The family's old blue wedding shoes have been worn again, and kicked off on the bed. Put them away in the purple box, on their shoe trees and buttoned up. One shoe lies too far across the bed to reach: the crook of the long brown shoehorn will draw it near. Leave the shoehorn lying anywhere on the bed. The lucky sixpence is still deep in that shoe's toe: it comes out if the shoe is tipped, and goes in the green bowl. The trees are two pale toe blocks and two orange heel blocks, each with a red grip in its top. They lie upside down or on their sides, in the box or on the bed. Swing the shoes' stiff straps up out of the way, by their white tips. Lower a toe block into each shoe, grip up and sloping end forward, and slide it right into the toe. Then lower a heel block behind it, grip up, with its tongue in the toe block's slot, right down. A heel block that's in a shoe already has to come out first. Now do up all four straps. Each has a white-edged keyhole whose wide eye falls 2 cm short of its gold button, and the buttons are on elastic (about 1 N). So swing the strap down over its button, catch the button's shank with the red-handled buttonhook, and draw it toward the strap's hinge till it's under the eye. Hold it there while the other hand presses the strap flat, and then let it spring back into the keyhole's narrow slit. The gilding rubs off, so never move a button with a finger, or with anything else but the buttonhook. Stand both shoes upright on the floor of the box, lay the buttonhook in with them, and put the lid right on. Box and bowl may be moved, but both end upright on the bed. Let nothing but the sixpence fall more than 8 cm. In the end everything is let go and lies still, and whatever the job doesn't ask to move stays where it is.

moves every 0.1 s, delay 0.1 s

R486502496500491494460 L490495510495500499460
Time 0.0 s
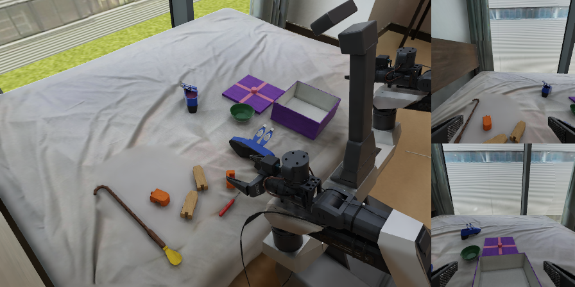C544 R631651508431526568570500572096 L516651385429526566568499573095

R472505493499482488460 L479490519490500498460
R456513490497473482460 L467494524486499495460
R448519489496465479463 L461502524485498493478
R470518501496485484475 L475507516490500494490
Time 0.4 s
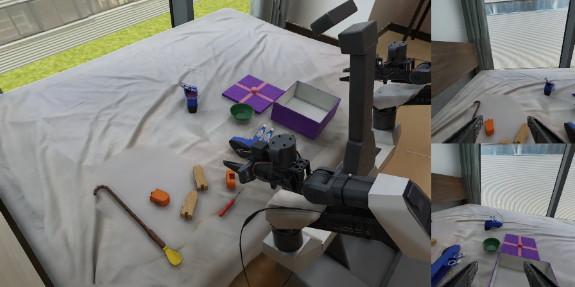C544 R617653504418538543541487590037 L507646393430534563569506573042

R463522489495478486489 L461515517489499492500
R450523474497466487500 L441519520487498493500
R448528471497465487500 L425536515485495490500
R456531479496472488500 L421549513486498488500
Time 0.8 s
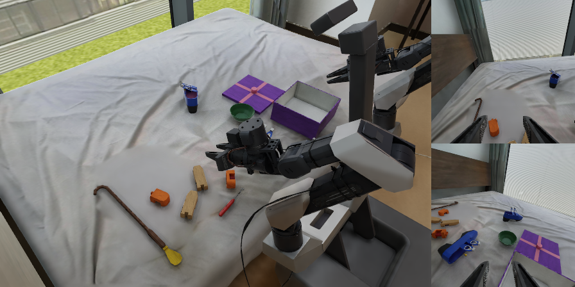C544 R602658499415550515507484598027 L493649400433544559570511571041

R457539475496470489500 L420564503487498487500
R455546471496467490500 L419574494488498486500
R456557463495464490500 L424585482490497486500
R458562458495462492500 L428593473491497486500
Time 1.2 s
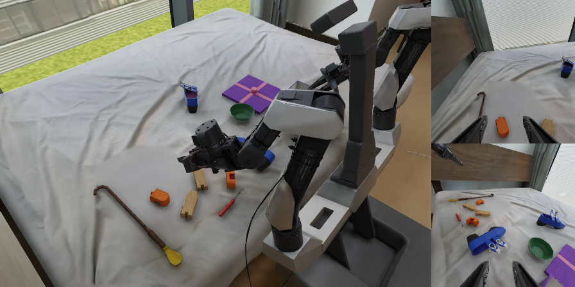C544 R586670489420557479466485593027 L472662402437555555571512570041

R465568451493462494500 L438601463493496485500
R471572446492462495500 L447605456494496486500
R480575453493471496500 L459608449495496486500
R486575462494480496500 L470609444496496486500
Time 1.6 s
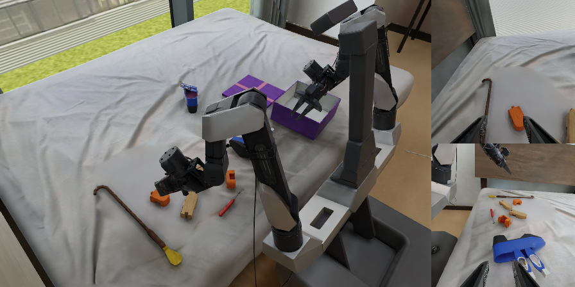C544 R573690474438556445429489570027 L455685393442564551571509570041

R492573474496490496500 L484606442498496487500
R495569482497497495500 L495601442499496488500
R497555489498499496500 L504583453500496490500
R499543492499499497500 L509563464500496492500
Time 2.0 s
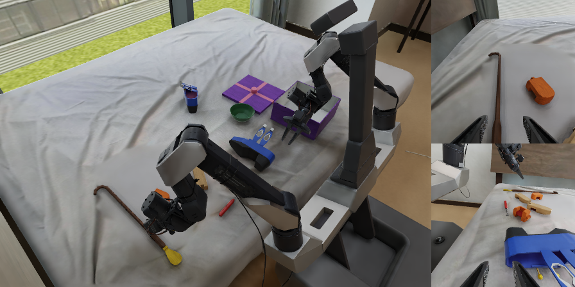C544 R569714466445556438423494563027 L450714377448569550570502571041

R500523496 L509536481499498494500
R501510498 L504514493
R500502500 L501503499
hold
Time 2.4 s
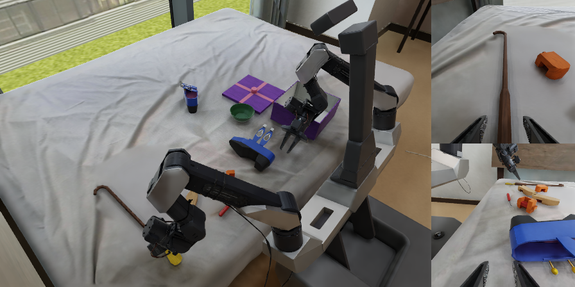C544 R569720465446556438422495563027 L452722372450572548569499573041

hold
hold
hold
R494507496498500502500 L495508506500501501500
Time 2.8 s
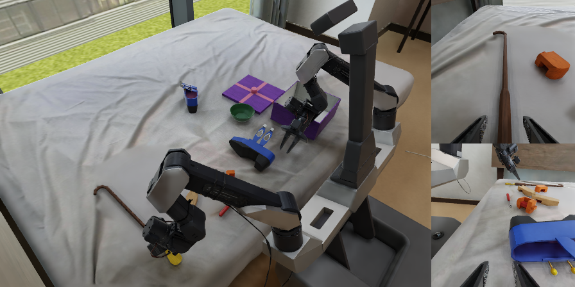C544 R569720465446556438422495563027 L452722372450572548569499572041

R487514492496500505500 L490515512501502502500
R485520488494499506500 L489518514
R488521487494498505500 L493518513
R488519488495498504500 L494514511
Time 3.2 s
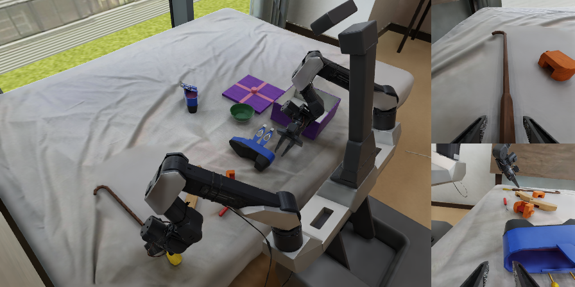C544 R563724463441547434423491563027 L448727375449570550570500571041

R488515488495499504500 L494513511
R489511488495499504500 L495511510
R492509489496499503500 L496510508
R493507492 L499507505
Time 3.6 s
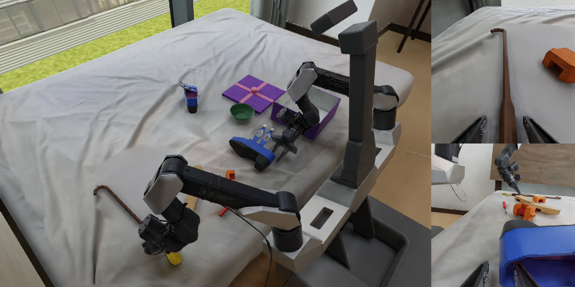C544 R558728459439540432423491563027 L445730378449570550570501571041

R493505494 L500503503
R496502496 L501502503500500499460
R499501498 L501501502500500500460
L500501503500500500474
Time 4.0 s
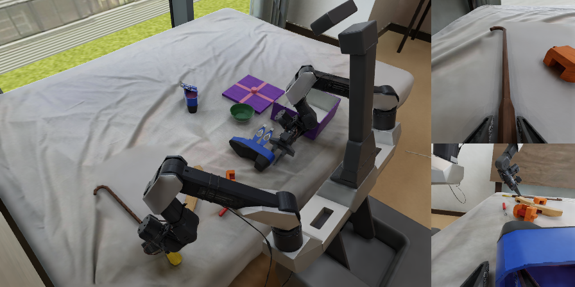C544 R556729458439539431423491563027 L445731379449570550570500571018

L501501502500500500483
L501501502500500500483
L501501502500500499483
R500501499500500499474
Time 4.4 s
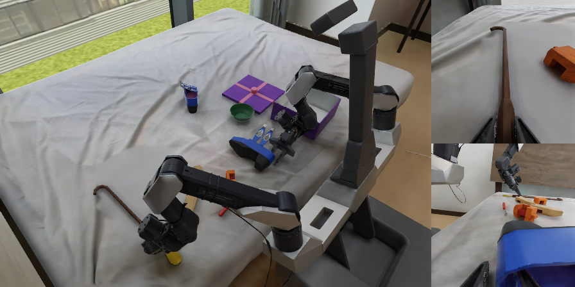C544 R556729458439539431423491563027 L445731379449570550570501571018

R500500499500500499474
R500500499500500500487
R499499500500500501495
R499499501500500501495
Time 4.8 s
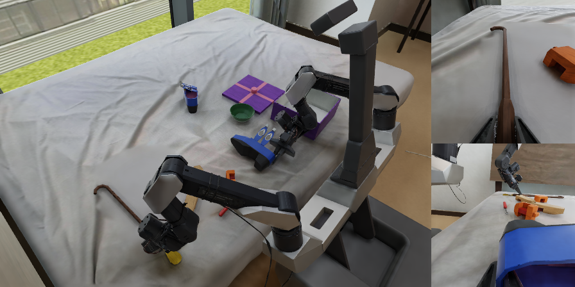C544 R556730457440539431423493563006 L445731379449570550570500571018

R499499500500500501495
hold
R500499500
R500500500
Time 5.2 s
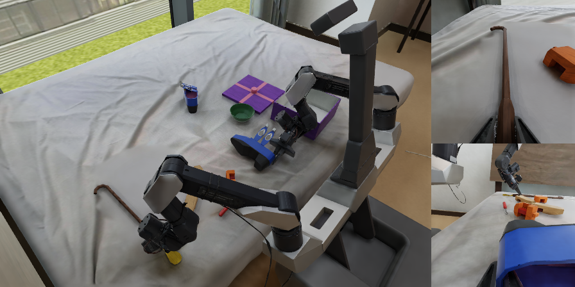C544 R556730457439539431423492563006 L445731379449570550570500571018

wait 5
R500488500503499497495 L500482501
R499476500507499495495 L501464502
R500469500513498490495 L497446509501502502490
R501466499517496488495 L493437516502504503490
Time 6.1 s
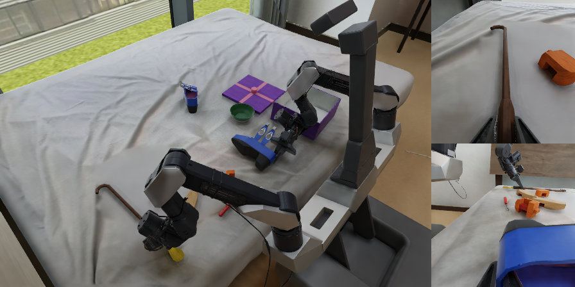C544 R559728458446553435421496562006 L448724381454573550570496571018

R500465499518496487495 L497430528503505500490
R500466499517496487495 L503426537504506497490
R501471498517496487495 L505423545505507496490
R503475498518496486495 L507423547505508496490
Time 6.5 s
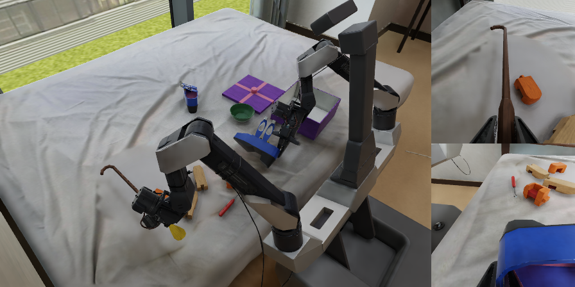C544 R563720459466580450418500557006 L452703392465576555573485567018

R505481496518496485495 L512435552506509493490
R506486496517496484495 L515447557506509490490
R506490496517496483495 L520465565507510487490
R505492496518496483495 L523477570508512485490
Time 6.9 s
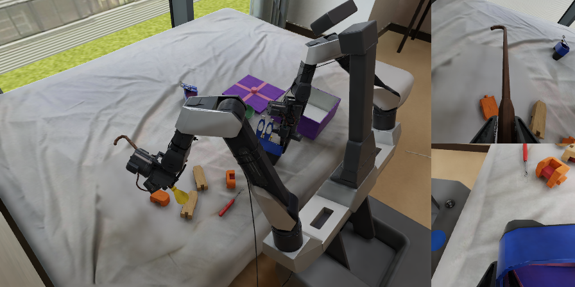C544 R567716460490596473416507553005 L458684412484576563574467558018

R505495496518496483495 L526489573508513484490
R506498496518496483496 L526497573507512483490
R505502497518496482496 L528501573507512482490
R505506497518496481496 L529503573507512482490
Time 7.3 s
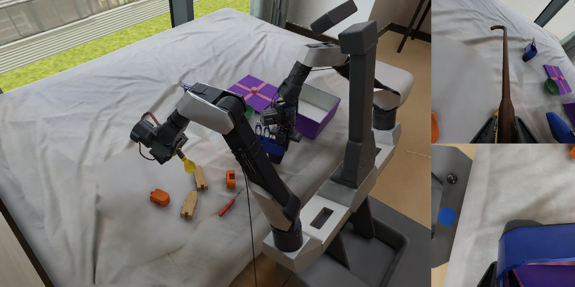C544 R569714460515599499416513552005 L468680439512569571570443543018

R505507498516496484496 L529505572507512482490
R506507499513497486496 L529507571507512481490
R505504499507498492496 L527509568507512482490
R502503499503499497496 L526512565506511483490
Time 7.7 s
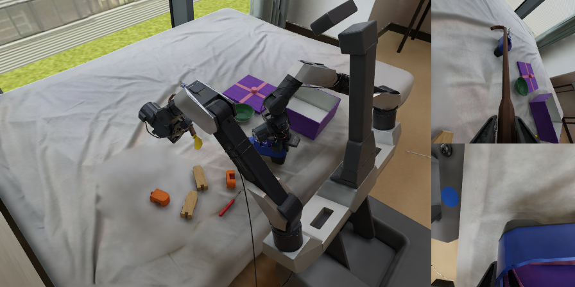C544 R570716460532594516417519552005 L479680466539555573558423527018

L520512550505508487490
R500497501 L515511537504506490490
R501497501 L506507518502503495490
R501497501 L499504507
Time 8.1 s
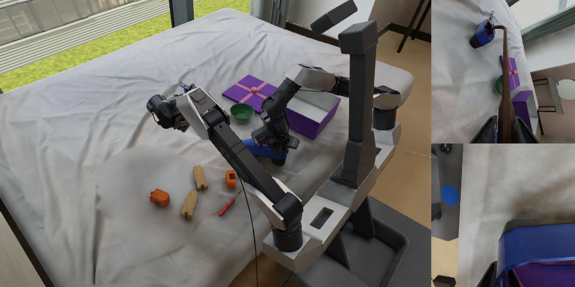C544 R571716460532593516417519552005 L486683481553545571548414519018

R501498501 L497500501
R500498500 L496498501
L496497501
L497497501
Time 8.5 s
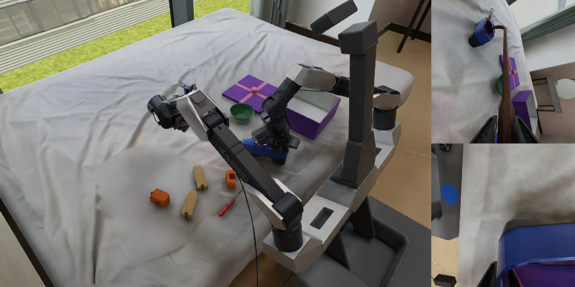C544 R571716460532593517417519552005 L486683481554545571547414519018

L497498500
L498499500
L498499500
hold
R502505501 L501509504499500500490
R503509502500500499496 L503519508498501499490
R501510501 L502523504
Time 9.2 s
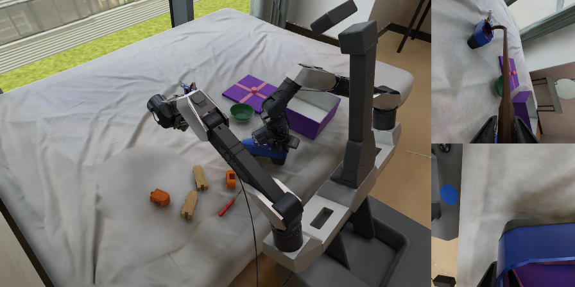C544 R571717460532593517417519552005 L485684482553545572548414517018

R499509500500500500496 L504524499499501499490
R499506500 L502522494
R500503501 L501520491
R501502501500500499520 L501513486
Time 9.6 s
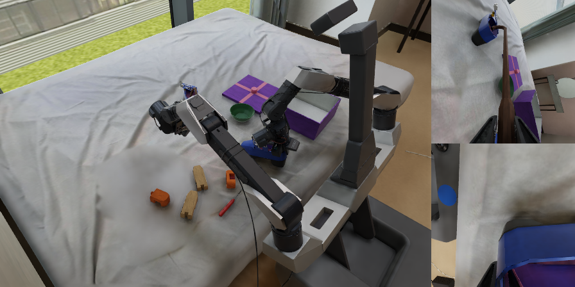C544 R571718459531593517417519552005 L486692482554545571548414518018

R500502501500500500520 L501507483
R501502500500500500515 L499500481
R501503500 L498496481
R501503500 L499497474
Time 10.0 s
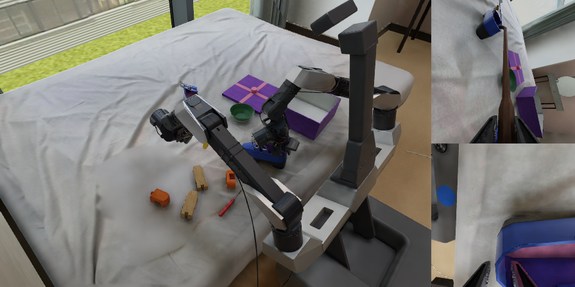C544 R570718459531594517417518552024 L487695475555545570548414518018

R501502500 L500498467
L501499460
L501499457
L501499456
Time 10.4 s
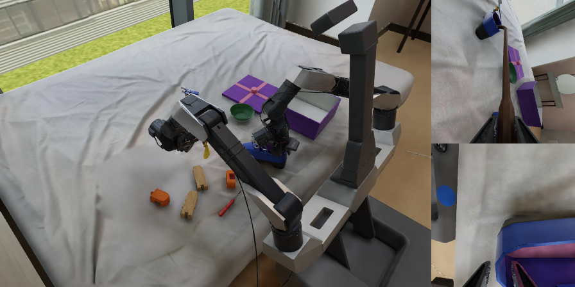C544 R570718459531594517417518552024 L489695461555545570548414517018

L501500456
L501500456
L501500456
L502502455498498499490
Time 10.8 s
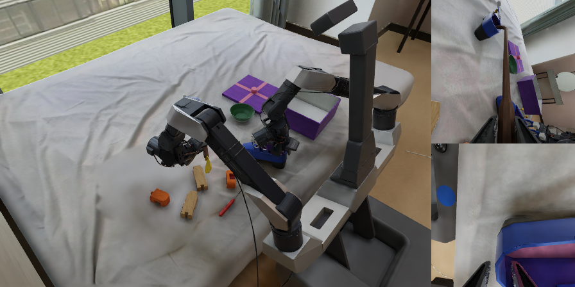C544 R570718459531594517417518552024 L490696445555545571549415516018

L502504455498498498490
L503504455498497498490
L502504455498497498490
L503503455498498498490
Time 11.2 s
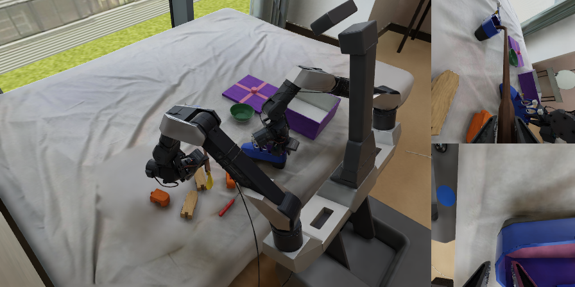C544 R570718459531594517417518552024 L493697429555545571550415516018

L502503455498498498490
L502503455498497497490
L502503455498497497490
L502503461498498498490
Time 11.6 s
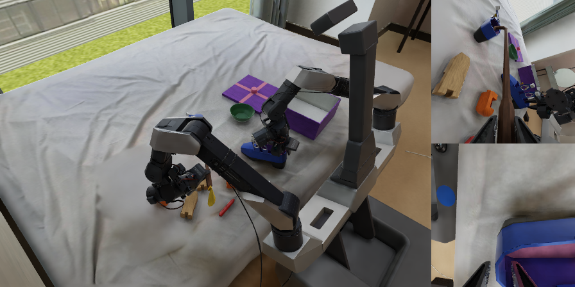C544 R570718459531594517417518552024 L494697413554544571550415515018

L502502466498498498490
L501501480498498498490
L501501490498498498490
L501501496
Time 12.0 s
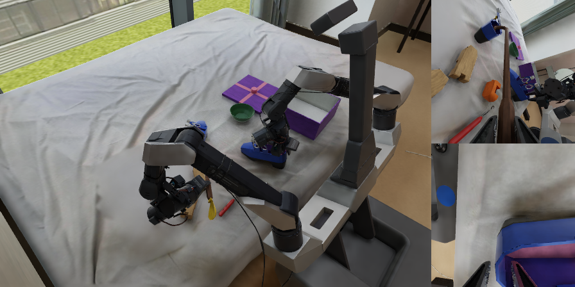C544 R570718459531594517417518552024 L494697406553545572550415516018

L501501497
L501502497
L501502497
L501501497
L501501498
hold
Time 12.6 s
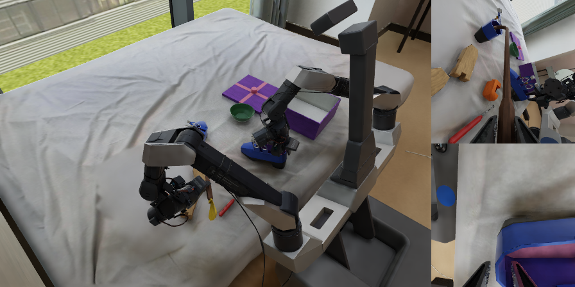C544 R570718459531594517417518552024 L494697405553545572550415517018

hold
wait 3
R498487499 L498494506
R495474498500501499500 L496487512500500502490
R487472501492502505500 L498474511501501502490
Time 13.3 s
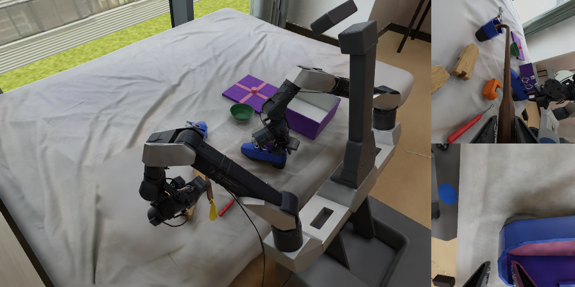C544 R571715460533593518417520553024 L494696406553545572547414520018

R480475504483504511500 L501464508502501502490
R476474514475507517500 L491467500500497507490
R470473523470510520500 L480475494499494514490
R469472528468511521507 L460488482495489526490
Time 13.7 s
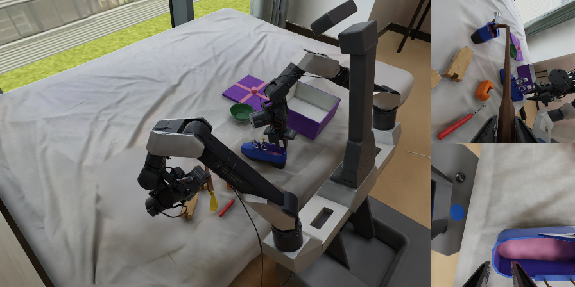C544 R562707460515597483416522550024 L492687405549550571551417524018

R469474528467511521507 L446498472492484534490
R472479527469510520500 L438497467491483539490
R474484526471510518500 L439493466491483539490
R480486520478507514500 L440497468491484538490
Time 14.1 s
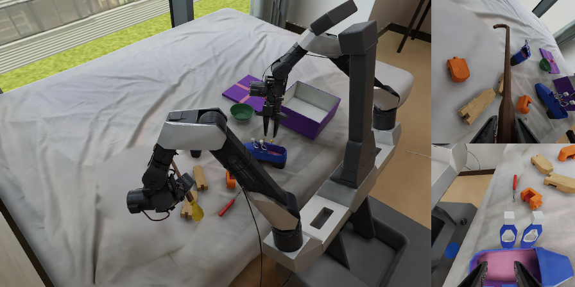C544 R550698467485578440416522549030 L470689392504574567572452549018

R484487517484505511500 L443504469490484537490
R491493509492503506500 L452523474491487531490
R496499504 L459541478493489528490
L472561486496493519490
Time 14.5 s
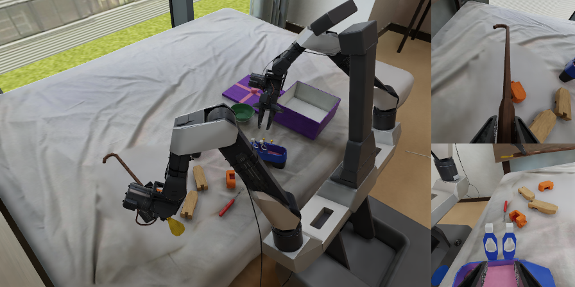C544 R546695472475568431416520551030 L450694381460575553573490568018

L482577492498497511490
L494580499499500504490
L506576502500501498490
L508556505501502498490
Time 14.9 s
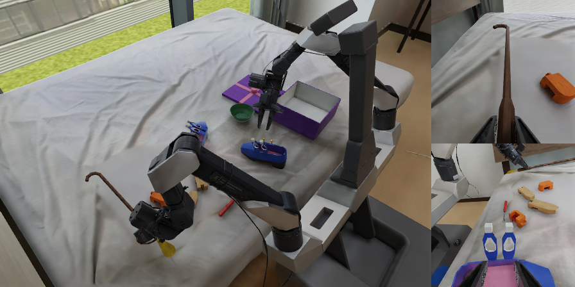C544 R546695472475568431416521551030 L443719377448571548569501573018

L506540506501503499490
L503524506501503500490
L502514506501503500490
L500505507501503501490
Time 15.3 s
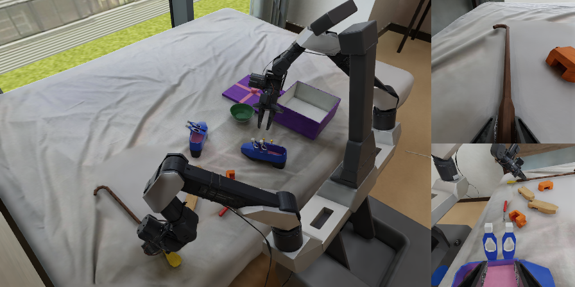C544 R546695472475568431416521551030 L446731376450572547568500573018

L499501507501503501490
L499498507501503501518
L499498507501503501518
L499498507501503502515
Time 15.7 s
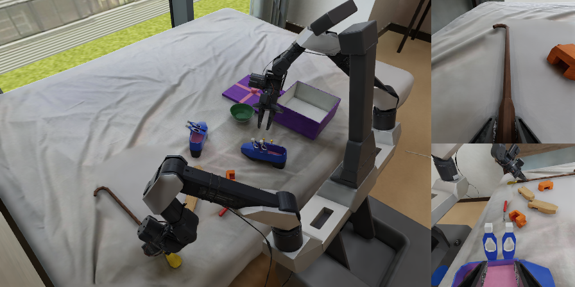C544 R546695472475568431416521551030 L445731376449572547568500573033

L499498507501503502500
L501499506
L500499503
L500499502
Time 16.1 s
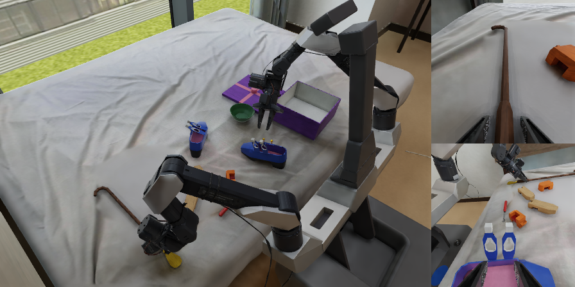C544 R546695472475568431416521551030 L445731378449571548569500572034

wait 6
R498507489500498499500 L509486494
R496514478501497498500 L518472488500501499500
R494516476501497498500 L520461505496504499500
R493514481 L515455523492506499500
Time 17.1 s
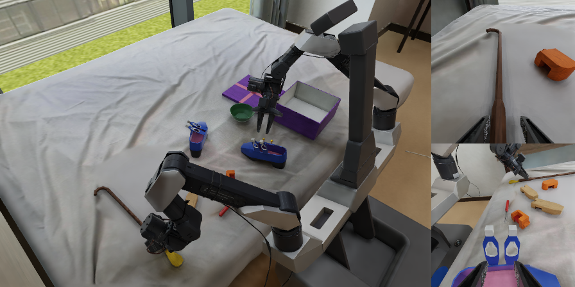C544 R545698465478568430415522548030 L451724377452573549572500570034

R494508491 L520466552490512497500
R497505496 L526480568489516496500
R496502494 L534492576488518494523
R493501489 L538496576488518492523
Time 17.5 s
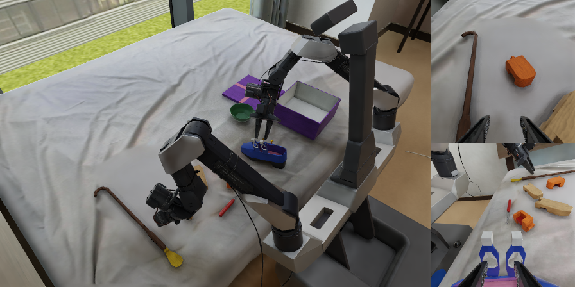C544 R543701463478568430415522548030 L461718396467585541582504558044

R492503484 L539498576488518492513
R492506482 L540501575488517491500
R492508483 L540504573488517491500
R493509483 L539504570488517492500
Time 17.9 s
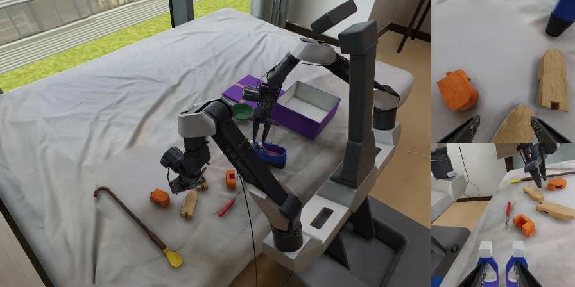C544 R539702457478568430415522548030 L475719422485594529592503539057

R496507490 L531505554491513493500
R499504496 L525505539493509494500
L513505517495504497500
L506504505498502499500
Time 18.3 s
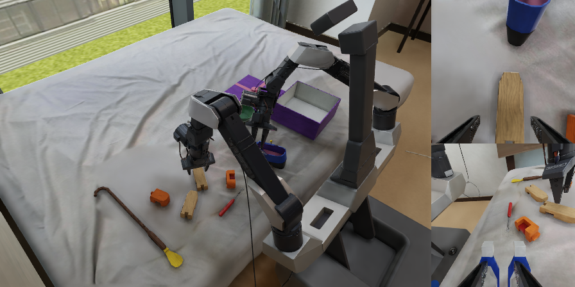C544 R539703454479568430415522548030 L484719438495598522597499526057

L502502499
hold
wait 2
R502493507 L500512504499501500500
R505486514 L501524508499503500500
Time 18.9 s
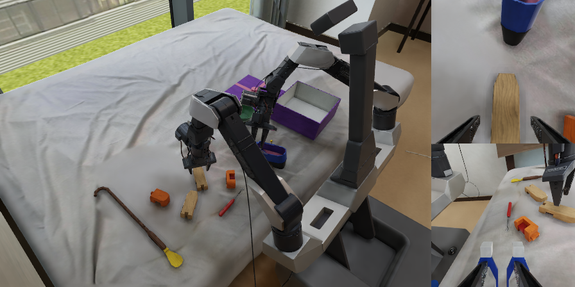C544 R539704454479569431415522548030 L484721438495598521597499526057

R504488511 L502532508499503499500
R500492508 L502533505
R500497502 L501526503
L501519502
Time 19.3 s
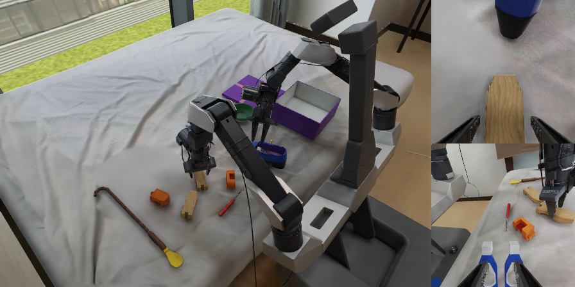C544 R539700457478569431415521548030 L484731441496598520597499524057

L501510501
L500504500
L500501501500501500460
L500500501500501501460
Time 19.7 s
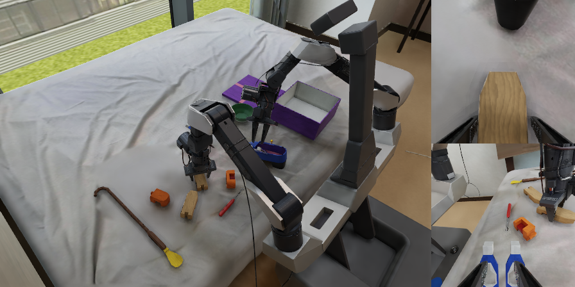C544 R539700457478569431415522548030 L484734441497598520597499523045

L500499501500500501460
L500499501501500500460
L500500501501500500460
L499500500500500500460
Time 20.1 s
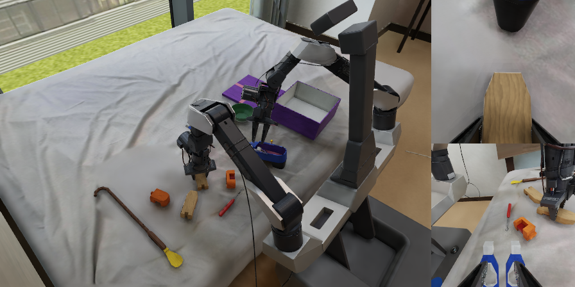C544 R539700457478569431415522548030 L484733442496598520597499523042

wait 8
R492495506492507495506 L498478504502498498490
R485491512483513490506 L496456508505496497490
R479488521476519485500 L498442523513488486490
R479487523471522480500 L500439535520482475490
R476482524470523480500 L503446533520480470490
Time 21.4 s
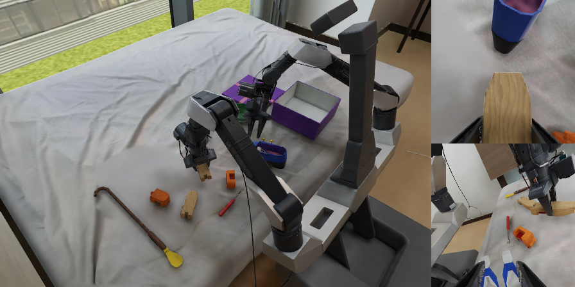C544 R533693461473548416436555553035 L487716449515593535590473533042

R474478524470523482500 L505452528518479468490
R473480523470523482500 L508454529517480468490
R476485522470522481500 L508453532518480469490
R476484520471521482500 L507455534519480469490
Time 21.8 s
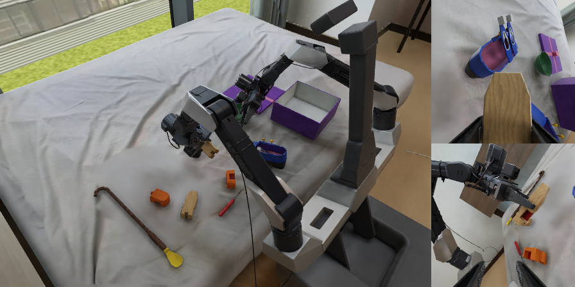C544 R522685470454520414474590535035 L491698462539567564553428543042

R476480518470522483500 L507457533519480469490
R474475519469523483500 L508459530518481470490
R472472522466525481500 L509458529519482472490
R477476520472522485500 L509459526518485477490
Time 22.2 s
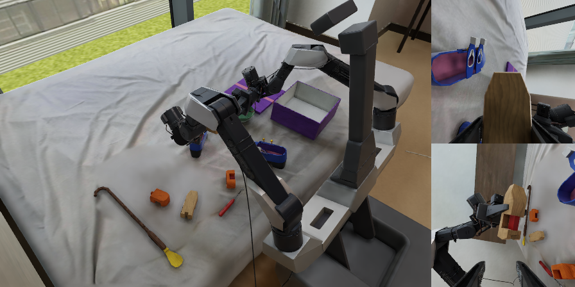C544 R512676477433502426504600500035 L492683474537534587508406533042

R484484515481516491500 L508460523517487480490
R493493506491507496500 L507474515511493488490
R498498501 L506490506505499496490
L503499501
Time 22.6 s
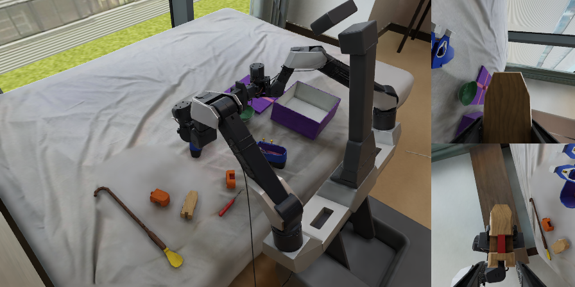C544 R508672482423497436511598482035 L493673480532514594489402519042

hold
hold
hold
R491502495
R483504491
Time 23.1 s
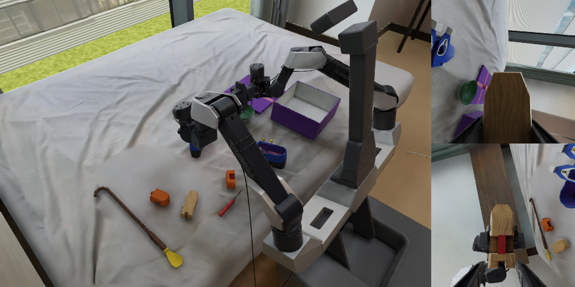C544 R507672482423497437511598482035 L494673480532515594489402519042

R481505489
R483504489
R490503493499499500500
R495502495
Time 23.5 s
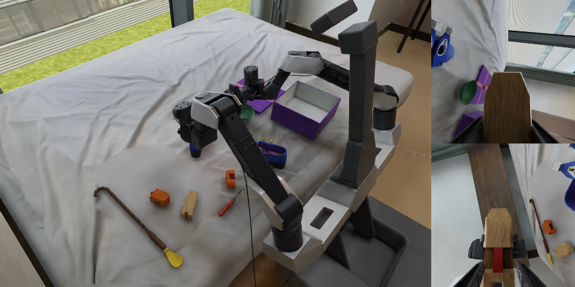C544 R501673479423496436511598481035 L494673480532515594489402519042

R495501494
R492499491
R489497490
R489497490
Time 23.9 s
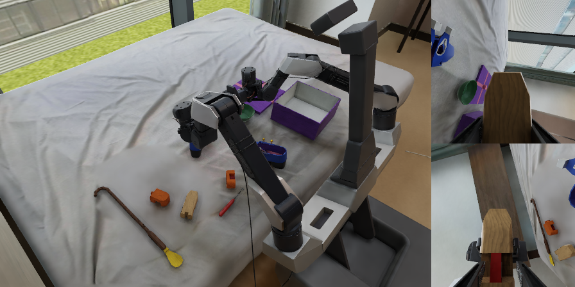C544 R498673477423496436511598481035 L494673480532514594489402519042

R493499494
R498500496
R500501499500500500465
R500500499500500500465
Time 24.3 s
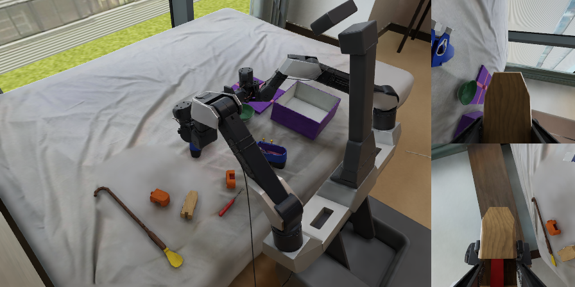C544 R497673476423496436511598481022 L494673480532515594489402519042

R499500499500500500478
R499501499500500499489
R500502499500500499489
R500502499500500499489
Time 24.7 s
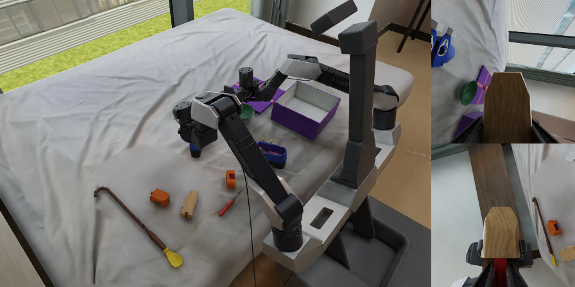C544 R496672476423496436510598481012 L493673480531515594488403519042

hold
hold
hold
hold
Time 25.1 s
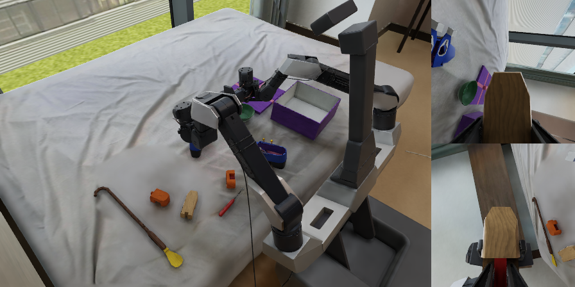C544 R496672476423496436511598481012 L493673479531515594488403519042

L501500501501500500522
L501500501501500500522
L501500500500500500519
R501496501 L498503500
R500496501 L498501500
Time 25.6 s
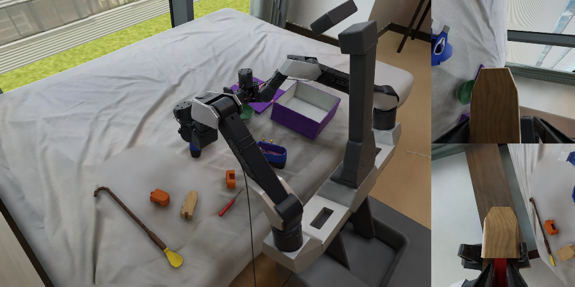C544 R496674475423497436513597481012 L494673480532514594489402518063

R500497501
R500498501
R501498502 L498500498
R501497504 L498500497
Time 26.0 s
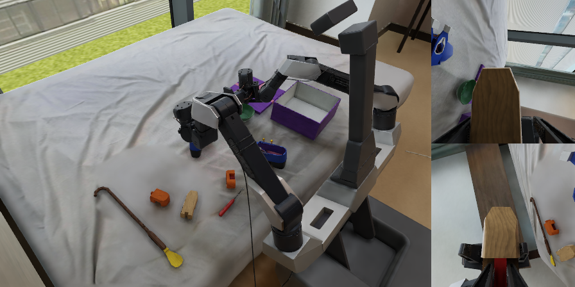C544 R496674475423497436512597481012 L494673480532514594489402518063

R509498506501500499490 L492494484501499501500
R516499508503499498490 L486490472502499502500
R524501502511495493490 L491502467495506510500
R528505499518493488490 L501516470490513519500
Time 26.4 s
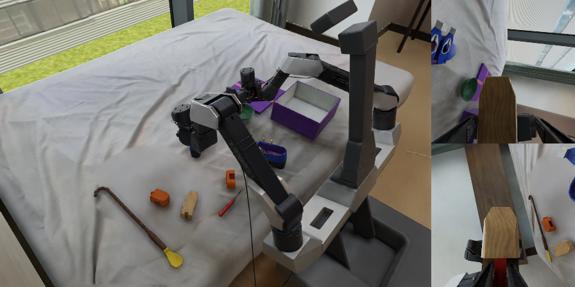C544 R502676475426505433516598489012 L493674471535518592496402521063

R536506493523490483490 L511526473484519523500
R541507491526489480490 L517534474481523527500
R545511489528488478490 L522541470477528530487
R548514485528486477490 L529546465473532533487
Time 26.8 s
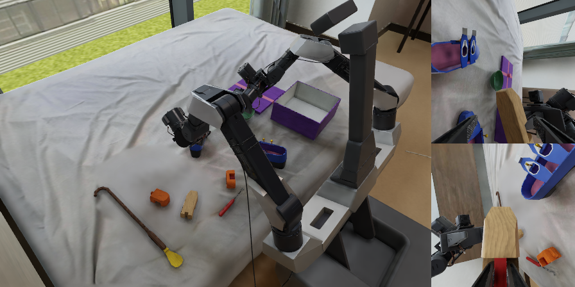C544 R518685473443549434542587528012 L497684463544547577531412536058

R549517483527486476490 L532547463472534534492
R547520483527486476490 L533544466474533530500
R547520483527485477490 L529538474479529527500
R546520482527485478490 L526536477481527527500
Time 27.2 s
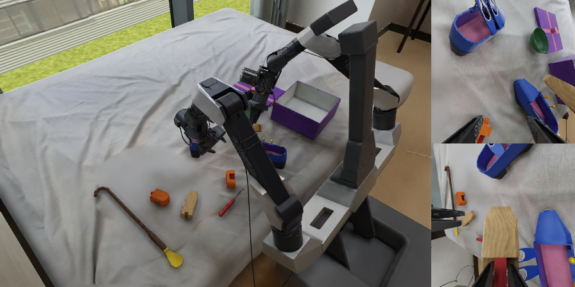C544 R538693469477586454557550565012 L505702450534587535581454536050

R545519483526486478490 L527534477481526526500
R544520483525486478490 L526534479482526525500
R535515487519489483490 L520526486487520519500
R527512490514492488490 L516519491491515514500
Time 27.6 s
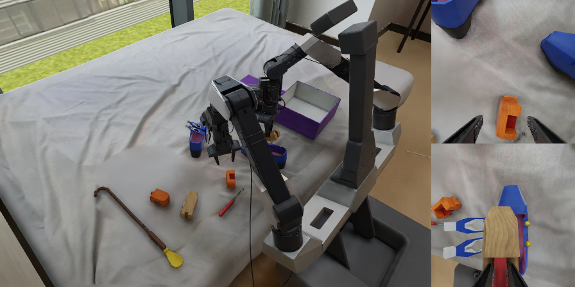C544 R554699465508599485551509585012 L512714441507600505599492514050

R515507495508496493490 L508510496496508508500
R505502498502498497490 L506504499499503502500
R501500500 L502501500
hold
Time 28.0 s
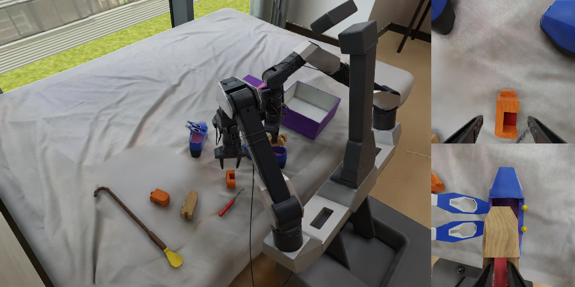C544 R557701463514599492548501588012 L514717440500600501600500508050

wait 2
R503513503501501500490 L502513500499503499500
R505528505 L504525499498506498500
R502533507501502500490 L504533498498505499500
R497531508501502501490 L502533499499503499500
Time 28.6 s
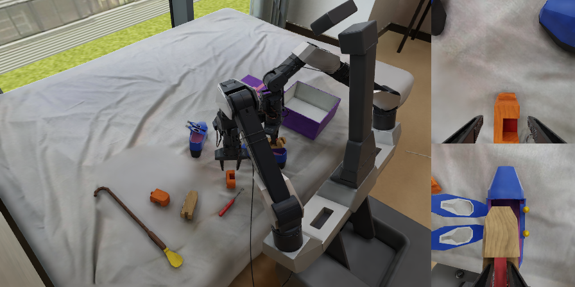C544 R558708464513599492550501587012 L514723441500600501600500502050

R493522507 L501525500
R492515507501499502490 L501518499
R495514505504499507490 L500510499
R496516503507500512490 L499505499
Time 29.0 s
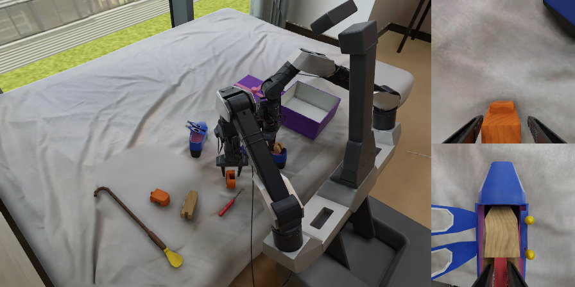C544 R553715467506600494550502586012 L516730441501600499600499500050

R502517502509501513490 L498502500500499500460
R499517502509501514490 L498500500501499500460
R494513502506500511490 L498500500500500500463
R489510505504500507490 L498500501501500500466
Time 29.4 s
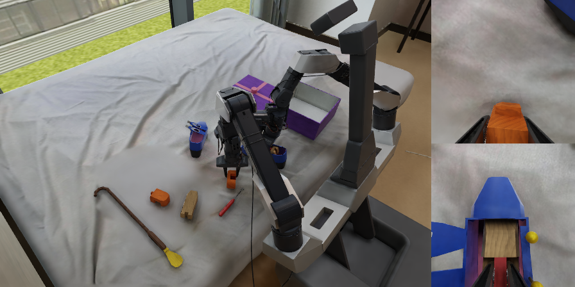C544 R553722468489599506551501586012 L516730441501600499600499500035

R487508508502500503490 L498501500500500500466
R486507509 L498500500500499500466
R488505509
R489504508
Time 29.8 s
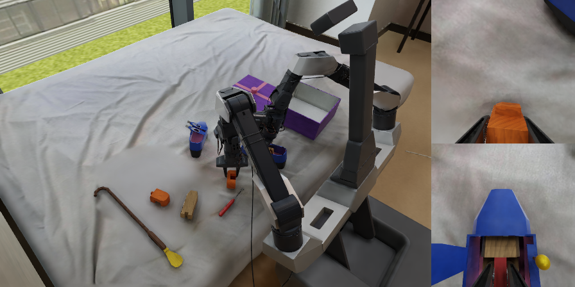C544 R547724471486599507551501586012 L516730441502600500600498500035

R494502504
R498502502
hold
hold
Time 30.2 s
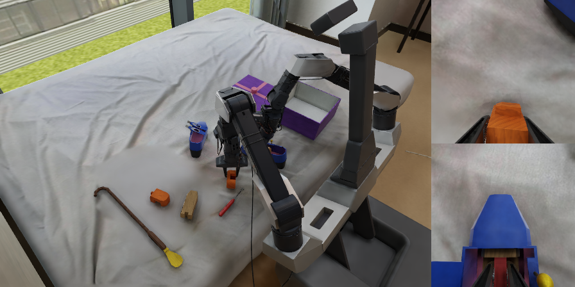C544 R546724472486599507551501586012 L515730441502600500600498500035

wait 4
R496497501500500501514 L500481503501500500490
R494494500500500502508 L500461507503500500490
R496483501500500501506 L504439512505497497490
R500472502500499499500 L507427516507495494490
R500458499496502504500 L510422516508494492490
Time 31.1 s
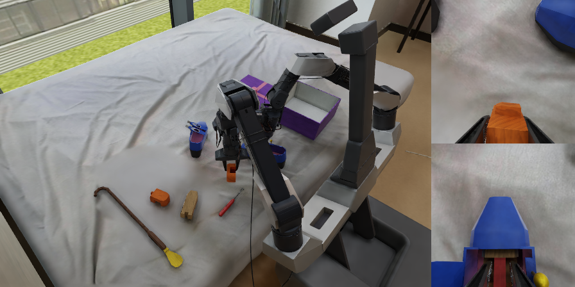C544 R546720473487599507550500586020 L516714442507600501600493505035

R499451495491505509500 L510422515508493491490
R504437489483509517500 L517433517508488485490
R507426485478513523500 L525443519508484479490
R510419486476514525516 L530464525511482475490
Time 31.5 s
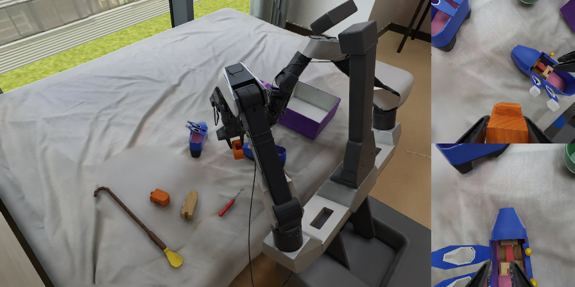C544 R546701470468594490559528576020 L522689449526595514593471522035

R510419486477514526516 L533479530514480473490
R508437489482511520510 L531489530513480473490
R506453490487507515500 L530492525511481474490
R503476494493503508500 L523493521509485480490
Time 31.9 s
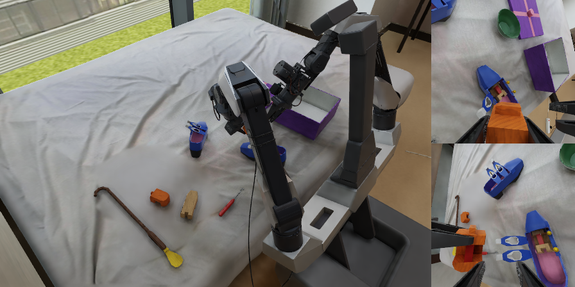C544 R547676466439575475557563553035 L533683462551575543565434538035

R504492496498500502500 L518493516507490486490
R503499497 L511495508504496493490
R502500497 L507497502502500498490
R502501496 L505498499
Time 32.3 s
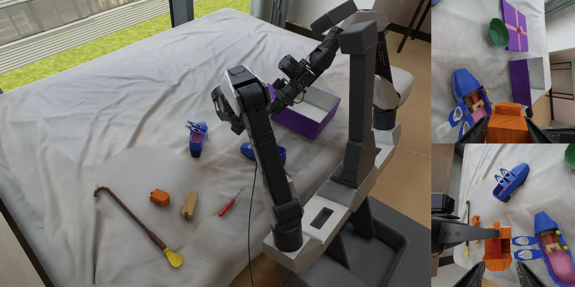C544 R548674465437574474555565552035 L537682466554566552553425540035

R502501497 L504497499
R502501498 L504497499
L504497499
L504498499
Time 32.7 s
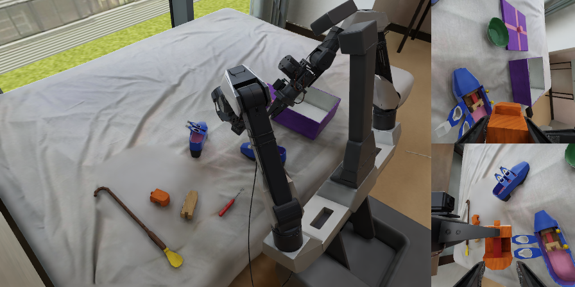C544 R548674465438574474555565552035 L537681466555566552553425539035

L502499499
hold
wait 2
R493505498
R486511496500500501500
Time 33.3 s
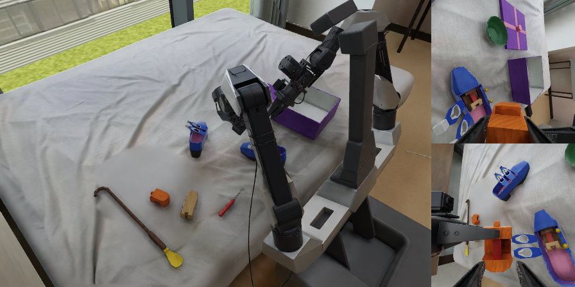C544 R548674465438574474556565552035 L538681466555566552553425539035

R485514495501500501500
R487513496501500501500
R491508497
R494504499
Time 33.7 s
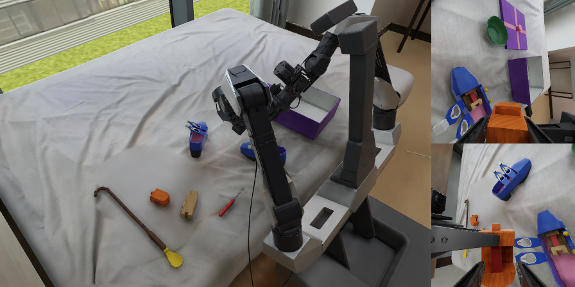C544 R544679463438574474555565552035 L538681466555566552553425539035

R494505498
R492507497
R491509497
R491509497
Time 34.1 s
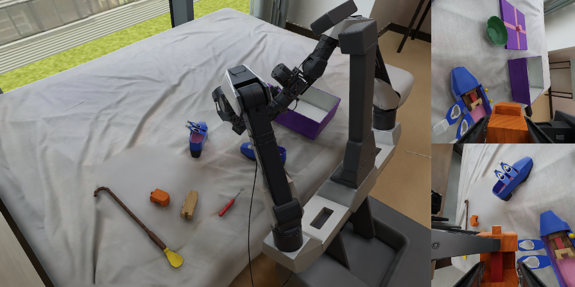C544 R542681462437574474555565552035 L538681466555566552553425539035

R493505498
R496502499
R498500500500500501464
R498499500500500501464
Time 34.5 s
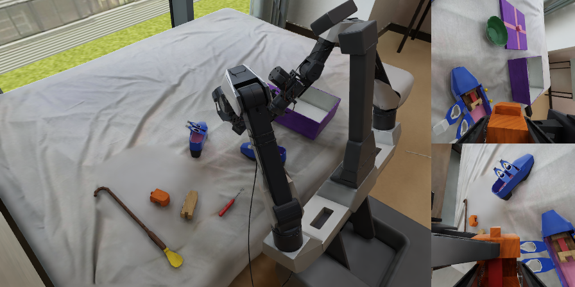C544 R540682462437574474555565552022 L538681466555566552553425539035

R499499500500500501478
R500500501500500500489
R500501501500501500489
R499500501500500500489
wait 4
L500500500500500500522
L500500500500500500522
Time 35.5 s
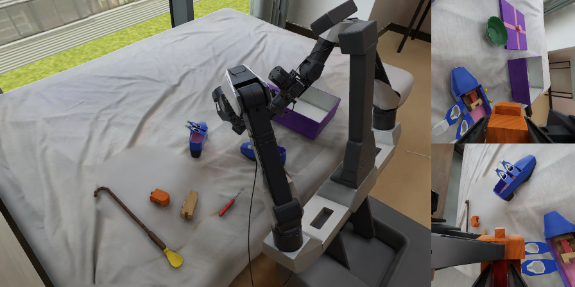C544 R540682462437573474555566552012 L538681466555565552553425539036

L500500501500500500519
hold
R499498500
R499498500
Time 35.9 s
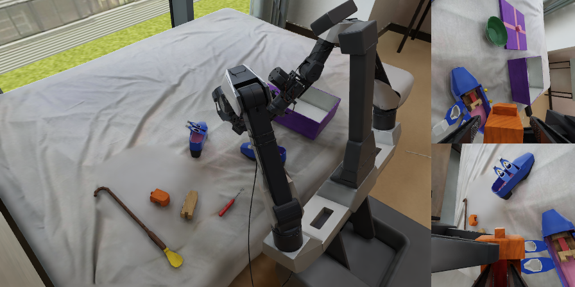C544 R540683461438574474555565552012 L538681466555565552553425539055

hold
L498497501501500500500
L496495502502499500500
L489488491501499500500
L482481480499500500500
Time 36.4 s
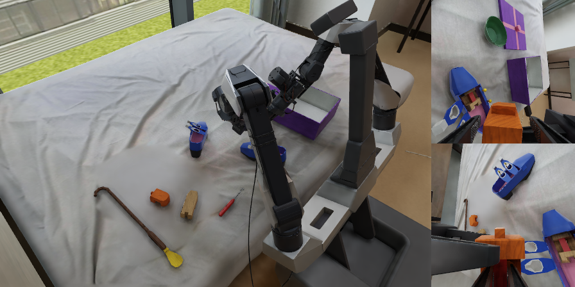C544 R540682461437574474555565552012 L538680465556564552553424538055

R499498501 L469486471496497506500
R498496502500501501490 L461496467493493512500
R505497503501500498490 L453509459490490518500
R512499504502498495490 L449517451487489521500
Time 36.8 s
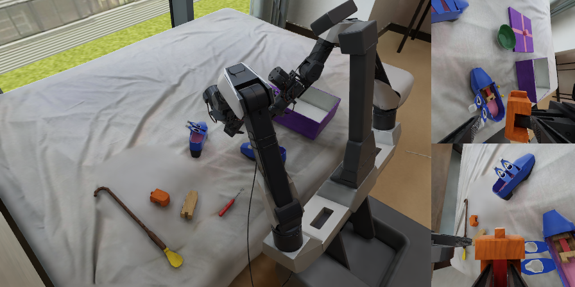C544 R540682462438574474555565552012 L525678453543576548560436547055

R517514504506493486490 L448519450486489521500
R519527503510488479490 L450518453486489521500
R520539503512486474490 L460514464490491517500
R525548501513484469490 L471511475493494512500
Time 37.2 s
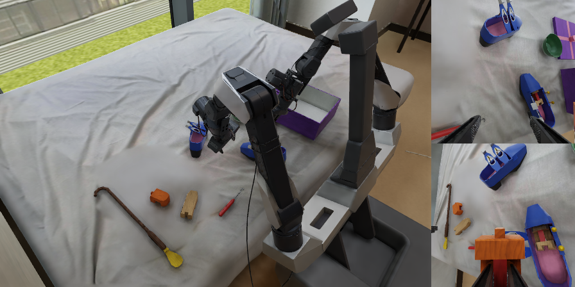C544 R548689463462589477560543568012 L508686435514592536567464565055

R524549502513484469490 L484505488497497506500
R523547501513485471490 L493502495
R519538502510489477490 L497500498
R516529501507492482490 L497500499
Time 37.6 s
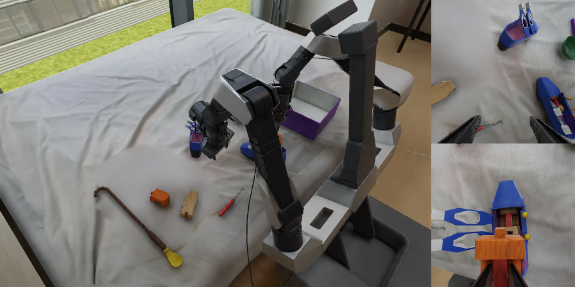C544 R557706465501599490555508583012 L504688433509594534567469568055

R510516501504496490490 L498500499
R503506500502498497490 L498500499
hold
hold
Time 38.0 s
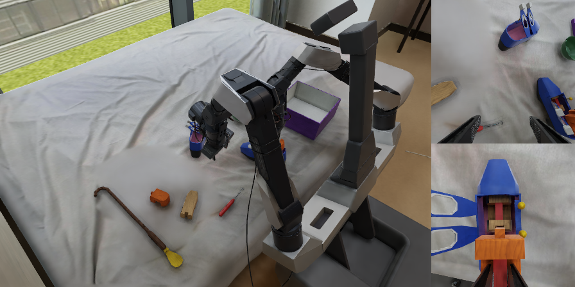C544 R559710465510599493552501585012 L503688432508594534567470568055

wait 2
R503504499499499495490
R505508498498498491490
R503511497498499494490
R504514496
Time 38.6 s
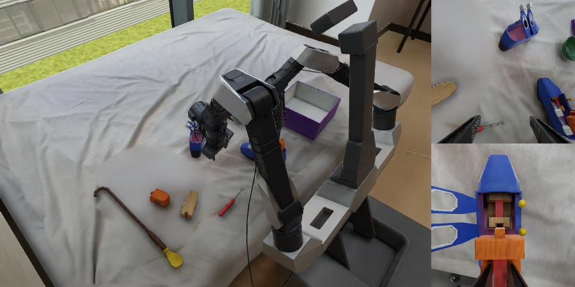C544 R560711464516599493550498586012 L503688432508594534567470568055

R505512497
R506511497
R506512498
R506513498
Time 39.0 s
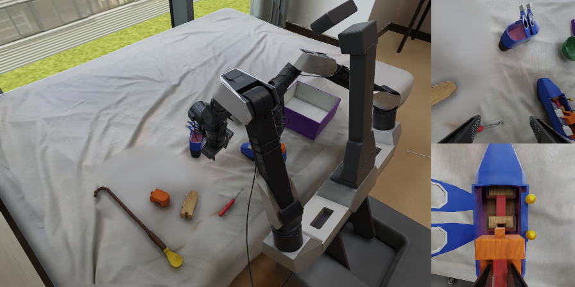C544 R561715463515599493550499586012 L503688432508594534567470568055

R505514498500500500490
R505516498
R503515499501500501490
R501513499501500502490
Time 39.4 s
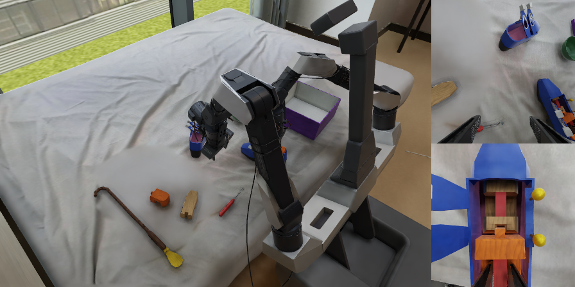C544 R562720462514599493551499586012 L503688432508594534567470568055

R500508499
R501503499
hold
hold
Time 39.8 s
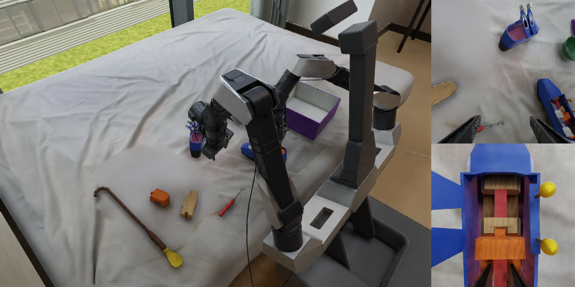C544 R562722462512599493551499586012 L503688432508594534567470568055

R498499500500500501514 L511506504502511501475
R496497500499500502508 L523512508504523502475
R497485503500500500506 L533515514507534503485
R500475506 L537517520510540503500
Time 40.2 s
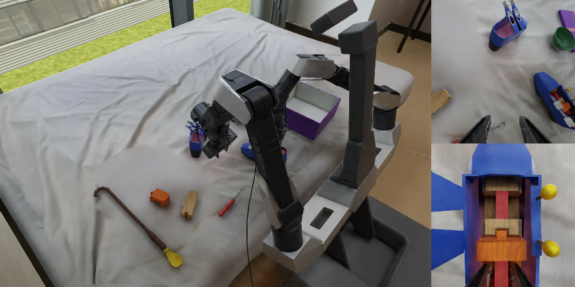C544 R562721463513599494550499587020 L509690435513592537584470544031

R501469513500501502500 L538518521510542503500
R502469521499501505500 L539519519509542504500
R512469538499500509500 L540519518509541503500
R519470552499501513500 L540518517509540503500
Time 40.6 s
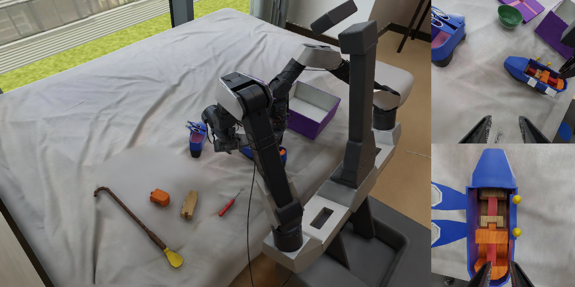C544 R563711469508599493548502588020 L522696442529588537596475485031

R526468561499502514500 L531515513507531503500
R525466563499503516500 L524511509504522501500
R525467563500503516500 L514506505502511500500
R526467563500503516500 L507503502500504500500
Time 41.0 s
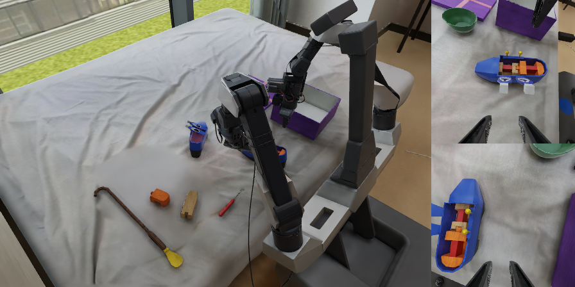C544 R573700491489599491545513588020 L530700446538586534586481453031

R525469561500503515500 L504502500
R524470561500504514500 L503501500
R518477548500504511500 L503500500
R513484537500504508500 L503500500
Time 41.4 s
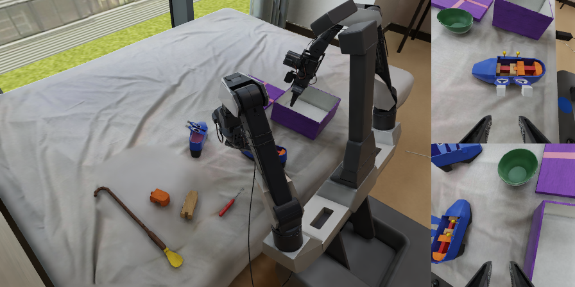C544 R581690513471595490543522588020 L531700446538586533586480453031

R506492519500502504500
R503497508
R501499502
hold
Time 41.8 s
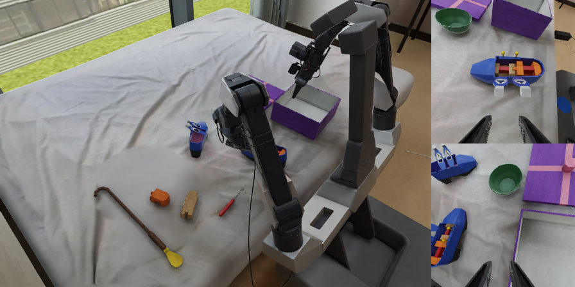C544 R582688516468594490543524587020 L531700446538586533586480452031

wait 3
L507508504500502500500
L515515508500503501500
L519514512499504501500
L519509513499504501500
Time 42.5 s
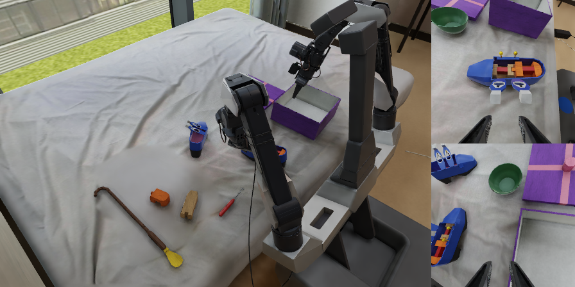C544 R583688516468594490543524587020 L535704449539587532584481449031

L517497520
L516489525
L517487530
L518490531
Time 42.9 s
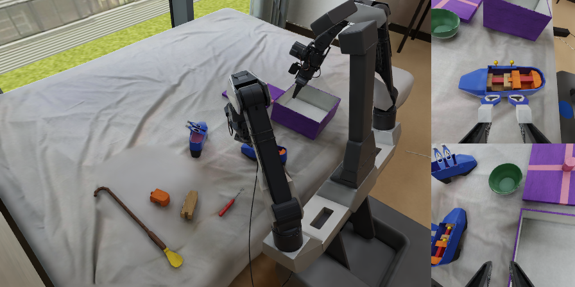C544 R583688516468594490543524587020 L541701457538587531584481449031

L520498529
L521503527
L522510526
L523514526
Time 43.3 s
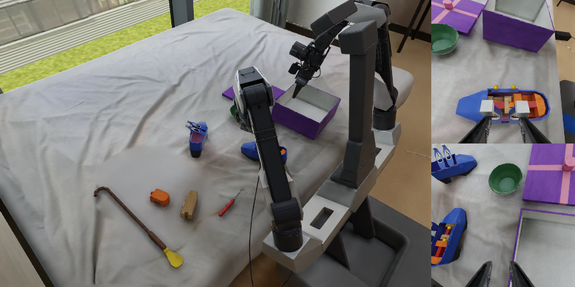C544 R583688516468594490543524587020 L548701469538587531584482448031

L521518522
L519520518
L514519512
L510516508
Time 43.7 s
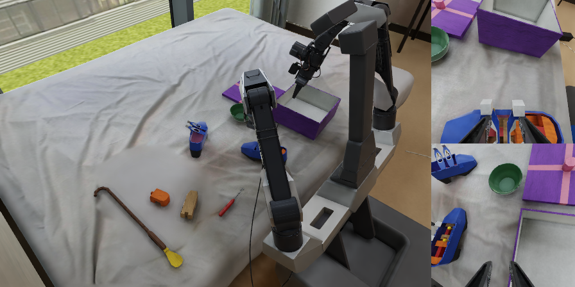C544 R583688516468594490543524587020 L554707476539587530583481448031

L504509504500499500500
L499502502
L496492498
L493484497
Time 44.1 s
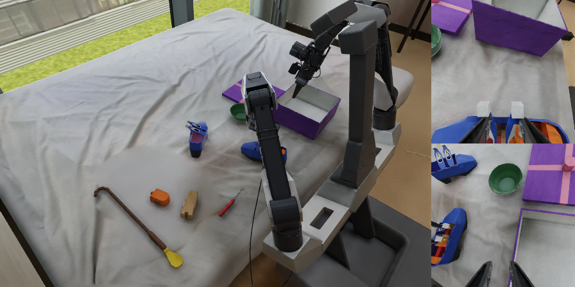C544 R583688516468594490543524587020 L555709476539587530583481448031

L494485499
L495491501
L498498500
L498501499
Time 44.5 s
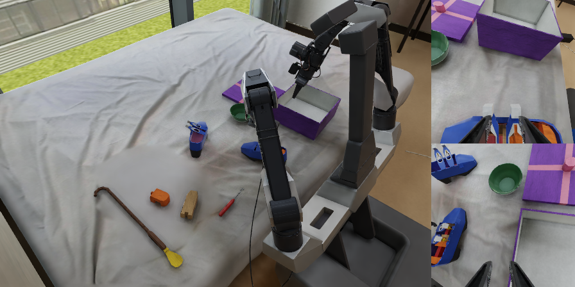C544 R583688516468594490543524587020 L554705476538587532584482448031

hold
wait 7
L491495488
L481490476501500500500
L469492460504500501500
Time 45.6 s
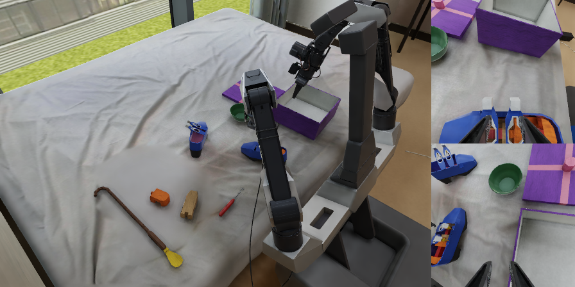C544 R583688516468594490543524587020 L552705471539587530583481448031

L463496451507500501500
L459500440506500501500
L458499439506500501500
L457498440505499501500
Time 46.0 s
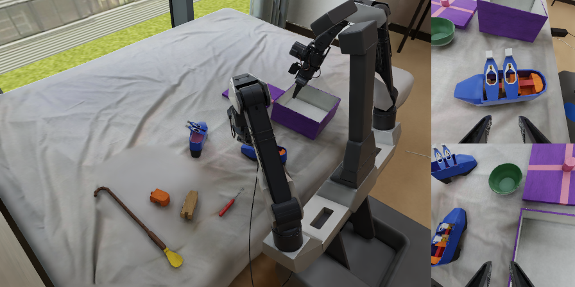C544 R583688516468594490543524587020 L539706450539585536581487442031

L458499440505499502500
L458504440505498502500
L458509439504498501500
L456519443504497501500
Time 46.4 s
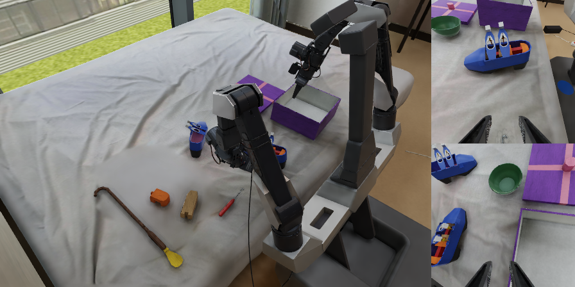C544 R583688516468594490543524587020 L525707427540582542578494438031

L455528447504496501500
L462539449503496500500
L468546451501496499500
L479540462500497498500
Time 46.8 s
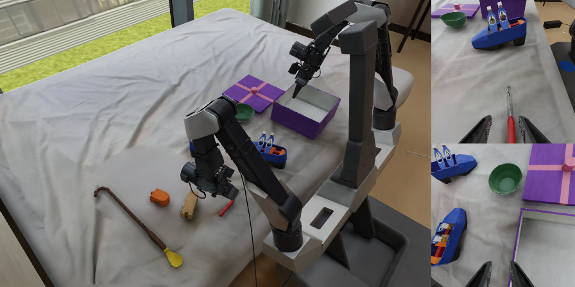C544 R583688516468594490543524587020 L511718409538580547577501437031

L487530472500498498500
L495516485
L498507494
hold
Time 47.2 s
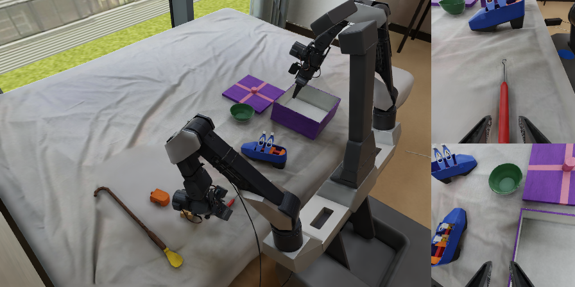C544 R583688516468594490543524587020 L508726402538579548579499438031

hold
hold
hold
L506508505500501499500
L512517509499502499500
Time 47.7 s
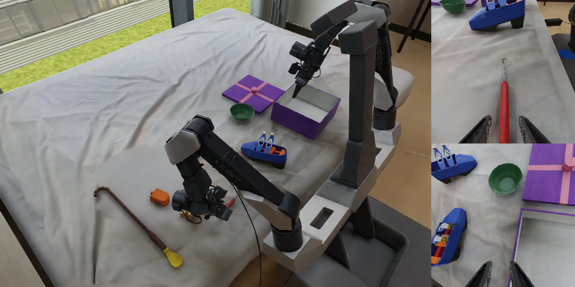C544 R583688516468594490543524587020 L507727402538579548579500439031

L515519510
L515516509
L510513508
L505512508500501500500
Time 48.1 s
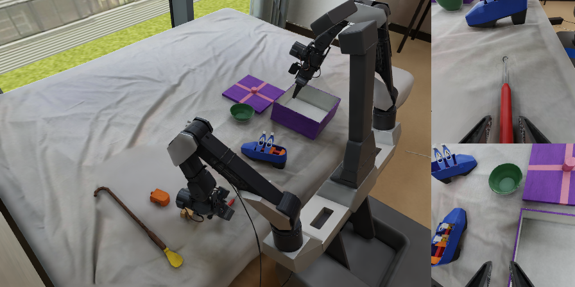C544 R583688516468594490543524587020 L510732406539579548578500438031

L503507506
L503504502
L502501501500500500469
L501501501500500500469
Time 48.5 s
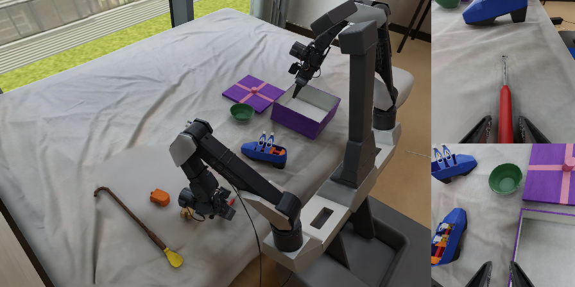C544 R583688516468594490543524587020 L511734407539578548578500438018

L501501501500500501482
L501501500500501500487
L501501500500501500487
L501501500499500500487
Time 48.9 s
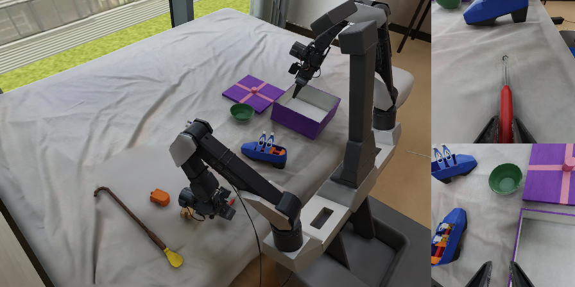C544 R583688516468594490543524587020 L511734407539578549578500437014

hold
hold
hold
hold
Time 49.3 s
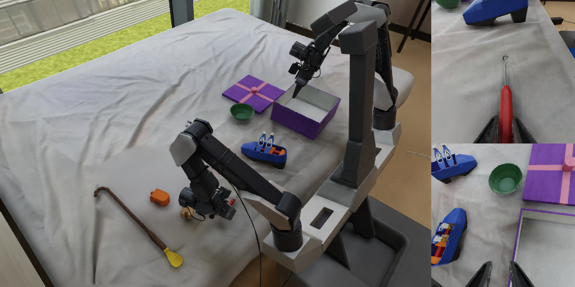C544 R583688516468594490543524587020 L511734408539578548578500438014

R493505490500489503508 L503482501
R486510480499479506508 L506463503
R480514470498470508505 L509442515498498502490
R478517462498464509500 L508432527496495505490
R476518460498461510500 L520435539493495506490
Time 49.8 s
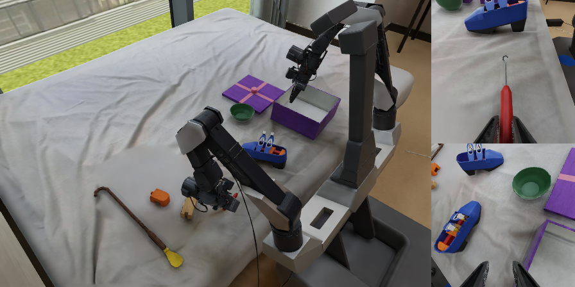C544 R576692507464590476503527596027 L515719410537583542581493442014

R476519460497461510500 L530441544491495505490
R477519460497462509500 L544459552489495504490
R478520459498462508500 L550475557487494504490
R479519460498462508500 L556484558486495503490
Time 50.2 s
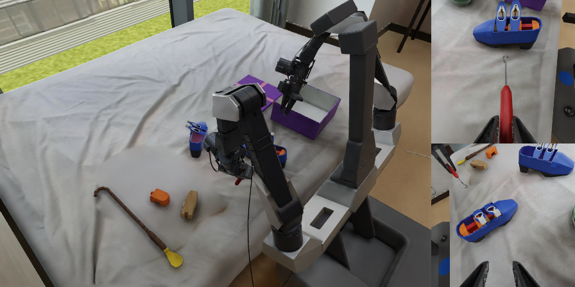C544 R567697493470584456448525582027 L527705426525593527591487460014

R479518461497464508500 L558488553485495501490
R485515470498473506500 L546490540488497500490
R490512478498480504500 L535492528491498500490
R496506488499489501500 L518496513495499499490
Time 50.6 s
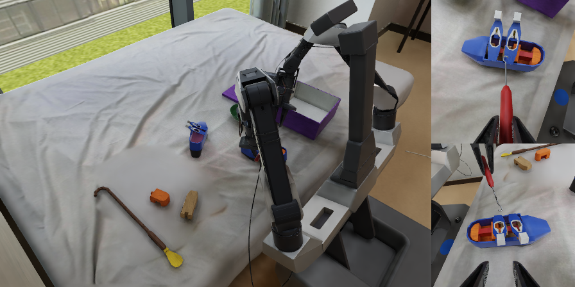C544 R562703482483581444418520554027 L542701442521597512595483472014

R497502495500497500500 L508498504
R499501498 L502499500
hold
hold
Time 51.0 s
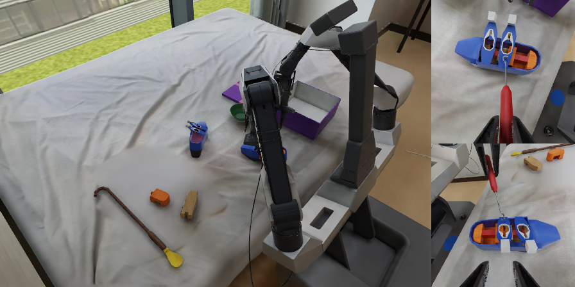C544 R561703480484580443416520551027 L544701443521597510594483471014

hold
hold
hold
hold
R494503495500499500500 L501500502
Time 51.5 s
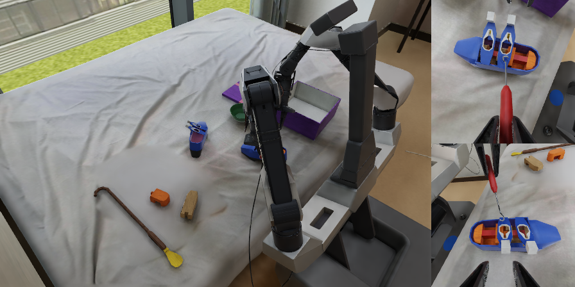C544 R561703480484581443416520551027 L545701443522597509594482471014

R488506491500497499500 L501501504
R491510488499497499500 L501501505
R498514487499498498500 L502501504
R499512490 L502501503499501499490
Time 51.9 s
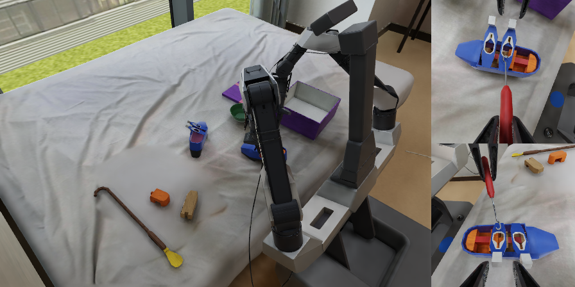C544 R557705477485581443415519549027 L545701445521597510594482471014

R497510493500500500500 L502501503
R497506497 L501501503
R499503499 L501500502
R501501499500500499482
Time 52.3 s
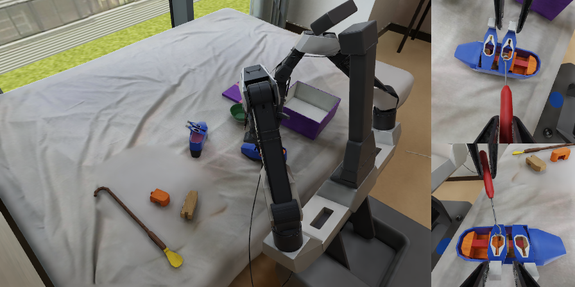C544 R556708476485581443415519549027 L545701446522597509594481471014

R501501500500500499482
R501501500500500500489
R500501500
hold
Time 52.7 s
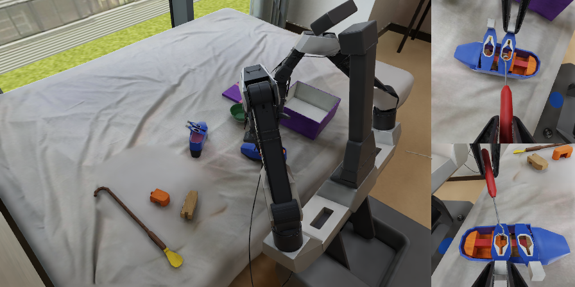C544 R557708475486581442415520548012 L545701446522597509594481471014

hold
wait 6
L501502500501499500490
L503504500502498500490
L503503501
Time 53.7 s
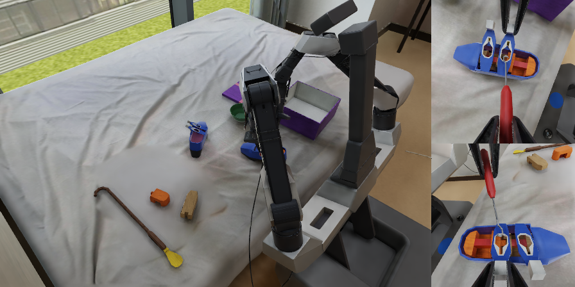C544 R557708475486581443415520549012 L545701447522597511594482472014

L502502500
L502502504
L502504506
L503505507
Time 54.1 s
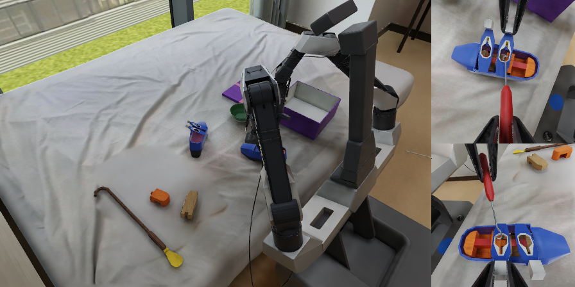C544 R557708475486581443415520549012 L547702447523597511594481472014

L503506509
L503507510
L502507510
L503508509
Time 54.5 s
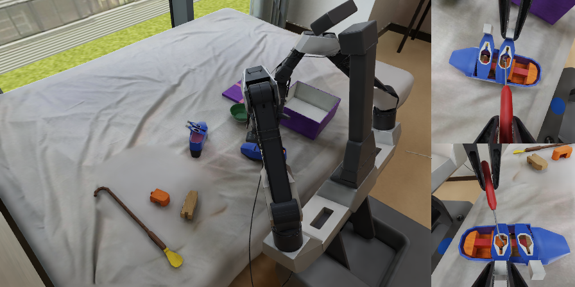C544 R557708475486581443415520549012 L547704451523597512594481472014

L503509507
L503509508501498499490
L502508511503497499490
L501505508503501500490
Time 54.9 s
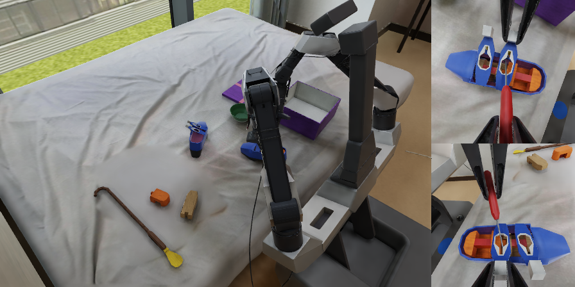C544 R557708475486581443415520549012 L548707454523596513594481473014

L500502504502504500490
L500501501501506499490
L499500501501506499490
L499500500501506499490
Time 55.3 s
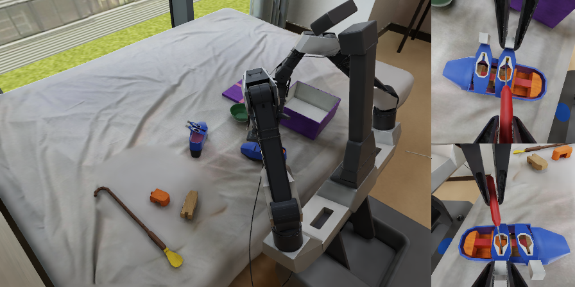C544 R557708475486581443415520549012 L549707455525596514592481465014

L500499499501506499490
L500498500501503499490
L498497503
L496496497499501500490
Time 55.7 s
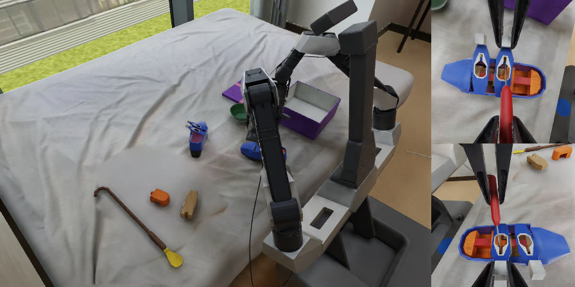C544 R557708475486581443415520549012 L549707455525596513590482461014

L495495491497501501490
L493495486497500501490
L492495486
L491497487
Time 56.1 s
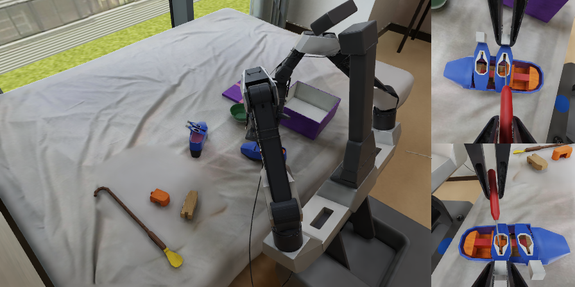C544 R557708475486581443415520549012 L547706452524596511590482461014

L492498488
L494499492
L496500495
L498500498
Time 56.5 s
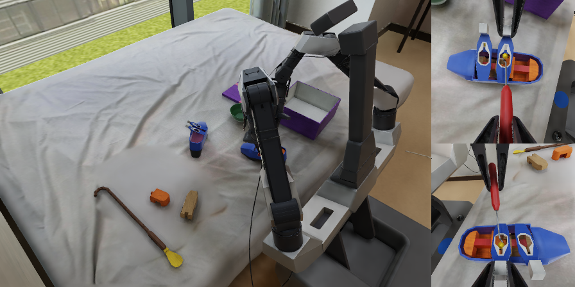C544 R557708475486581443415520549012 L545705450524596511590482461014

L498500497
L498500497
L498500498
L499500498
hold
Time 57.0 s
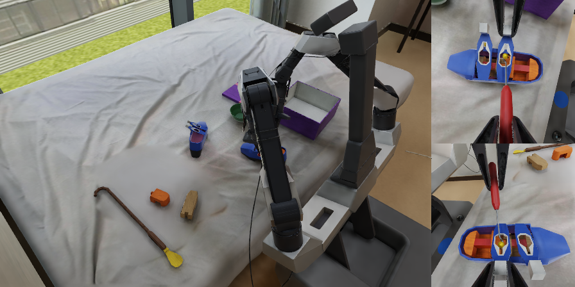C544 R557708475486581443415520549012 L545705449524596511590482461014

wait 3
R505509502493502502500 L499500498
R510517503486504505500 L498500497
R511521505483505507500 L499501497501500499490
R511521506484505507500 L499502498502500498490
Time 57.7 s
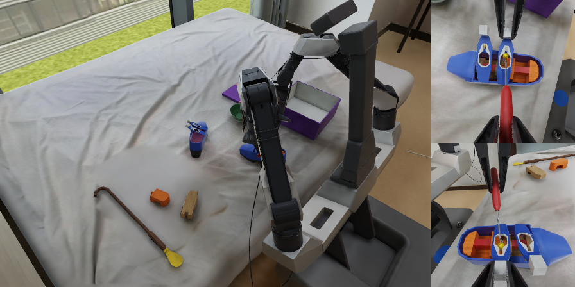C544 R557711474477569431414519548012 L545705448525596511590482461014

R507517504487504506500 L500502499503500498490
R504514503490503505500 L500503500504499499490
R503509503495502502500 L500502501503500499490
R503506503
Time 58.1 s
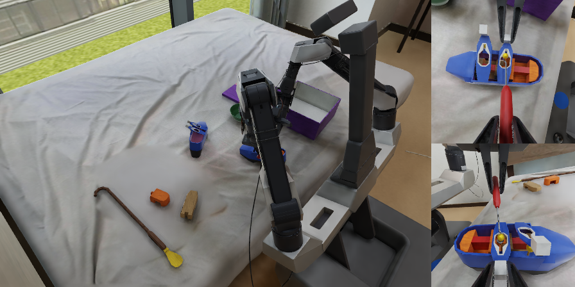C544 R558715475469556423415519548012 L545706448526595515590481460014

R502503503
R502502503
R502502502
R501502502
R501502502
R501502502
R501501502
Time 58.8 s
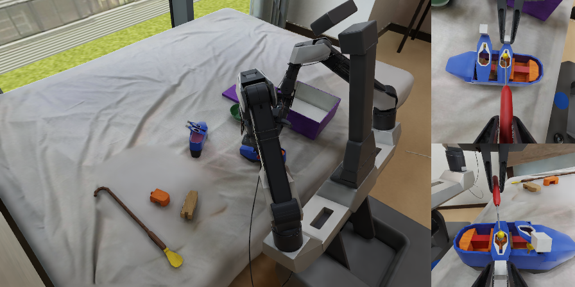C544 R558716475469556423415519549012 L545706448527595515590481460014

hold
hold
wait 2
R500501499498500501500 L504505501503499498490
R501503499497500502500 L508510501507498496490
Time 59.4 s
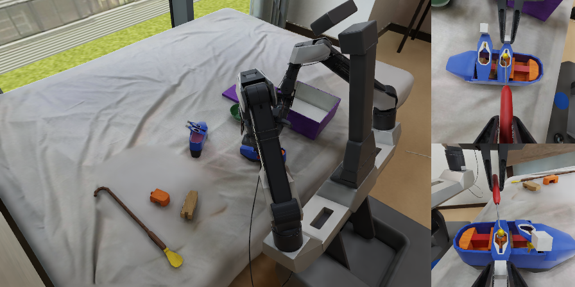C544 R559716475469556423415520549012 L545706449527595517590481460014

R501502499497500501500 L510511502508498495490
L510510503507499496490
R499501498 L508509507506499496490
R500501498 L506508510506498497490
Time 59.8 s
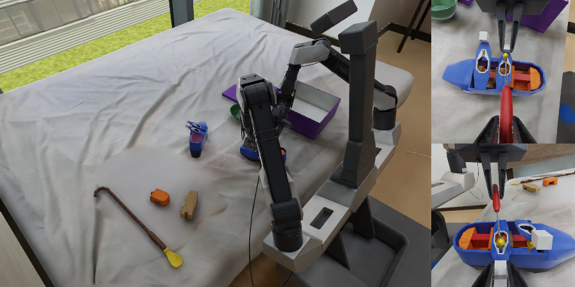C544 R559716476468554422415520549012 L547710452532590529590482460014

R501501497 L501506508504498498490
R501501497 L496504506
R500501498 L493499507501500500490
R500501498 L491496508502500500490
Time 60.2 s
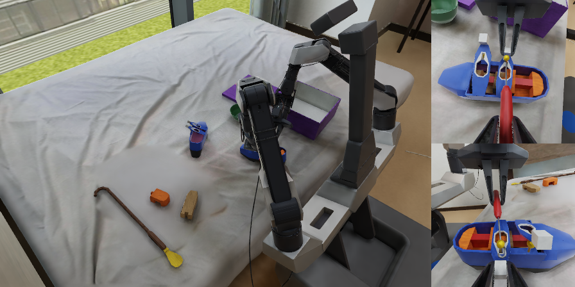C544 R559716476468554422415520548012 L547712453533589532590481460014

R499500500500500500516 L491487507499500501490
R497498502501501501517 L490480505496500503490
R499490508500500502511 L486475500492498505490
R502482514 L483475493489495506490
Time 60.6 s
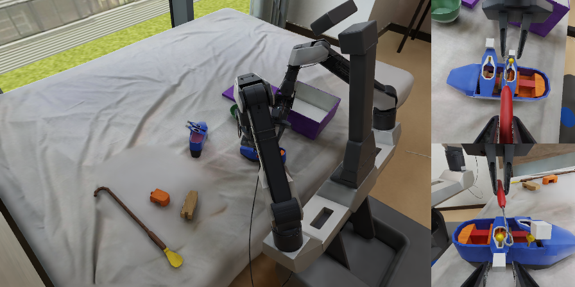C544 R560718476469555422415520548027 L543707453531592525590480461014

R494477516505499499500 L483484486487494506490
R485475515510498496500 L484491484487494505490
R478475510514497495500 L490497490492496503490
R477476505514496494500 L496499497498498501490
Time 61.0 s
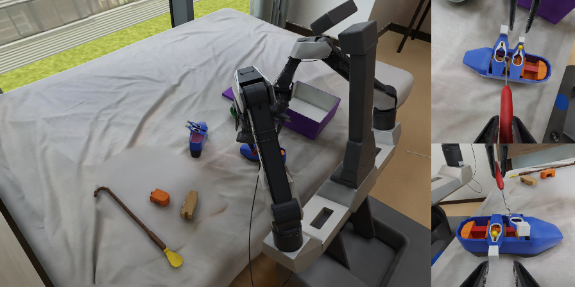C544 R557713483475567430416521550027 L538702447524597511594481471014

R479477503512496494500
R481477504511497495500
R488483502506498498500
R493489498
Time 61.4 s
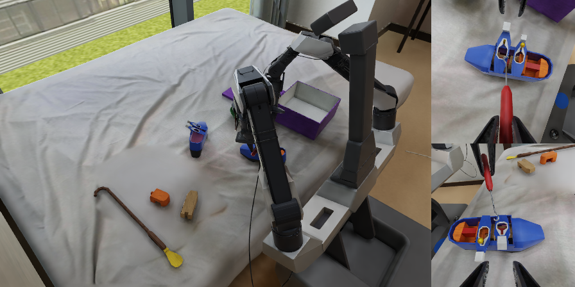C544 R550706485483578440415519549027 L538702448523597511594481471014

R499494498
R500495499
R499495499
R499495499
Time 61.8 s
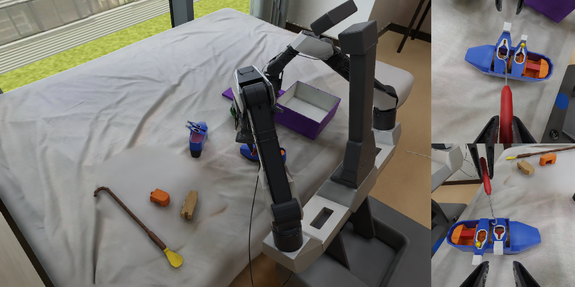C544 R551706485484578440415520549027 L538702448523597511594481471014

R499496499
R500497499
R500498499
R499498500
hold
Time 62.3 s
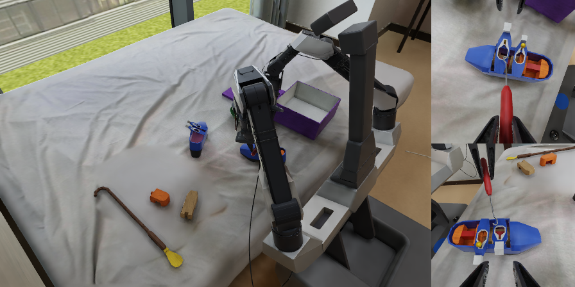C544 R550706485484578440415520549027 L538702448523597511594481471014

hold
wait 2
R499504493501499499500 L498502501
R497508485501499497500 L497504502
R496510484 L498504502
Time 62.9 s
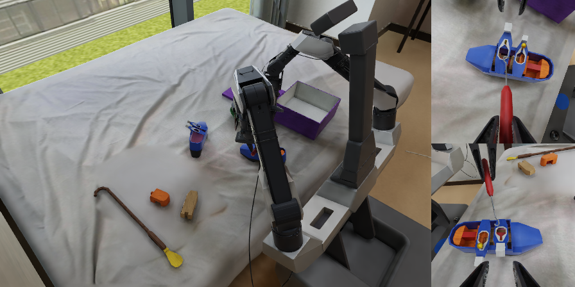C544 R550706482485579440415521549027 L537702448523597511594481472014

R497512487 L499503502500500500490
R497511493501499500500 L500501501
R495509496502500501500
R497506497
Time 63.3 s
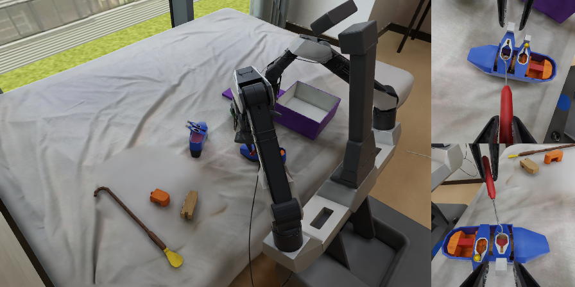C544 R548709479485579440415520548027 L537703448523597512594481472014

R499503499
R500501501500500500481
R500501501500500500481
R500501501500500500490
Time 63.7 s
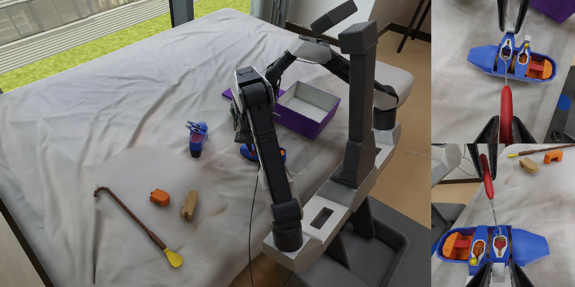C544 R548709478485579440415520548012 L537703448523597512594481472014

R500502501
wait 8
L500502501
L501503502501500500490
L501503503
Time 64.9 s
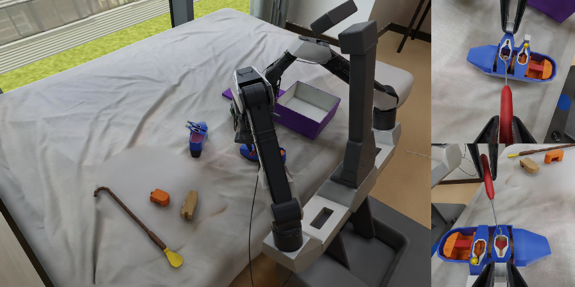C544 R548710478485579440415520548012 L537703449523597512594481472014

L501502503
L502503504
L504504505
L504504508
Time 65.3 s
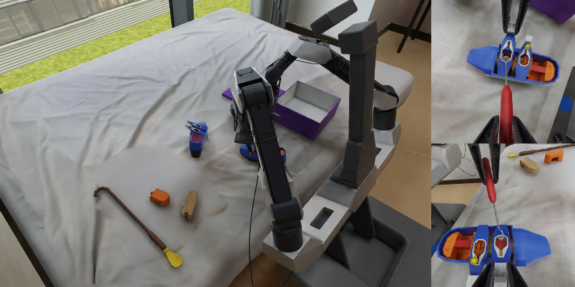C544 R548710478485579440415520548012 L537705450523597512594481472014

L505505509
L505505510
L504506510
L504507509
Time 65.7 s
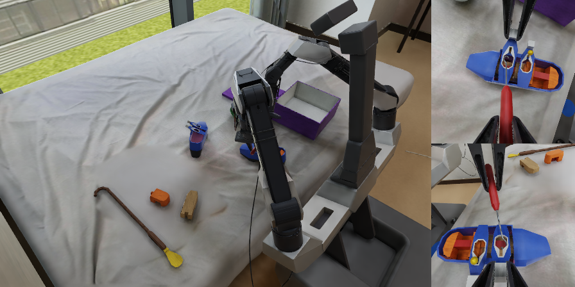C544 R548710478485579440415520548012 L538706454523596513594482472014

L505508507500499499490
L506508508501498499490
L504507511503497499490
L503504509503501499490
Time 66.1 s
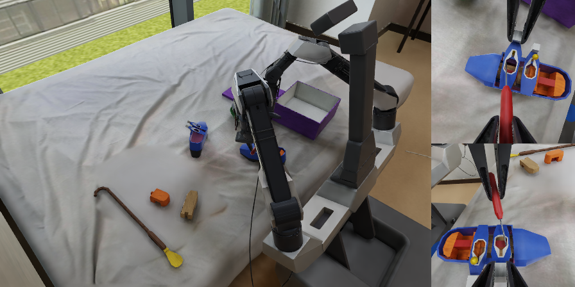C544 R548710478485579440415520548012 L539709457523596515595481474014

L502502504502505499490
L502500502501507499490
L501500501501506499490
L502499500501506499490
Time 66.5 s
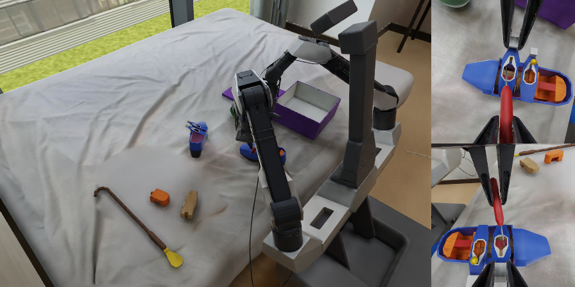C544 R548710478485579440415520548012 L539710458525596516592481466014

L502499499501506499490
L500497500501503500490
L498496503
L496495496498500501490
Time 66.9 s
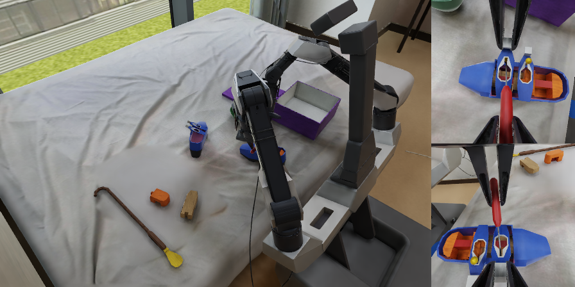C544 R548710478485579440415520548012 L540709458526595515590481461014

L495495490496501501490
L493495486497501501490
L492495487
L492496488
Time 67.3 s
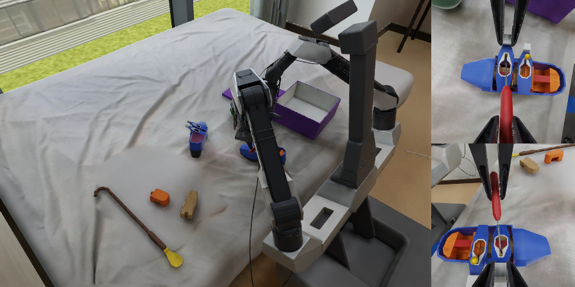C544 R548710478485579440415520548012 L538708455525596513590481460014

L492498489
L495498493
L497499496
L498499499
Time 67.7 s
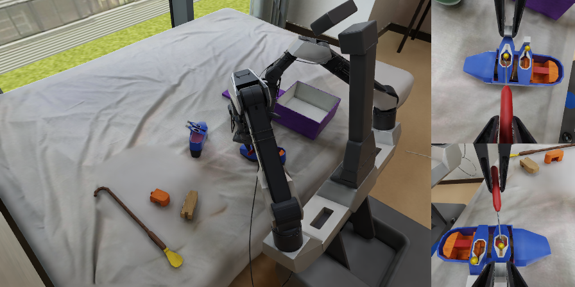C544 R548710478485579440415520548012 L536707453526596513590481460014

L498500498
L498499498
L499499499
L499500499
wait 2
R504508502494502502500 L499500498
R509516503487504505500 L498499497
R511520504484505506500 L499501496500499499490
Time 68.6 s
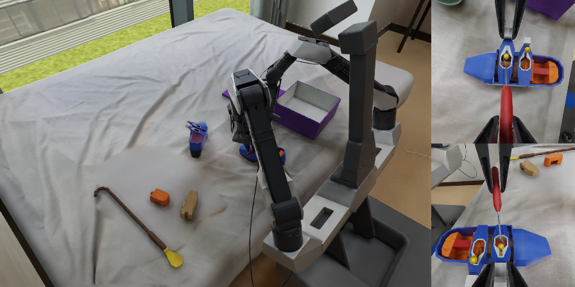C544 R548711477480573434414519548012 L536707452525596513590481461014

R510520505485505506500 L499502497502499498490
R506515503488503506500 L500503499504500498490
R504511502491502505500 L500503499504500499490
R502506501495501502500
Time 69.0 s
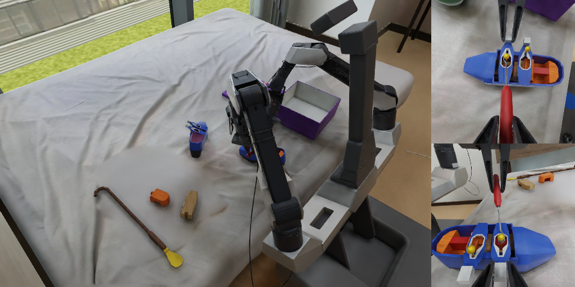C544 R549716478471558424414520548012 L535708451527595516590481461014

R502504501
R501502501
R502501501
R502501500
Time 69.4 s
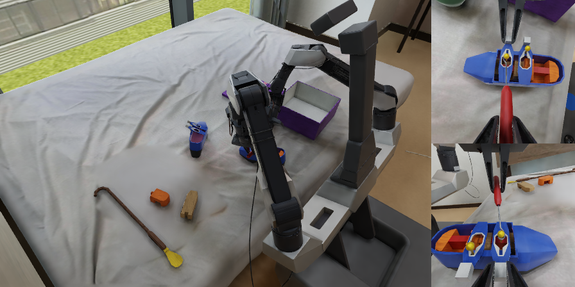C544 R550717478470556423414520548012 L535708451527595517590481461014

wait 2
R501502500498501501500 L504505501503499497490
R501503500497501502500 L508510502507498495490
R501503500 L509512503508498496490
R501502500 L509510505507499496490
L507508509507498497490
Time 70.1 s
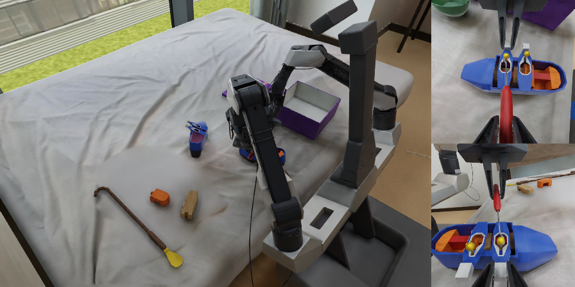C544 R550717479469554422414520548012 L538711454531591528590482460014

L505508512507498497490
L500506509504499498490
L495504506
L493500506
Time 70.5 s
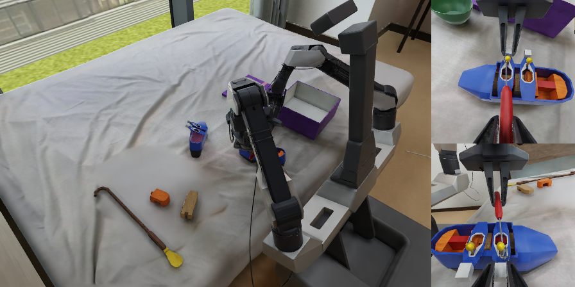C544 R550717479468554422414520548012 L538713456533588533590481461014

L493497509502500500490
R498500501501500500516 L495490507500501501490
R497498503501501501516 L496485504497501501490
R502490510499500501511 L497484502496501502490
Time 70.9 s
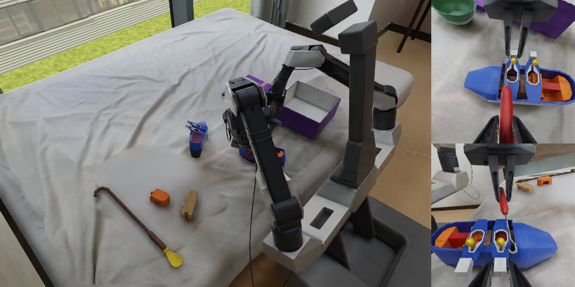C544 R550719479469555422415520548026 L536711457533589530590480461014

R507483517 L497485501496501502490
R504485515 L500491500
R497488509 L502495502
R495491502 L503498502
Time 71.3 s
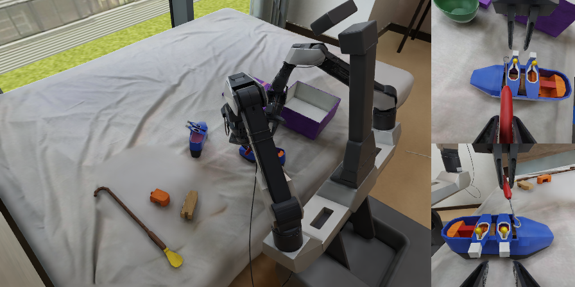C544 R554718484469555423415521549027 L534708457531591527590480462014

R496491500 L503499501
R496492500 L503499502
R497494500 L503499502
R498496499 L502499501
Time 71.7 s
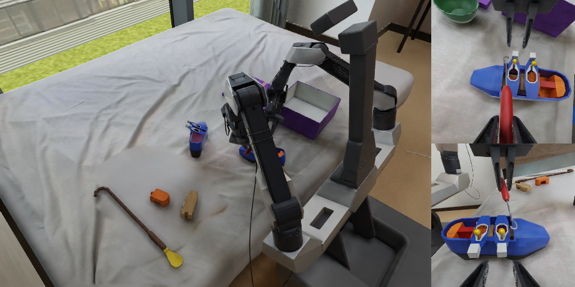C544 R553716484468555422415520549027 L534708457531591527590480462014

R499498499
hold
hold
hold
R503488493504504489540 L494482492503504500490
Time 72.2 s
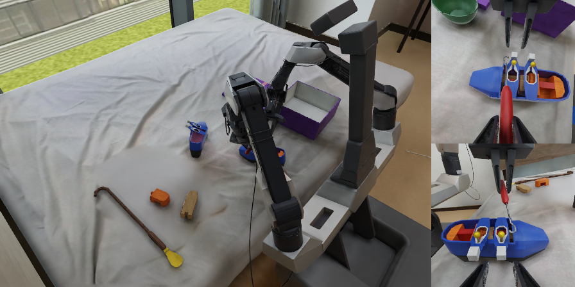C544 R553716484468554422415520549027 L535708457531591527590480461014

R506476487508508480540 L488465484506509499490
R507463479512513476540 L472474468515519498490
R507460477515518473523 L458494455522527498490
R508468475517522477511 L456533457516519499490
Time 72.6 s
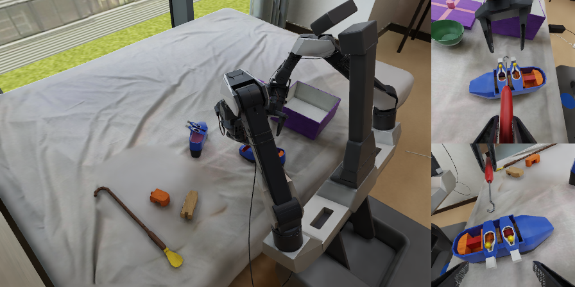C544 R556707479478576438440540569080 L529699447543584534571491430014

R508477473518525481500 L463558471510510500490
R511490472519528483500 L478571480505506499490
R512499471520529485500 L489573479501504497490
R513506470519530489500 L495559485499502497490
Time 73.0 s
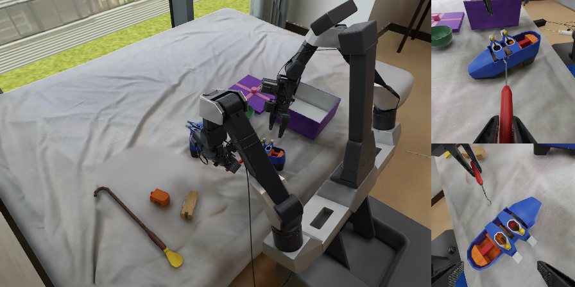C544 R559703471482594472488526596082 L519720440547579539561503421014

R513510470518531493500 L498546490498500498490
R512517472517531499500 L500529496
R510522473516530503500 L500519498
R508521478512523505500 L499510498
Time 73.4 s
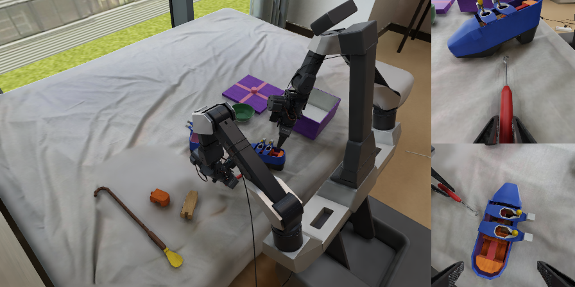C544 R562707463478597505538503592082 L519733437549579537561499420014

R505517484509516506500 L498505499
R503510492505508503500 L498502500500500500518
R502505496 L497501500501500500518
L497501500500499500515
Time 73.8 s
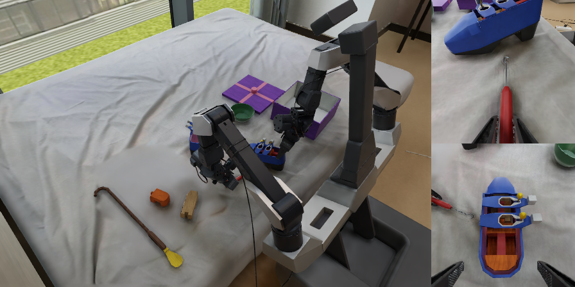C544 R564712458475596516550499587082 L519734438549579537560500420029

R501501502 L498501499
R501501502
hold
hold
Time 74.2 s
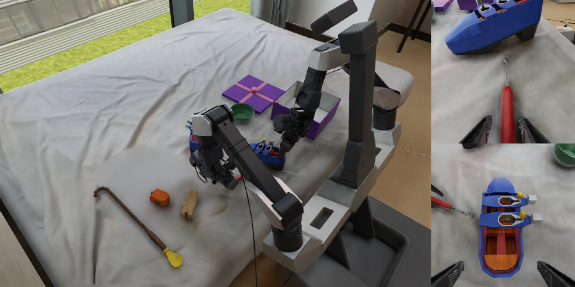C544 R564712458475595516550499587082 L519734438549579537561500420030

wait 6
R494507504499500500500 L493488494
R488514508498500500500 L485476489
R487521510 L486479493
R490524508 L491489499
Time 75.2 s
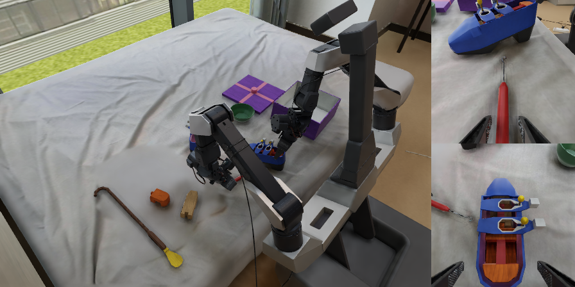C544 R560715460474595515550500587082 L515729434549579536561498421030

R494524505 L498497501
R495523503
R497518502
R498514501499500499500
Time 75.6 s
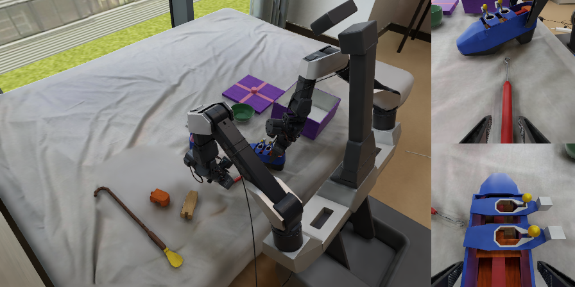C544 R558723462475596515550500586082 L515728435549579537561499421030

R499508500
R499503500
R500501500499500500460
R500500500499500501460
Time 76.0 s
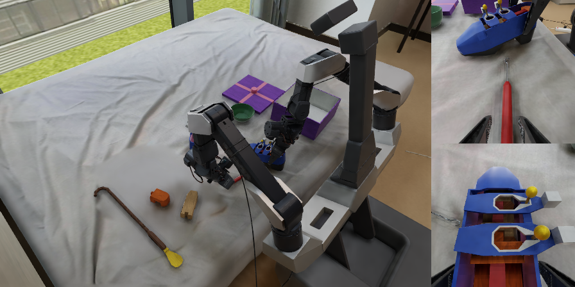C544 R558725462475596515550500586070 L515728435549579537561499421030

R499500500499500501460
R499500500500500500460
R499500501500500500460
R500501500500500500460
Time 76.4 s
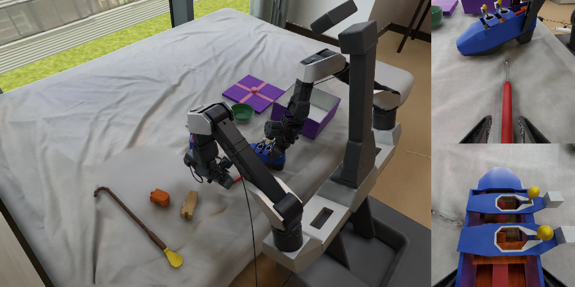C544 R558725461475596514550501587062 L515728435549579537561499421030

hold
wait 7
R502484502 L493481509501497501540
R503467504 L487462518501493502540
R509453513 L477443529501488504538
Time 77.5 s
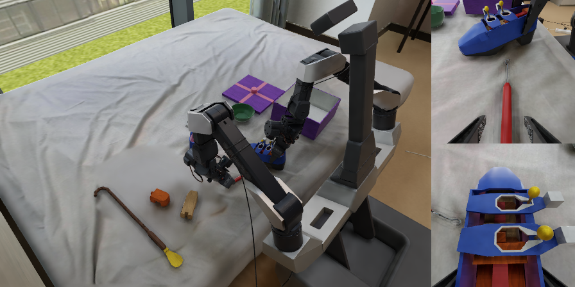C544 R561723463479597515549497587062 L513723436548579538565498424063

R508444520499502504490 L474434534500485504519
R517440529499503504490 L467445543499480504507
R525441536499504504490 L461458550498476504500
R530446542500504504490 L457478555496472504500
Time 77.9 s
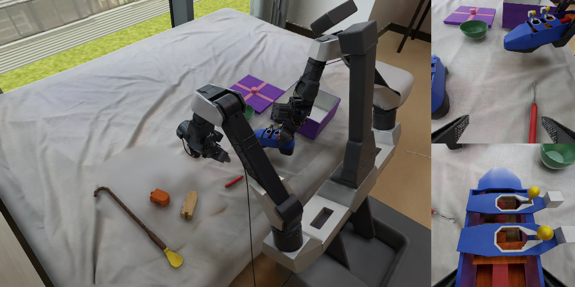C544 R569705472479597514551498586062 L500703451532582547585497447082

R533452546500504504490 L456490557496471504500
R537464549500504504490 L460508555496473503500
R541473552500505504490 L463522550495474502500
R542483554500506504490 L478533532496483500500
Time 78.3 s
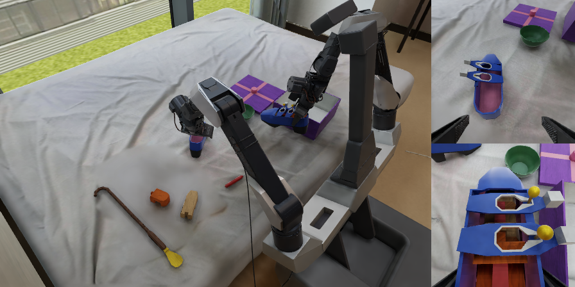C544 R585694489480597514552498585062 L481701472507586550599500487082

R543488556501506504490 L491537516497492500500
R543492557502507503490 L499527503497497499500
R544494557502508503490 L501514501
R542496559502508503490 L501502502
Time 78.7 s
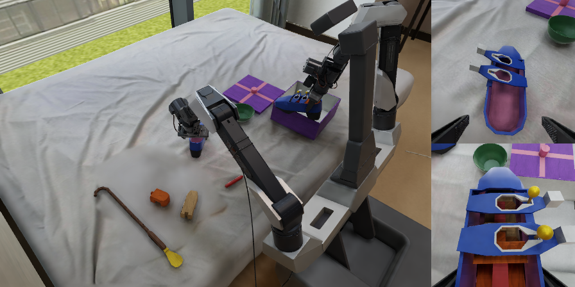C544 R602692509479597514555500584062 L479711475504588548600499493082

R542498562502508502490 L500498502
R543499560503509502490 L500499502
R544501557503509501490 L500499502
R535501544503507501490
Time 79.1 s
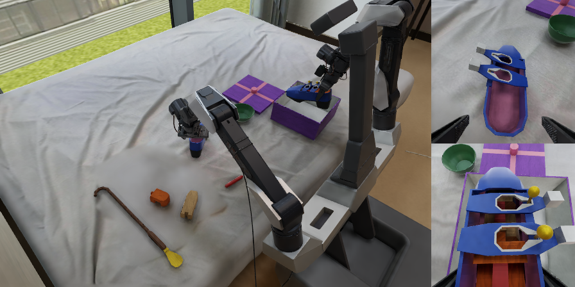C544 R617693529478596515558501581062 L479711476504588548600499493082

R527501532502506500490
R513499517
R503498508
R498497503
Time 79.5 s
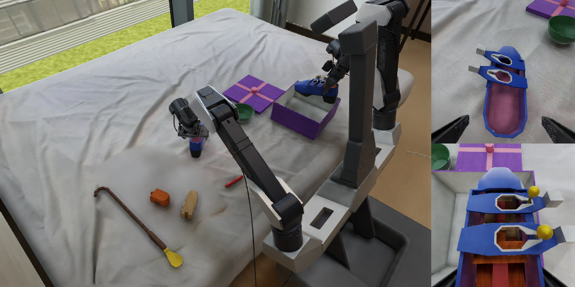C544 R625694536480597517563500578062 L479711476504588548600499493082

R496496502
R496496502
R496496502
R497497502
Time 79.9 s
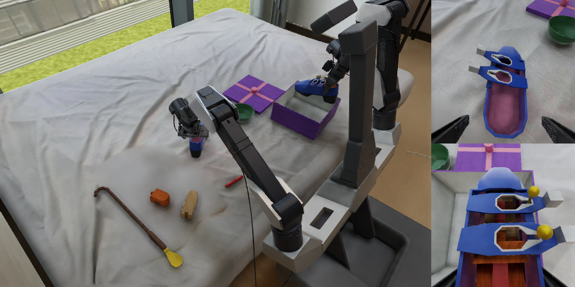C544 R624694536479596517563500578062 L479711476504588548600499493082

R498498502
R498499501
R499499501
hold
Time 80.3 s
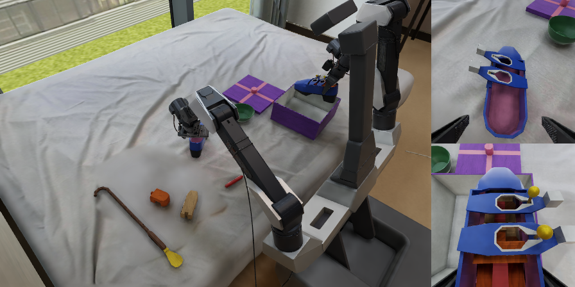C544 R624693537479596518563500578062 L479711476504588548600499493082

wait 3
R496513497501500501490 L502509506501503501500
R492525495502501502490 L504517512502506501500
R496539493 L505525513501506500500
R501546493 L505529511500504499500
R505549496498500498490 L505528510
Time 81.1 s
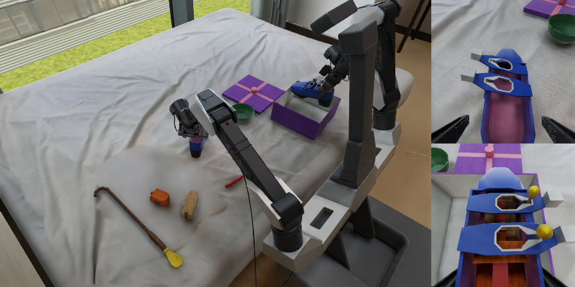C544 R621704537475594522563498578062 L479716481504586551599502488082

R507548497498501498490 L505526509
R508541496497501498490 L504521506
R508534496496501498490 L502516504
R505525499498500498490 L501510501
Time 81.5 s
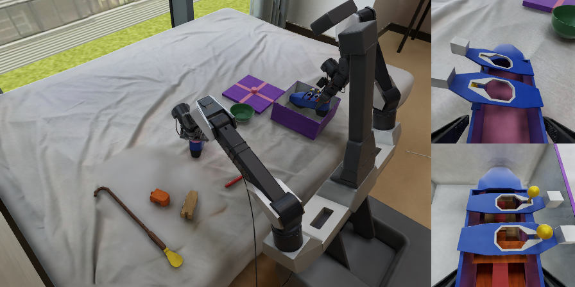C544 R622718538476594522563498577062 L480723485505586551599502487082

R502520501500500499490 L501505499
R501513500 L502502498499500500460
R502507498 L501501499499500500460
R503503497 L501501500499500500460
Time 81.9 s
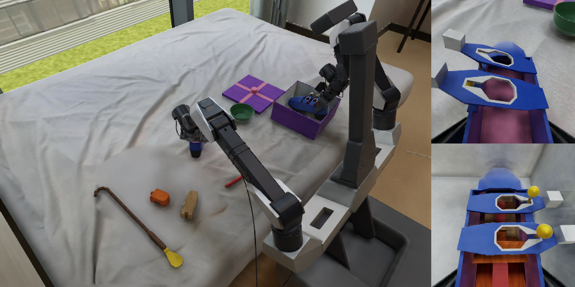C544 R622722539475594523563498578062 L480724485505586551599502487062

R504503497 L502501499499500500460
R504503496 L502501499499500500460
R504503496 L501500500500500500460
R502502498499500499514
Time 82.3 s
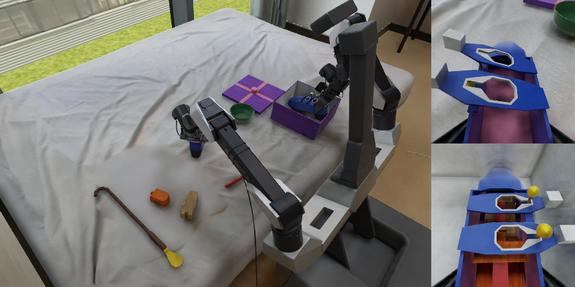C544 R622722539475594523563498578062 L480724485505586551599502487062

R502501499499500499510
R502501498499500499508
R501501498
hold
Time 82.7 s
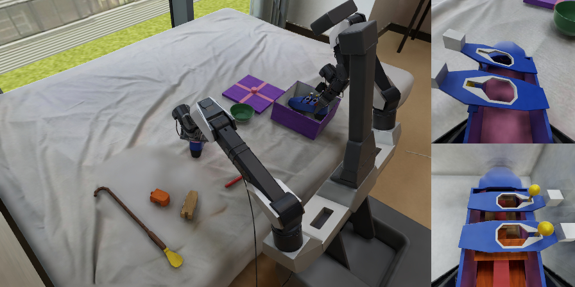C544 R622722539475594523563498577071 L480724485505586551599502487062

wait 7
R501484501501501501500 L502484500500501500490
R502468503 L504467500500502499490
R499455505504500502500 L522461502505510497490
R497452505505499503500 L536461507512517496490
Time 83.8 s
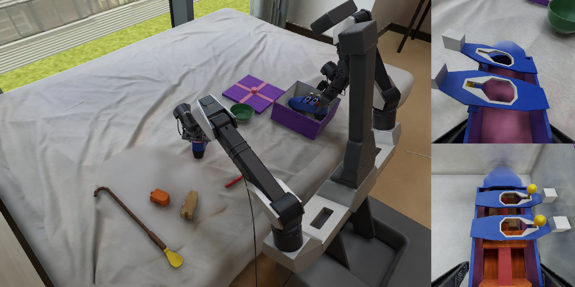C544 R624715537477595521564499577071 L485719483511587548598497482063

R490449499504495503500 L553467507514524494490
R484445497503492504500 L562473505514527493490
R459455486503479508500 L566479505515528492490
R440467474503468510500 L565481507516529492490
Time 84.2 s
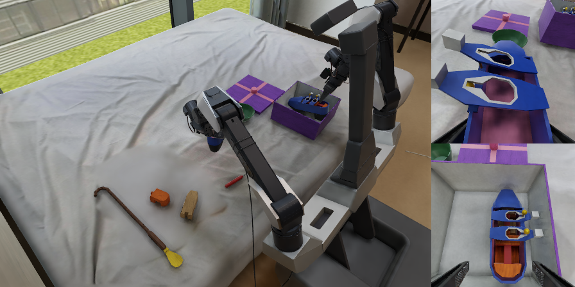C544 R618698535471594519554499584071 L509712483539575553585493447062

R431478462500463510520 L562481506515528492490
R430481459499462510520 L560483504513526492490
R429480460500462510512 L547486502509520494490
R430480459499462510500 L534488502507514495490
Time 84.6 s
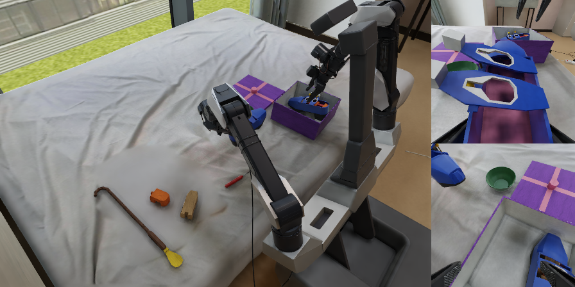C544 R593690521455589500506503600090 L531707484564562546560497420062

R431481458499462509500 L516491503505507497490
R432482459499463509500 L504494503503502499490
R438493459498467507500 L499495503
R444506460498472505500 L498495503
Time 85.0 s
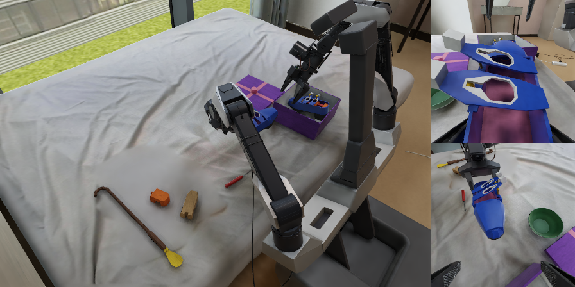C544 R567683507450583476458500591090 L536706484568559543555497417062

R460518470499484502500 L498495503
R473524481499495501500 L498495503
R488517492 L498495503
R496507497 L498496502
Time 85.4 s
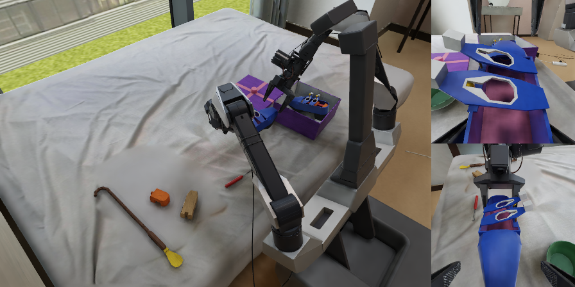C544 R556690499452582469445500584090 L536705484568559544555498417062

L498498502
hold
hold
hold
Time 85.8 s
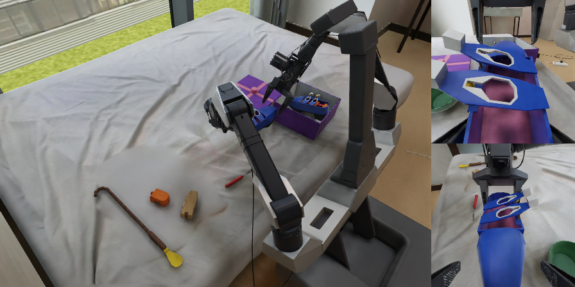C544 R556690499452582469445500584090 L535704485568559544555499417062

hold
R491507494500498500500
R483515489499497500500
R482522487
R486526488
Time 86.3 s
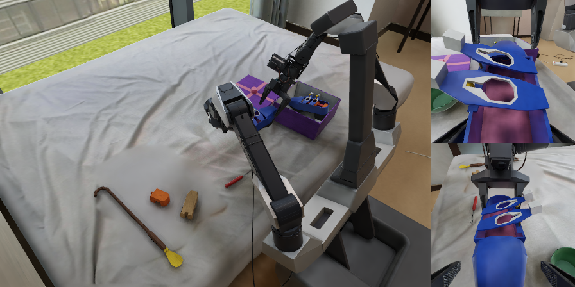C544 R551694496452581467444500583090 L535704485568558544555499417062

R491521491
R493516494
R497509497
R498504499
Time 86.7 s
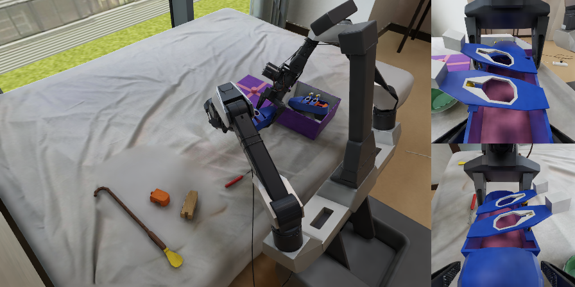C544 R548699494453582467443501582090 L535704485568559544555499417062

R500501500500500501460
R500500500500500501460
R500500500500500500460
R500501500500500500460
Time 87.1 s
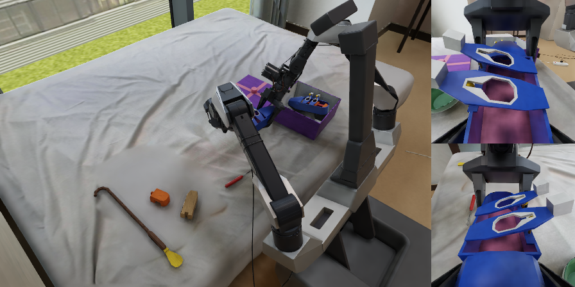C544 R547699493452581467443500582070 L535704485568559545555499417062

R500501500500500500460
R501500501500500500460
hold
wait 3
L500500499500500500514
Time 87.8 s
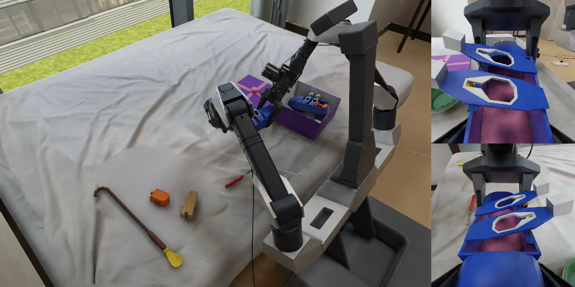C544 R547699493452581467443500582070 L535704485568559545555499417062

L500500499500500500514
L500500499500500500512
L499503500
R497497500 L500503499
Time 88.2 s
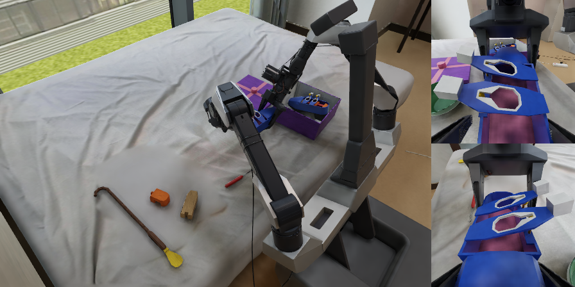C544 R549701493454582466443502582070 L535703485568557545555500417075

R497497500 L500503499
R498498500
R499498501 L498499501
L496496502501499501500
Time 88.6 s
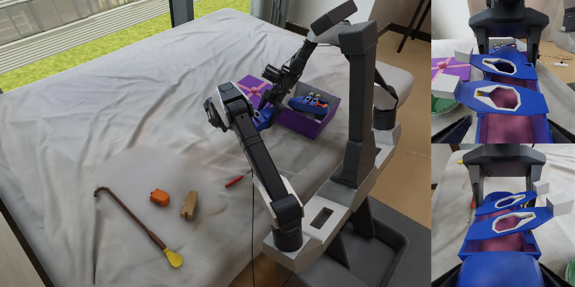C544 R548701493453582467443501582070 L535703485568557545555500417075

L486489492
L478481482499500500500
R498498501501501500490 L465475466496496505500
R497496503501501501490 L460474457495493510500
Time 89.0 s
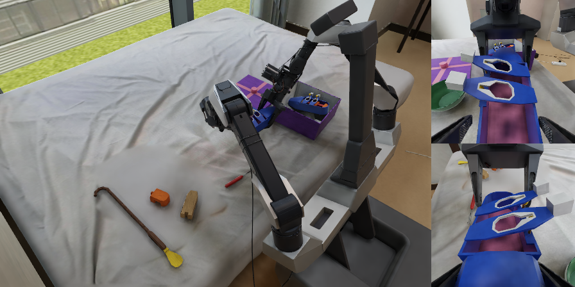C544 R548700493453582467443501582070 L529699479566560544556500417075

R494491507496509498490 L462475446493490517500
R493487511491518495490 L464477442492488521500
R490482515486526493490 L468477439491488522500
R489480517484532491490 L468477440492488522500
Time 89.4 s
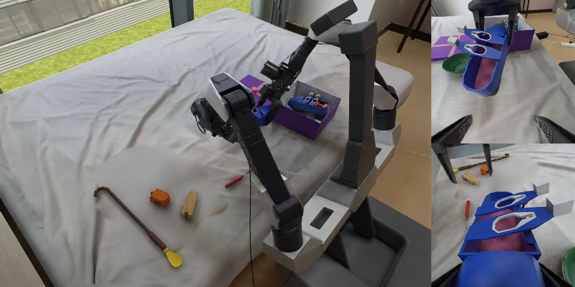C544 R545696496451581468464515592070 L516694457542581541565504425075

R489482519483533490490 L470479443492489521500
R489485518483533490490 L471481445492489520500
R489489519482533490490 L477485459495491516500
R489491519482533491490 L483488471497493512500
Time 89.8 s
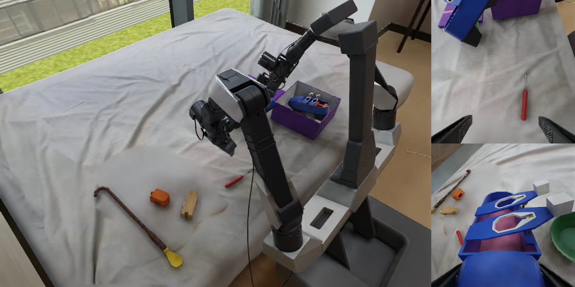C544 R541689502448581472515541590070 L506689436514593535573514433075

R490496519481533492490 L491493486499497506500
R490499519481533492490 L497497494
R490502519480532492490 L499499498
R489502519480532493490
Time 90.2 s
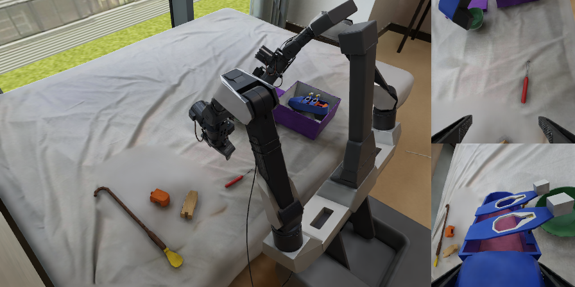C544 R536687509445579475558558557070 L504688433508594534574517435075

R489503519480533493490
R489503518481533492490
R489503518481532492490
R489503518481532493490
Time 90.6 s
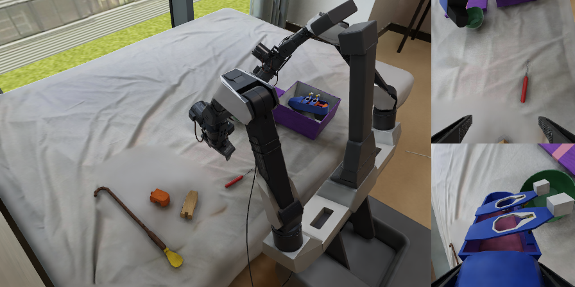C544 R532687516442579479580560504070 L504688432508594534574517435075

R490503519481533493490
R490503520481533492490
R490502519481532493490
R489502519481531495490
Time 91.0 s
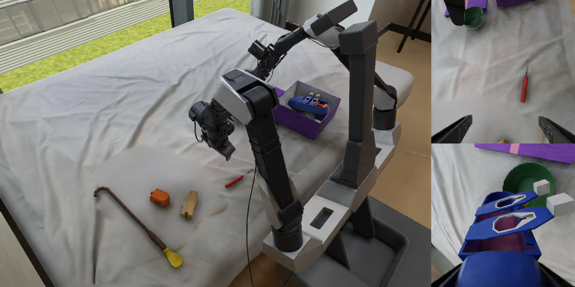C544 R527687523441579484574545450070 L503688432508594534574517435075

R491502516483527496490
R492502515485525496490
R493501514485524496490
R492501515485524497490
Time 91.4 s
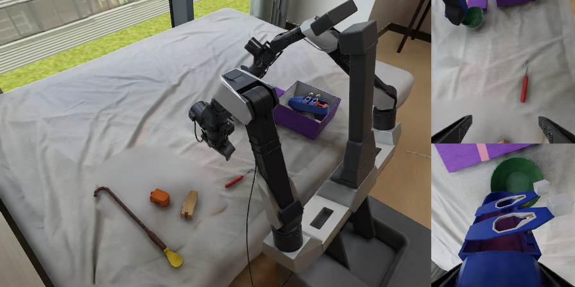C544 R524686528440579488550525417070 L503688432508594534574517435075

R492501515486524497490
R492501515486524497490
R494500511488520498490
R496500508490516498490
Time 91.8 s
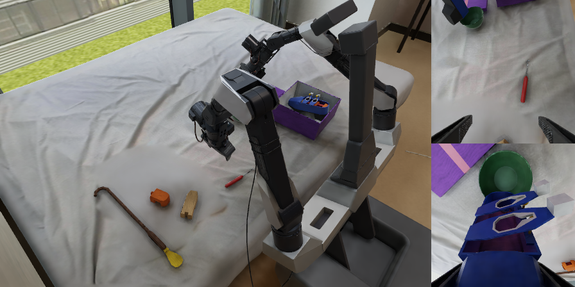C544 R521685533439579491520504402070 L503688432508594534574517435075

R499502504495508498490
R500502503
R501503502
R501502502
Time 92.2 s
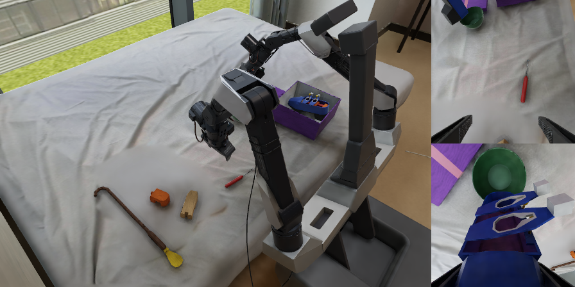C544 R520685533440579491513499401070 L503688432508594534574517435075

hold
hold
hold
hold
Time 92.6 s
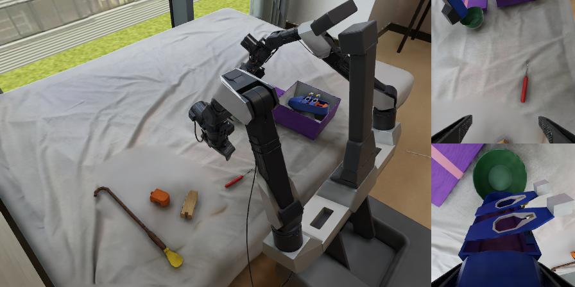C544 R520686534440580492513499401070 L503688432508594534574517435075

hold
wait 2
R508500502499497507490
R516501504497494513490
R525503506496494514490
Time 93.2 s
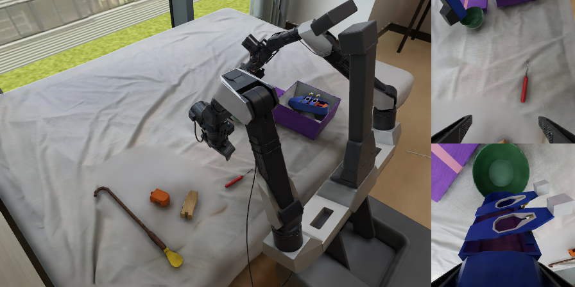C544 R522687533434573487518498402070 L503688432508594534574517435075

R524504508496494515490
R522504506496493516490
R521507506495493515490
R521508508495493515490
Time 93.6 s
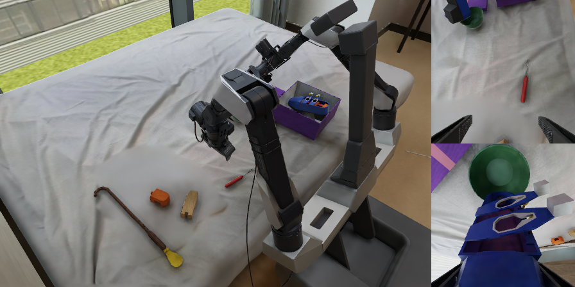C544 R530688535421556475529497404070 L503688432508594534574517435075

R519508509495493516490
R519511509494493515490
R519513509493492515490
R516510508494493514490
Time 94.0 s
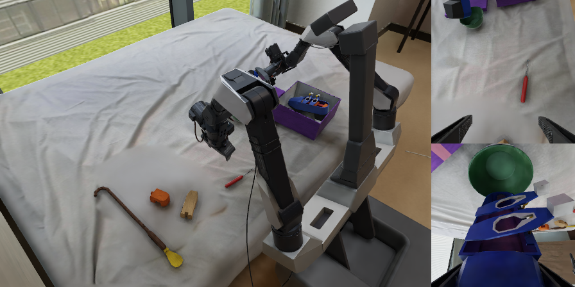C544 R536689538414533461540499409070 L503688432508594534574517435075

R514507508495493514490
R508505504497496508490
R504506502
R502503499
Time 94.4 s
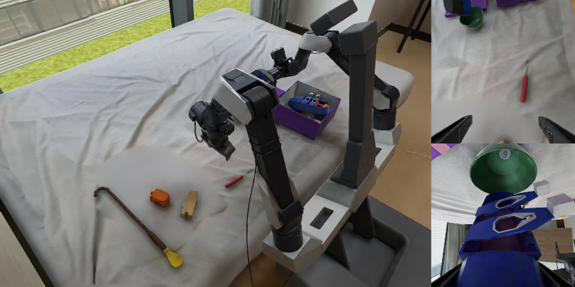C544 R540691541413521456545500411070 L503688432508594534574517435075

hold
hold
hold
hold
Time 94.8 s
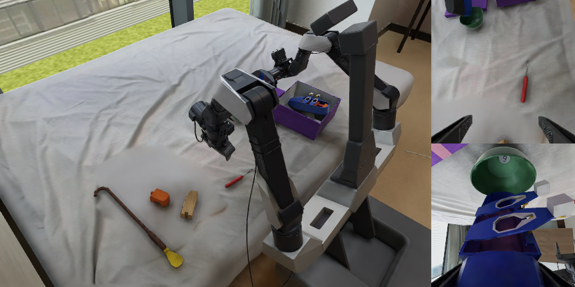C544 R540691541413522456545500410070 L503688432508594534574517435075

hold
R499483493507497499490
R497467487514495498490
R497466476526492494490
R498476466536489492490
R501487459536488488490
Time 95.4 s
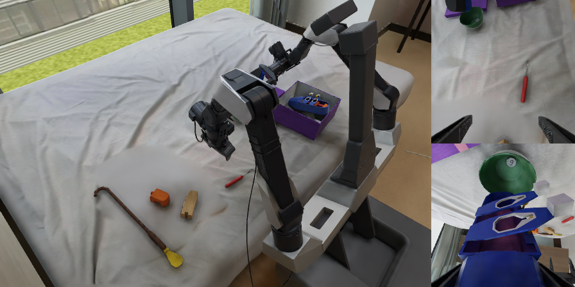C544 R541686534420545461554525419070 L503688432508594534574517435075

R500490458536488489490
R500490459537487489490
R500492458538486490490
R500496456537486489490
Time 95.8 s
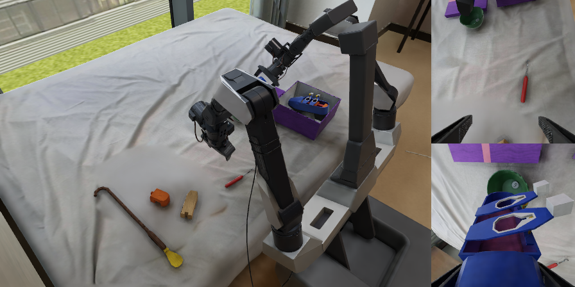C544 R542685522436575483572550451070 L503688432508594534574517435075

R500500455536486488490
R500501454536485488490
R499501454537485488490
R499506455538485489490
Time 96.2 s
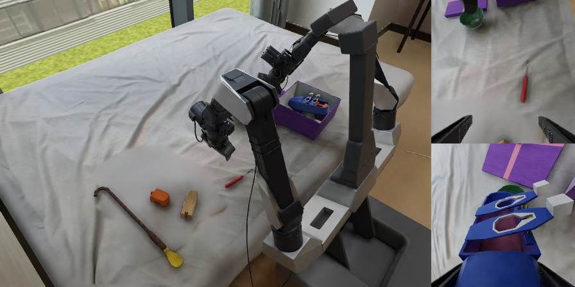C544 R543685509452586518586550493070 L503688432508594534574517435075

R499512455538485489490
R501533455537486488490
R502550455537486487490
R501566458535487487490
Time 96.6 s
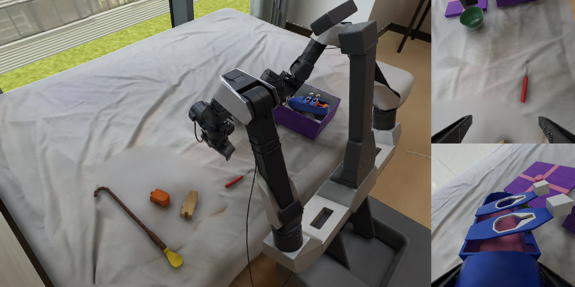C544 R541690496454570555589533531070 L503688432508594534574517435075

R502576461532489487490
R506577470528492488490
R509574476525493489490
R508558486515496493490
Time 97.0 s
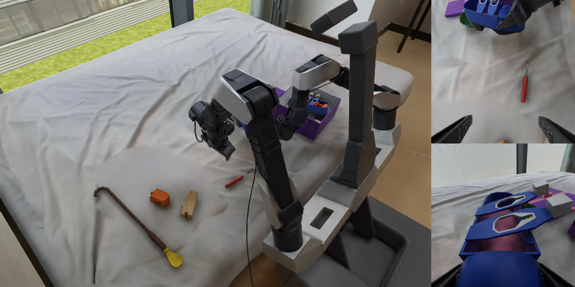C544 R541715485455550574586504550070 L503688432508594534574517435075

R508547492505499496490
R505529498
R502516500
R502511499
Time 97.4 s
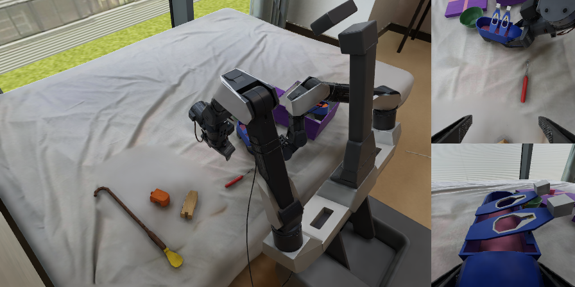C544 R542726483455548575586501551070 L503688432508594534574517435075

R503508499
R503506500501499498518
R503505500501499498518
R503505500501500498516
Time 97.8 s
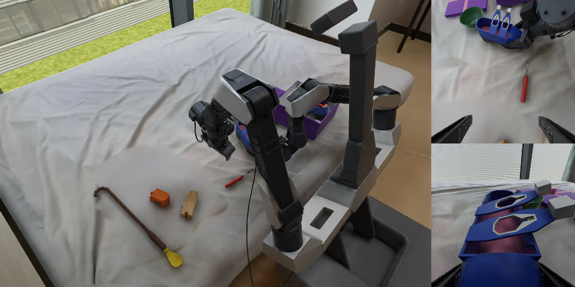C544 R541726482454548575586502552084 L503688432508594534574517435075

R504505500
R503504500
R502502500
R502501500
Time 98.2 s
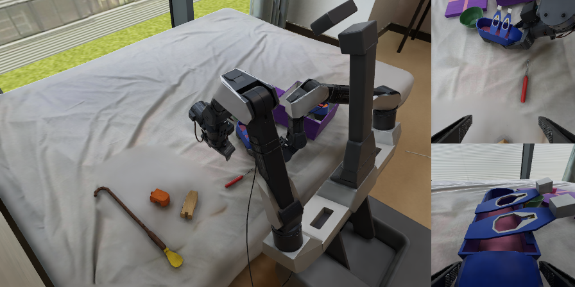C544 R542727482455548575585500552087 L503688432508594534574517435075

hold
hold
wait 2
R507491488 L487515493491493502482
R514482476 L475531486482485505482
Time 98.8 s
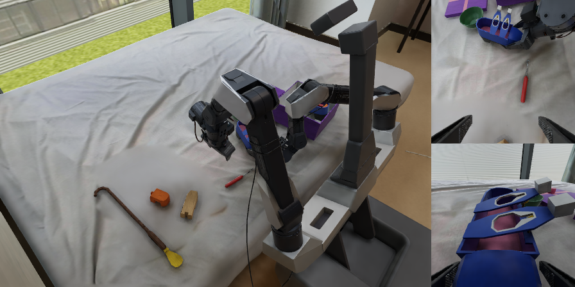C544 R544728483457548576587498550087 L502689431505595531575516436068

R512466474499497500500 L465549477472479506490
R507453478499495501500 L463559471466476506500
R503438495500493501500 L463563469465476505500
R500429506500491500500 L466564469466476504500
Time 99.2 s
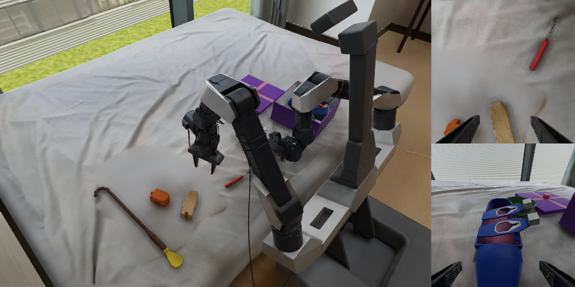C544 R549714474453548574583495556087 L486706422490599490592505461058

R501441516500480498460 L474553474473481503500
R503456520501469496460 L483542479479487501500
R510478527502465494460 L493524488488494499500
R513491530502466493476 L498512496496498499500
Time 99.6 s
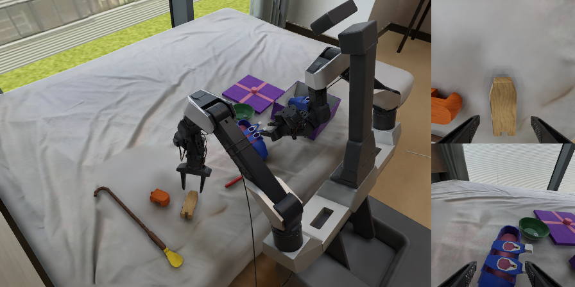C544 R549697479431552550552488585043 L478721414491592461598500479058

R509495531503467494488 L501503498
R507494531503467494500
R507500533503468494500
R509505535504468493500
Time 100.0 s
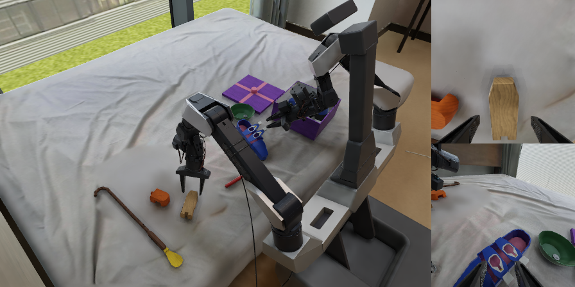C544 R551698486420559510499482598031 L478721414492591460598500479058

R510515533504470492500
R510521532503472492500
R507519525502478494500
R506515519501485495500
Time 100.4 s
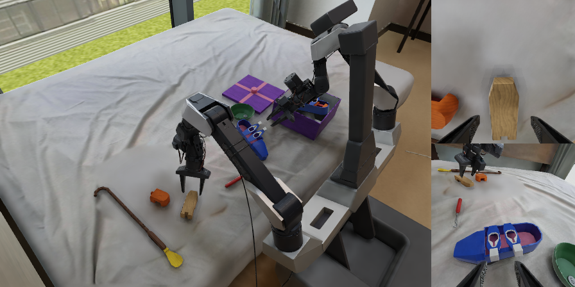C544 R556706495429568480456480588031 L478721414492591460598500480058

R503507510501492497500
R501502505
R499499502
hold
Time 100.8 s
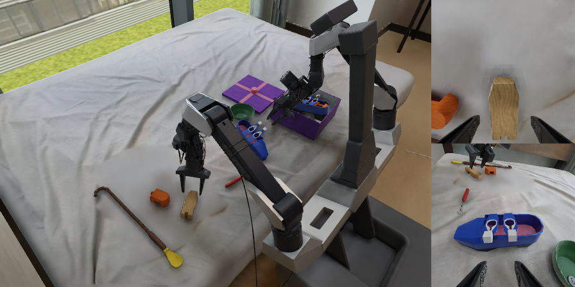C544 R557708497433570476449481584031 L478721414492591460598500480058

R499499499
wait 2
R492506497500499501500 L500511494496500500500
R484513495501498501500 L500522489493500500500
R482519493502497501500 L501528486493500500500
R483520491502497500500 L501529486496500499500
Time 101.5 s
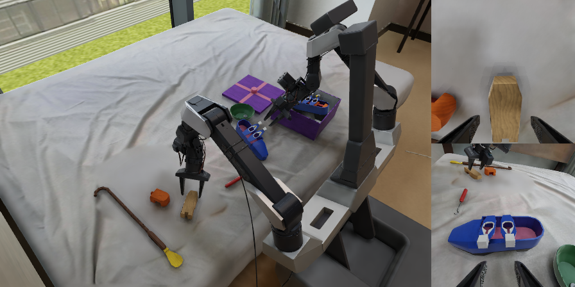C544 R552711497432569475448479583031 L478726411491589455598500480058

R487517493 L499521491
R490514495 L498514494500500500500
R494506497 L499508497
R495500498500500500500 L501504498
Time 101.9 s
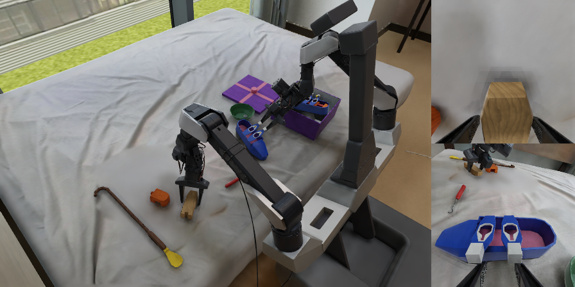C544 R548716495433570475447478582031 L477732409490589455598501480058

R495492496 L501502499500501500460
R494486494 L501501500500501500460
R492481492501500502500 L500500500500500499460
R491479491 L501500500499500499460
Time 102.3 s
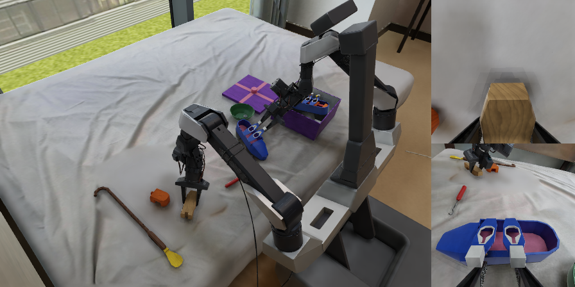C544 R547712493433570475446478581031 L477732409490589455598501480043

R489479489 L500501499499501500460
R487479487 L501501500500500500460
R483480483
R482483481500499500500
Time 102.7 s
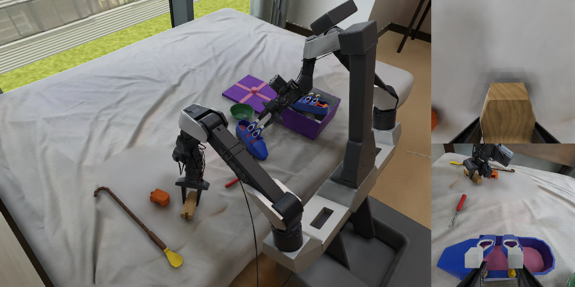C544 R543706489433570476447477582031 L477732409490589455598500480043

R478486478
R473487476
R469493475
R468499476
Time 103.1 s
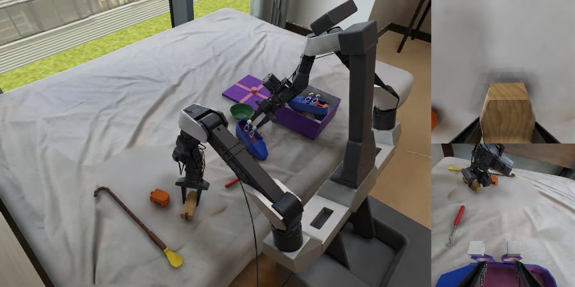C544 R533700482432569476447477581031 L477732409490589455598500480043

R473508480
R476512485499500499500
R487510491
R496507496
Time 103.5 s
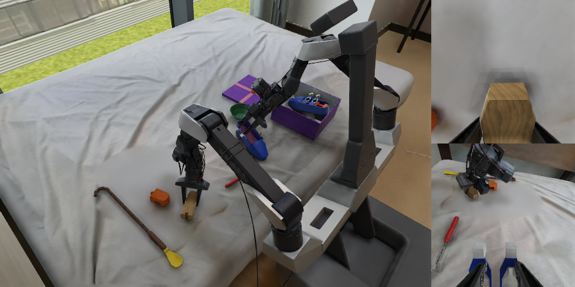C544 R523703476432569475447477581031 L477732409490589455598500480043

R500503498
hold
hold
R509489503500499501500 L503481502502501499490
R517477507499497502500 L507461505505502498490
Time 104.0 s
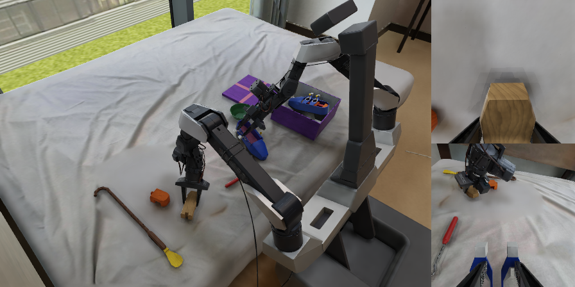C544 R525704476433570474446478581031 L477732409491589455598500480043

R515457505493487511500 L519447522520506496490
R508441502488478520500 L529444539534510493490
R508439504486474523505 L537442546540511493490
R512441502486473522505 L537442546541511493490
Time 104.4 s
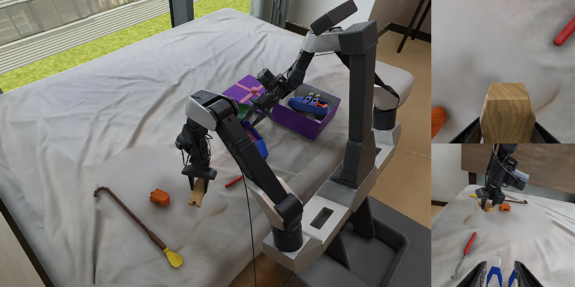C544 R531684472433548443428476565032 L489715419500599490595497470043

R512457501489479516500 L539444545541512492490
R509470501491484511500 L539445544541511492490
R504485500495492505500 L540447543541511492490
R500496503 L541449541540511492490
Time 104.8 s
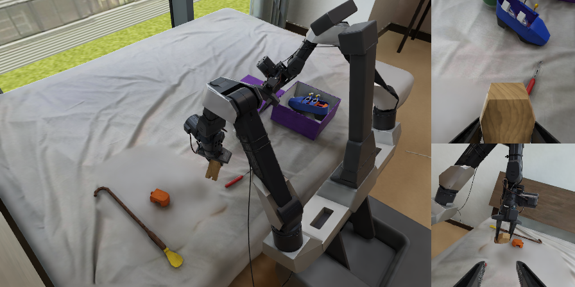C544 R535671471443529423418471549035 L505696438516589544590505457043

L542453540539511491490
L544456540538512490490
L543457539537512490490
L542458538537511491490
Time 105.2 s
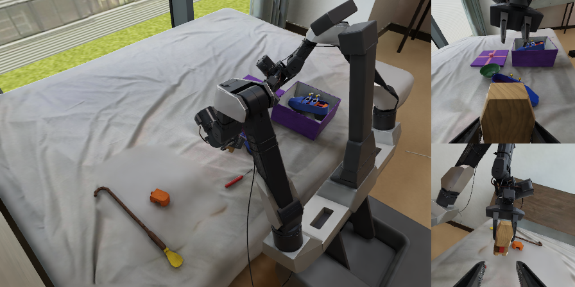C544 R535671471443529423418471549035 L520678454535550579585519451043

L533466529529509494490
L526473522523508495490
L515486512512505498490
L507498504503502500490
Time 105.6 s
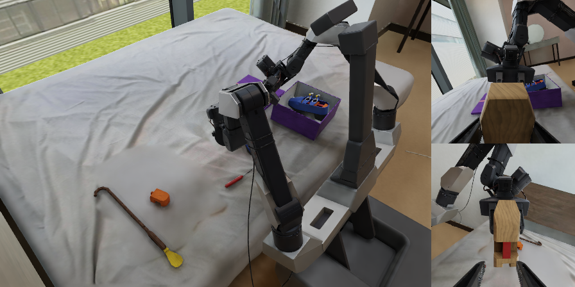C544 R534671472443529423418470550035 L529667464544521587582530451043

L503500500
L502498500
L501498500
L501498500
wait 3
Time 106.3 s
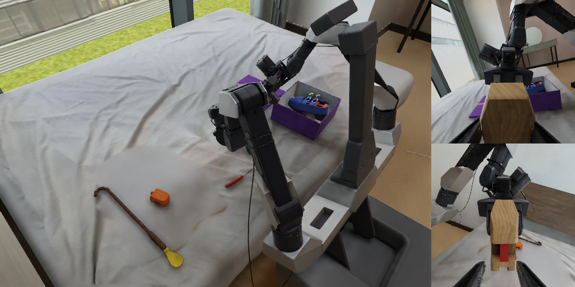C544 R534671472443529423418470550035 L530667464545521587582529450043

hold
hold
R495502495
R490504490500499500500
R490505489
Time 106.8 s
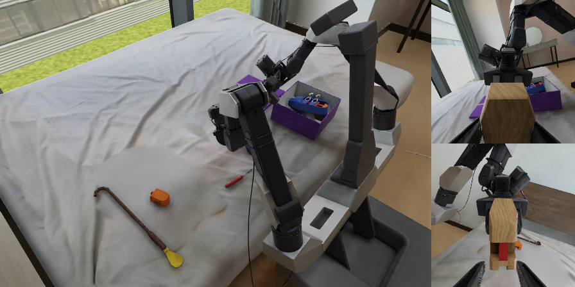C544 R533671472442529424419470550035 L530667464545521587582529450043

R492505488499498499500
R495504492
R498503494
R497504492
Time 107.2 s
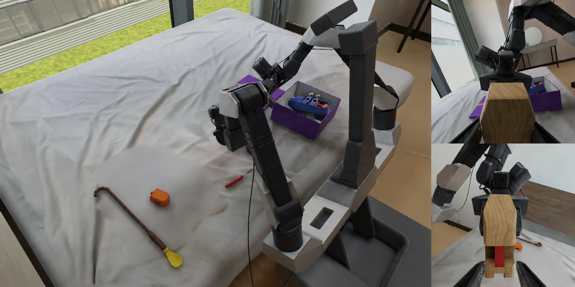C544 R530673469443528423418470549035 L530667464545521587582529450043

R494504489
R493503487
R493502487
R495501491
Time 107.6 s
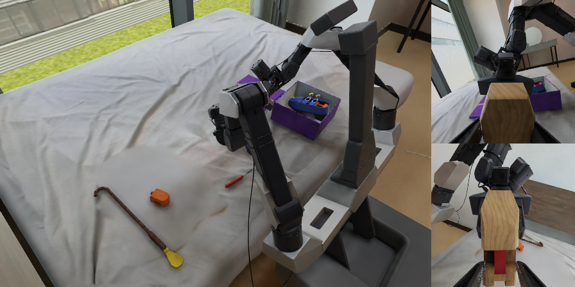C544 R528673466443529423418471550035 L530667464545521587582529450043

R498501495
R500501498499500500465
R500500498499500500465
R500500498500500500478
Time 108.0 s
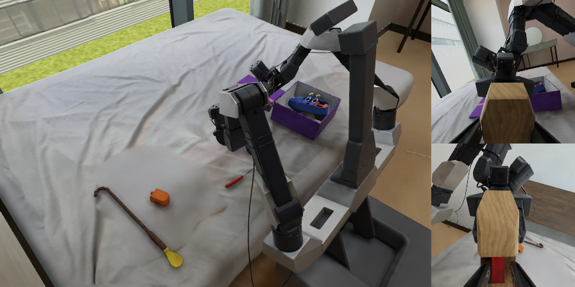C544 R527673465443528423418471550012 L529667464544521587582530451042

R500500499500500500489
R500501499500500500489
R500500499500500500489
hold
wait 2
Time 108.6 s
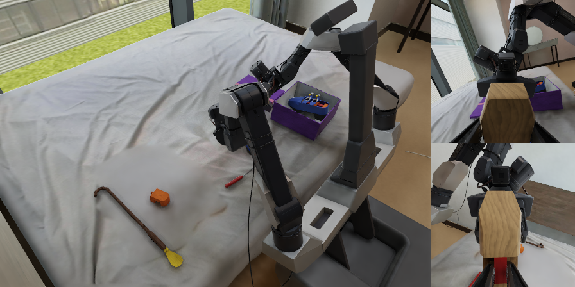C544 R528674465443528423418471550012 L530667464545521587582529451042

hold
L500500500501500500522
L500500500501500500522
L500500501500500500520
L499502501
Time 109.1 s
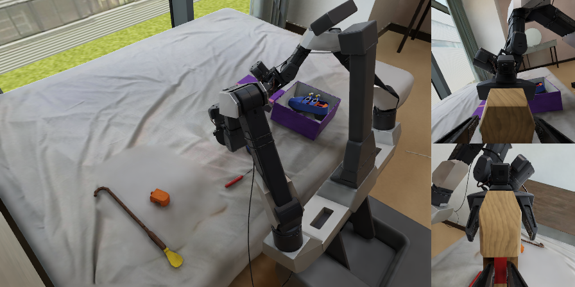C544 R528674465443529423418471550012 L530667463546520587581530450063

hold
hold
hold
R499497502 L499500499
R498495504500500501490 L498499497
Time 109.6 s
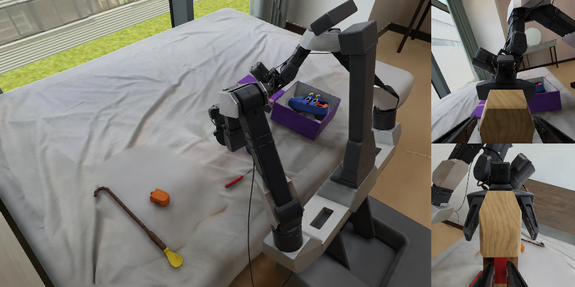C544 R528675465443529423418472550012 L530667463546521587581529450063

R503497508504499501490 L491498484
R508500512507498500490 L485498471499499499500
R506508516519495498490 L469508467494489497500
R502513520531493498490 L457516470490481495500
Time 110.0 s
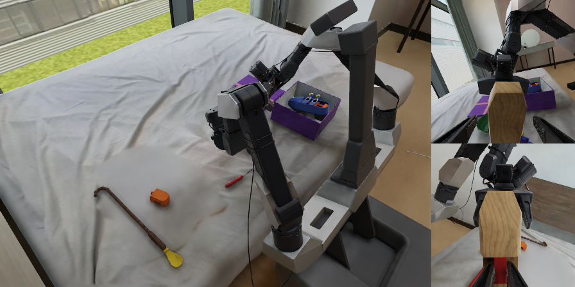C544 R530677467448540425415466541012 L526667455544522587583526451063

R499514520537491497490 L445527472486473492500
R499516520539490497490 L437535474483467491500
R500518517539489496490 L436541472481465490500
R502521515539489495490 L438542470481465489500
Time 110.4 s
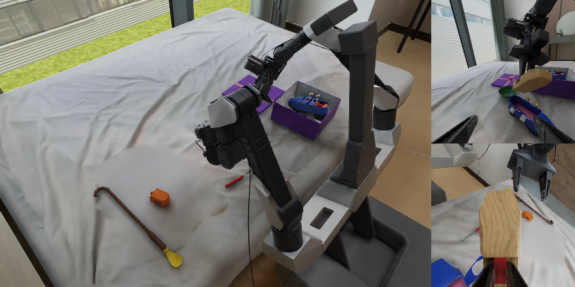C544 R530683479458577453411455507012 L504679446510538592599507486063

R504523514540488495490 L439542469481466488500
R505524514540488495490 L440543468481466487500
R505523514539488495490 L439542469481466488500
R504522514539488495490 L441542469481466488500
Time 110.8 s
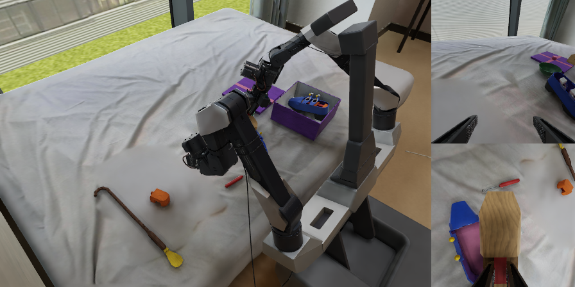C544 R532692488467594500410469470012 L482696434479562575594492533063

R502520514539488496490 L442541469481466488500
R502521513538488496490 L442541469481467489500
R501516511529492497490 L443540470482468489500
R500510509521495498490 L446540471482469489500
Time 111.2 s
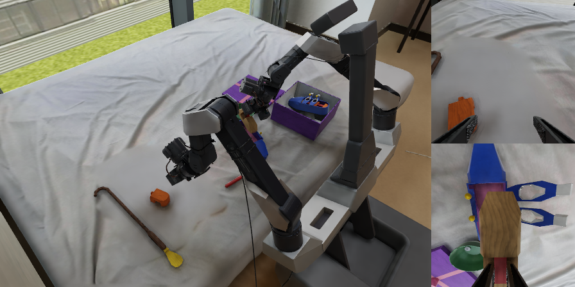C544 R532698495468585543415495447012 L460711423462583542567493574063

R499505505511497499490 L459532477486476491500
R499501500503499500490 L471525483490483493500
L486514489494491496500
L495507494498497498500
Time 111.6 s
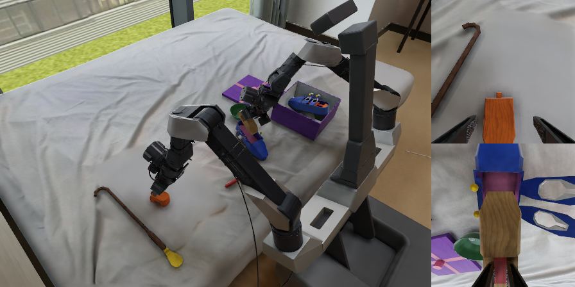C544 R532700496468581549417501445012 L448720417463591519546500589063

L499503497
L498501497
L498500497
L499500497
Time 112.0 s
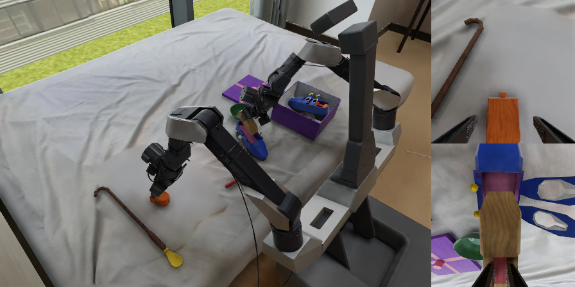C544 R532700496468581549417501445012 L447720416463591519545500589063

L499500498
hold
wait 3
R510497487 L496510504
R520494474502501499490 L491520508499501499500
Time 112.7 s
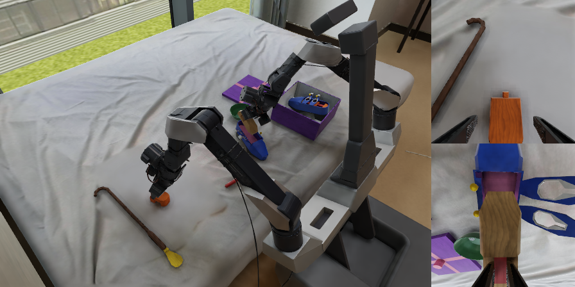C544 R533699495468580550416501446012 L446720416462591519545500589063

R519499472502500500490 L490527508
R511506477501500502490 L493529506
R506507490 L496524503
R503504498 L498518502
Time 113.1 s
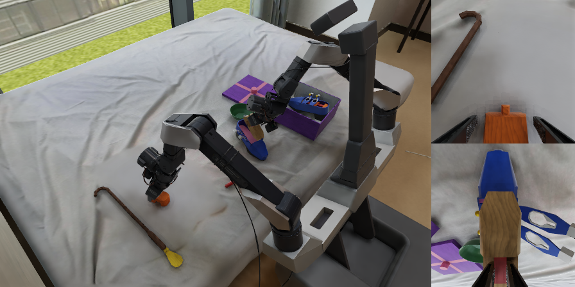C544 R538700486467579552416501445012 L442729418464591518545500590063

L499510502
L500504502
L501501502500501500460
L500499502500501501460
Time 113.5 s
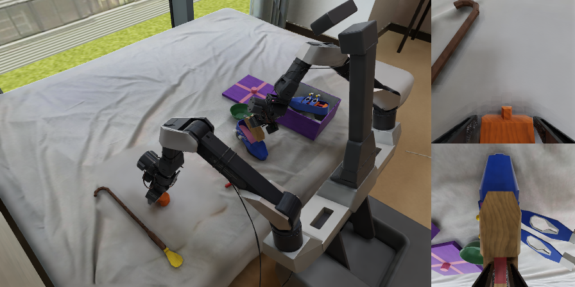C544 R538700486468579552416501445012 L442732418464592517545500590051

L500500502500501501460
L501500502500501500460
L500499502500500500460
L501500501500500500460
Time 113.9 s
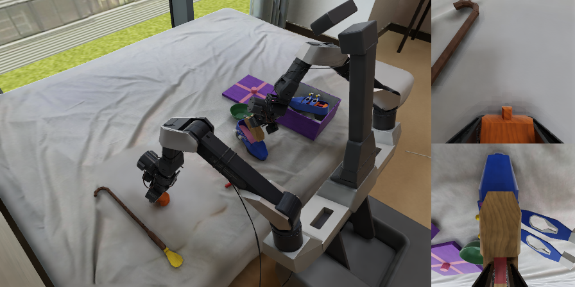C544 R538700486467579552416501446012 L442732418464592518545500589046

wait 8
R495501512500501501490 L499488500
R490503524 L498476500
R490503528499502501490 L498472501
R492502524 L497475501
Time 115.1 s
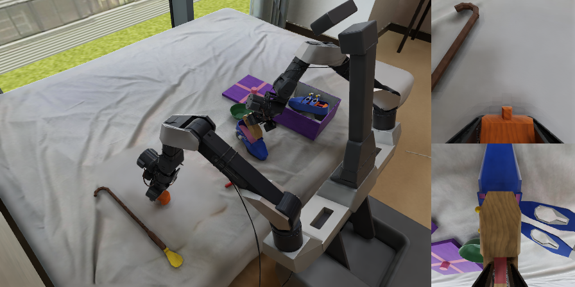C544 R536701493468579552415500447012 L442726418464592518545500589046

R495501512 L498486500
R498501503 L499494499
R499501499 L499498498
R499501497 L499499498
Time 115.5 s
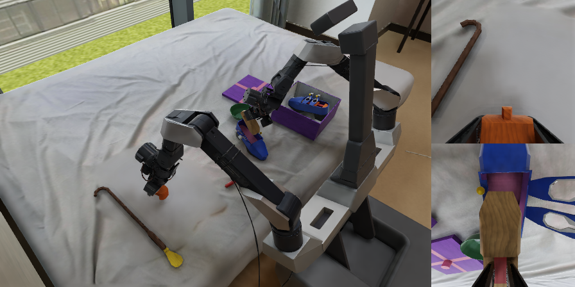C544 R535701497468579553414500449012 L442723419463591518545500589046

R499501497 L499499499
R500502497
R500501498
hold
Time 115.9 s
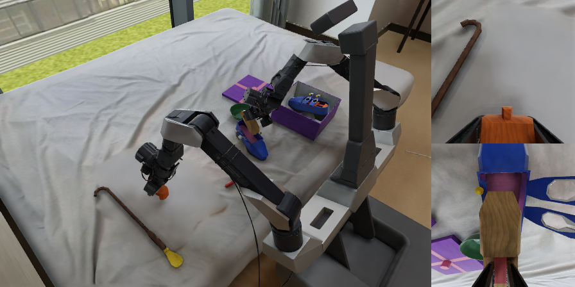C544 R535701497468579553414499449012 L442723419463591518545500589046

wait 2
R500514497501499500490
R500528496502498500490
R501531494502499500490
R502530494502500500490
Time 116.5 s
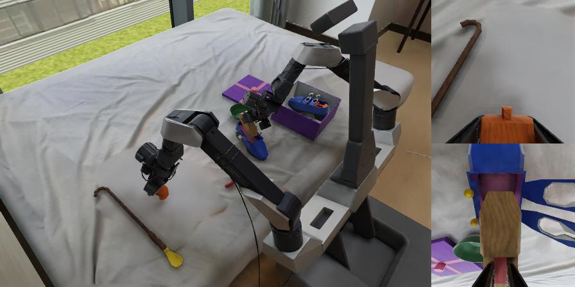C544 R534707495466578553415499447012 L442723419463591518545500589046

R502522495500501500490
R504517495497501498490
R503516497491501495490
R500515500488500493490
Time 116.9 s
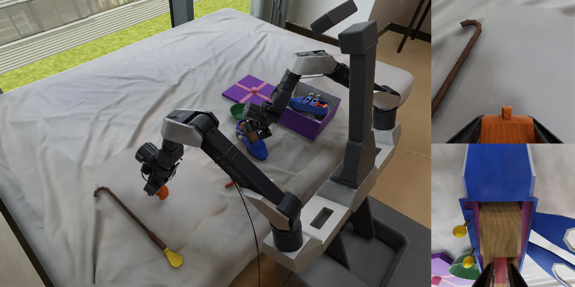C544 R535715491468582548416499446012 L442723419463591518545500589046

R501515502487500491490
R504516502487501490490
R506512497491501494490
R506508493496501498490
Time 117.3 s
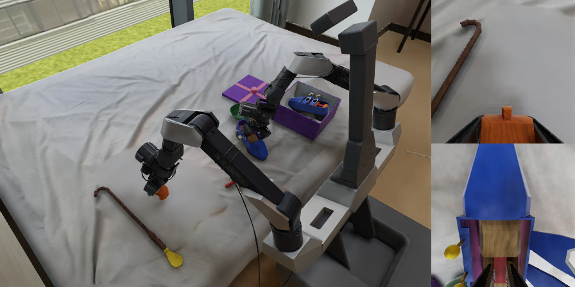C544 R536720491477591533416499446012 L442723419463591518545500589046

R508507490
R508506488
R507505487
R506504489
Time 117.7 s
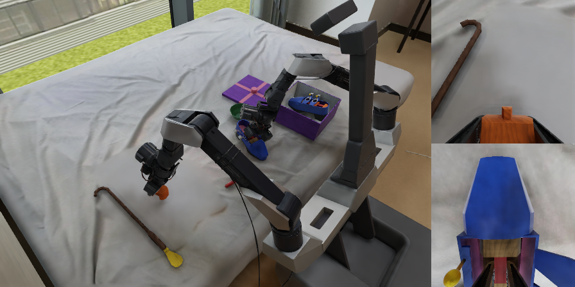C544 R539722487478592532415499447012 L442723419463591518545500589046

R503502495
R502501498
hold
hold
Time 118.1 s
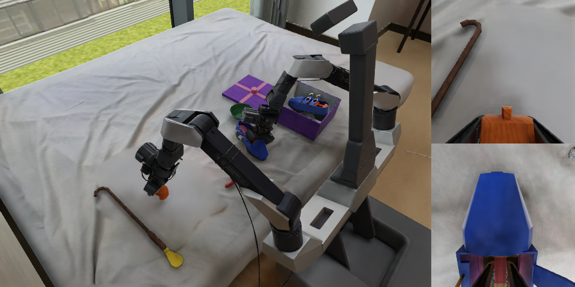C544 R540723485478592532416499446012 L442723419463591518545500589046

R500499500500501500514 L513488511506502495490
R500497499500500501508 L527476523511503490490
R503484497500500500506 L538463534516503486490
R506472496 L545456542520505484490
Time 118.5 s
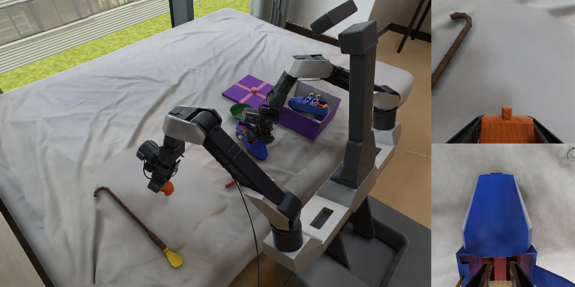C544 R541722485479592532415499447020 L451717425476592531546483587046

R502467497496507504500 L549454544521505482490
R500469498492513509500 L549454542520505482490
R499476500485522513500 L549455542520505482490
R497479502480528516500 L550456542520505481490
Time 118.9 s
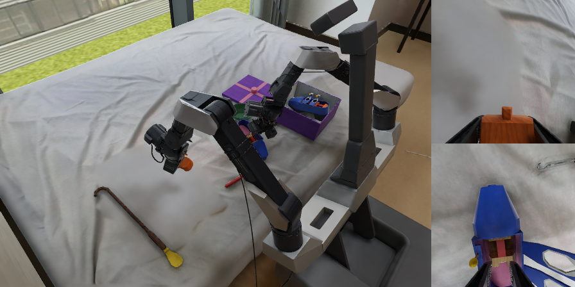C544 R541712482475593525408485464020 L470700442503582557541447574046

R496479504478530516516 L551457542520506481490
R497479507478530515516 L552458541520506482490
R496479506477530514510 L552461541520506482490
R496479506476529514500 L553463541519506481490
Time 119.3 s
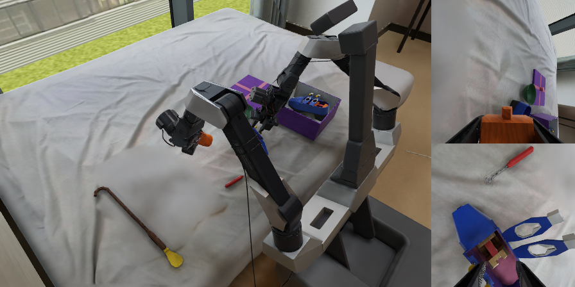C544 R540705481462592508409462514035 L489684458527559576526420553046

R496479506475528513500 L553462541519506481490
R498479506474528511500 L554461541520506481490
R497479506473528510500 L553460540521506482490
R497479506472527510500 L552461539521506483490
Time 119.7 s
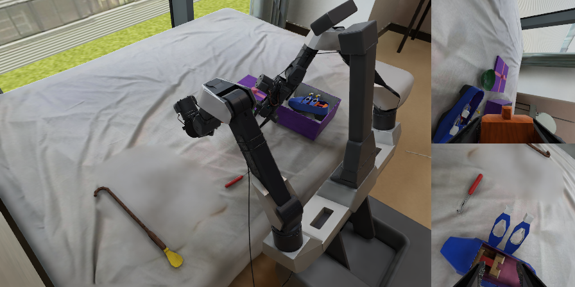C544 R538698481448585491431464562035 L507667474542526587504404528046

R497479506470525509500 L541471530516506488490
R497479506469524508500 L532479522512505491490
R496479507469523507500 L517490512506502495490
R497479506468521506500 L509499504
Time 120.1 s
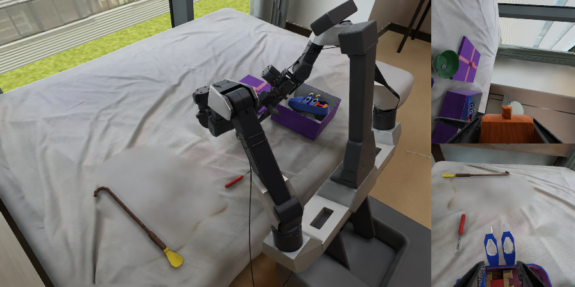C544 R536690481434571476461494592035 L519657483549505587491401510046

R497481506466519505500 L503502501
R497483506465518503500
R497483506464515502500
R497481505463513502500
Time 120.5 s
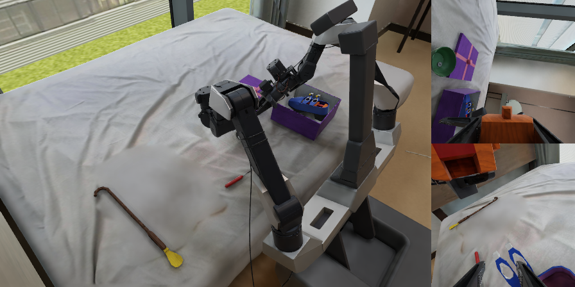C544 R534681481423551462484543589035 L519658483549505587491401511046

R495478507463511500500
R494476507463508500500
R494475507462505498500
R495478506462502496500
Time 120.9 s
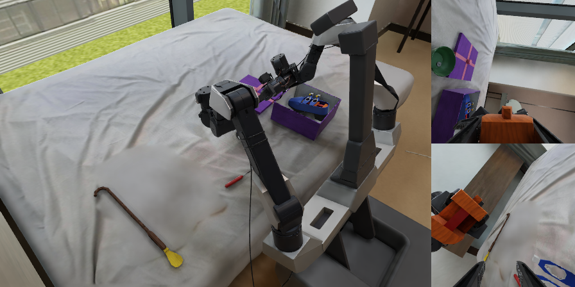C544 R532670482418526449494584553035 L519658483549505587491401510046

R496481506466499495500
R496482505470497495500
R496485505476496494500
R496487505481496494500
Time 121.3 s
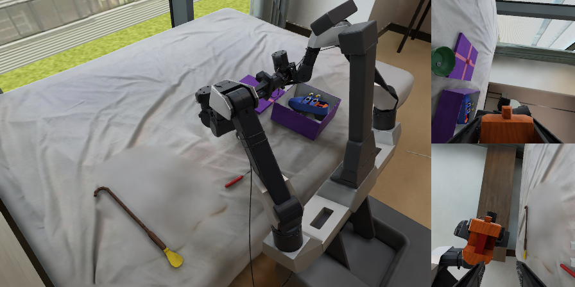C544 R531662482422508438502599510035 L519658483549505587491401510046

R498487503483495494500
R499487502484495495500
R499493502491497498500
R499499503
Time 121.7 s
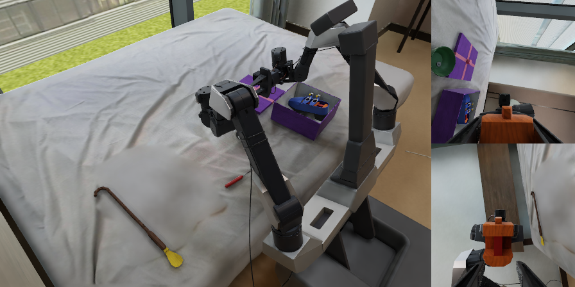C544 R531657482427499432509599489035 L519658483549505587491401510046

R500502503
R500501502
R500500502
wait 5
R492501496
R485501493
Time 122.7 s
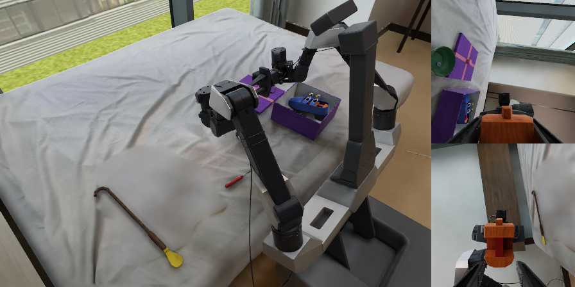C544 R530657483427499432508599490035 L519658483549505587491401510046

R483501492
R485501490
R490501493
R495501494
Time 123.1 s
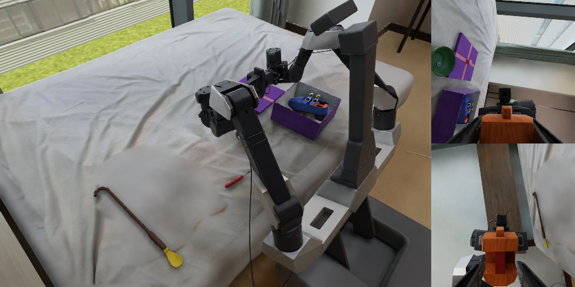C544 R524657481426499432509599489035 L519658483549505587491401510046

R494501493
R491500491
R490499489
R490499489
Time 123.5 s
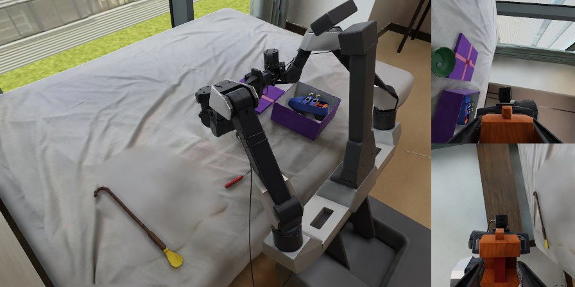C544 R522657479426499432509599489035 L519658483549505587491401510046

R494499492
R498500496
R500501498500500500464
R499501499500500500465
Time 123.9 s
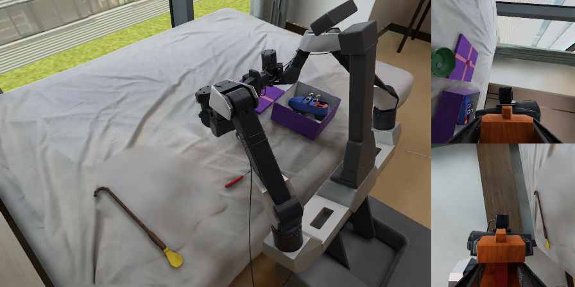C544 R520657478426499432509599489022 L519658483548505587491401510046

R499501499500500500478
R500500499500500500489
R500500499500500500489
R500500499500500500489
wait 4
L500500500500501500522
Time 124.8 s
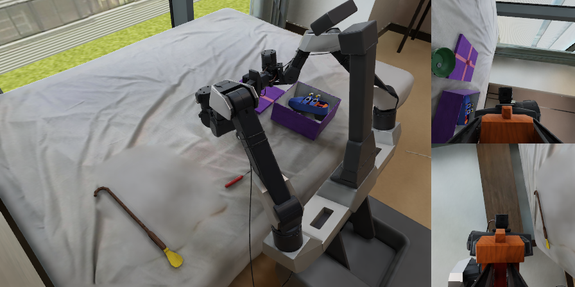C544 R520657478427499432509599489012 L519658483548505587491401510046

L500500500500500500522
L500501500500500500519
hold
hold
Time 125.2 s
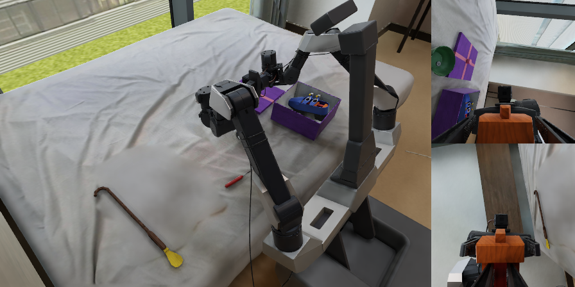C544 R520657477426499432509599489012 L519658483550504587491401510067

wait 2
R501500501 L498500498
R501500502 L497500497
R507501505503501501490 L490497484
R513502508505502502490 L482496472
R511508509516506506490 L476503463491496506500
R506512510527509510490 L475510461483494512500
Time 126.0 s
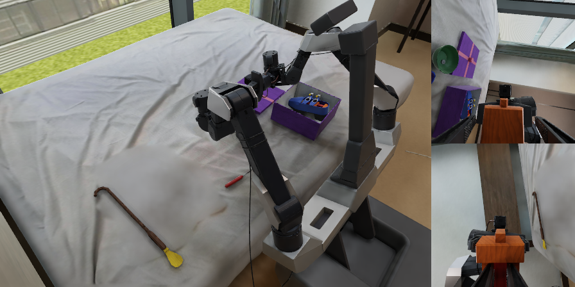C544 R523660479424503435503600501012 L516660475550510586494401515067

R505516507534507509490 L479517453473493515500
R505518506537506508490 L480523449468492518500
R504515506538503507490 L484529444463493519500
R503513504538500506490 L486531442461493519500
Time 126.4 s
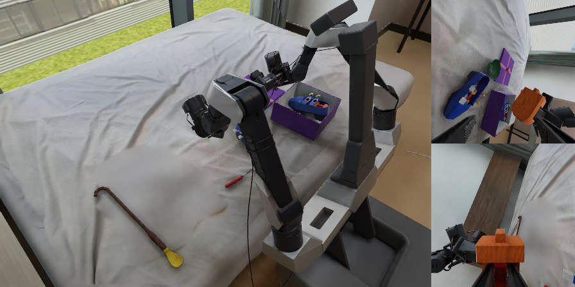C544 R524669483417524450493585553012 L510674455535557575512418556067

R503513504538497504490 L488531446464494517500
R503514504538495502490 L489533449466495516500
R503518503538492500490 L491525461473496512500
R503519502537489498490 L493515473481497509500
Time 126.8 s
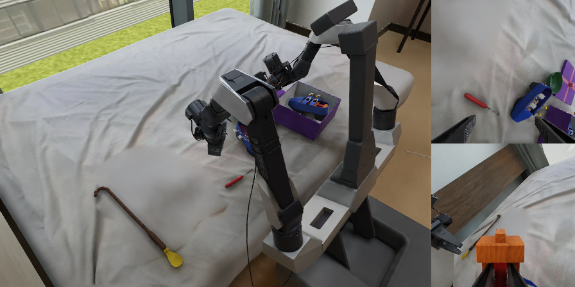C544 R526677486419546465485543589012 L504686435512591541520458588067

R504519502536487496490 L497507488491499505500
R503517502536486496490 L500502497
R503516502535483495490 L501500500
R503516501534481494490
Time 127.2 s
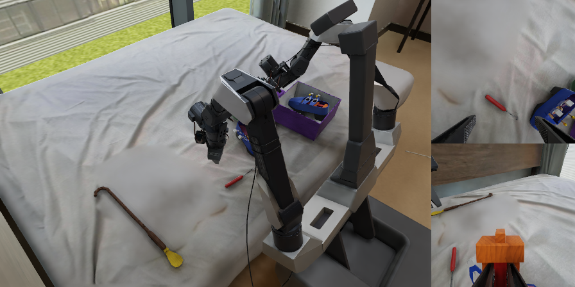C544 R528684488428566479466493594012 L503688432508594533521466592067

R503517501532480492490
R503518501531479491490
R503518501530477490490
R503518501530476489490
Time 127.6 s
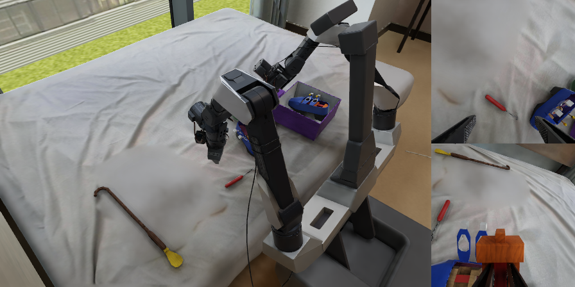C544 R530690490441581494438459567012 L503688432508594533521466592067

R503518501528474488490
R503518500527474487490
R503518502526474486490
R504518501524472485490
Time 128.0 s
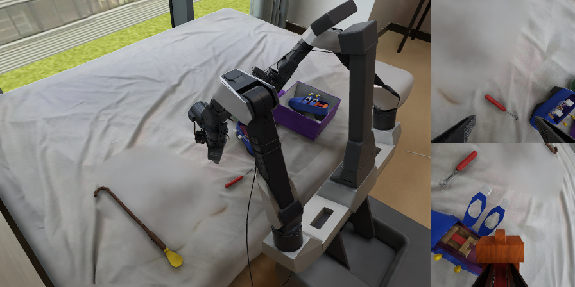C544 R531697492456589510413455519012 L503688432508594533521466592067

R503518501523472484490
R504518502523472483490
R503517501521472482490
R504516500519473482490
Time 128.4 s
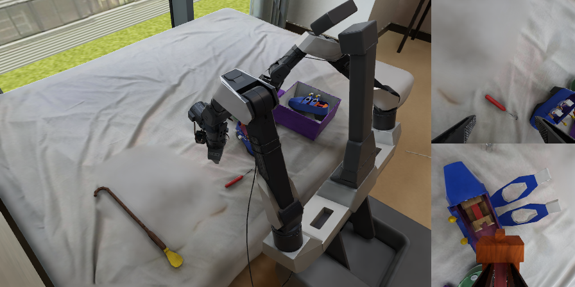C544 R533703494471592525407479470012 L503688432508594533521466592067

R503512501514480486490
R504510501510486490490
R502506501505493494490
R501502500502498498490
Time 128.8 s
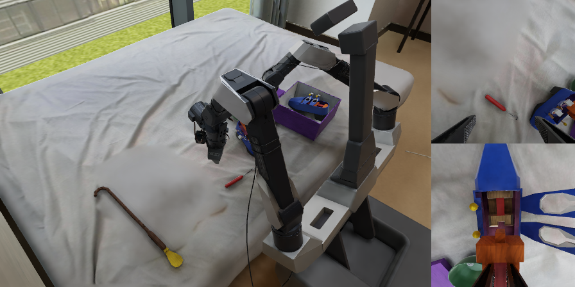C544 R535707495479592533414499448012 L503688432508594533521466592067

hold
hold
R500498499
hold
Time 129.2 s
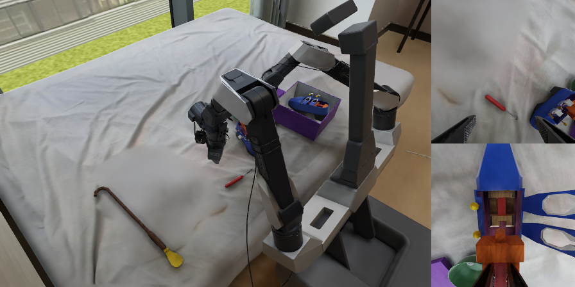C544 R534707495478592534414499448012 L503688432508594533521466592067

hold
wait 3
R499506501498501500490
R498513502497502499490
R497516504
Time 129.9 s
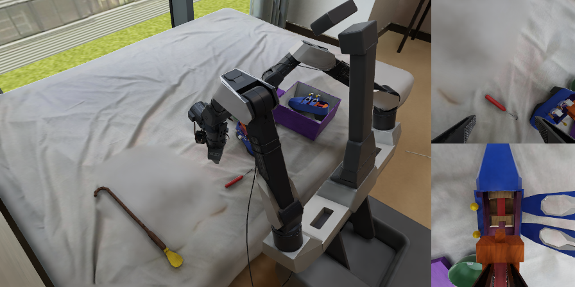C544 R533707494478592532415498448012 L503688432508594533521466592067

R498518505
R498516506
R497512506
R497512505
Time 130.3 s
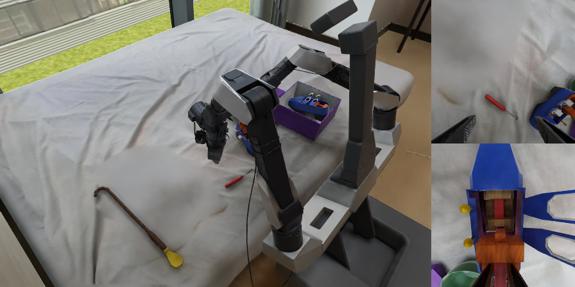C544 R533712496480593532414499448012 L503688432508594533521466592067

R497514505
R497517505498500500490
R497518505
R498517504498500499490
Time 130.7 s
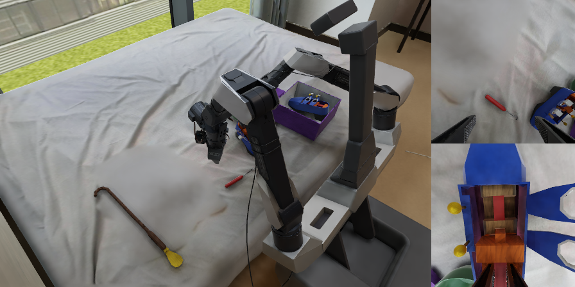C544 R532717497479593531414498448012 L503688432508594533521466592067

R498516502
R499511501
R500507500
R500505500
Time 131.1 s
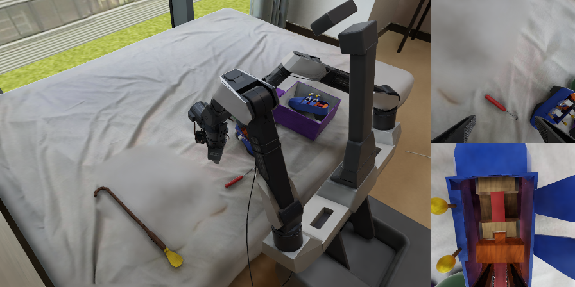C544 R531719498480593530415498448012 L503688432508594533521466592067

R500505500
R500505500
R500505500
R500505500
R501505500
R500504500
R500504500
R500504500
R500504500
R499503500
R499503500
R499503500
R499503500
R499503500
R499503500
R499501499499500501514 L504504506502510503463
R499500498499500501508 L508508511503520507463
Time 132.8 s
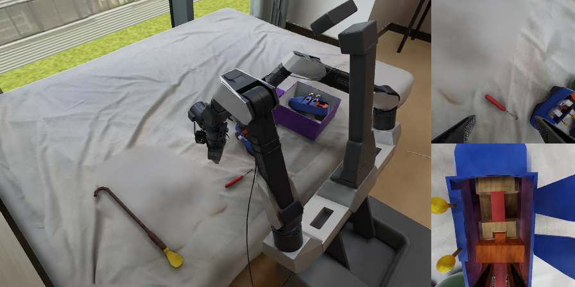C544 R531720498479593529415498448013 L503688432508594534526465590054

R502487497499500500506 L509509520506530511476
R508472495 L510508524508536513495
R514462498499501499500 L510509526509537514500
R513455503498503501500 L510510525508537514500
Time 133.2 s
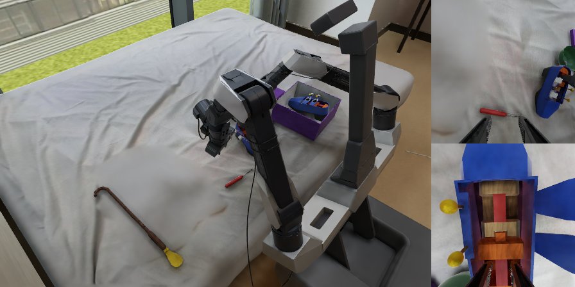C544 R533715498481594528414498449020 L506690441508591540571467562030

R524446509494506503500 L511510524508537514500
R532438515492508504500 L511511523508537513500
R546441521489511506500 L511510525508537513500
R553449528486514507500 L510511525508537514500
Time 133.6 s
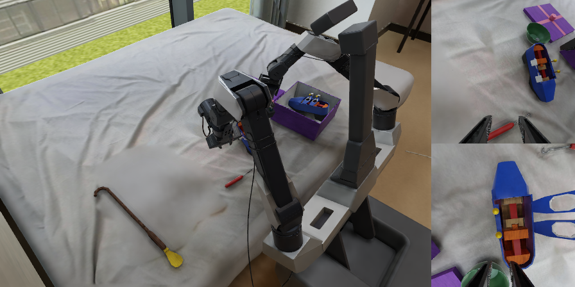C544 R544698499479596518410488458020 L510694449512589544597481512030

R565468531485516506500 L511511525508537514500
R567479533484517507500 L511511524507536513500
R569486532484516506500 L511511524507537513500
R566486532486517505500 L512511523507537513500
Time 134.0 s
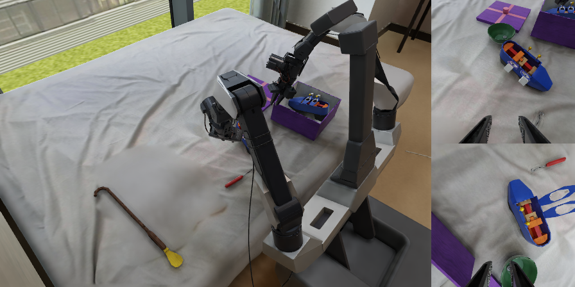C544 R568692509473596497406473481020 L513696459518586547591504458030

R550487526490514504500 L511512522507535513500
R536489520493510503500 L511511521507534512500
R518492511497505502500 L508509515505527509500
R509495505 L506507510503519507500
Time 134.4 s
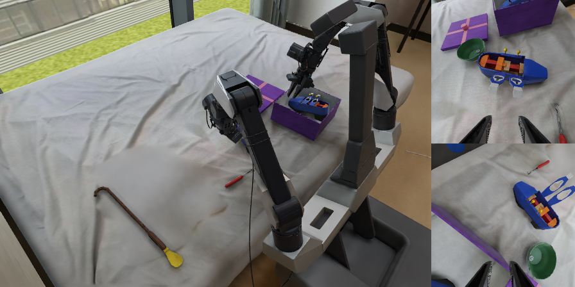C544 R582689517467594490406467498020 L517699467524586545560524423030

R504497500 L503505504501509503500
R502497499 L502503502
R502497499
R502497499
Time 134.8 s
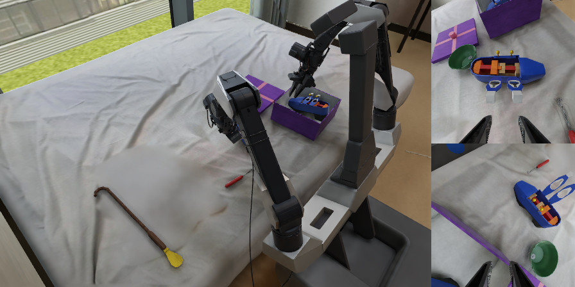C544 R582689517468594490406467498020 L518701468525586544553526419030

R502498499
hold
hold
hold
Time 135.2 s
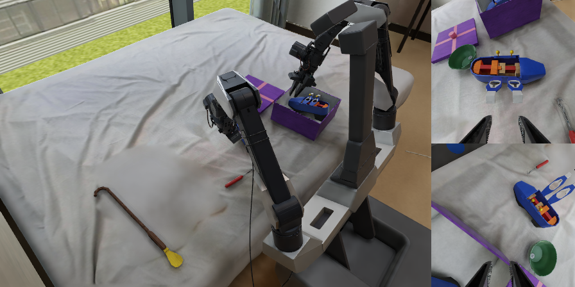C544 R582688517467594490406467498020 L518701468526586544553526419030

hold
L504508505
L507517511500501499500
L513513514
L516505513500501499500
L524495513
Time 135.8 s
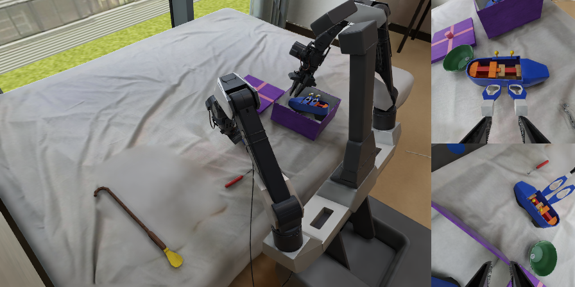C544 R582688517467594490406467498020 L522705472528586543552525418030

L529490513500501499500
L533490515
L532491517
L532496518
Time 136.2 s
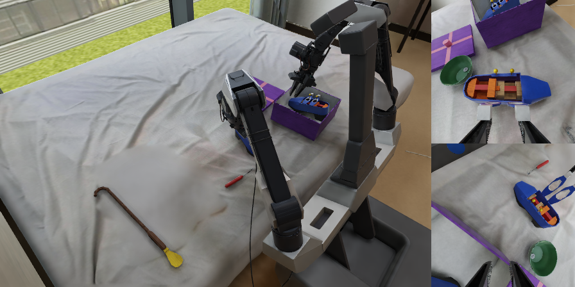C544 R582688516468594490406467498020 L532701478528585544552525418030

L532502518
L531508519
L531513519
L526517517
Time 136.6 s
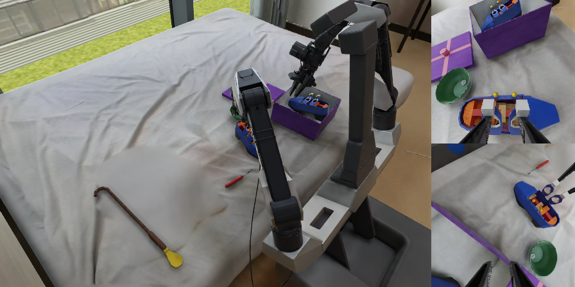C544 R582688517468594490406467498020 L542702485528585544552525418030

L523519515
L516518511
L511516508499500500500
L505509504
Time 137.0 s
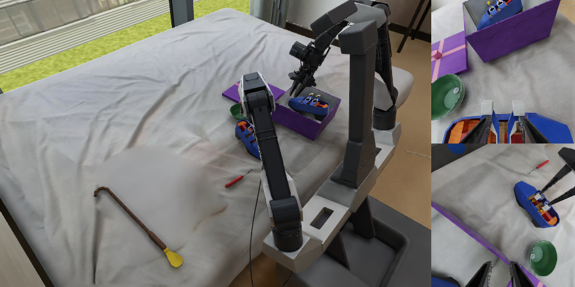C544 R582688517468594490406467498020 L547709490528586543552525418030

L502502501
L499492497
L497484493
L497484497
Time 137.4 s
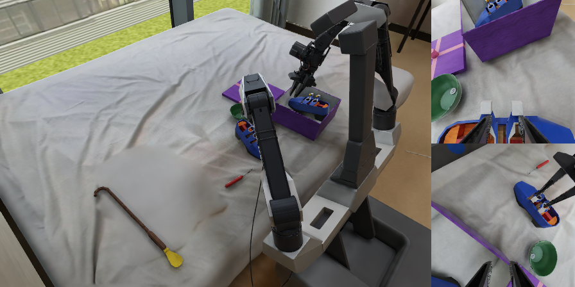C544 R582688517468594490406467498020 L547708489528586543552524418030

L498491499
L499497500
hold
hold
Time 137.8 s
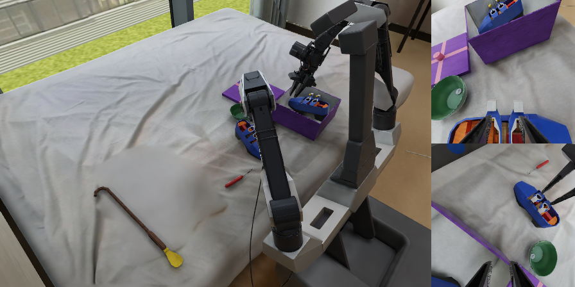C544 R582688517468594490406467498020 L547705489528586544552525418030

hold
L491499487499499499500
L482497474499498497500
L469506457498497495500
L459515449498496494500
L456526440495496493500
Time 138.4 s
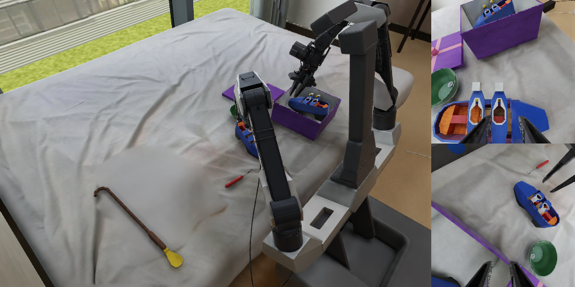C544 R582688517468594490406467498020 L541708475534584542553519418030

L457530438494496492500
L456529439495495492500
L456528440496494492500
L455527443496494493500
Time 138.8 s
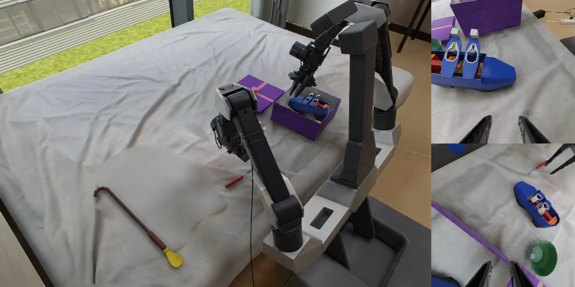C544 R582688517468594490406467498020 L527718452544581538556509418030

L455527446496494493500
L465520456496495494500
L475516464496496495500
L487508481498498498500
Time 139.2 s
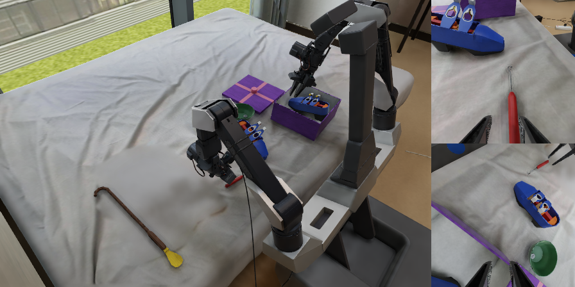C544 R582688517468594490406467498020 L515726435549579537559501419030

L494504492
L498501498
L498501499
L498501500
L498500500
hold
L506509503500501500500
L514518506500502499500
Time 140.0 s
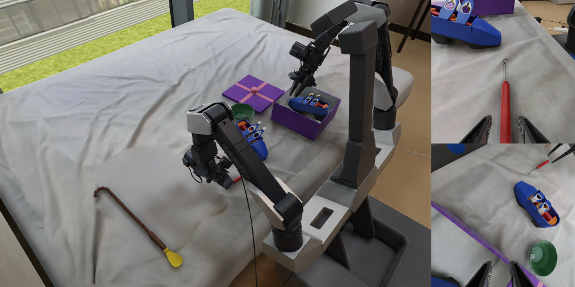C544 R582688517468594490406467498020 L514727434549579538560501420030

L517521507
L517518506
L512514506
L509512506
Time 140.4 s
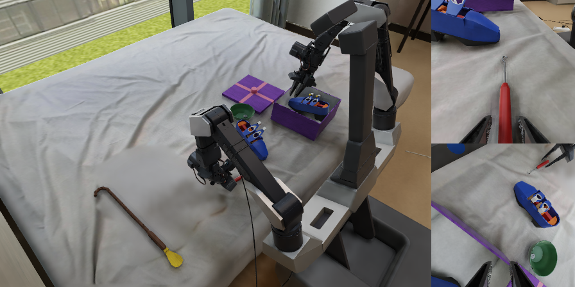C544 R582688517468594490406467498020 L519734436550578537559500419030

L507507503
L504505501
L504505499499501501470
L504505500499501501470
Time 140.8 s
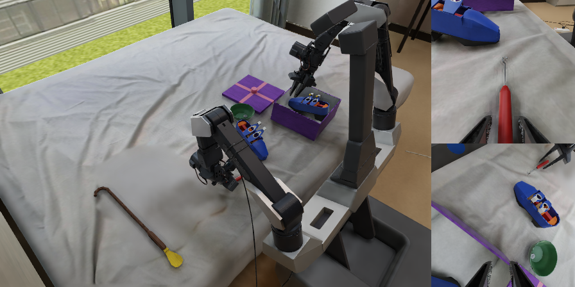C544 R582688517468594490406467498020 L519734437551578537559500420018

L503505500499501501483
L502505500499501501487
L502505499499501501487
L503505498499501501487
L503505498
L502505499
L502504500
L502504500
L502505499
L502505499
L502504499
L501504500
L501504500
L501504499
L502505499
L502505499
L502505499
R492508492494507501508 L503486501
R484517483488514502508 L504467503499500502490
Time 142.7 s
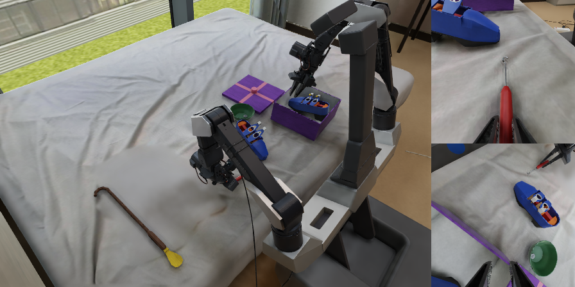C544 R582688517466594490406466503023 L520734438550578537559500419014

R474524476483520505505 L502443515501498505490
R469528472479524506500 L497428528503497509490
R466528471479526507500 L500433541503495514490
R465529471479526506500 L505443549501493517490
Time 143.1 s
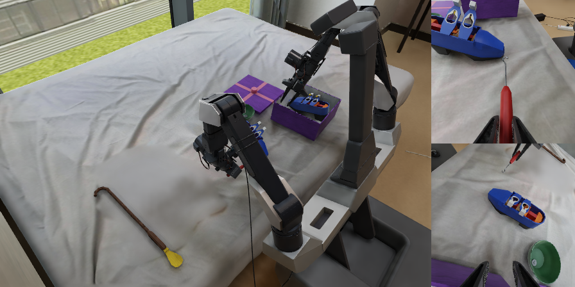C544 R569696509451585482419464545027 L519715443539585535565502424014

R467528470480524506500 L510462559501493520490
R469527472481522506500 L512477565501492522490
R476521479485517505500 L513486553501494517490
R481515485490512504500 L515490536500497511490
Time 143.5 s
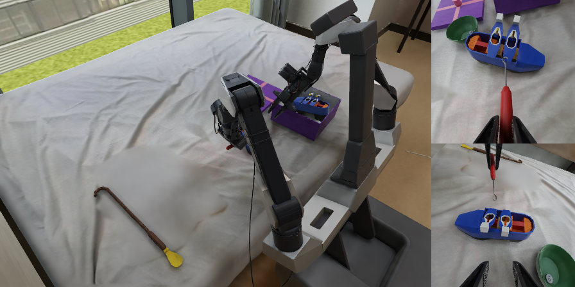C544 R556704500437575480443473578027 L519704466507592539571523434014

R490508492495506502500 L509495517499499505490
R497504495 L507498506
R500502499 L503499501
L502498500
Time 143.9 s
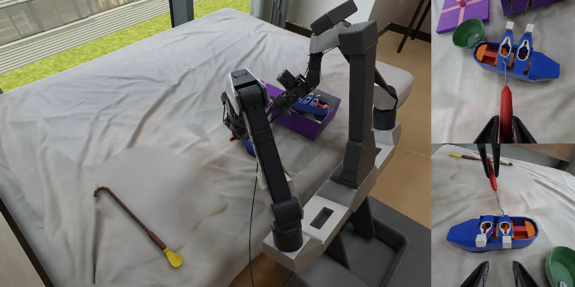C544 R554706498434573480448475581027 L521704469502593537571525434014

L502498500
L502498500
L501499500
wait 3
R491501497 L501500502
R482503494500499500500 L502501504
R479506493501498499500 L503500505
R483510493 L503501503
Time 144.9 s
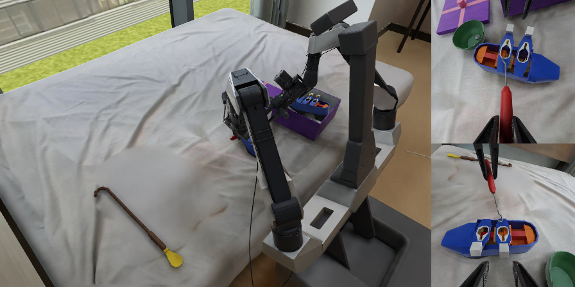C544 R549707497434573480447475581027 L522703470503593538571525434014

R488511495 L502501503500501500490
R492512496 L501501503
R497509498 L501500503
R499505499
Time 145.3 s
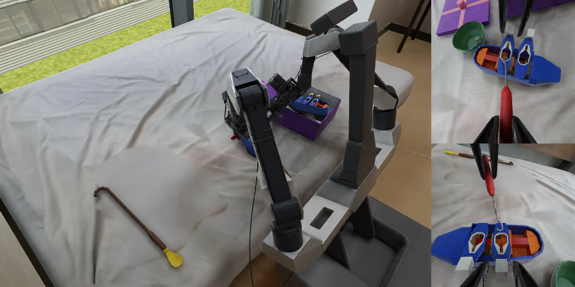C544 R545710495435573479446475581027 L522703471503593538571524434014

R500501500500500499482
R500500500500500500482
R500501500500500500489
R500501499500500500495
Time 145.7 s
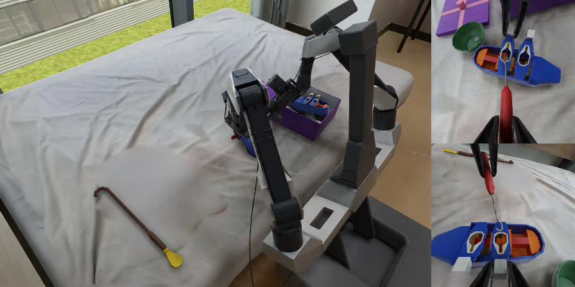C544 R545710496435573480447475581015 L523703471503593538571524434014

R500500499500500500495
R500501499500500500495
R497497499500500501504
R494494499500500502500
R498494497503501496500
R501494495506502490500
R500495495504501493500
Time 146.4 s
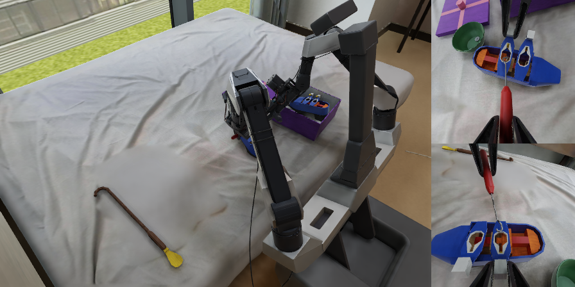C544 R545710495439578485447475581014 L523703471503593538571524434014

R500496496
R499497499
R500498499
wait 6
L500502500
L500503501500501500490
L501503501
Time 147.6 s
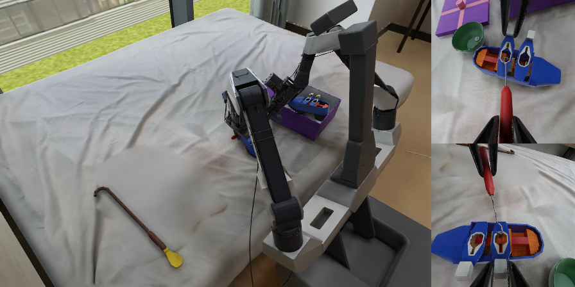C544 R544709495441579485447475581014 L523704471503593537571524433014

L501503502
L502503504
L504503506
L506503507
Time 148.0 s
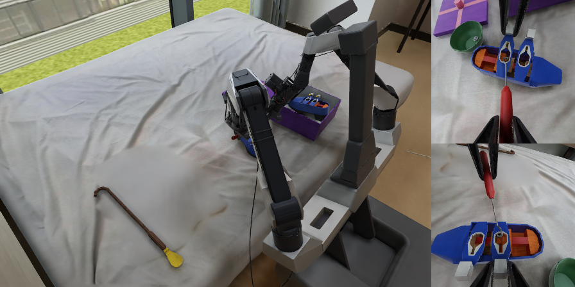C544 R544709495441579485447475581014 L523705473503593537570525433014

L506504508
L506504509
L506505510
L507505510500500499490
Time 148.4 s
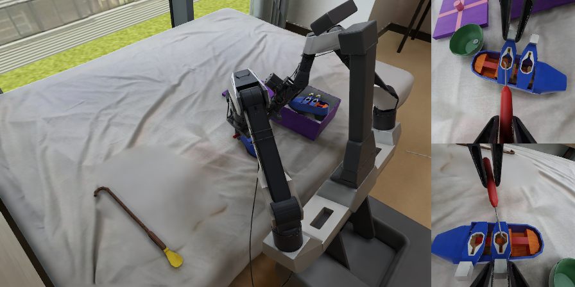C544 R544709495441579485446475581014 L525706476503593538570525433014

L507506509501500498490
L506507508501500498490
L505508508502499498490
L504505507501502499490
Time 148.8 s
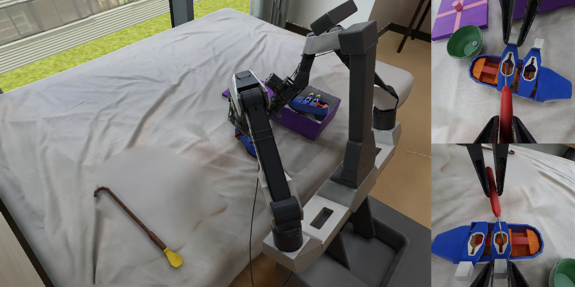C544 R544709495441579485446475581014 L527708479504592539571524434014

L502502503500505500490
L501500501500506500490
L500500500499506501490
L499499500499506501490
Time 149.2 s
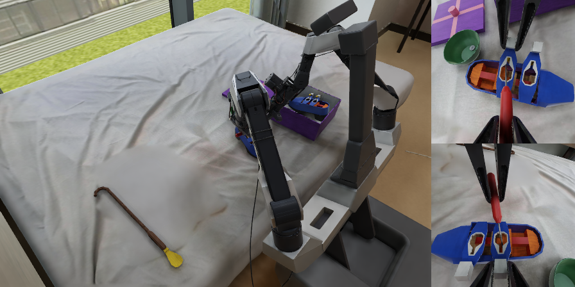C544 R544709495441579485446475581014 L528708480507592538565525429014

L500499500499506501490
L499498500500503501490
L497497500
L494496495499499501490
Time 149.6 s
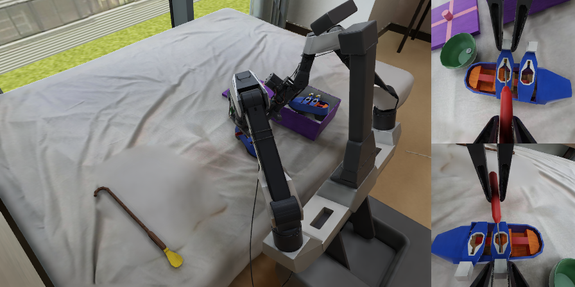C544 R544709495441579485446475581014 L528708480507593537562525425014

L492496491497499502490
L489495490
L486495491
L485497491
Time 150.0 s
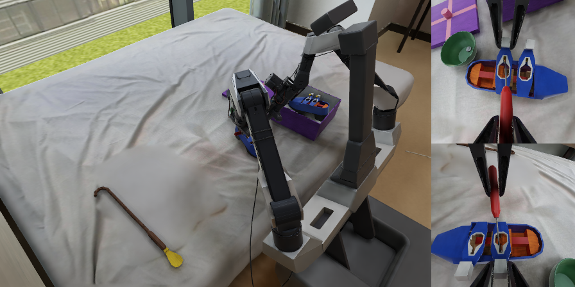C544 R544709494441579485446475581014 L526706478506593536561525425014

L485498492
L489499495
L493500497
L496500499
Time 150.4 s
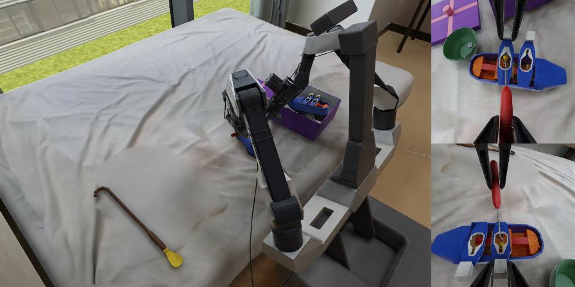C544 R544709494441579485446475581014 L524706477506593536561525425014

L496499499
L496499499
L496500499
L496500499
L497499500
hold
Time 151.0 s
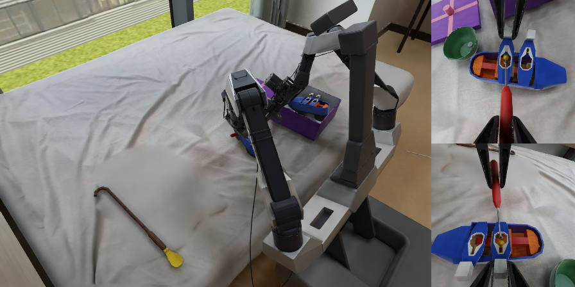C544 R544709494441579485446475581014 L523706476506593536561524425014

hold
hold
R504510503496499505500 L499500499
R507519505491497510500 L498500498
R509525507490497511500 L497502498
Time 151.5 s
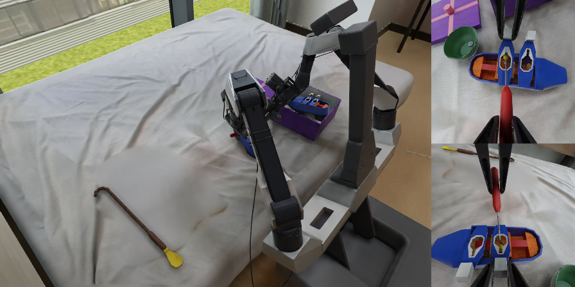C544 R543708494433571478446475580013 L522706476506593535562524425014

R509526509491497511500 L498503498501501498490
R506520506493497510500 L499503499503502497490
R503517506494498508500 L499503500503501497490
R502511504497499503500
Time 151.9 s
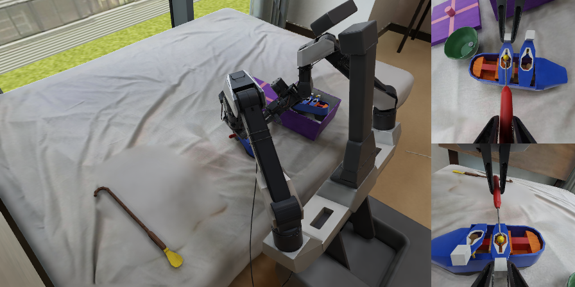C544 R544713496424556467446475580013 L522707475509592538561525425014

R503509502
R502505501
R502504501
R502504500
R502504500
R502504501
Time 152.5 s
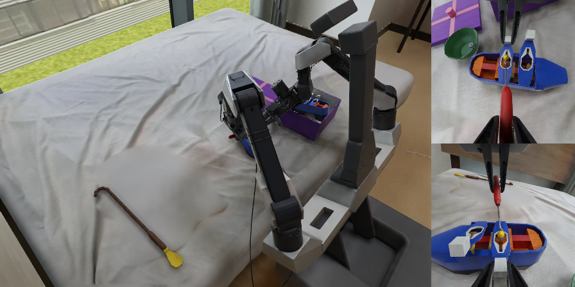C544 R544715496424555466446475581012 L522707475510592538561525425014

R501502501
R501501500
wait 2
R500501501499500502500 L503506501502502496490
R500503501498500503500 L506512502504503492490
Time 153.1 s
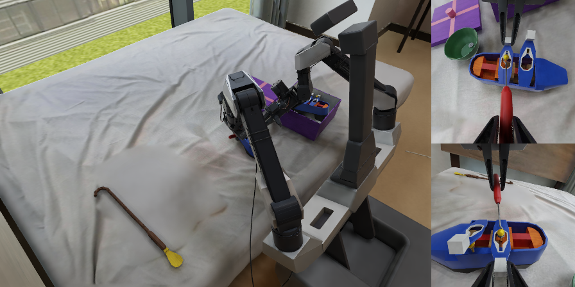C544 R544716496424555466446475581012 L522707476511591539561525425014

R500503501 L506513503505502492490
L506512503505502493490
L507510506504502494490
L505508509504501495490
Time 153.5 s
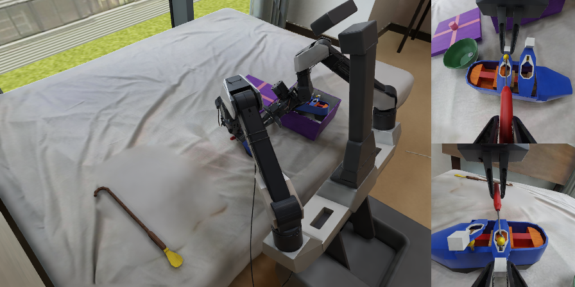C544 R544716496423554465446475580012 L524711478521586546561525425014

L502505508502501497490
L497501507
L496496508500500500490
L498492509501501500490
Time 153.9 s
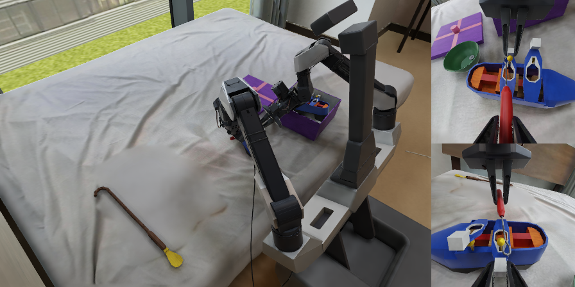C544 R544716496423553465446475581012 L523711482523585548561526425014

R501500501500500500516 L502488502499500501490
R502499501500500499516 L505486494496500502490
R508491502500500500511 L506483489495499503490
R513483503501499502500 L507481488496498504490
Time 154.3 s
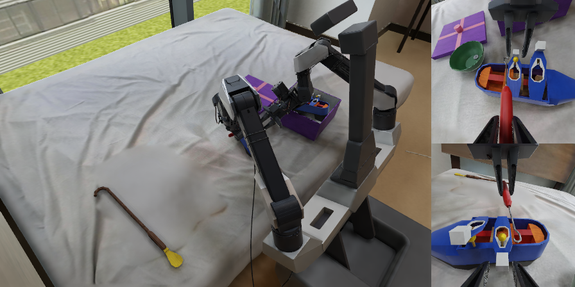C544 R546718496424555465446477581027 L522707481520587546562525426014

R513478498504500498500 L508486479496496504490
R510477491506502494500 L509491471495494504490
R504473484508502492500 L509494466495494504490
R501470477509502491500 L509494466496494504490
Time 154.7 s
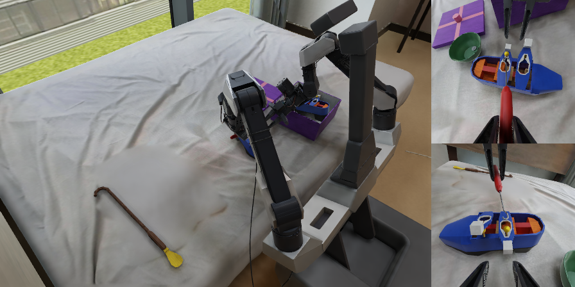C544 R552713496429566473447476582027 L523705471510591540567524429014

R502474478508502491500 L507499473497495503490
R505479478507501491500 L505503480497496503490
R503486486503500496500 L504503490498498502490
R498489491 L505501496
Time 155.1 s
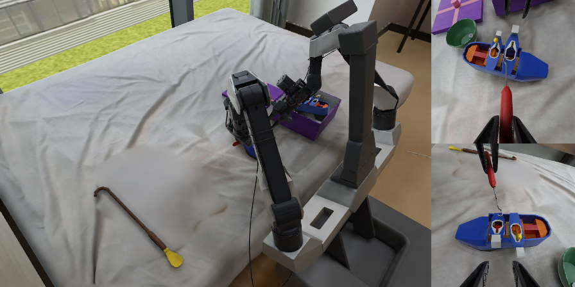C544 R555708489439577482447476581027 L524706462503593537570524433014

R497493497 L504499500
R497495498 L504499501
R497495498 L504499500
R497495499 L504499500
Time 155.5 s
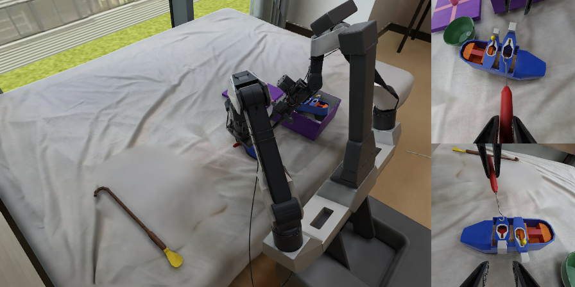C544 R555707489438577482447476581027 L525705462503593537570524433014

R499497499 L503499500
R499498499
R499498499
hold
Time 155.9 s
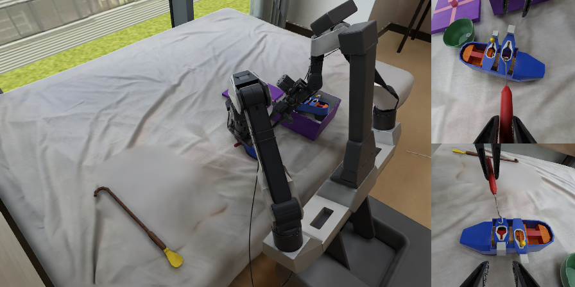C544 R554706489438576482447476581027 L525705462503593537570524433014

hold
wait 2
R494503496 L500503499500500499490
R488507492500500499500 L500506498
R486510492 L499506500500500498490
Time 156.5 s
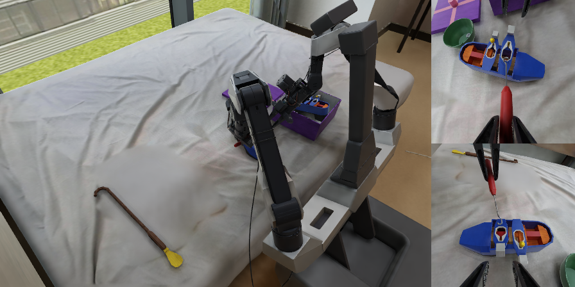C544 R552706488437575482447475581027 L525705462503593538570525433014

R490513492 L500504502
R493513496 L499503501
R494512498 L498502500
R497508499 L498501500
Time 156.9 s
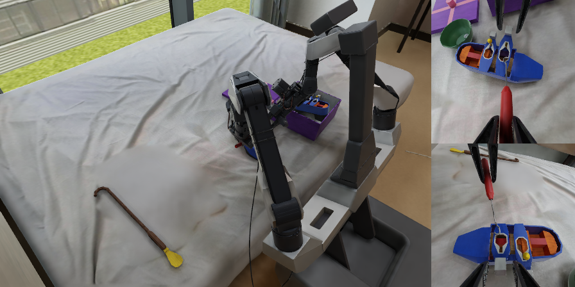C544 R549710486438576481447476581027 L526706462505593537570523432014

R500504499 L498501500
R500501500501501500482 L498501500
R500501500501501500482
R500501499500500500489
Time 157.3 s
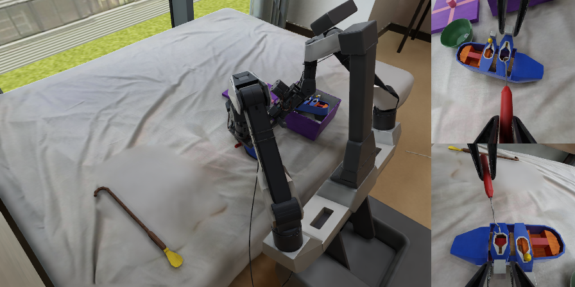C544 R548711486438576482447476581012 L526706462505593537570523433014

hold
hold
hold
R500501500500500499506
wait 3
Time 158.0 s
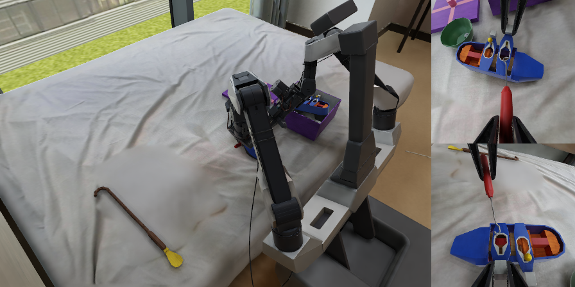C544 R548711486438576482447476581012 L526706462505593537570523433014

hold
hold
L500501501
L501502503501499499490
L501502503
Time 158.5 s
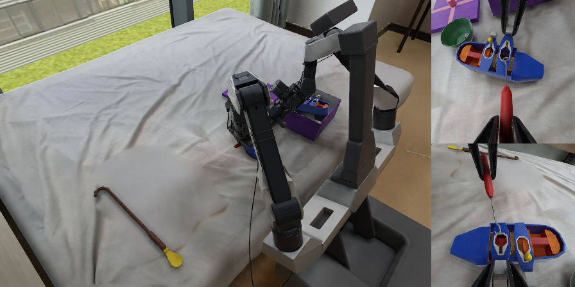C544 R548711486438576482447476581012 L526707463506593537570523433014

L501502502
L503502504
L504502507
L506503509
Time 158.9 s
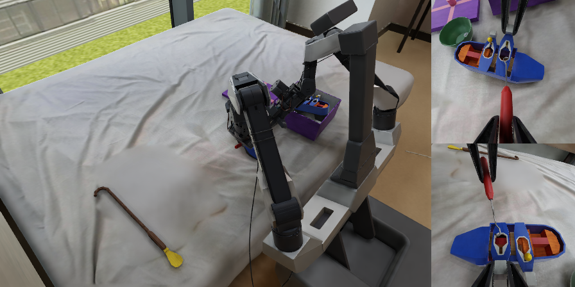C544 R548711486438576482447476581012 L526708464506593537571522434014

L508503509
L509503510
L509503510
L509504510
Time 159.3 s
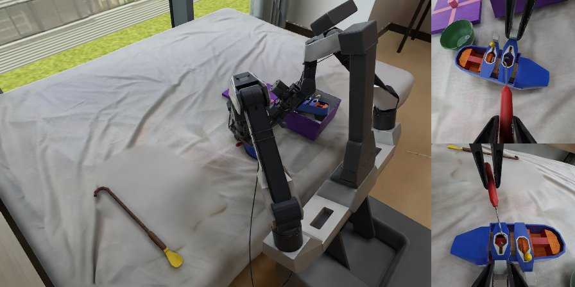C544 R548711486438577482447476581012 L528709467506592538571522434014

L509504511501501499490
L509506510502500498490
L508507509502499498490
L506505505501503500490
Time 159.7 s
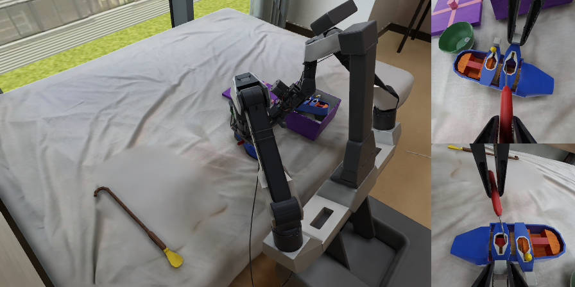C544 R548711486438577482447476581012 L530711471507592539572522435014

L504502503500506501490
L503500502500507501490
L503499501500507501490
L503499500499507501490
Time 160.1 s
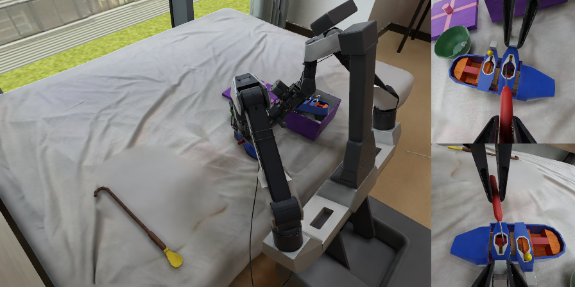C544 R548711486438577482447476581012 L531711472509592539566524429014

L503499499499507501490
L501498501500504501490
L499497501
L497495497499499502490
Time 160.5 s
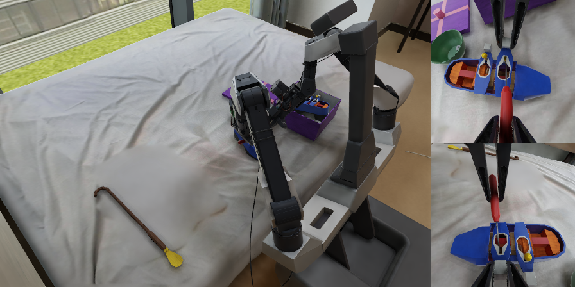C544 R548711486438577482447476581012 L531711471510592537562524425014

L494494492498499503490
L492494491
L489495492
L487498492
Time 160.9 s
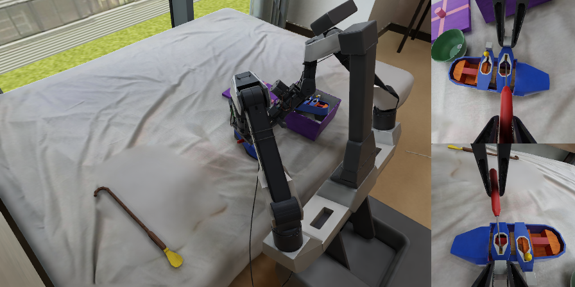C544 R548711486438577482447476581012 L529709470509593537562524425014

L487499492
L490499495
L492499497
L494498499
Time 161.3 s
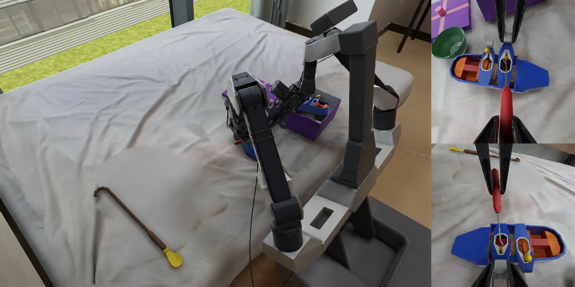C544 R548711485438576481446476581012 L527709468510592537561523425014

L494499499
L494499498
L494499498
L495499499
L498499500
hold
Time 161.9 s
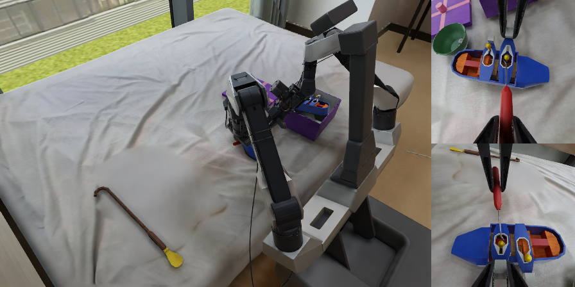C544 R547711485438576481446476581012 L525709467508593536562523425014

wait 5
R503508502496499505500 L501500500
R506517504493498509500 L500501498
R506520505491497511500 L499503497500501499490
R505520504492497511500 L498504497500501497490
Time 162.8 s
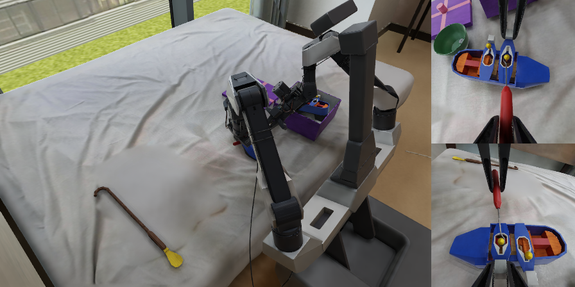C544 R548713486430566474447476581012 L526709467508593537561524425014

R502515504493497510500 L497503498501500497490
R499512503495498508500 L496502499502500497490
R499507502497499504500 L497502500
R500505500 L497501499
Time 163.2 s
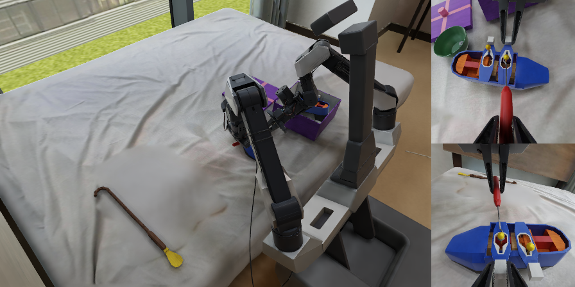C544 R548717488424556467447476581012 L525709467512592538562524425014

hold
hold
hold
hold
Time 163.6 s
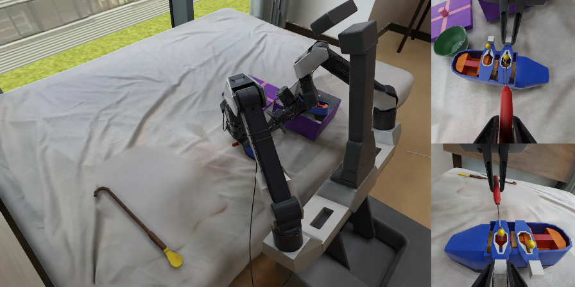C544 R548717488424556467447476581012 L525709467512591539562523425014

hold
hold
R500501499499499501500 L504506501502501496490
R499502500499499503500 L508512501505502493490
R500502500 L509513503506502492490
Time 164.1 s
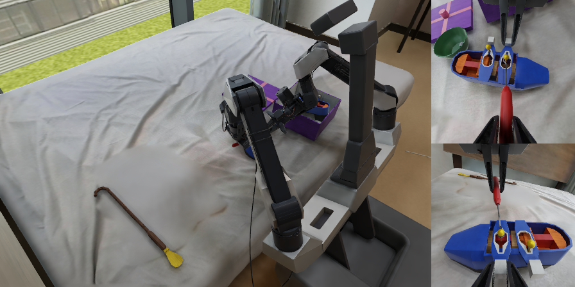C544 R548718488423554466447476581012 L526711468517589542562524425014

L509512503505502493490
L509510506504502494490
L507509508504502495490
L503505508502501497490
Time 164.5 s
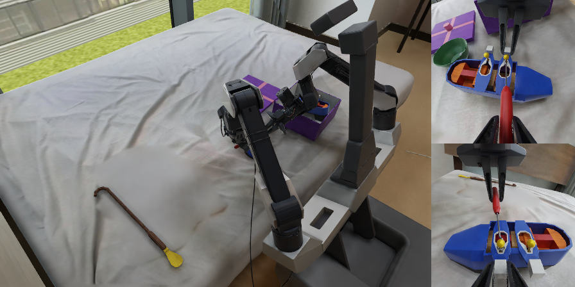C544 R548718488423553466447475581012 L528713470525584549562525426014

L499504506
L498498508
L499494508501502499490
R501500500500500499516 L501489504499501501490
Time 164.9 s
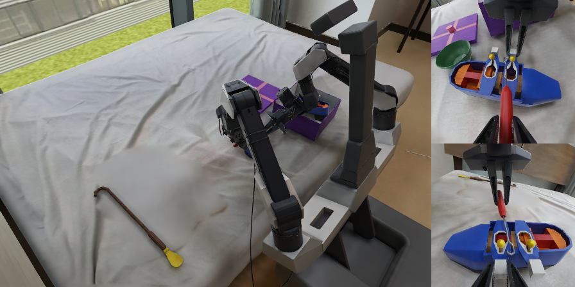C544 R548718488422553466447475581012 L527713474525583550562525426014

R502499501500500499516 L502486498497500503490
R509492504499500500511 L504484496496500503490
R516485508 L506485495496500502490
R511487508 L506491497
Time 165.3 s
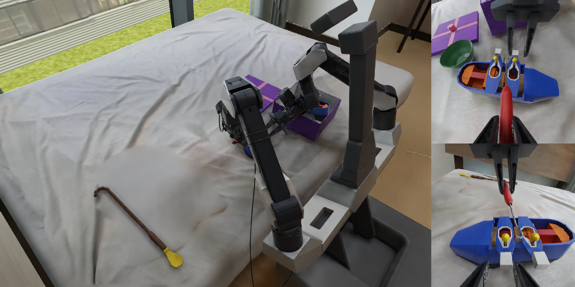C544 R552718488424555465447478582027 L526709472521587545562524425014

R502490506 L506496499
R498494502 L505499499
R498495500 L506500499
R498495500 L505500499
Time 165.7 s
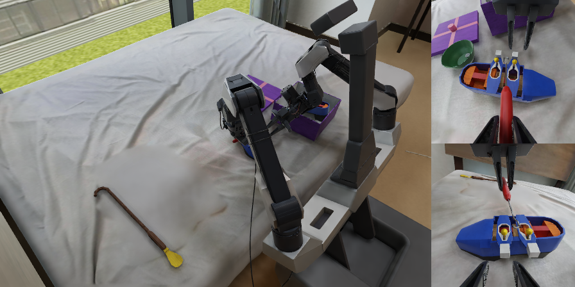C544 R554717490424555466447478582027 L526708472521587545562524425014

R498495500 L505500499
R498496500 L504500499
R499498500 L503500500
hold
hold
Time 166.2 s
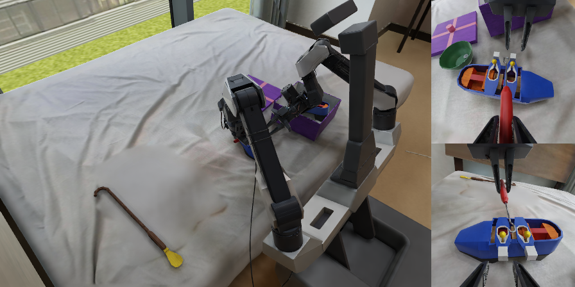C544 R553716490423554466447477582027 L527708472522587545562523425014

hold
hold
R495479501504496500540 L491493486499500502490
R491458501508493500540 L482487472498500503490
R483450504517486497540 L472477458497500505490
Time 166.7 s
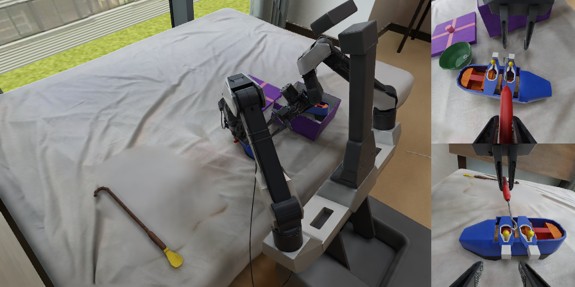C544 R554712490427559464442476578060 L526706467521588543560523423014

R480456502524479492523 L464472452497499507490
R479472502528476489511 L461468449497499507490
R478484501530473488500 L461467449498499507490
R478491500530473488500 L462468452498499507490
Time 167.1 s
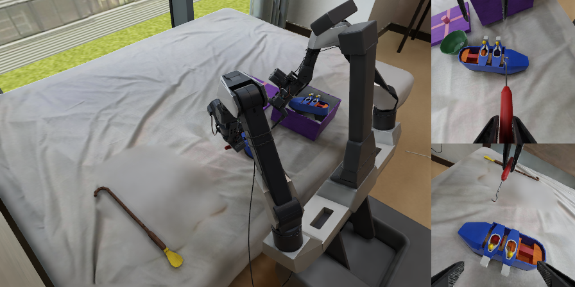C544 R548702492447580470418462543082 L514697448514592537556523421014

R479496498528475488500 L464471454498499507490
R481501497527475487500 L472477465498499505490
R481503497527475487500 L479483473499498504490
R481504497527475487500 L488491487
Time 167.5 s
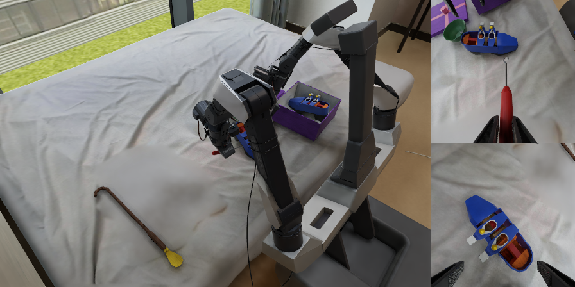C544 R540700494469595493405469497082 L505688434508594534554524419014

R482505496527475486500 L494497494
R483515496526476486500 L497499498
R484525496526477487500 L498500499
R491534497518484490500 L498500499
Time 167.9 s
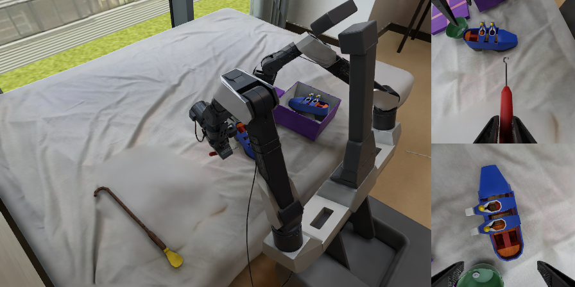C544 R533701496483596523410495458082 L503688433507594534554525420014

R497537496510490493500
R501524499504496496500
R501511500
hold
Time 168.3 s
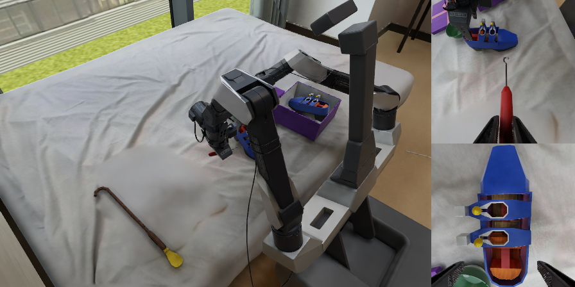C544 R533711493487595529414504449082 L503688432507594534555525420014

hold
hold
hold
R496512504500499502500
R491523507500497504500
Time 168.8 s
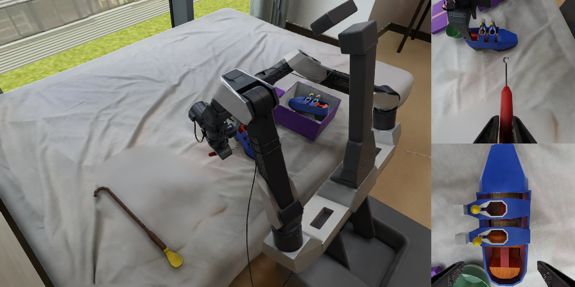C544 R531711494484594529414502449082 L503688432507594534555525420014

R494530510
R498533510
R499526506
R499519503
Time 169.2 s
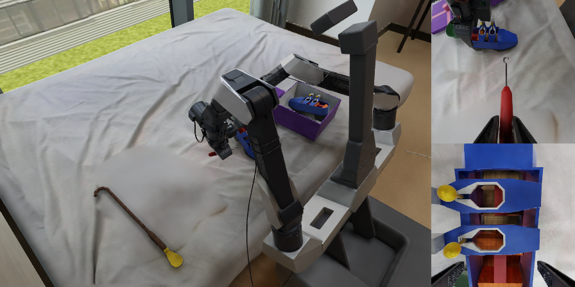C544 R529721497483594529415501447082 L503688432507594534555525420014

R499510500
R499504500
R499501499499499500460
R500500499499499500460
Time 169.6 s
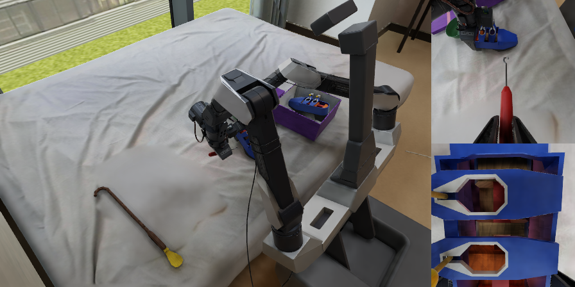C544 R529724497483594529415501447070 L503688432507594534555525420014

R500500500500500500460
R500500500500500500460
R500500500500500500460
R501501500500500500460
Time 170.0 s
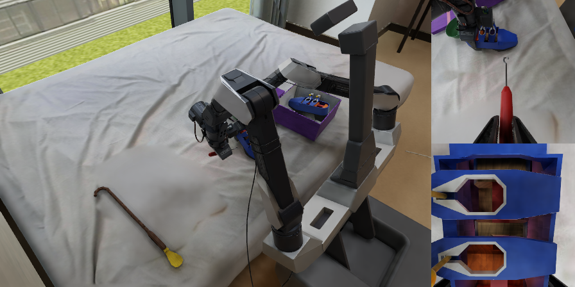C544 R529724497483594528416501446062 L503688432507594534555525420014

hold
hold
hold
hold
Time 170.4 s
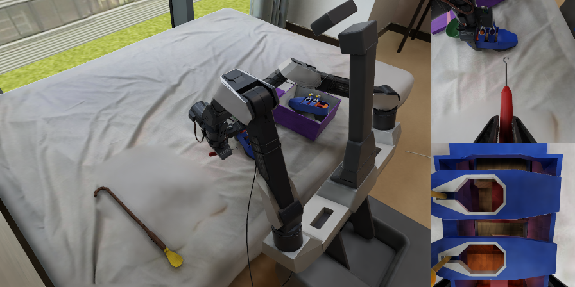C544 R529724497483594528416501447062 L503688432507594534555525420014

R501481501
R502462503500502500490
R515445506497515502490 L502502500499501499490
R521435511495527506490 L504504499
R535434513493534505490 L514510513500499497490
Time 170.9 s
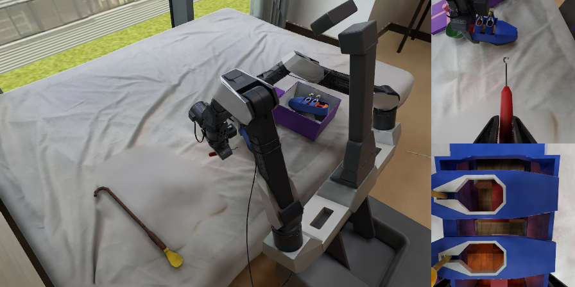C544 R536712499489595528406500465062 L503688432508594534554524420014

R541436514492539504490 L523515527501497495490
R544447515494541503490 L537524541502496492490
R544457516495541503490 L546531547503495490490
R545473514497541502490 L552534550503496489490
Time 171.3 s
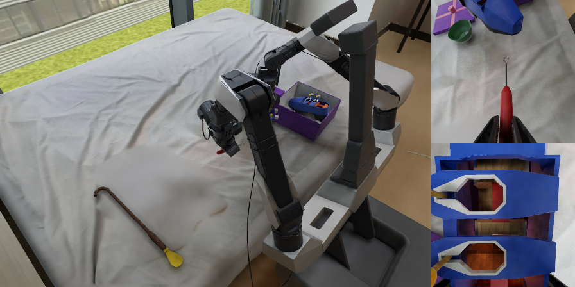C544 R552694504500598522403495523062 L514695445513591539565522427014

R546483514498541500490 L554536549502497489490
R546490514498541500490 L554536549502497489490
R547492514498542500490 L554537548501496489490
R546493514498542500490 L554538546501496489490
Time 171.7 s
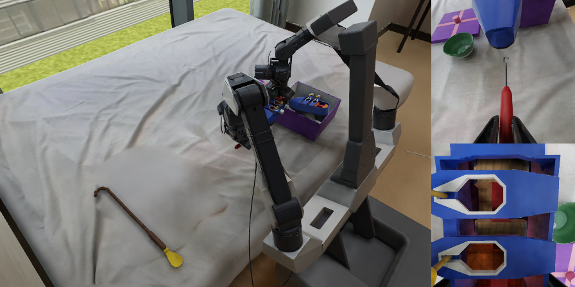C544 R571692508513598516433497574062 L531706465523587544574514434014

R545493514498542500490 L555539546502496489490
R545493514498542500490 L554539545502495489490
R546494514499542499490 L554540545501495489490
R546494514499542499490 L546539538501496491490
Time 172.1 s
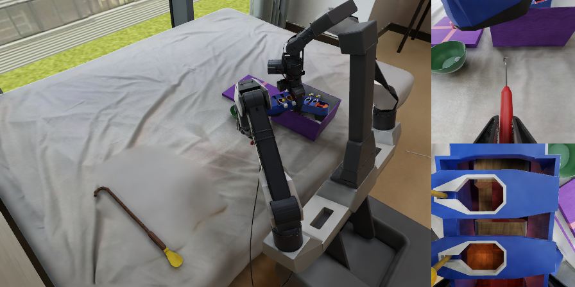C544 R588691513521598503487500599062 L548717484530581551582505443014

R546495513499543500490 L539538531501497493490
R545497513499542499490 L524537515499498496490
R544499513499541498490 L513535505
R533502511499532498490 L507527498
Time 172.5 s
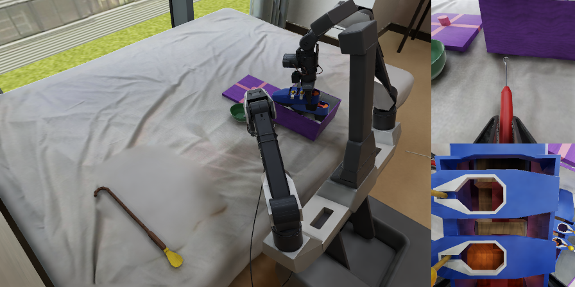C544 R605692517520597489545501589062 L557730492533578553584501446014

R523504509500523499490 L505517499
R510502505501512500490 L504508500
R504499502500504500490 L502502502
R500497500 L501500502501500499518
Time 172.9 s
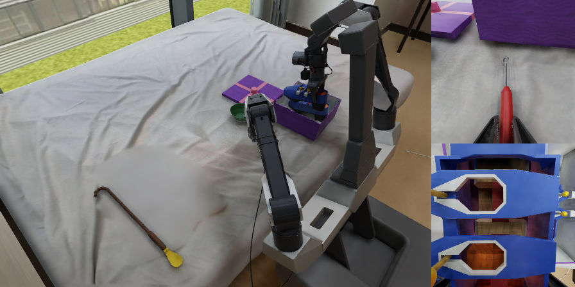C544 R611693519519597485562500578062 L558734491533579552584500446014

R499498500 L501500501501500499518
R499498500 L501500501501500500515
R499498500
R499498499
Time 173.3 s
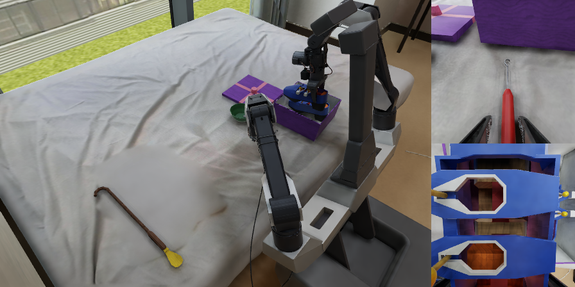C544 R610693520519597485562500578062 L558733492534578553584501446030

hold
hold
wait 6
R506513496 L493487490
R511525493501501501490 L485475481
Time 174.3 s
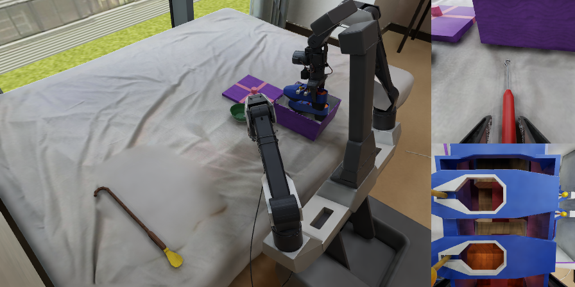C544 R610694520517597486562500578062 L558733491534578553584501446030

R510538492 L471465471498498502500
R506544494 L459460468498496505500
R501548497 L453458462496496506500
R501549496 L452457459496496506500
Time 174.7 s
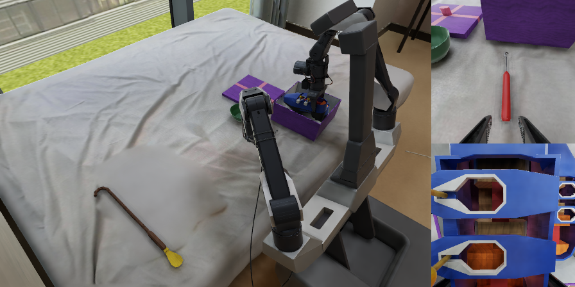C544 R612709518516598487563500578062 L548722477530582549585500447030

R502540495 L450457458496496506500
R502532494 L450458457496496506500
R500525496 L449459457496495507500
R497522499500500500490 L450459457497495507500
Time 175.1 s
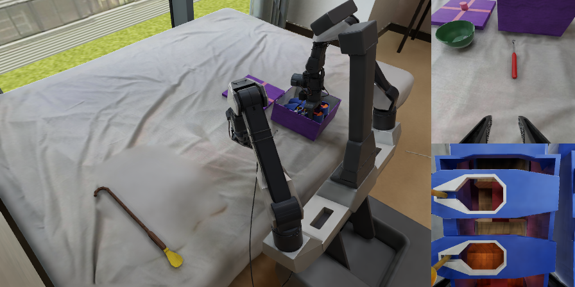C544 R612721517517598486563500577062 L531709460522588543586503449030

R498513499 L449457459497495507500
R500506499 L448457460497495507500
R499505499 L450459460498495507500
R499505499 L453462459497495507500
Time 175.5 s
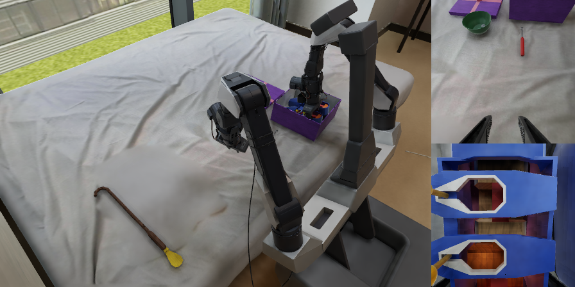C544 R611723517516598486563500577061 L513696443513592538587507452030

R499505499500500500514 L465472466497496505500
R499505499500500500510 L475481473497496503500
R500504499500500500508 L486489486
R503500498 L494495494
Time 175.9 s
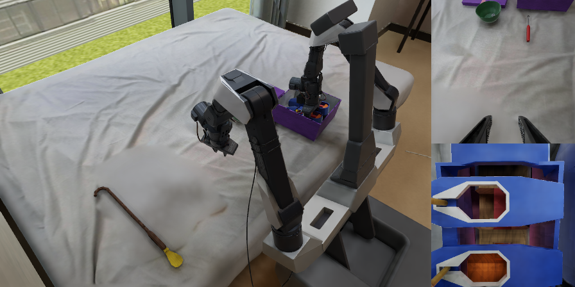C544 R611725517516598487563500577071 L504689432508594533589509455030

R502499499 L498498499
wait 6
R499485500501499501500
R499470500
R498460501502500503500
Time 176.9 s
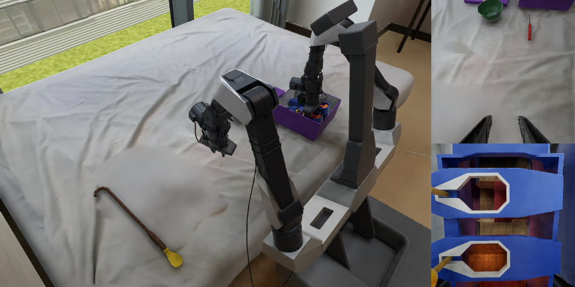C544 R612720517517598486563500577070 L503688432507594533589509455030

R498459501502500503500
R499458500
R499457498500500500500
R486470495502508501500
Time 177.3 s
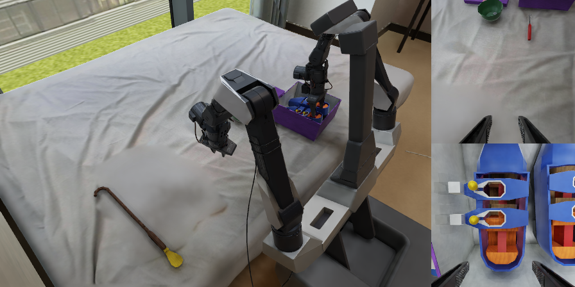C544 R613705515517597485563500577070 L503688432507594533589509455030

R474485491504516502500
R459497482505525502500
R450502475505533501500
R444504471505535502462
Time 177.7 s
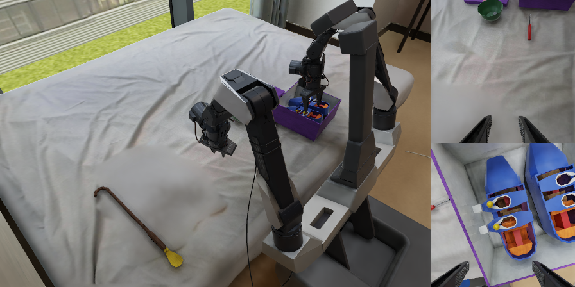C544 R599701510510599488589496545070 L503688432507594533589509455030

R444505470505535502462
R443505470506535501475
R443506470506535501493
R445515470506535501500
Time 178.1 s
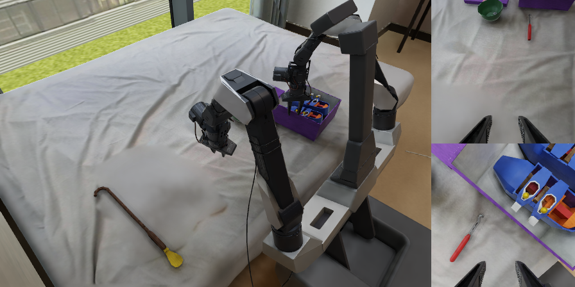C544 R577702500503600493599497489033 L503688432507594533589509455030

R446524470506535500500
R460544477504526499500
R473560483503518499500
R490556490502510498500
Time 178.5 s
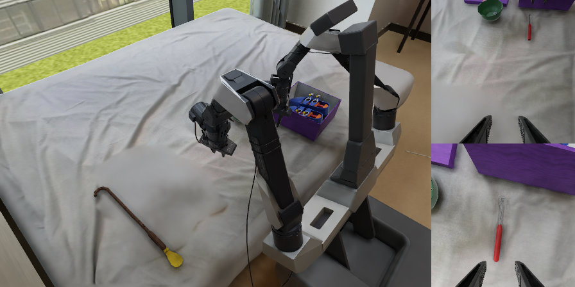C544 R560714492498600499586501449033 L503688432507594533589509455030

R497544494501504498500
R499522498
R498508500
R498501501
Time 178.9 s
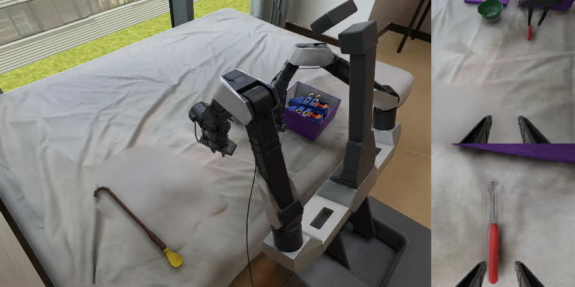C544 R560726490501600499585499447033 L503688432507594533589509455030

R498500501
hold
hold
R496511503500501500500
R493521506500502500500
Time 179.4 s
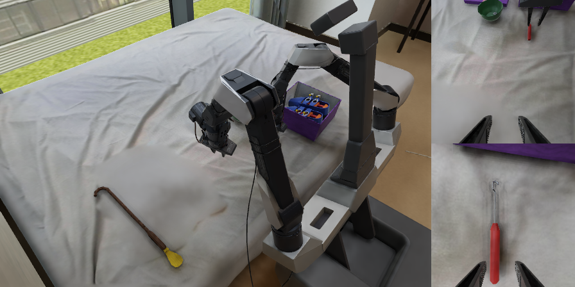C544 R558725490500600500584500446033 L503688432507594533589509455030

R496525504
R501524502
R501518500
R501514499
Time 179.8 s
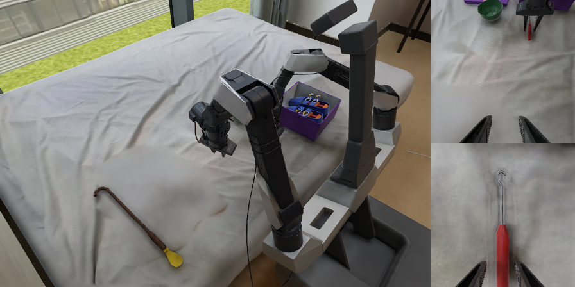C544 R557733491500600500583500445033 L503688432507594533589509455030

R501509499
R501504499
R501503500499500500468
R501503500499500500468
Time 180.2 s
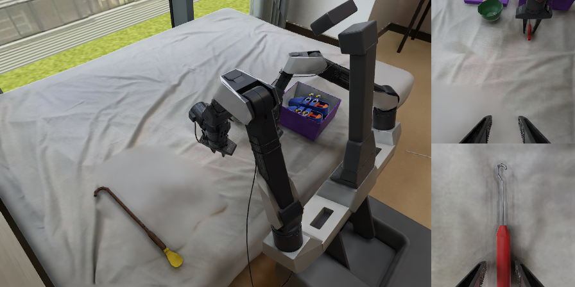C544 R556735491500600500583500444019 L503688432507594533589509455030

R502503500499500500481
R502503500500500500487
R500502501500500500487
R500502500500500500487
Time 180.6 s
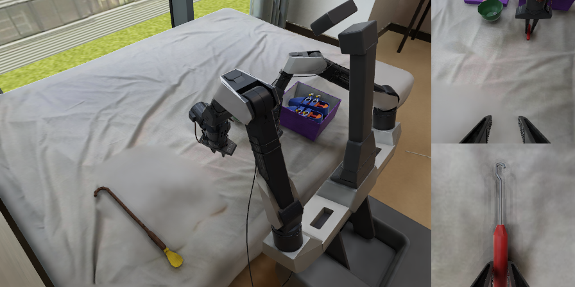C544 R556735491499600500583500444014 L503688432507594533589509455030

R501502500
R502503500
R500502500
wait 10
R498482500500500501490
R496462500
R497440501500500502490
R493426503500500504490
R497417505500501504490
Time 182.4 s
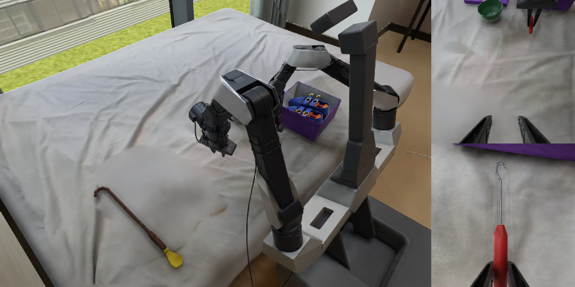C544 R558721493501600499583499444014 L503688432507594533589509455030

R501415506
R515419513500501501490
R526425519499501499490
R542447532498502498490
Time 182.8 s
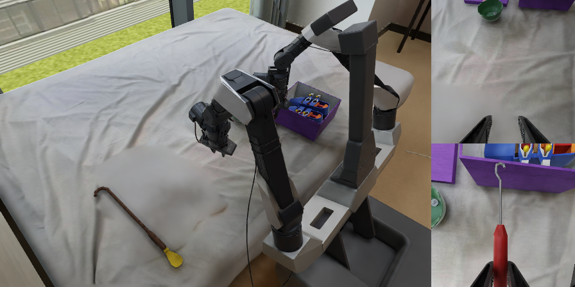C544 R564694496503600498583496444014 L503688432507594533589509455030

R551466543498504498490
R560486550498506496490
R562496549498506496490
R560509547498506496490
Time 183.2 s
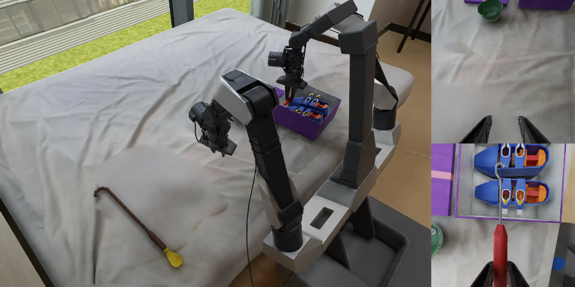C544 R583688513507600494581491442014 L503688432507594533589509455030

R557517544497506495490
R542517534498505497490
R529514525500504499490
R514506511
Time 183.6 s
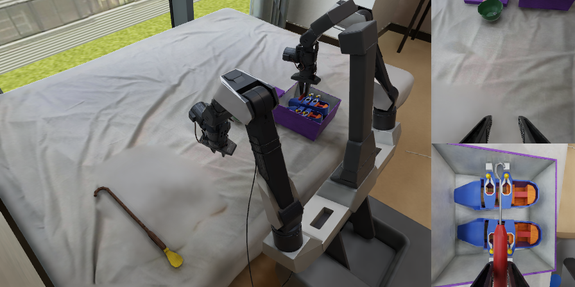C544 R600695528510599492578487438014 L503688432507594533589509455030

R506500502
R501496499
R500496498
R499496498
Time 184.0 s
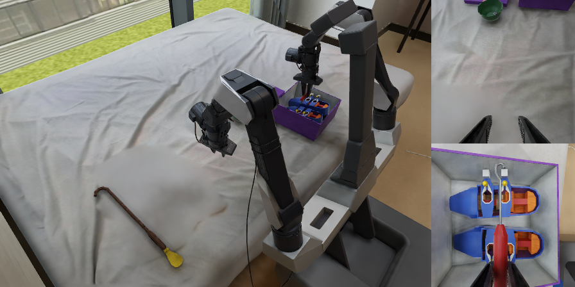C544 R601696529511599491577486438014 L503688432507594533589509455030

R499496497
R500497498
R500497499
R500498499
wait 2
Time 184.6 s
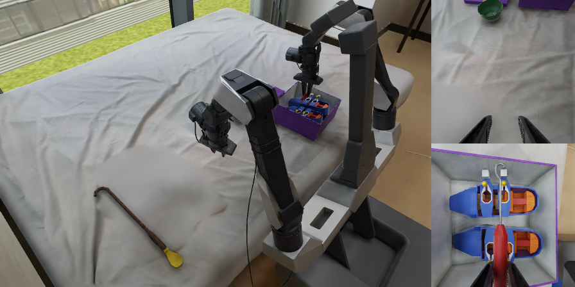C544 R601696528511599491577486438014 L503688432507594533589509455030

hold
R503515498499500499490
R507529495499499497490
R508537495499499497490
R507538496
R504532499
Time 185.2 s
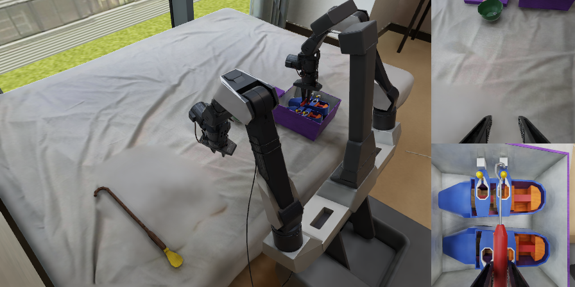C544 R602706527511599491577486438014 L503688432507594533589509455030

R503528499
R501520501501500500490
R500515502
R500507502
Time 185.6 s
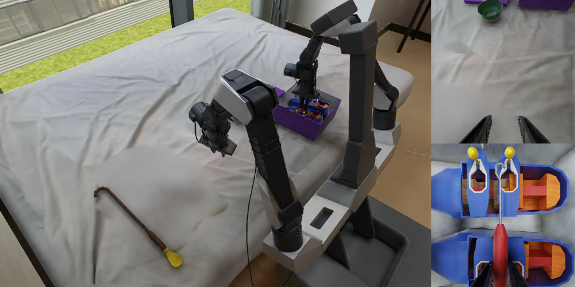C544 R602714527511599491577486438014 L503688432507594533589509455030

R500503502
R501502502500500499514
R501501501501500500510
R501501501501500500508
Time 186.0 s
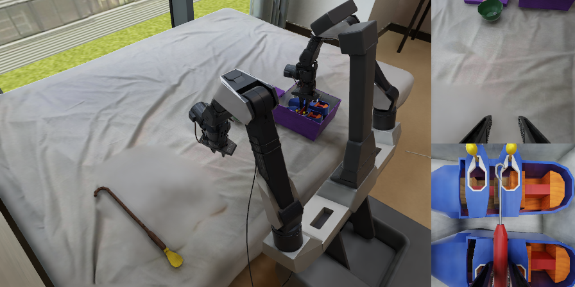C544 R602715527511599491577486438023 L503688432507594533589509455030

R501501502
hold
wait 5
R498484501
R495468502501500501500
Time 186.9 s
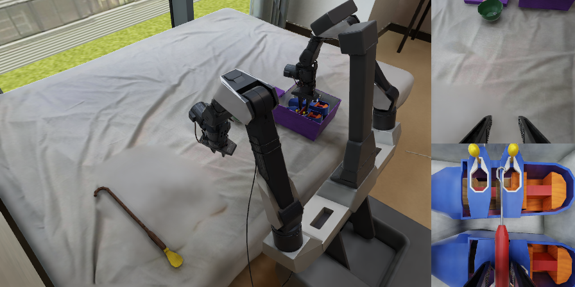C544 R603714527512599491577485439023 L503688432507594533589509455030

R490461509503494502500
R484463515505488503500
R472467530509477504500
R462468542512467505500
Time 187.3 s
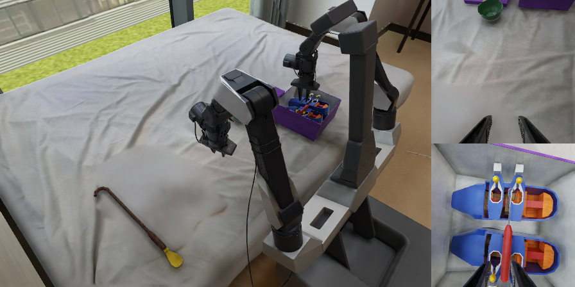C544 R598701533511599500588490454023 L503688432507594533589509455030

R455477549514463507529
R455487548514462506529
R455498548515462506517
R455504548514462506500
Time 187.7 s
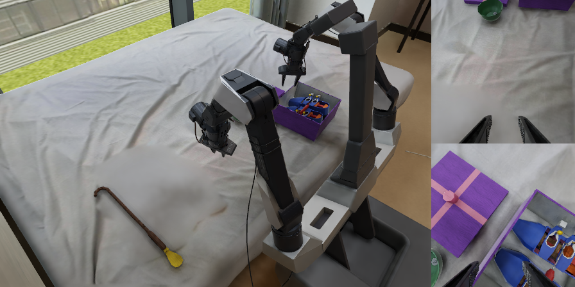C544 R579694553495597522599503509051 L503688432507594533589509455030

R457517548514463505500
R458528549514463505500
R465545542511467504500
R470556537509472503500
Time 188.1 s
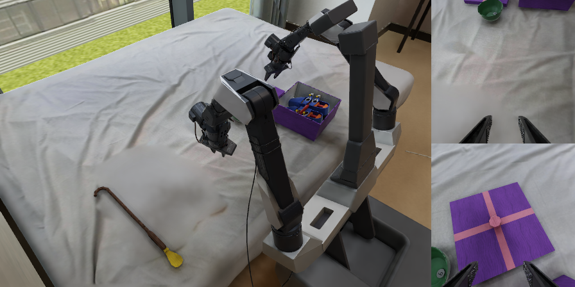C544 R560701571471590533579503561051 L503688432507594533589509455030

R480551525506480501500
R486542516503486501500
R494523506501493500500
R498507504
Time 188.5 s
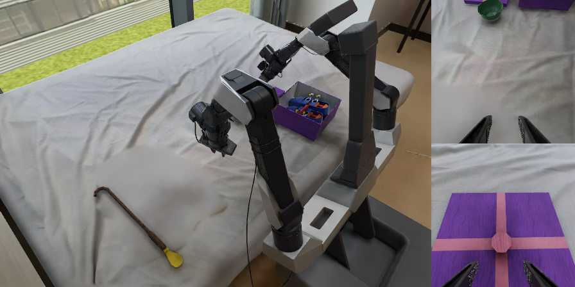C544 R554717578462587531564500577051 L503688432507594533589509455030

hold
R499498501
hold
hold
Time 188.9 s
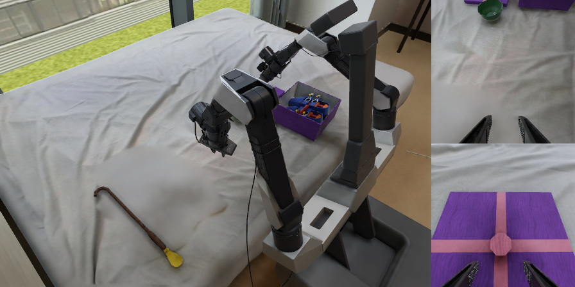C544 R554717578462587532564500577051 L503688432507594533589509455030

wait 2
R494507505501500502500
R487513510502500504500
R486520511501500503500
R490527508
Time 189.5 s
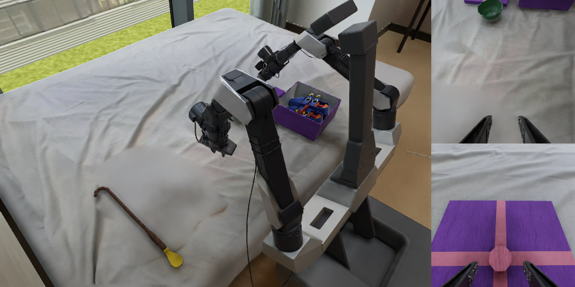C544 R549718582458584535563500577051 L503688432507594533589509455030

R494523505
R496517502
R499510500
R500505499
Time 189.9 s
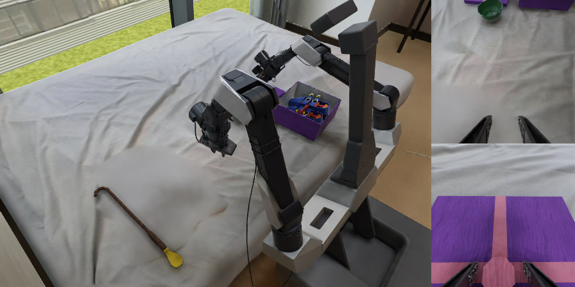C544 R548725584459585534563500577051 L503688432507594533589509455030

R500502499500500500460
R500501499500500500460
R499500499500500500462
R499500500500500500471
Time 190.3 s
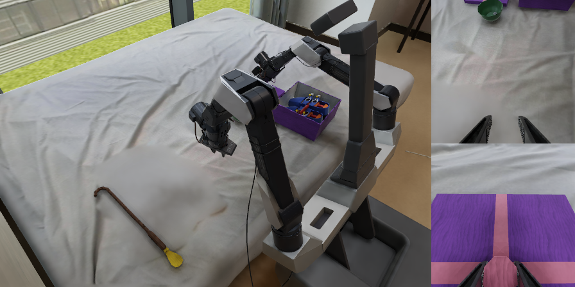C544 R548725583459585534563500577030 L503688432507594533589509455030

R500500500500500500471
R500501499500500500471
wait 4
R501478504501500501490
R501456507501501502490
R504435507501501502490
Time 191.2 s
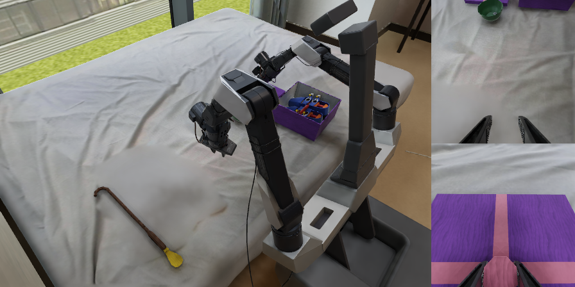C544 R549722582461586532563500577030 L503688432507594533589509455030

R504422508502500502490
R509420502
R512422498502500502490
R527448479503500503490
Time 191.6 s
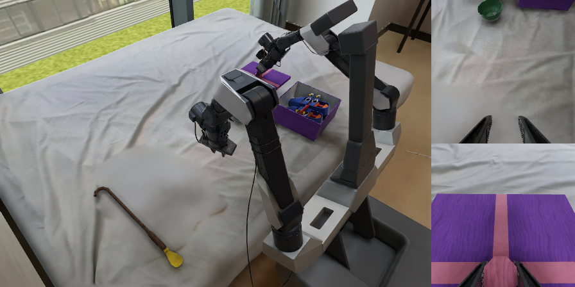C544 R553697583461586532564500577030 L503688432507594533589509455030

R541473463504499503490
R554491448503499501490
R561496442503499501490
R565494439504499501490
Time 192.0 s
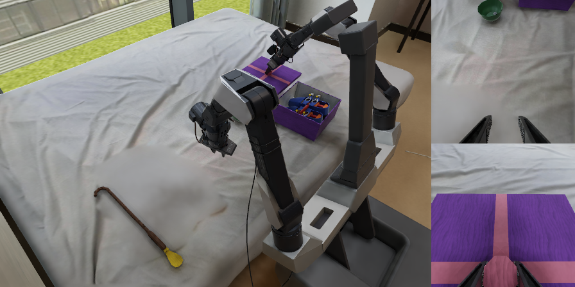C544 R567693570459585535563499577030 L503688432507594533589509455030

R566493438504499502490
R564494440504500502490
R561496443504500502490
R556498447503499501490
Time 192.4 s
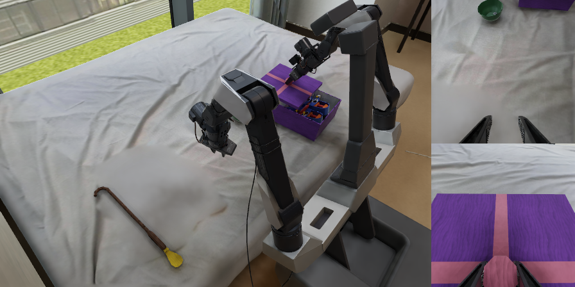C544 R589693549457582538563497578030 L503688432507594533589509455030

R550499453503499500490
R535498466503500501490
R524499476
R511498489
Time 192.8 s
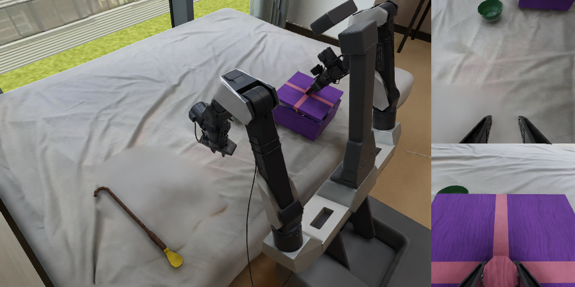C544 R605694534457581539562495578030 L503688432507594533589509455030

R504498497
R499497501
R499498501
R499498501
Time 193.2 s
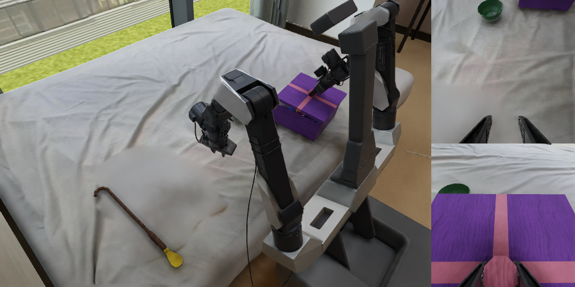C544 R606694533457581539562495578030 L503688432507594533589509455030

R499498501
hold
hold
hold
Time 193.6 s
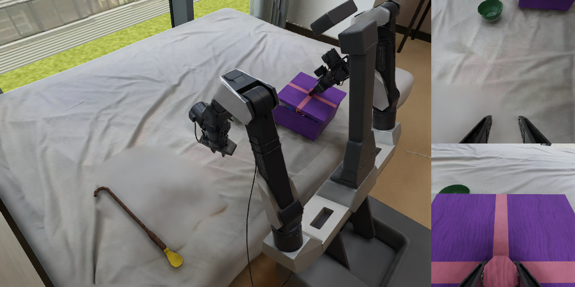C544 R606694533457581540562495578030 L503688432507594533589509455030

hold
R500507499
R502515497499499499490
R502518498499499499490
R501517499
R499514500
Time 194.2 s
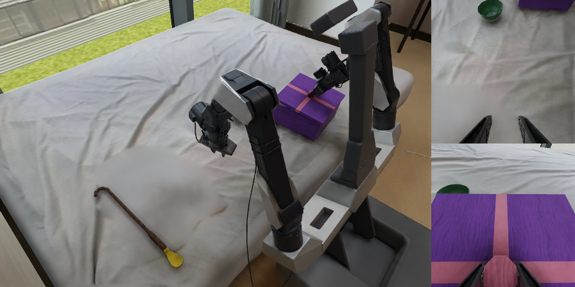C544 R606698533456580540562494578030 L503688432507594533589509455030

R500514500
R501511499
R502508497
R500502502500500500490
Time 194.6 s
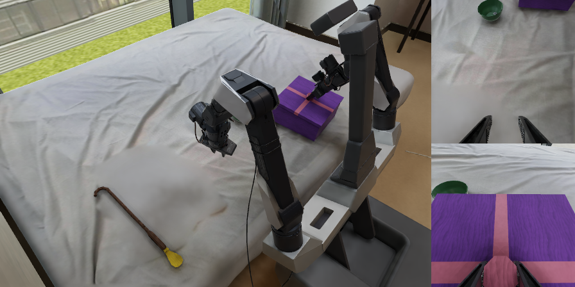C544 R605701534456580540562494578030 L503688432507594533589509455030

R498499507
R499499508
R499500509
R499500509
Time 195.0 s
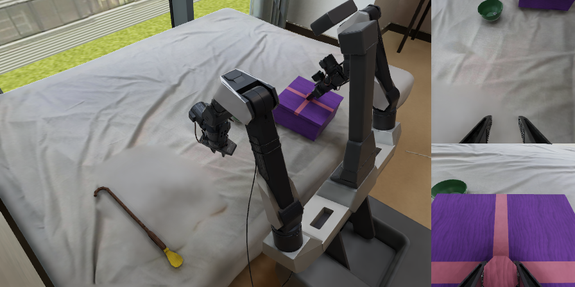C544 R605701536456581540562494578030 L503688432507594533589509455030

R499502508
R499504507498500500490
R498506507497500500490
R499507505495500499490
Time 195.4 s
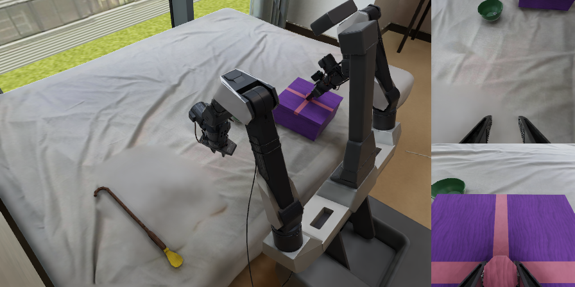C544 R605703536457583536562498579030 L503688432507594533589509455030

R500509501494500499490
R500508503
R499508503500500500490
R498506504
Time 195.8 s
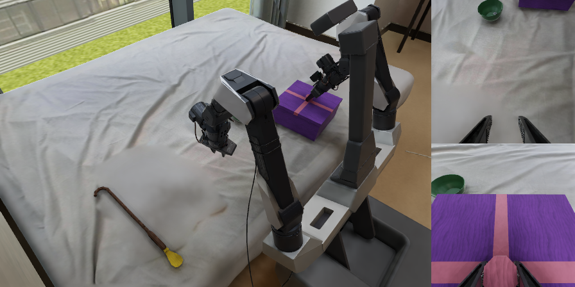C544 R605704537457584533562501579030 L503688432507594533589509455030

R499506503
R500504503500500500526
R501503503500501499526
R508491498500501499522
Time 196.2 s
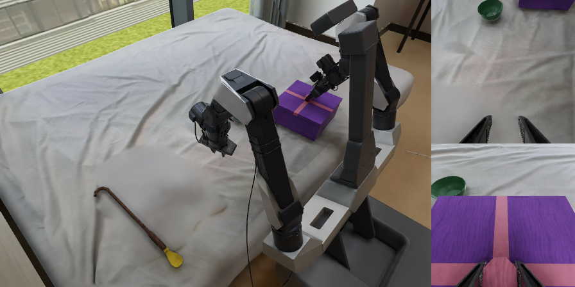C544 R605705538456583534562500579050 L503688432507594533589509455030

R515478490499500499505
R515470489
R514470489
R508482494
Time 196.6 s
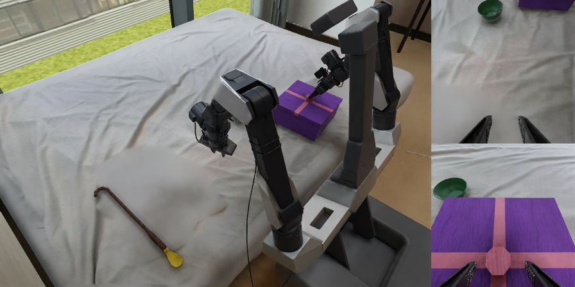C544 R610696534457584533562500579055 L503688432507594533589509455030

R503492498
hold
R501502498
R502502498
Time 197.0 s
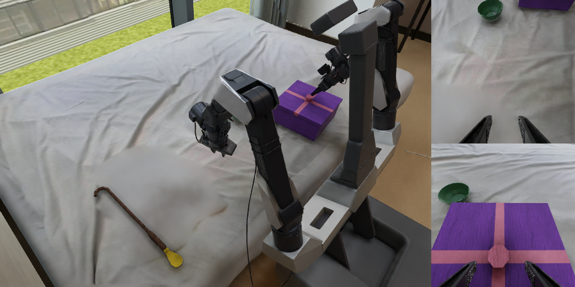C544 R610694534456583535562500579055 L503688432507594533589509455030

R502502498
R501502498
hold
hold
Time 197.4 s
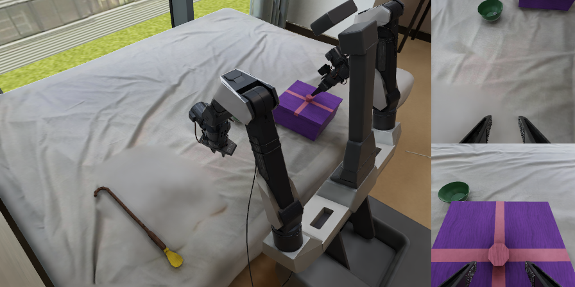C544 R610694534457583534562500579055 L503688432507594533589509455030

hold
hold
hold
hold
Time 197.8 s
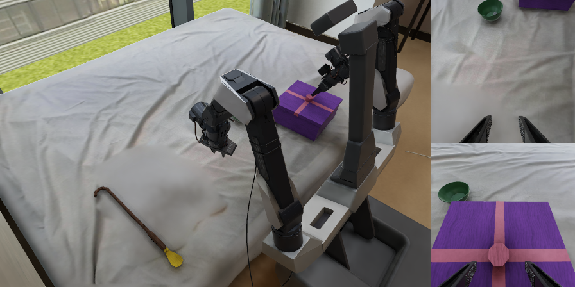C544 R610694534457583534562500579055 L503688432507594533589509455030

hold
hold
hold
hold
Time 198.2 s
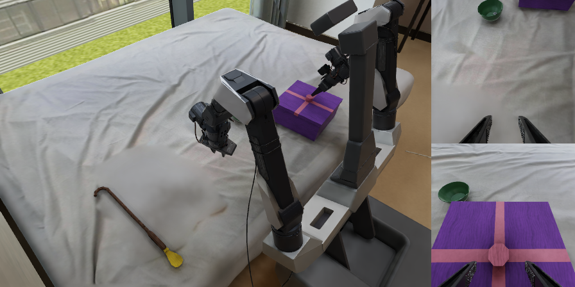C544 R610694534457583534562500579055 L503688432507594533589509455030

hold
hold
hold
hold
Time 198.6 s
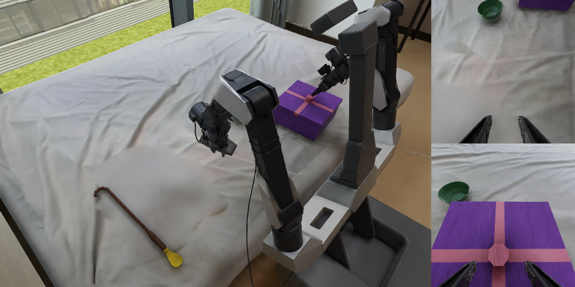C544 R611694534457583534562500579055 L503688432507594533589509455030

done
